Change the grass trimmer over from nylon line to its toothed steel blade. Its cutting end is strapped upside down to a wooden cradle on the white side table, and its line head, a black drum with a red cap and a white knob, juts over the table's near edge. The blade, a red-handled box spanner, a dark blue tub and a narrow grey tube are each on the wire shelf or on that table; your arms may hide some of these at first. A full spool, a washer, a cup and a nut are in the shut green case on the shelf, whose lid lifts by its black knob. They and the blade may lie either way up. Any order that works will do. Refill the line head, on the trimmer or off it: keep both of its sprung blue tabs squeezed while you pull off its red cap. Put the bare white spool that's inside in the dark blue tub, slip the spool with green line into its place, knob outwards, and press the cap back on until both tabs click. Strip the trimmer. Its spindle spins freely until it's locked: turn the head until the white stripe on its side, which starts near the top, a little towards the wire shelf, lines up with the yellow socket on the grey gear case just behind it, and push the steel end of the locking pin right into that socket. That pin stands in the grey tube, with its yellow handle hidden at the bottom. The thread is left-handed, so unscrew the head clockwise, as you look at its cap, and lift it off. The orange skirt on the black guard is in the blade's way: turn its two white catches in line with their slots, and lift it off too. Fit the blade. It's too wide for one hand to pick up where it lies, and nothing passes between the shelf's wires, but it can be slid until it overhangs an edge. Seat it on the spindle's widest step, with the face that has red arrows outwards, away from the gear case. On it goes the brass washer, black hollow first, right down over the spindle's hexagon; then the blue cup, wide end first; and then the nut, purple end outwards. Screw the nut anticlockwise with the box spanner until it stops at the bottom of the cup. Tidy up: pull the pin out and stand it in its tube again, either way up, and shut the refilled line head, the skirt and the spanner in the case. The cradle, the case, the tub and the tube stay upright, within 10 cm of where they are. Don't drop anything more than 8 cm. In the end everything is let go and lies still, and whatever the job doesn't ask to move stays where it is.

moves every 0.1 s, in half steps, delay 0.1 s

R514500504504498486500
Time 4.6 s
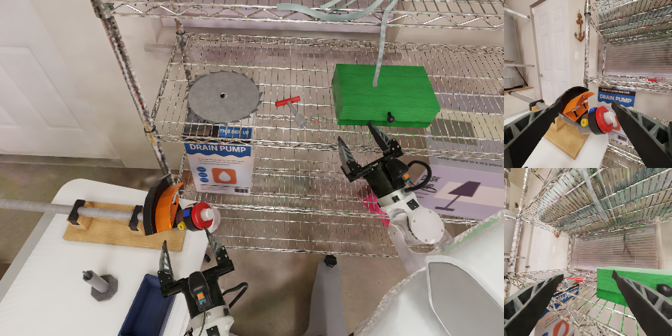C556 R561647377454468583588497548088e616668248 L464664318464499593593499536088e537658195

R528502506506498474500
R556502513512496450481
R571502518516494433481
R585502522519494427471
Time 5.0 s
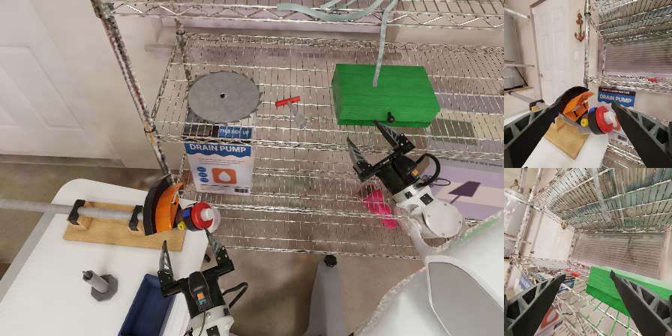C556 R569648379444476579582472550076e626667251 L464664318464499593593499536088e537658195

R583502521519494427481
R583504521519494427477
R581502520519494427486
R563502516515496445493
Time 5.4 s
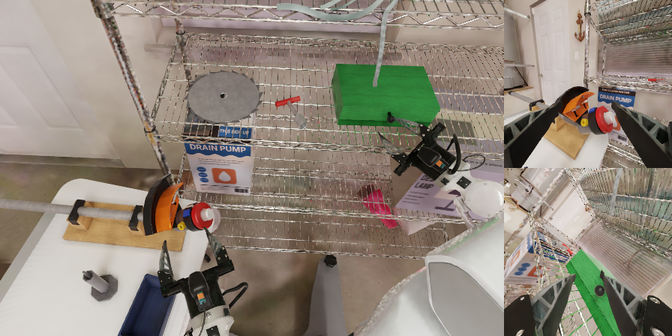C556 R585649383433499574552428546044e645661258 L464664318464499593593499536088e537658195

R547502513509498462500
R523502507503498479500
R508500502501500494500
hold
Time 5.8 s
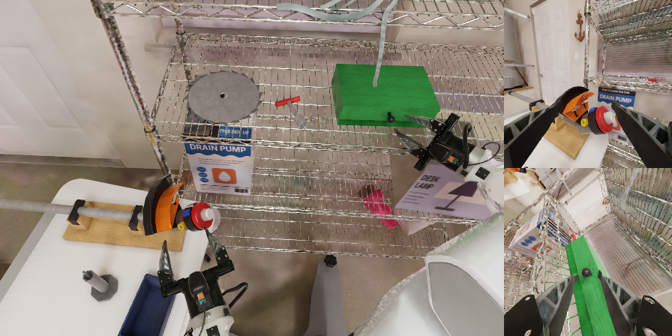C556 R593649385433511573533416543040e653656261 L464664318464499593593499536088e537658195

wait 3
R488502512500500500495
R477504525500500500495
R472504531502502501495
R473504529500502500495
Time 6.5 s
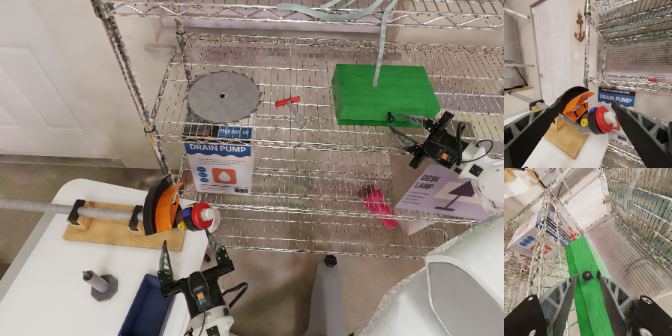C556 R590650388433511574533416542036e653657264 L464664318464499593593499536088e537658195

R483502517500500500495
R495500506500500500495
R501500503500500500495
R499500502500500500495
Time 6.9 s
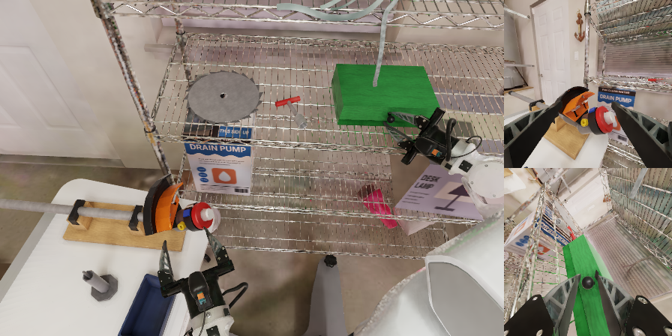C556 R587650390434511574534416542029e653659268 L464664318464499593593499536088e537658195

R499500502500500500495
R499498502500500500495
R502500501500500500495
R502500501500500500495
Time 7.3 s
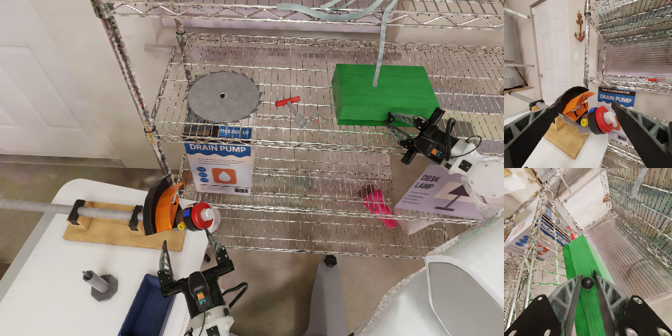C556 R587650391434511574534416542022e653659268 L464664318464499593593499536088e537658195

R500500500500500500495
R500500500500500500495
R500502500500500500495
R500500500500500500495
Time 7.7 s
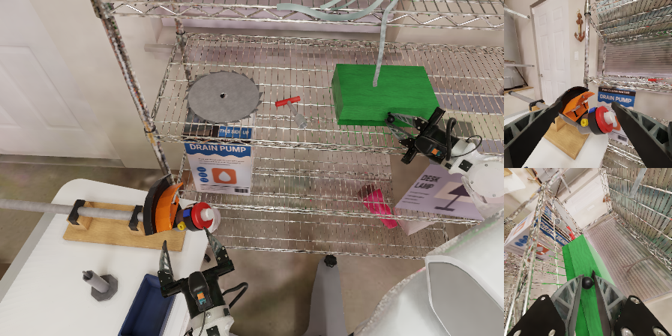C556 R587650391434511574534416542019e653659269 L464664318464499593593499536088e537658195

R500500500500500500495
R501484503496502505508
R501468507493506510500
R500434518489510519500
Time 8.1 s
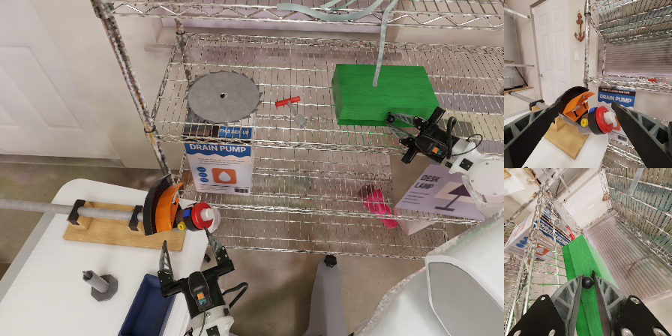C556 R587649391434512575536418545019e652659270 L464664318464499593593499536088e537658195

R501412527485514526500
R503398541486516529500
R505398551486516531500
R505402564485516533500
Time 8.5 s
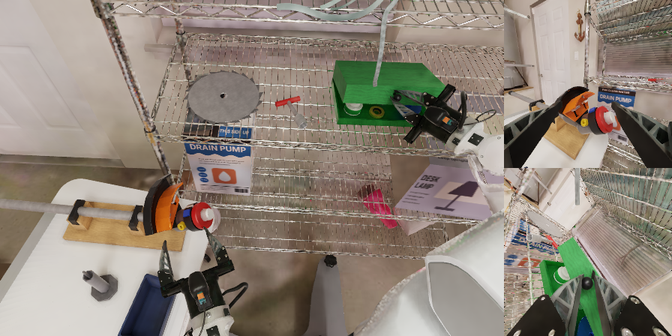C556 R587634398440510579555433550019e650662281 L464664318464499593593499536088e537658195

R504408575486516535500
R507422589486516533500
R508432596486516533500
R508448601487516532500
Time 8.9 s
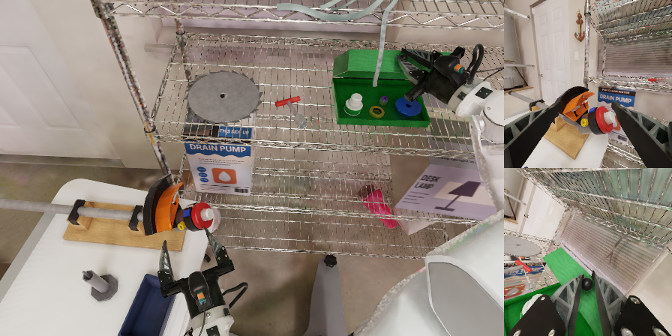C556 R588617414448506585574455549019e644663303 L464664318464499593593499536088e537658195

R507460603488514530500
R507478603489512528500
R506488600489514528500
R507500589491512524500
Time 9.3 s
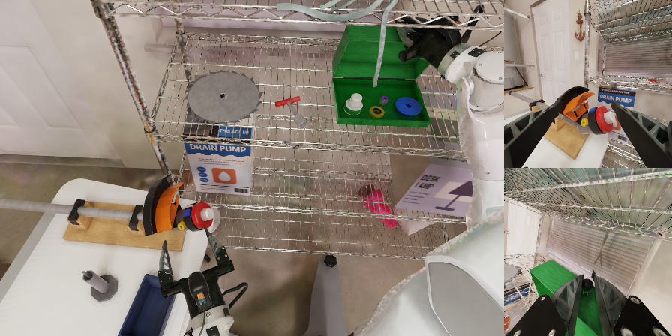C556 R589610434455502589586476544019e634660320 L464664318464499593593499536088e537658195

R505508580492510521500
R504512566495508515500
R503514555496506514500
R502514538496506509500
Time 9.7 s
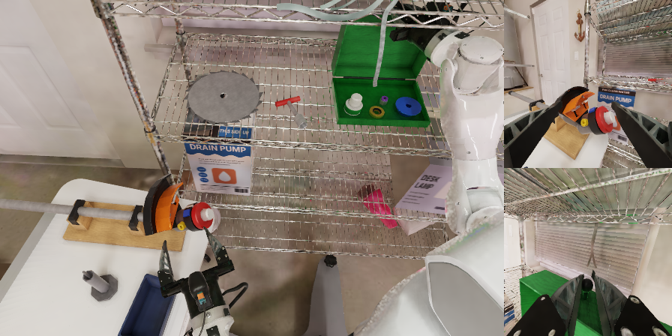C556 R590610449461500592591489539019e625658328 L464664318464499593593499536088e537658195

R502512528497504507500
R500508513
R499506506
R501504503
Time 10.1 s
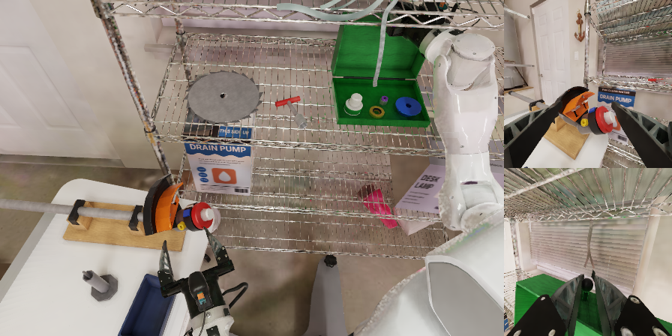C556 R590611453463500593593494537019e622657330 L464664318464499593593499536088e537658195

R499504502
R500504500
R500504500
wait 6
R500502500500500500515 L504514502499502513500
R500502500500500500515 L508530502497506525500
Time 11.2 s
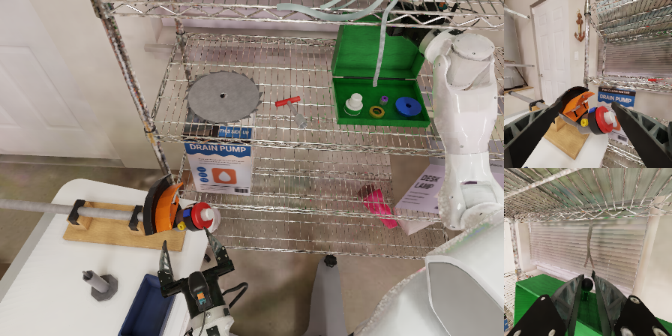C556 R590612454463500593593494537021e622657330 L464664318464498593593501536088e537659195

R500494500503500499510 L515560505492512545500
R502492501 L521580508488514563500
R509494482 L517588515491516566500
R516496461 L512582521494520565500
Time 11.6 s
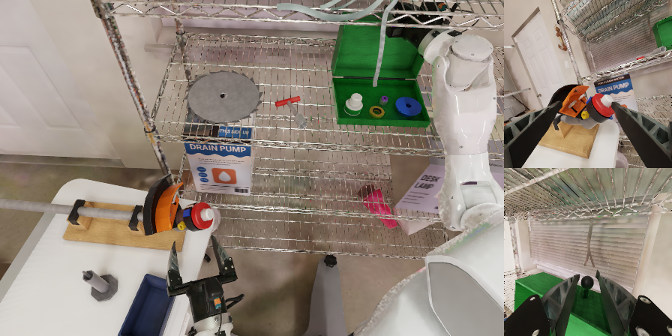C556 R591613453463500593593494537033e623658329 L468675319474491596589537527088e531661196

R523498427501496498500 L496564527495522566500
R525496404504494497500 L485548533498522565500
R511500382509480486506 L476522527499514550500
R491506368513464477506 L476508518497508534500
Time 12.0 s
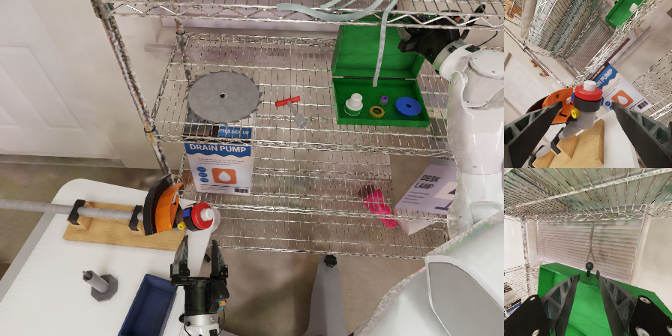C556 R594614438458501591590491542034e629662320 L468686324495486599565575514088e521667203

R482512365516458475510 L486500507499504517500e460498496
R474516366515458474507 L492498503e465492486
R455526375508462479510 L504504500
R438530382503464484506
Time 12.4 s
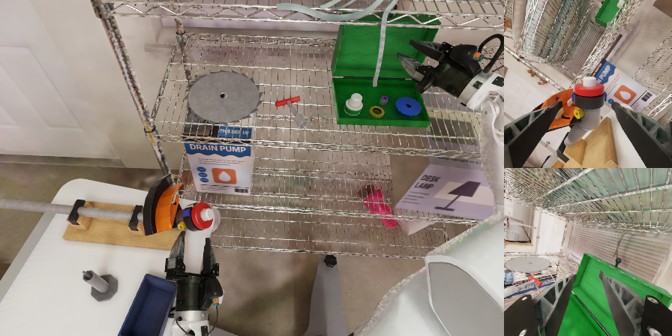C556 R589617411433503575571473565046e642664303 L465686326499486599557582512088e514668204

R417542399496470489507
R405546416491476496505 Le479492488
R390550424485478499506 Le476490486
R387552429482480500500
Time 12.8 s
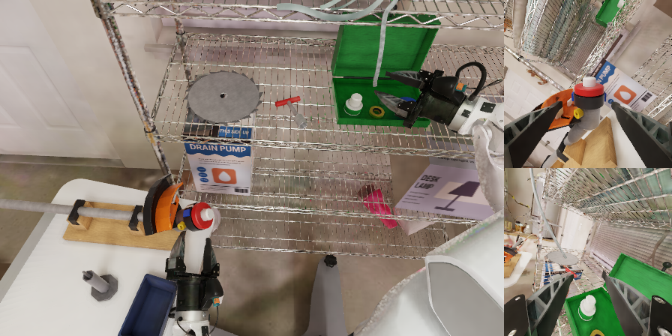C556 R572626391420510559555472579055e644666294 L466686326499486599557582512088e512667203

R387552431482482500506
R387552431482482500505
R387550431482480500506 Le476490489
R388548432481480502500 Le475490488
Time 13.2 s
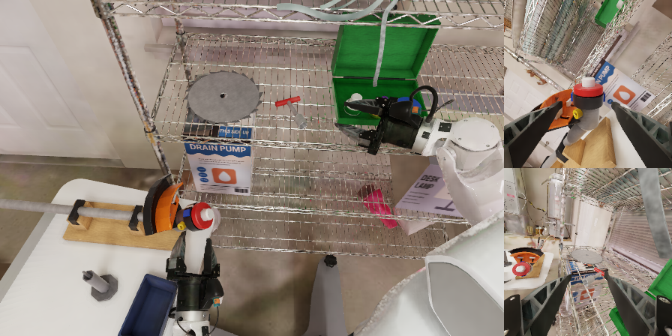C556 R549638378413517547545484588062e639669292 L466686326499486599557581512088e511666202

R388550432483482503506
R387550434483482503500
R387554434485482504506e464514505
R388554436488484507500e462514500
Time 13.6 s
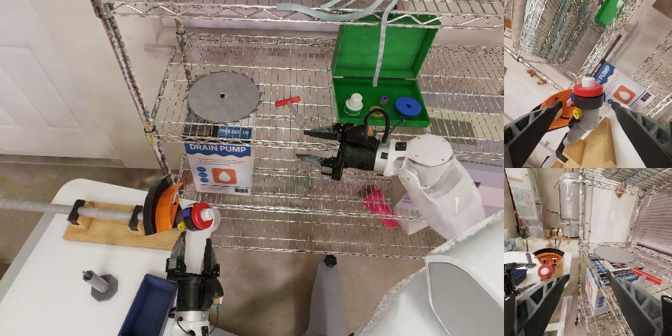C556 R526648364408521533533496594068e632672292 L466686326499486599557582512088e509665201

R388558436492482512506 Le477492492
R389558439496484514500 Le477490492
R391564440499486515506
R389564439501484521500
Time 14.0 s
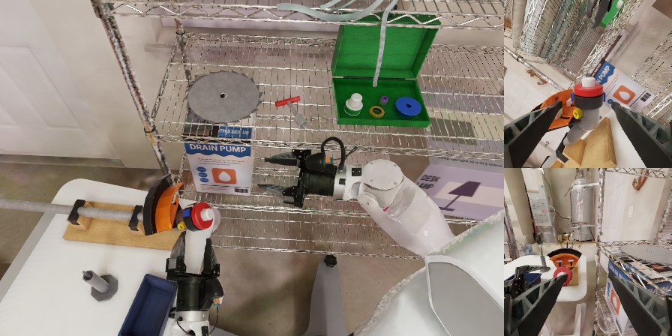C556 R504660352403513522522502597075e623675290 L466686326499486599557582512088e506664200

R393568441501486521505
R392570443504486520500
R414556453503488517500
R436546468501492512500 Le483492494
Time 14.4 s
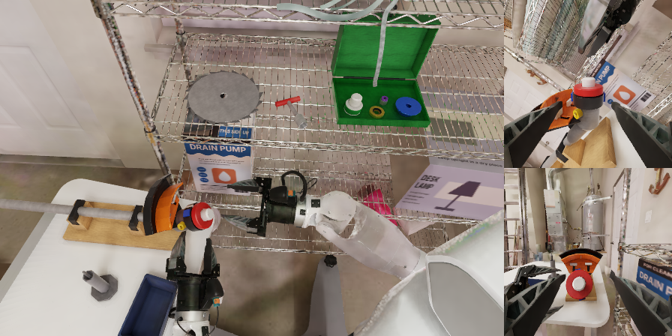C556 R482672340401497512512502599080e612677288 L466686326499486599557582512088e506664200

R467524485502496505500 Le483494494
R489508495
hold
hold
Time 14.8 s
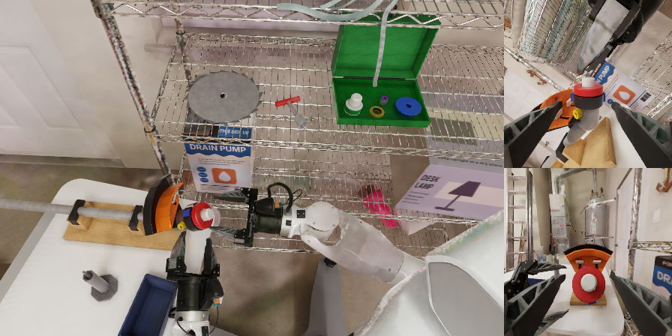C556 R476676336401494509509502600081e607677288 L466686326499486599557582512088e504664199

hold
hold
hold
hold
hold
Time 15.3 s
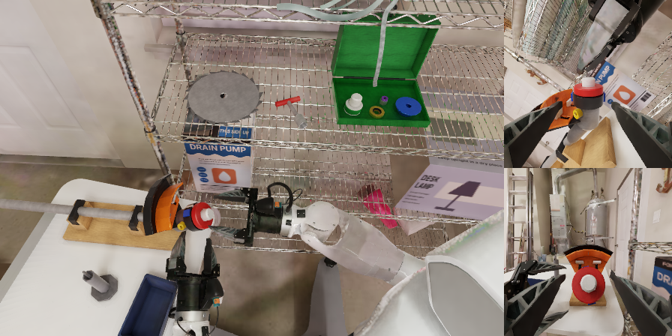C556 R476676337401494509509502600081e607677289 L466686326499486599557582512088e504664200

R485512504 L498496528498496499500
R471522506 L499492555496494500500
R463528503 L503480570498494499500
R463528503 L501482569498494499500
R477518502498502499473 L502486543500496500467
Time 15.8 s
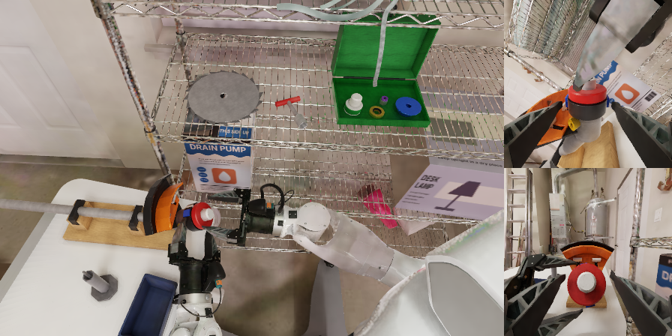C556 R471680338401493509509501600081e603677290 L465686336494490599557582511088e504666204

R492506498500502500473 L501490516500500500467
R497502496500500500483 L501498503500500500479
R499502497500500500487 L501498503500500500485
R499502497498500499487 L502498501500500500485
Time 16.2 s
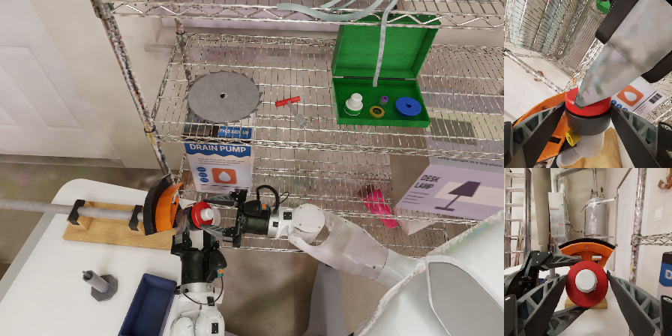C556 R469681338401493510510501599067e600677291 L465684339494490599557581512071e504668207

R499502497498500499487 L502498501500500500485
hold
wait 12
R508494497
R520488496
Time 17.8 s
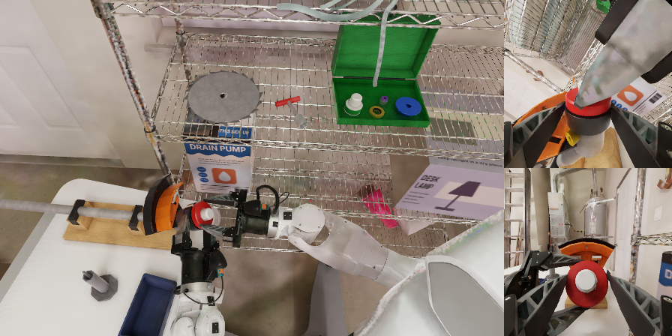C556 R469681338401494510510502599067e601677291 L465684340493490599557582512071e504668207

R529480496
R533478496
R556466498 L500500500500500500518
R578458499 L500500500500500500518
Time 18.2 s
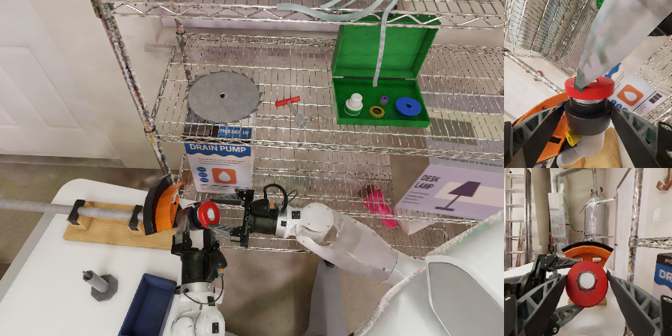C556 R475678337401494510510502599067e607677289 L465684340493490599557582512073e504668207

R596460503 L499500502500500500513
R602466504 L496506500
R584478504 L511494494488498501500
R558482503 L529482489478500501500
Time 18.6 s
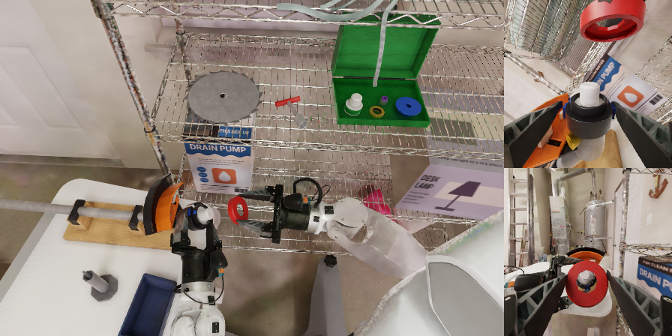C556 R493672337401494510510502599067e621676285 L466684340494492599557582511087e505667206

R529488500 L542466486477502502500
R510494502 L539466487477500502500
R502496501 L526478492487500500500
L508488497
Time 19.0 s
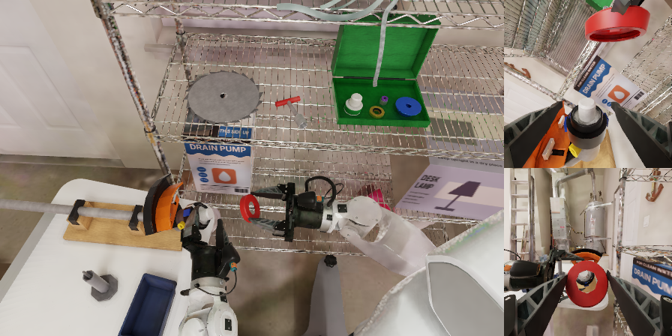C556 R499670337401494510510502599067e626675283 L473679338494508599556583497087e506664200

L496502498
L496502498
L496502498
L496502498
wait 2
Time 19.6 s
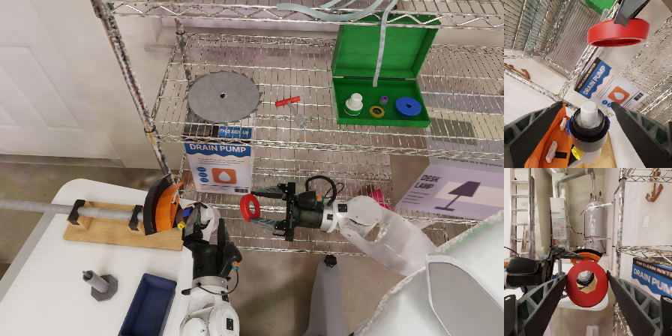C556 R499670338401494510510502599067e626675284 L474678338494508599556583497087e506664199

hold
L495504506500500500473
L490508513500500500473
L494504513500500500460
L501500507500500500460
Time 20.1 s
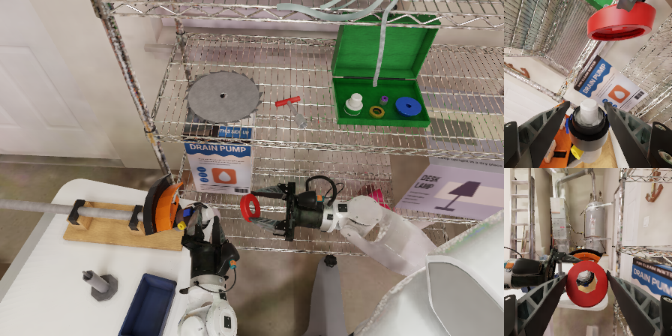C556 R499670338401494510510502599067e626675284 L472680339493509599556583497057e506664200

L503498504502500501466
L502498501502500501484
L502498501500502500489
L502498501500502500489
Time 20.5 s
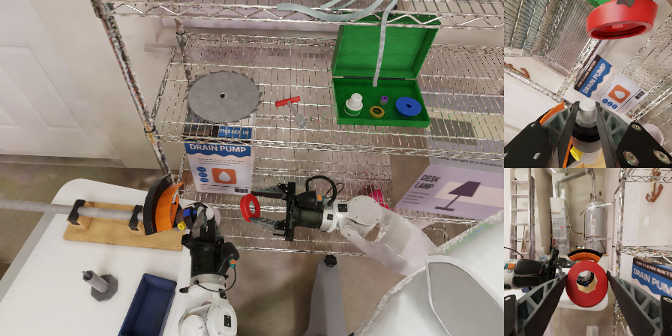C556 R499670338401494510510502599067e626675284 L472680339493509599556583497029e505665201

L501496503502500501489
hold
hold
hold
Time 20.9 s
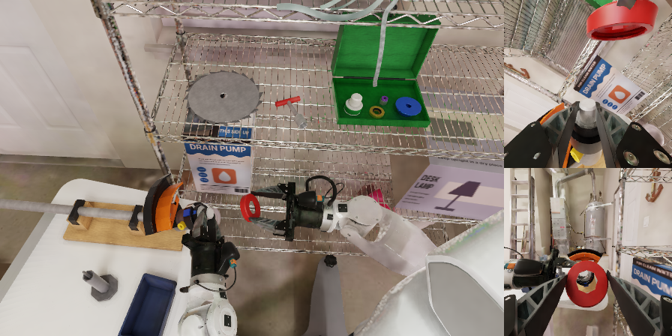C556 R499670338401494510510502599067e626675284 L473680339493508599556583497029e506665200

hold
L523484498
L546468495
L559452473500504491490
L558446452497506483490
L533448416494508471490
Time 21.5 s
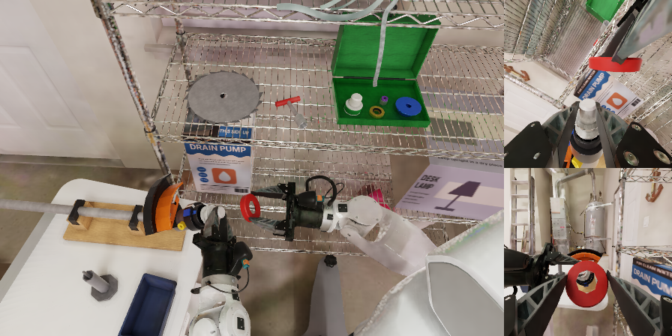C556 R499670338401494510510502599067e626675284 L481673336495509599560580495029e509661195

L516452390493510459490
L463488392487502461490
L423522406486498465490
L399540413484496464490
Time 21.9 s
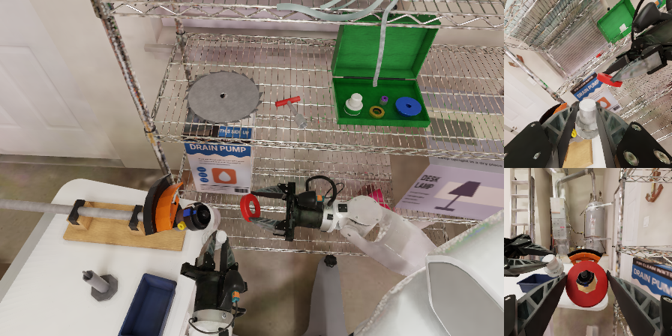C556 R499670338401494510510502599067e626675284 L480667316503515599579560488029e512648181

L394544415484496464490
L391538418486496458490
L389534417485496453490
L389534417484496450490
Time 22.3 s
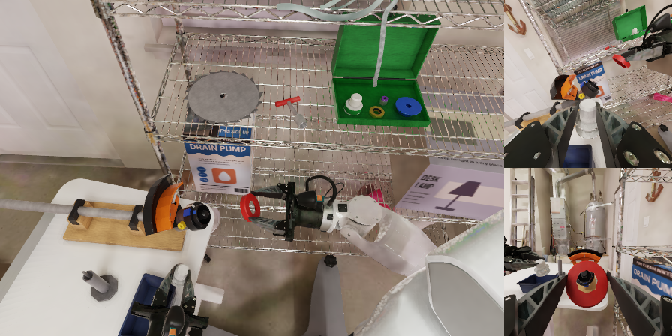C556 R499670338401494510510502599067e626675284 L460674300508523597594531485029e505641177

L389534417485496451490
L420560440477494469490
L452586466468494487490
L486576487473500496490
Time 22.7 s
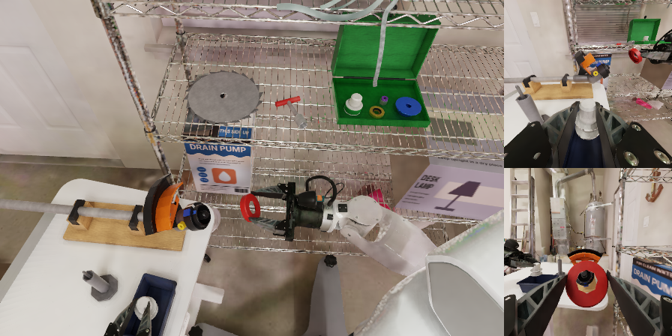C556 R499670338401494510510502599067e626675284 L442684286513533593599502486029e493637178

L495556496479500501490
L500544500490500502490
L502540501
L498524499
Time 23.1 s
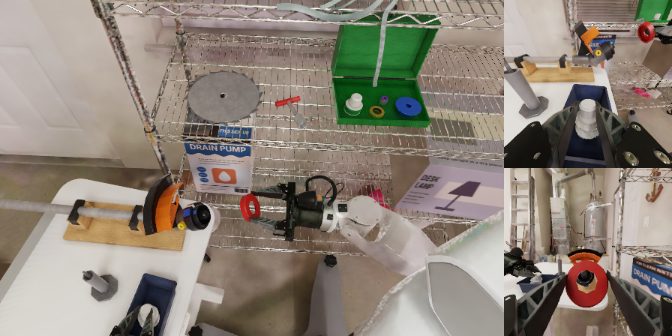C556 R499670338401494510510502599067e626675284 L441695285513544589599500486029e489636180

L498508499
hold
hold
L498500499500500500514
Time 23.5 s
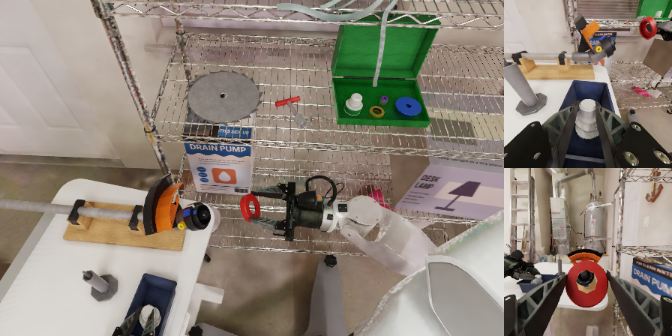C556 R499670338401494510510502599067e626675284 L441697285513544589599500486029e489637181

L498500499500500500513
L500500500500500500509
hold
hold
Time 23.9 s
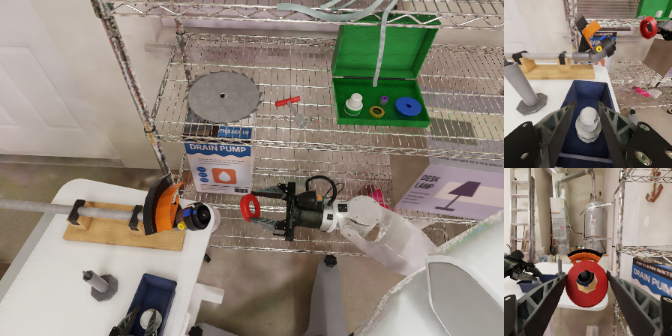C556 R499670338401494510510502599067e626675284 L441697285513544589599500486040e489637180

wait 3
L501482494
L500466487
L509436491497500496500
L520416500494500493500
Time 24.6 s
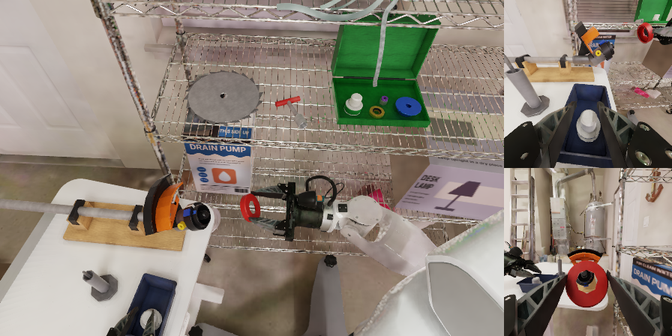C556 R499670338401494510510502599067e626675284 L441692284513544589599499486040e489635179

L546420544489502486500
L569440579483502479500
L583442596484504477500
L581442596484504477500
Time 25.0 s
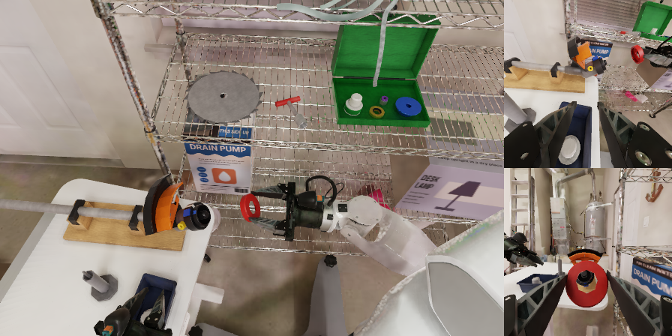C556 R499670338401494510510502599067e626675284 L451678294518551584598485487040e487631179

L581444596484506477500
L581444596484506477500
R500520500 L582446594485504480500
R500540500 L583446592485502480500
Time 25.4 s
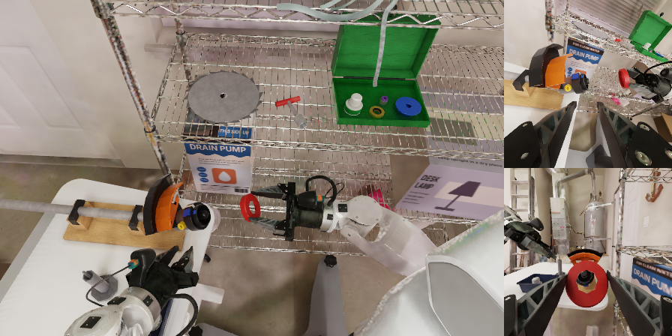C556 R499670338401493510510502599067e626675284 L467667313529556577594466489040e473632189

R500554500 L587446587484500482505e406448582
R499554497 L589446584485500484505e393378587
R499556497 L593454579483498485500e413410601
R497554496 L590456576482496487500
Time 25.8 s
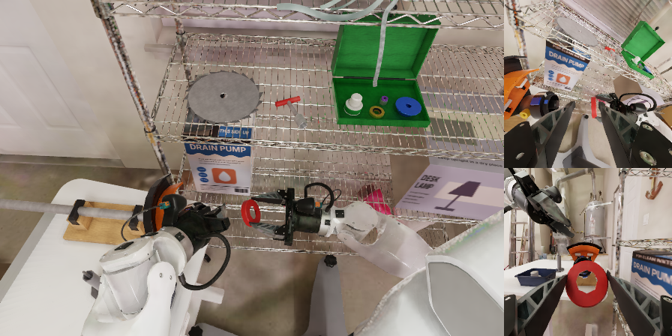C556 R499680338401493510510501599067e626675283 L484656331537559572588453494044e457626207

R497534496 L605448582484494486500e478570646
R499512497 L625438587486496487500e489570674
L631436584489494490500e502548680
L623442573490494493500
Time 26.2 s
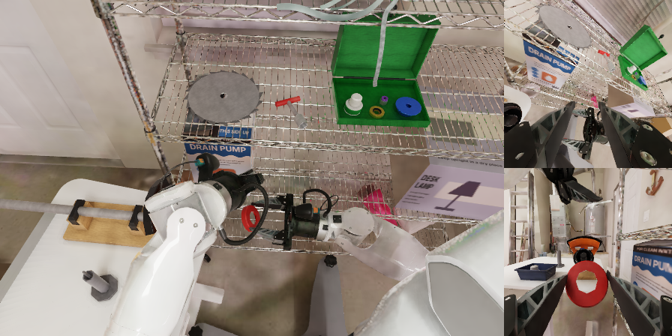C556 R499685338401494510510502599067e625675283 L502647346537563568583445505045e452632233

L613448564492492494505
L610450563491488496505
L614452558493488497500
L614450558493490497500
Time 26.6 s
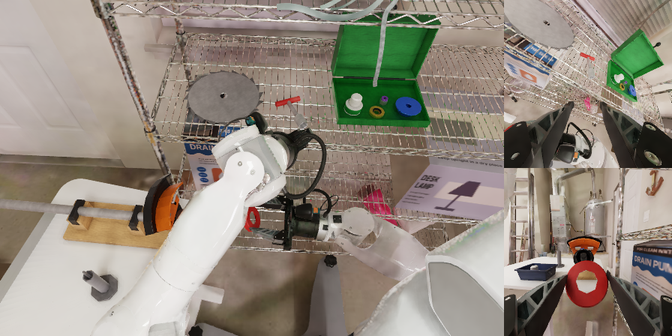C556 R499685338401494510510502599067e625675283 L525636360534566567580442517049e459633266

L610460563497492501500e557438618
L608466571504494506500e559426601
L598496579525508523500
L592520585544520534500
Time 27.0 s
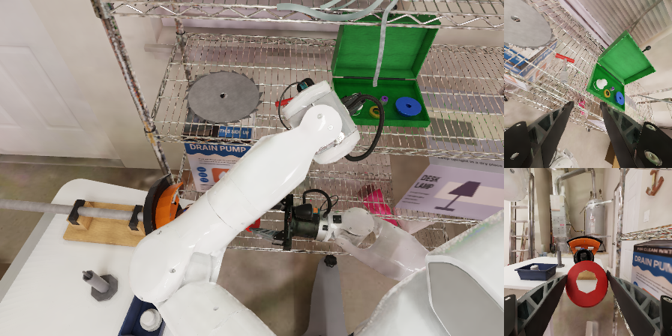C556 R499685338401494510510502599067e625675283 L547629374529565570581444518049e471624288

L572550578552528540505
L557556571557532542505
L542568566557534544500
L541570563557534544500
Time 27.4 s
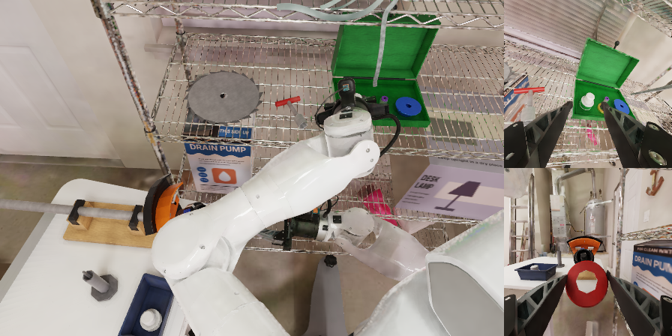C556 R499685338401494510510502599067e625675283 L561635391530540587594470482053e477625293

L527560550544524534500
L521548536530518525500
L510522520516510514500
L501510507e504510500
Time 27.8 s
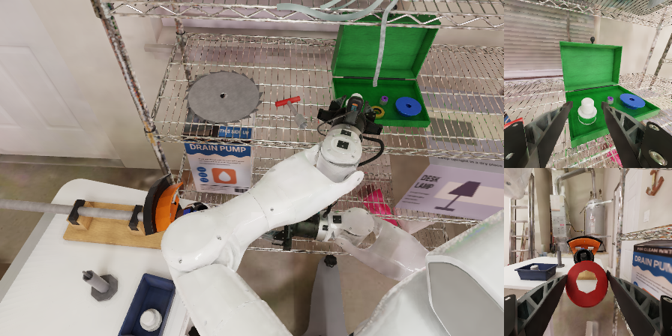C556 R499685338401494510510502599067e625675283 L567645400538521590592499461054e479626294

Le504512497
hold
hold
hold
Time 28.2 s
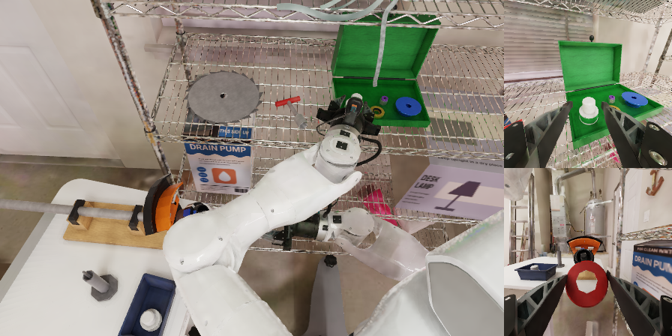C556 R499685338401494510510502599067e625675283 L567645400538521590592501461054e479627294

hold
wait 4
L508512521
L514524540
L516530550
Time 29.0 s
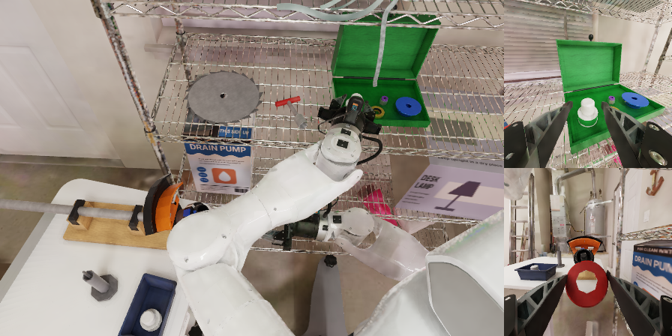C556 R499685338401494510510502599067e625675283 L568646403539521590592500460054e482628295

L514532551
L508520530500498500463
L499510511500498500463
L497502501500500500475
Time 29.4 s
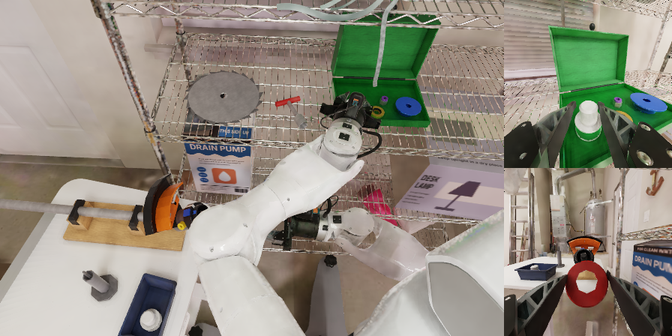C556 R499685338401494510510502599067e625675283 L571651410539521590592500460035e488629298

L500502500500500500489
L498502499500500500488
L498502499500500500488
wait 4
L500482500
L500464500
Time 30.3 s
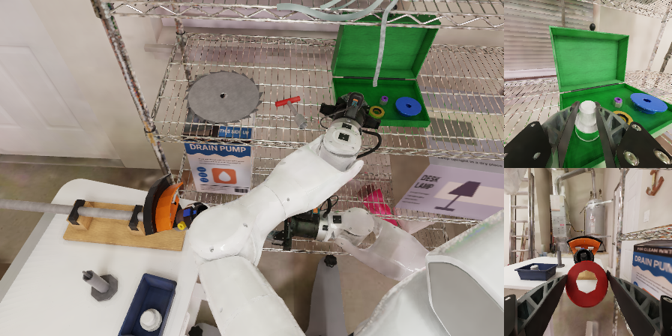C556 R499685338401494510510502599067e625675283 L571651410539521590592500460029e488629298

L492432483489496490490
L483414466476492480490
L473430434459488465490
L465460410446484455490e468540465
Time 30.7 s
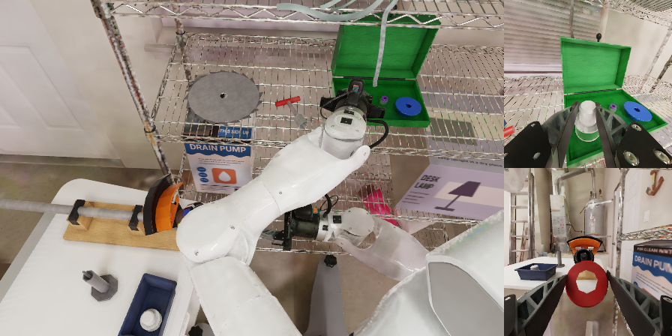C556 R499685338401494510510502599067e625675283 L568641405537530588593485466029e484627297

L461476400442484450490e477554460
L461476400441484448490
L450476399442484450490
L445476397443484453490
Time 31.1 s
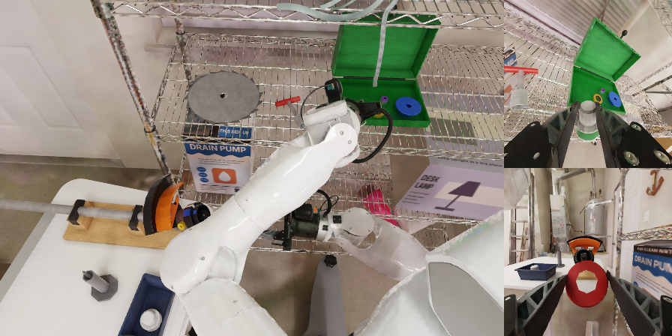C556 R499685338401494510510502599067e625675283 L559638384542554573583444494029e478634289

L430480399456486466490
L420484403472490476490
L407494412493496492490
L398498421508502506490
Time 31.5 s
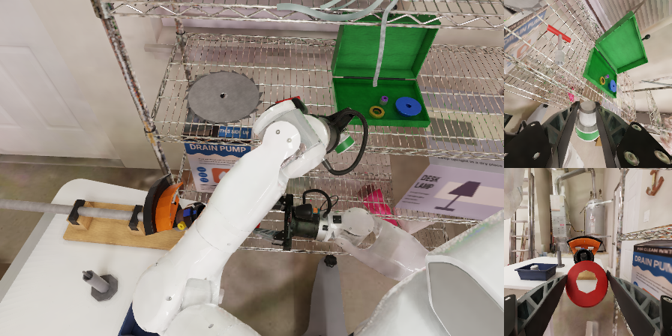C556 R499685338401494510510502599067e625675283 L544635364549563560568429518029e467637276

L391506431529510523490e426490361
L386508442546514535490e438488336
L385516448554516545490
L389516454558518550490
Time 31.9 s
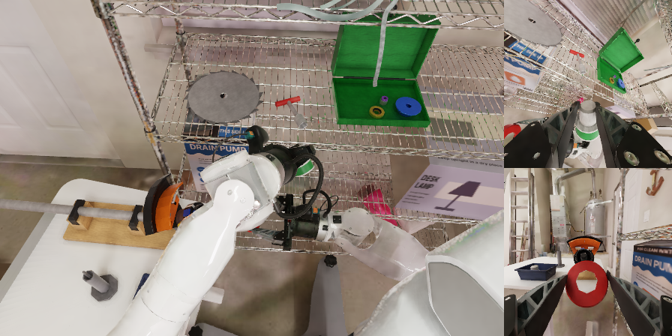C556 R499685338401494510510502599067e625675283 L521637351543555571581442496029e455635247

L392522456558518551490
L390526457560518555490e497378324
L401544458556514568490e494330367
L418564457550512581490e486266449
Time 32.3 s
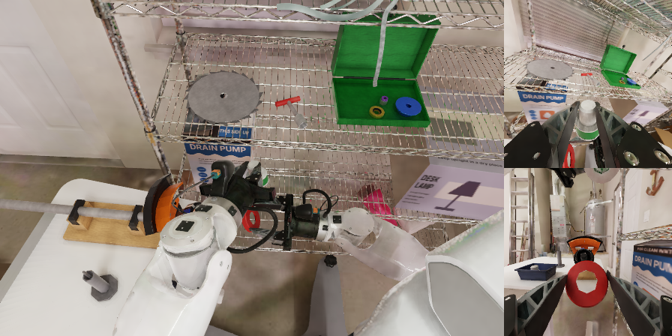C556 R499685338401494510510502599067e625675283 L499639345533535588594479473029e453625216

L454580465536506583490e491376491
L465588475532498586490e509524486
L480592482528488582490
L478590490528478582490e552668465
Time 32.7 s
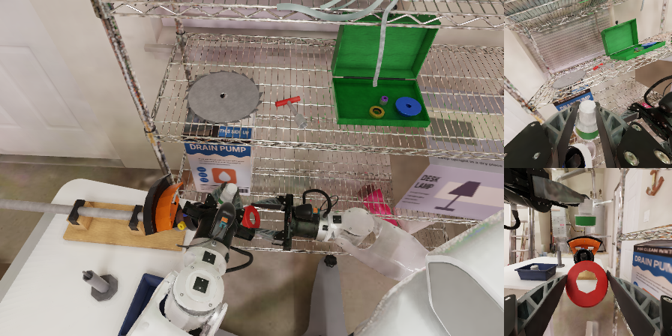C556 R499685338401494510510502599067e625675283 L488654340518527595588538473029e453609208

L481594493528474582490e564666477
L480598495530474582490e569652490
L474578499520482556490e548598501
L468560503510492527490e527550504
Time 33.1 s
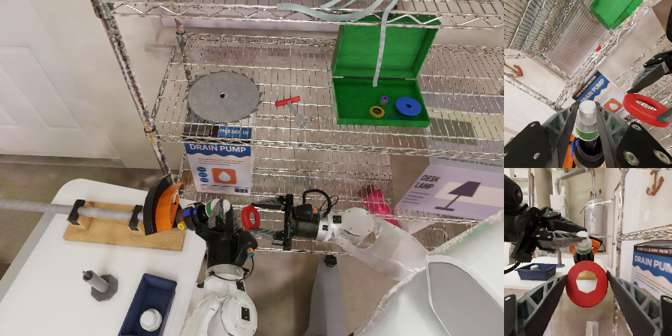C556 R499685338401494510510502599067e625675283 L484669338494513599562578493029e461633204

L470528503503496508490
L480506504
L488504503
L488504503
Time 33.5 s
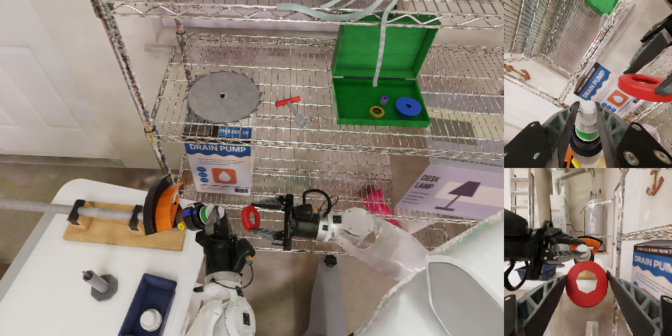C556 R499685338401494510510502599067e625675283 L480675338491510599556583497029e464639204

L481508502
L479512503
L477514502
L479512503
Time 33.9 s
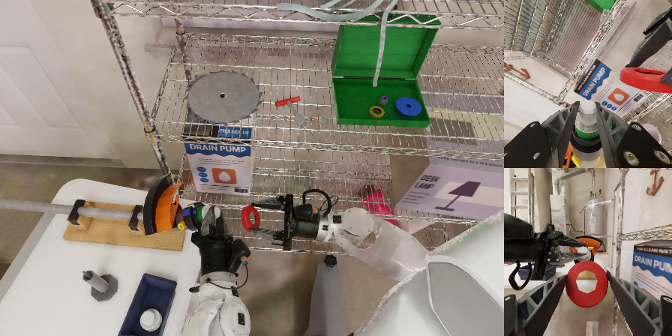C556 R499685338401494510510502599067e625675283 L477677339491510599556583497029e464639205

L479512503
L479512503
L486508502
L493504501
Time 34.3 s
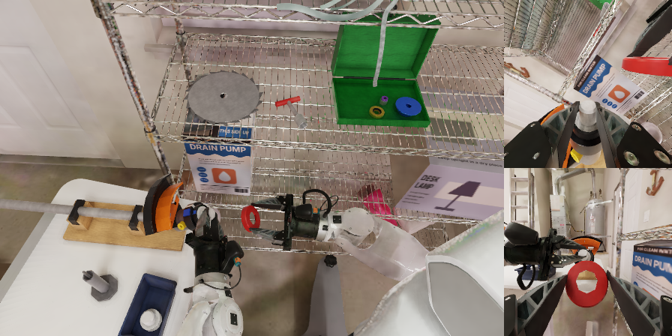C556 R499685338401494510510502599067e625675283 L474679339491510599556583497029e464639205

L496500503
hold
hold
hold
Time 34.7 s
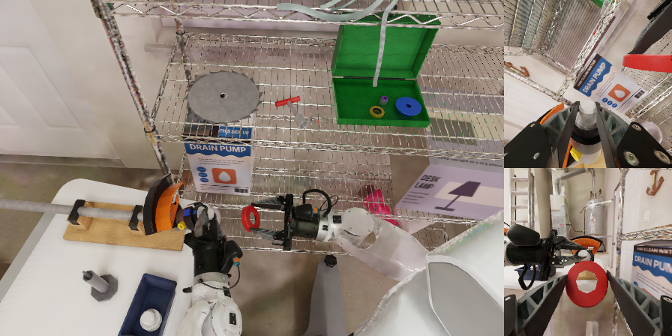C556 R499685338401494510510502599067e625675283 L473680339490510599556583497029e464639205

hold
L500498500500500500522
L500498500500500500522
L500498500500500500516
hold
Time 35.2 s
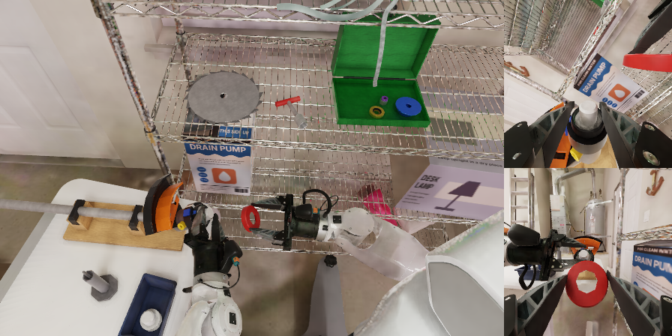C556 R499685338401494510510502599067e625675283 L473680339490510599556583497048e464639205

hold
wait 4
L501500483
L502498468
R484490501 L504496440499500497500
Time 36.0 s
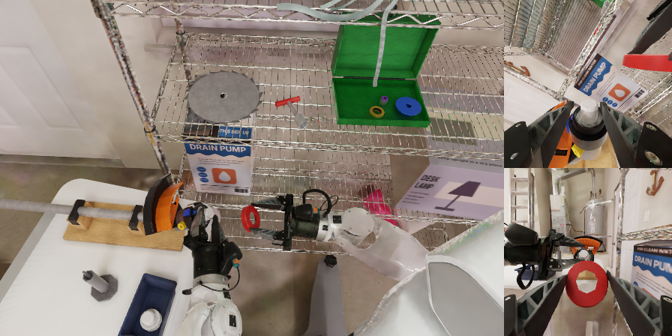C556 R499685338401494510510502599067e624675283 L473679337490510599556583497049e463636204

R467482500 L505494418498500495500
R437464502 L478504421479496475500
R416452500 L447512433461492455500
R411456500 L427506453460492448500
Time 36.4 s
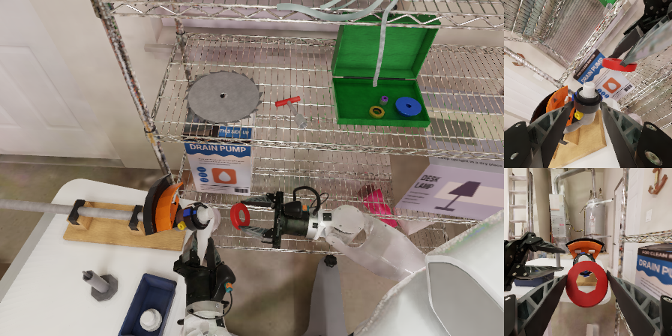C556 R490681338401494510510502599067e618676285 L469680322489522597568573492049e456614205

R419472499 L418516457458492443500
R441500503 L400508444471488449496e514358582
R459514503 L389494435489486457500e521418534
R473522505 L391494422499484464495
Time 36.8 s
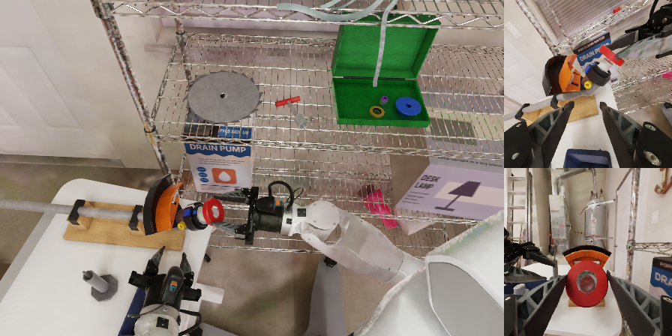C556 R476676338401493510510502599067e606677288 L452681312497546589592537484047e452579224

R479514503 L393490421506484469500
R483514503 L392490425509486471500e504514458
R481514502 L387488431511486472500e502532439
R481514502 L379484456513486477500
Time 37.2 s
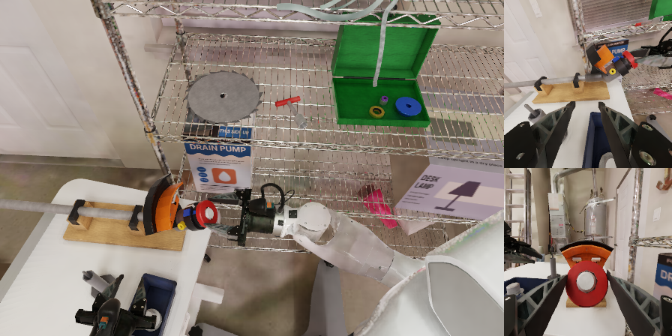C556 R471680338401494510510502599067e602677290 L432680297500543590599512495044e453577221

R481512502 L372484475514488484500
R488508501 L397486489511490490500
R495502502 L423488495509494495500
R497502501 L462492500e500528482
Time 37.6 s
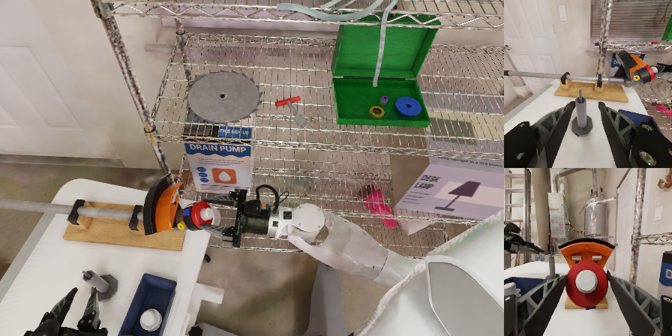C556 R469681338401493510510502599067e600677290 L411677292498536593600500502044e452587213

L485498499
hold
hold
hold
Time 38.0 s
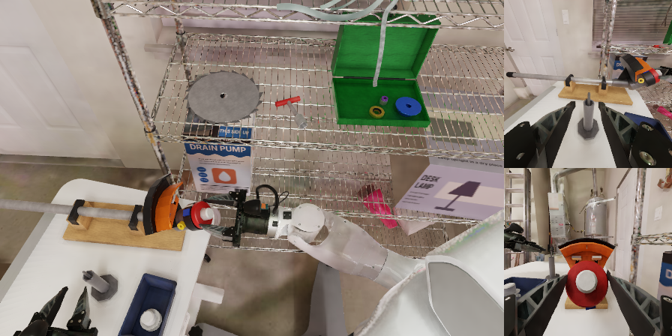C556 R469681339401493510510502599067e600677290 L408676292497534594600500503044e452590211

R502500501
R506498501
R509496500
R509496500
R506494501
R504494502
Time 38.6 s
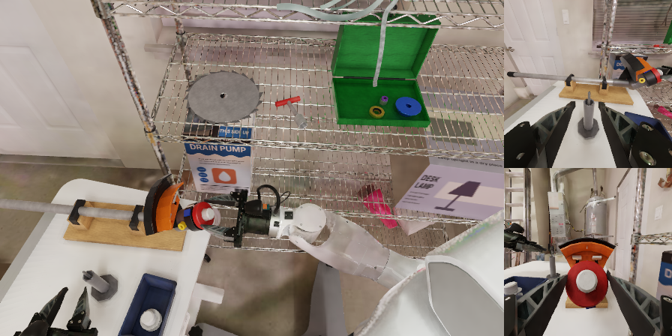C556 R470681338401494510510502599067e601677290 L408676292497534594600500503044e452590211

R503494504
R503496504
R503496504
R503496504
R503496504
R501496503
R499496502
R499496502
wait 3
R500498500502500501521 L500508520500500500486
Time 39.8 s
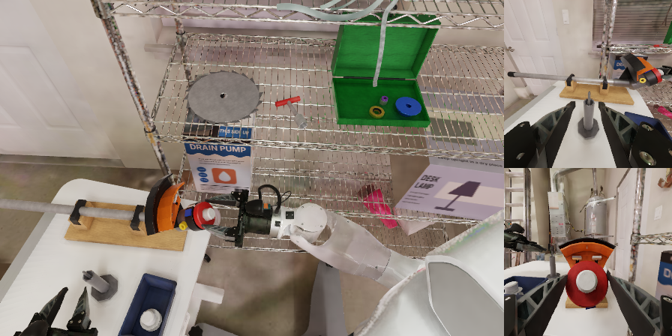C556 R470681338401494510510502599067e601677290 L408677292497534594600500503044e452591211

R500498500500500500521 L499516539500500500486
R499504497499500497515 L500514551503500499480
R500510496 L500516551500500500487
R500508496 L499508530500500500475
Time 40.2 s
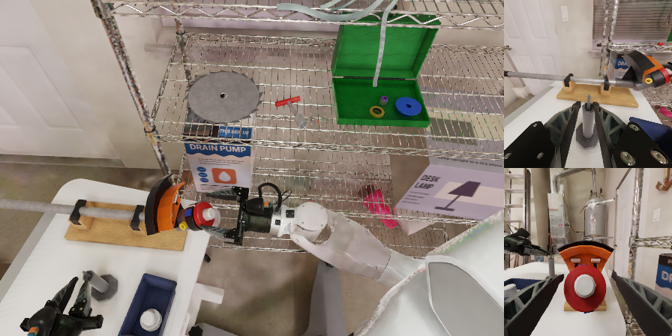C556 R470679339401493511511501599086e601677290 L408680299497535594600500503022e452595210

R500508496 L499496513502500501481
R500508496 L499496502502500501493
R499506497
hold
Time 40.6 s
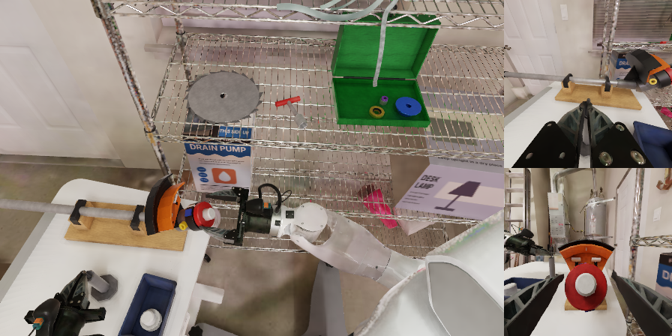C556 R470680339401494510510501599086e601677290 L408681302497535594600500503005e452598209

hold
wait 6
R500500500506496487500 L500480500
R500502500511494472500 L500460500
R501492503522492453500 L499444497
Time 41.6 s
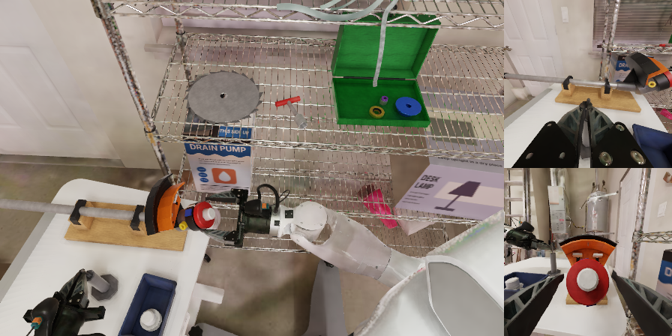C556 R470682338400502509509499600086e601677292 L408678302497534594600500503005e452595210

R503490499529490438500 L501440498
R502482501532488438500 L501412498
R500486500530488437500 L501386498
R484498501520492458500 L498398499
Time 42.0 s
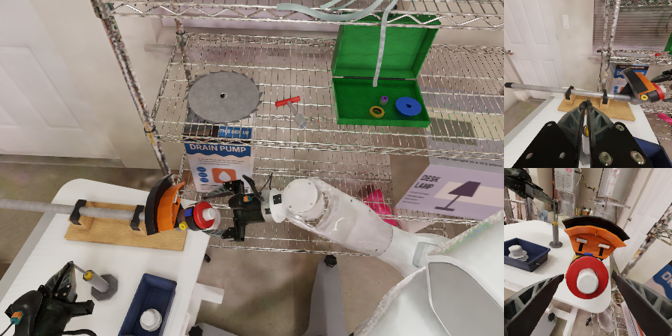C556 R471683338411544506496480598086e599673305 L408662302497534594600499503005e454582212

R466508502511496481500 L501428498
R478520501504498491468 L502468496
R492506503501500498468 L499488497
R501500503500500500480 L500502496
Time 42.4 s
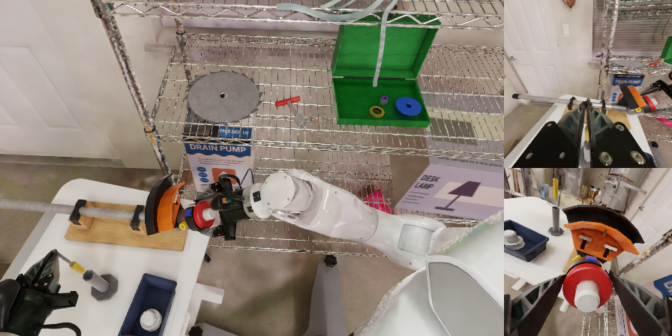C556 R467684338418556507490473596073e592669314 L408649302497534594600500503005e459571213

R501500503500500500485
R501500503500500500485
R501500503500500500485
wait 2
R500500500509494500490
R500500500521488499490
R499500502539476496490
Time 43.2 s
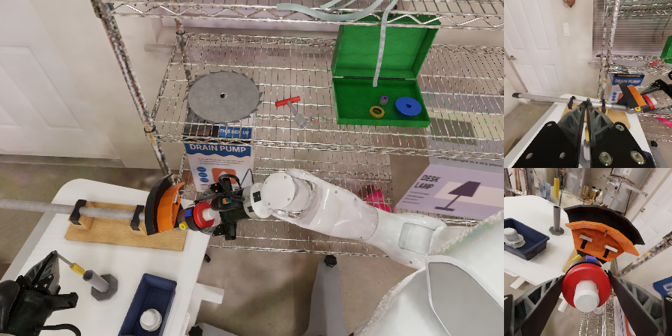C556 R467684338418556507487469594071e593668316 L408649302497534594600500503005e459571213

R499500502551466495490
R501500503555462495490
R502500501557462496490e514472542
R500500500544472496490e508482526
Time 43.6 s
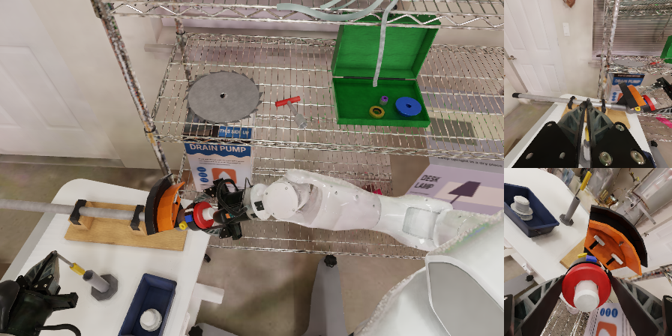C556 R467684338417556507465440572071e596663325 L408649302497534594600500503005e459571213

R499500502529482496490
R499498502523484498490
R499498502525484499490
R499498502538476498490
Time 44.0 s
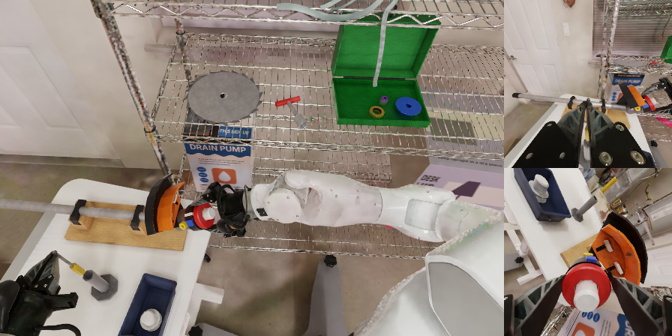C556 R467685338418557507454427551071e597659330 L408649302497534594600500503005e459571213

R499498502553466496490
R499498502557462496490
R499498502555464495490
R499498502541472497490
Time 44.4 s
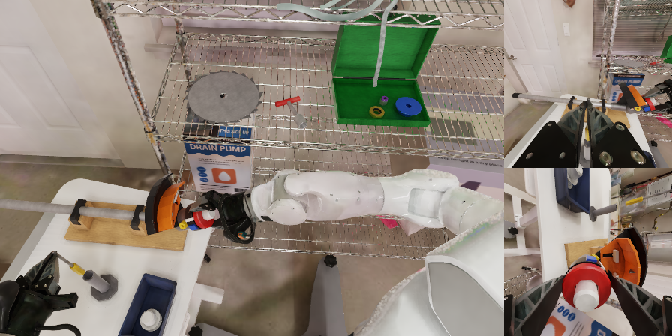C556 R467685338418557507444418510071e598653335 L408649302497534594600500503005e459571213

R499498502529482498490
R499496502515492501490
hold
hold
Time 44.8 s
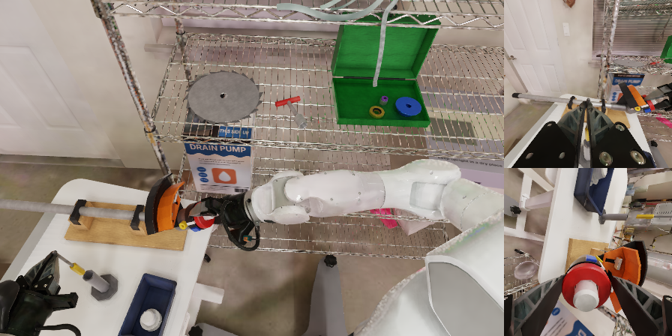C556 R467685338418556507443418490071e599650338 L408649302497534594600500503005e459571213

hold
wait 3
R499498502500500500517 L519498507498506514496
R500498500500500500517 L538496513494512528496
R498498499500500500513 L573494523489524546496
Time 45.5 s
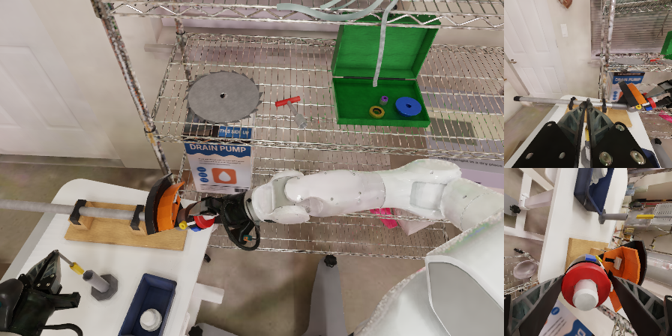C556 R467684339418556508443418489079e599650338 L409649302497535594600508500005e460568215

R500504496 L594492531488532563496
R516494494 L607492535488534567496e542436533
R532482493 L608494533486534567496e545452503
R558462490502488501500 L610490530497534572496
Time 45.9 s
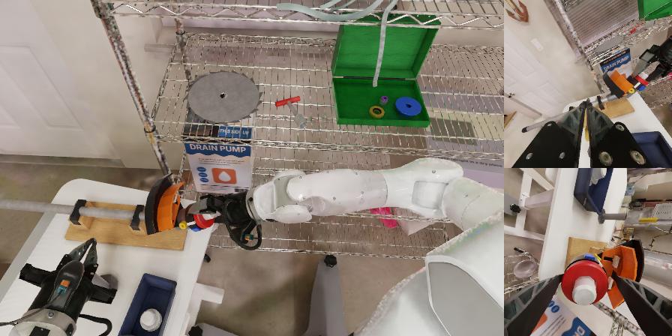C556 R469683339418556508443418489086e601649339 L426647308498543590584549478005e466556222

R576448485506478501500 L612492524504534572496
R572450488517454501493 L612508506519530568496
R559458479524430505493 L607512497532530564496
R545466488528424502488 L600526481545526554496
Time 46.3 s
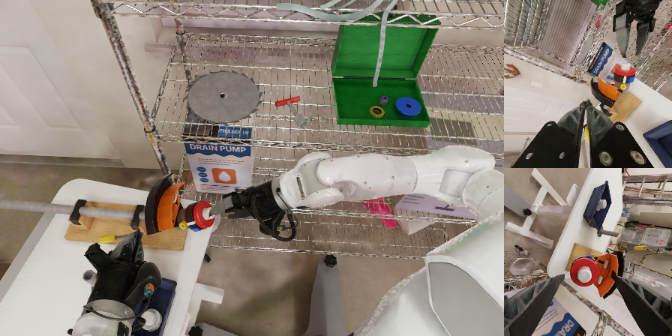C556 R482674335417555490450419468082e613642343 L446647311497536593540586468005e469556217

R535468488528424498491 L592526473552526549496
R495446482523432489486e430442531 L584538462555524543496
R461428475521438479490e376420532 L576540461555524543496
R429408467520446476486 L556536466542518533496
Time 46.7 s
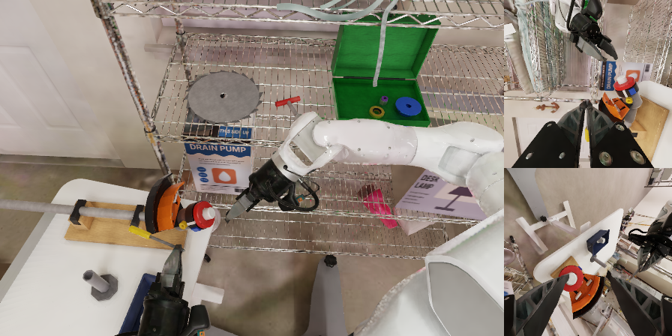C556 R486664330434563459474430434066e608628349 L465652305509498600500600502005e456579211

R420410473520458472490 L537526478531512523496
R411424465509474476484 L519512489516506512496
R407438476506488478488e325248360 L504506495
R415460484497508492489e381350382 L500502500
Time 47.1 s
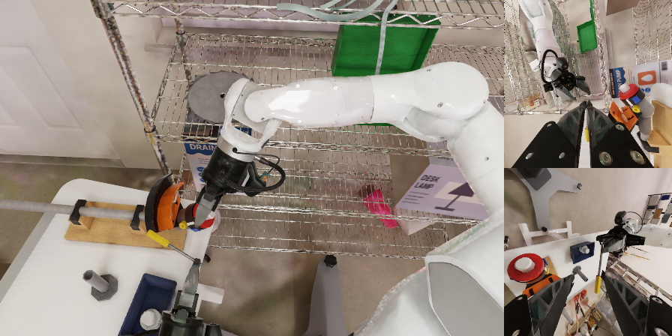C556 R471648317458572445485435425048e579593346 L472656301518482597486597521005e452596208

R423478490491524505495e438432429
R462498500495518506500
R498510499
R502504501
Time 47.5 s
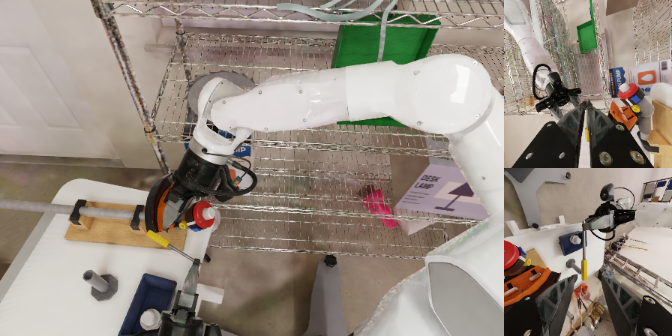C556 R459644315452569446479431430041e566577333 L472656301518482597486597521005e452596208

hold
hold
hold
hold
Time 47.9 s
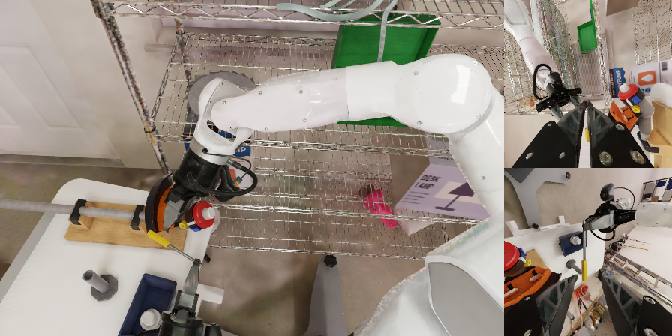C556 R459644315452569446479431430041e565578333 L472656302518482597486597521005e452596208

hold
R489518490500500500492
R476536480500500500492
R472548471501500498488
R470546475500502500492
R483526485500500500469
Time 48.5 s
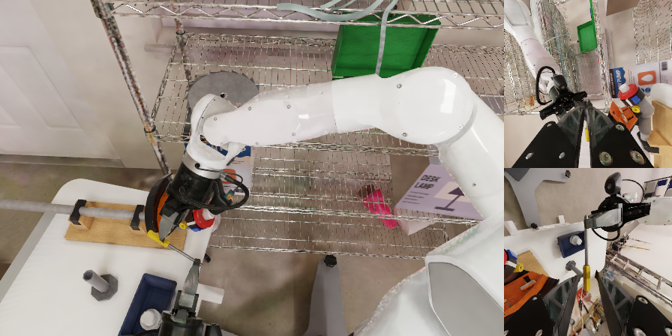C556 R455652311452569446478431430028e561582332 L472656302518482597486597521005e452597208

R495508496500500500473
R499498502502500501486
R499498502502500501488
R499498502502500501488
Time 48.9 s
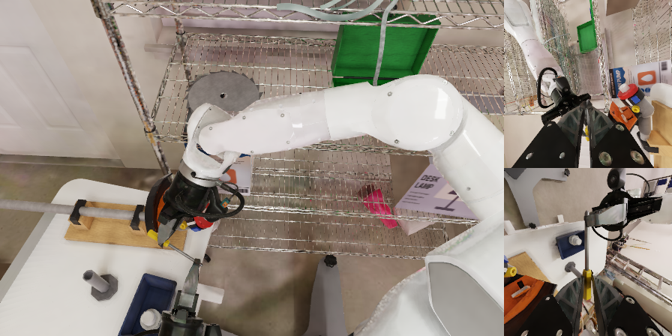C556 R453654309452569446478431431012e559584331 L472656302518482597486597521005e452597208

R499498502500500500488
hold
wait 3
L501500498500500500526
L501500498500500500526
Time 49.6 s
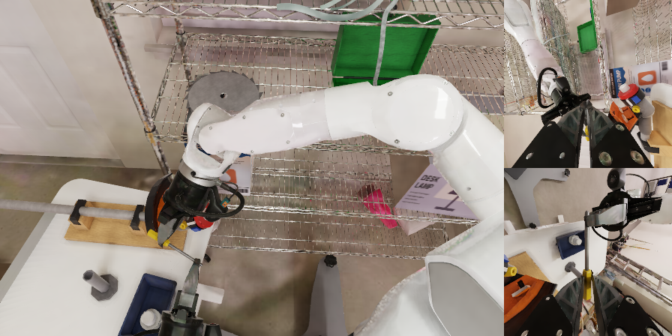C556 R453654310452569446478431431012e559584331 L472656302518482597486597521008e452596208

L500500500498500499519
hold
hold
hold
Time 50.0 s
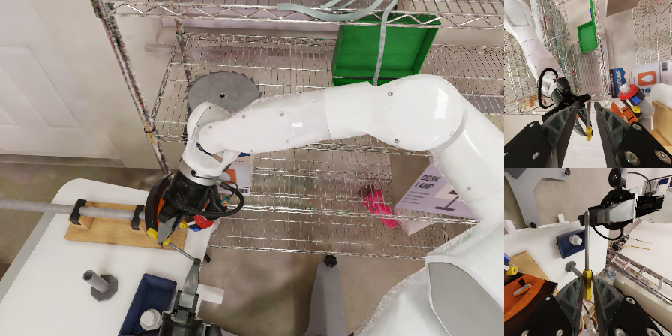C556 R453654310452569447478431431013e559584331 L472656301518482597487597521030e453596208

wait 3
L496504480
L493508459
R515496492505486503490 L451518455479486497500
R529492481510472502490 L411522458460472492500
R551480467516450503490 L384518479442460486506
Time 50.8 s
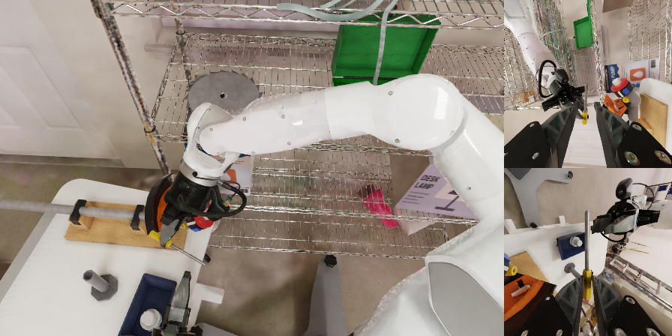C556 R455654308455570445484433428013e560583331 L465658294511491599488599510030e454588210

R566472458522432506490 L373518498433454482506
R562474463524430511490 L370510508434454485507
R555482464525428516490 L371506512434456485500
R523500475529436533490 L417492521440464467509
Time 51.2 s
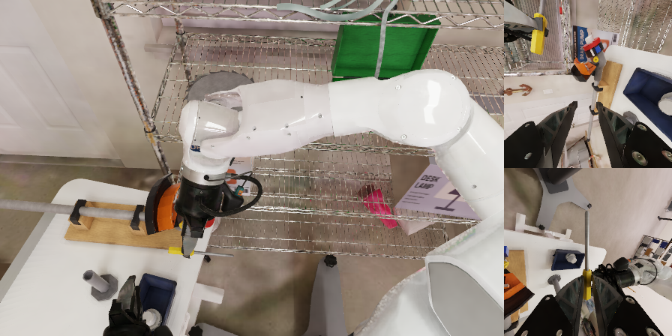C556 R468650301478578441524445420013e560582331 L437664292479540589507591460037e463563217

R496516489527446546490 L461478530449472454507
R469534505522458557490 L511472534463482438513
R446544517518466566490 L535468534477488427510
R438554519524478567490 L526480515491492421509e478518499
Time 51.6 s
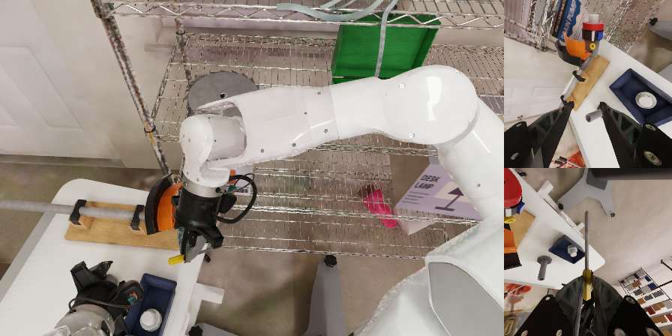C556 R465654300469579447567478429013e561581331 L433662297490575565549561437051e473549225

R437556521534490565490 L504490497502492421500e441554479
R448548513545504554490 L487502485510488418505
R455546512553516547490e502506505 L483506481511488419500
R461538504556524542490e487512494 L482506483510490436500
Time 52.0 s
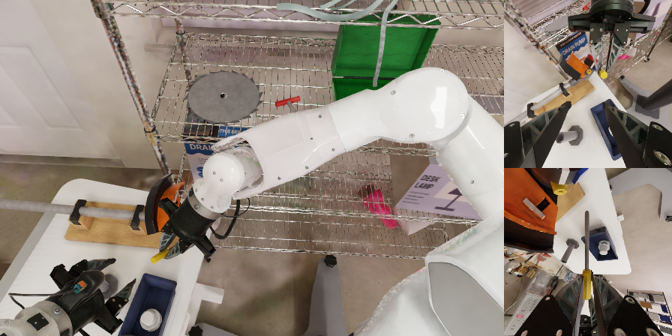C556 R451665306437571469567531432013e562585334 L436661295532568566578520441059e464559223

R464536501555530539490 L484504488508492455500
R484536506541520526490 L488500497504496478500
R502538519524510514490 L493500501503498495500e493520486
R503520526513506506490e500528509 L496498503
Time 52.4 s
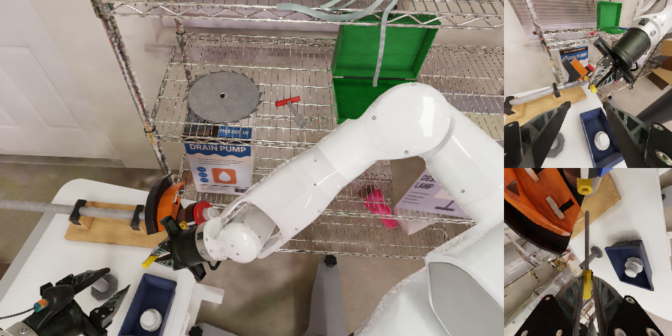C556 R445671308418558504544566439013e558589332 L434662293546555570583500445060e456573218

R503508504e503518508
R498496499
hold
hold
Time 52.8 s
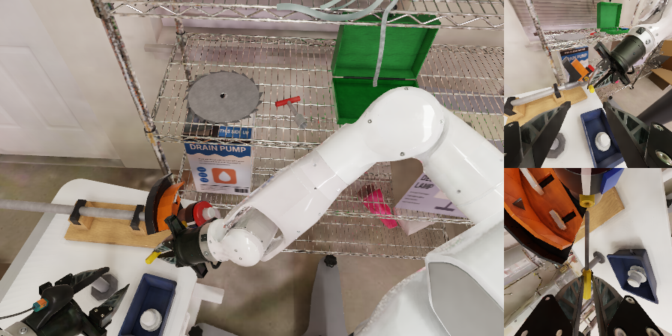C556 R445673310418556507542569441013e558592333 L434661293546554570584500445060e456573217

hold
R499500502
R500504504499500502490
R502506510
R506508516
R506506516e513516515
R507508514e514520518
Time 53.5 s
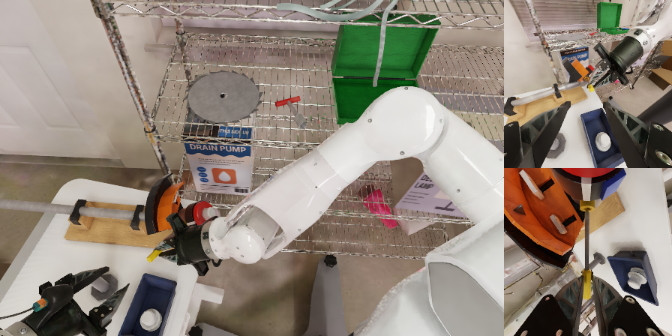C556 R446674312417556507542569441013e559593334 L434661293546554570584500445060e456574217

R508510515
R510512520
R511514523
R510516525
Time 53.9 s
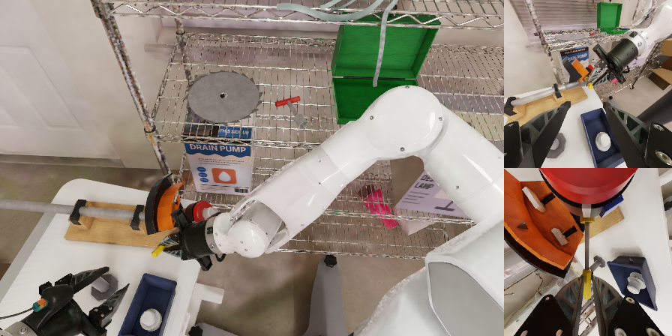C556 R448676315417556507542569441013e561595337 L434661293546554570584500445060e456574217

R507510514
R503504508
hold
hold
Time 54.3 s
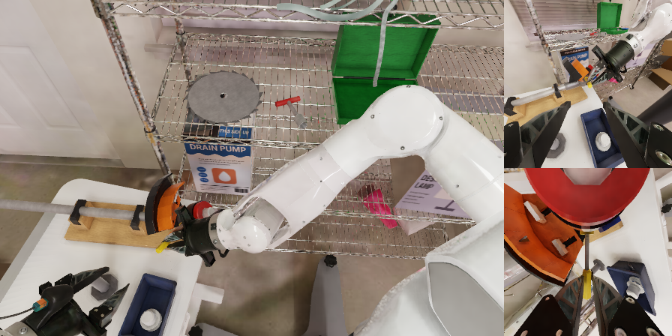C556 R449678318417556507542569441013e562596338 L434661293546554570584500445060e456574217

R500500500500500500518
R500500500500500500517
R499500502500500500514
R500502500
R501502503
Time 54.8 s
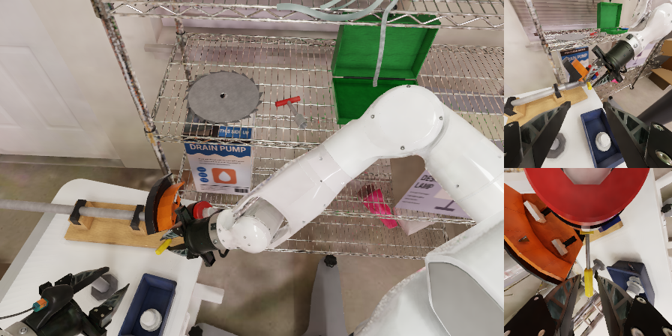C556 R449678318417556507542569441029e562595338 L434661293546554570584500445060e456574217

R500500500
hold
R513490500500500500507
R528482498500500500507
R554464499498500499521
R573454495497500501518
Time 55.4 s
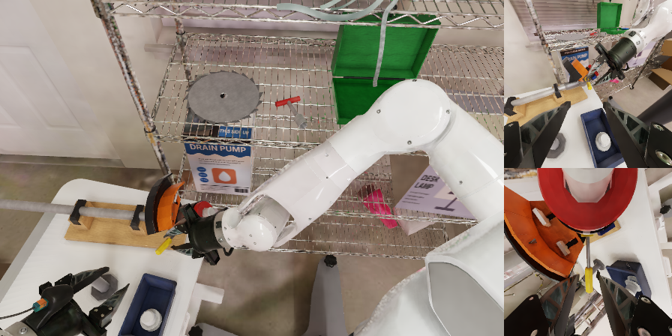C556 R453675318417556507542569440038e566593340 L434661293546554570584500445060e456574217

R580472522488508501528
R583500544479514501519
R573526576473520501527
R560544584469520501519
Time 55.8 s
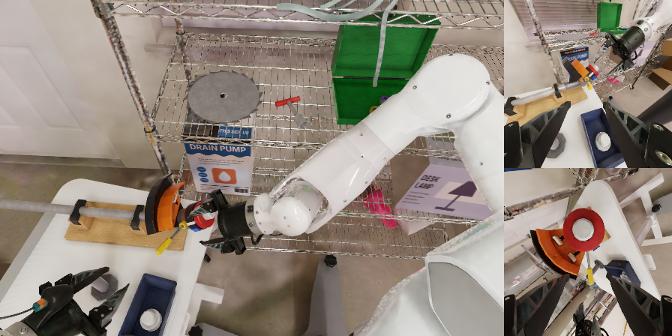C556 R468671325417555507536563431072e580589346 L434661293546554570584500445060e456574217

R545542570476516500511
R531530552485514499500e542532518
R513512524491506500500e524522509
R503504508
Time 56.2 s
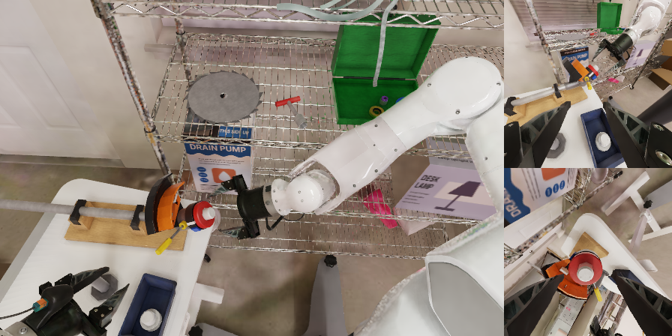C556 R476678337418556508528551419086e590595351 L434661293546554570584500445060e456574217

R498496499
hold
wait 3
R479512501
R461526504
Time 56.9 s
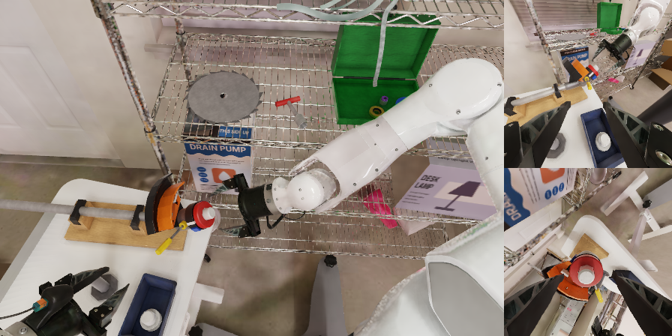C556 R476679338418556507528551418086e590596351 L434661293546554570584500445060e456574217

R451534506
R451532510
R470518508502502501468
R489506506502502501468
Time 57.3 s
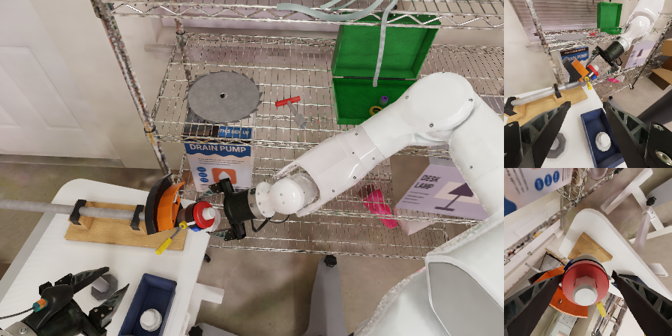C556 R467685339418556507528551418081e583601350 L434661293546554570584500445060e456574217

R499500502500500500480
R500502500500500500484
R499502502500500500484
R499502502500500500484
R500500500484512501490
R500500500468522503490
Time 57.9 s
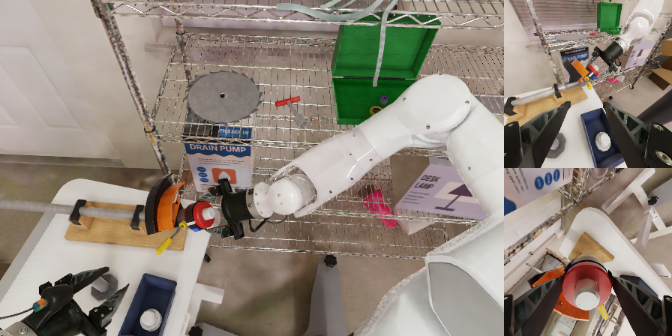C556 R467685339417556507526549417071e583603350 L434661293546554570584500445060e456574217

R500500500442540506490
R500500500421554507490
R500500500414558508490
R502500501414556508490e540582499
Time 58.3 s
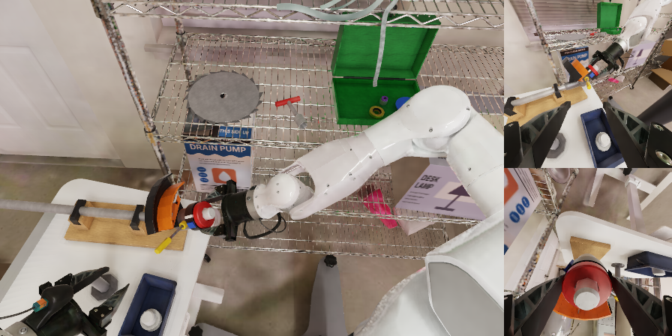C556 R467685339418556508495507400071e588612351 L434661293546554570584500445060e456574217

R502500501435544507490e531566495
R500500500454532505490
R500500500461526504490
R500500500461526504490
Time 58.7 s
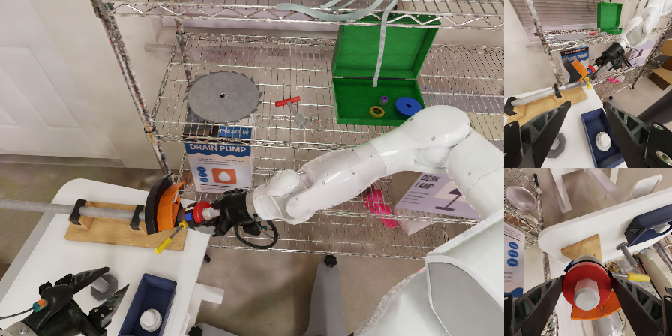C556 R467685339417556507467463413071e594624350 L434661293546554570584500445060e456574217

R500500500442540506490
R502500501422554505490
R502500501415558507490
R500500500416558509490e516576466
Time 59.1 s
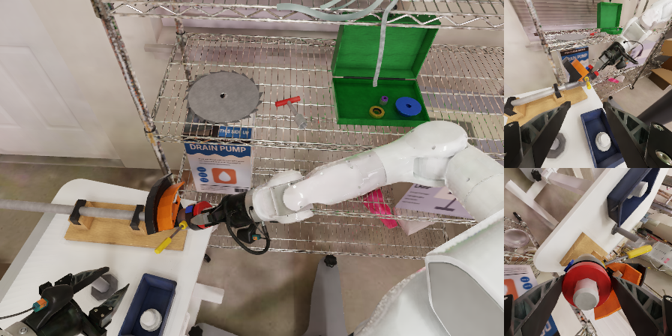C556 R467685339418556508447429453071e596633348 L434661293546554570584500445060e456574217

R500500500435544507490e513564468
R500500500454530505490
R500500500461526504490
R500500500461528504490
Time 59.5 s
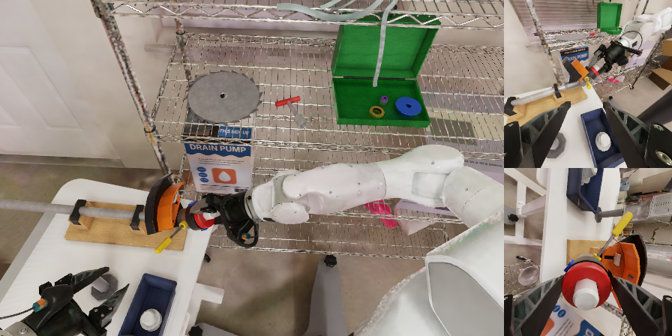C556 R467685339418556507444417504071e598645342 L434661293546554570584500445060e456574217

R500500500440540505490
R500500500421552507490
R500500500417558507490
R500500500415558507490
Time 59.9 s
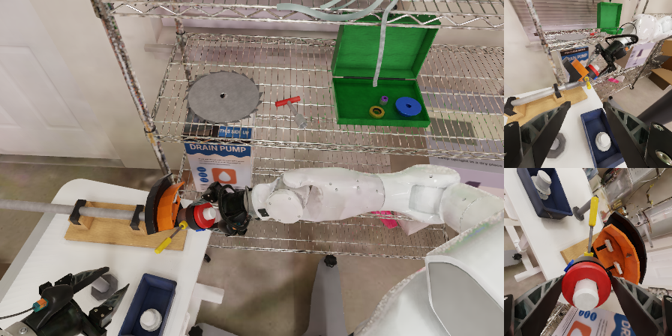C556 R467685339418556507457430557071e598653335 L434661293546554570584500445060e456574217

R500500500433544506490
R500500500454532505490e489542444
R500500500461528504490e487536448
R500500500460526505490
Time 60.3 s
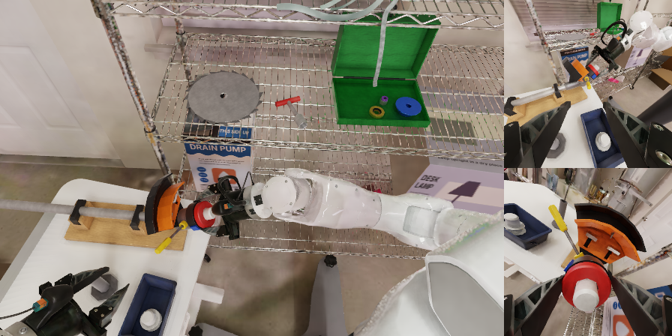C556 R467684339418557508483463591071e595664323 L434661293546554570584500445060e456574217

R500500500441540508490
R500500500421554507490
R500500500414558508490
R500500500414558508490
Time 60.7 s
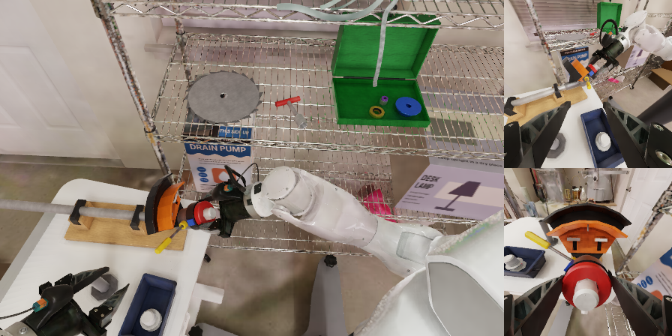C556 R468684339418557508514508599071e590671308 L434661293546554570584500445060e456574217

R500500500432546508490
R501500498441538503490e497500496
R501500498462526502490
R500500500485510499490
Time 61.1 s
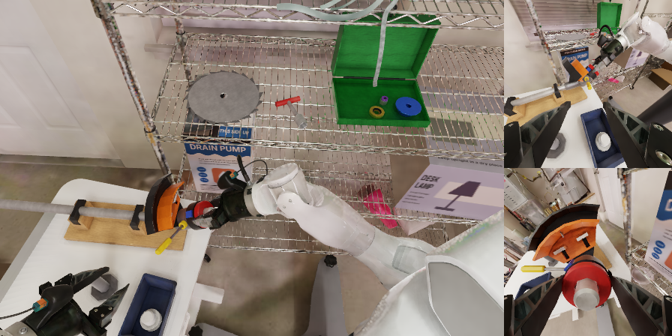C556 R468684339418556507538546580071e586672301 L434661293546554570584500445060e456574217

Re504500506
hold
hold
hold
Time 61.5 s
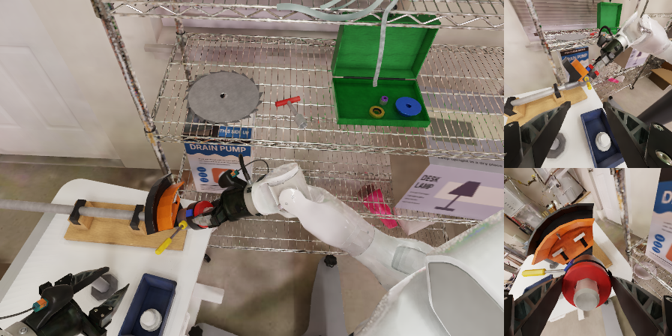C556 R468684339418557507540549577071e586672300 L434661293546554570584500445060e456574217

hold
R500500500502500501517
R500500500502500501517
R501500498500500500513
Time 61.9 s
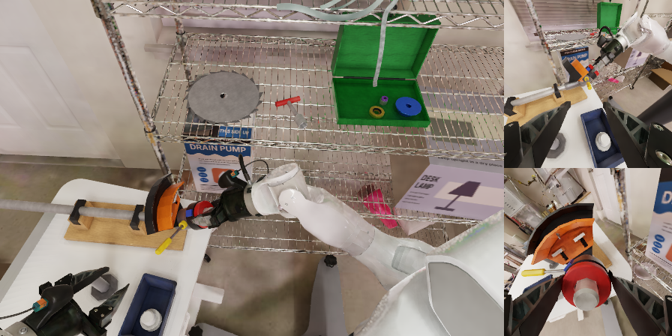C556 R468685339418557507540549578079e586672301 L434661293546554570584500445060e456574217

R499498497
hold
hold
hold
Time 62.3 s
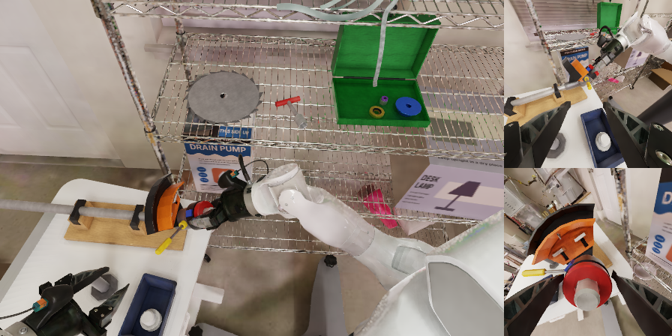C556 R467684339418556507540549578086e587672301 L434661293546554570584500445060e456574217

R515490501504496500500
R531478499511492501500
R522482501544470496500
R504490500573450495500e571442650
R501498503583444493500e559416656
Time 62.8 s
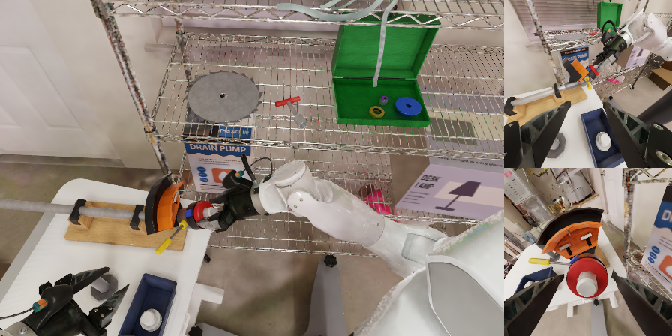C556 R471682339417556507528531591086e594669312 L434661293546554570584500445060e456574217

R502504501584444491500
R501502498563458492500
R503502499542472495500
R501500498534476498500
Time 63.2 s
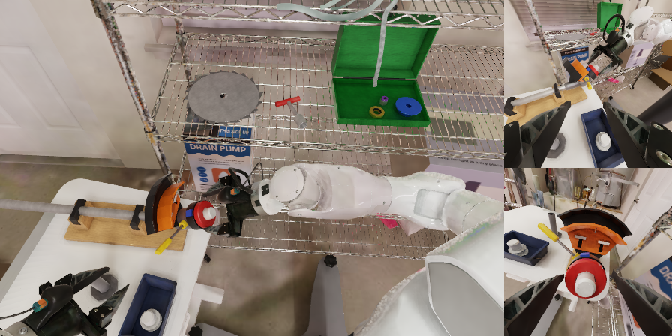C556 R471682339418556507495481598086e602654335 L434661293546554570584500445060e456574217

R500500500532478497500
R500500500549466494500
R500500500570454493500
R502502501576450494500
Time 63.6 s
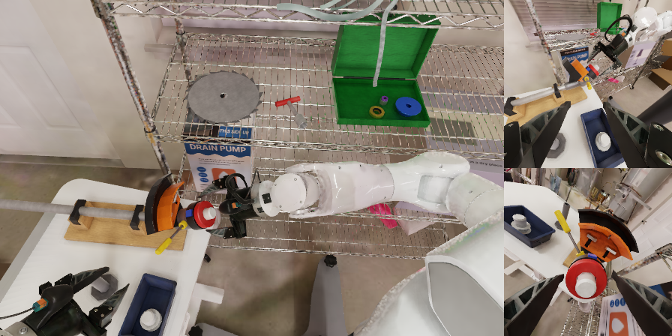C556 R471681339417556507474451583086e602645342 L434661293546554570584500445060e456574217

R501504498574448493500
R502502501556462493500
R503502504537476496500
R503502499540472495500
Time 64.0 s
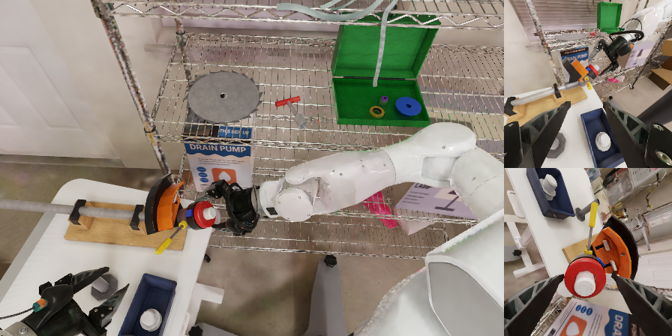C556 R471681339417556508452423542086e600632349 L434661293546554570584500445060e456574217

R501502498551466495500
R499500497574448493500
R502502496595434490500
R503500504584446491500e481444509
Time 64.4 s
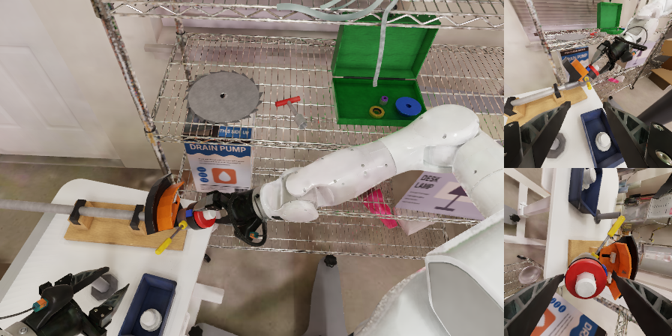C556 R471681339417555507444418487086e597622351 L434661293546554570584500445060e456574217

R504506502561460493500e488466503
R501504498552464493500
R501500503554464494500
R500500504576450494500
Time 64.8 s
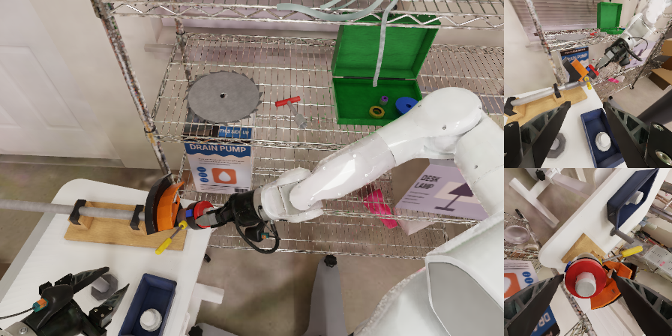C556 R471681338417556507453439436086e593612352 L434661293546554570584500445060e456574217

R503504504595436490500
R502504505582446490500
R503502508561460493500e479464492
R486512507533478496500e481500493
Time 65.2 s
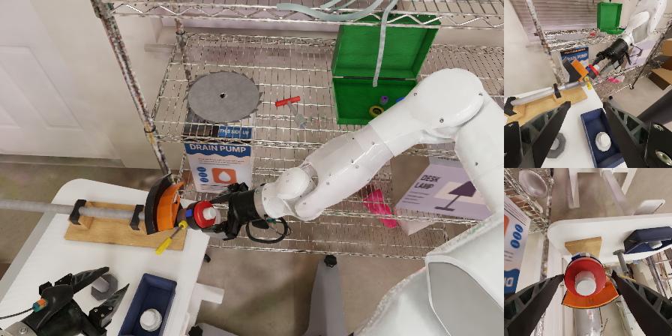C556 R471681338417556507485489402086e586600351 L434661293546554570584500445060e456574217

R470522508510496498500
R476516504500500500468
R493506506500500500468
R499500506500500500480
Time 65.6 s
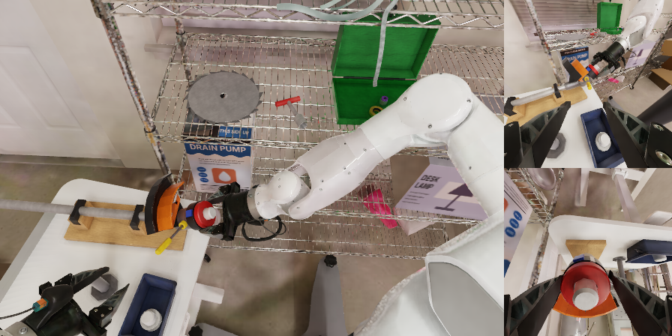C556 R467684339417556507490498400073e583602350 L434661293546554570584500445060e456574217

R499500502500500500485
R499500502500500500485
R501500503500500500485
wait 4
R500500500488510501490
R500500500475518501490
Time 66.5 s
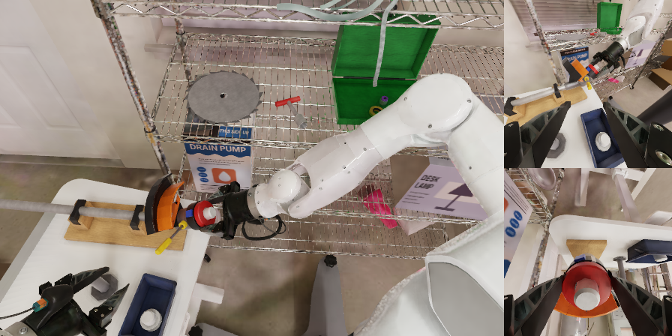C556 R467684339417556507489497401071e583603350 L434661293546554570584500445060e456574217

R500500500449534505490
R500500500431546505490
R500500500426552507490
R500500500426552507490
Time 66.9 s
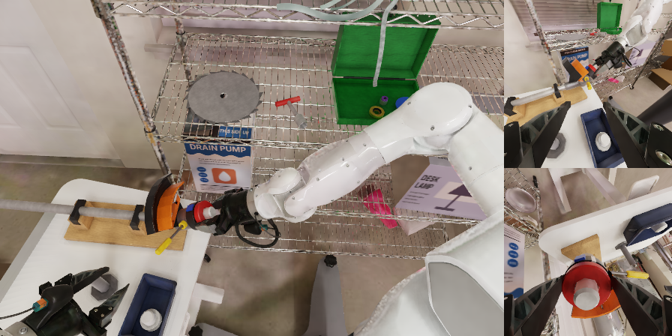C556 R467684339418556507465459416071e588610351 L434661293546554570584500445060e456574217

R500500500445538505490
R500500500463526503490e520544496
R500500500470522503490e517540497
R500500500470522503490
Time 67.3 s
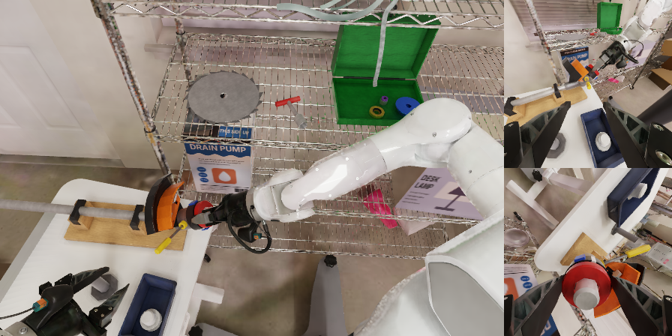C556 R468684339418556507449432447071e593620351 L434661293546554570584500445060e456574217

R500500500451534506490
R500500500431546505490
R500500500426550507490
R500498500426550507490
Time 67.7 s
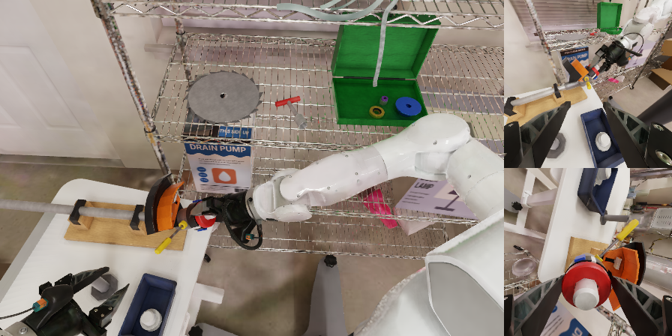C556 R468684339418556507443418493071e596629349 L434661293546554570584500445060e456574217

R500500500445538505490
R500500500463526504490e509544480
R500500500470522503490e507540481
R500498500468522503490
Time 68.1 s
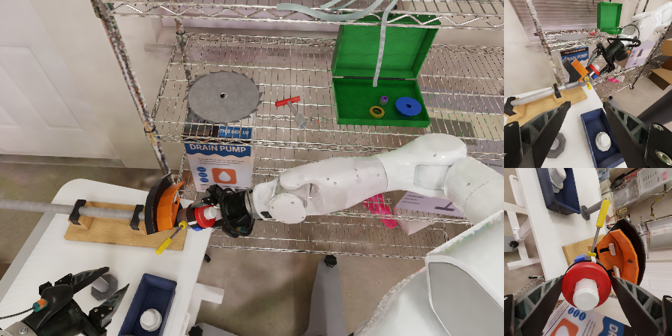C556 R468684339417556507450422537071e598639345 L434661293546554570584500445060e456574217

R500498500450534503490
R500500500433546506490
R500500500426552507490
R500498500424552506490
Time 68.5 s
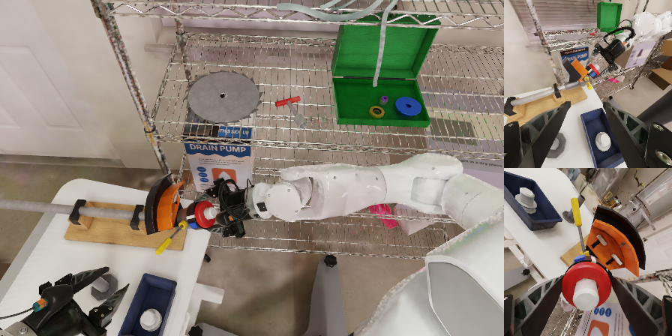C556 R468684339418556507468443576071e599649339 L434661293546554570584500445060e456574217

R500498500444538507490
R500498500463526504490
R500498500468522503490
R500498500468520503490
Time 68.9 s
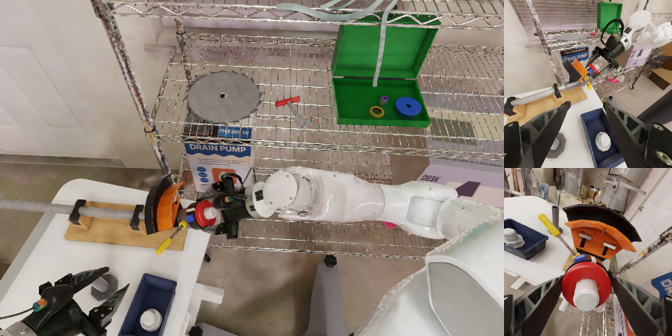C556 R468684339418556507492475597071e598660329 L434661293546554570584500445060e456574217

R500498500451534506490
R500498500433546506490
R500498500426550507490
R500498500423552508490
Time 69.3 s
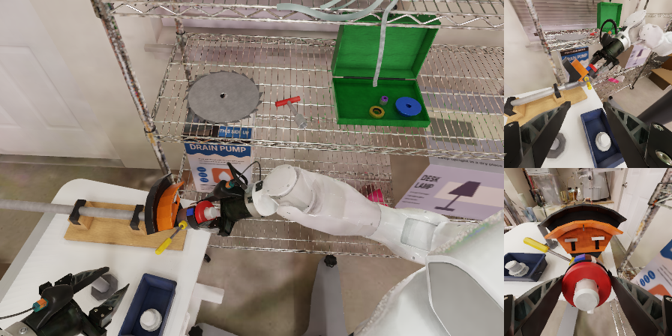C556 R468684339418557507518514597071e593668315 L434661293546554570584500445060e456574217

R500498500442540506490
R499498502463526504490
R499498502481512502490
R499498502495504502490e500500500
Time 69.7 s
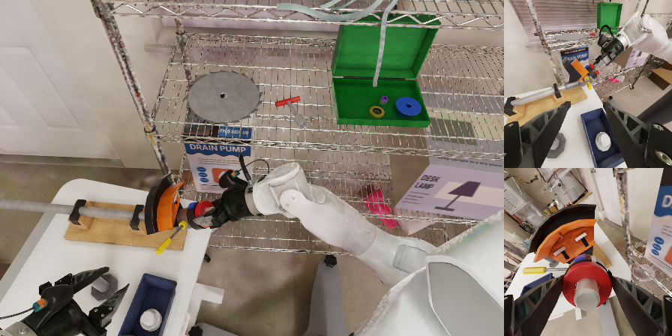C556 R468684339418556507539548579071e587672301 L434661293546554570584500445060e456574217

hold
hold
hold
hold
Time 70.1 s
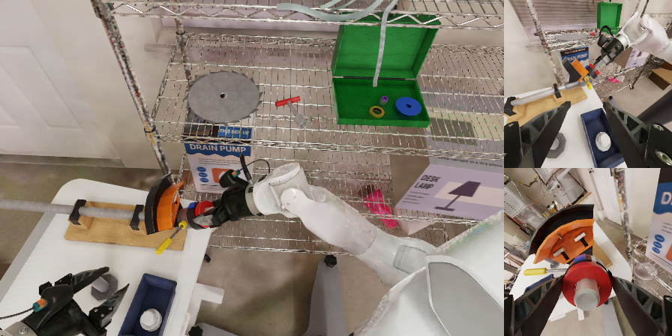C556 R468684339417556507540549577071e587672301 L434661293546554570584500445060e456574217

R499498502500500500517
R499498502500500500517
R498498499500500500513
hold
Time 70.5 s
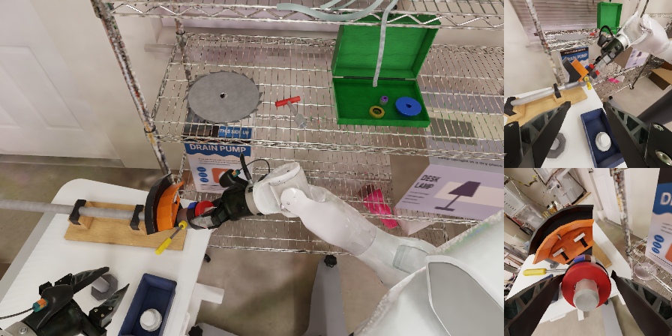C556 R468684339418556507540549578085e587672301 L434661293546554570584500445060e456574217

hold
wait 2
R500498500510494507500
R500498500520490514500
R503502504536482526500
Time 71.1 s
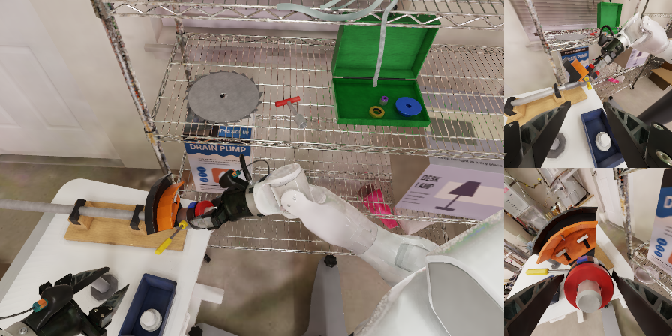C556 R468684339415553507536547580086e590672304 L434661293546554570584500445060e456574217

R499498497549474536500e591486569
R505506498554472536500e578480561
R504508495552472535500
R504510500552474535500
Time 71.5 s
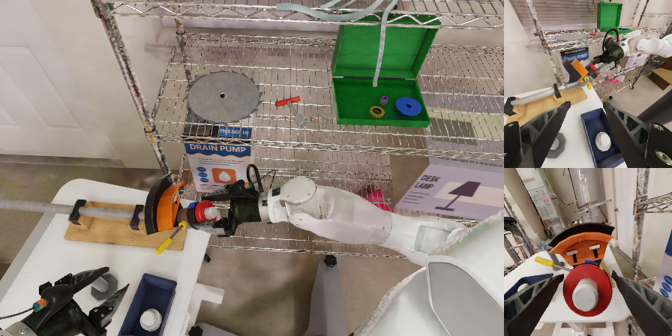C556 R467682339403525505511522597086e604670315 L434661293546554570584500445060e456574217

R504510500552474535500
R504510502551474537500
R503512504551474537500
R503514504539480525500
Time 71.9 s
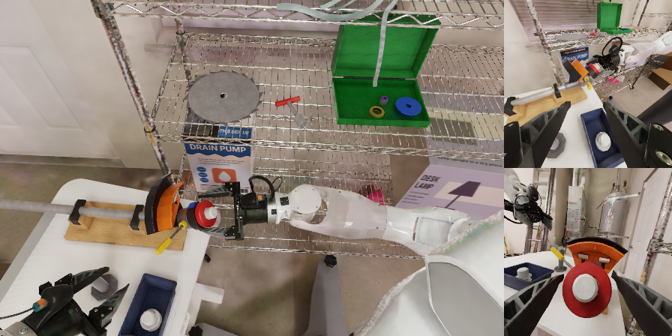C556 R468681338401496490490484598086e606667319 L434661293546554570584500445060e456574217

R503512504527488517500
R501506503514494509468
R499508502504498502468
R500502500500500500480
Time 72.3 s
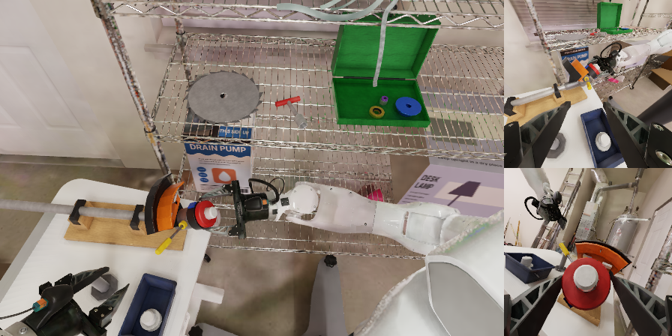C556 R468682338403488480485466593073e601666321 L434661293546554570584500445060e456574217

R500500500500500500485
R500500500501500498485
R500500500501500498485
R499500502488508501490
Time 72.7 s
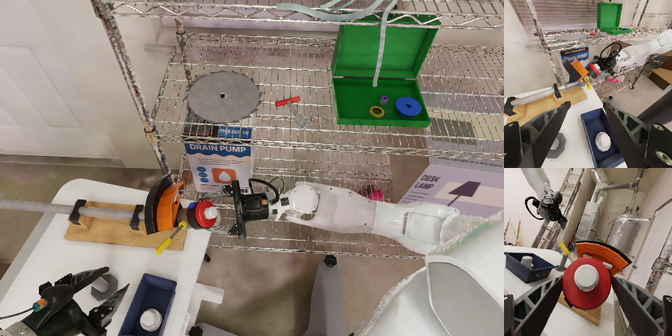C556 R468682338403488480485466593071e601666321 L434661293546554570584500445060e456574217

R499500502475516501490
R499500502456530504490
R501498503445538505490
R502500501440540505490
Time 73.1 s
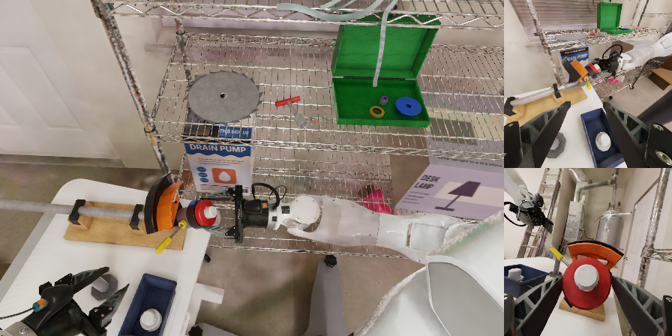C556 R468682339401483499501488599071e603670314 L434661293546554570584500445060e456574217

R503500499440540505490e503534404
R503498499443538504490e495528403
R504498500445536505490
R507498499448534507490
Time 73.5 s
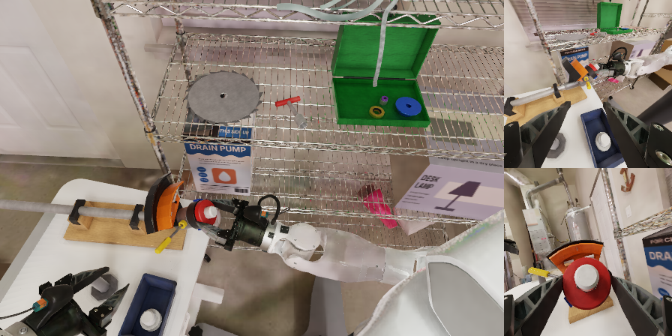C556 R468682340407487534529530591071e603676296 L434661293546554570584500445060e456574217

R507496499451534506490
R509496500452532504490
R512494499454530505490
R509496500474516503490
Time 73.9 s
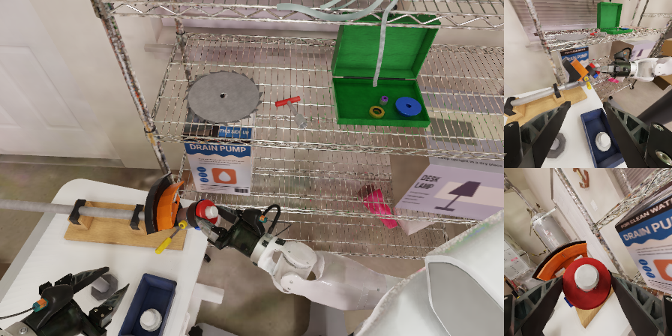C556 R469682340418501557547559566071e599677282 L434661293546554570584500445060e456574217

R503498499493504501490
hold
hold
R513490500486510502490
R525484499472518502490
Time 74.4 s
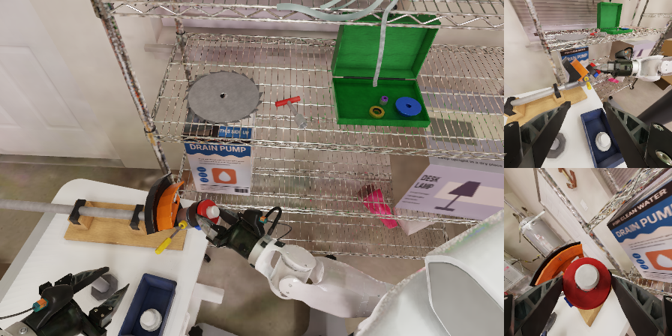C556 R470682340422506562550565557071e597677277 L434661293546554570584500445060e456574217

R549470499480510506490
R500500500500500500490
R500500500500500500490
R502506496
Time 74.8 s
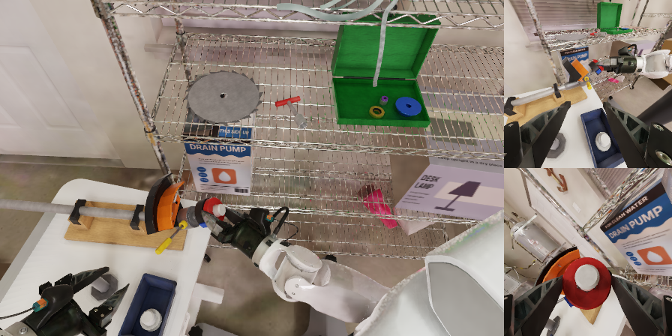C556 R473680340424509564551569551071e598677274 L434661293546554570584500445060e456574217

R510494498
R502500496
Re496500498
R496502500
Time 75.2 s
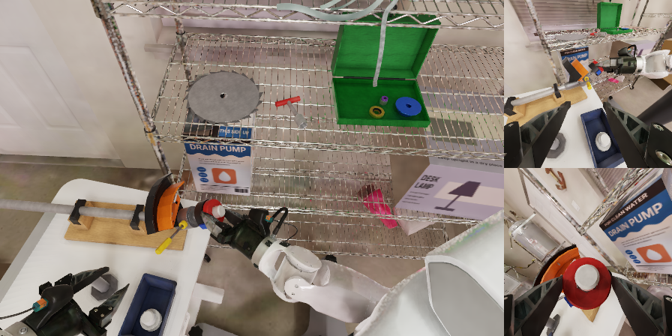C556 R474680340424510564551570550071e598677274 L434661293546554570584500445060e456574217

hold
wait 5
R499498497509494500490
R499496497519486498490
R501496503526484497490
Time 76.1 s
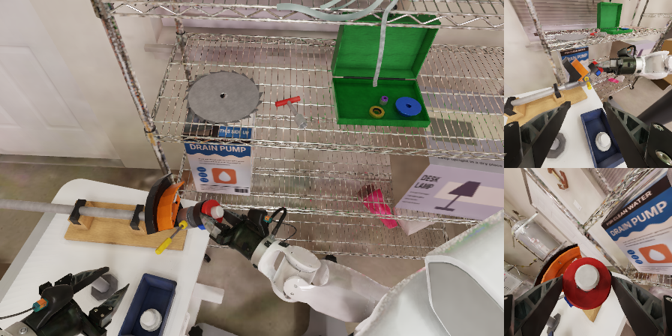C556 R473680339422508562550568554071e599677275 L434661293546554570584500445060e456574217

R503496504526484497490
R515486501537476497490
R527476499546470497490
R555474506546472495490
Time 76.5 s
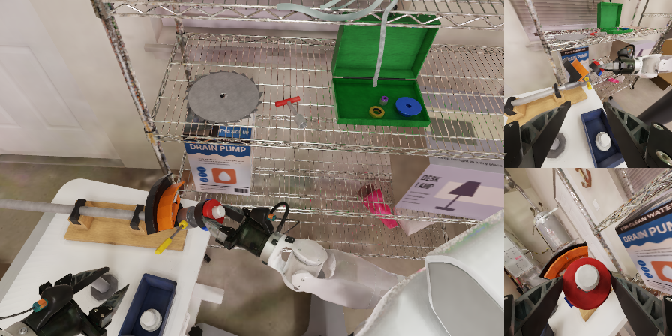C556 R474679339413498550541553574071e607677284 L434661293546554570584500445060e456574217

R574474513545476494490
R607480526536484495490
R628480534527492495490
R633478536517498492490
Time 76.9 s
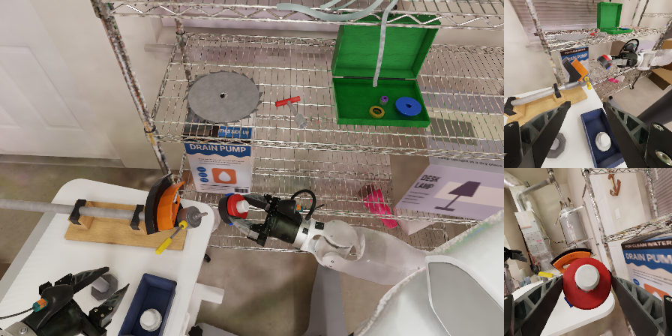C556 R492677342407491534531529591071e627673294 L434661293546554570584500445060e456574217

R629466536511500494490
R623446540504502495490
R617434542500504496490
R608418542495506497490
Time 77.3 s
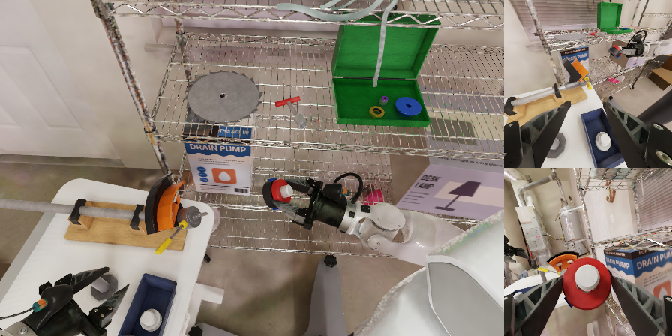C556 R518671350407494535533524591071e650660297 L434661293546554570584500445060e456574217

R604414542488508497490
R600410541488508497490
R599410538488508497490
R597412539488508497490
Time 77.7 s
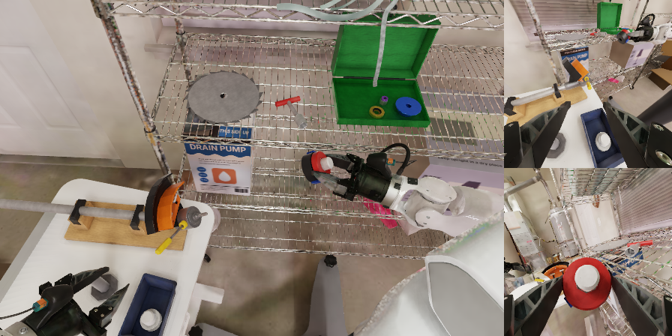C556 R541656360409500542540532586071e668638298 L434661293546554570584500445060e456574217

R598410540488508497490
R608410553488510492490e511504397
R604414560490512489490
R576444587494512471490
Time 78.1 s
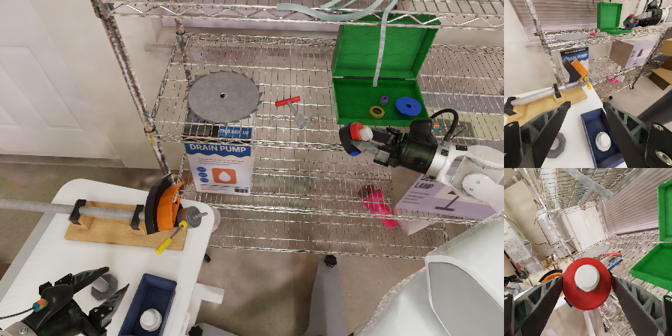C556 R561641370413510548548540578071e674629287 L434661293546554570584500445060e456574217

R555472614500512453490
R521498629506508441490
R500522631507506437490
R488542614500502434490
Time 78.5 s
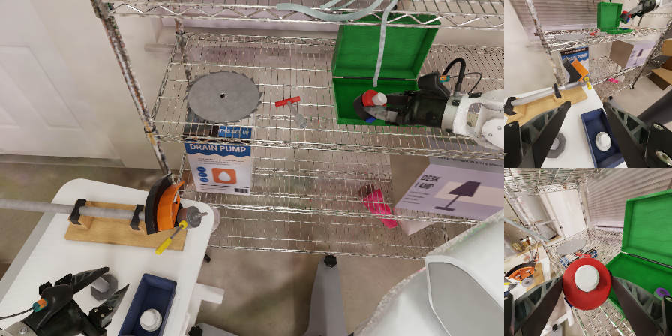C556 R571639393426539554565521573071e673620302 L434661293546554570584500445060e456574217

R491554600493502435490
R491544556486500454490
R499538517481500469490
R499522502487500485490
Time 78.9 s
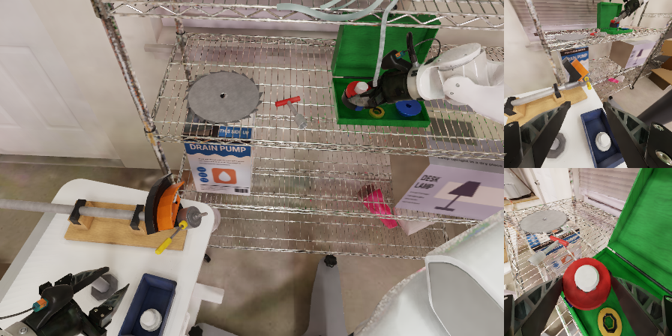C556 R570649408447568550569500572071e664602325 L434661293546554570584500445060e456574217

R496502500e491482509
R496498498
R494494499
R492494498
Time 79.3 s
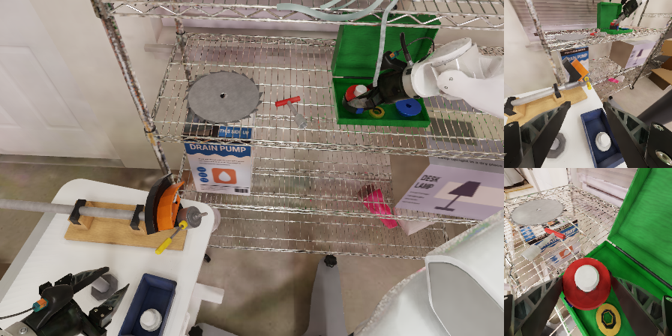C556 R571651409451573548570500571071e662599328 L434661293546554570584500445060e456574217

R492494498
R494496499
R496498498
hold
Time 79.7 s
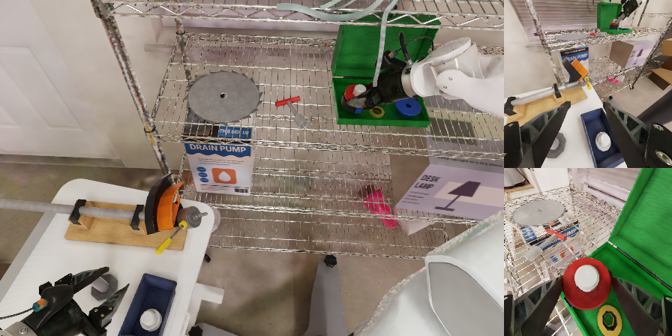C556 R570651409450572548569500572071e661598328 L434661293546554570584500445060e456574217

hold
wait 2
R504508502498500499490
R507516503497502496490
R508522506
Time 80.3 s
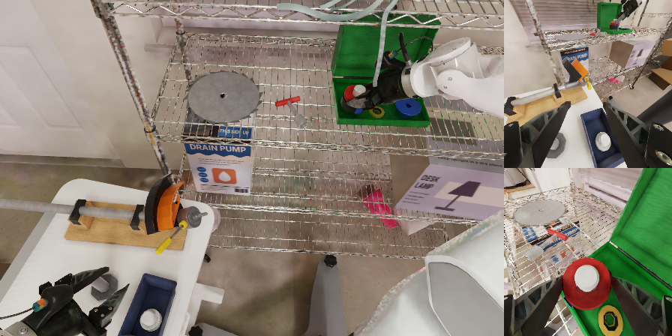C556 R570651409450573548569500572071e661598328 L434661293546554570584500445060e456574217

R504522502
R504522502
R502522501
R503516499
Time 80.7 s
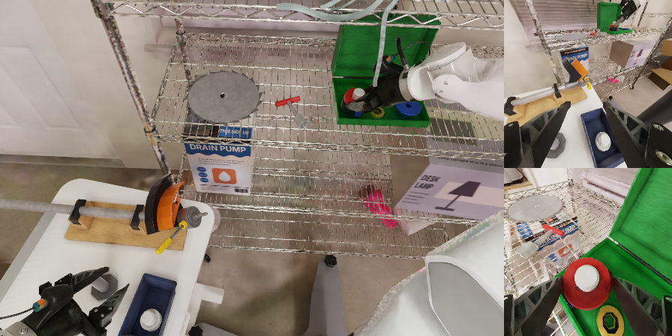C556 R570655409451573548570500572071e661598328 L434661293546554570584500445060e456574217

R502508501
hold
hold
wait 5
R500500500500500500514
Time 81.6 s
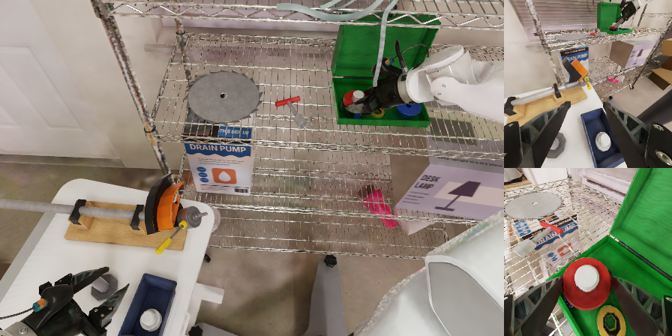C556 R571656409452574547570500572071e661599329 L434661293546554570584500445060e456574217

R500500500500500500511
R500500500500500500508
hold
hold
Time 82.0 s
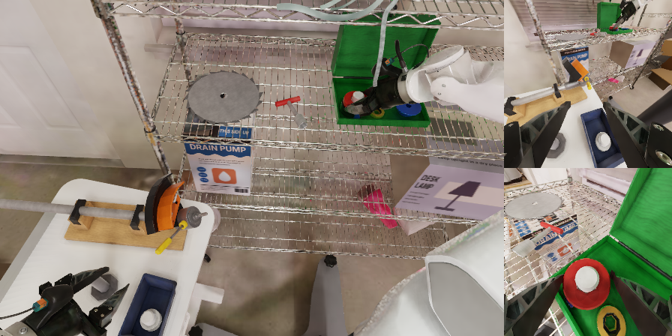C556 R571656409452573548570500572081e662600327 L434661293546554570584500445060e456574217

hold
R506482492506500510500
R514464484516500518500
R529430467534484522500
R537404453549470523500
R545394446553458518491
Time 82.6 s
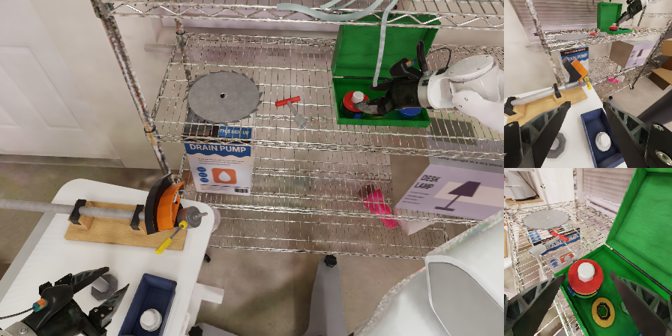C556 R575647405440558555564494576081e669610316 L434661293546554570584500445060e456574217

R528434464533470509491
R538432467538468504494
R543420441554450503492
R557418430559444506493
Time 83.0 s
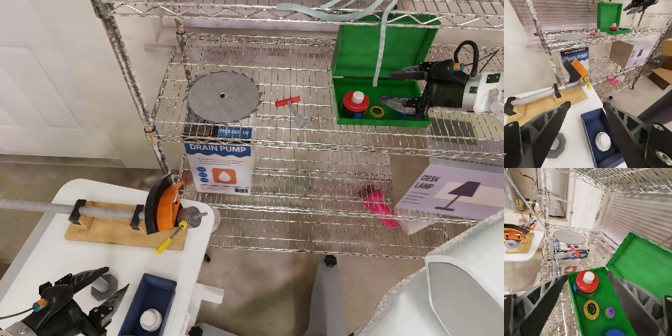C556 R582630395420536549540471587071e673624300 L434661293546554570584500445060e456574217

R532472409544444505489
R513518393533446505492e488550459
R488564395514458502491e485548457
R474586406499470502495
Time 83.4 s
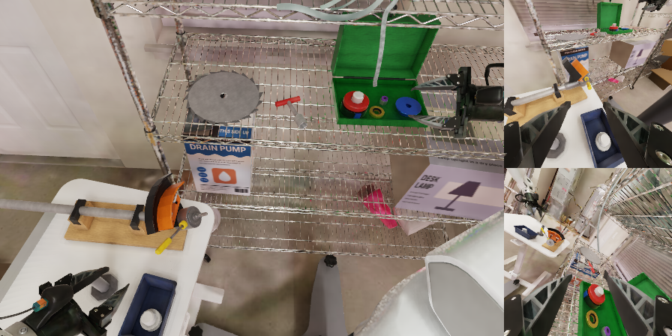C556 R587627375405522522507445584058e673633289 L434661293546554570584500445060e456574217

R462596403496472500493
R461596404496472500495
R449592407496472498492
R441592410499472497494
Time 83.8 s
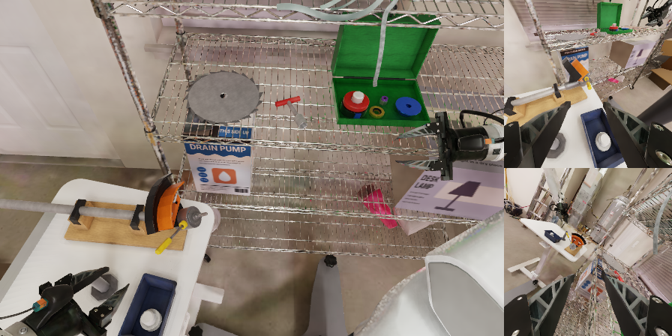C556 R580646356402522502489446584050e671637282 L434661293546554570584500445060e456574217

R424582418504474495491
R411576427509476495493
R389558444518478495494
R377548456521482492500e481524573
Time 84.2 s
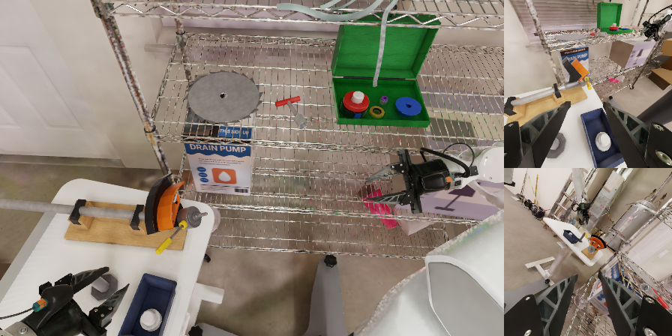C556 R564663342405527487473443577040e670639285 L434661293546554570584500445060e456574217

R369528474524484491500e469528594
R364516484528486493500
R363506500532490493500
R361500503532494493500
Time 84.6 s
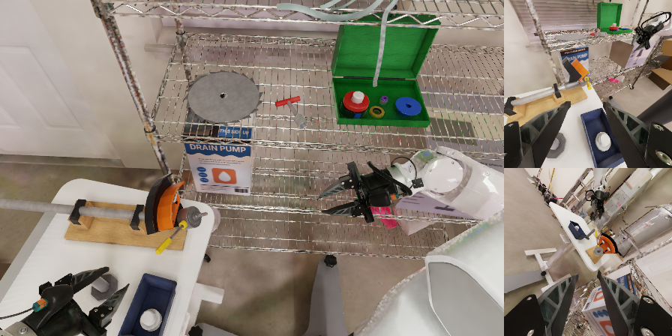C556 R538670338408537484462431562038e661646303 L434661293546554570584500445060e456574217

R361494510532494493495
R361494510530494492495
R361494514530494492495
R362496512532494493500
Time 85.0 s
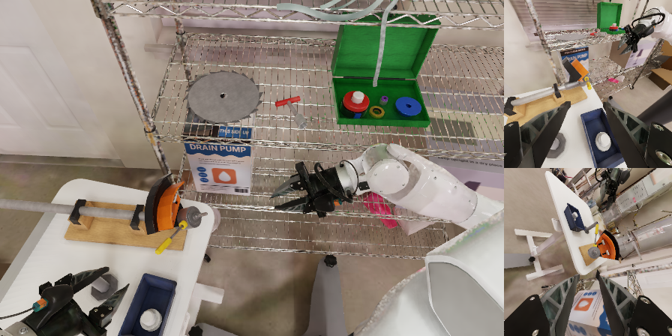C556 R510670341412546491455422543033e638659317 L434661293546554570584500445060e456574217

R361498514533496491500
R362500512531496490500e366488554
R363500513531494490500e370472547
R364502518533496491500
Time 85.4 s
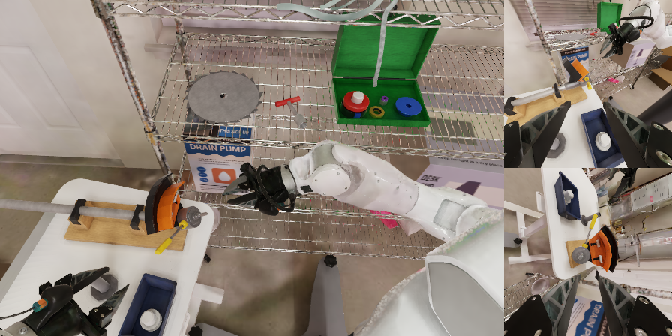C556 R481670344415552500449417522031e610661328 L434661293546554570584500445060e456574217

R390502512526496492500
R419504508519496493500
R461502508509500495500
R487500499
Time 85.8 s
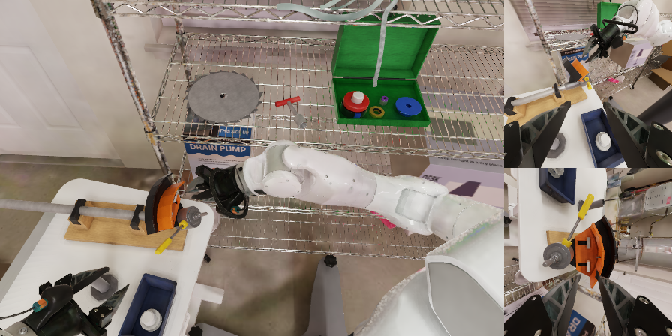C556 R462670347417556507444417507031e591655332 L434661293546554570584500445060e456574217

hold
hold
hold
Re508480521
Re514458542
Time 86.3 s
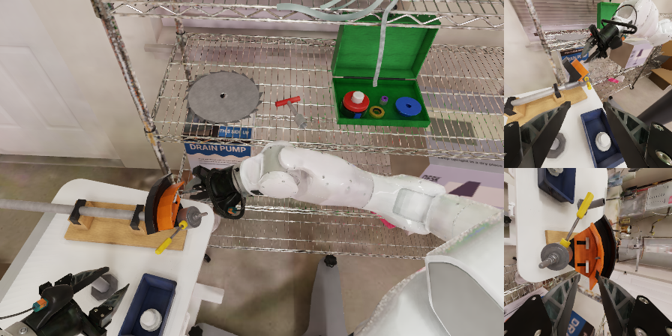C556 R461670347418556507444418507031e590654333 L434661293546554570584500445060e456574217

R501500503e517446548
Re514442546
R503502504e513432548
R505504509e512422550
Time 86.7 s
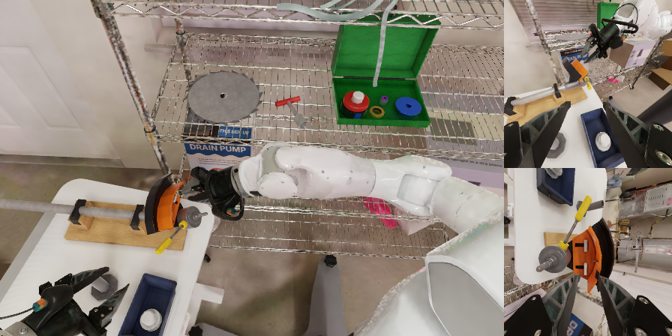C556 R460670346417556507444417506031e591646340 L434661293546554570584500445060e456574217

R506506510e511416547
R507506512e506412543
R508506515e504408539
R508506517e499404535
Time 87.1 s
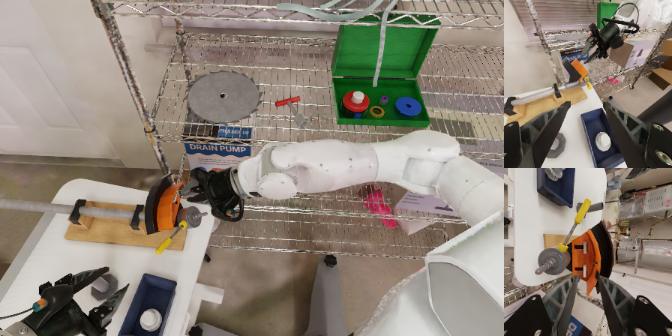C556 R460669345417556506444417506031e592634346 L434661293546554570584500445060e456574217

R509506518e495402529
R510506520e492400523
R509504519e486398516
R508504517e481398509
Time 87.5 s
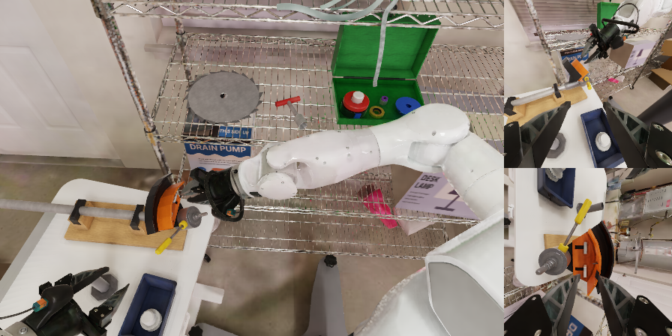C556 R460670345417556506444417506031e590620350 L434661293546554570584500445060e456574217

R507502519e477400502
R509502522e475400497
R508500521e470400488
R508500521e466404482
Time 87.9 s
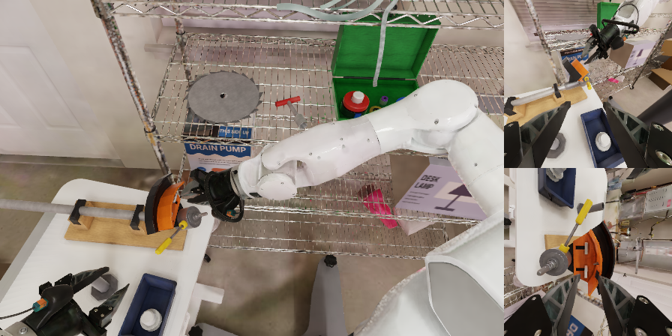C556 R460670345418556506444417506031e586606351 L434661293546554570584500445060e456574217

R508500521e473424483
R507498523
R503498517
R501498512
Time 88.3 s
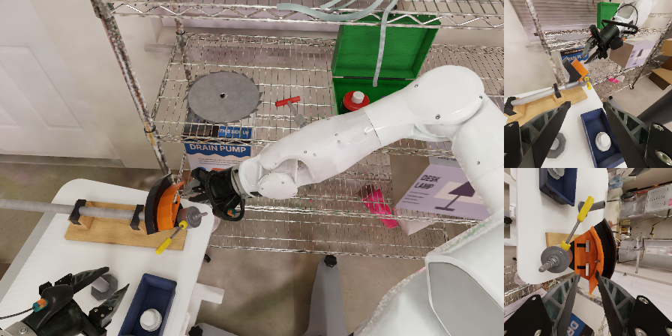C556 R461671346418557507444418506031e583597349 L434661293546554570584500445060e456574217

R502498510
R501498507
hold
hold
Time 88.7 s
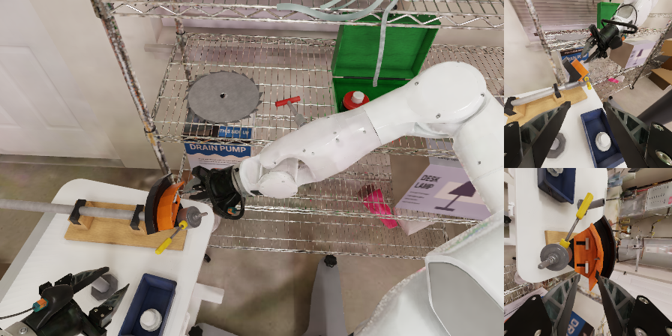C556 R461670347418557507444418507031e582595349 L434661293546554570584500445060e456574217

hold
hold
hold
hold
R482512500500500500482
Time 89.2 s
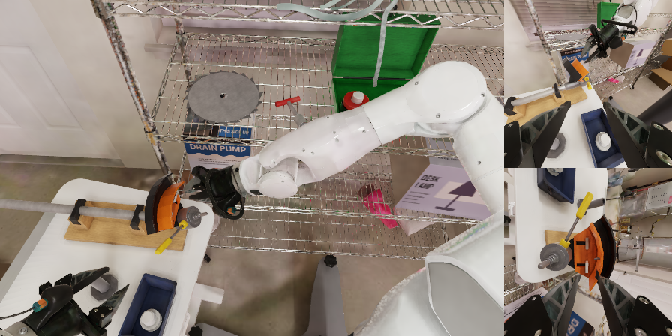C556 R461670347418556508444417507031e581595348 L434661293546554570584500445060e456574217

R464524501501500503482
R464528501499500502489
R473522505
R475518506
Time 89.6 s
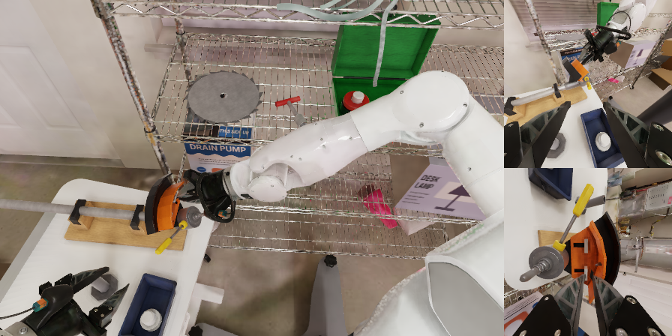C556 R455674347417556507445417507014e577598347 L434661293546554570584500445060e456574217

R475520501
R486514502500500500486
R496508503501500498486
R499500502500500500495
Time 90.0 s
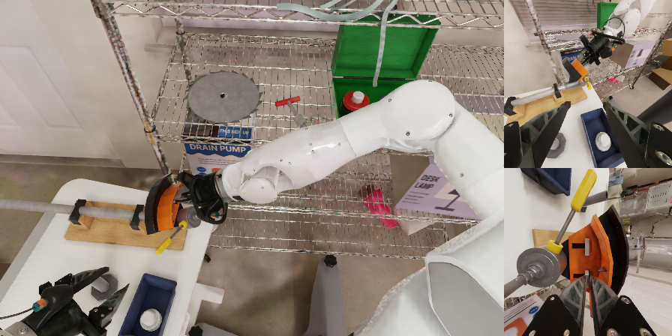C556 R451677347417556507444417507006e573601345 L434661293546554570584500445060e456574217

R499500502500500500494
R499500502500500500494
R499500502481514502494
R499500502463526504494
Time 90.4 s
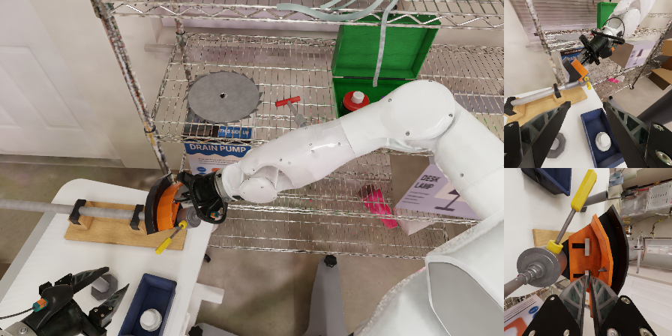C556 R451677347418556507444417510006e573602345 L434661293546554570584500445060e456574217

R499500502438544506494
R499500502419556508494
R499500502430548507494
R499500502449534505494
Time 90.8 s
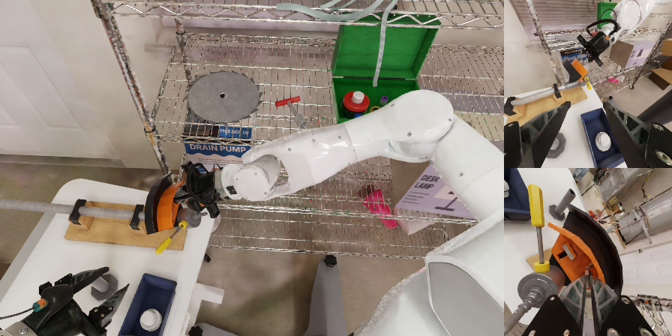C556 R451677348418556507459432561006e577611347 L434661293546554570584500445060e456574217

R500500500454530505494
R500500500454532505494
R500500500438544506494
R500500500419556508494
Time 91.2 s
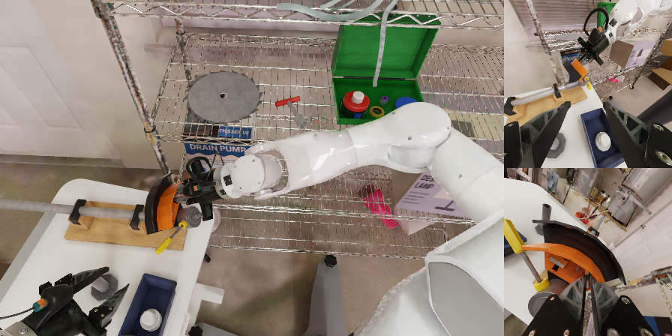C556 R451677348418556507480459589006e580620347 L434661293546554570584500445060e456574217

R500500500430546507494
R500500500447534504494
R500500500472518502494
R500500500493504501494
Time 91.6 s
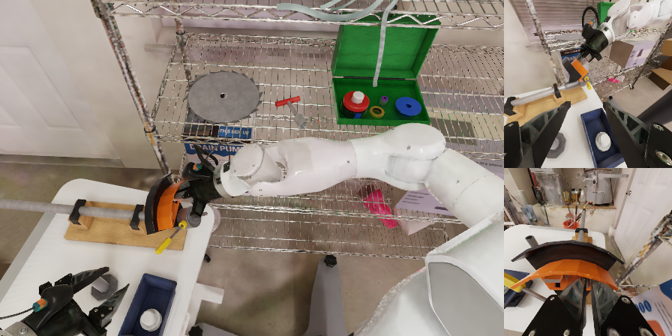C556 R451677348418556507510501600006e582630345 L434661293546554570584500445060e456574217

hold
hold
R500500500500500500514
R500500500500500500508
R500500500500500500506
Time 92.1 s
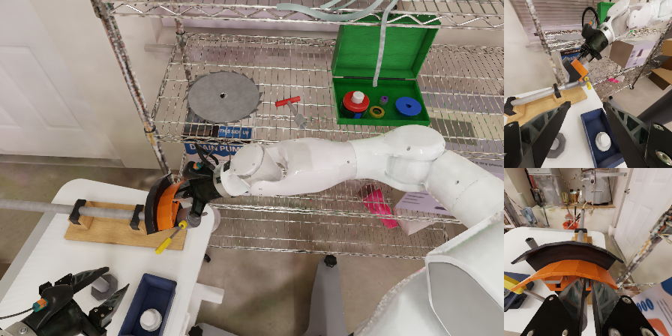C556 R451677348418556507510503599011e582631345 L434661293546554570584500445060e456574217

hold
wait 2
R523486498502498501500
R546470495504496500500
R534474483537476496500
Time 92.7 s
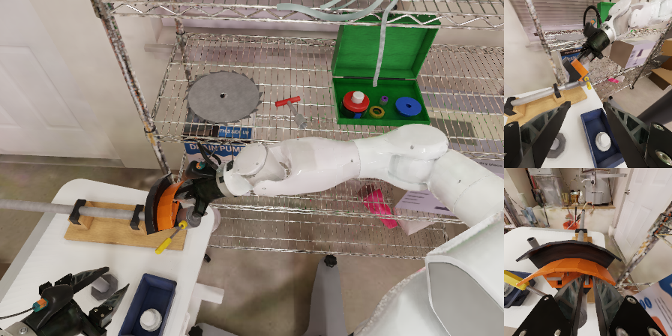C556 R454676348418556507510502600014e584630346 L434661293546554570584500445060e456574217

R508484468569454495500
R501500461579446493500
R500502467577446492500
R498500466578446490500
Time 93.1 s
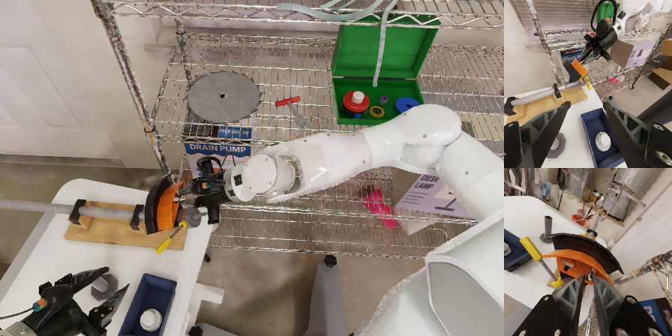C556 R457673343417555508480457588014e585619349 L434661293546554570584500445060e456574217

R499500469579446491500
R500502467579446493500
R501504470579448493500
R500504476561460493500
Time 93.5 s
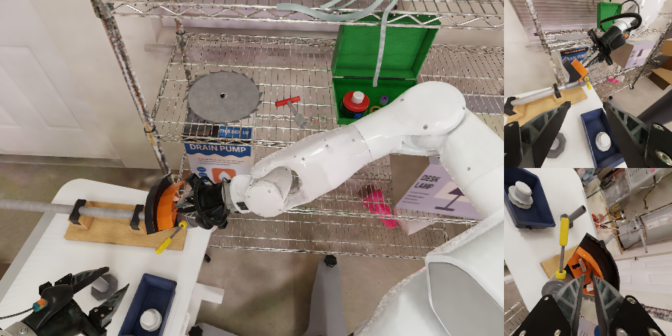C556 R456672337417555508451421537014e579605348 L434661293546554570584500445060e456574217

R501504483543470494500
R490510493521486497500
R478518499505496498500
R471522504
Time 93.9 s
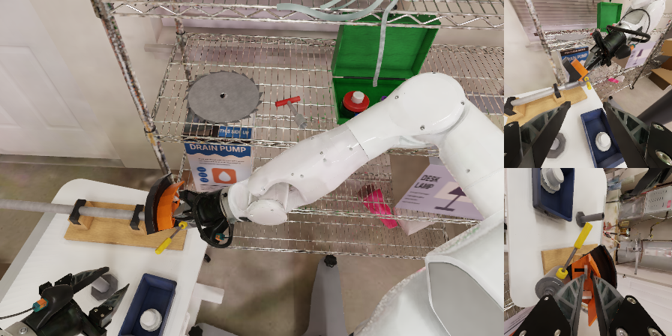C556 R454673333417556507445417507014e574598345 L434661293546554570584500445060e456574217

R472522509
R485514504500500500485
R496506503500502500485
R499500502502502501494
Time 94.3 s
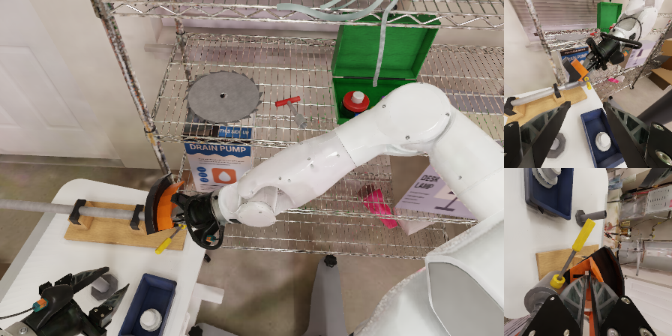C556 R450677334417556507444417507006e570601344 L434661293546554570584500445060e456574217

R499500502502500501494
R499500502500500500494
R499500502481514502494
R501500503463526503494
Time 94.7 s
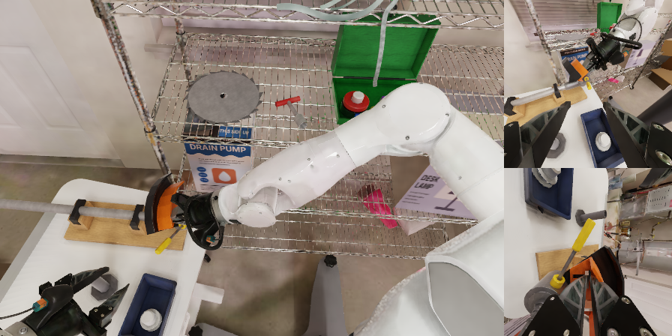C556 R450677334417556507445417510006e570603344 L434661293546554570584500445060e456574217

R499500502438542506494
R499500502419556508494
R499502502430548507494
R499502502447536504494
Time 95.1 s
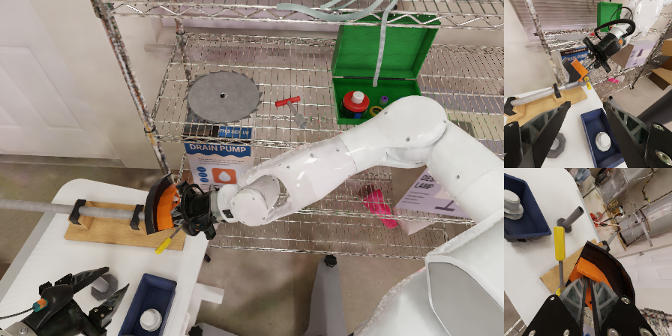C556 R450677334417556507459432561006e575613346 L434661293546554570584500445060e456574217

R501502503454530505494
R501502503455530506494
R502502501438544506494
R502502501418556506494
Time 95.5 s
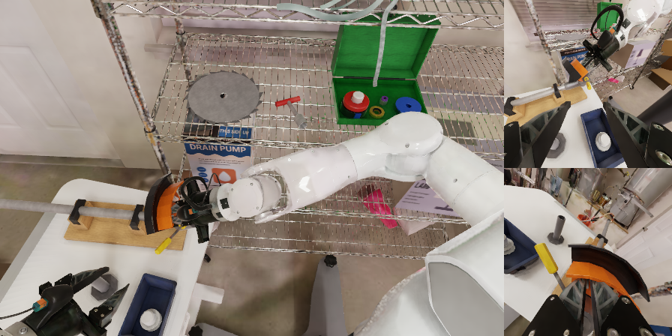C556 R450676334417555507480459589006e578624345 L434661293546554570584500445060e456574217

R502502501429546504494
R502502501447534504494
R500502500475518501494
R500502500494506499494
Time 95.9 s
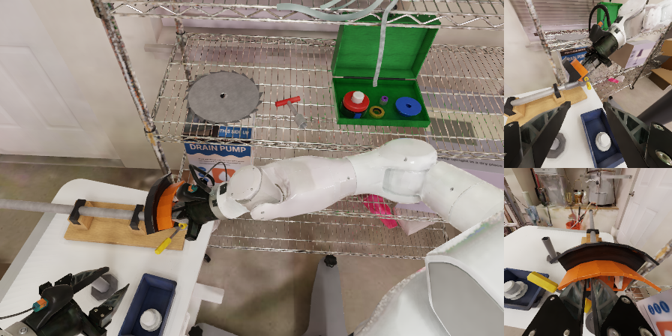C556 R450676334417556507510501600006e580637341 L434661293546554570584500445060e456574217

hold
hold
hold
R502502501500500500514
R502502501500500500508
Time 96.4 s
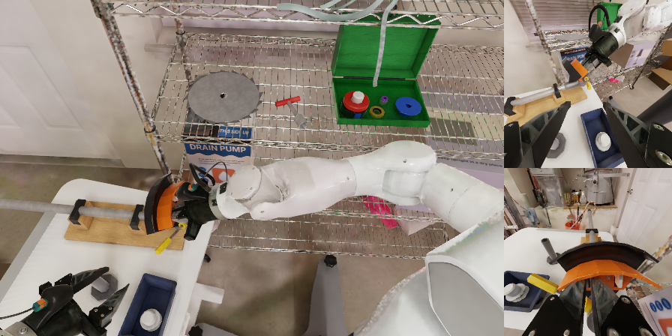C556 R450676334417556507511503599007e580638341 L434661293546554570584500445060e456574217

R500502500500500500506
hold
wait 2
R517490497
R535478496
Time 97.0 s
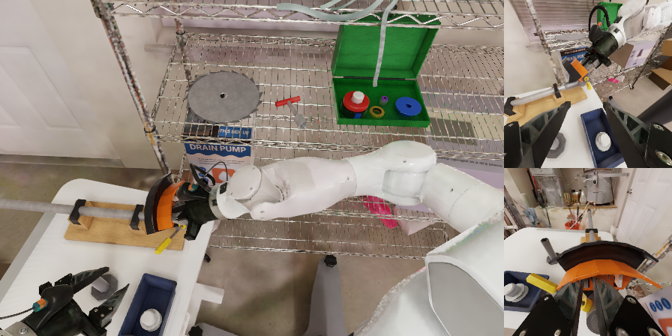C556 R450677334417556508511503599014e581638341 L434661293546554570584500445060e456574217

R551462500489506499500
R559454501476512500500
R544462514451526501500
R525476523431538501500
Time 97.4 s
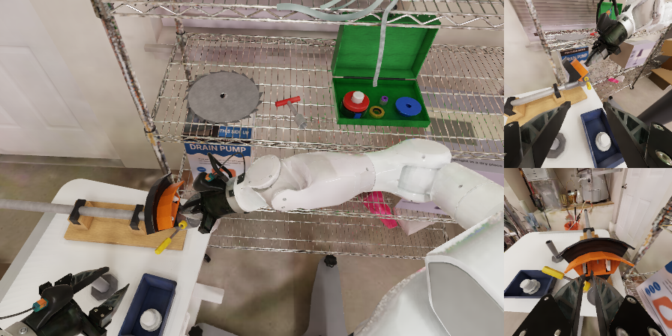C556 R460670335419558506519516597014e589640343 L434661293546554570584500445060e456574217

R515482529426544498500
R513480533428546499500
R504476529440558501509
R497478525453570498509
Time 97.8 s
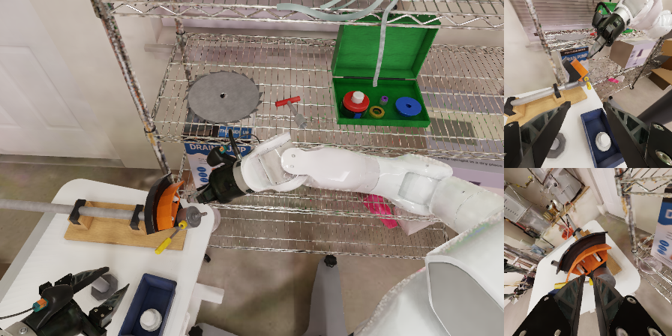C556 R464667341420560503548559565016e590647338 L434661293546554570584500445060e456574217

R486476502467574504510
R481478502480580510505
R477492492492578521505
R476502486502576529500
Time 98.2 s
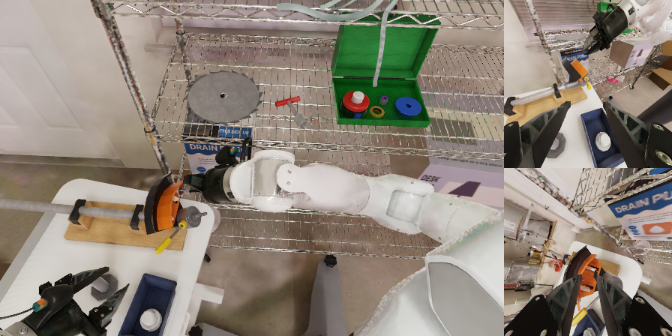C556 R461663345428559536567572516027e581653329 L434661293546554570584500445060e456574217

R482512483503558526500
R484512486504542520500
R495508497503522508500
R496508494
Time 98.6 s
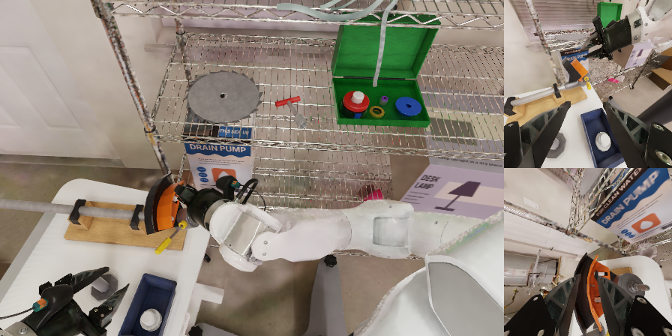C556 R458663343438546564556583494029e572657319 L434661293546554570584500445060e456574217

hold
hold
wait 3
R500504520486510502500
R498510537470520503500
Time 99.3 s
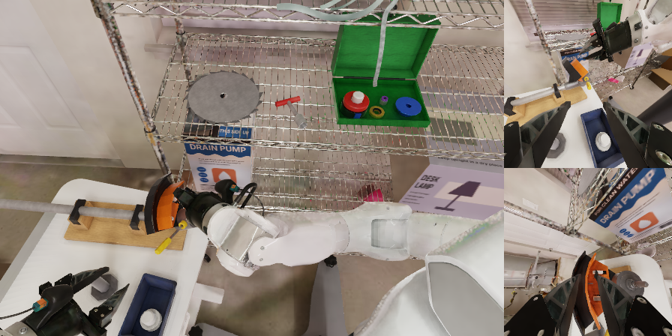C556 R458664343440547564556583491029e571657317 L434661293546554570584500445060e456574217

R494516541468522503500
R488520534472518502500
R477524520486510502487
R468526512496504500487
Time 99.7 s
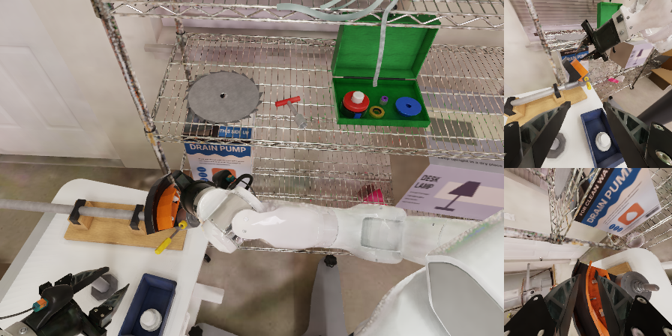C556 R455667350446558561551580469027e566655315 L434661293546554570584500445060e456574217

R479520503499500497476
R496506505501500498482
R501500503500500500493
hold
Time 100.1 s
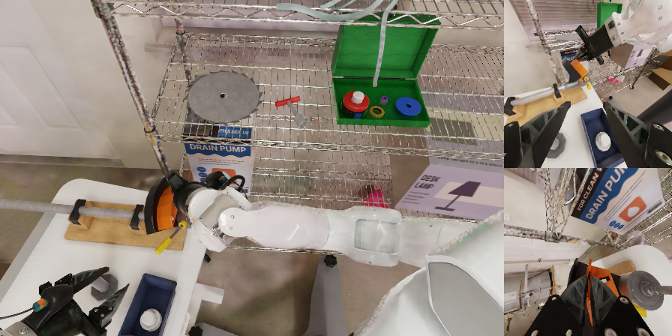C556 R452670351447559561551579468004e563654313 L434661293546554570584500445060e456574217

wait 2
R497494501
R495490502
R492488503e493484514
R492488503e492482516
R496492503
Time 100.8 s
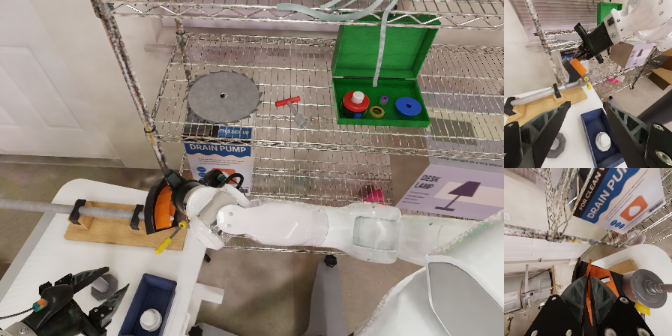C556 R451669351447559561551579467004e562652314 L434661293546554570584500445060e456574217

R497496501
R504496500
R511492501
R513490500
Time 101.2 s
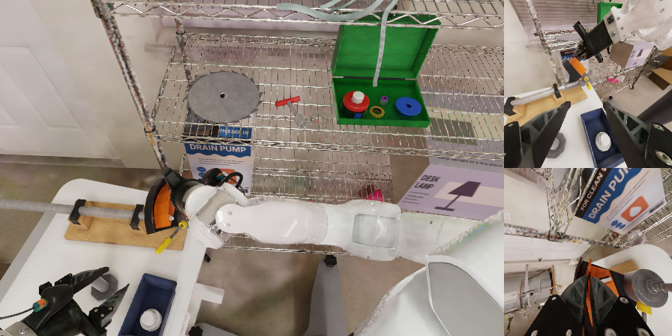C556 R451668351447559561551579467004e562651316 L434661293546554570584500445060e456574217

R512490499
R507494499
hold
hold
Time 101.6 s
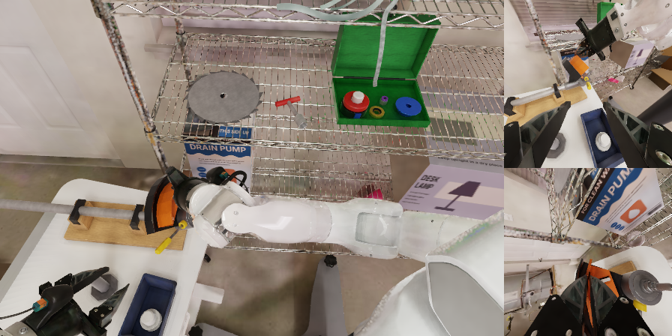C556 R453666351447559561551579468004e564652317 L434661293546554570584500445060e456574217

hold
R519486498501498498496 L515486509508490488500
R537474496502496496496 L532474517516480475500
R544448487508466484496 L558460527529468458490
R544432477511436468496 L574448535538458447490
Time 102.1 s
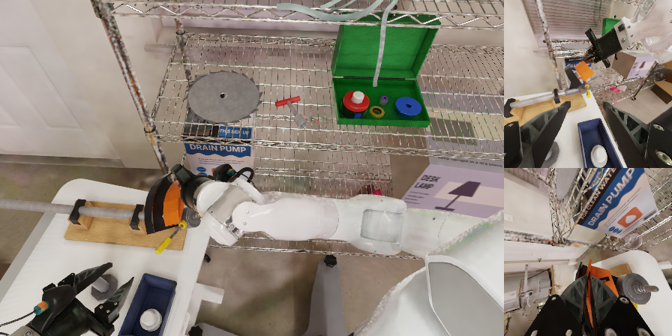C556 R458664350446561558557577471004e567651321 L438657296544542580589494454058e457574215

R555414486519432465496 L586448543542458440487
R562414490525434465496 L585448549542460438492
R583428517540456470496e566414595 L584456570544468435487
R600436545556478480496e595390604 L583466587547474434490
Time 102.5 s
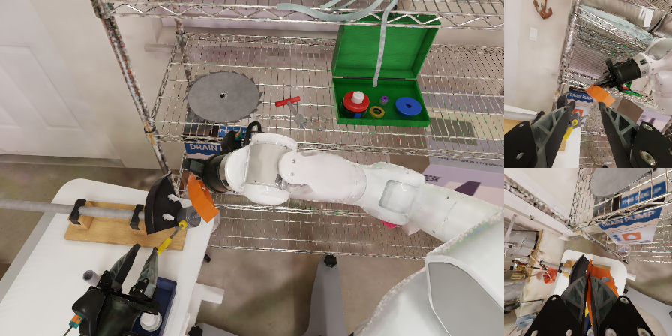C556 R471649347441569542579560513004e577643335 L453646306525499597591466476042e457580209

R610454558565494484496 L573478607546484440487
R608460557566500491496 L561488619543492445491
R607468559565502493496 L550494625537496453487
R609468560565504493496e605450521 L544498627532498460491
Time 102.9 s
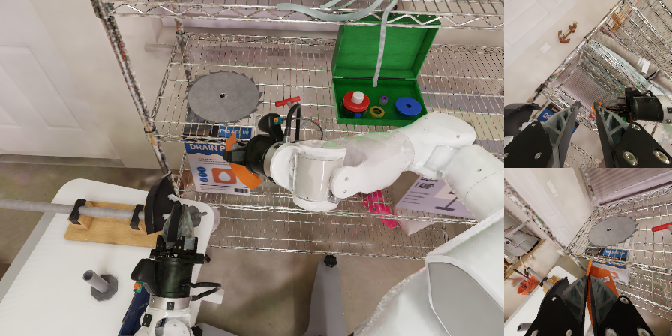C556 R493639361445549568583539539004e597626350 L467643328507463593573438471026e453613210

R608470557565504493496e607462508 L536500630517500477488
R608470557565504493496 L532504630504502491492
R608474557563504492496 L525506631487506509493
R607474559562504491496 L524512633473508520500
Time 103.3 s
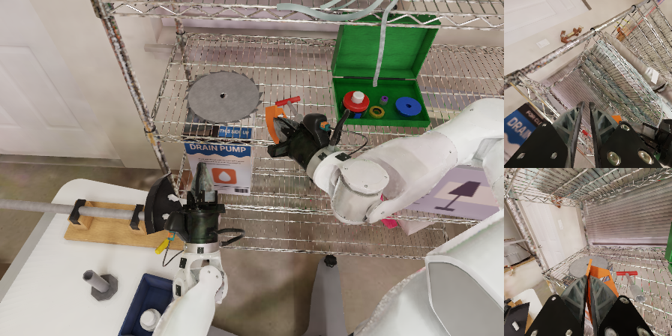C556 R515631375450513585586514549004e620619351 L475645355502456590564432465012e457640225

R609474560562506491496 L511508631458510538500e486490571
R610474563563506492496 L512512629448512549500e483474574
R611478565562506494496e600502443 L498504623448512555500
R613482569562510491496e582502443 L504506619444514558500
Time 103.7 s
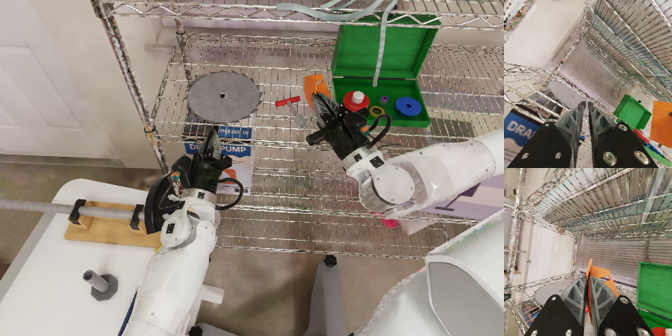C556 R537623387452473583588488547004e643617343 L479649382518491598580443480009e455638242

R613484571556508489496 L500508617441512559500
R611486574551504486496 L502504618442514557500
R603506582517490473496 L499506619442514557491e560426674
R590522582487482461496 L497508620442512557491e605400691
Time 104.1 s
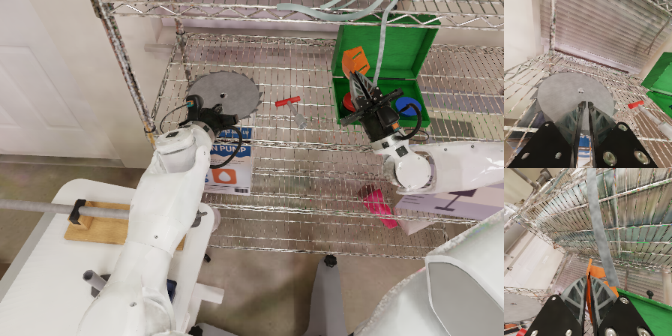C556 R558619400448449569585465538004e657615332 L480653405522542588596474488005e457626268

R562504551487490476496 L496502573468506531500
R531502528483494485496 L487498538483500517500
R509514518474488481496 L481512522484498515500
R518512524472488480496 L503502530486502516500
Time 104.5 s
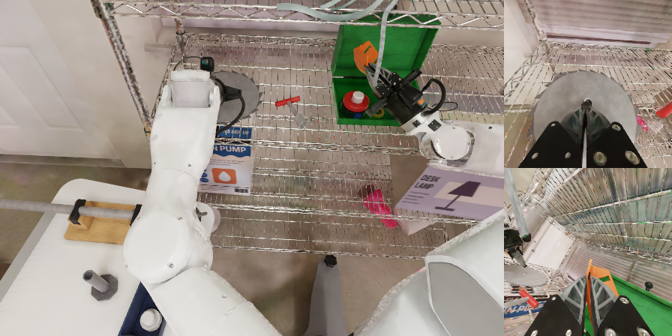C556 R568624410433470568573456552004e667610320 L480654419514565574599493487000e472613292

R515512525470488479496 L499502530484502515500
R517522530455486470496 L492502516491500509500
R516530532442482464496 L489498506
R517524534438480462496 L489502499
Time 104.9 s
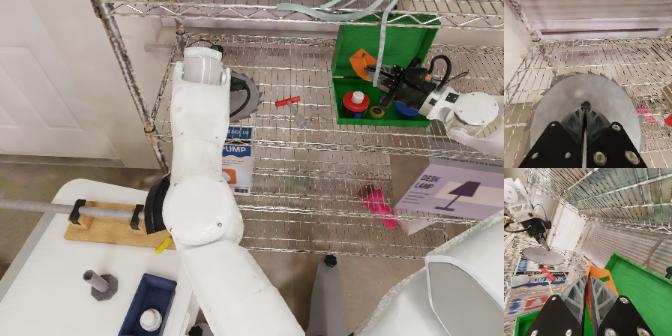C556 R571631414423507563557462573004e670608316 L481654424510572569599500486000e483607300

R516528536436480461496
R515526538436482461496
R515530538436482461496
R512544532454492461496
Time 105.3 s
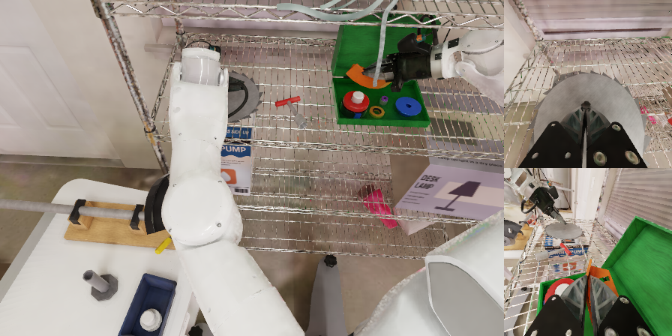C556 R573639418424556534534489593004e662606328 L480654423510572569599500486000e483607300

R512560526471500458496
R506542507485500475496
R500508504496500494496 Le502490501
R503498504 Le502490501
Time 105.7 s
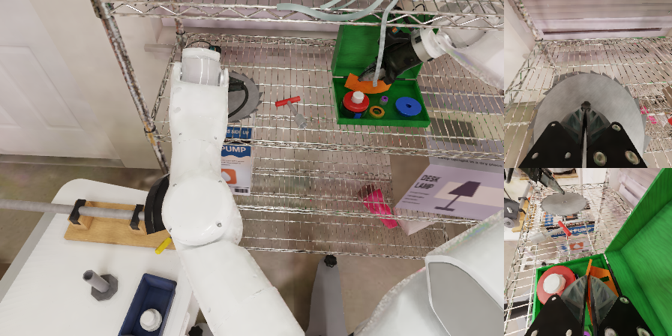C556 R574648422438576520530499595004e649603339 L480655423510572569599499486000e483607300

L494498499
hold
hold
hold
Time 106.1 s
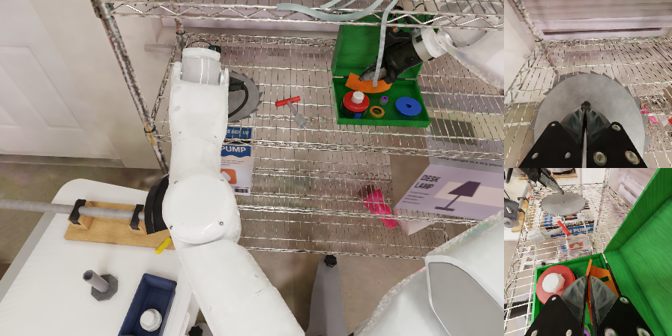C556 R575648422438576520531499595004e649603340 L480654423510572569599500486000e483606300

hold
hold
hold
hold
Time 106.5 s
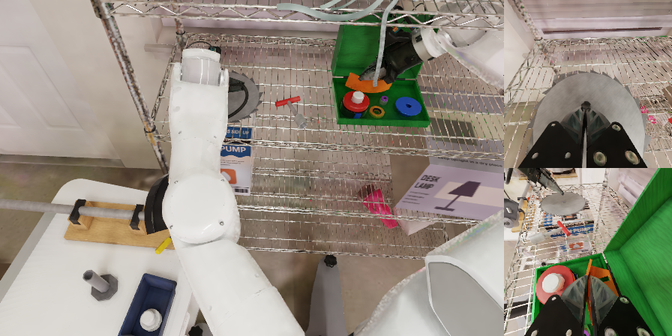C556 R575648422438576520531499595004e649603340 L480655423510572569599500486000e483606300

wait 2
R504512500497500492496 L498522499
R506522501494500484496 L498544499
R502526501495500487496 L497546496
R502524501499500493496 L501530498
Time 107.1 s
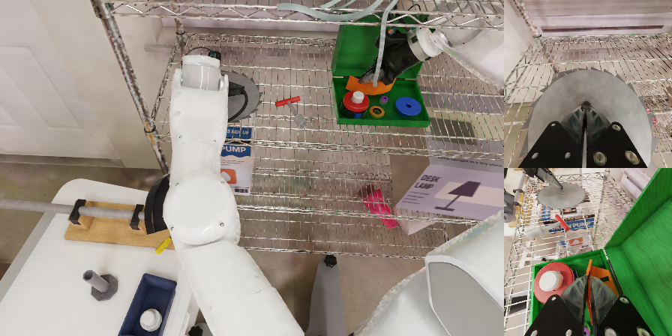C556 R575650422443580518531500595004e647602341 L479659423510571569599500486000e483608300

R504518502 L504520500
R501510498 L503524499
L503516499
L504512497
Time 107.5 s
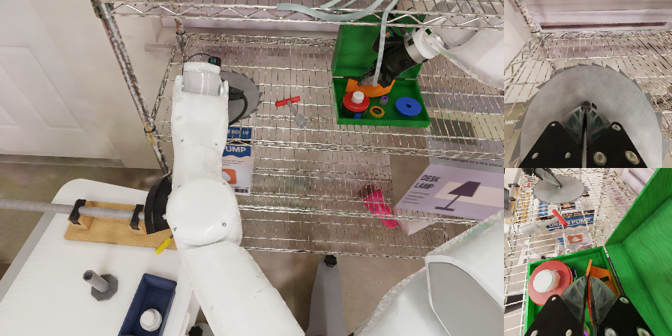C556 R575653422445581518531499595004e647602342 L479662424510571570599500486000e483610300

L504512497
L504512497
L502512496
L503512495
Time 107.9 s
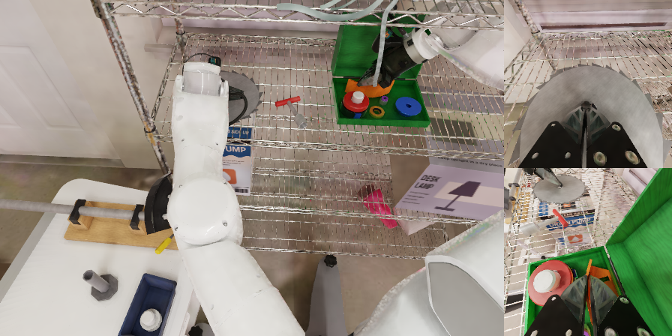C556 R575653422445582518531499595004e647602342 L479662424510571570599500486000e483610301

L503510495
L503510495
L502512496
L502512496
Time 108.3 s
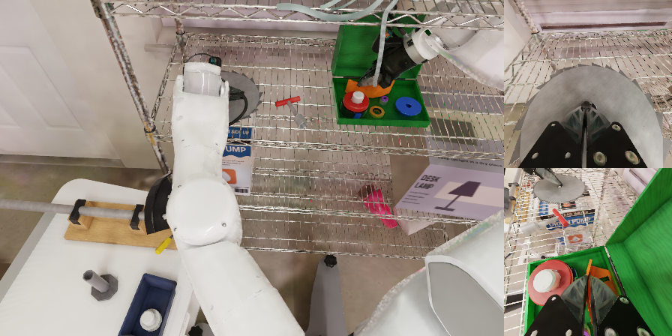C556 R575653422445582518531499595004e647602341 L479662424509571570599501486000e483610300

L502510496
L502510496
L502510496
R500500500500500500514 L503510488
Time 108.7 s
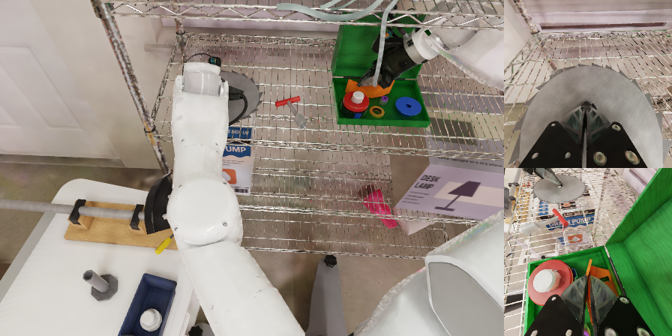C556 R575653422445582518531499595004e647602341 L479662424510571570599500486000e483610300

R500500500500500500510 L507508481
R500500500500500500507 L509508467
L513508458
R508480497503500512500 L515510454
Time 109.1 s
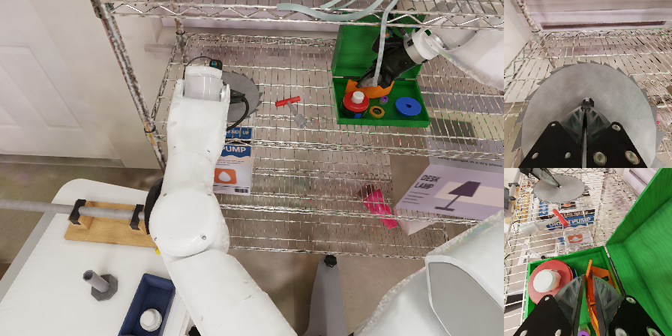C556 R575653422445582518531499595014e648603341 L480662420509571570599501487000e477611296

R515460496507500523500 L517510455
R526426492520504547505 L517510455
R526400483530506563505 L515510454
R531406468524524567514 L515510454e469498468
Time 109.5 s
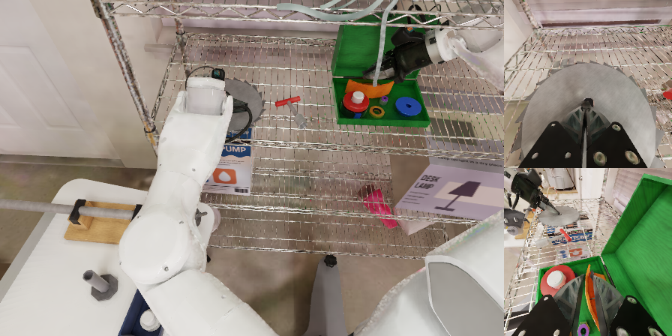C556 R579641421427563527533497595016e657605332 L482662412509571570599501487000e468613288

R514420451515534567511 L515510454e471494468
R505482429482546542515 L512510455
R497534417450554523510 L512510455
R492560414441552499514 L512510455
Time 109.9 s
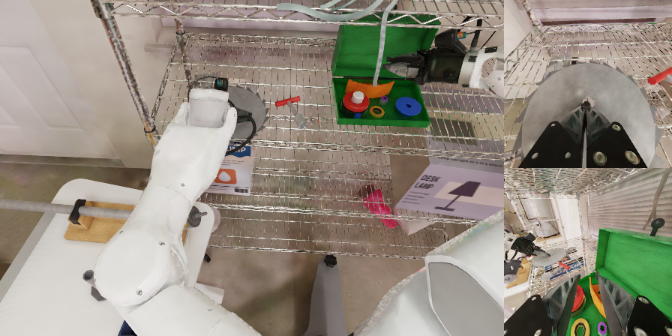C556 R584630413422533553560515578034e672608311 L484662404509571570599501487000e462613282

R500562429445548485509 L513510453
R494530455470526488505 L510510469
R510534478478516463507 L510510469e488488483
R529552494473522434506 L512510461e484488477
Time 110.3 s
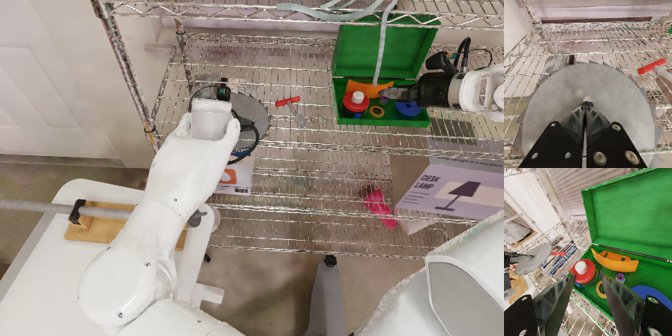C556 R585642402445559559583528549046e673608307 L486662397509570570599500487000e458614276

R519536498480514440500 L507510470
R520530500484510450500 L504510486
R509512504493506477500 L503510495
L503510495
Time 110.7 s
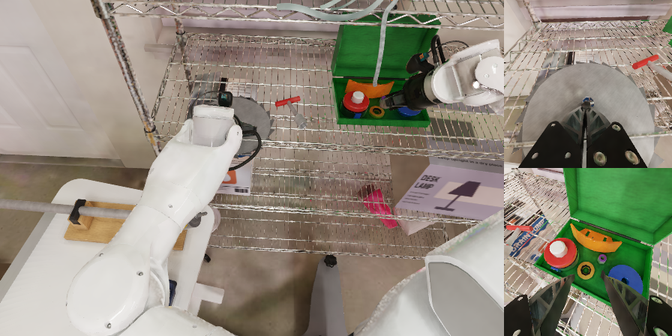C556 R590650401478582553593501538050e667607321 L487662394509571570599500486000e456613274

L502510496
L502510496
L502510496
L503510495
L503510495
L502510496
L502510496
L502510496
L502510496
L502510496
L502510496
R495518506 L501498498
R491536514 L499486502
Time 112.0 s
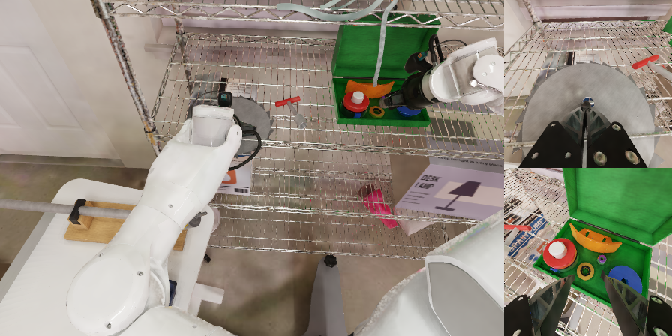C556 R590650402478581554593500537050e666607322 L487662394510571570599500486000e456613274

R490548513 L500468500
R491546514 L500450500
R493538510 L501448470517512530514e478468463
R496530509 L498458439531522557507e462470431
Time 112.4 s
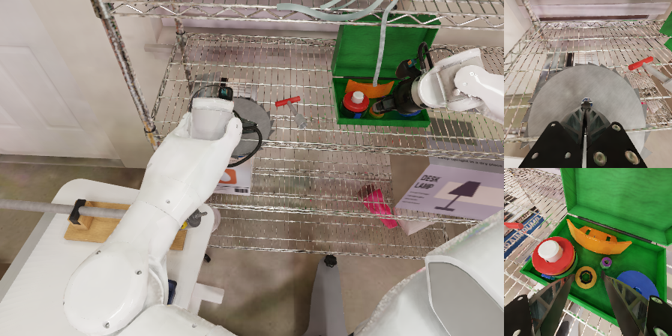C556 R588657405478581554593500537050e665607324 L487657392508571570599504485002e455611272

R496516503498500499475 L509482416535528567507
R498508499498500499475 L511488415536530570500
R499504497498498499485 L512494413534530569508
R499504497498498499487 L511494415534530569506
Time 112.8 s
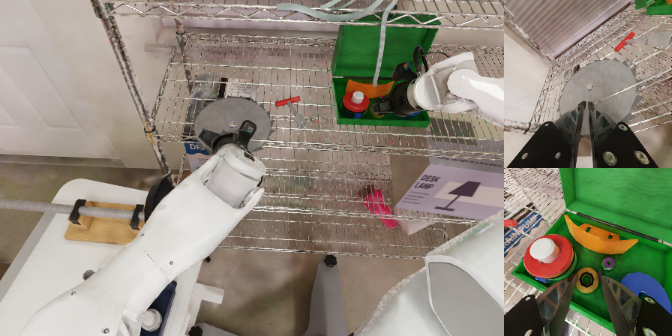C556 R587660406478582554593500537040e664607325 L486654376491552585580555475011e449607257

R499504497498500499487 L510500423534528569509
R499504497500500500487 L508506431535528567506
R499504497 L505524465537528566517e499528475
R501504498 L498544495537526566514e505540509
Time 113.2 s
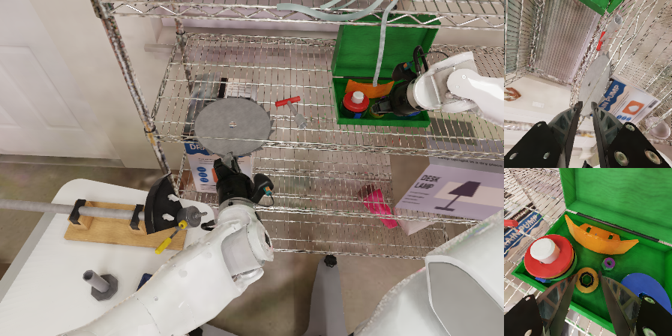C556 R587660406478582554593500537040e664607325 L488654362491521597536592483023e446608246

R501504498 L492546512528518553510
R501504498 L492536516522514539500
L497512512513508519500
L496504505504502506500
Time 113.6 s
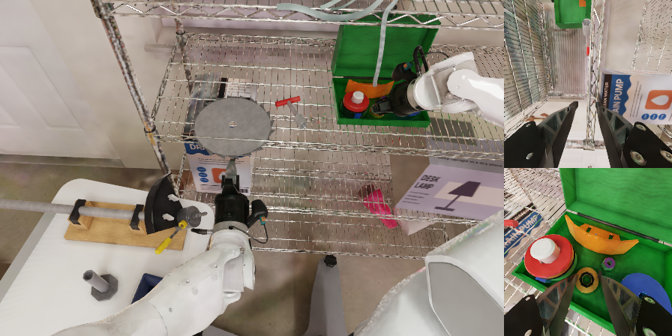C556 R587660406478581554593500537040e664607325 L487662363500501600502600499035e447614249

L500490504
L500492504
L500492504
L500492504
L500492504
L501494503
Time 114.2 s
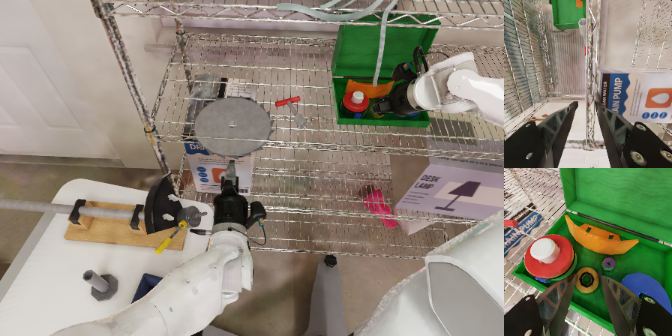C556 R587660406478581554593500537040e664607325 L487662363500500600500600500035e448615250

L501496503
hold
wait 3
R502480496 L500500529
R503458493 L500502557
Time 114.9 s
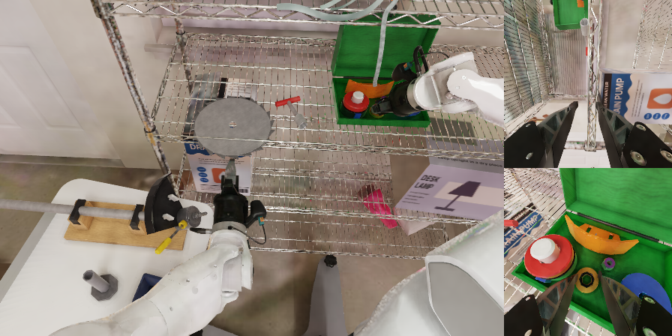C556 R587660405478582553593500537040e664607325 L487662364501500600500600500035e448615251

R503438495 L499500572
R501432498 L499500572
R499456502 L497500543500498500465
R497478505 L499500513500498500465
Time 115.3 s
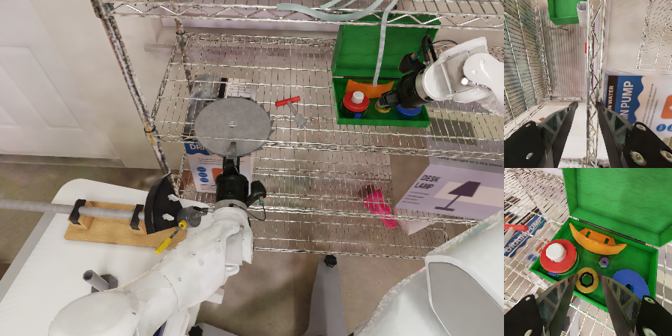C556 R588651403479583552593500537040e664606325 L488662377501500600500600500029e450616260

R498490504 L496504498498500499478
R498490504
R498490504
R498490504
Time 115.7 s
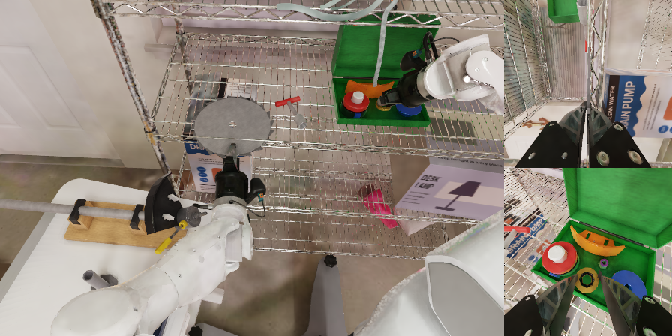C556 R588650404479582553593500537040e664606325 L487662378501500600500600500003e451616260

R499492502
R499496502
hold
hold
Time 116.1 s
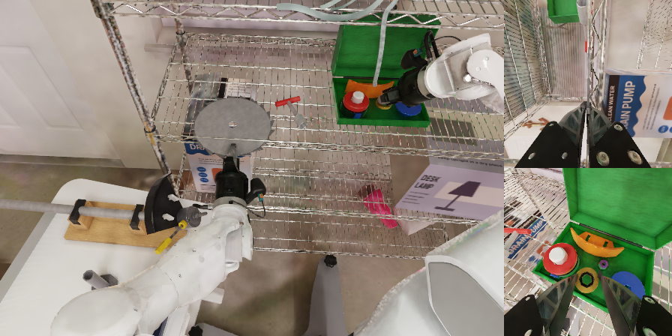C556 R588649404478582553593500537040e664606325 L487662378501500600500600500003e450616260

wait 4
L500480500
L501458498
L502432477494502484498
L504414458491506467498
L507406443491508458498
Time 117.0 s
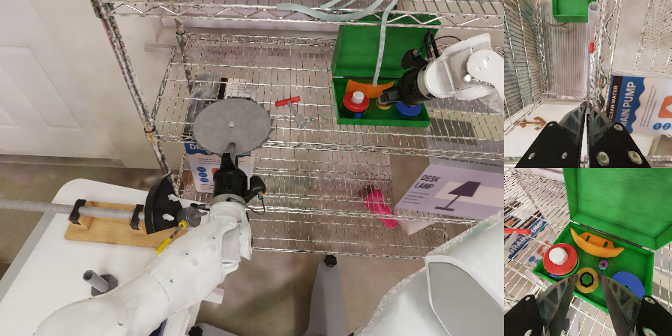C556 R588649404478582553593500537040e664606324 L487656374502507600509599493003e448611253

L508406440489508457498
R498494477496508514490 L507408437487508456498
R493488455492516527490 L507406437490508456498e508484384
R485482420485526546490 L505420438488506455498e515494392
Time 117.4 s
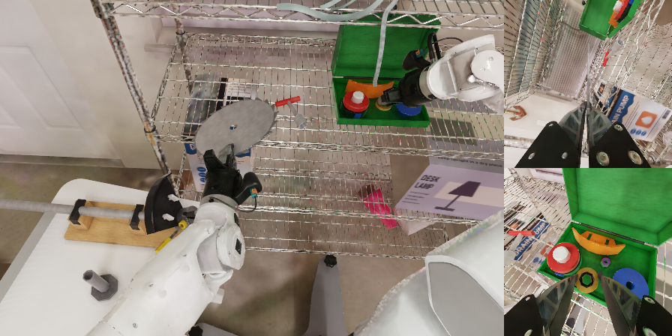C556 R587648401475581552594508533040e666606322 L488641361511517598540590480003e446604232

R473480392480534561490 L502436439484504455498
R443496400479532554490 L501460441481502456498
R411514416477526544490 L498472444480498458498
R388532436478518534490 L493500448478494458498
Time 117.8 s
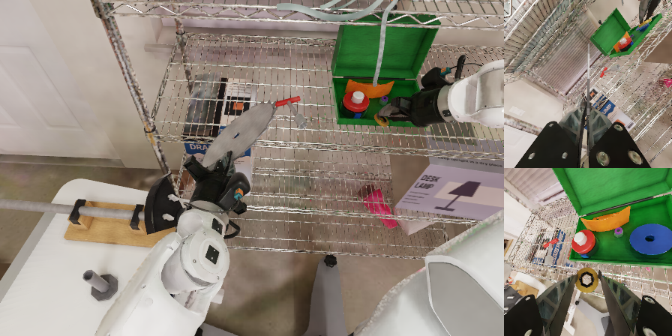C556 R578645383456574550588547508040e672607311 L489633348520527594567567467003e450603213

R384542454480512524490 L492514452477492460498
R383544454482508520490 L490540456471490462498
R386544451483508518490 L488552459471490464498
R386542442485502517490 L487570461469488463498
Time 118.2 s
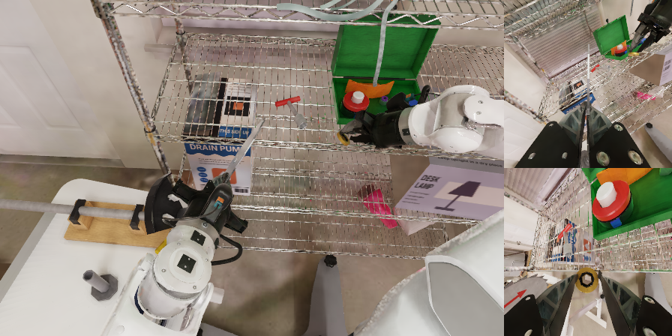C556 R554652374447571546577563492040e665607323 L487639337525539588584536460003e454603203

R388540436486498516490 L484582464466486464498
R394536428490496513490 L484586464466486464498
R399532424494494513490 L484584464466486464498
R401532418494490513490 L482574467478482461498
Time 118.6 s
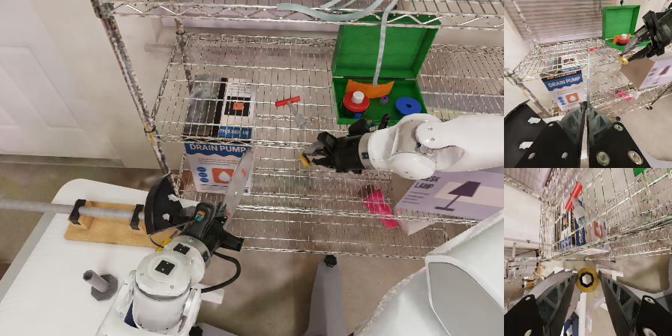C556 R531658362438567541569571487040e650610338 L485657329530553579593502464003e456603201

R403532415494490513490 L481562474491478458498
R404530417497490512490 L480544482505476456498
R404530417497490512490 L479530488513474458498
R403530419497490512490 L480520491519472460498e499490502
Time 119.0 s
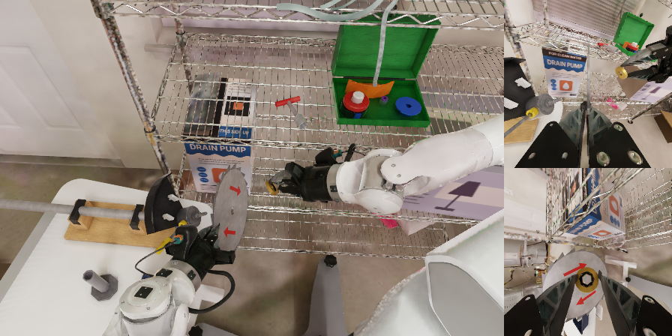C556 R511663345429561535562578491040e632617348 L482668324533546582593471479003e456603200

R403532419495490511490 L480518491521472464498e492492512
R408536432496492509490 L477520493522474466498
R413538446497494507490 L472526494521474464498
R428542475 L466530497512484479498
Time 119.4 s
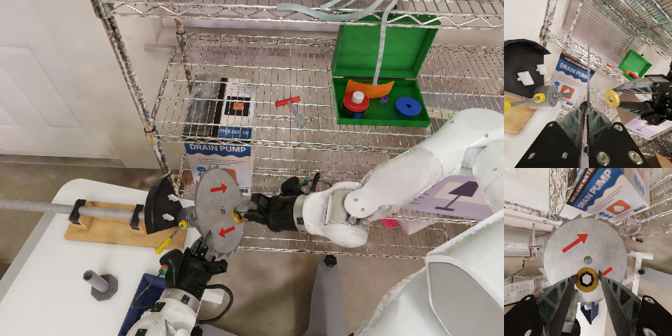C556 R490668330422555529556583493040e611626351 L477671323524523594585448491003e455603202

R439546498 L463532503503496495498
R468532507 L475512506
R493514501 L491500505
R502506501 L503494504
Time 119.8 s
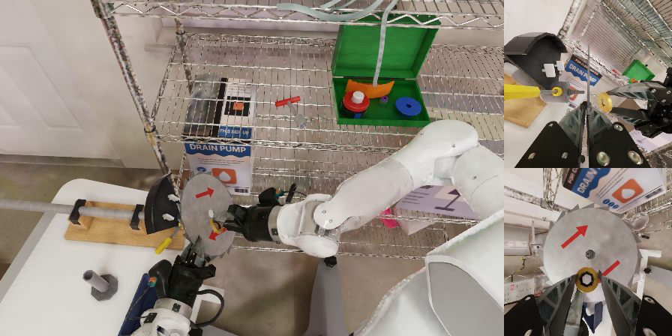C556 R480674328421555528555583493040e601632349 L471676322521520596582444494003e453605206

R503506499 L503496504
R503506499 L503496504
R503506499 L503496504
R503504499 L501496503
L499496502
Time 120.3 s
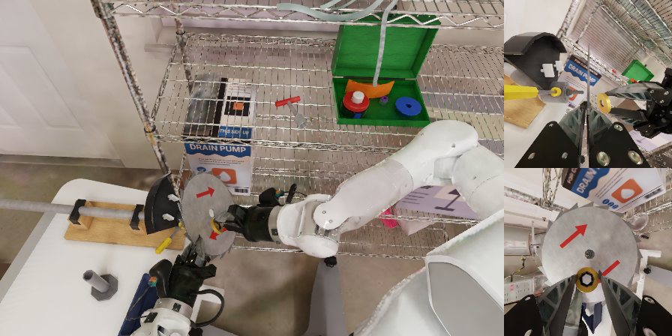C556 R481674328421555528555583493040e601632349 L471676322521519596582444493003e453605206

hold
hold
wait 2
L493502501
L487504500499498502498
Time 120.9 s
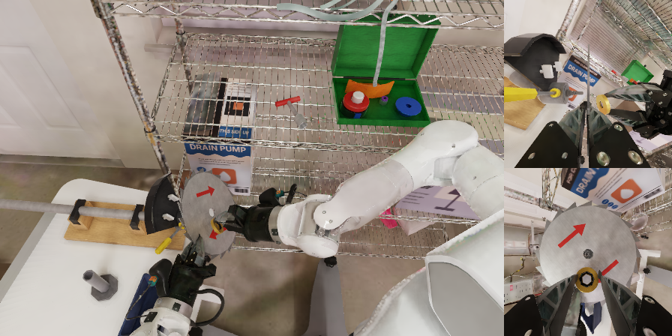C556 R481674328421555528555583493040e601632349 L471676323521519596582444493003e453605207

L482508500
L479508501498498504498
L475514501
L474516503
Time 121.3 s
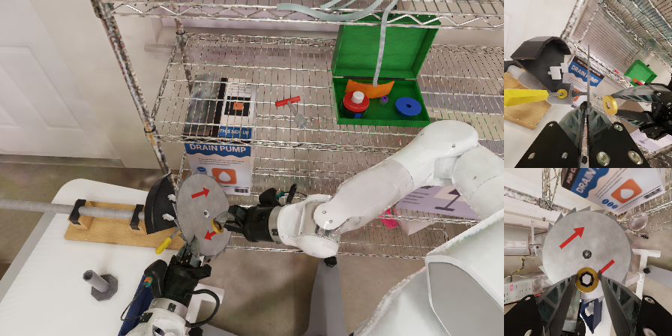C556 R481674328421555528555583493040e601632349 L468677323520520596583445494003e452605207

L472518502
L473520501
L480518500
L485514499
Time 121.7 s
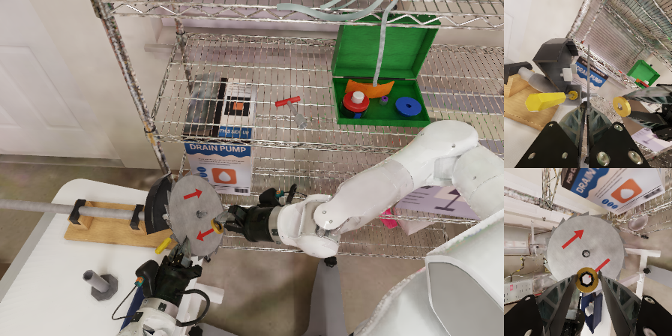C556 R481674328421555528555583493040e601632349 L463680323520520596584445494003e451606210

L489512499
L487512499
L489510499
L485512499
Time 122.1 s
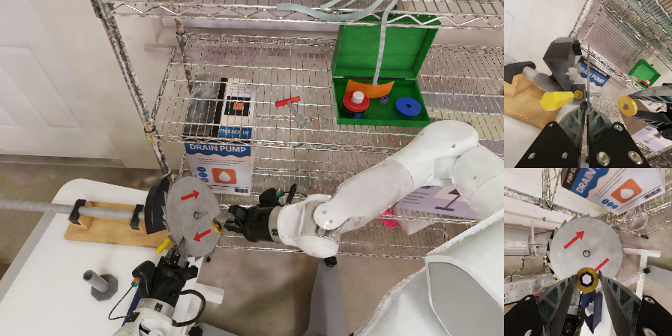C556 R481674328421555528555583493040e601632349 L461682323520520596583445494003e451607211

L489508499
L490506498
L495504497
L495504497
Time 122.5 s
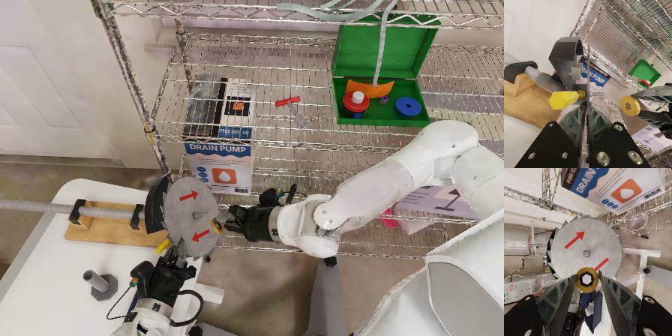C556 R481674328421555528555583493040e603632349 L460683324520520596583445494003e451607212

L495504497
L495504497
L495504497
L495504497
L496504498
L496504498
L496504500
L496504500
L496504498
L496502498
L496502498
L496502498
R514494507494498517490 L496502498498498499522
R532486513486496535490 L496502498498498499522
R559484525474494556490 L504500500500502500515
R572472530466492572490 L512498503
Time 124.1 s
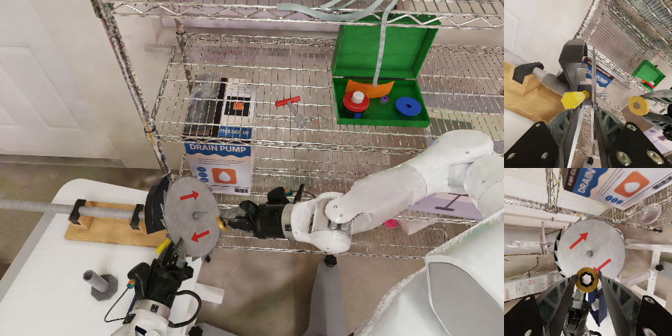C556 R485672330411541521539591488040e615638345 L458683323518521596584445496023e451607211

R586480538462494575490 L508494484
R582476541463494578490 L502490463
R566488538472496560490 L500480434501502498500
R551496533480498543490 L508472413503504499500
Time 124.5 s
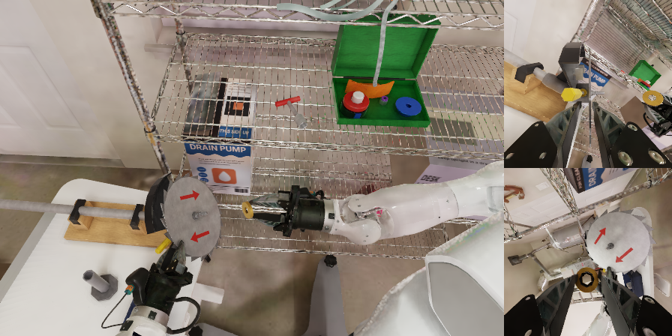C556 R500665335401491510488593465040e638645334 L458681318520520596583445494023e452605208

R525496518490500522490 L553464463510514498508
R506506510 L599458520516526494508
R498498504 L627450544521532492514
R498498504 L624448541522530495510
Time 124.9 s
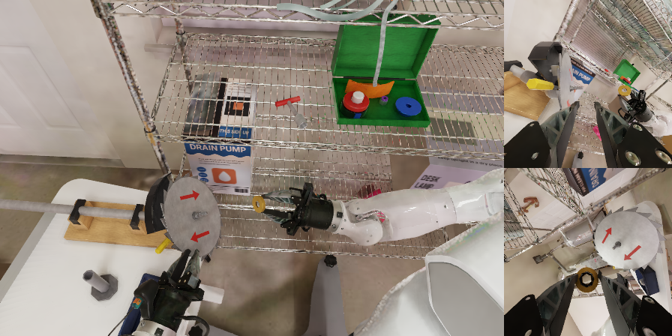C556 R505665337403478511476588459040e639647331 L471674313532512594581444480032e454604204

R498498504 L623454549523536493515
R498498504 L617460562525542490511
L580478564520538490508
L549492561514530489500e485552584
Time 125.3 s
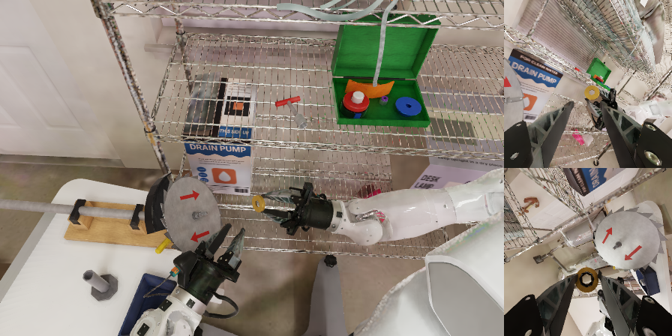C556 R505665338403478511475588459040e639647331 L495666324555494583568445451050e449609216

L516500536507516494500e496536540
L503502512
hold
hold
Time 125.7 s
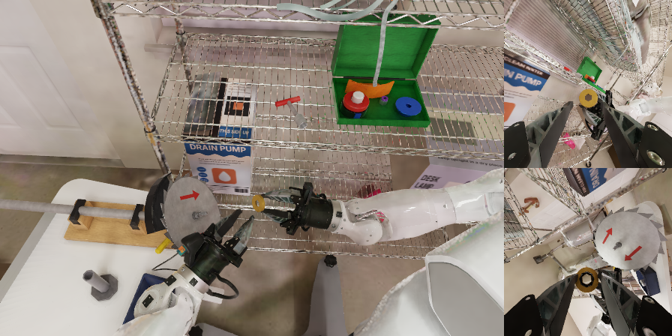C556 R505665338403478511475588459040e639647331 L498665330563489577561446442051e448615226

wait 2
L511498514
L522496528
L523494531
L521494525
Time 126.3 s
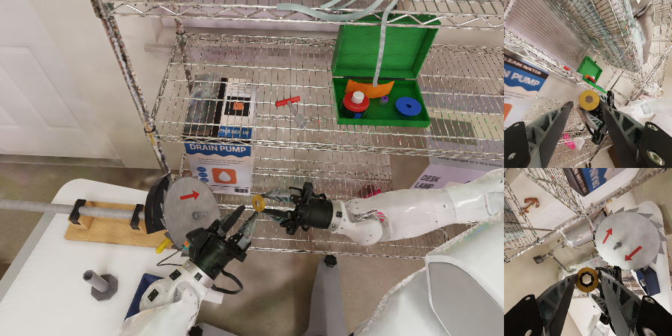C556 R505665338403478511475588459040e639647331 L501665333563489577561445442051e447616228

L517496521
L516494518
L508494511502498501475
L503496504502498501475
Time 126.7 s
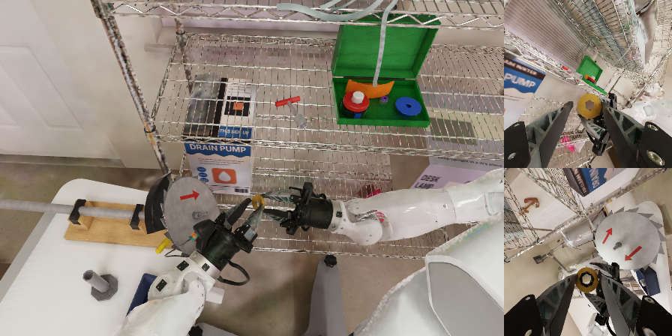C556 R505665338403478511475588459040e639647331 L504665337563489577561445442047e447618231

L500498500500500500485
L500500500500500500487
L500500500500500500487
L500500500500500500487
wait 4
R501500498500500500516
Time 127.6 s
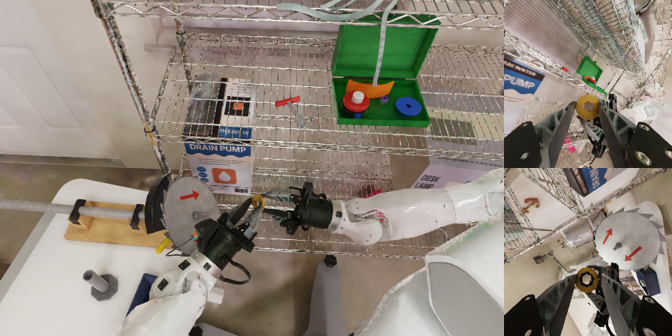C556 R505665338403478511475588459040e639647331 L504664337563488577561446442040e447618231

R501500498500500500516
R500500500500500500513
hold
hold
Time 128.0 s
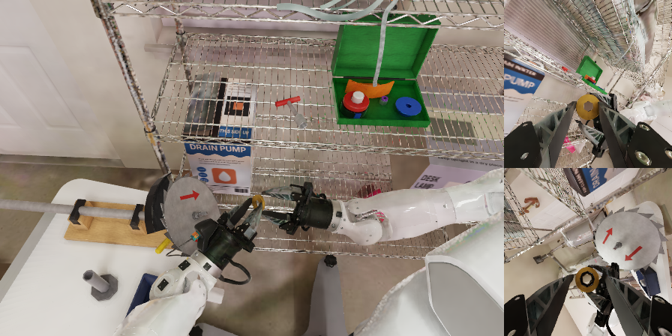C556 R505665338403478511475588459055e640647331 L504665337563489577561446442040e447618231

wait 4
R521504499
R540508495
R556508509517494482500 L501508512492500516490
R561500524534486465500 L503516521484500530490
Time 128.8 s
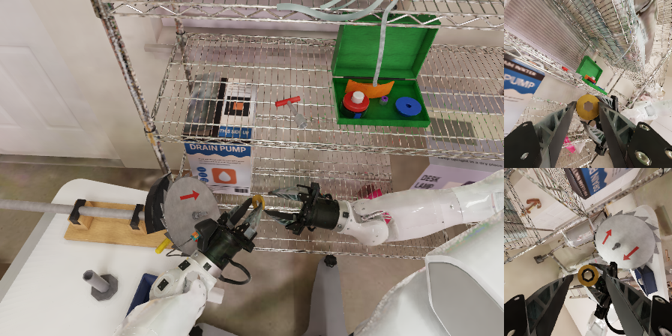C556 R510666338402480510478589461055e644643331 L504665338563491577562446443040e447617231

R542476551551484453500 L508522535474500552490
R517466557557480445500 L513532544463500569490
R509454562561480445506 L513524548465502574490
R513458561561480445506 L515522549468504573490
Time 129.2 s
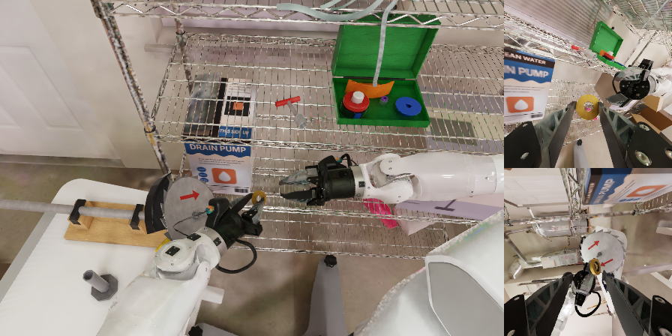C556 R518664347402517496517598494056e653627333 L505673345557535574581464454040e446611233

R524458558560482442506 L506524543471506575490e500490584
R533454557560484442500 L498524537474510578490e509494599
R556448546560488442505 L485522526479514578490
R573446537561494440500 L475520519483520578490
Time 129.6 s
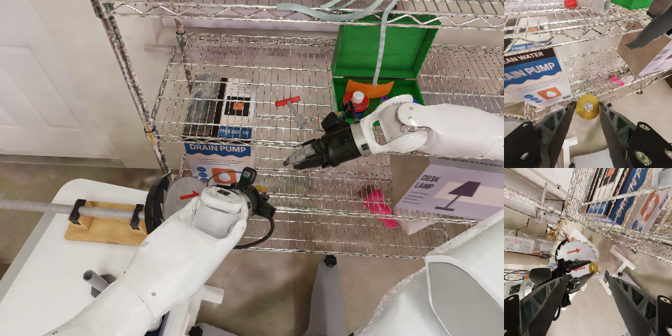C556 R525658359419559501555575537063e652617336 L504680353528575560589503454040e447607249

R600446518557500445507 L454512498480530575490
R616444506552504451505 L448502480474538570490
R626454513544506459507 L431486463472544564490
R624462523540504466505 L428478451467548560490
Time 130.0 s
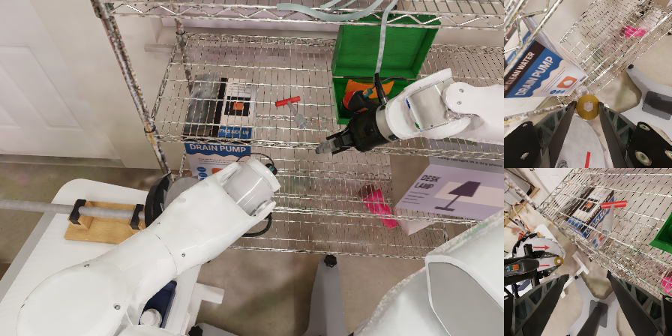C556 R547648364448580529577529557071e657609333 L495681351496590543563535431040e452596264

R624478543533502476505 L418474444466548559490e555358528
R620486554527498486500 L420474445466550559490e574358530
R618500569516496494500 L424494464477532540490
R615508576511494501500 L439514484489514519490
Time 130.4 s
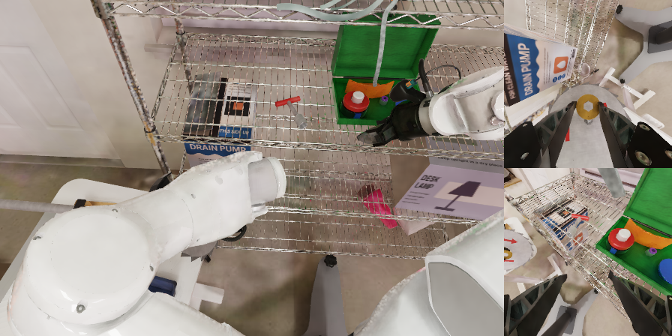C556 R572643374460578547579504561076e669606317 L480677340472592527521534408040e461573270

R618516582507496503500 L465516495497504507490
R616516581506496505500 L489504499
R617514584506496505500 Le514484507
R618514587507496503500 Le518480509
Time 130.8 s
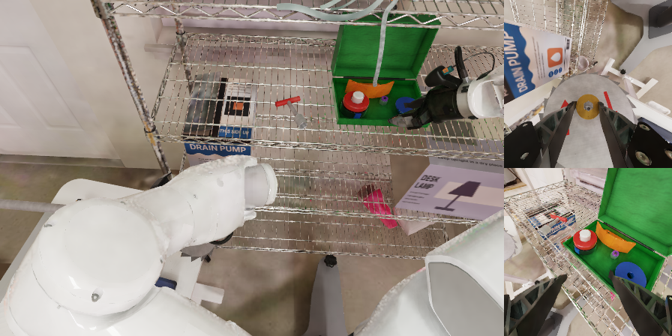C556 R594646390455574550575501566076e675606302 L475679339468591526516532406040e463570270

R596512569505498503500
R573510552503500504500
R536506526
R515504509 Le511488505
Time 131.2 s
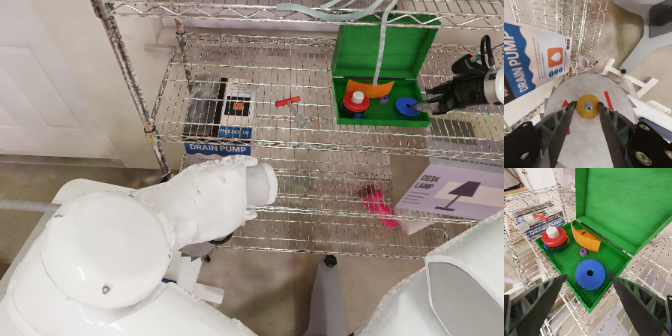C556 R611647402452571551573500568076e676605299 L474679339468591526515532406040e465569271

Le511488505
hold
hold
hold
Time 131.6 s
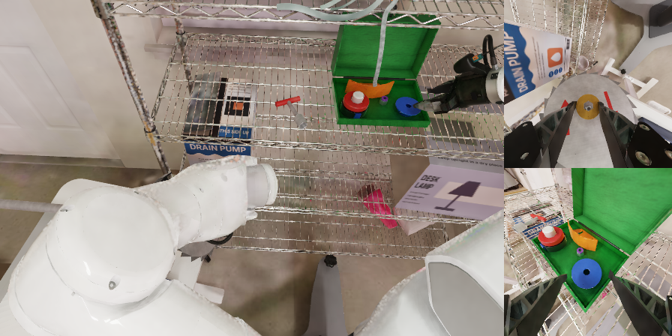C556 R612647403452571552573501568076e676605300 L474679339468591526515532406040e466568272

R492516507500500500508 L498498499
R486532516500500500508 L495496497
R482540516500500500505 L490502498
R486536516 L483510499
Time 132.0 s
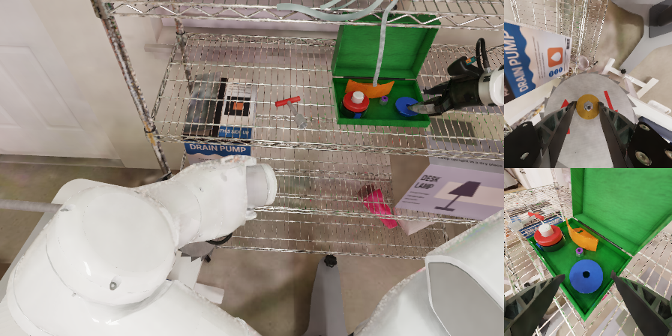C556 R610651405452570552573500568083e675606302 L474679339468591526515532406040e466567271

R489528510 L475516501e505496503
R491522509 L469520501e505498504
R495512506500500500470 L466518502
R497506501500500500470 L468520503
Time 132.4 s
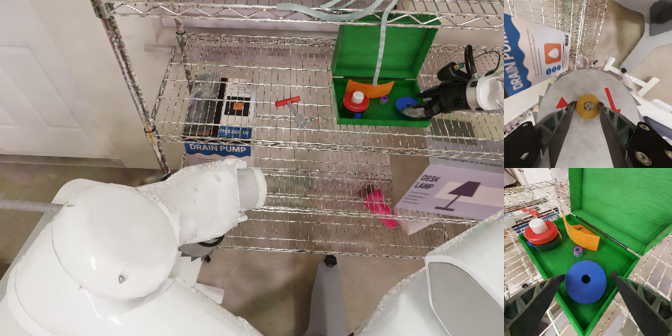C556 R608656407452570552573500568078e675606304 L469682339468591526515532406040e466567272

R500500500500500500481 L473518501
R498500499498500499487 L479514501
R498500499498500499487 L488506501
R500500500500500500487 L496502500
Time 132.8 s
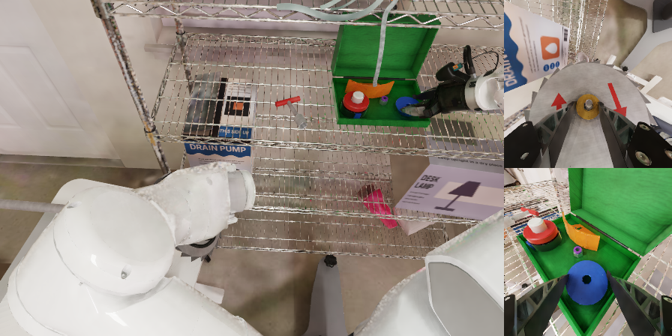C556 R608657407452571552573500568068e674606305 L465685339468591526515532406040e465569272

hold
hold
hold
hold
R504470495 L498500499500500500514
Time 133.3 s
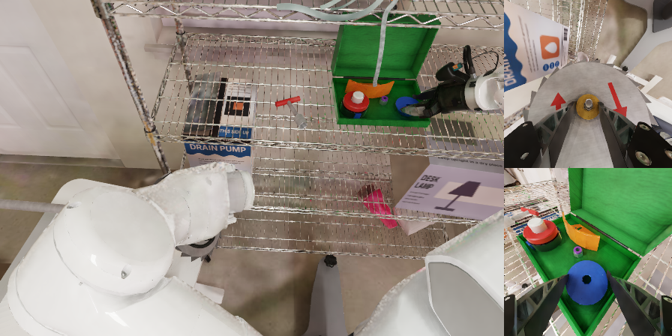C556 R608657407452571552573500568068e674606305 L465685339468591526515532406040e465569272

R507438490 L498500499500500500513
R469430481488490525490 L500500500500500500510
R429446467475480548490
R409468459466478559490 L514486498
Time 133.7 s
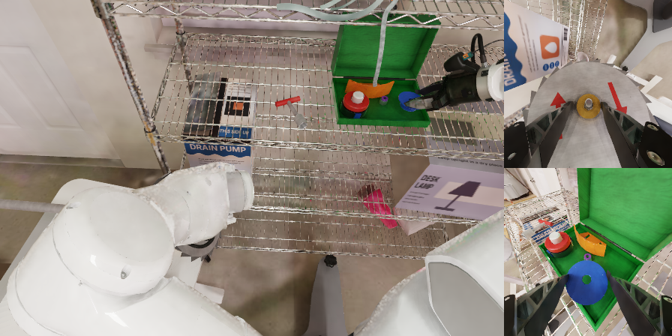C556 R603647403441568543569514571068e674606305 L465685339468591526515532406051e465568272

R397480451459476563490 L529472494
R399496433460482547490 L558452494504506500500
R405502420463488531490 L575438491507512499500
R404504404466490520490 L576446498524538500500
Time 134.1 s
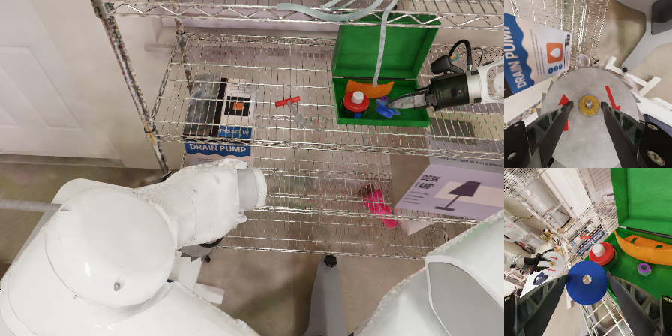C556 R583643391414547517545557569068e672607310 L472678338468591528513534407052e466565269

R405510396467492513490 L566460505540560504500e483478432
R404514395469490510490 L558482494543568503500e472496432
R403518401471488511490 L550490497545570503500
R394524410473482511490 L553492496546568502505
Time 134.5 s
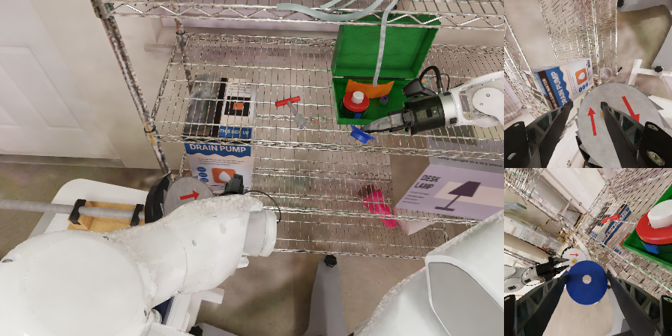C556 R563645371408540502535576555068e671607312 L485670341486576564474560424052e463562258

R392532418475478510490 L562488496546566502505
R390540428477474511490 L573482495547566502505
R388546436479474512490 L580482494550566501500
R412540456483480508490 L575482496549566503500e478552527
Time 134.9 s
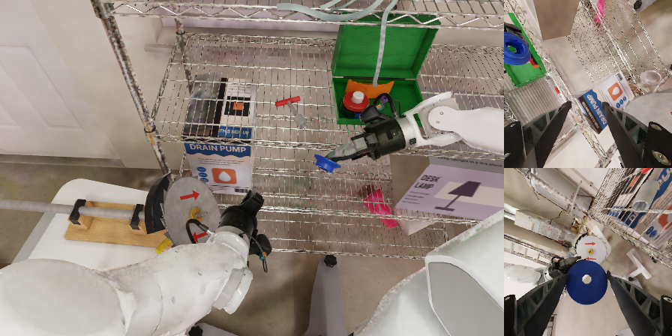C556 R541652355407531480519587546068e664610325 L500665342525547585445579473057e459567255

R438530468489486506490 L568482497548566505500
R468514489494494504490 L562478500550566506500
R490508498 L561478502551566509500
L547484504540552508500
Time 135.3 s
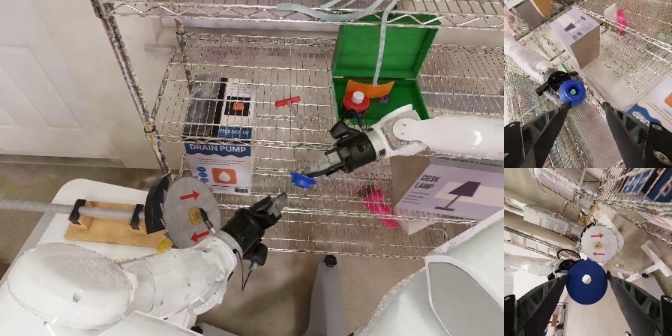C556 R530657349408526470512591540068e654614335 L516659340565518574443576531058e456577262

L535488505531540506500
L519494502516520503500
L505500503504504502500
hold
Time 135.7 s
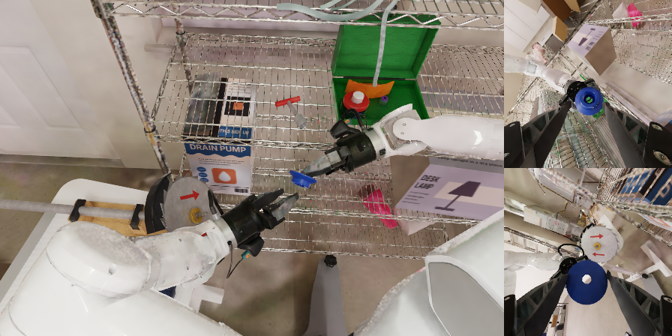C556 R530657350408526470512591540068e654614335 L521657341580508560451566557058e457582269

hold
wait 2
L515502511
L527502524
L532502526
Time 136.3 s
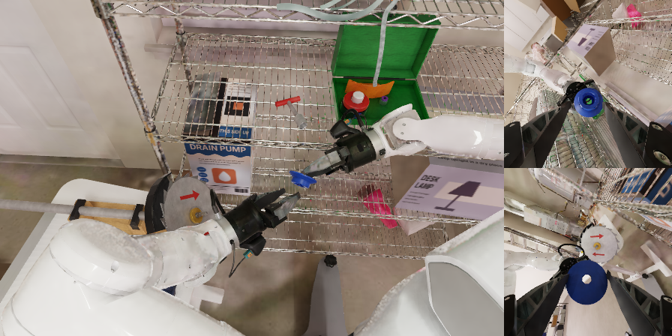C556 R530657350408526470512591540068e654614335 L523657342580509560451567556058e458582271

L527502522
L523502517
L519502516
L511502510500502500472
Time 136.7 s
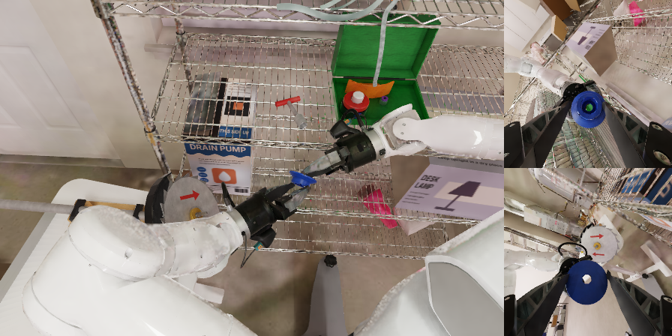C556 R530657350408526470512591540068e654614335 L528658346580509560451567556058e460583275

L503500504500502500472
L500500500500500500483
L500498500500500500487
L500498500500500500487
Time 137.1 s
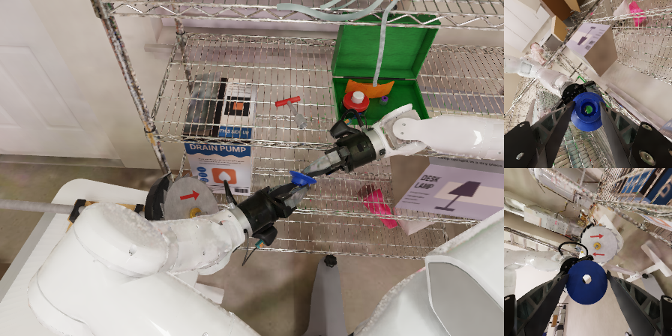C556 R530657350408526470512591540068e654614335 L529658347580509559451567556044e460583276

L500498500500500500487
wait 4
R500500500500500500516
R500500500500500500516
R500500500500500500512
hold
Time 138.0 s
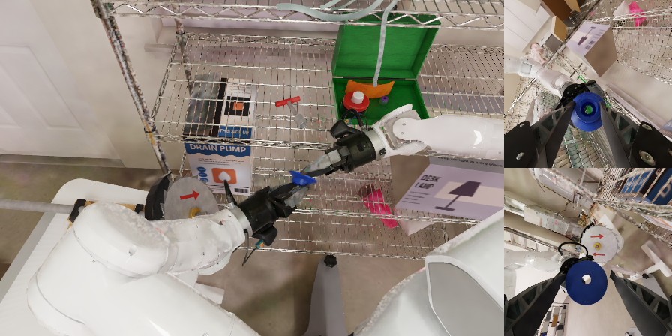C556 R530657350408526470512591540081e654614335 L529658347580509559451567556044e460583276

hold
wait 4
R520494505
R539488512
R569476532502512490500 L487506499489486499490
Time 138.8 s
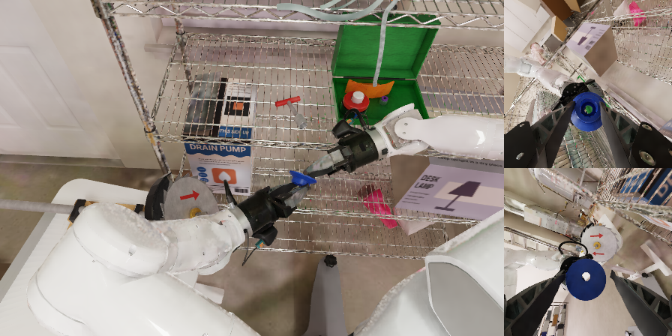C556 R532656350408526470512591540082e656614333 L529658347580509559451567556044e460583275

R590466549504522482500 L472510498478472499490
R602454566508540468490 L454516489461452497490
R605454574510554456490 L440520487450438499490
R605450574517554455485 L440520481446436497490
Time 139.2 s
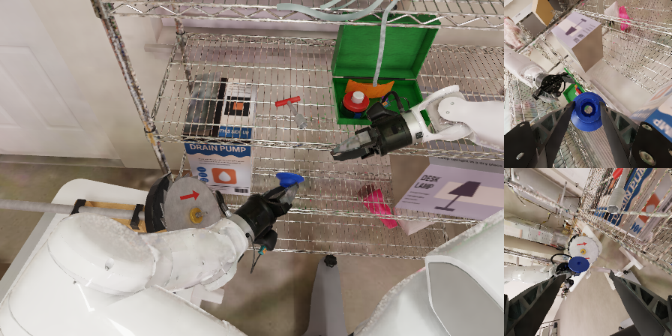C556 R551651362411544492539585536076e667609320 L521661348561523576440575526044e459577269

R606458576522550453490 L441520479447436495490
R602466583530546455484 L441520479449436496490e499466446
R601474587536540457489 L444518483448436498490e503474461
R599484591539538454483 L444514487448436498490
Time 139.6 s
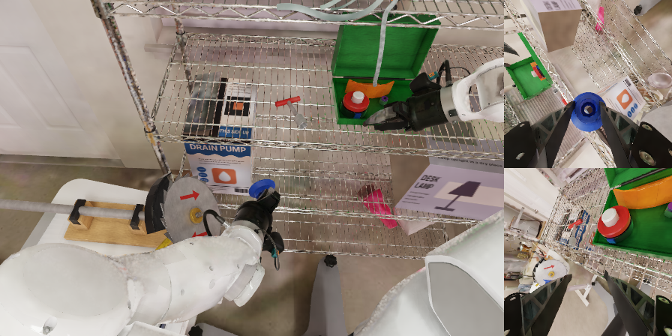C556 R574645380435570531576558528057e673607309 L506667344522554581444575465044e459568259

R596490596540540453488 L444512487450436499490
R563508596526548448485 L442514488450436499490
R535528596515556445490 L440514492450436499490
R508532572508546455493 L436516494450436499490
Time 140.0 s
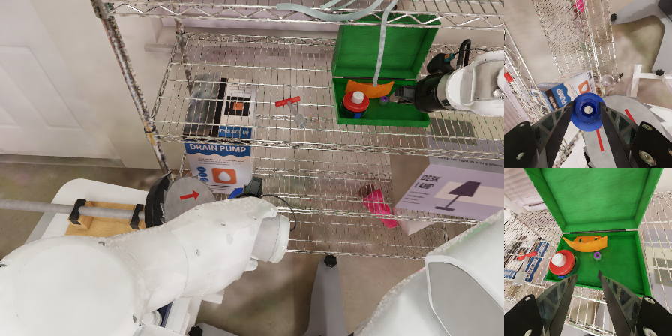C556 R592645401481575563598519506038e669607316 L493671340488582555475552418044e462564260

R503528555502536468500 L436518494450436499490
R502516529501518485500 L439522502469458501490
R500506509500506496500 L445524509488482501490
R504502502 L468520498493492501490
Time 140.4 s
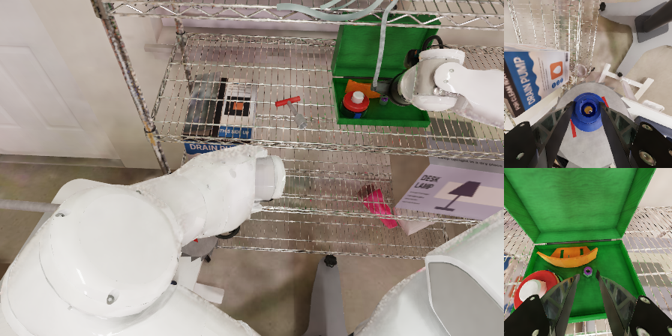C556 R593649410509574566599500486034e657608333 L481675339475594524507526404044e468564270

L487508499
hold
hold
hold
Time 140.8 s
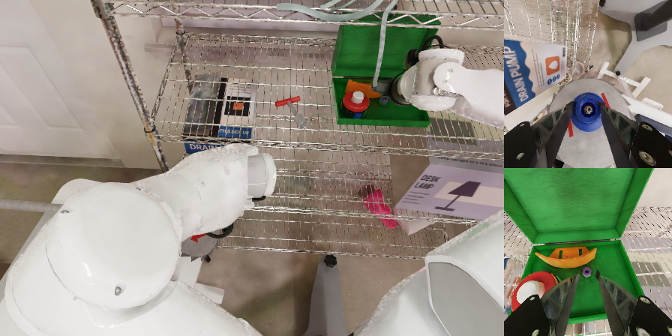C556 R593649410510574566599500485034e657608333 L478676339474594521510524404044e467565271

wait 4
R502516510500504500500 L496504500500502500490
R504532520500510500500 L491506500
R505540522498512499500 L485510499
R505536522500510500500 L481512502
R505528518 L478514501
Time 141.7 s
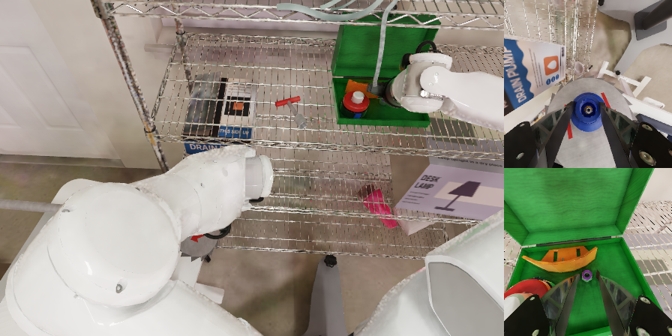C556 R594655414514574566598500479034e654609335 L476678339474594521509524403044e467565271

R506522511 L475514501
R502510505500500500474 L475516501
R501504503500500500474e500488500 L475516501
R500500500500500500485e500486500 L479514501
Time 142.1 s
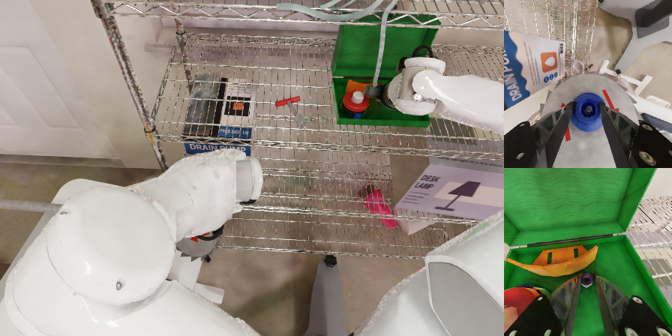C556 R594659416515574565598500478021e654610336 L472681339474594521509524403044e466567271

R503500499498500499489 L481510502
R500500500500500500489 L488504501
R500500500500500500489 L494502499
hold
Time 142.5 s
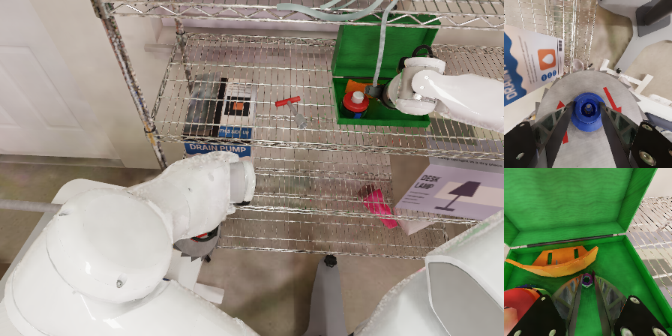C556 R594659416515574565598500478019e654608336 L470683339474594521509524403044e465568271

hold
R499470493 L497500501502500501518
R497440488 L497500501502500501518
R481434465501482521490 L498500499500500500513
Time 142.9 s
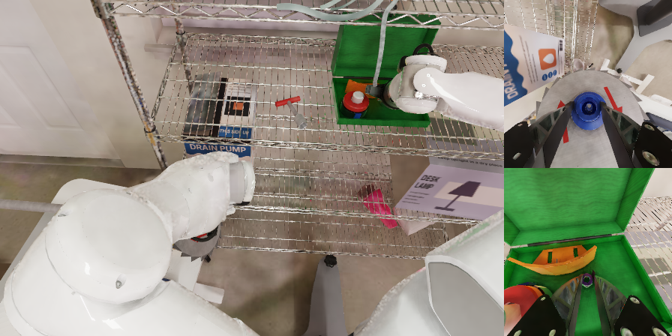C556 R594656414515575564597500478019e655608334 L469683340474594522509525403053e465568271

R469450439499462539490
R461472418500452551490 L512488497
R448484409502446556490 L524474496
R428504409503450546490 L547450493503498495500
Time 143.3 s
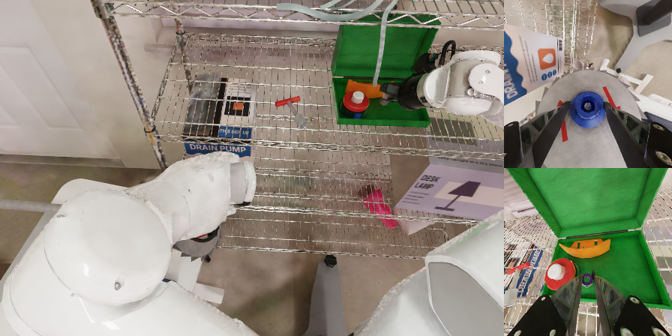C556 R586648402474573563595529505019e667607320 L470681339474594521509524403060e465567270

R409516415508458535490 L560436486505496489500
R391524422510464525490 L534444479516482466500
R390528433512472517490 L506460469524468445500
R383528434516474514490 L477476465526460435494
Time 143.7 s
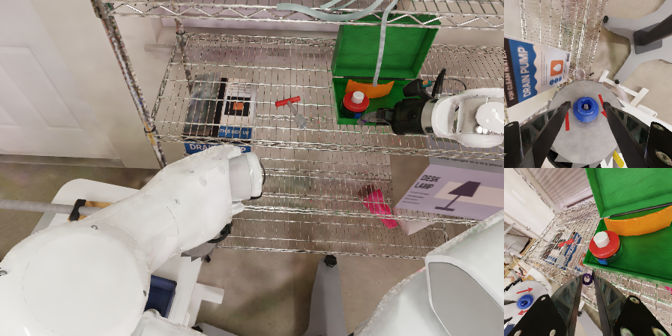C556 R567650386441559555580549534019e672607311 L478671335488596526522528407060e461567257

R384528432516476514490 L471484464526462435494e439602334
R384530432515478516490 L456482453523460433491e462626327
R386532433515478516490 L448474447523460433494
R387534431517480517490 L430466434519462440488
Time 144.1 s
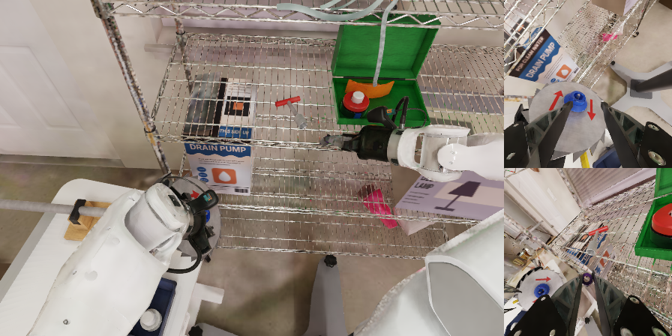C556 R543655374426545551568552552019e665610322 L471667326523587544560523423051e451588223

R387534434518484517490 L422464421516464448490
R391540436518488517490 L420490421524456454489
R392540438518488517490e388546578 L421516419533446458494e623650399
R392542438518490517490e376552566 L443532429527454466500e607584422
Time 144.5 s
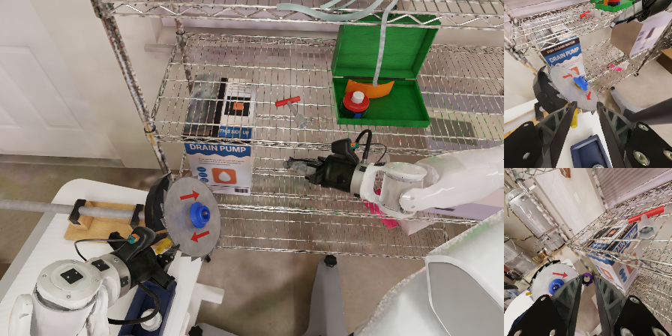C556 R520661361416527548554552566019e648618338 L456663310536567565584507446037e462625197

R391540440521492516490 L457528446519466478500
R392542438520492518490 L479512475511484492500
R393542441522492519490 L491504491504494497500
R393544445521494516490 L497496501
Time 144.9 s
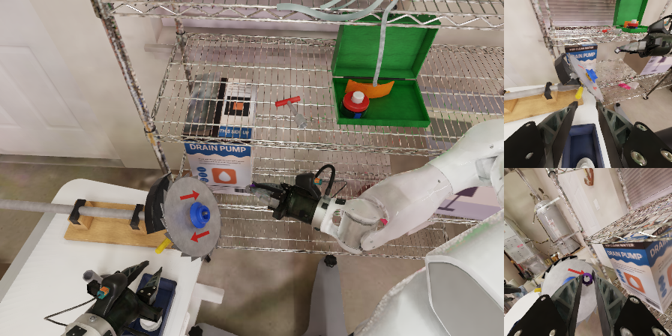C556 R497668347411507544542547577018e623631347 L449668301530555578593500464036e477636187

R395542446521494516490
R421536471513498510490e426564465
R446538497e460548468
R475518510
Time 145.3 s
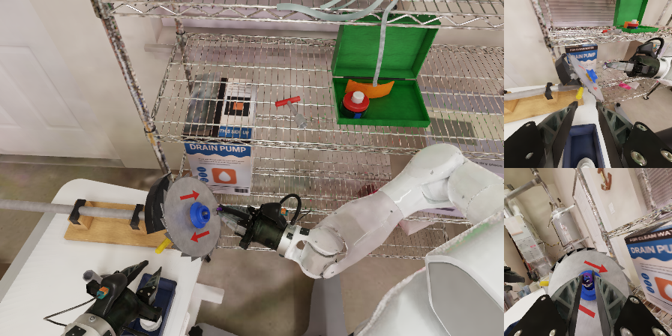C556 R478676338409494541535542584018e603644343 L449668301530554578593500464036e477636187

R491504505
hold
hold
hold
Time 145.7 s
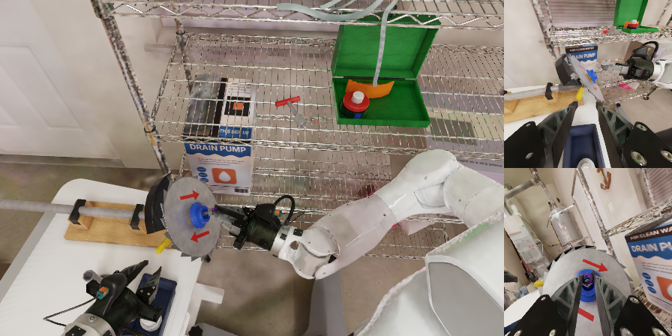C556 R476677339409494542536542583018e601647341 L449668301530554578593500464036e477636187

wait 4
R496504500502496501490
R490508502504494500490
R489512506
R485512504e493520486
R486510502e497524483
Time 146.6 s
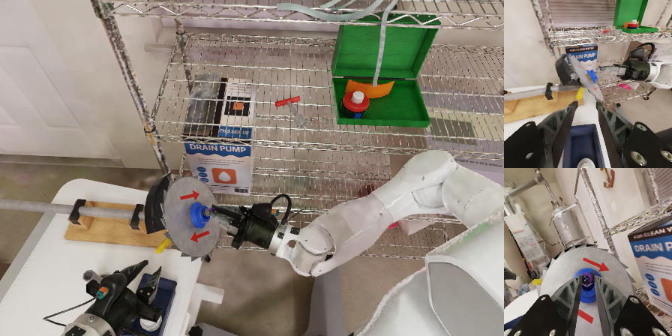C556 R474679339408493539533540585018e600647340 L449668301530554578593500464036e477636187

R488508503
R490504502509496500490
R494504499516490499490
R496502500521486499490
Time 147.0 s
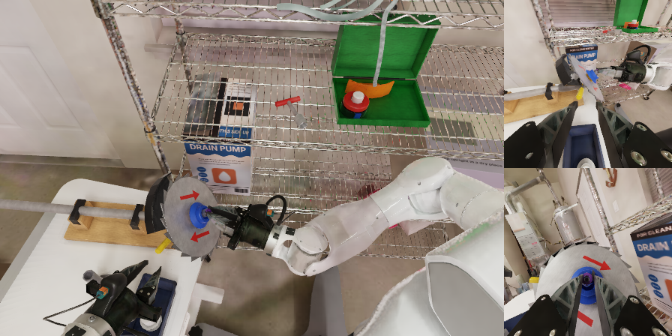C556 R472681339408492537532537587018e599650339 L449668301530554578593500464036e477636187

R496502503521486499490
R495502502521486499490e506500501
R495502502521486499490e506500501
R499500502511494501490
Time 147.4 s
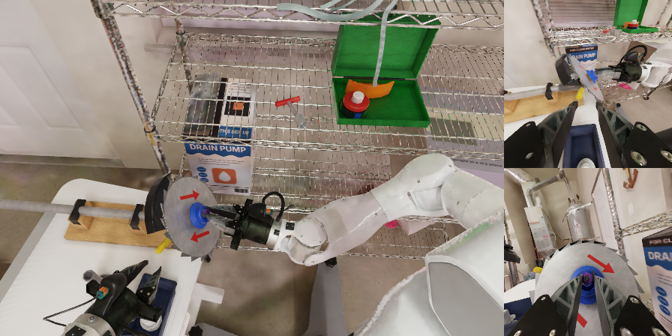C556 R471681339404488526523524594018e600648340 L449668301530554578593500464036e477636187

hold
hold
hold
hold
R500498500502500501515
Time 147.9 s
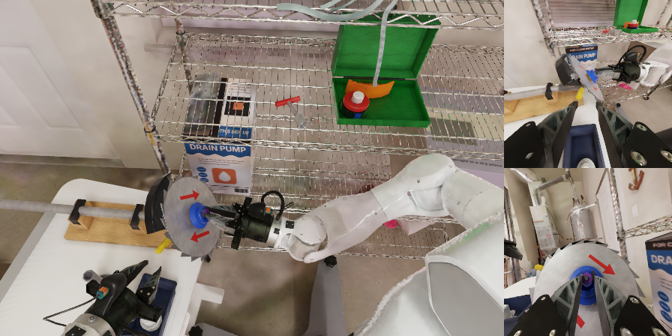C556 R471681340404488524521521595018e600649340 L449668301530554578593500464036e477636187

R500498500500500500515
R500500500500500500512
hold
hold
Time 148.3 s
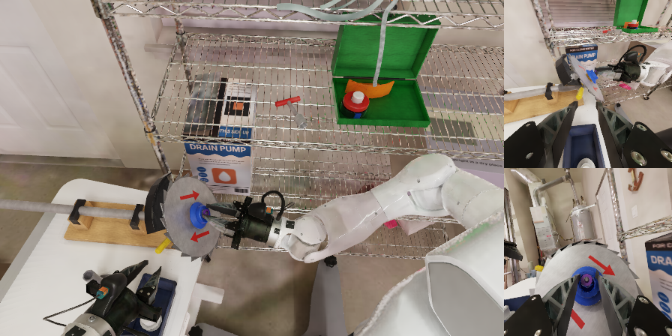C556 R471681340404487524521521595032e600648340 L449668301530554578593500464036e477636187

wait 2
R514496498
R530490497
R560476499498498495500
R580464500497496492500
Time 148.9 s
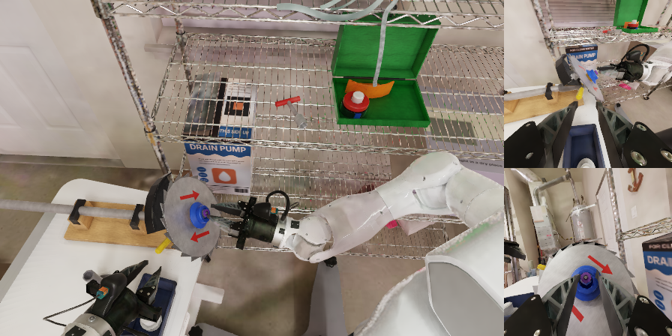C556 R475680339404489524521520596032e605646341 L449668301530554578593500464036e477636187

R585452531489490477500
R581448554480482462500
R580428573480486458505
R580430571479490455505
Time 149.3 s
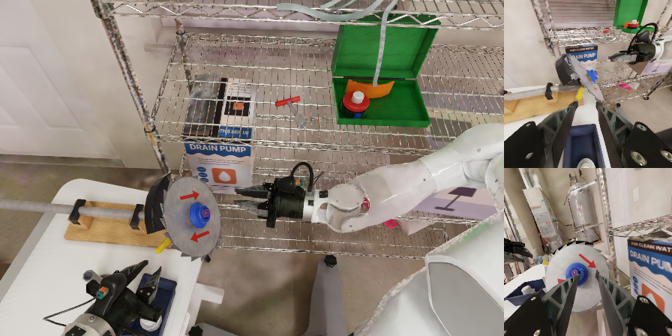C556 R493674348402513516519525595033e626630347 L449668301530554578593500464036e477636187

R581426567481506456506
R586426567483522457500
R586426552485538457505
R586426552487552456500
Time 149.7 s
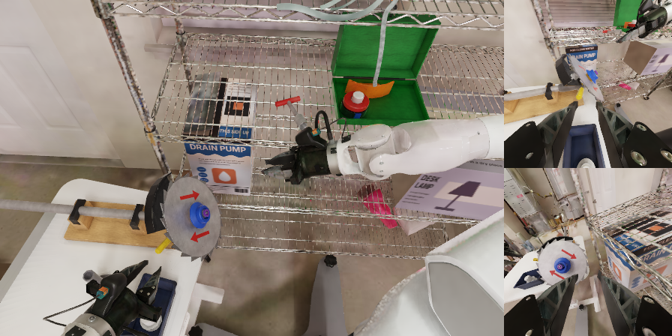C556 R511662362415549520538531587040e641611345 L449668301530554578593500464036e477636187

R581432545492556461506
R578438554497560463500
R566470571517562473505
R550492590535562481500
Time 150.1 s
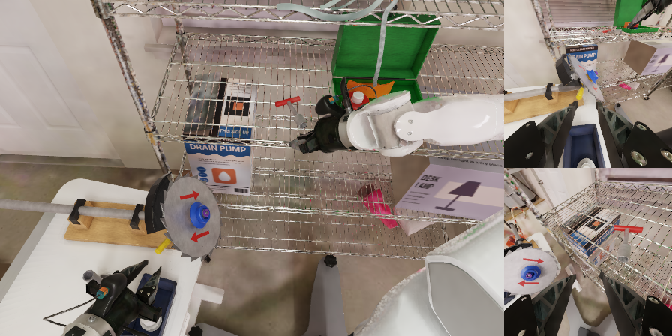C556 R529651375449571549579517559046e640603345 L449668301530554578593500464036e477636187

R537516568528546487500
R524518549521532492500
R512510526512516499500
R502506505
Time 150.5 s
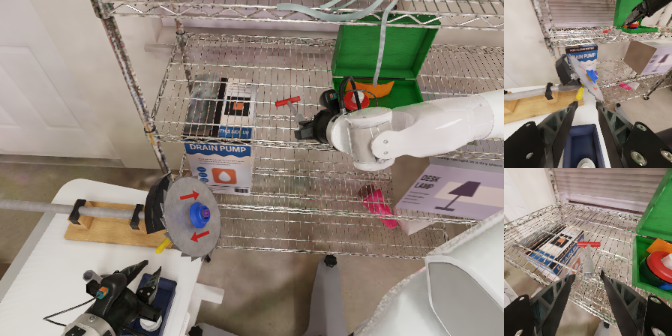C556 R536652388473562574594500535048e631602349 L449668301530554578593500464036e477636187

Re498490499
Re497490501
hold
hold
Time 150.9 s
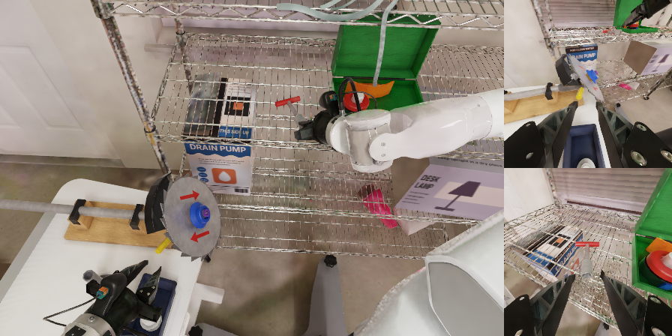C556 R536653388473562574594500534048e631601349 L449668301530554578593500464036e477636187

hold
hold
R495512515
R490524531500502500500
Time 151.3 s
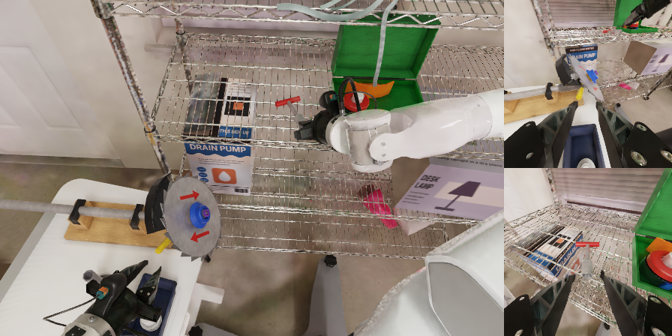C556 R536653389473561574594501534048e630601350 L449668301530554578593500464036e477636187

R492532536499504497492
R491530533498502499492
R491526529500500500492
R494522526e487492505
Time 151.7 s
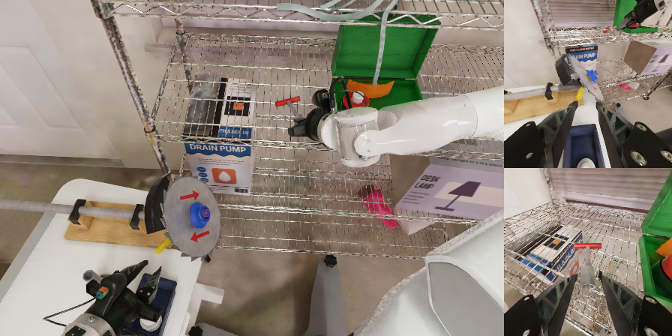C556 R533658395473561574594501533041e628603351 L449668301530554578593500464036e477636187

R499514513499500497472e490490502
R501502507501502498473
R499500502500500500484
R499500502499500502487
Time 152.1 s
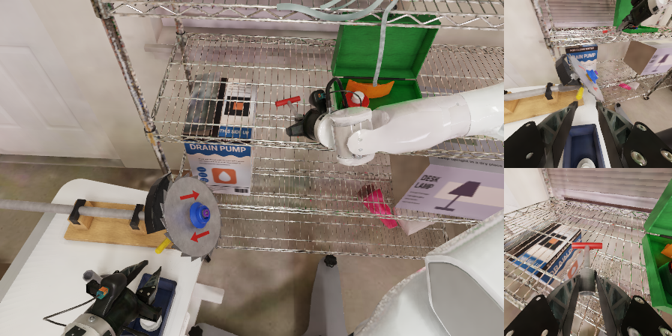C556 R533660397474562574594500533025e626602351 L449668301530554578593500464036e477636187

R501500503500500500487
R502500501500500500487
R500500500
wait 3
R500480500 L524492516498506495500
R500462500 L548484529499512488500
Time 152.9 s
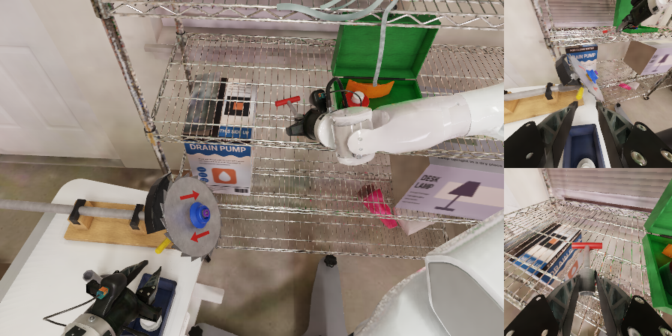C556 R533660397474562574594500533025e627601351 L450668302531554578593499464036e476636188

R483434490512480493490 L584474553500524480500
R469420477523460484490 L605470567499530473500
R455432463531442477490 L612478577495532473500e417446563
R450452456535432472490 L608492582493532472500e407426580
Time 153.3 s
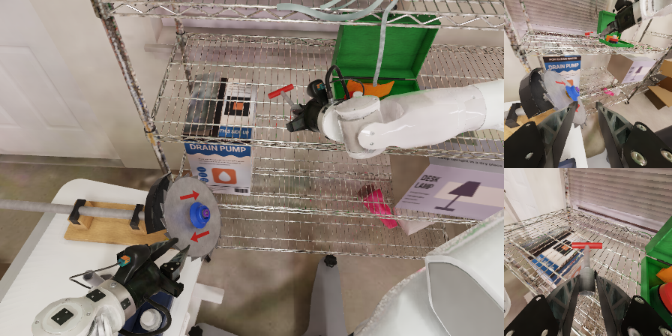C556 R528647395464556574585488551025e629597350 L467662313551547572585485449036e468633195

R450472450532428469490 L592502572494528475500
R474486470517460482490 L559506548497518483500
R476490471516460481490 L568502558499522479500
R462506453515436467490 L570498562499522478500
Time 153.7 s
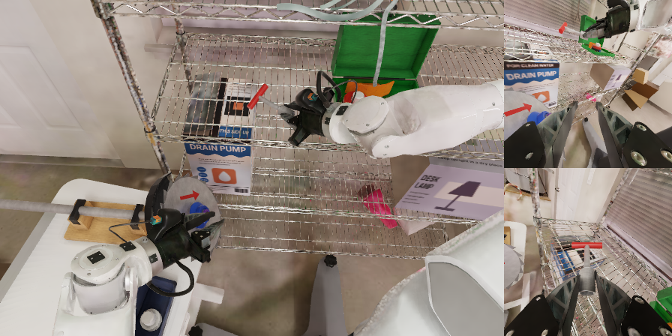C556 R519642386443551565554463576025e632593348 L484661327570539560571470436036e456629211

R462522445513428458490 L564496557501518478500
R473550445502434453490 L527498528501508489500
R476568442495436449490 L507502508
R481562442496434447490
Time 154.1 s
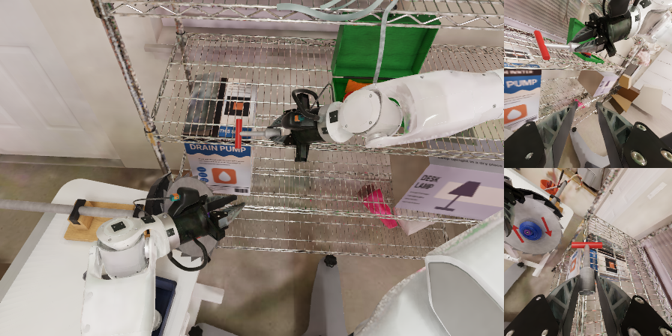C556 R512649373435568534496452588025e628586347 L494660335580530552560463429036e457640224

R479550441498434448490
R475530440501432452490
R476518438502430454490
R473504439505430456490
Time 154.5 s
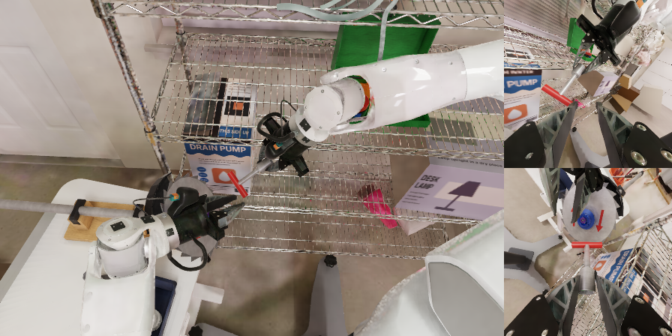C556 R508659358456590503438467571025e609575346 L494660335580530552560463429036e457640224

R474500437505430456490
R477496450505444467490
R480496466505458476490
R489496486503478488490
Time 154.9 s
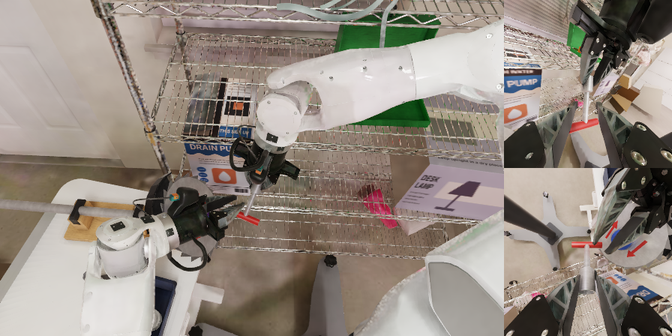C556 R504660345484598491407488534025e588569341 L494660335580530552560463429036e457640224

R493498497
hold
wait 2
L514506509
L529512518499498502500
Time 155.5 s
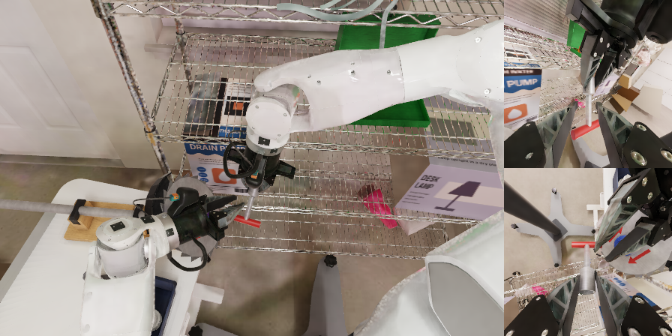C556 R502660344488599491404491528025e583569339 L494661335580530552560463429036e457640224

L534510521
L530506516
L523506513
L521506512
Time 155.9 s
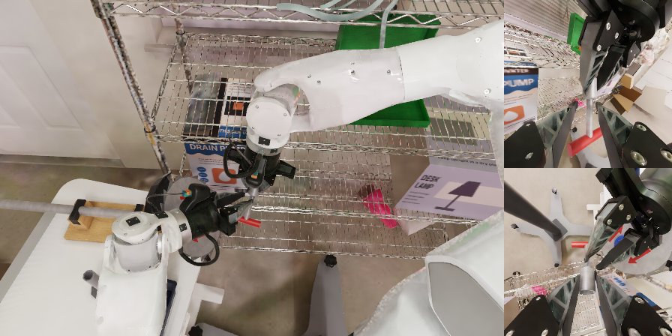C556 R502660344488599491404491528025e583569339 L499663339579531553561463430036e458643226

L512502508500500500465
L505498503500500500465
L502498501500500500479
L502498501501500498489
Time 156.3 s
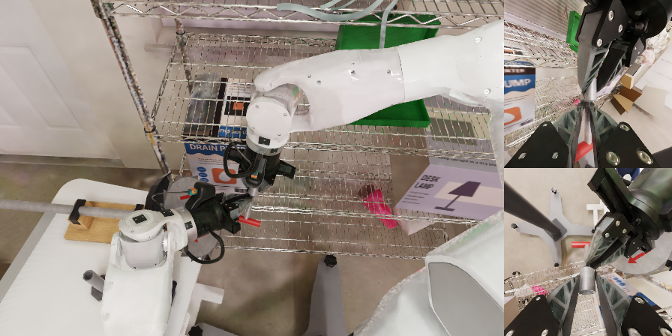C556 R502660344488599492404490528025e583569339 L501664340579531553561463430012e459644227

L502498501501500498490
L502498501500500500490
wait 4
R501500498500502500516
R501500498500502500516
R500500500500500500512
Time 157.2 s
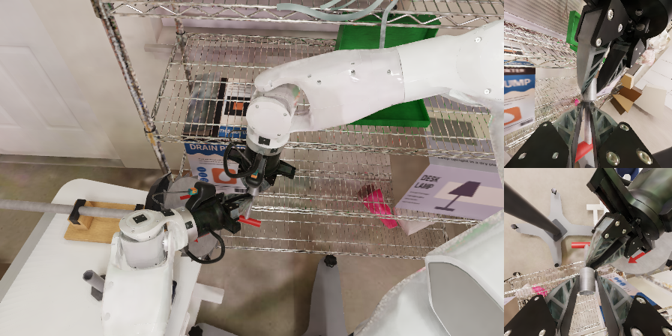C556 R502660344488599491405491529033e583569339 L501664340579531553561463430012e459644227

hold
hold
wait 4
R504482502
R505462503
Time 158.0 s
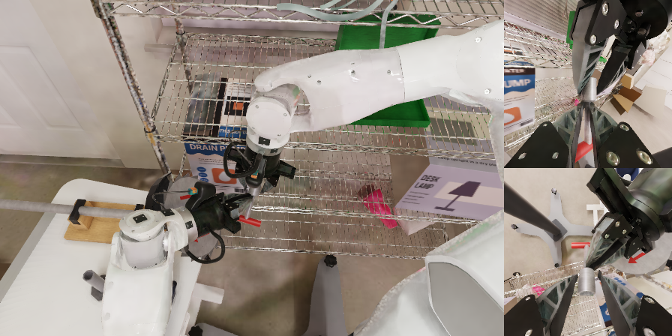C556 R503659344488599491405491529040e584569339 L501664340579531553561463430012e459644227

R501438494490518513500 L496504498497490488490
R496428485480538524500 L493508497491480476490
R495450478472554531500 L490520493482466458490
R490476464466560535500 L486522491478456443490
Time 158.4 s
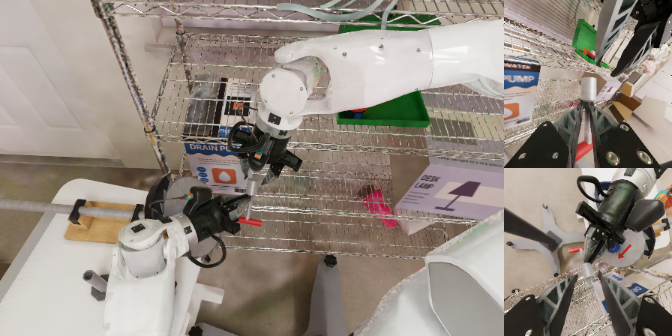C556 R502647343474595486414484548040e594567340 L500664340576524560563452439012e462647223

R500498462456562528500 L486530487475452440490
R504506462450560523500 L484528486475452440490
R512518470443558513495 L486524487476452438490e600550437
R518526471438552509495e567582527 L484524486476452438490e613548443
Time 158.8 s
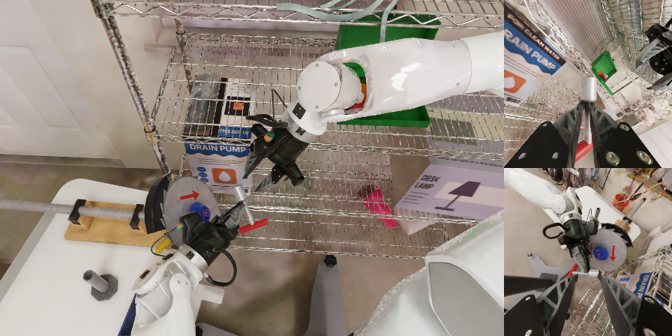C556 R501646337447581475449492585039e611575346 L496669339558506581550419470012e476655209

R521534479434550504495e565586522 L484522486476452438490
R524536478432550503500 L484522488475452440490
R519532487440556505500 L486516487478454439490
R518528491447562504500 L484510486478454439490
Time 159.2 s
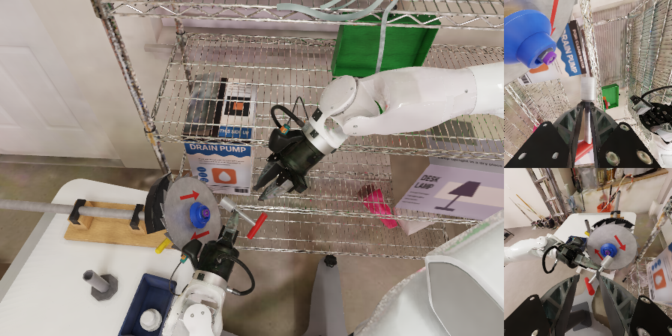C556 R505652334431564466485533593034e624590350 L492673337527503596514401499012e498662200

R515522496461570504500 L483500485479454437490
R513518501473576501500 L483486483481456436490
R507518499481568498500 L481480489484458435490
R499518497487558499500 L478478496485458438490
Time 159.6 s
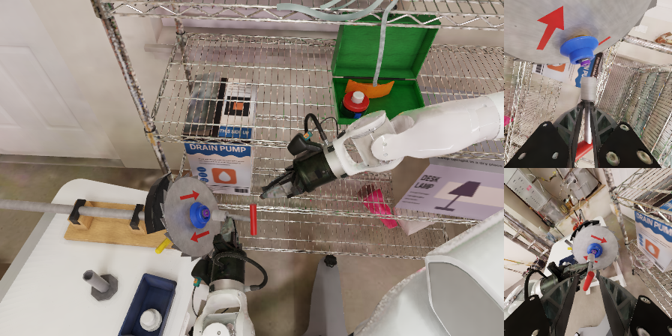C556 R507656337417555493530556577034e635598347 L488673334497513599466407511012e517663196

R487516494494530499500 L483492523491476463490
R480518486496506498500 L489502546499494488490e486528544
R476518500 L492508532e478518527
R478518501 L500506509
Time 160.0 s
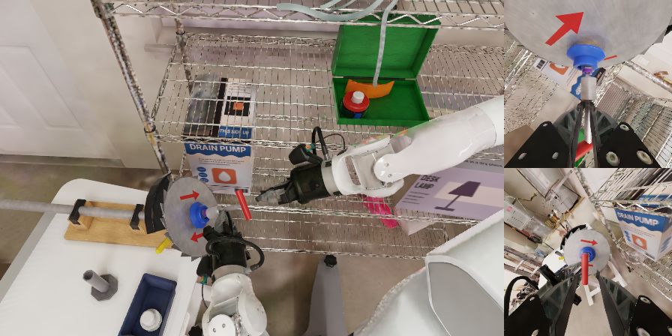C556 R504659337417556507545558567034e632600349 L484672338486520597445417509012e523666202

R487510500 L502504501
R496504500 L502504501
L502502501
hold
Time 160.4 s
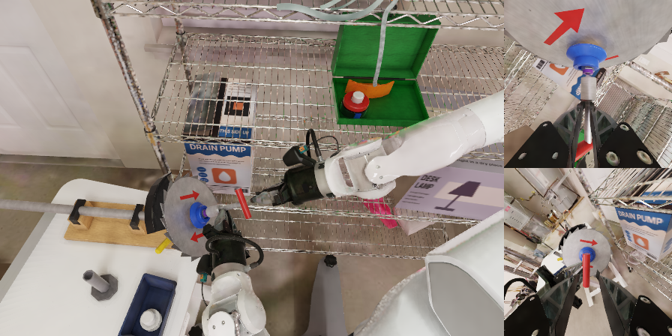C556 R502661337418556507545558567034e629601350 L484672339486520597445417509012e523667203

hold
L497504501508496497490
L491506500515492496490
L490516498509494495490
L489516499
L485512499
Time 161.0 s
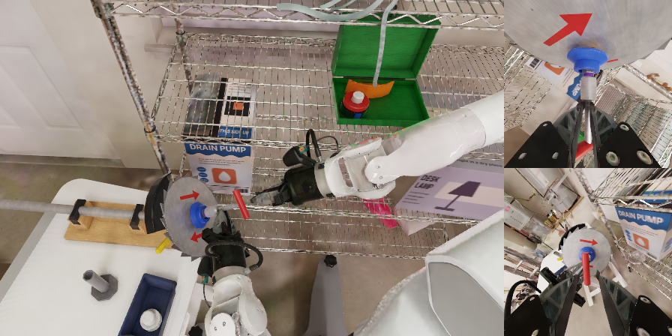C556 R502661337418556507545559567034e629601350 L482674339483513598443418501012e525667203

L482510500
L482512500
L482512500
L486512498
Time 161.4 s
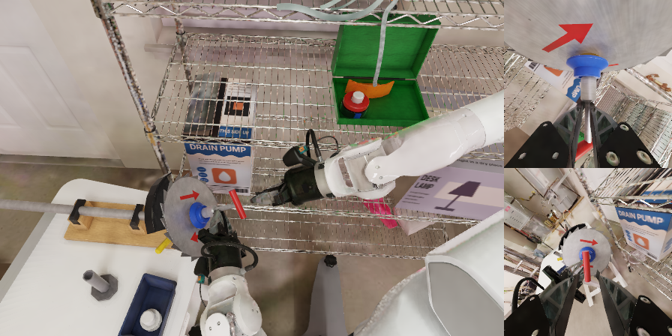C556 R502661337418556507545559567034e629601350 L480675340484512598443418501012e523667204

L485512495
L495506497
L496504498
L496504498
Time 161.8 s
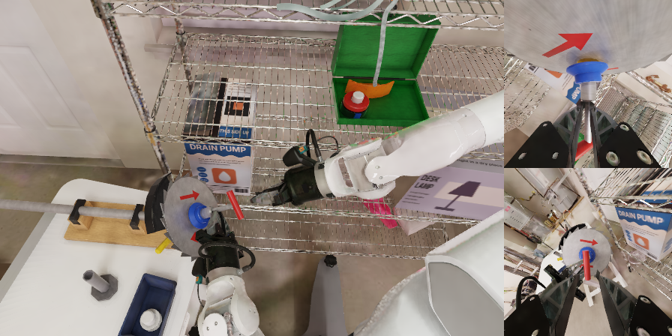C556 R502661337418556507545559567034e628601350 L479676340483513598443418501012e523668204

L496504498
L496504498
L498504499
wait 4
R477514502506494501500 L496504500
R453530507512490499500 L491506500
R447540508510492498494 L494504499
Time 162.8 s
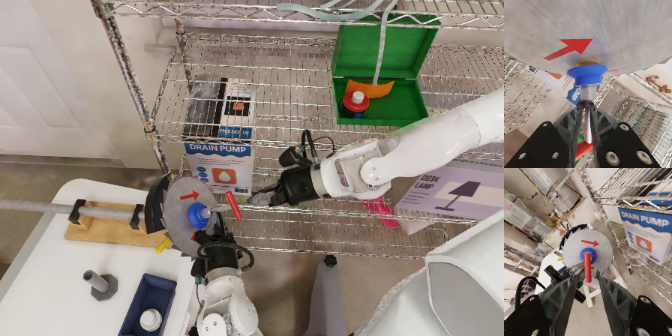C556 R498662337417556506543557570034e625602351 L478676340483513598443418501012e523668205

R449538509507496499494 L494504499
R455538507503500499494 L495504497
R455536506 L495504497
R476522504499500497472 L495504497
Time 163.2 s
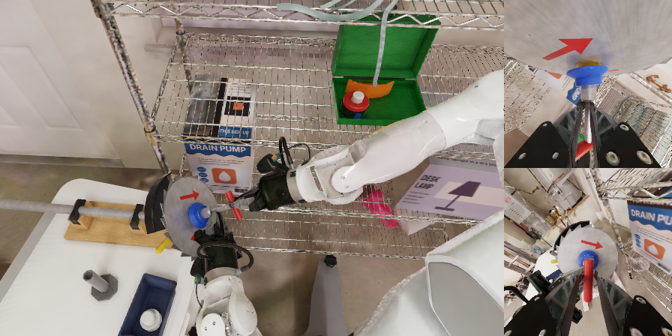C556 R488669338417556506541554574027e613604353 L478676340483513598443418501012e522668205

R494506504500500500473 L495504497
R501500503500500500486 L496504498
R502500501500500500486 L496504498
R502500501500500500486 L496504498
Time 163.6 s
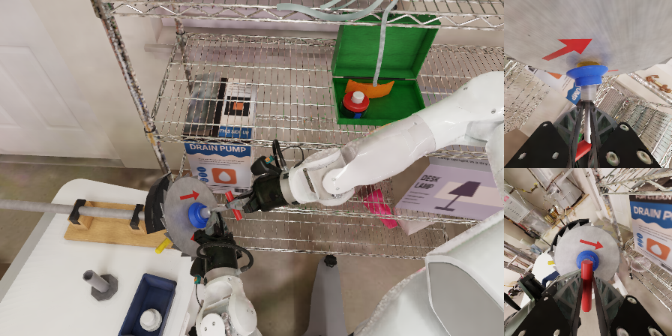C556 R486671338417556506541554574015e610605354 L478676340483513598443418501012e522668205

L496504498498500499514
L496504498498500499505
L496504498
L505494503
L505494503
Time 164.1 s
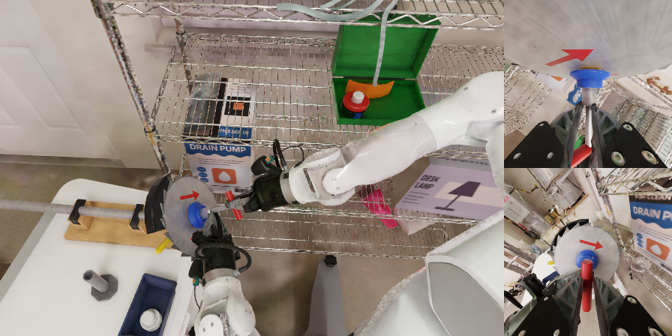C556 R486671338417556506541554574015e610605354 L477678339483514597443418502017e522668205

L504496502
hold
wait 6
R500500500519488498490
R498500499537476497490
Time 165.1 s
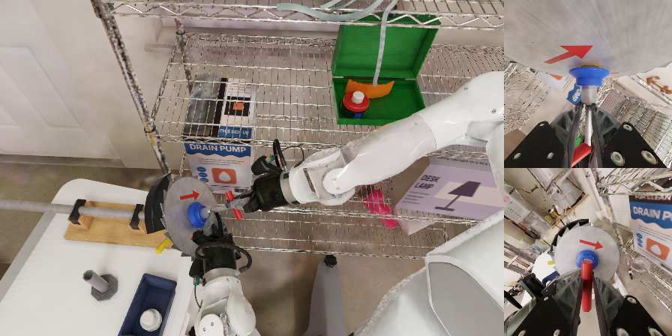C556 R486671338417556506540551576015e610604354 L477677339483514598443418502016e522668205

R498500499562458496490
R499500502580444494490
R499500502587442493490
R499502502589442493490
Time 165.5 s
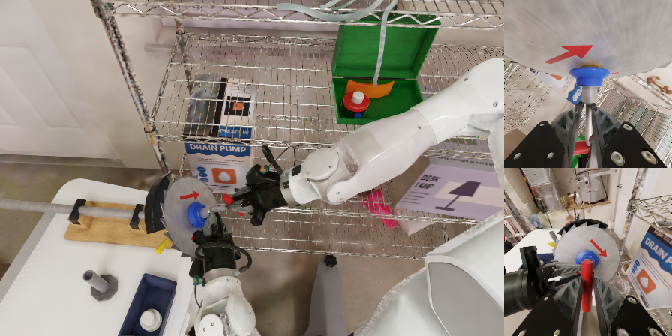C556 R486671338417556505511507599015e606596353 L477677339483514598443418502016e522668205

R499502502569454495490
R499500502548468496490
R499500502541472497490
R499500502541472497490
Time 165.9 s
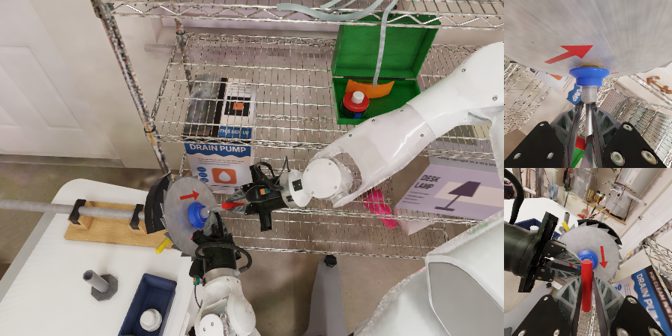C556 R486671338417556505480461590015e600587351 L477677339483514598443418502016e522668205

R499500502562460496490
R499500502582446494490
R498500504589440493490
R500500504589442493490
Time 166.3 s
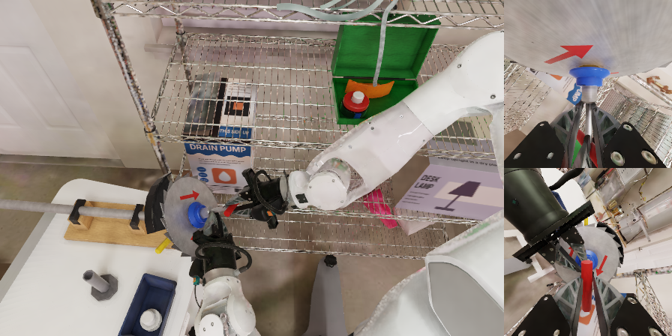C556 R486671338417556505454427550015e593579347 L477677339483514598443418502016e522668205

R500500504571456496490
R498498504550468497490
R498498504543472498490
R498498504543472498490
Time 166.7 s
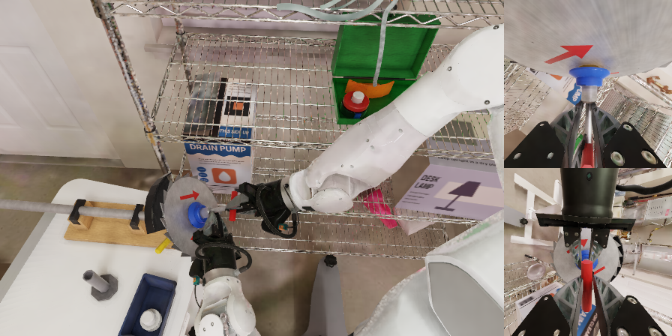C556 R486672338417556506444418495015e583570339 L477677339483514598443418502016e522668205

R498498504563458497490
R497498505582446494490
R496498505589442493490
R496498505589440493490
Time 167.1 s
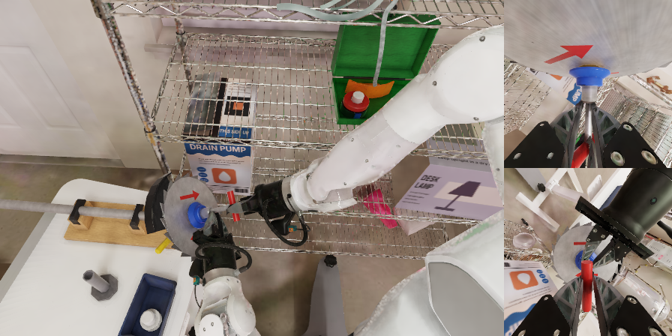C556 R486672338417556506452436440015e573565330 L477677339483514598443418502016e522668205

R497498505571454496490e457492451
R498496504550466497490e479498475
R496498503524484500490
R496498503506496501490
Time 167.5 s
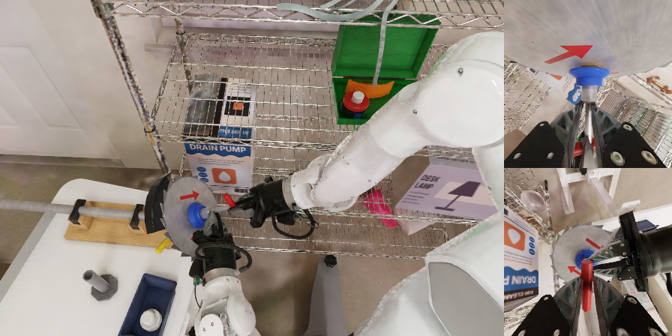C556 R486672338418556506475473407015e564563321 L477677339483514598443418502016e522668205

R496498503
R496498503
R497498501
hold
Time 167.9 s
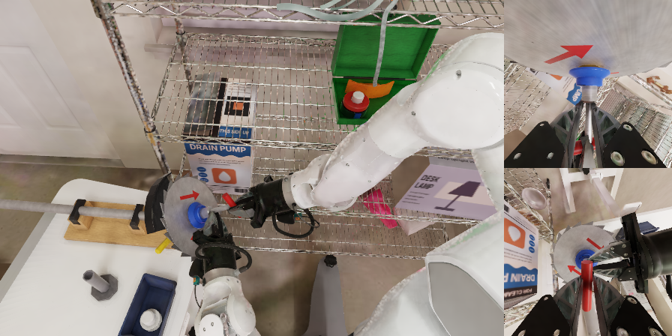C556 R486672338417556506476474407015e564563320 L477677339483514598443418502016e522668205

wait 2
R497498501500500500515
R497500501500500500515
R501502498500500500513
R502502496
R502504496
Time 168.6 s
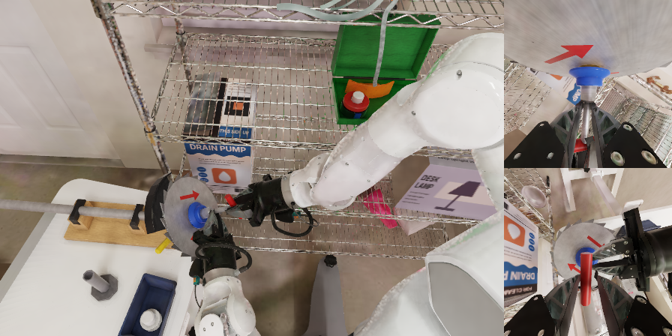C556 R485671339417555506476474406029e564562320 L477677339483514598443418502016e522668205

R501502498
R503502499
R517492497494504499500
R532480497487508500500
R531476499456530504500
R525482499427550505500e598500577
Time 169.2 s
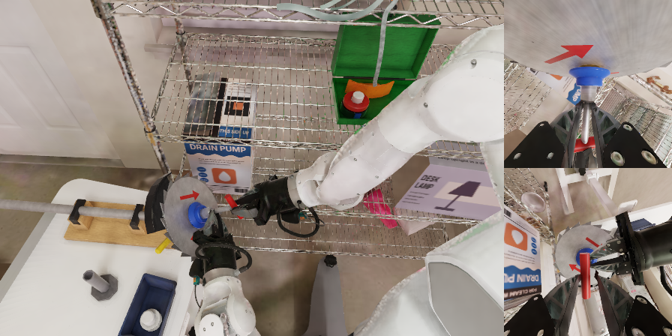C556 R489669339417556506470465411029e569561323 L477677339483514598443418502016e522668205

R512488493411560507505e604524589
R504494495405562509505
R499496493405562509505
R500498496405564509500
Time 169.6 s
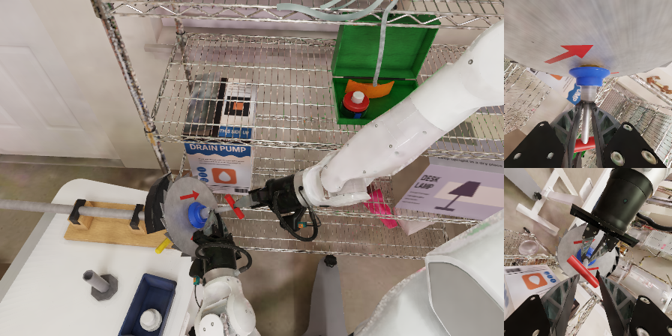C556 R492667339418556506445423469034e589566338 L477677339483514598443418502016e522668205

R498496495407562509500
R499498497405562509500
R496498498405562509500
R496498500408562508500
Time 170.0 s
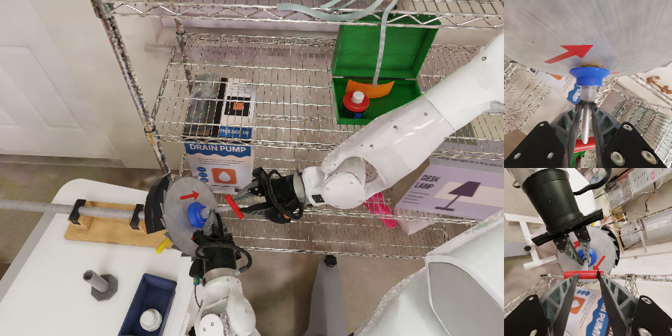C556 R492667338418556506454427551035e602579348 L477677339483514598443418502016e522668205

R496498500408564508500
R495496502407564509500
R496498503407564509500
R497498505408564508500
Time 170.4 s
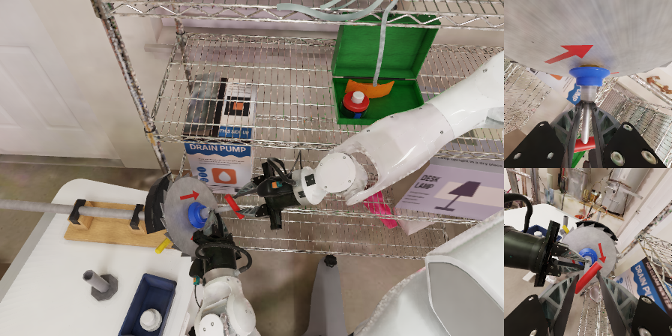C556 R492668337418556506494481598035e610592352 L477677339483514598443418502016e522668205

R473514505431546505494
R449530509456530504494
R463524507479516501466
R488506507495506502469e495518502
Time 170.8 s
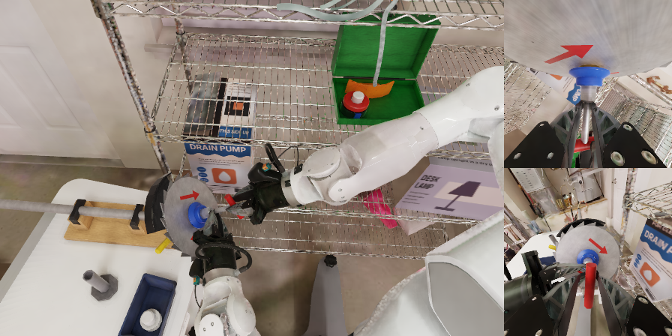C556 R486671338418556505523525594024e610603354 L477677339483514598443418502016e522668205

R498498504500502500483e504510500
R498500504500500500485
R499500502500500500485
R501500503500500500485
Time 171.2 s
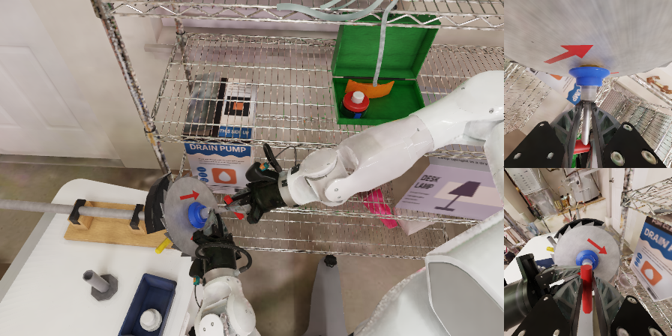C556 R485671338418556506524526593015e609605354 L477677339483514598443418502016e522668205

R499500502516490499490
R499500502531480499490
R500502500555462495490
R503504499574450493490
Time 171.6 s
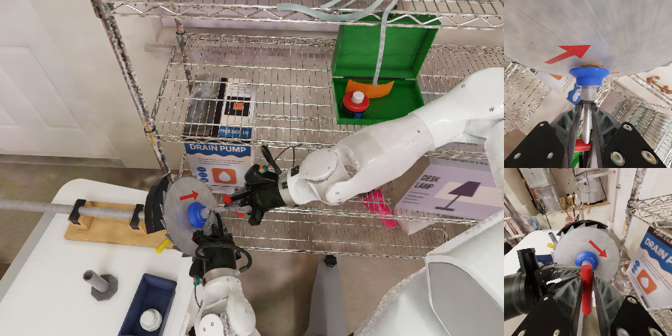C556 R485671339417555506513510599015e607602354 L477677339483514598443418502016e522668205

R502504501581446492490
R504504502581446492490
R503504504562460494490
R502504505544472496490
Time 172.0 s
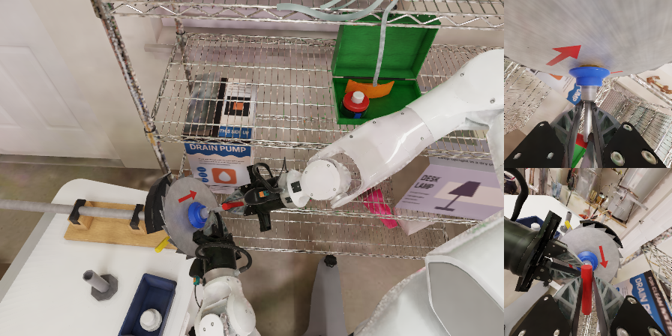C556 R485671338417556505476456587015e602592352 L477677339483514598443418502016e522668205

R502504505537476497490
R502504505537478497490
R502502505555466495490
R501502507576452494490
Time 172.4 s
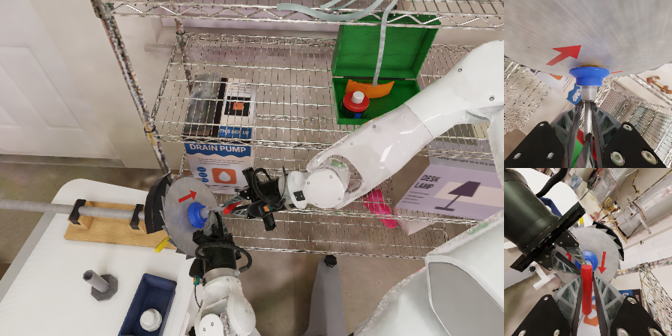C556 R485671338417555505460434563015e597585350 L477677339483514598443418502016e522668205

R501502507583448493490
R500500509582448494490
R500500509563460497490
R500498509546472497490
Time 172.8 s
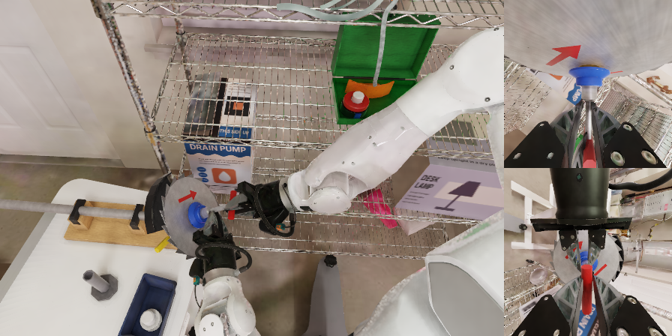C556 R485672337417556505444417501015e587575344 L477677339483514598443418502016e522668205

R498498508538478498490
R498496508538478498490e481484484
R498496508556464498490e466476469
R497496507574450497490
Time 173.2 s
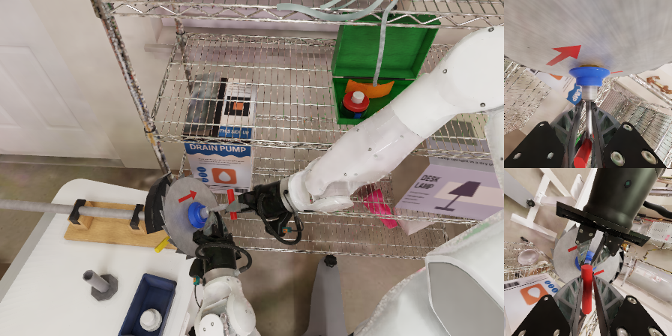C556 R485672338418556505446424465015e581570338 L477677339483514598443418502016e522668205

R497496507581446496490
R497496507583446497490
R496494505563458497490
R496494505545472499490
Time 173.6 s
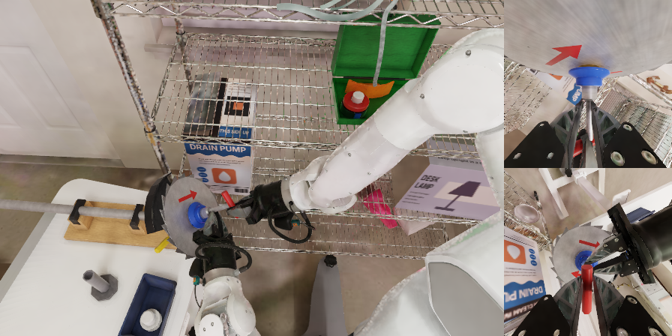C556 R485673338418557505467460414015e569564327 L477677339483514598443418502016e522668205

R496494505522486501490e494498493
R496494503506496501490e509500509
R495494502
R495494502
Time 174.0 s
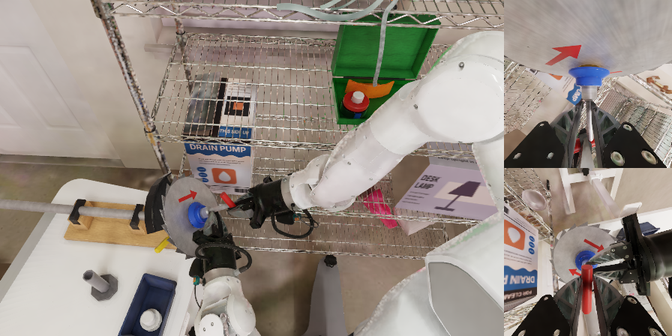C556 R485673338418557505475473407015e566564323 L477677339483514598443418502016e522668205

R495494502
R495494502
R496494503
R496494503
R497496501
R497496501
R497496501
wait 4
R500500500500500500515
R500500500500500500515
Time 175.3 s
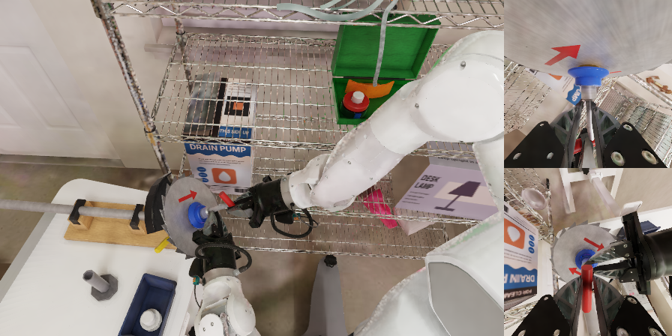C556 R485672339418556506475473407016e566563323 L477677339483514598443418502017e522668205

R501502498500500500513
R506508496 L497496501
R506508496 L497496501
R506508496
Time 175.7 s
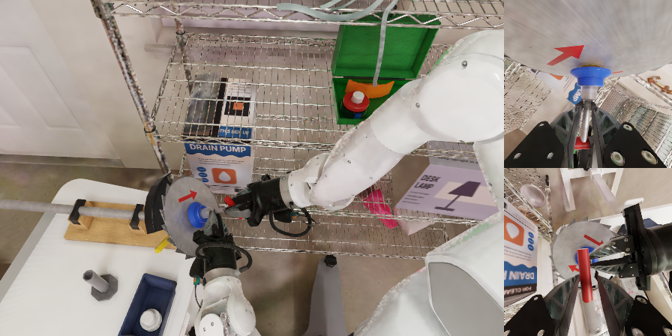C556 R484671339417555506476474407029e566563323 L477677339484514598442418502016e522668205

R504506497
R519494498494504499500
R532482497487508500500
R531476499456530504500
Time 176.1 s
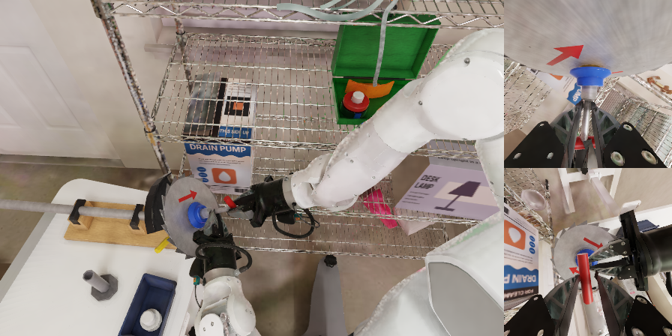C556 R487671339417556506474471408029e569563325 L477677340483514598442418502016e522668205

R524480496427550505500
R511488492412560509505e600530583
R502494492407562509505e595550580
R499496493405562509505
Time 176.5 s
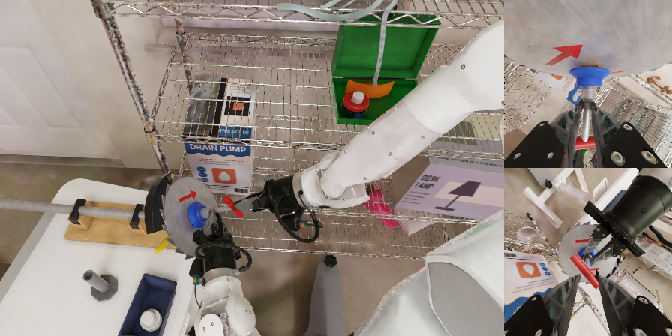C556 R491668339418556507448430450032e585565336 L477677340483514598442418502016e522668205

R498494495405562509500
R498496495405562509500
R497496496405562509500
R496494498407562509500
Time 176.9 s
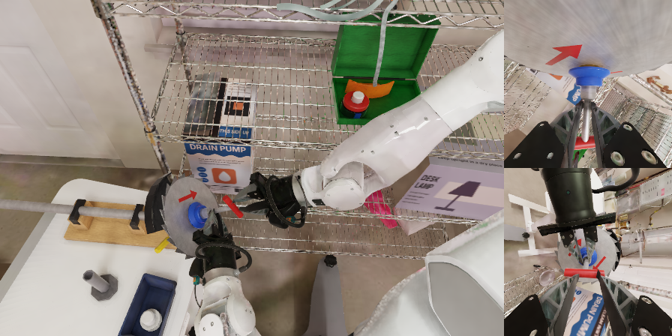C556 R492668338418557506448421532035e601578348 L477677340483514598443418502016e522668205

R495494502407564509500
R493496501407564509500
R495496502407564509500
R494496504407564509500
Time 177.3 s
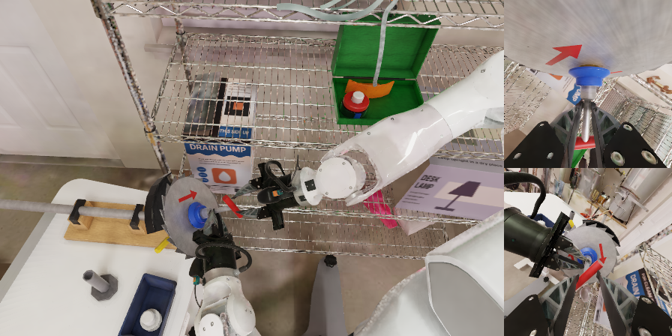C556 R491668338418557506482465592035e610592352 L477677340483514598443418502016e522668205

R496496505408564508500
R472512507431546505494
R449528509456530504494
R463522507479516501466
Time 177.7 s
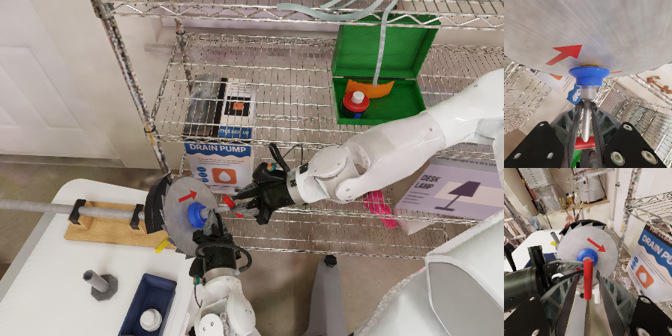C556 R488670338418556505520521596032e613604354 L477677340483514598443418502016e522668205

R489506506495506502469
R497496505501502503483
R498498504502500501485
R499498502500500500485
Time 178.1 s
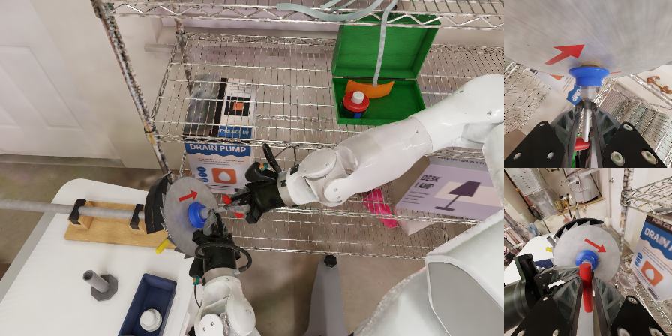C556 R485672338417556506525527593016e609607354 L477677340483514598443418502016e522668205

R499498502500500500485
R499498502514490498490
R499500502529480498490
R499500502553464496490
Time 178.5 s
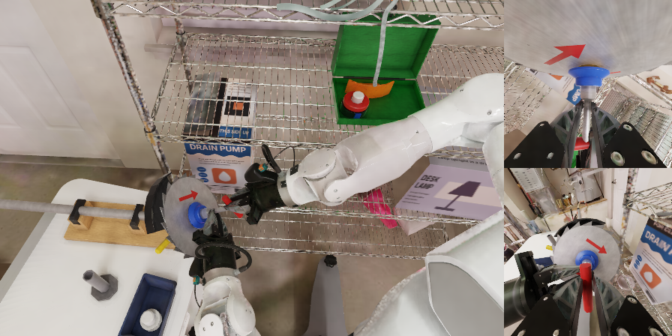C556 R485672339417556506520520596015e609605354 L477677340483514598443418502016e522668205

R500502500571452494490
R500502500579448493490
R502504501579448493490
R504506502560462495490e480468495
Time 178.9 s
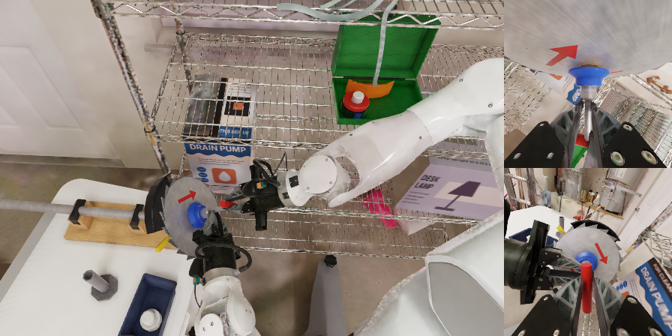C556 R484671338417556506486469594015e604597353 L477677340483514598443418502016e522668205

R503506504539474496490e488480497
R503504504533478496490
R503504504535478496490
R502504505554466494490
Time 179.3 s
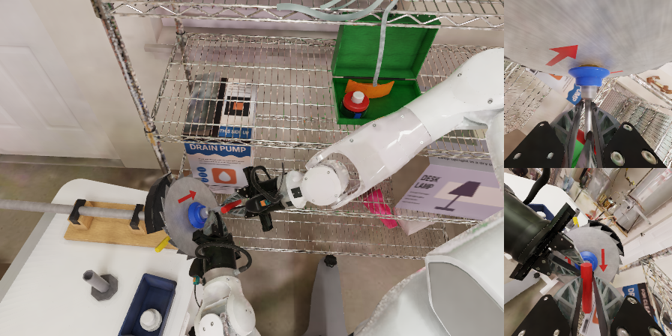C556 R484672338417555505467443575015e600591352 L477677340483514598443418502016e522668205

R502504505573454495490
R502502505580448494490
R501502507579448493490
R501500507560462495490
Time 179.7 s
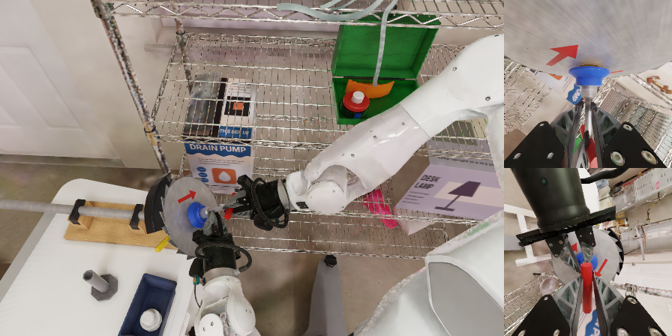C556 R484672338417556505447419523015e593581348 L477677340483514598443418502016e522668205

R501500507541476497490
R501500507521488499490
R501498507507498499490
R499498506
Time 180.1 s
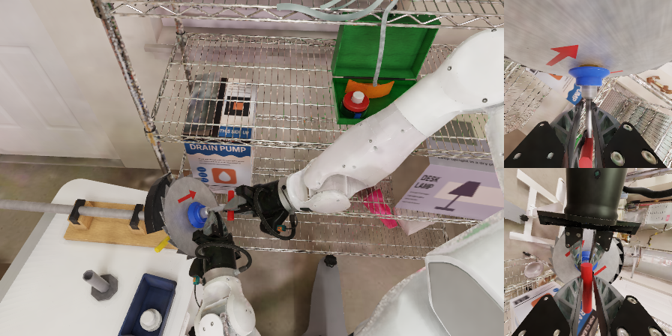C556 R484672338417556505444418494015e587576344 L477677340483514598443418502016e522668205

R499498506
R500498504
R500498504
R500498504
R500498504
R498498504
hold
R499500502518488500490
R499500502534478498490
R499500502555462497490
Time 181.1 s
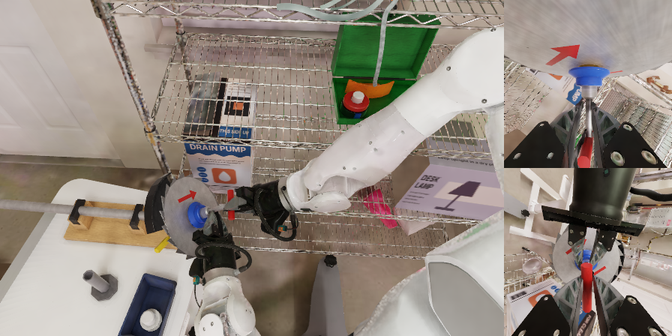C556 R484672338418556506444419484015e585574342 L477677340483514598443418502016e522668205

R499500502572450496490
R499500502578448495490
R497500501578448495490
R497498501562458496490
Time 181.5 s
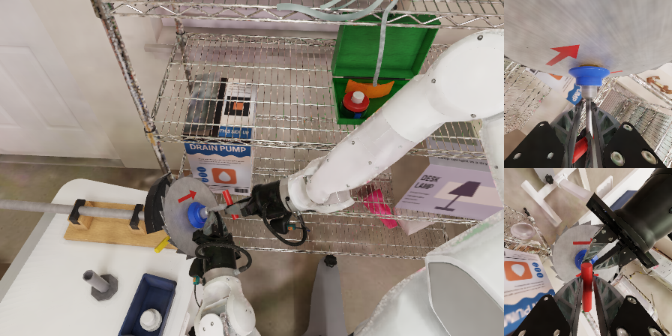C556 R484672338417556506457444429015e575567333 L477677340483514598443418502016e522668205

R499498502546470497490
R499498502523484498490
R499500502507496499490e503500504
Re508502511
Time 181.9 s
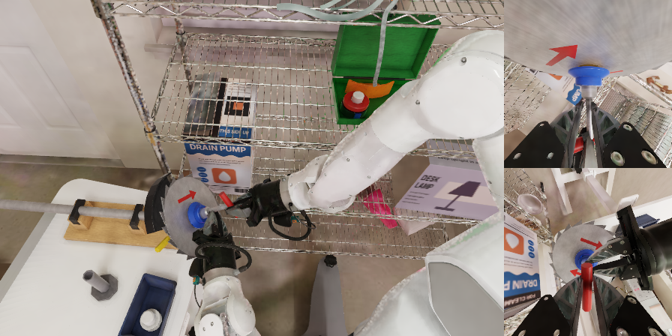C556 R484672338417556506471467410015e567564325 L477677340483514598443418502016e522668205

hold
hold
hold
R498500499500500500516
R498500499500500500516
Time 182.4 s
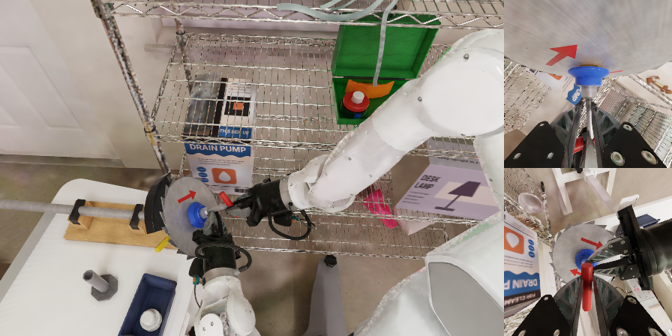C556 R484672339417556506471467410016e568564326 L477677340483514598443418502016e522668205

R500502500500500500513
R502504496
R502504496
hold
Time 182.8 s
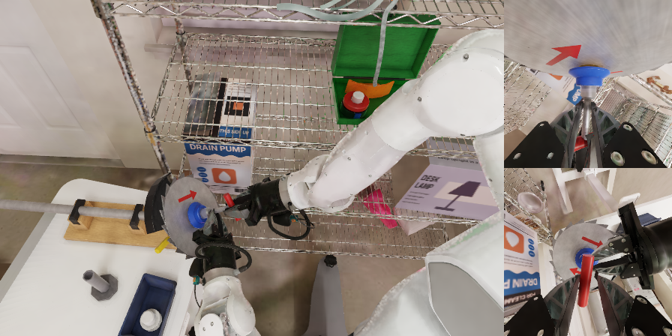C556 R484672339417556507471467410029e568564326 L477677340483514598443418502016e522668205

hold
R517490497491504500500
R533480496487508500500
R531476499456530504500
R524482496427550505500
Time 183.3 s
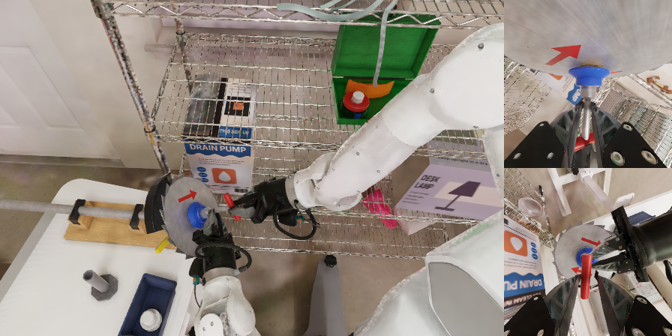C556 R488670339417556506465458416029e574563329 L477677340483514598443418502016e522668205

R513490495411558507505
R505496494405560509505
R500496496405564509505
R500496496405564509500
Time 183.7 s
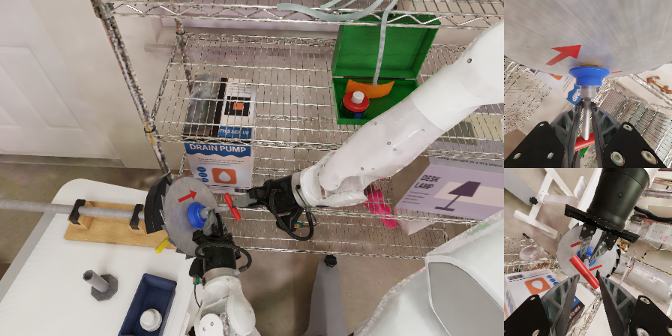C556 R491668339418556507444420479034e591569341 L477677340483514598443418502016e522668205

R498496495405562509500
R500498496405562509500
R497496496405562509500
R496498500405562509500
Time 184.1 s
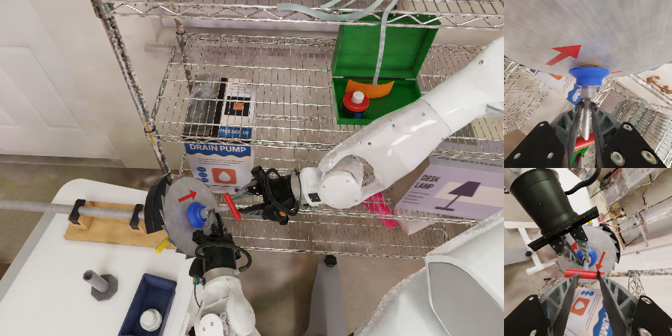C556 R491668338418557506457432559035e604583350 L477677340483514598443418502016e522668205

R495498502408564508500e542582518
R495498502408564508500e539580512
R495498502407564509500
R496498505407564509500
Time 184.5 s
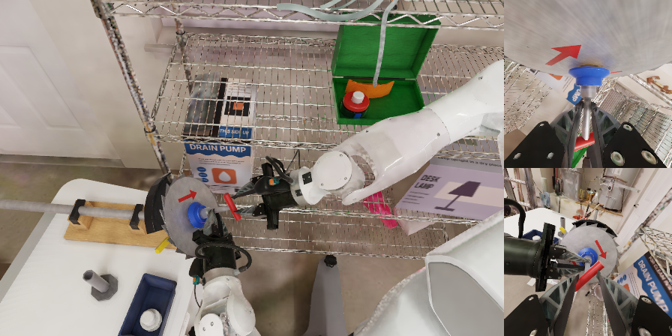C556 R491668338418557506499489599035e612599353 L477677340483514598443418502016e522668205

R473514505431548505494
R450530507456532504494
R464522505479514501466
R489508508494504499469
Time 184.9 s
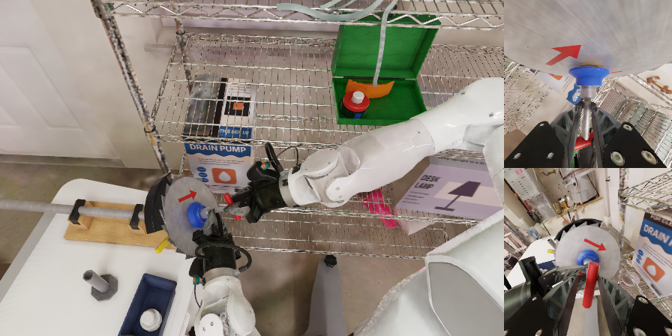C556 R485672338417556506528532590024e611609354 L477677340483514598443418502016e522668205

R497498505500500500482
R498500504500500500485
R498500504500502500485
R499500502500502500485
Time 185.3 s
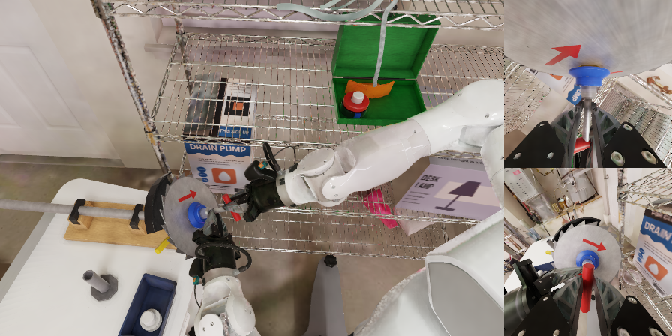C556 R484672338417556505529534590015e610610354 L477677340483514598443418502016e522668205

R499500502518490500490
R500500500534478498490
R501502498555462495490
R500502500571452494490
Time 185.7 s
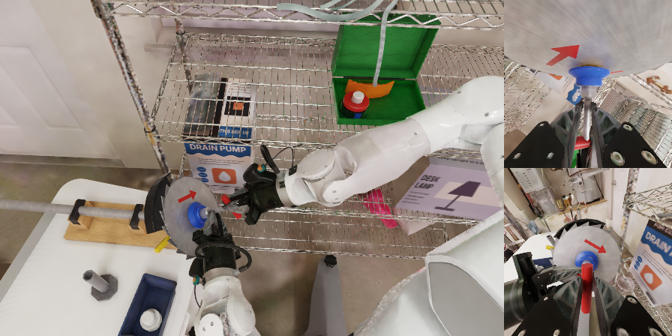C556 R484672339417556506518517597015e608607354 L477677340483514598443418502016e522668205

R502502501579448493490
R502502501579448493490
R504502502560460495490
R503502504544470496490
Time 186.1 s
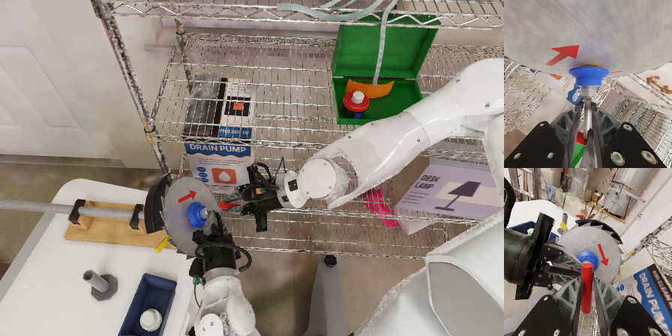C556 R484672338417556506482464591015e603597353 L477677340483514598443418502016e522668205

R503502504523486498490
R501500503507498499490
hold
hold
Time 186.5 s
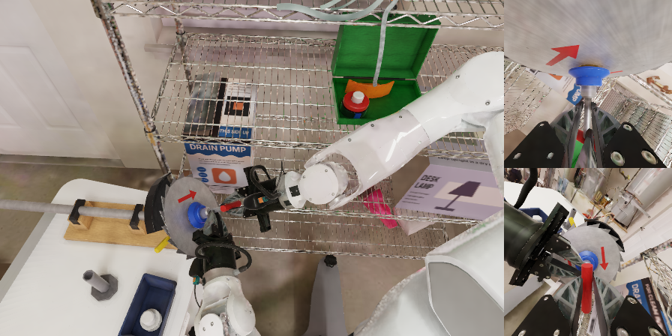C556 R484672338417556506473451583015e601593352 L477677340483514598443418502016e522668205

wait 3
R501500503516488499490
R501500503532478497490
R499500502555462495490
R499500502573452495490
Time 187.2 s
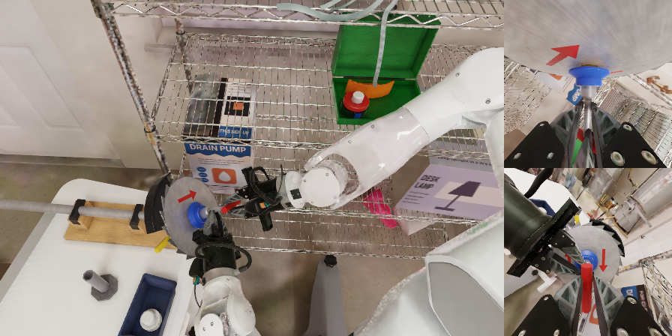C556 R484672338417556506463438569015e599590351 L477677340483514598443418502016e522668205

R500502500578448495490
R501500503578448495490
R501500503562460496490
R501500503546470497490
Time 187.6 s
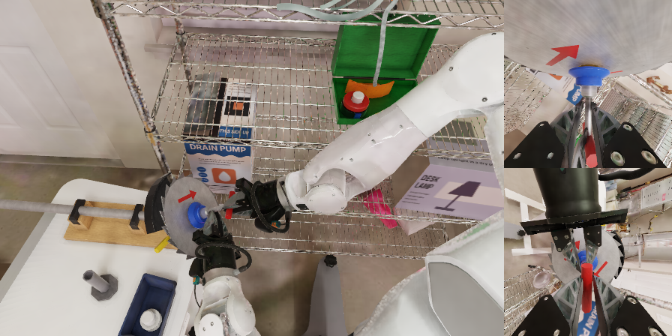C556 R484672338417556506445417511015e590579347 L477677340483514598443418502016e522668205

R501500503523484498490
R500500504507496499490
R499500502
hold
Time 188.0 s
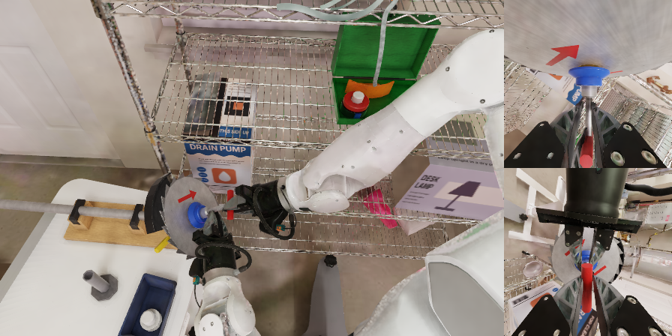C556 R484672338417556505444418493015e586575344 L477677340483514598443418502016e522668205

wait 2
R499500502516490499490
R499500502532478497490
R500500504557464496490
R498500504573452495490
R499500502578448495490
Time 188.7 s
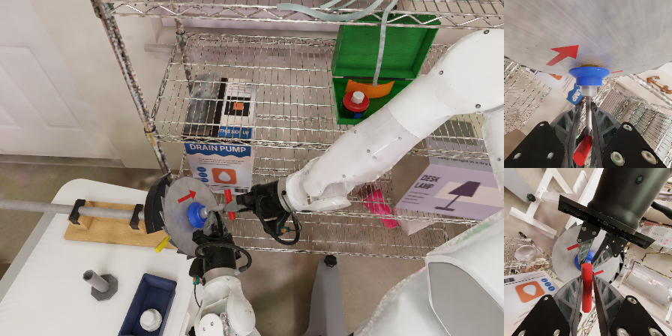C556 R484673338417556506447426458015e580571339 L477677340483514598443418502016e522668205

R499500502578448495490
R499500502562458496490
R498500504546470497490
R498498504523486498490
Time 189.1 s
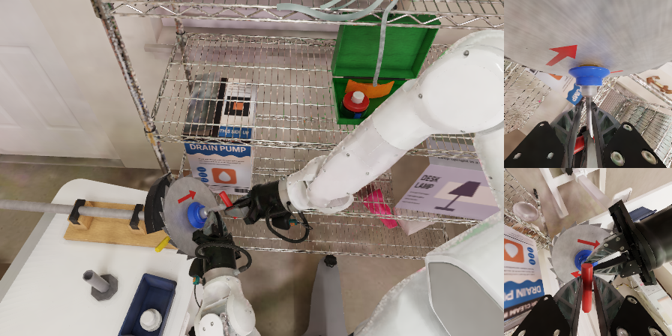C556 R484673338417556505468460414015e569565327 L477677340483514598443418502016e522668205

R499498502507496499490e503500504
Re510502511
hold
hold
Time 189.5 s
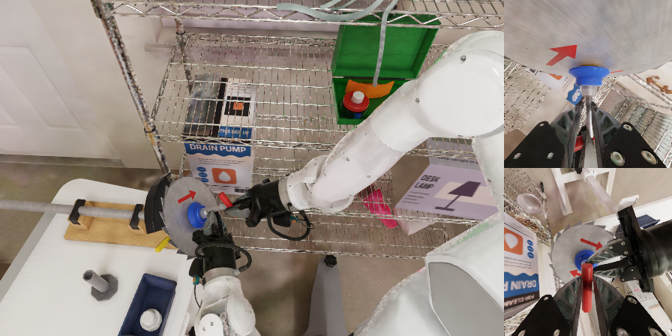C556 R484673338417556506471466410015e567565326 L477677340483514598443418502016e522668205

hold
R499500502500502500515
R499500502500502500515
R498500499500500500513
R502502496
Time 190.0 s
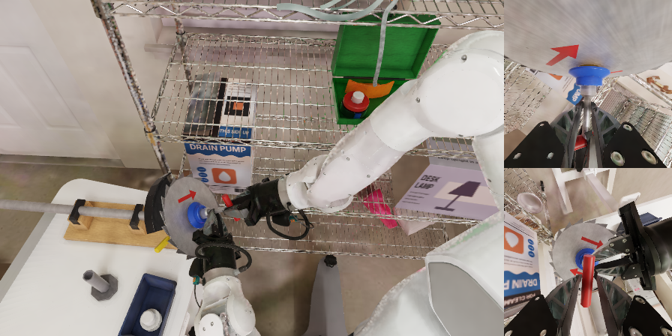C556 R483672339417556507470467411028e568565326 L477677340483514598443418502016e522668205

R502502496
R502502496
hold
R517492497493504501500
R532480497487508500500
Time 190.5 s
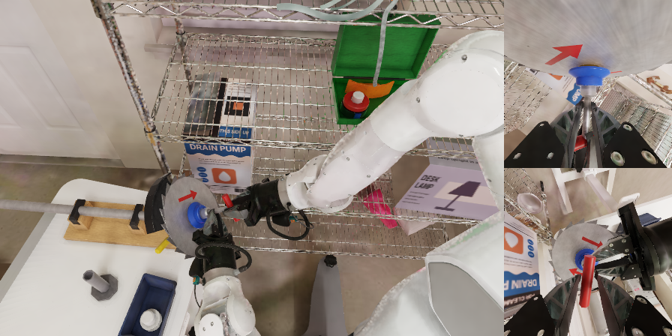C556 R484672339417556506470466411029e569565327 L477677340483514598443418502016e522668205

R532480497454530503500
R524484496427550505500
R514492493411558507505
R505498494406562507505
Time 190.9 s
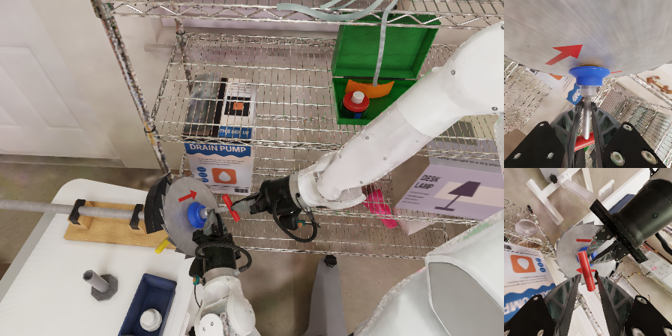C556 R490668339417556507452436441030e582565335 L477677340483514598443418502016e522668205

R500500496405564509505
R501500494405562509500
R501500494405562509500
R500498496405562509500
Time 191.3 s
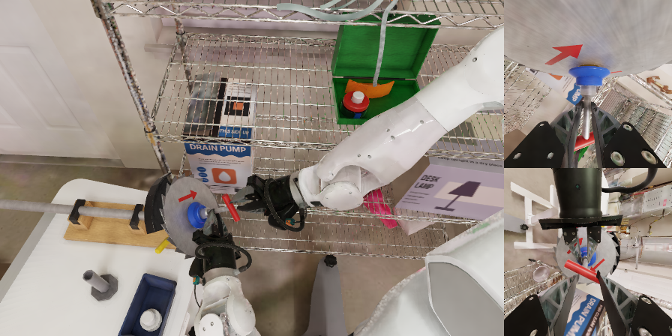C556 R490668339417556507446418520035e598576346 L477677340483514598443418502016e522668205

R498500495404562508500
R497500496406562507500
R496500500406564507500e544582519
R496500500405564509500e541582512
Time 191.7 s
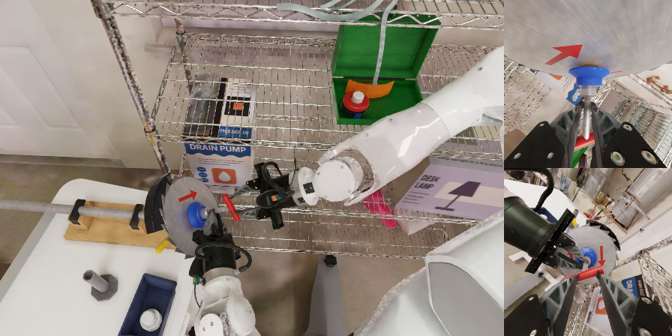C556 R490668338418556506476456587035e608591352 L477677340483514598443418502016e522668205

R499502502406564507500
R496502503408564508500
R473518505431548505494
R451534506454530503494
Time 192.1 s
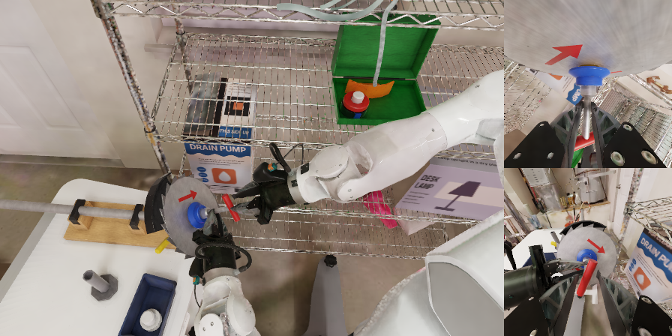C556 R489669338418556506521520596035e614605353 L477677340483514598443418502016e522668205

R465524504479514503466
R489510504495504502469
R499504502500500500483
R502504501498500499484
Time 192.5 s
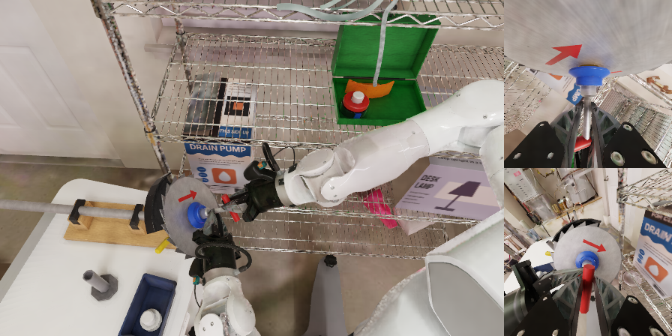C556 R484672339417556506529534590016e609610354 L477677340483514598443418502016e522668205

R502504501499502497485
R500504500501502498485
R500502500516488499490
R501502498532476497490
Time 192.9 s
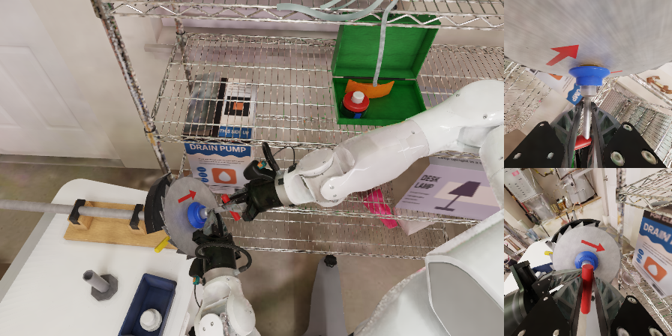C556 R484672339417556506528531591015e609609354 L477677340483514598443418502016e522668205

R501504498555462495490
R501504498571452494490
R503506499577448492490
R504508500579448491490
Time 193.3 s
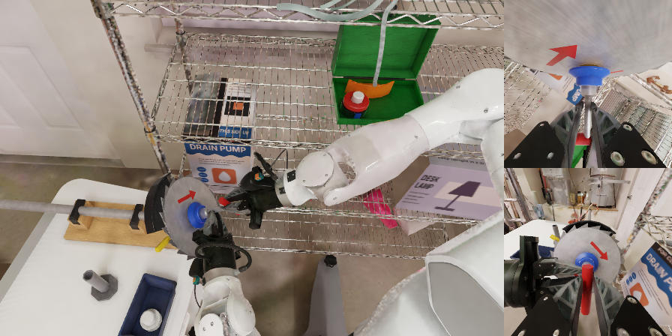C556 R483672338417555505499490599016e606603354 L477677340483514598443418502016e522668205

R505508503563460492484
R505508503545472494482
R505506503524486496481
R505506504508496497480
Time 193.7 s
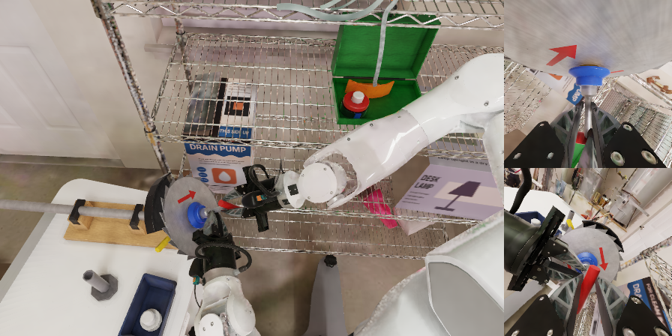C556 R483672338417555505474453584021e601595353 L477677340483514598443418502016e522668205

R505506504502500496479
R505506503
R505506503
R505506504
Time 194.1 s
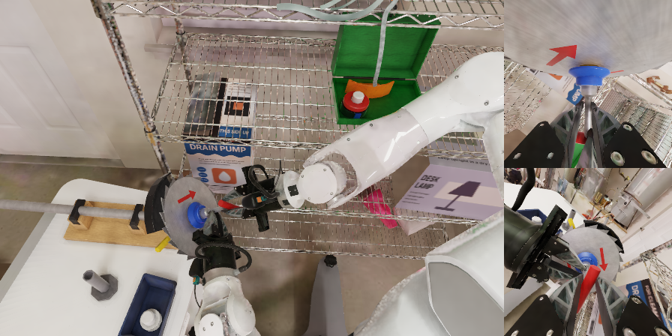C556 R483672338417555505473451583021e601594353 L477677340483514598443418502016e522668205

R505506503
R505506503
R504506502
R504506502
R504506502
R504506502
R504506502
R504504502
R504504502
R502506501
R502504501
R502504501
R502504501487510500490 L500500500500500500518
R502504501475518501490 L500500500500500500518
R502504501456530504490 L500500500500500500511
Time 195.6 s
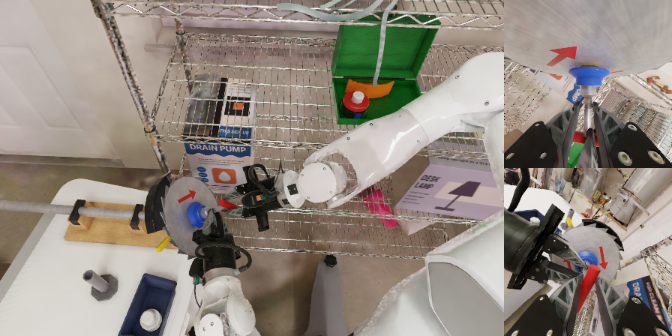C556 R483672339417556506477456587020e602595353 L477677340483514598443418502028e522668205

R500502500442538506490
R496496498451532506482 L504498478
R494492499464524505484 L508494455
R500486500482512505485 L491484421498504514500
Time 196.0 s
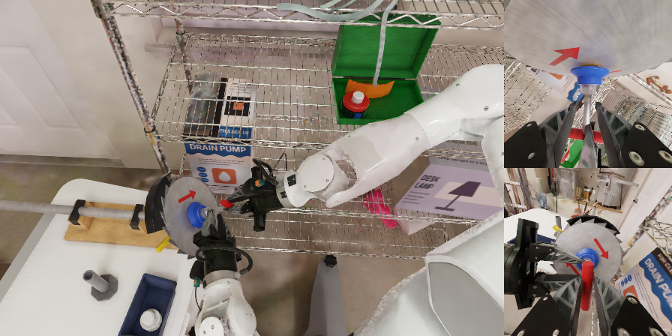C556 R484674339418557506498488599015e606601354 L478677337484514598442418502034e522666202

R506482501496504505485 L473474397498508528500
R510478498 L438470391498516547500
R510478498 L418468397495522562500
R530466501 L403470401494522570500e423434442
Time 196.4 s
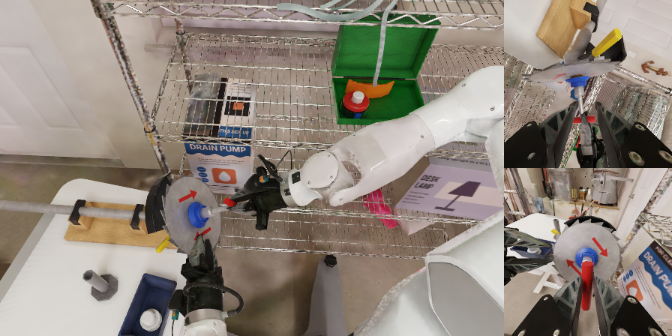C556 R487672339418557506502492600015e610601354 L471671317490511599465406506034e519655187

R550452501502502501490 L406474405494524570500e428438455
R581440520510508487490 L422488435490534573500
R600436536519512478490 L434498462489540575500
R607430546524514476490 L450502494489546570500e371448510
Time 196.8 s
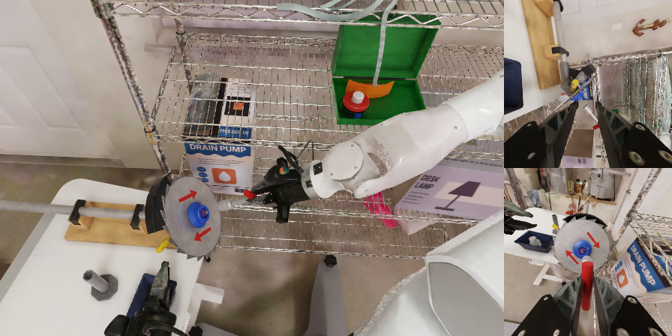C556 R502665342424564512505487599015e621595351 L455667302507514599519403512034e502644181

R608434544524514473490 L461508513486548568500e355422516
R607434546523514475490 L476518524483552569500
R608434547523514475490 L476520527484552567500
R608436547524514473490 L480514524487540551500
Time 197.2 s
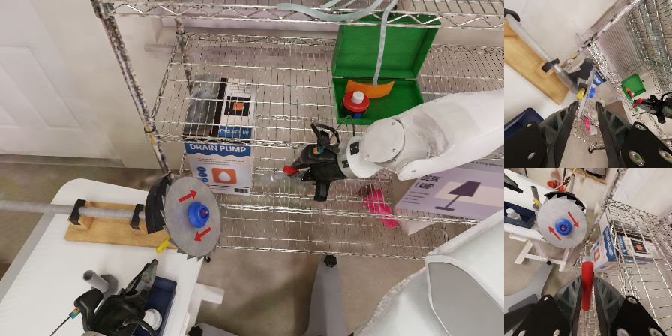C556 R526654352442575531511470595015e638586343 L448669304530533590568426504034e478632185

R608434548525514474490 L484508519490530540500e435438536
R607434550525514474490e555464444 L492508507495516520500e465460519
R607436550523516475490e542410416 L497504501497504505500
R611436550524516473490 L499504497
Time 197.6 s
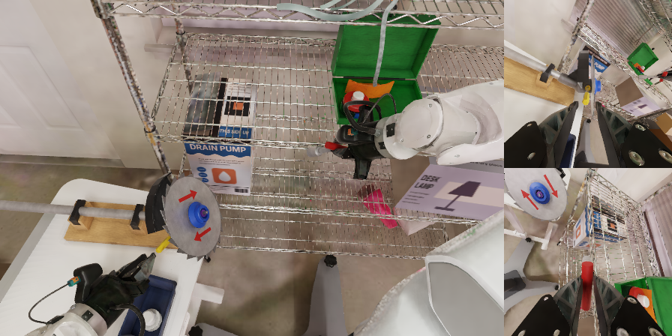C556 R550643362463579548511452587015e650579332 L446670308537545581583444494034e466623192

R616436554527516471490
R616436554527516471490
R615438552524516472490e501428385
R615438552524516472490e495444394
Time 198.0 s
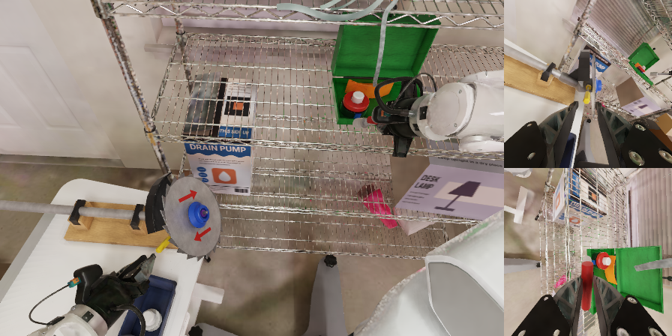C556 R575631373487576564508436577015e654561311 L446670307536545581583444494034e466623191

R612438553526514473490
R603458568529512476490
R599478582534510480490e478472467
R565520597535502492490e476486522
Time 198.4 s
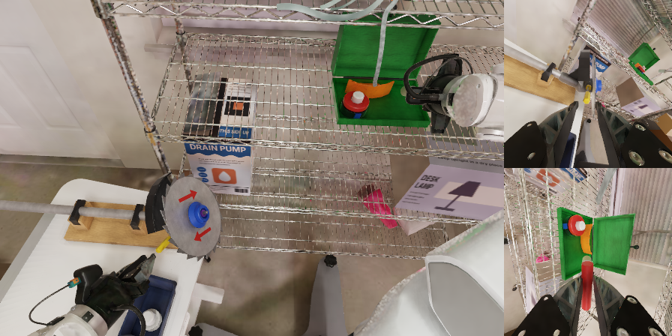C556 R598622386508562578501422562015e653555298 L446670307536545581583444494034e466623191

R537552606538496500490
R512586601530492507490
R504590599526492510490e484554618
R502584563498496508490e464516572
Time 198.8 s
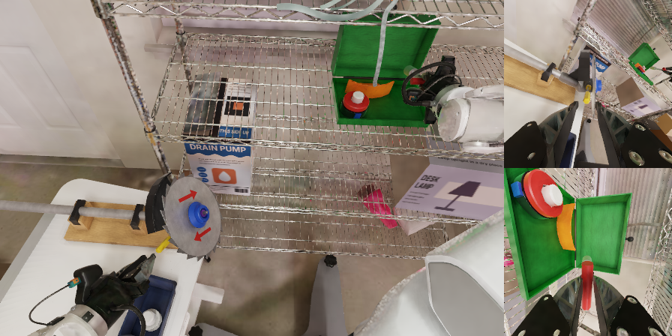C556 R606633407506540591500408540015e652558311 L446670307536545581583444494034e466623191

R500578524471498504490
R490540513480498504490
R489520508
R489508504
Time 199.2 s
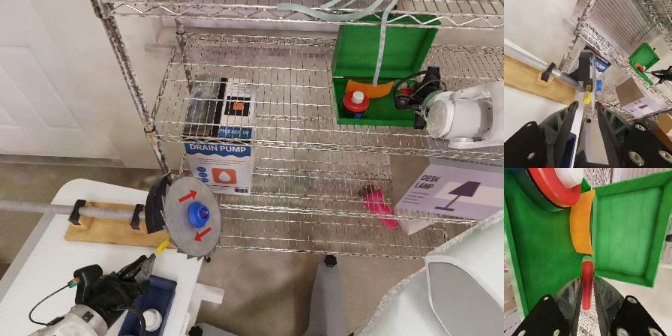C556 R607647412506550586502414550015e647560320 L446670307536545581583444494034e466623191

R489500504
R489496504
R488496503
R488496503
R490496502
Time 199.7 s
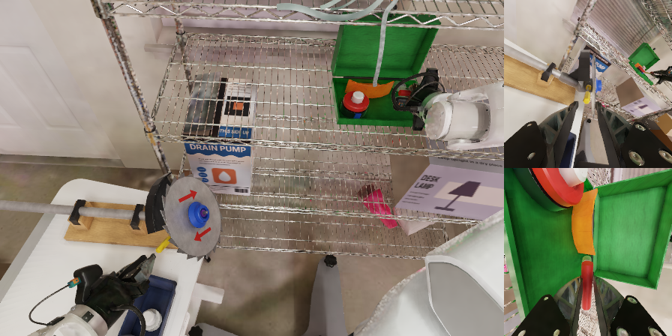C556 R607648412505550586502414550015e647561321 L446670307536545581583444494034e466623191

R493496501
R495498502
R496498503
hold
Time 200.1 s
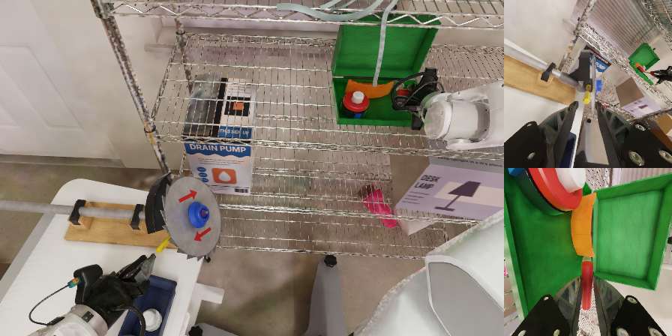C556 R606648412504550586502413550015e647561321 L446670307536545581583444494034e466623192

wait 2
R500500500500498500515 L506510516501502498495
R500500500500498500515 L512522532504502497494
R503498499500500500513 L514528540503502499492
L513530539503500499495
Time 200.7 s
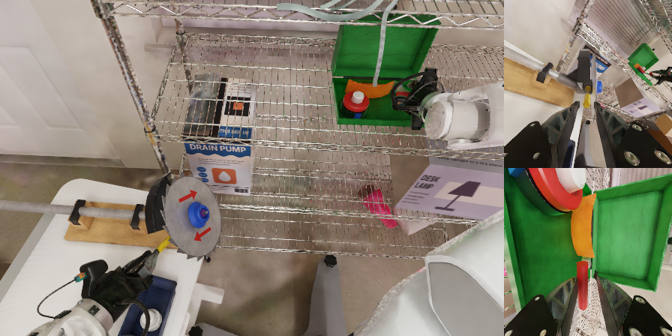C556 R606648412504550587502413550028e647561321 L447673311537544582582443493028e463622194

R500500500500500500519 L507516523501500498473
R501502498500500500519 L502506505500500500475e491488509
R501502498500500500511 L497500501500500500487
L497500501500500500487
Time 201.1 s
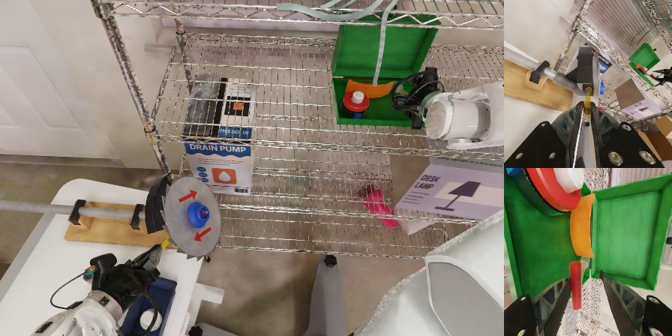C556 R606647412504550587502413550047e647561321 L449676315538542582581442492014e460620197

L497500501500500500487
hold
hold
hold
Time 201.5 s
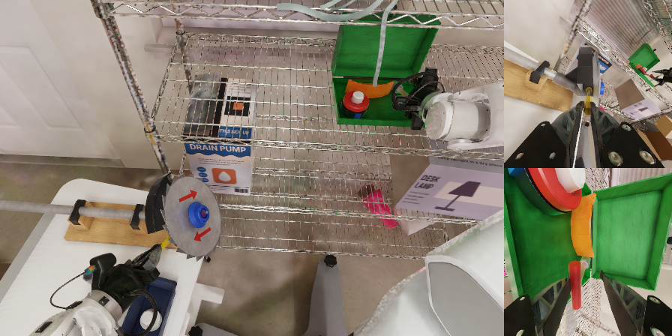C556 R606648412504550587502413550047e647561321 L449676315538542582581442492014e460620197

hold
R500500500500500500518 L494494489
R500500500500500500518 L489488477
R500500500500500500511 L487486472
L487486472
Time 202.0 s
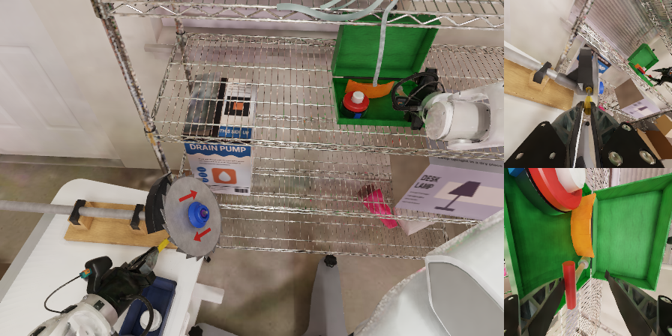C556 R606648412504550587502413550064e647561321 L447674313538542582581442492014e461620196

Re491492500 L488486470
Re490492502 L488486470
R499492488 L493492481
R499486475 L498498495
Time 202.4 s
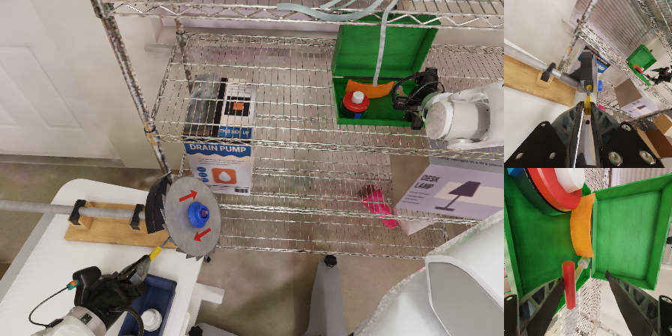C556 R606647412504550587503413550065e646560320 L445672307538543582581442493014e464621192

R497480468
R498480466
R499480469
R499480469
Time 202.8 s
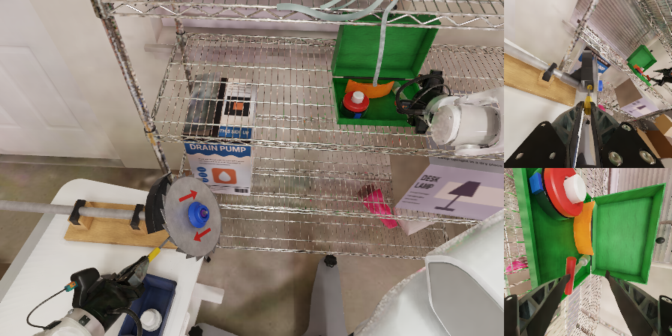C556 R605644406503550587503413550065e647558316 L444672307537543582581442493014e464621192

R500488480
R501494494e490488493
Re489490499
hold
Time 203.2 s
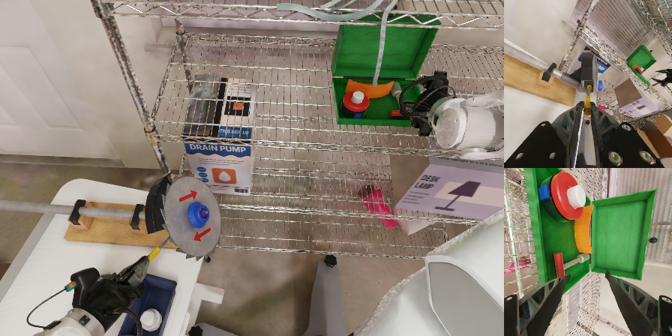C556 R605642403503550587502413550065e647556312 L444672307538542582581442493014e464621192

hold
hold
R505476494499514506500 L494498499497514507490
R509452485499528513500 L487496500491528514490
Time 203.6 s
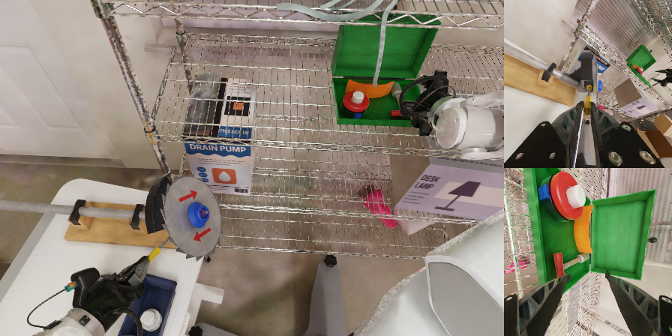C556 R606642402505551586504414550065e647555311 L445672307539543581581442491014e463619195

R505408480503538532492 L465492504487548527490
R508384473505546546492e506468417 L455494501481564535490
R507394490514514560491e551506387 L443486500480566543490
R506416510527480566495 L441482499479564545490e473412642
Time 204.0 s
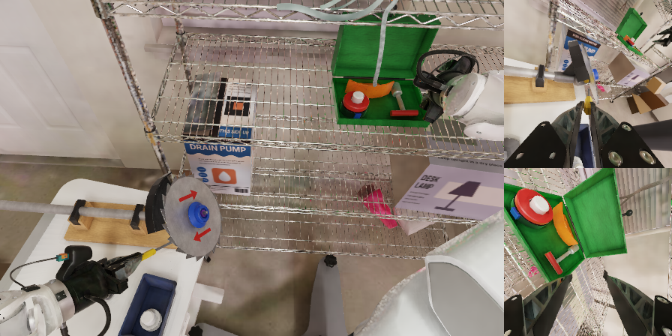C556 R608625398513553584538419545057e652554300 L440669307557558558582456464014e451600213

R513462506524464567494 L436464499483562550490e492444607
R511470510528458562500 L432442508491560553490
R512478517528460562494 L428426508496558556490
R516474527527462564500 L428416508498556556490
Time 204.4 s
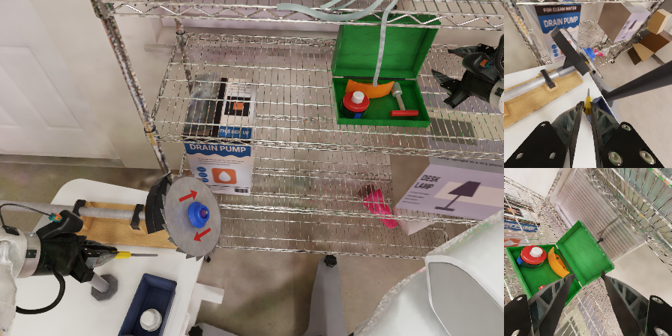C556 R608614400468530590561434544050e667568281 L427662306550583525570479431014e448585235

R502478556522470566494 L433430502499558555490
R494480583517478568500 L439450493498562552490
R473492604501498554500 L446478479496564547490
R468502620485518537500e497574615 L455496474495566544490
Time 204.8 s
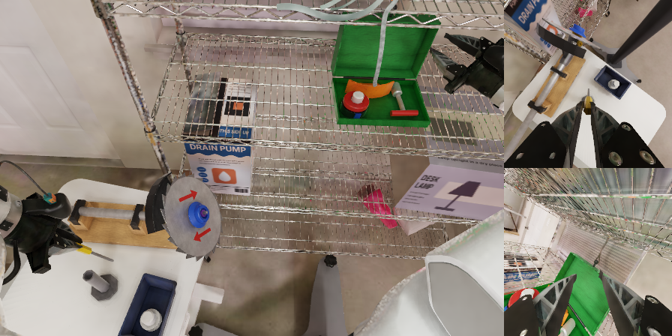C556 R605610412444497583577461550044e674585292 L414650305521598507537498407014e451576241

R450498620479522530500e484580614 L467506476495552533490
R450500620478524527500 L480506482497538521490e512476484
R463498593485518522500 L491502491499518511490e512476499
R477494569490514517500 L497496496498504504490
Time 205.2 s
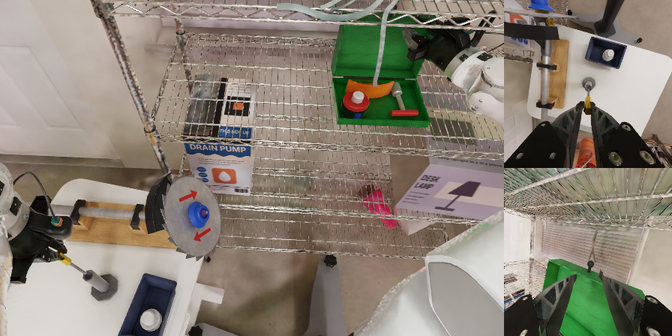C556 R596612436458500591590485542044e671602313 L408651301501600500504500400014e453572237

R494492537496508509500
R499490513
R505492503
R502492501
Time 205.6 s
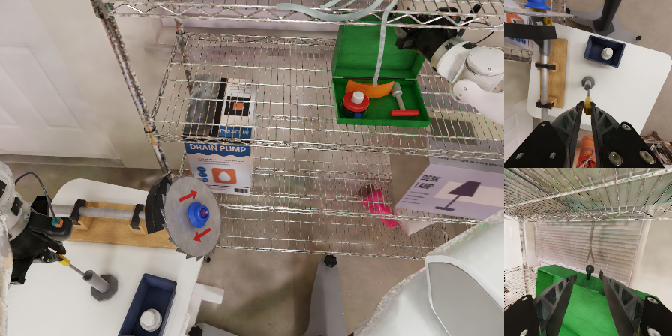C556 R593612442462501592592492538044e667610320 L407651300501600500504500400014e454571238

R502494501
R502494501
R502494501
R502496501
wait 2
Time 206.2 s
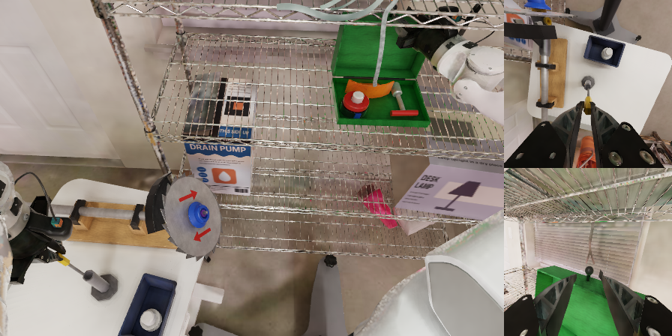C556 R594612442462500593592492538044e667610321 L407650300500600500504500400014e454571238

hold
R495500520500502500489 L498510504500500496490
R490500540500502500489 L499520506499500488490
R487502547497500501486 L499528502499500493490
R492500549500502500492 L497528501
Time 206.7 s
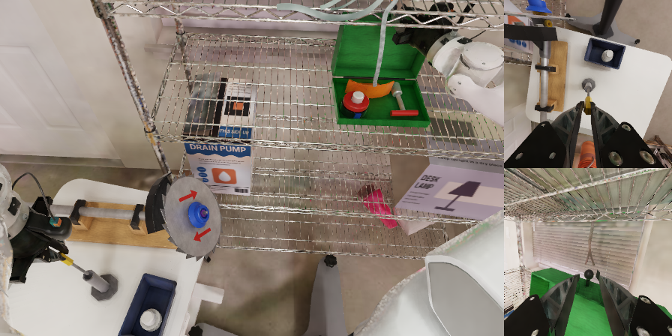C556 R592612447462500593592492537032e664613324 L407653301505600500503499400014e453572241

R497498530500502500495 L501540498e499502511
R498502508 L500554496e498506514
L501558494
L500558496
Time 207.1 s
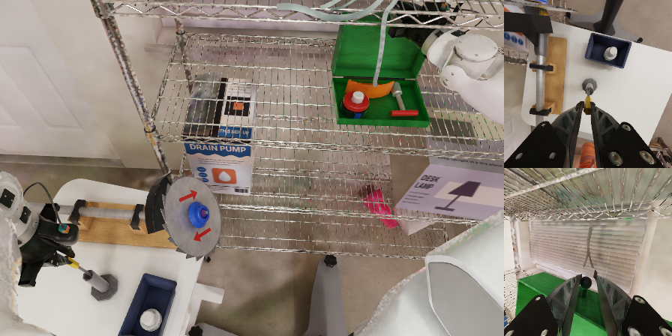C556 R591611452463500593593492537026e661617328 L407661302505600500503500400014e453574243

L502558496
L502558496
L502546496
L500536496
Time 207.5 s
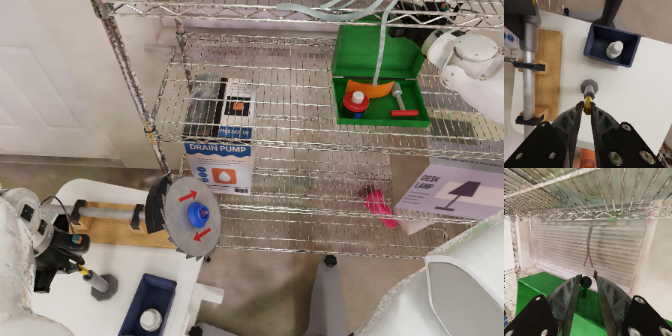C556 R591611452463500593593492537026e661617328 L407672302505600500503499400014e451577245

L499530497
L499532497
L498520499
L498506499
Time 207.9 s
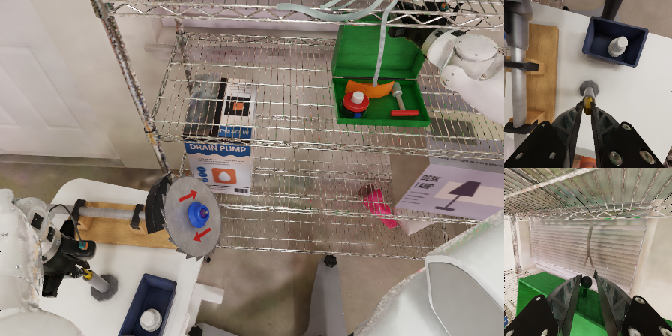C556 R591611452463500593593492537026e661617328 L407679301505600500503499400014e451579247

hold
hold
hold
R500500500500500500495 L500500500500500500522
R500500500500500500495 L500500500500500500522
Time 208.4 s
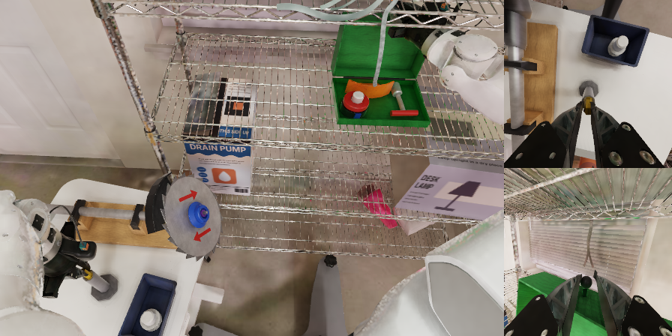C556 R591611452463500593593492537025e661617328 L407679301505600499503499400016e451580247

R500500500500500500495 L500500500500500500517
R500500500500500500495
R500500500500500500495
R502500501500500500495
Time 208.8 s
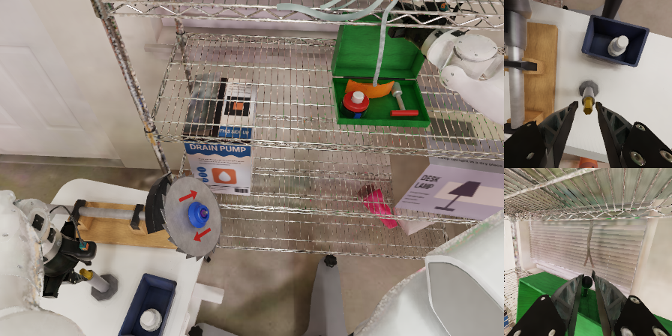C556 R591611452463501593593492537019e661617328 L407679301505600499503499400035e451580247

R502500501500500500495
R502500501500500500495
R502500501500500500508 L500484500
L500468500
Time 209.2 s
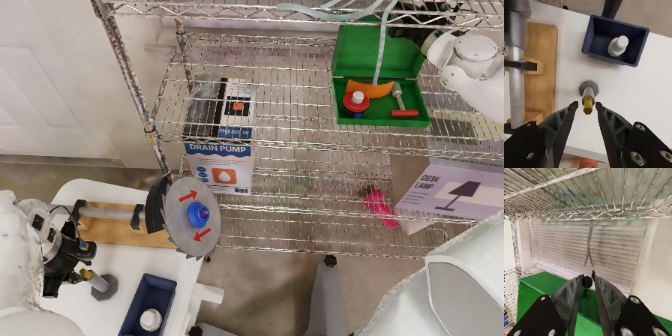C556 R591611452463501593593492537019e661617328 L407679301505600499503499400035e451579247

L499442502
L498426499
L496416500
L494416499
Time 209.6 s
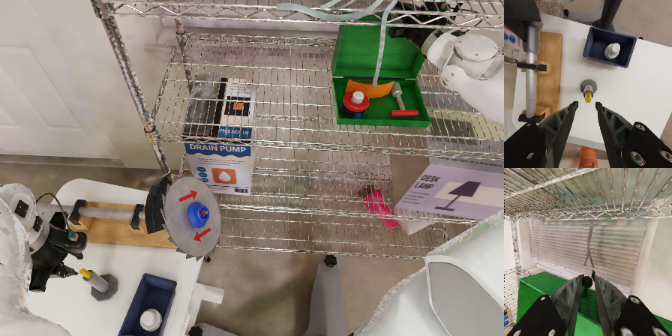C556 R591611452463501593592492537019e661617328 L407666301505600499503499400035e452575244

L496434500
L496454503
R499498488502498496500 L499478502
R499494475503498495500 L499492502
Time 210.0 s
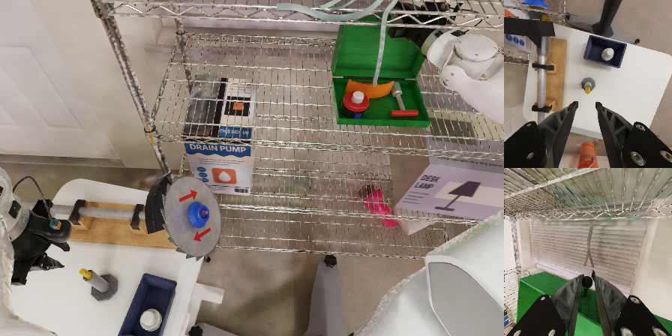C556 R591611452463501593592491537019e661616327 L406655301505600499503499400035e454572243

R495492449503494488500
R490492431504490482500
R486500407507488475500
R484508389509484471500 Le508486511
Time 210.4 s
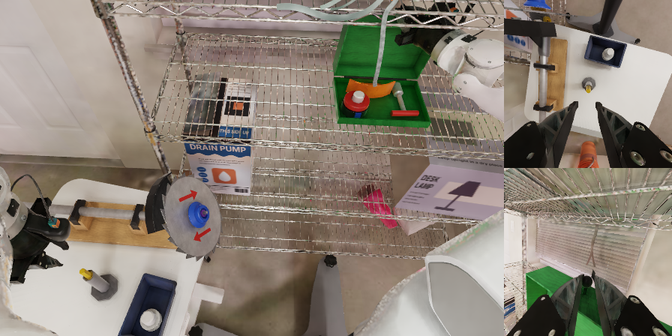C556 R592609441460501591590481540019e667609320 L406654301505600499503499400035e454571243

R482528379511482468500 Le510484511
R482544379512482466500
R480568382511482463500e503406437
R480584387511480463500e492412452
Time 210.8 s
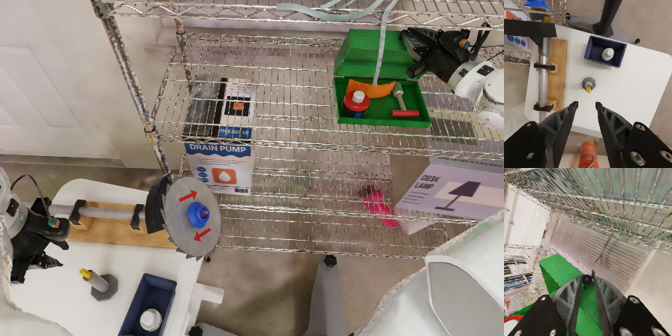C556 R591612419451501587578457545018e673593305 L406654301505600499503499400035e455570244

R480600398509480462500
R480614407508482464500
R485616424509482467500
R489602439513484468500 Le508488511
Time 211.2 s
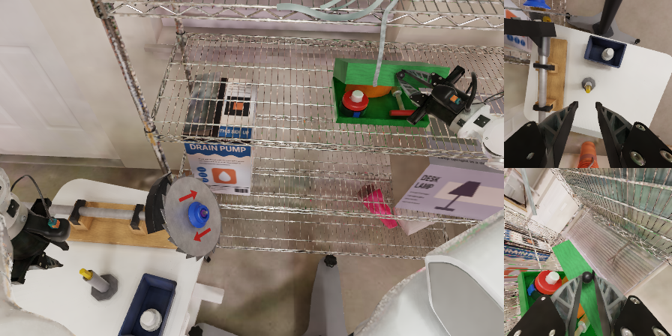C556 R589629401442506581558433546019e671581300 L406654301505600499503499400035e455570244

R492588456512486475500 Le508488511
R493578468510488478500
R494558480508492484500e495512529
R495544487505494489500e495510524
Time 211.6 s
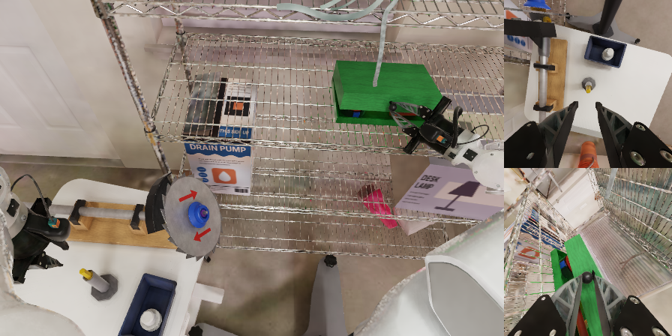C556 R588644393436509577540419543018e671583304 L406654301505600499503499400035e456569245

R495532491503496493500
R497528492503496495500
R496518494
R498512495
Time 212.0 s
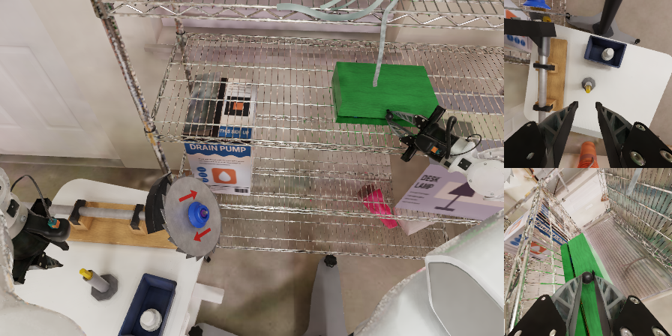C556 R588649392435509575535415541018e670585308 L406654301505600499503499400035e456568246

R497508496
R497506496
R497506496
R497506496
R497506496
R497504496
hold
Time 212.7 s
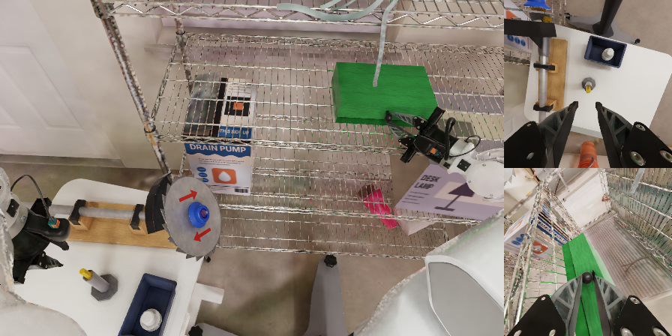C556 R588650392435510575534415541019e670586308 L406654301505600499503499400035e456568246

hold
R499502497498500499517
R499500497498500499517
R502498501500500500511
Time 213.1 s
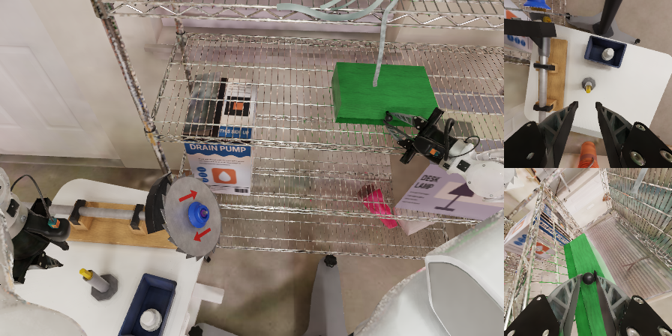C556 R587651391434511575534416542029e670586308 L406654301505600499503499400035e456568246

R503498504
R501498503
hold
hold
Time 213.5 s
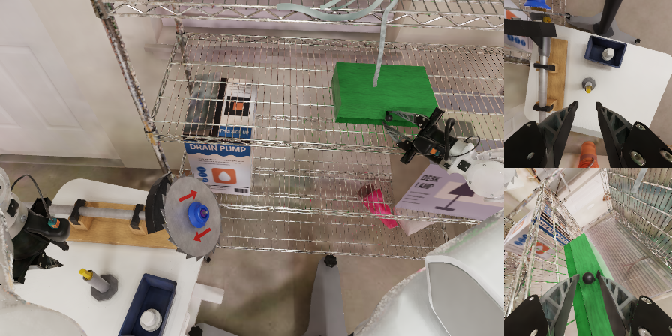C556 R587651392435511575534416542035e670584307 L406654301505600499503499400035e456568246

R526490481
R553480463
R567482452
R563484450e466424482
R538494471e474452499
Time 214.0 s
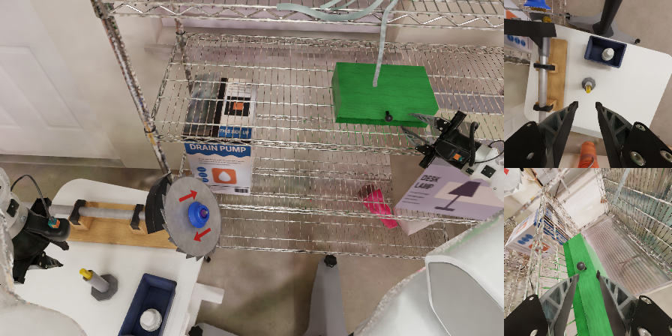C556 R598647385434510575535416541035e668575303 L406654301505600499503499400035e456568246

R510504489
hold
hold
hold
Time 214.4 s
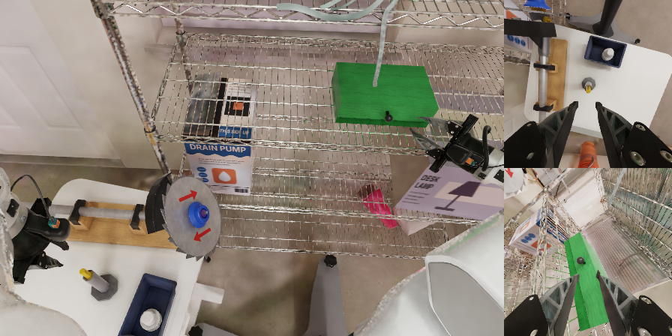C556 R601646382435511575534416542035e665570302 L406654301505600499503499400035e456568246

hold
hold
hold
hold
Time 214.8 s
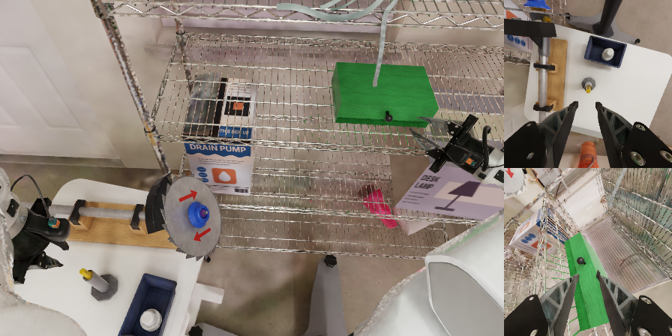C556 R601646382435511575534416542035e665570302 L406654301505600499503499400035e456568246

hold
hold
hold
hold
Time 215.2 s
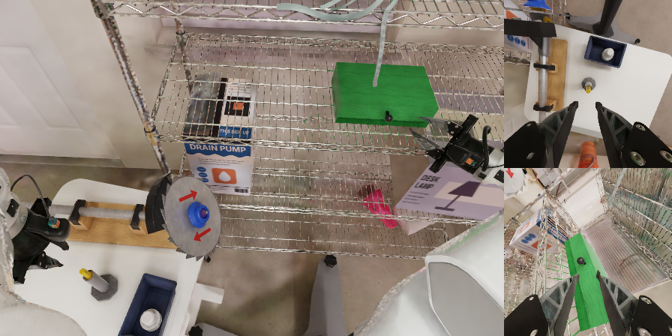C556 R601646382435511575534416542035e665570302 L406654301505600499503499400035e456568246

hold
hold
hold
hold
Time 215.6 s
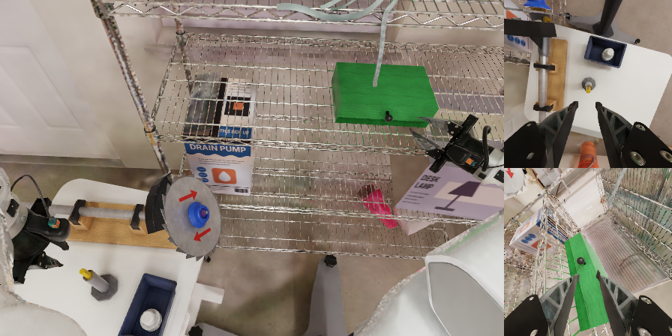C556 R601646382435511575534416542035e665570302 L406654301505600499503499400035e456568246

done
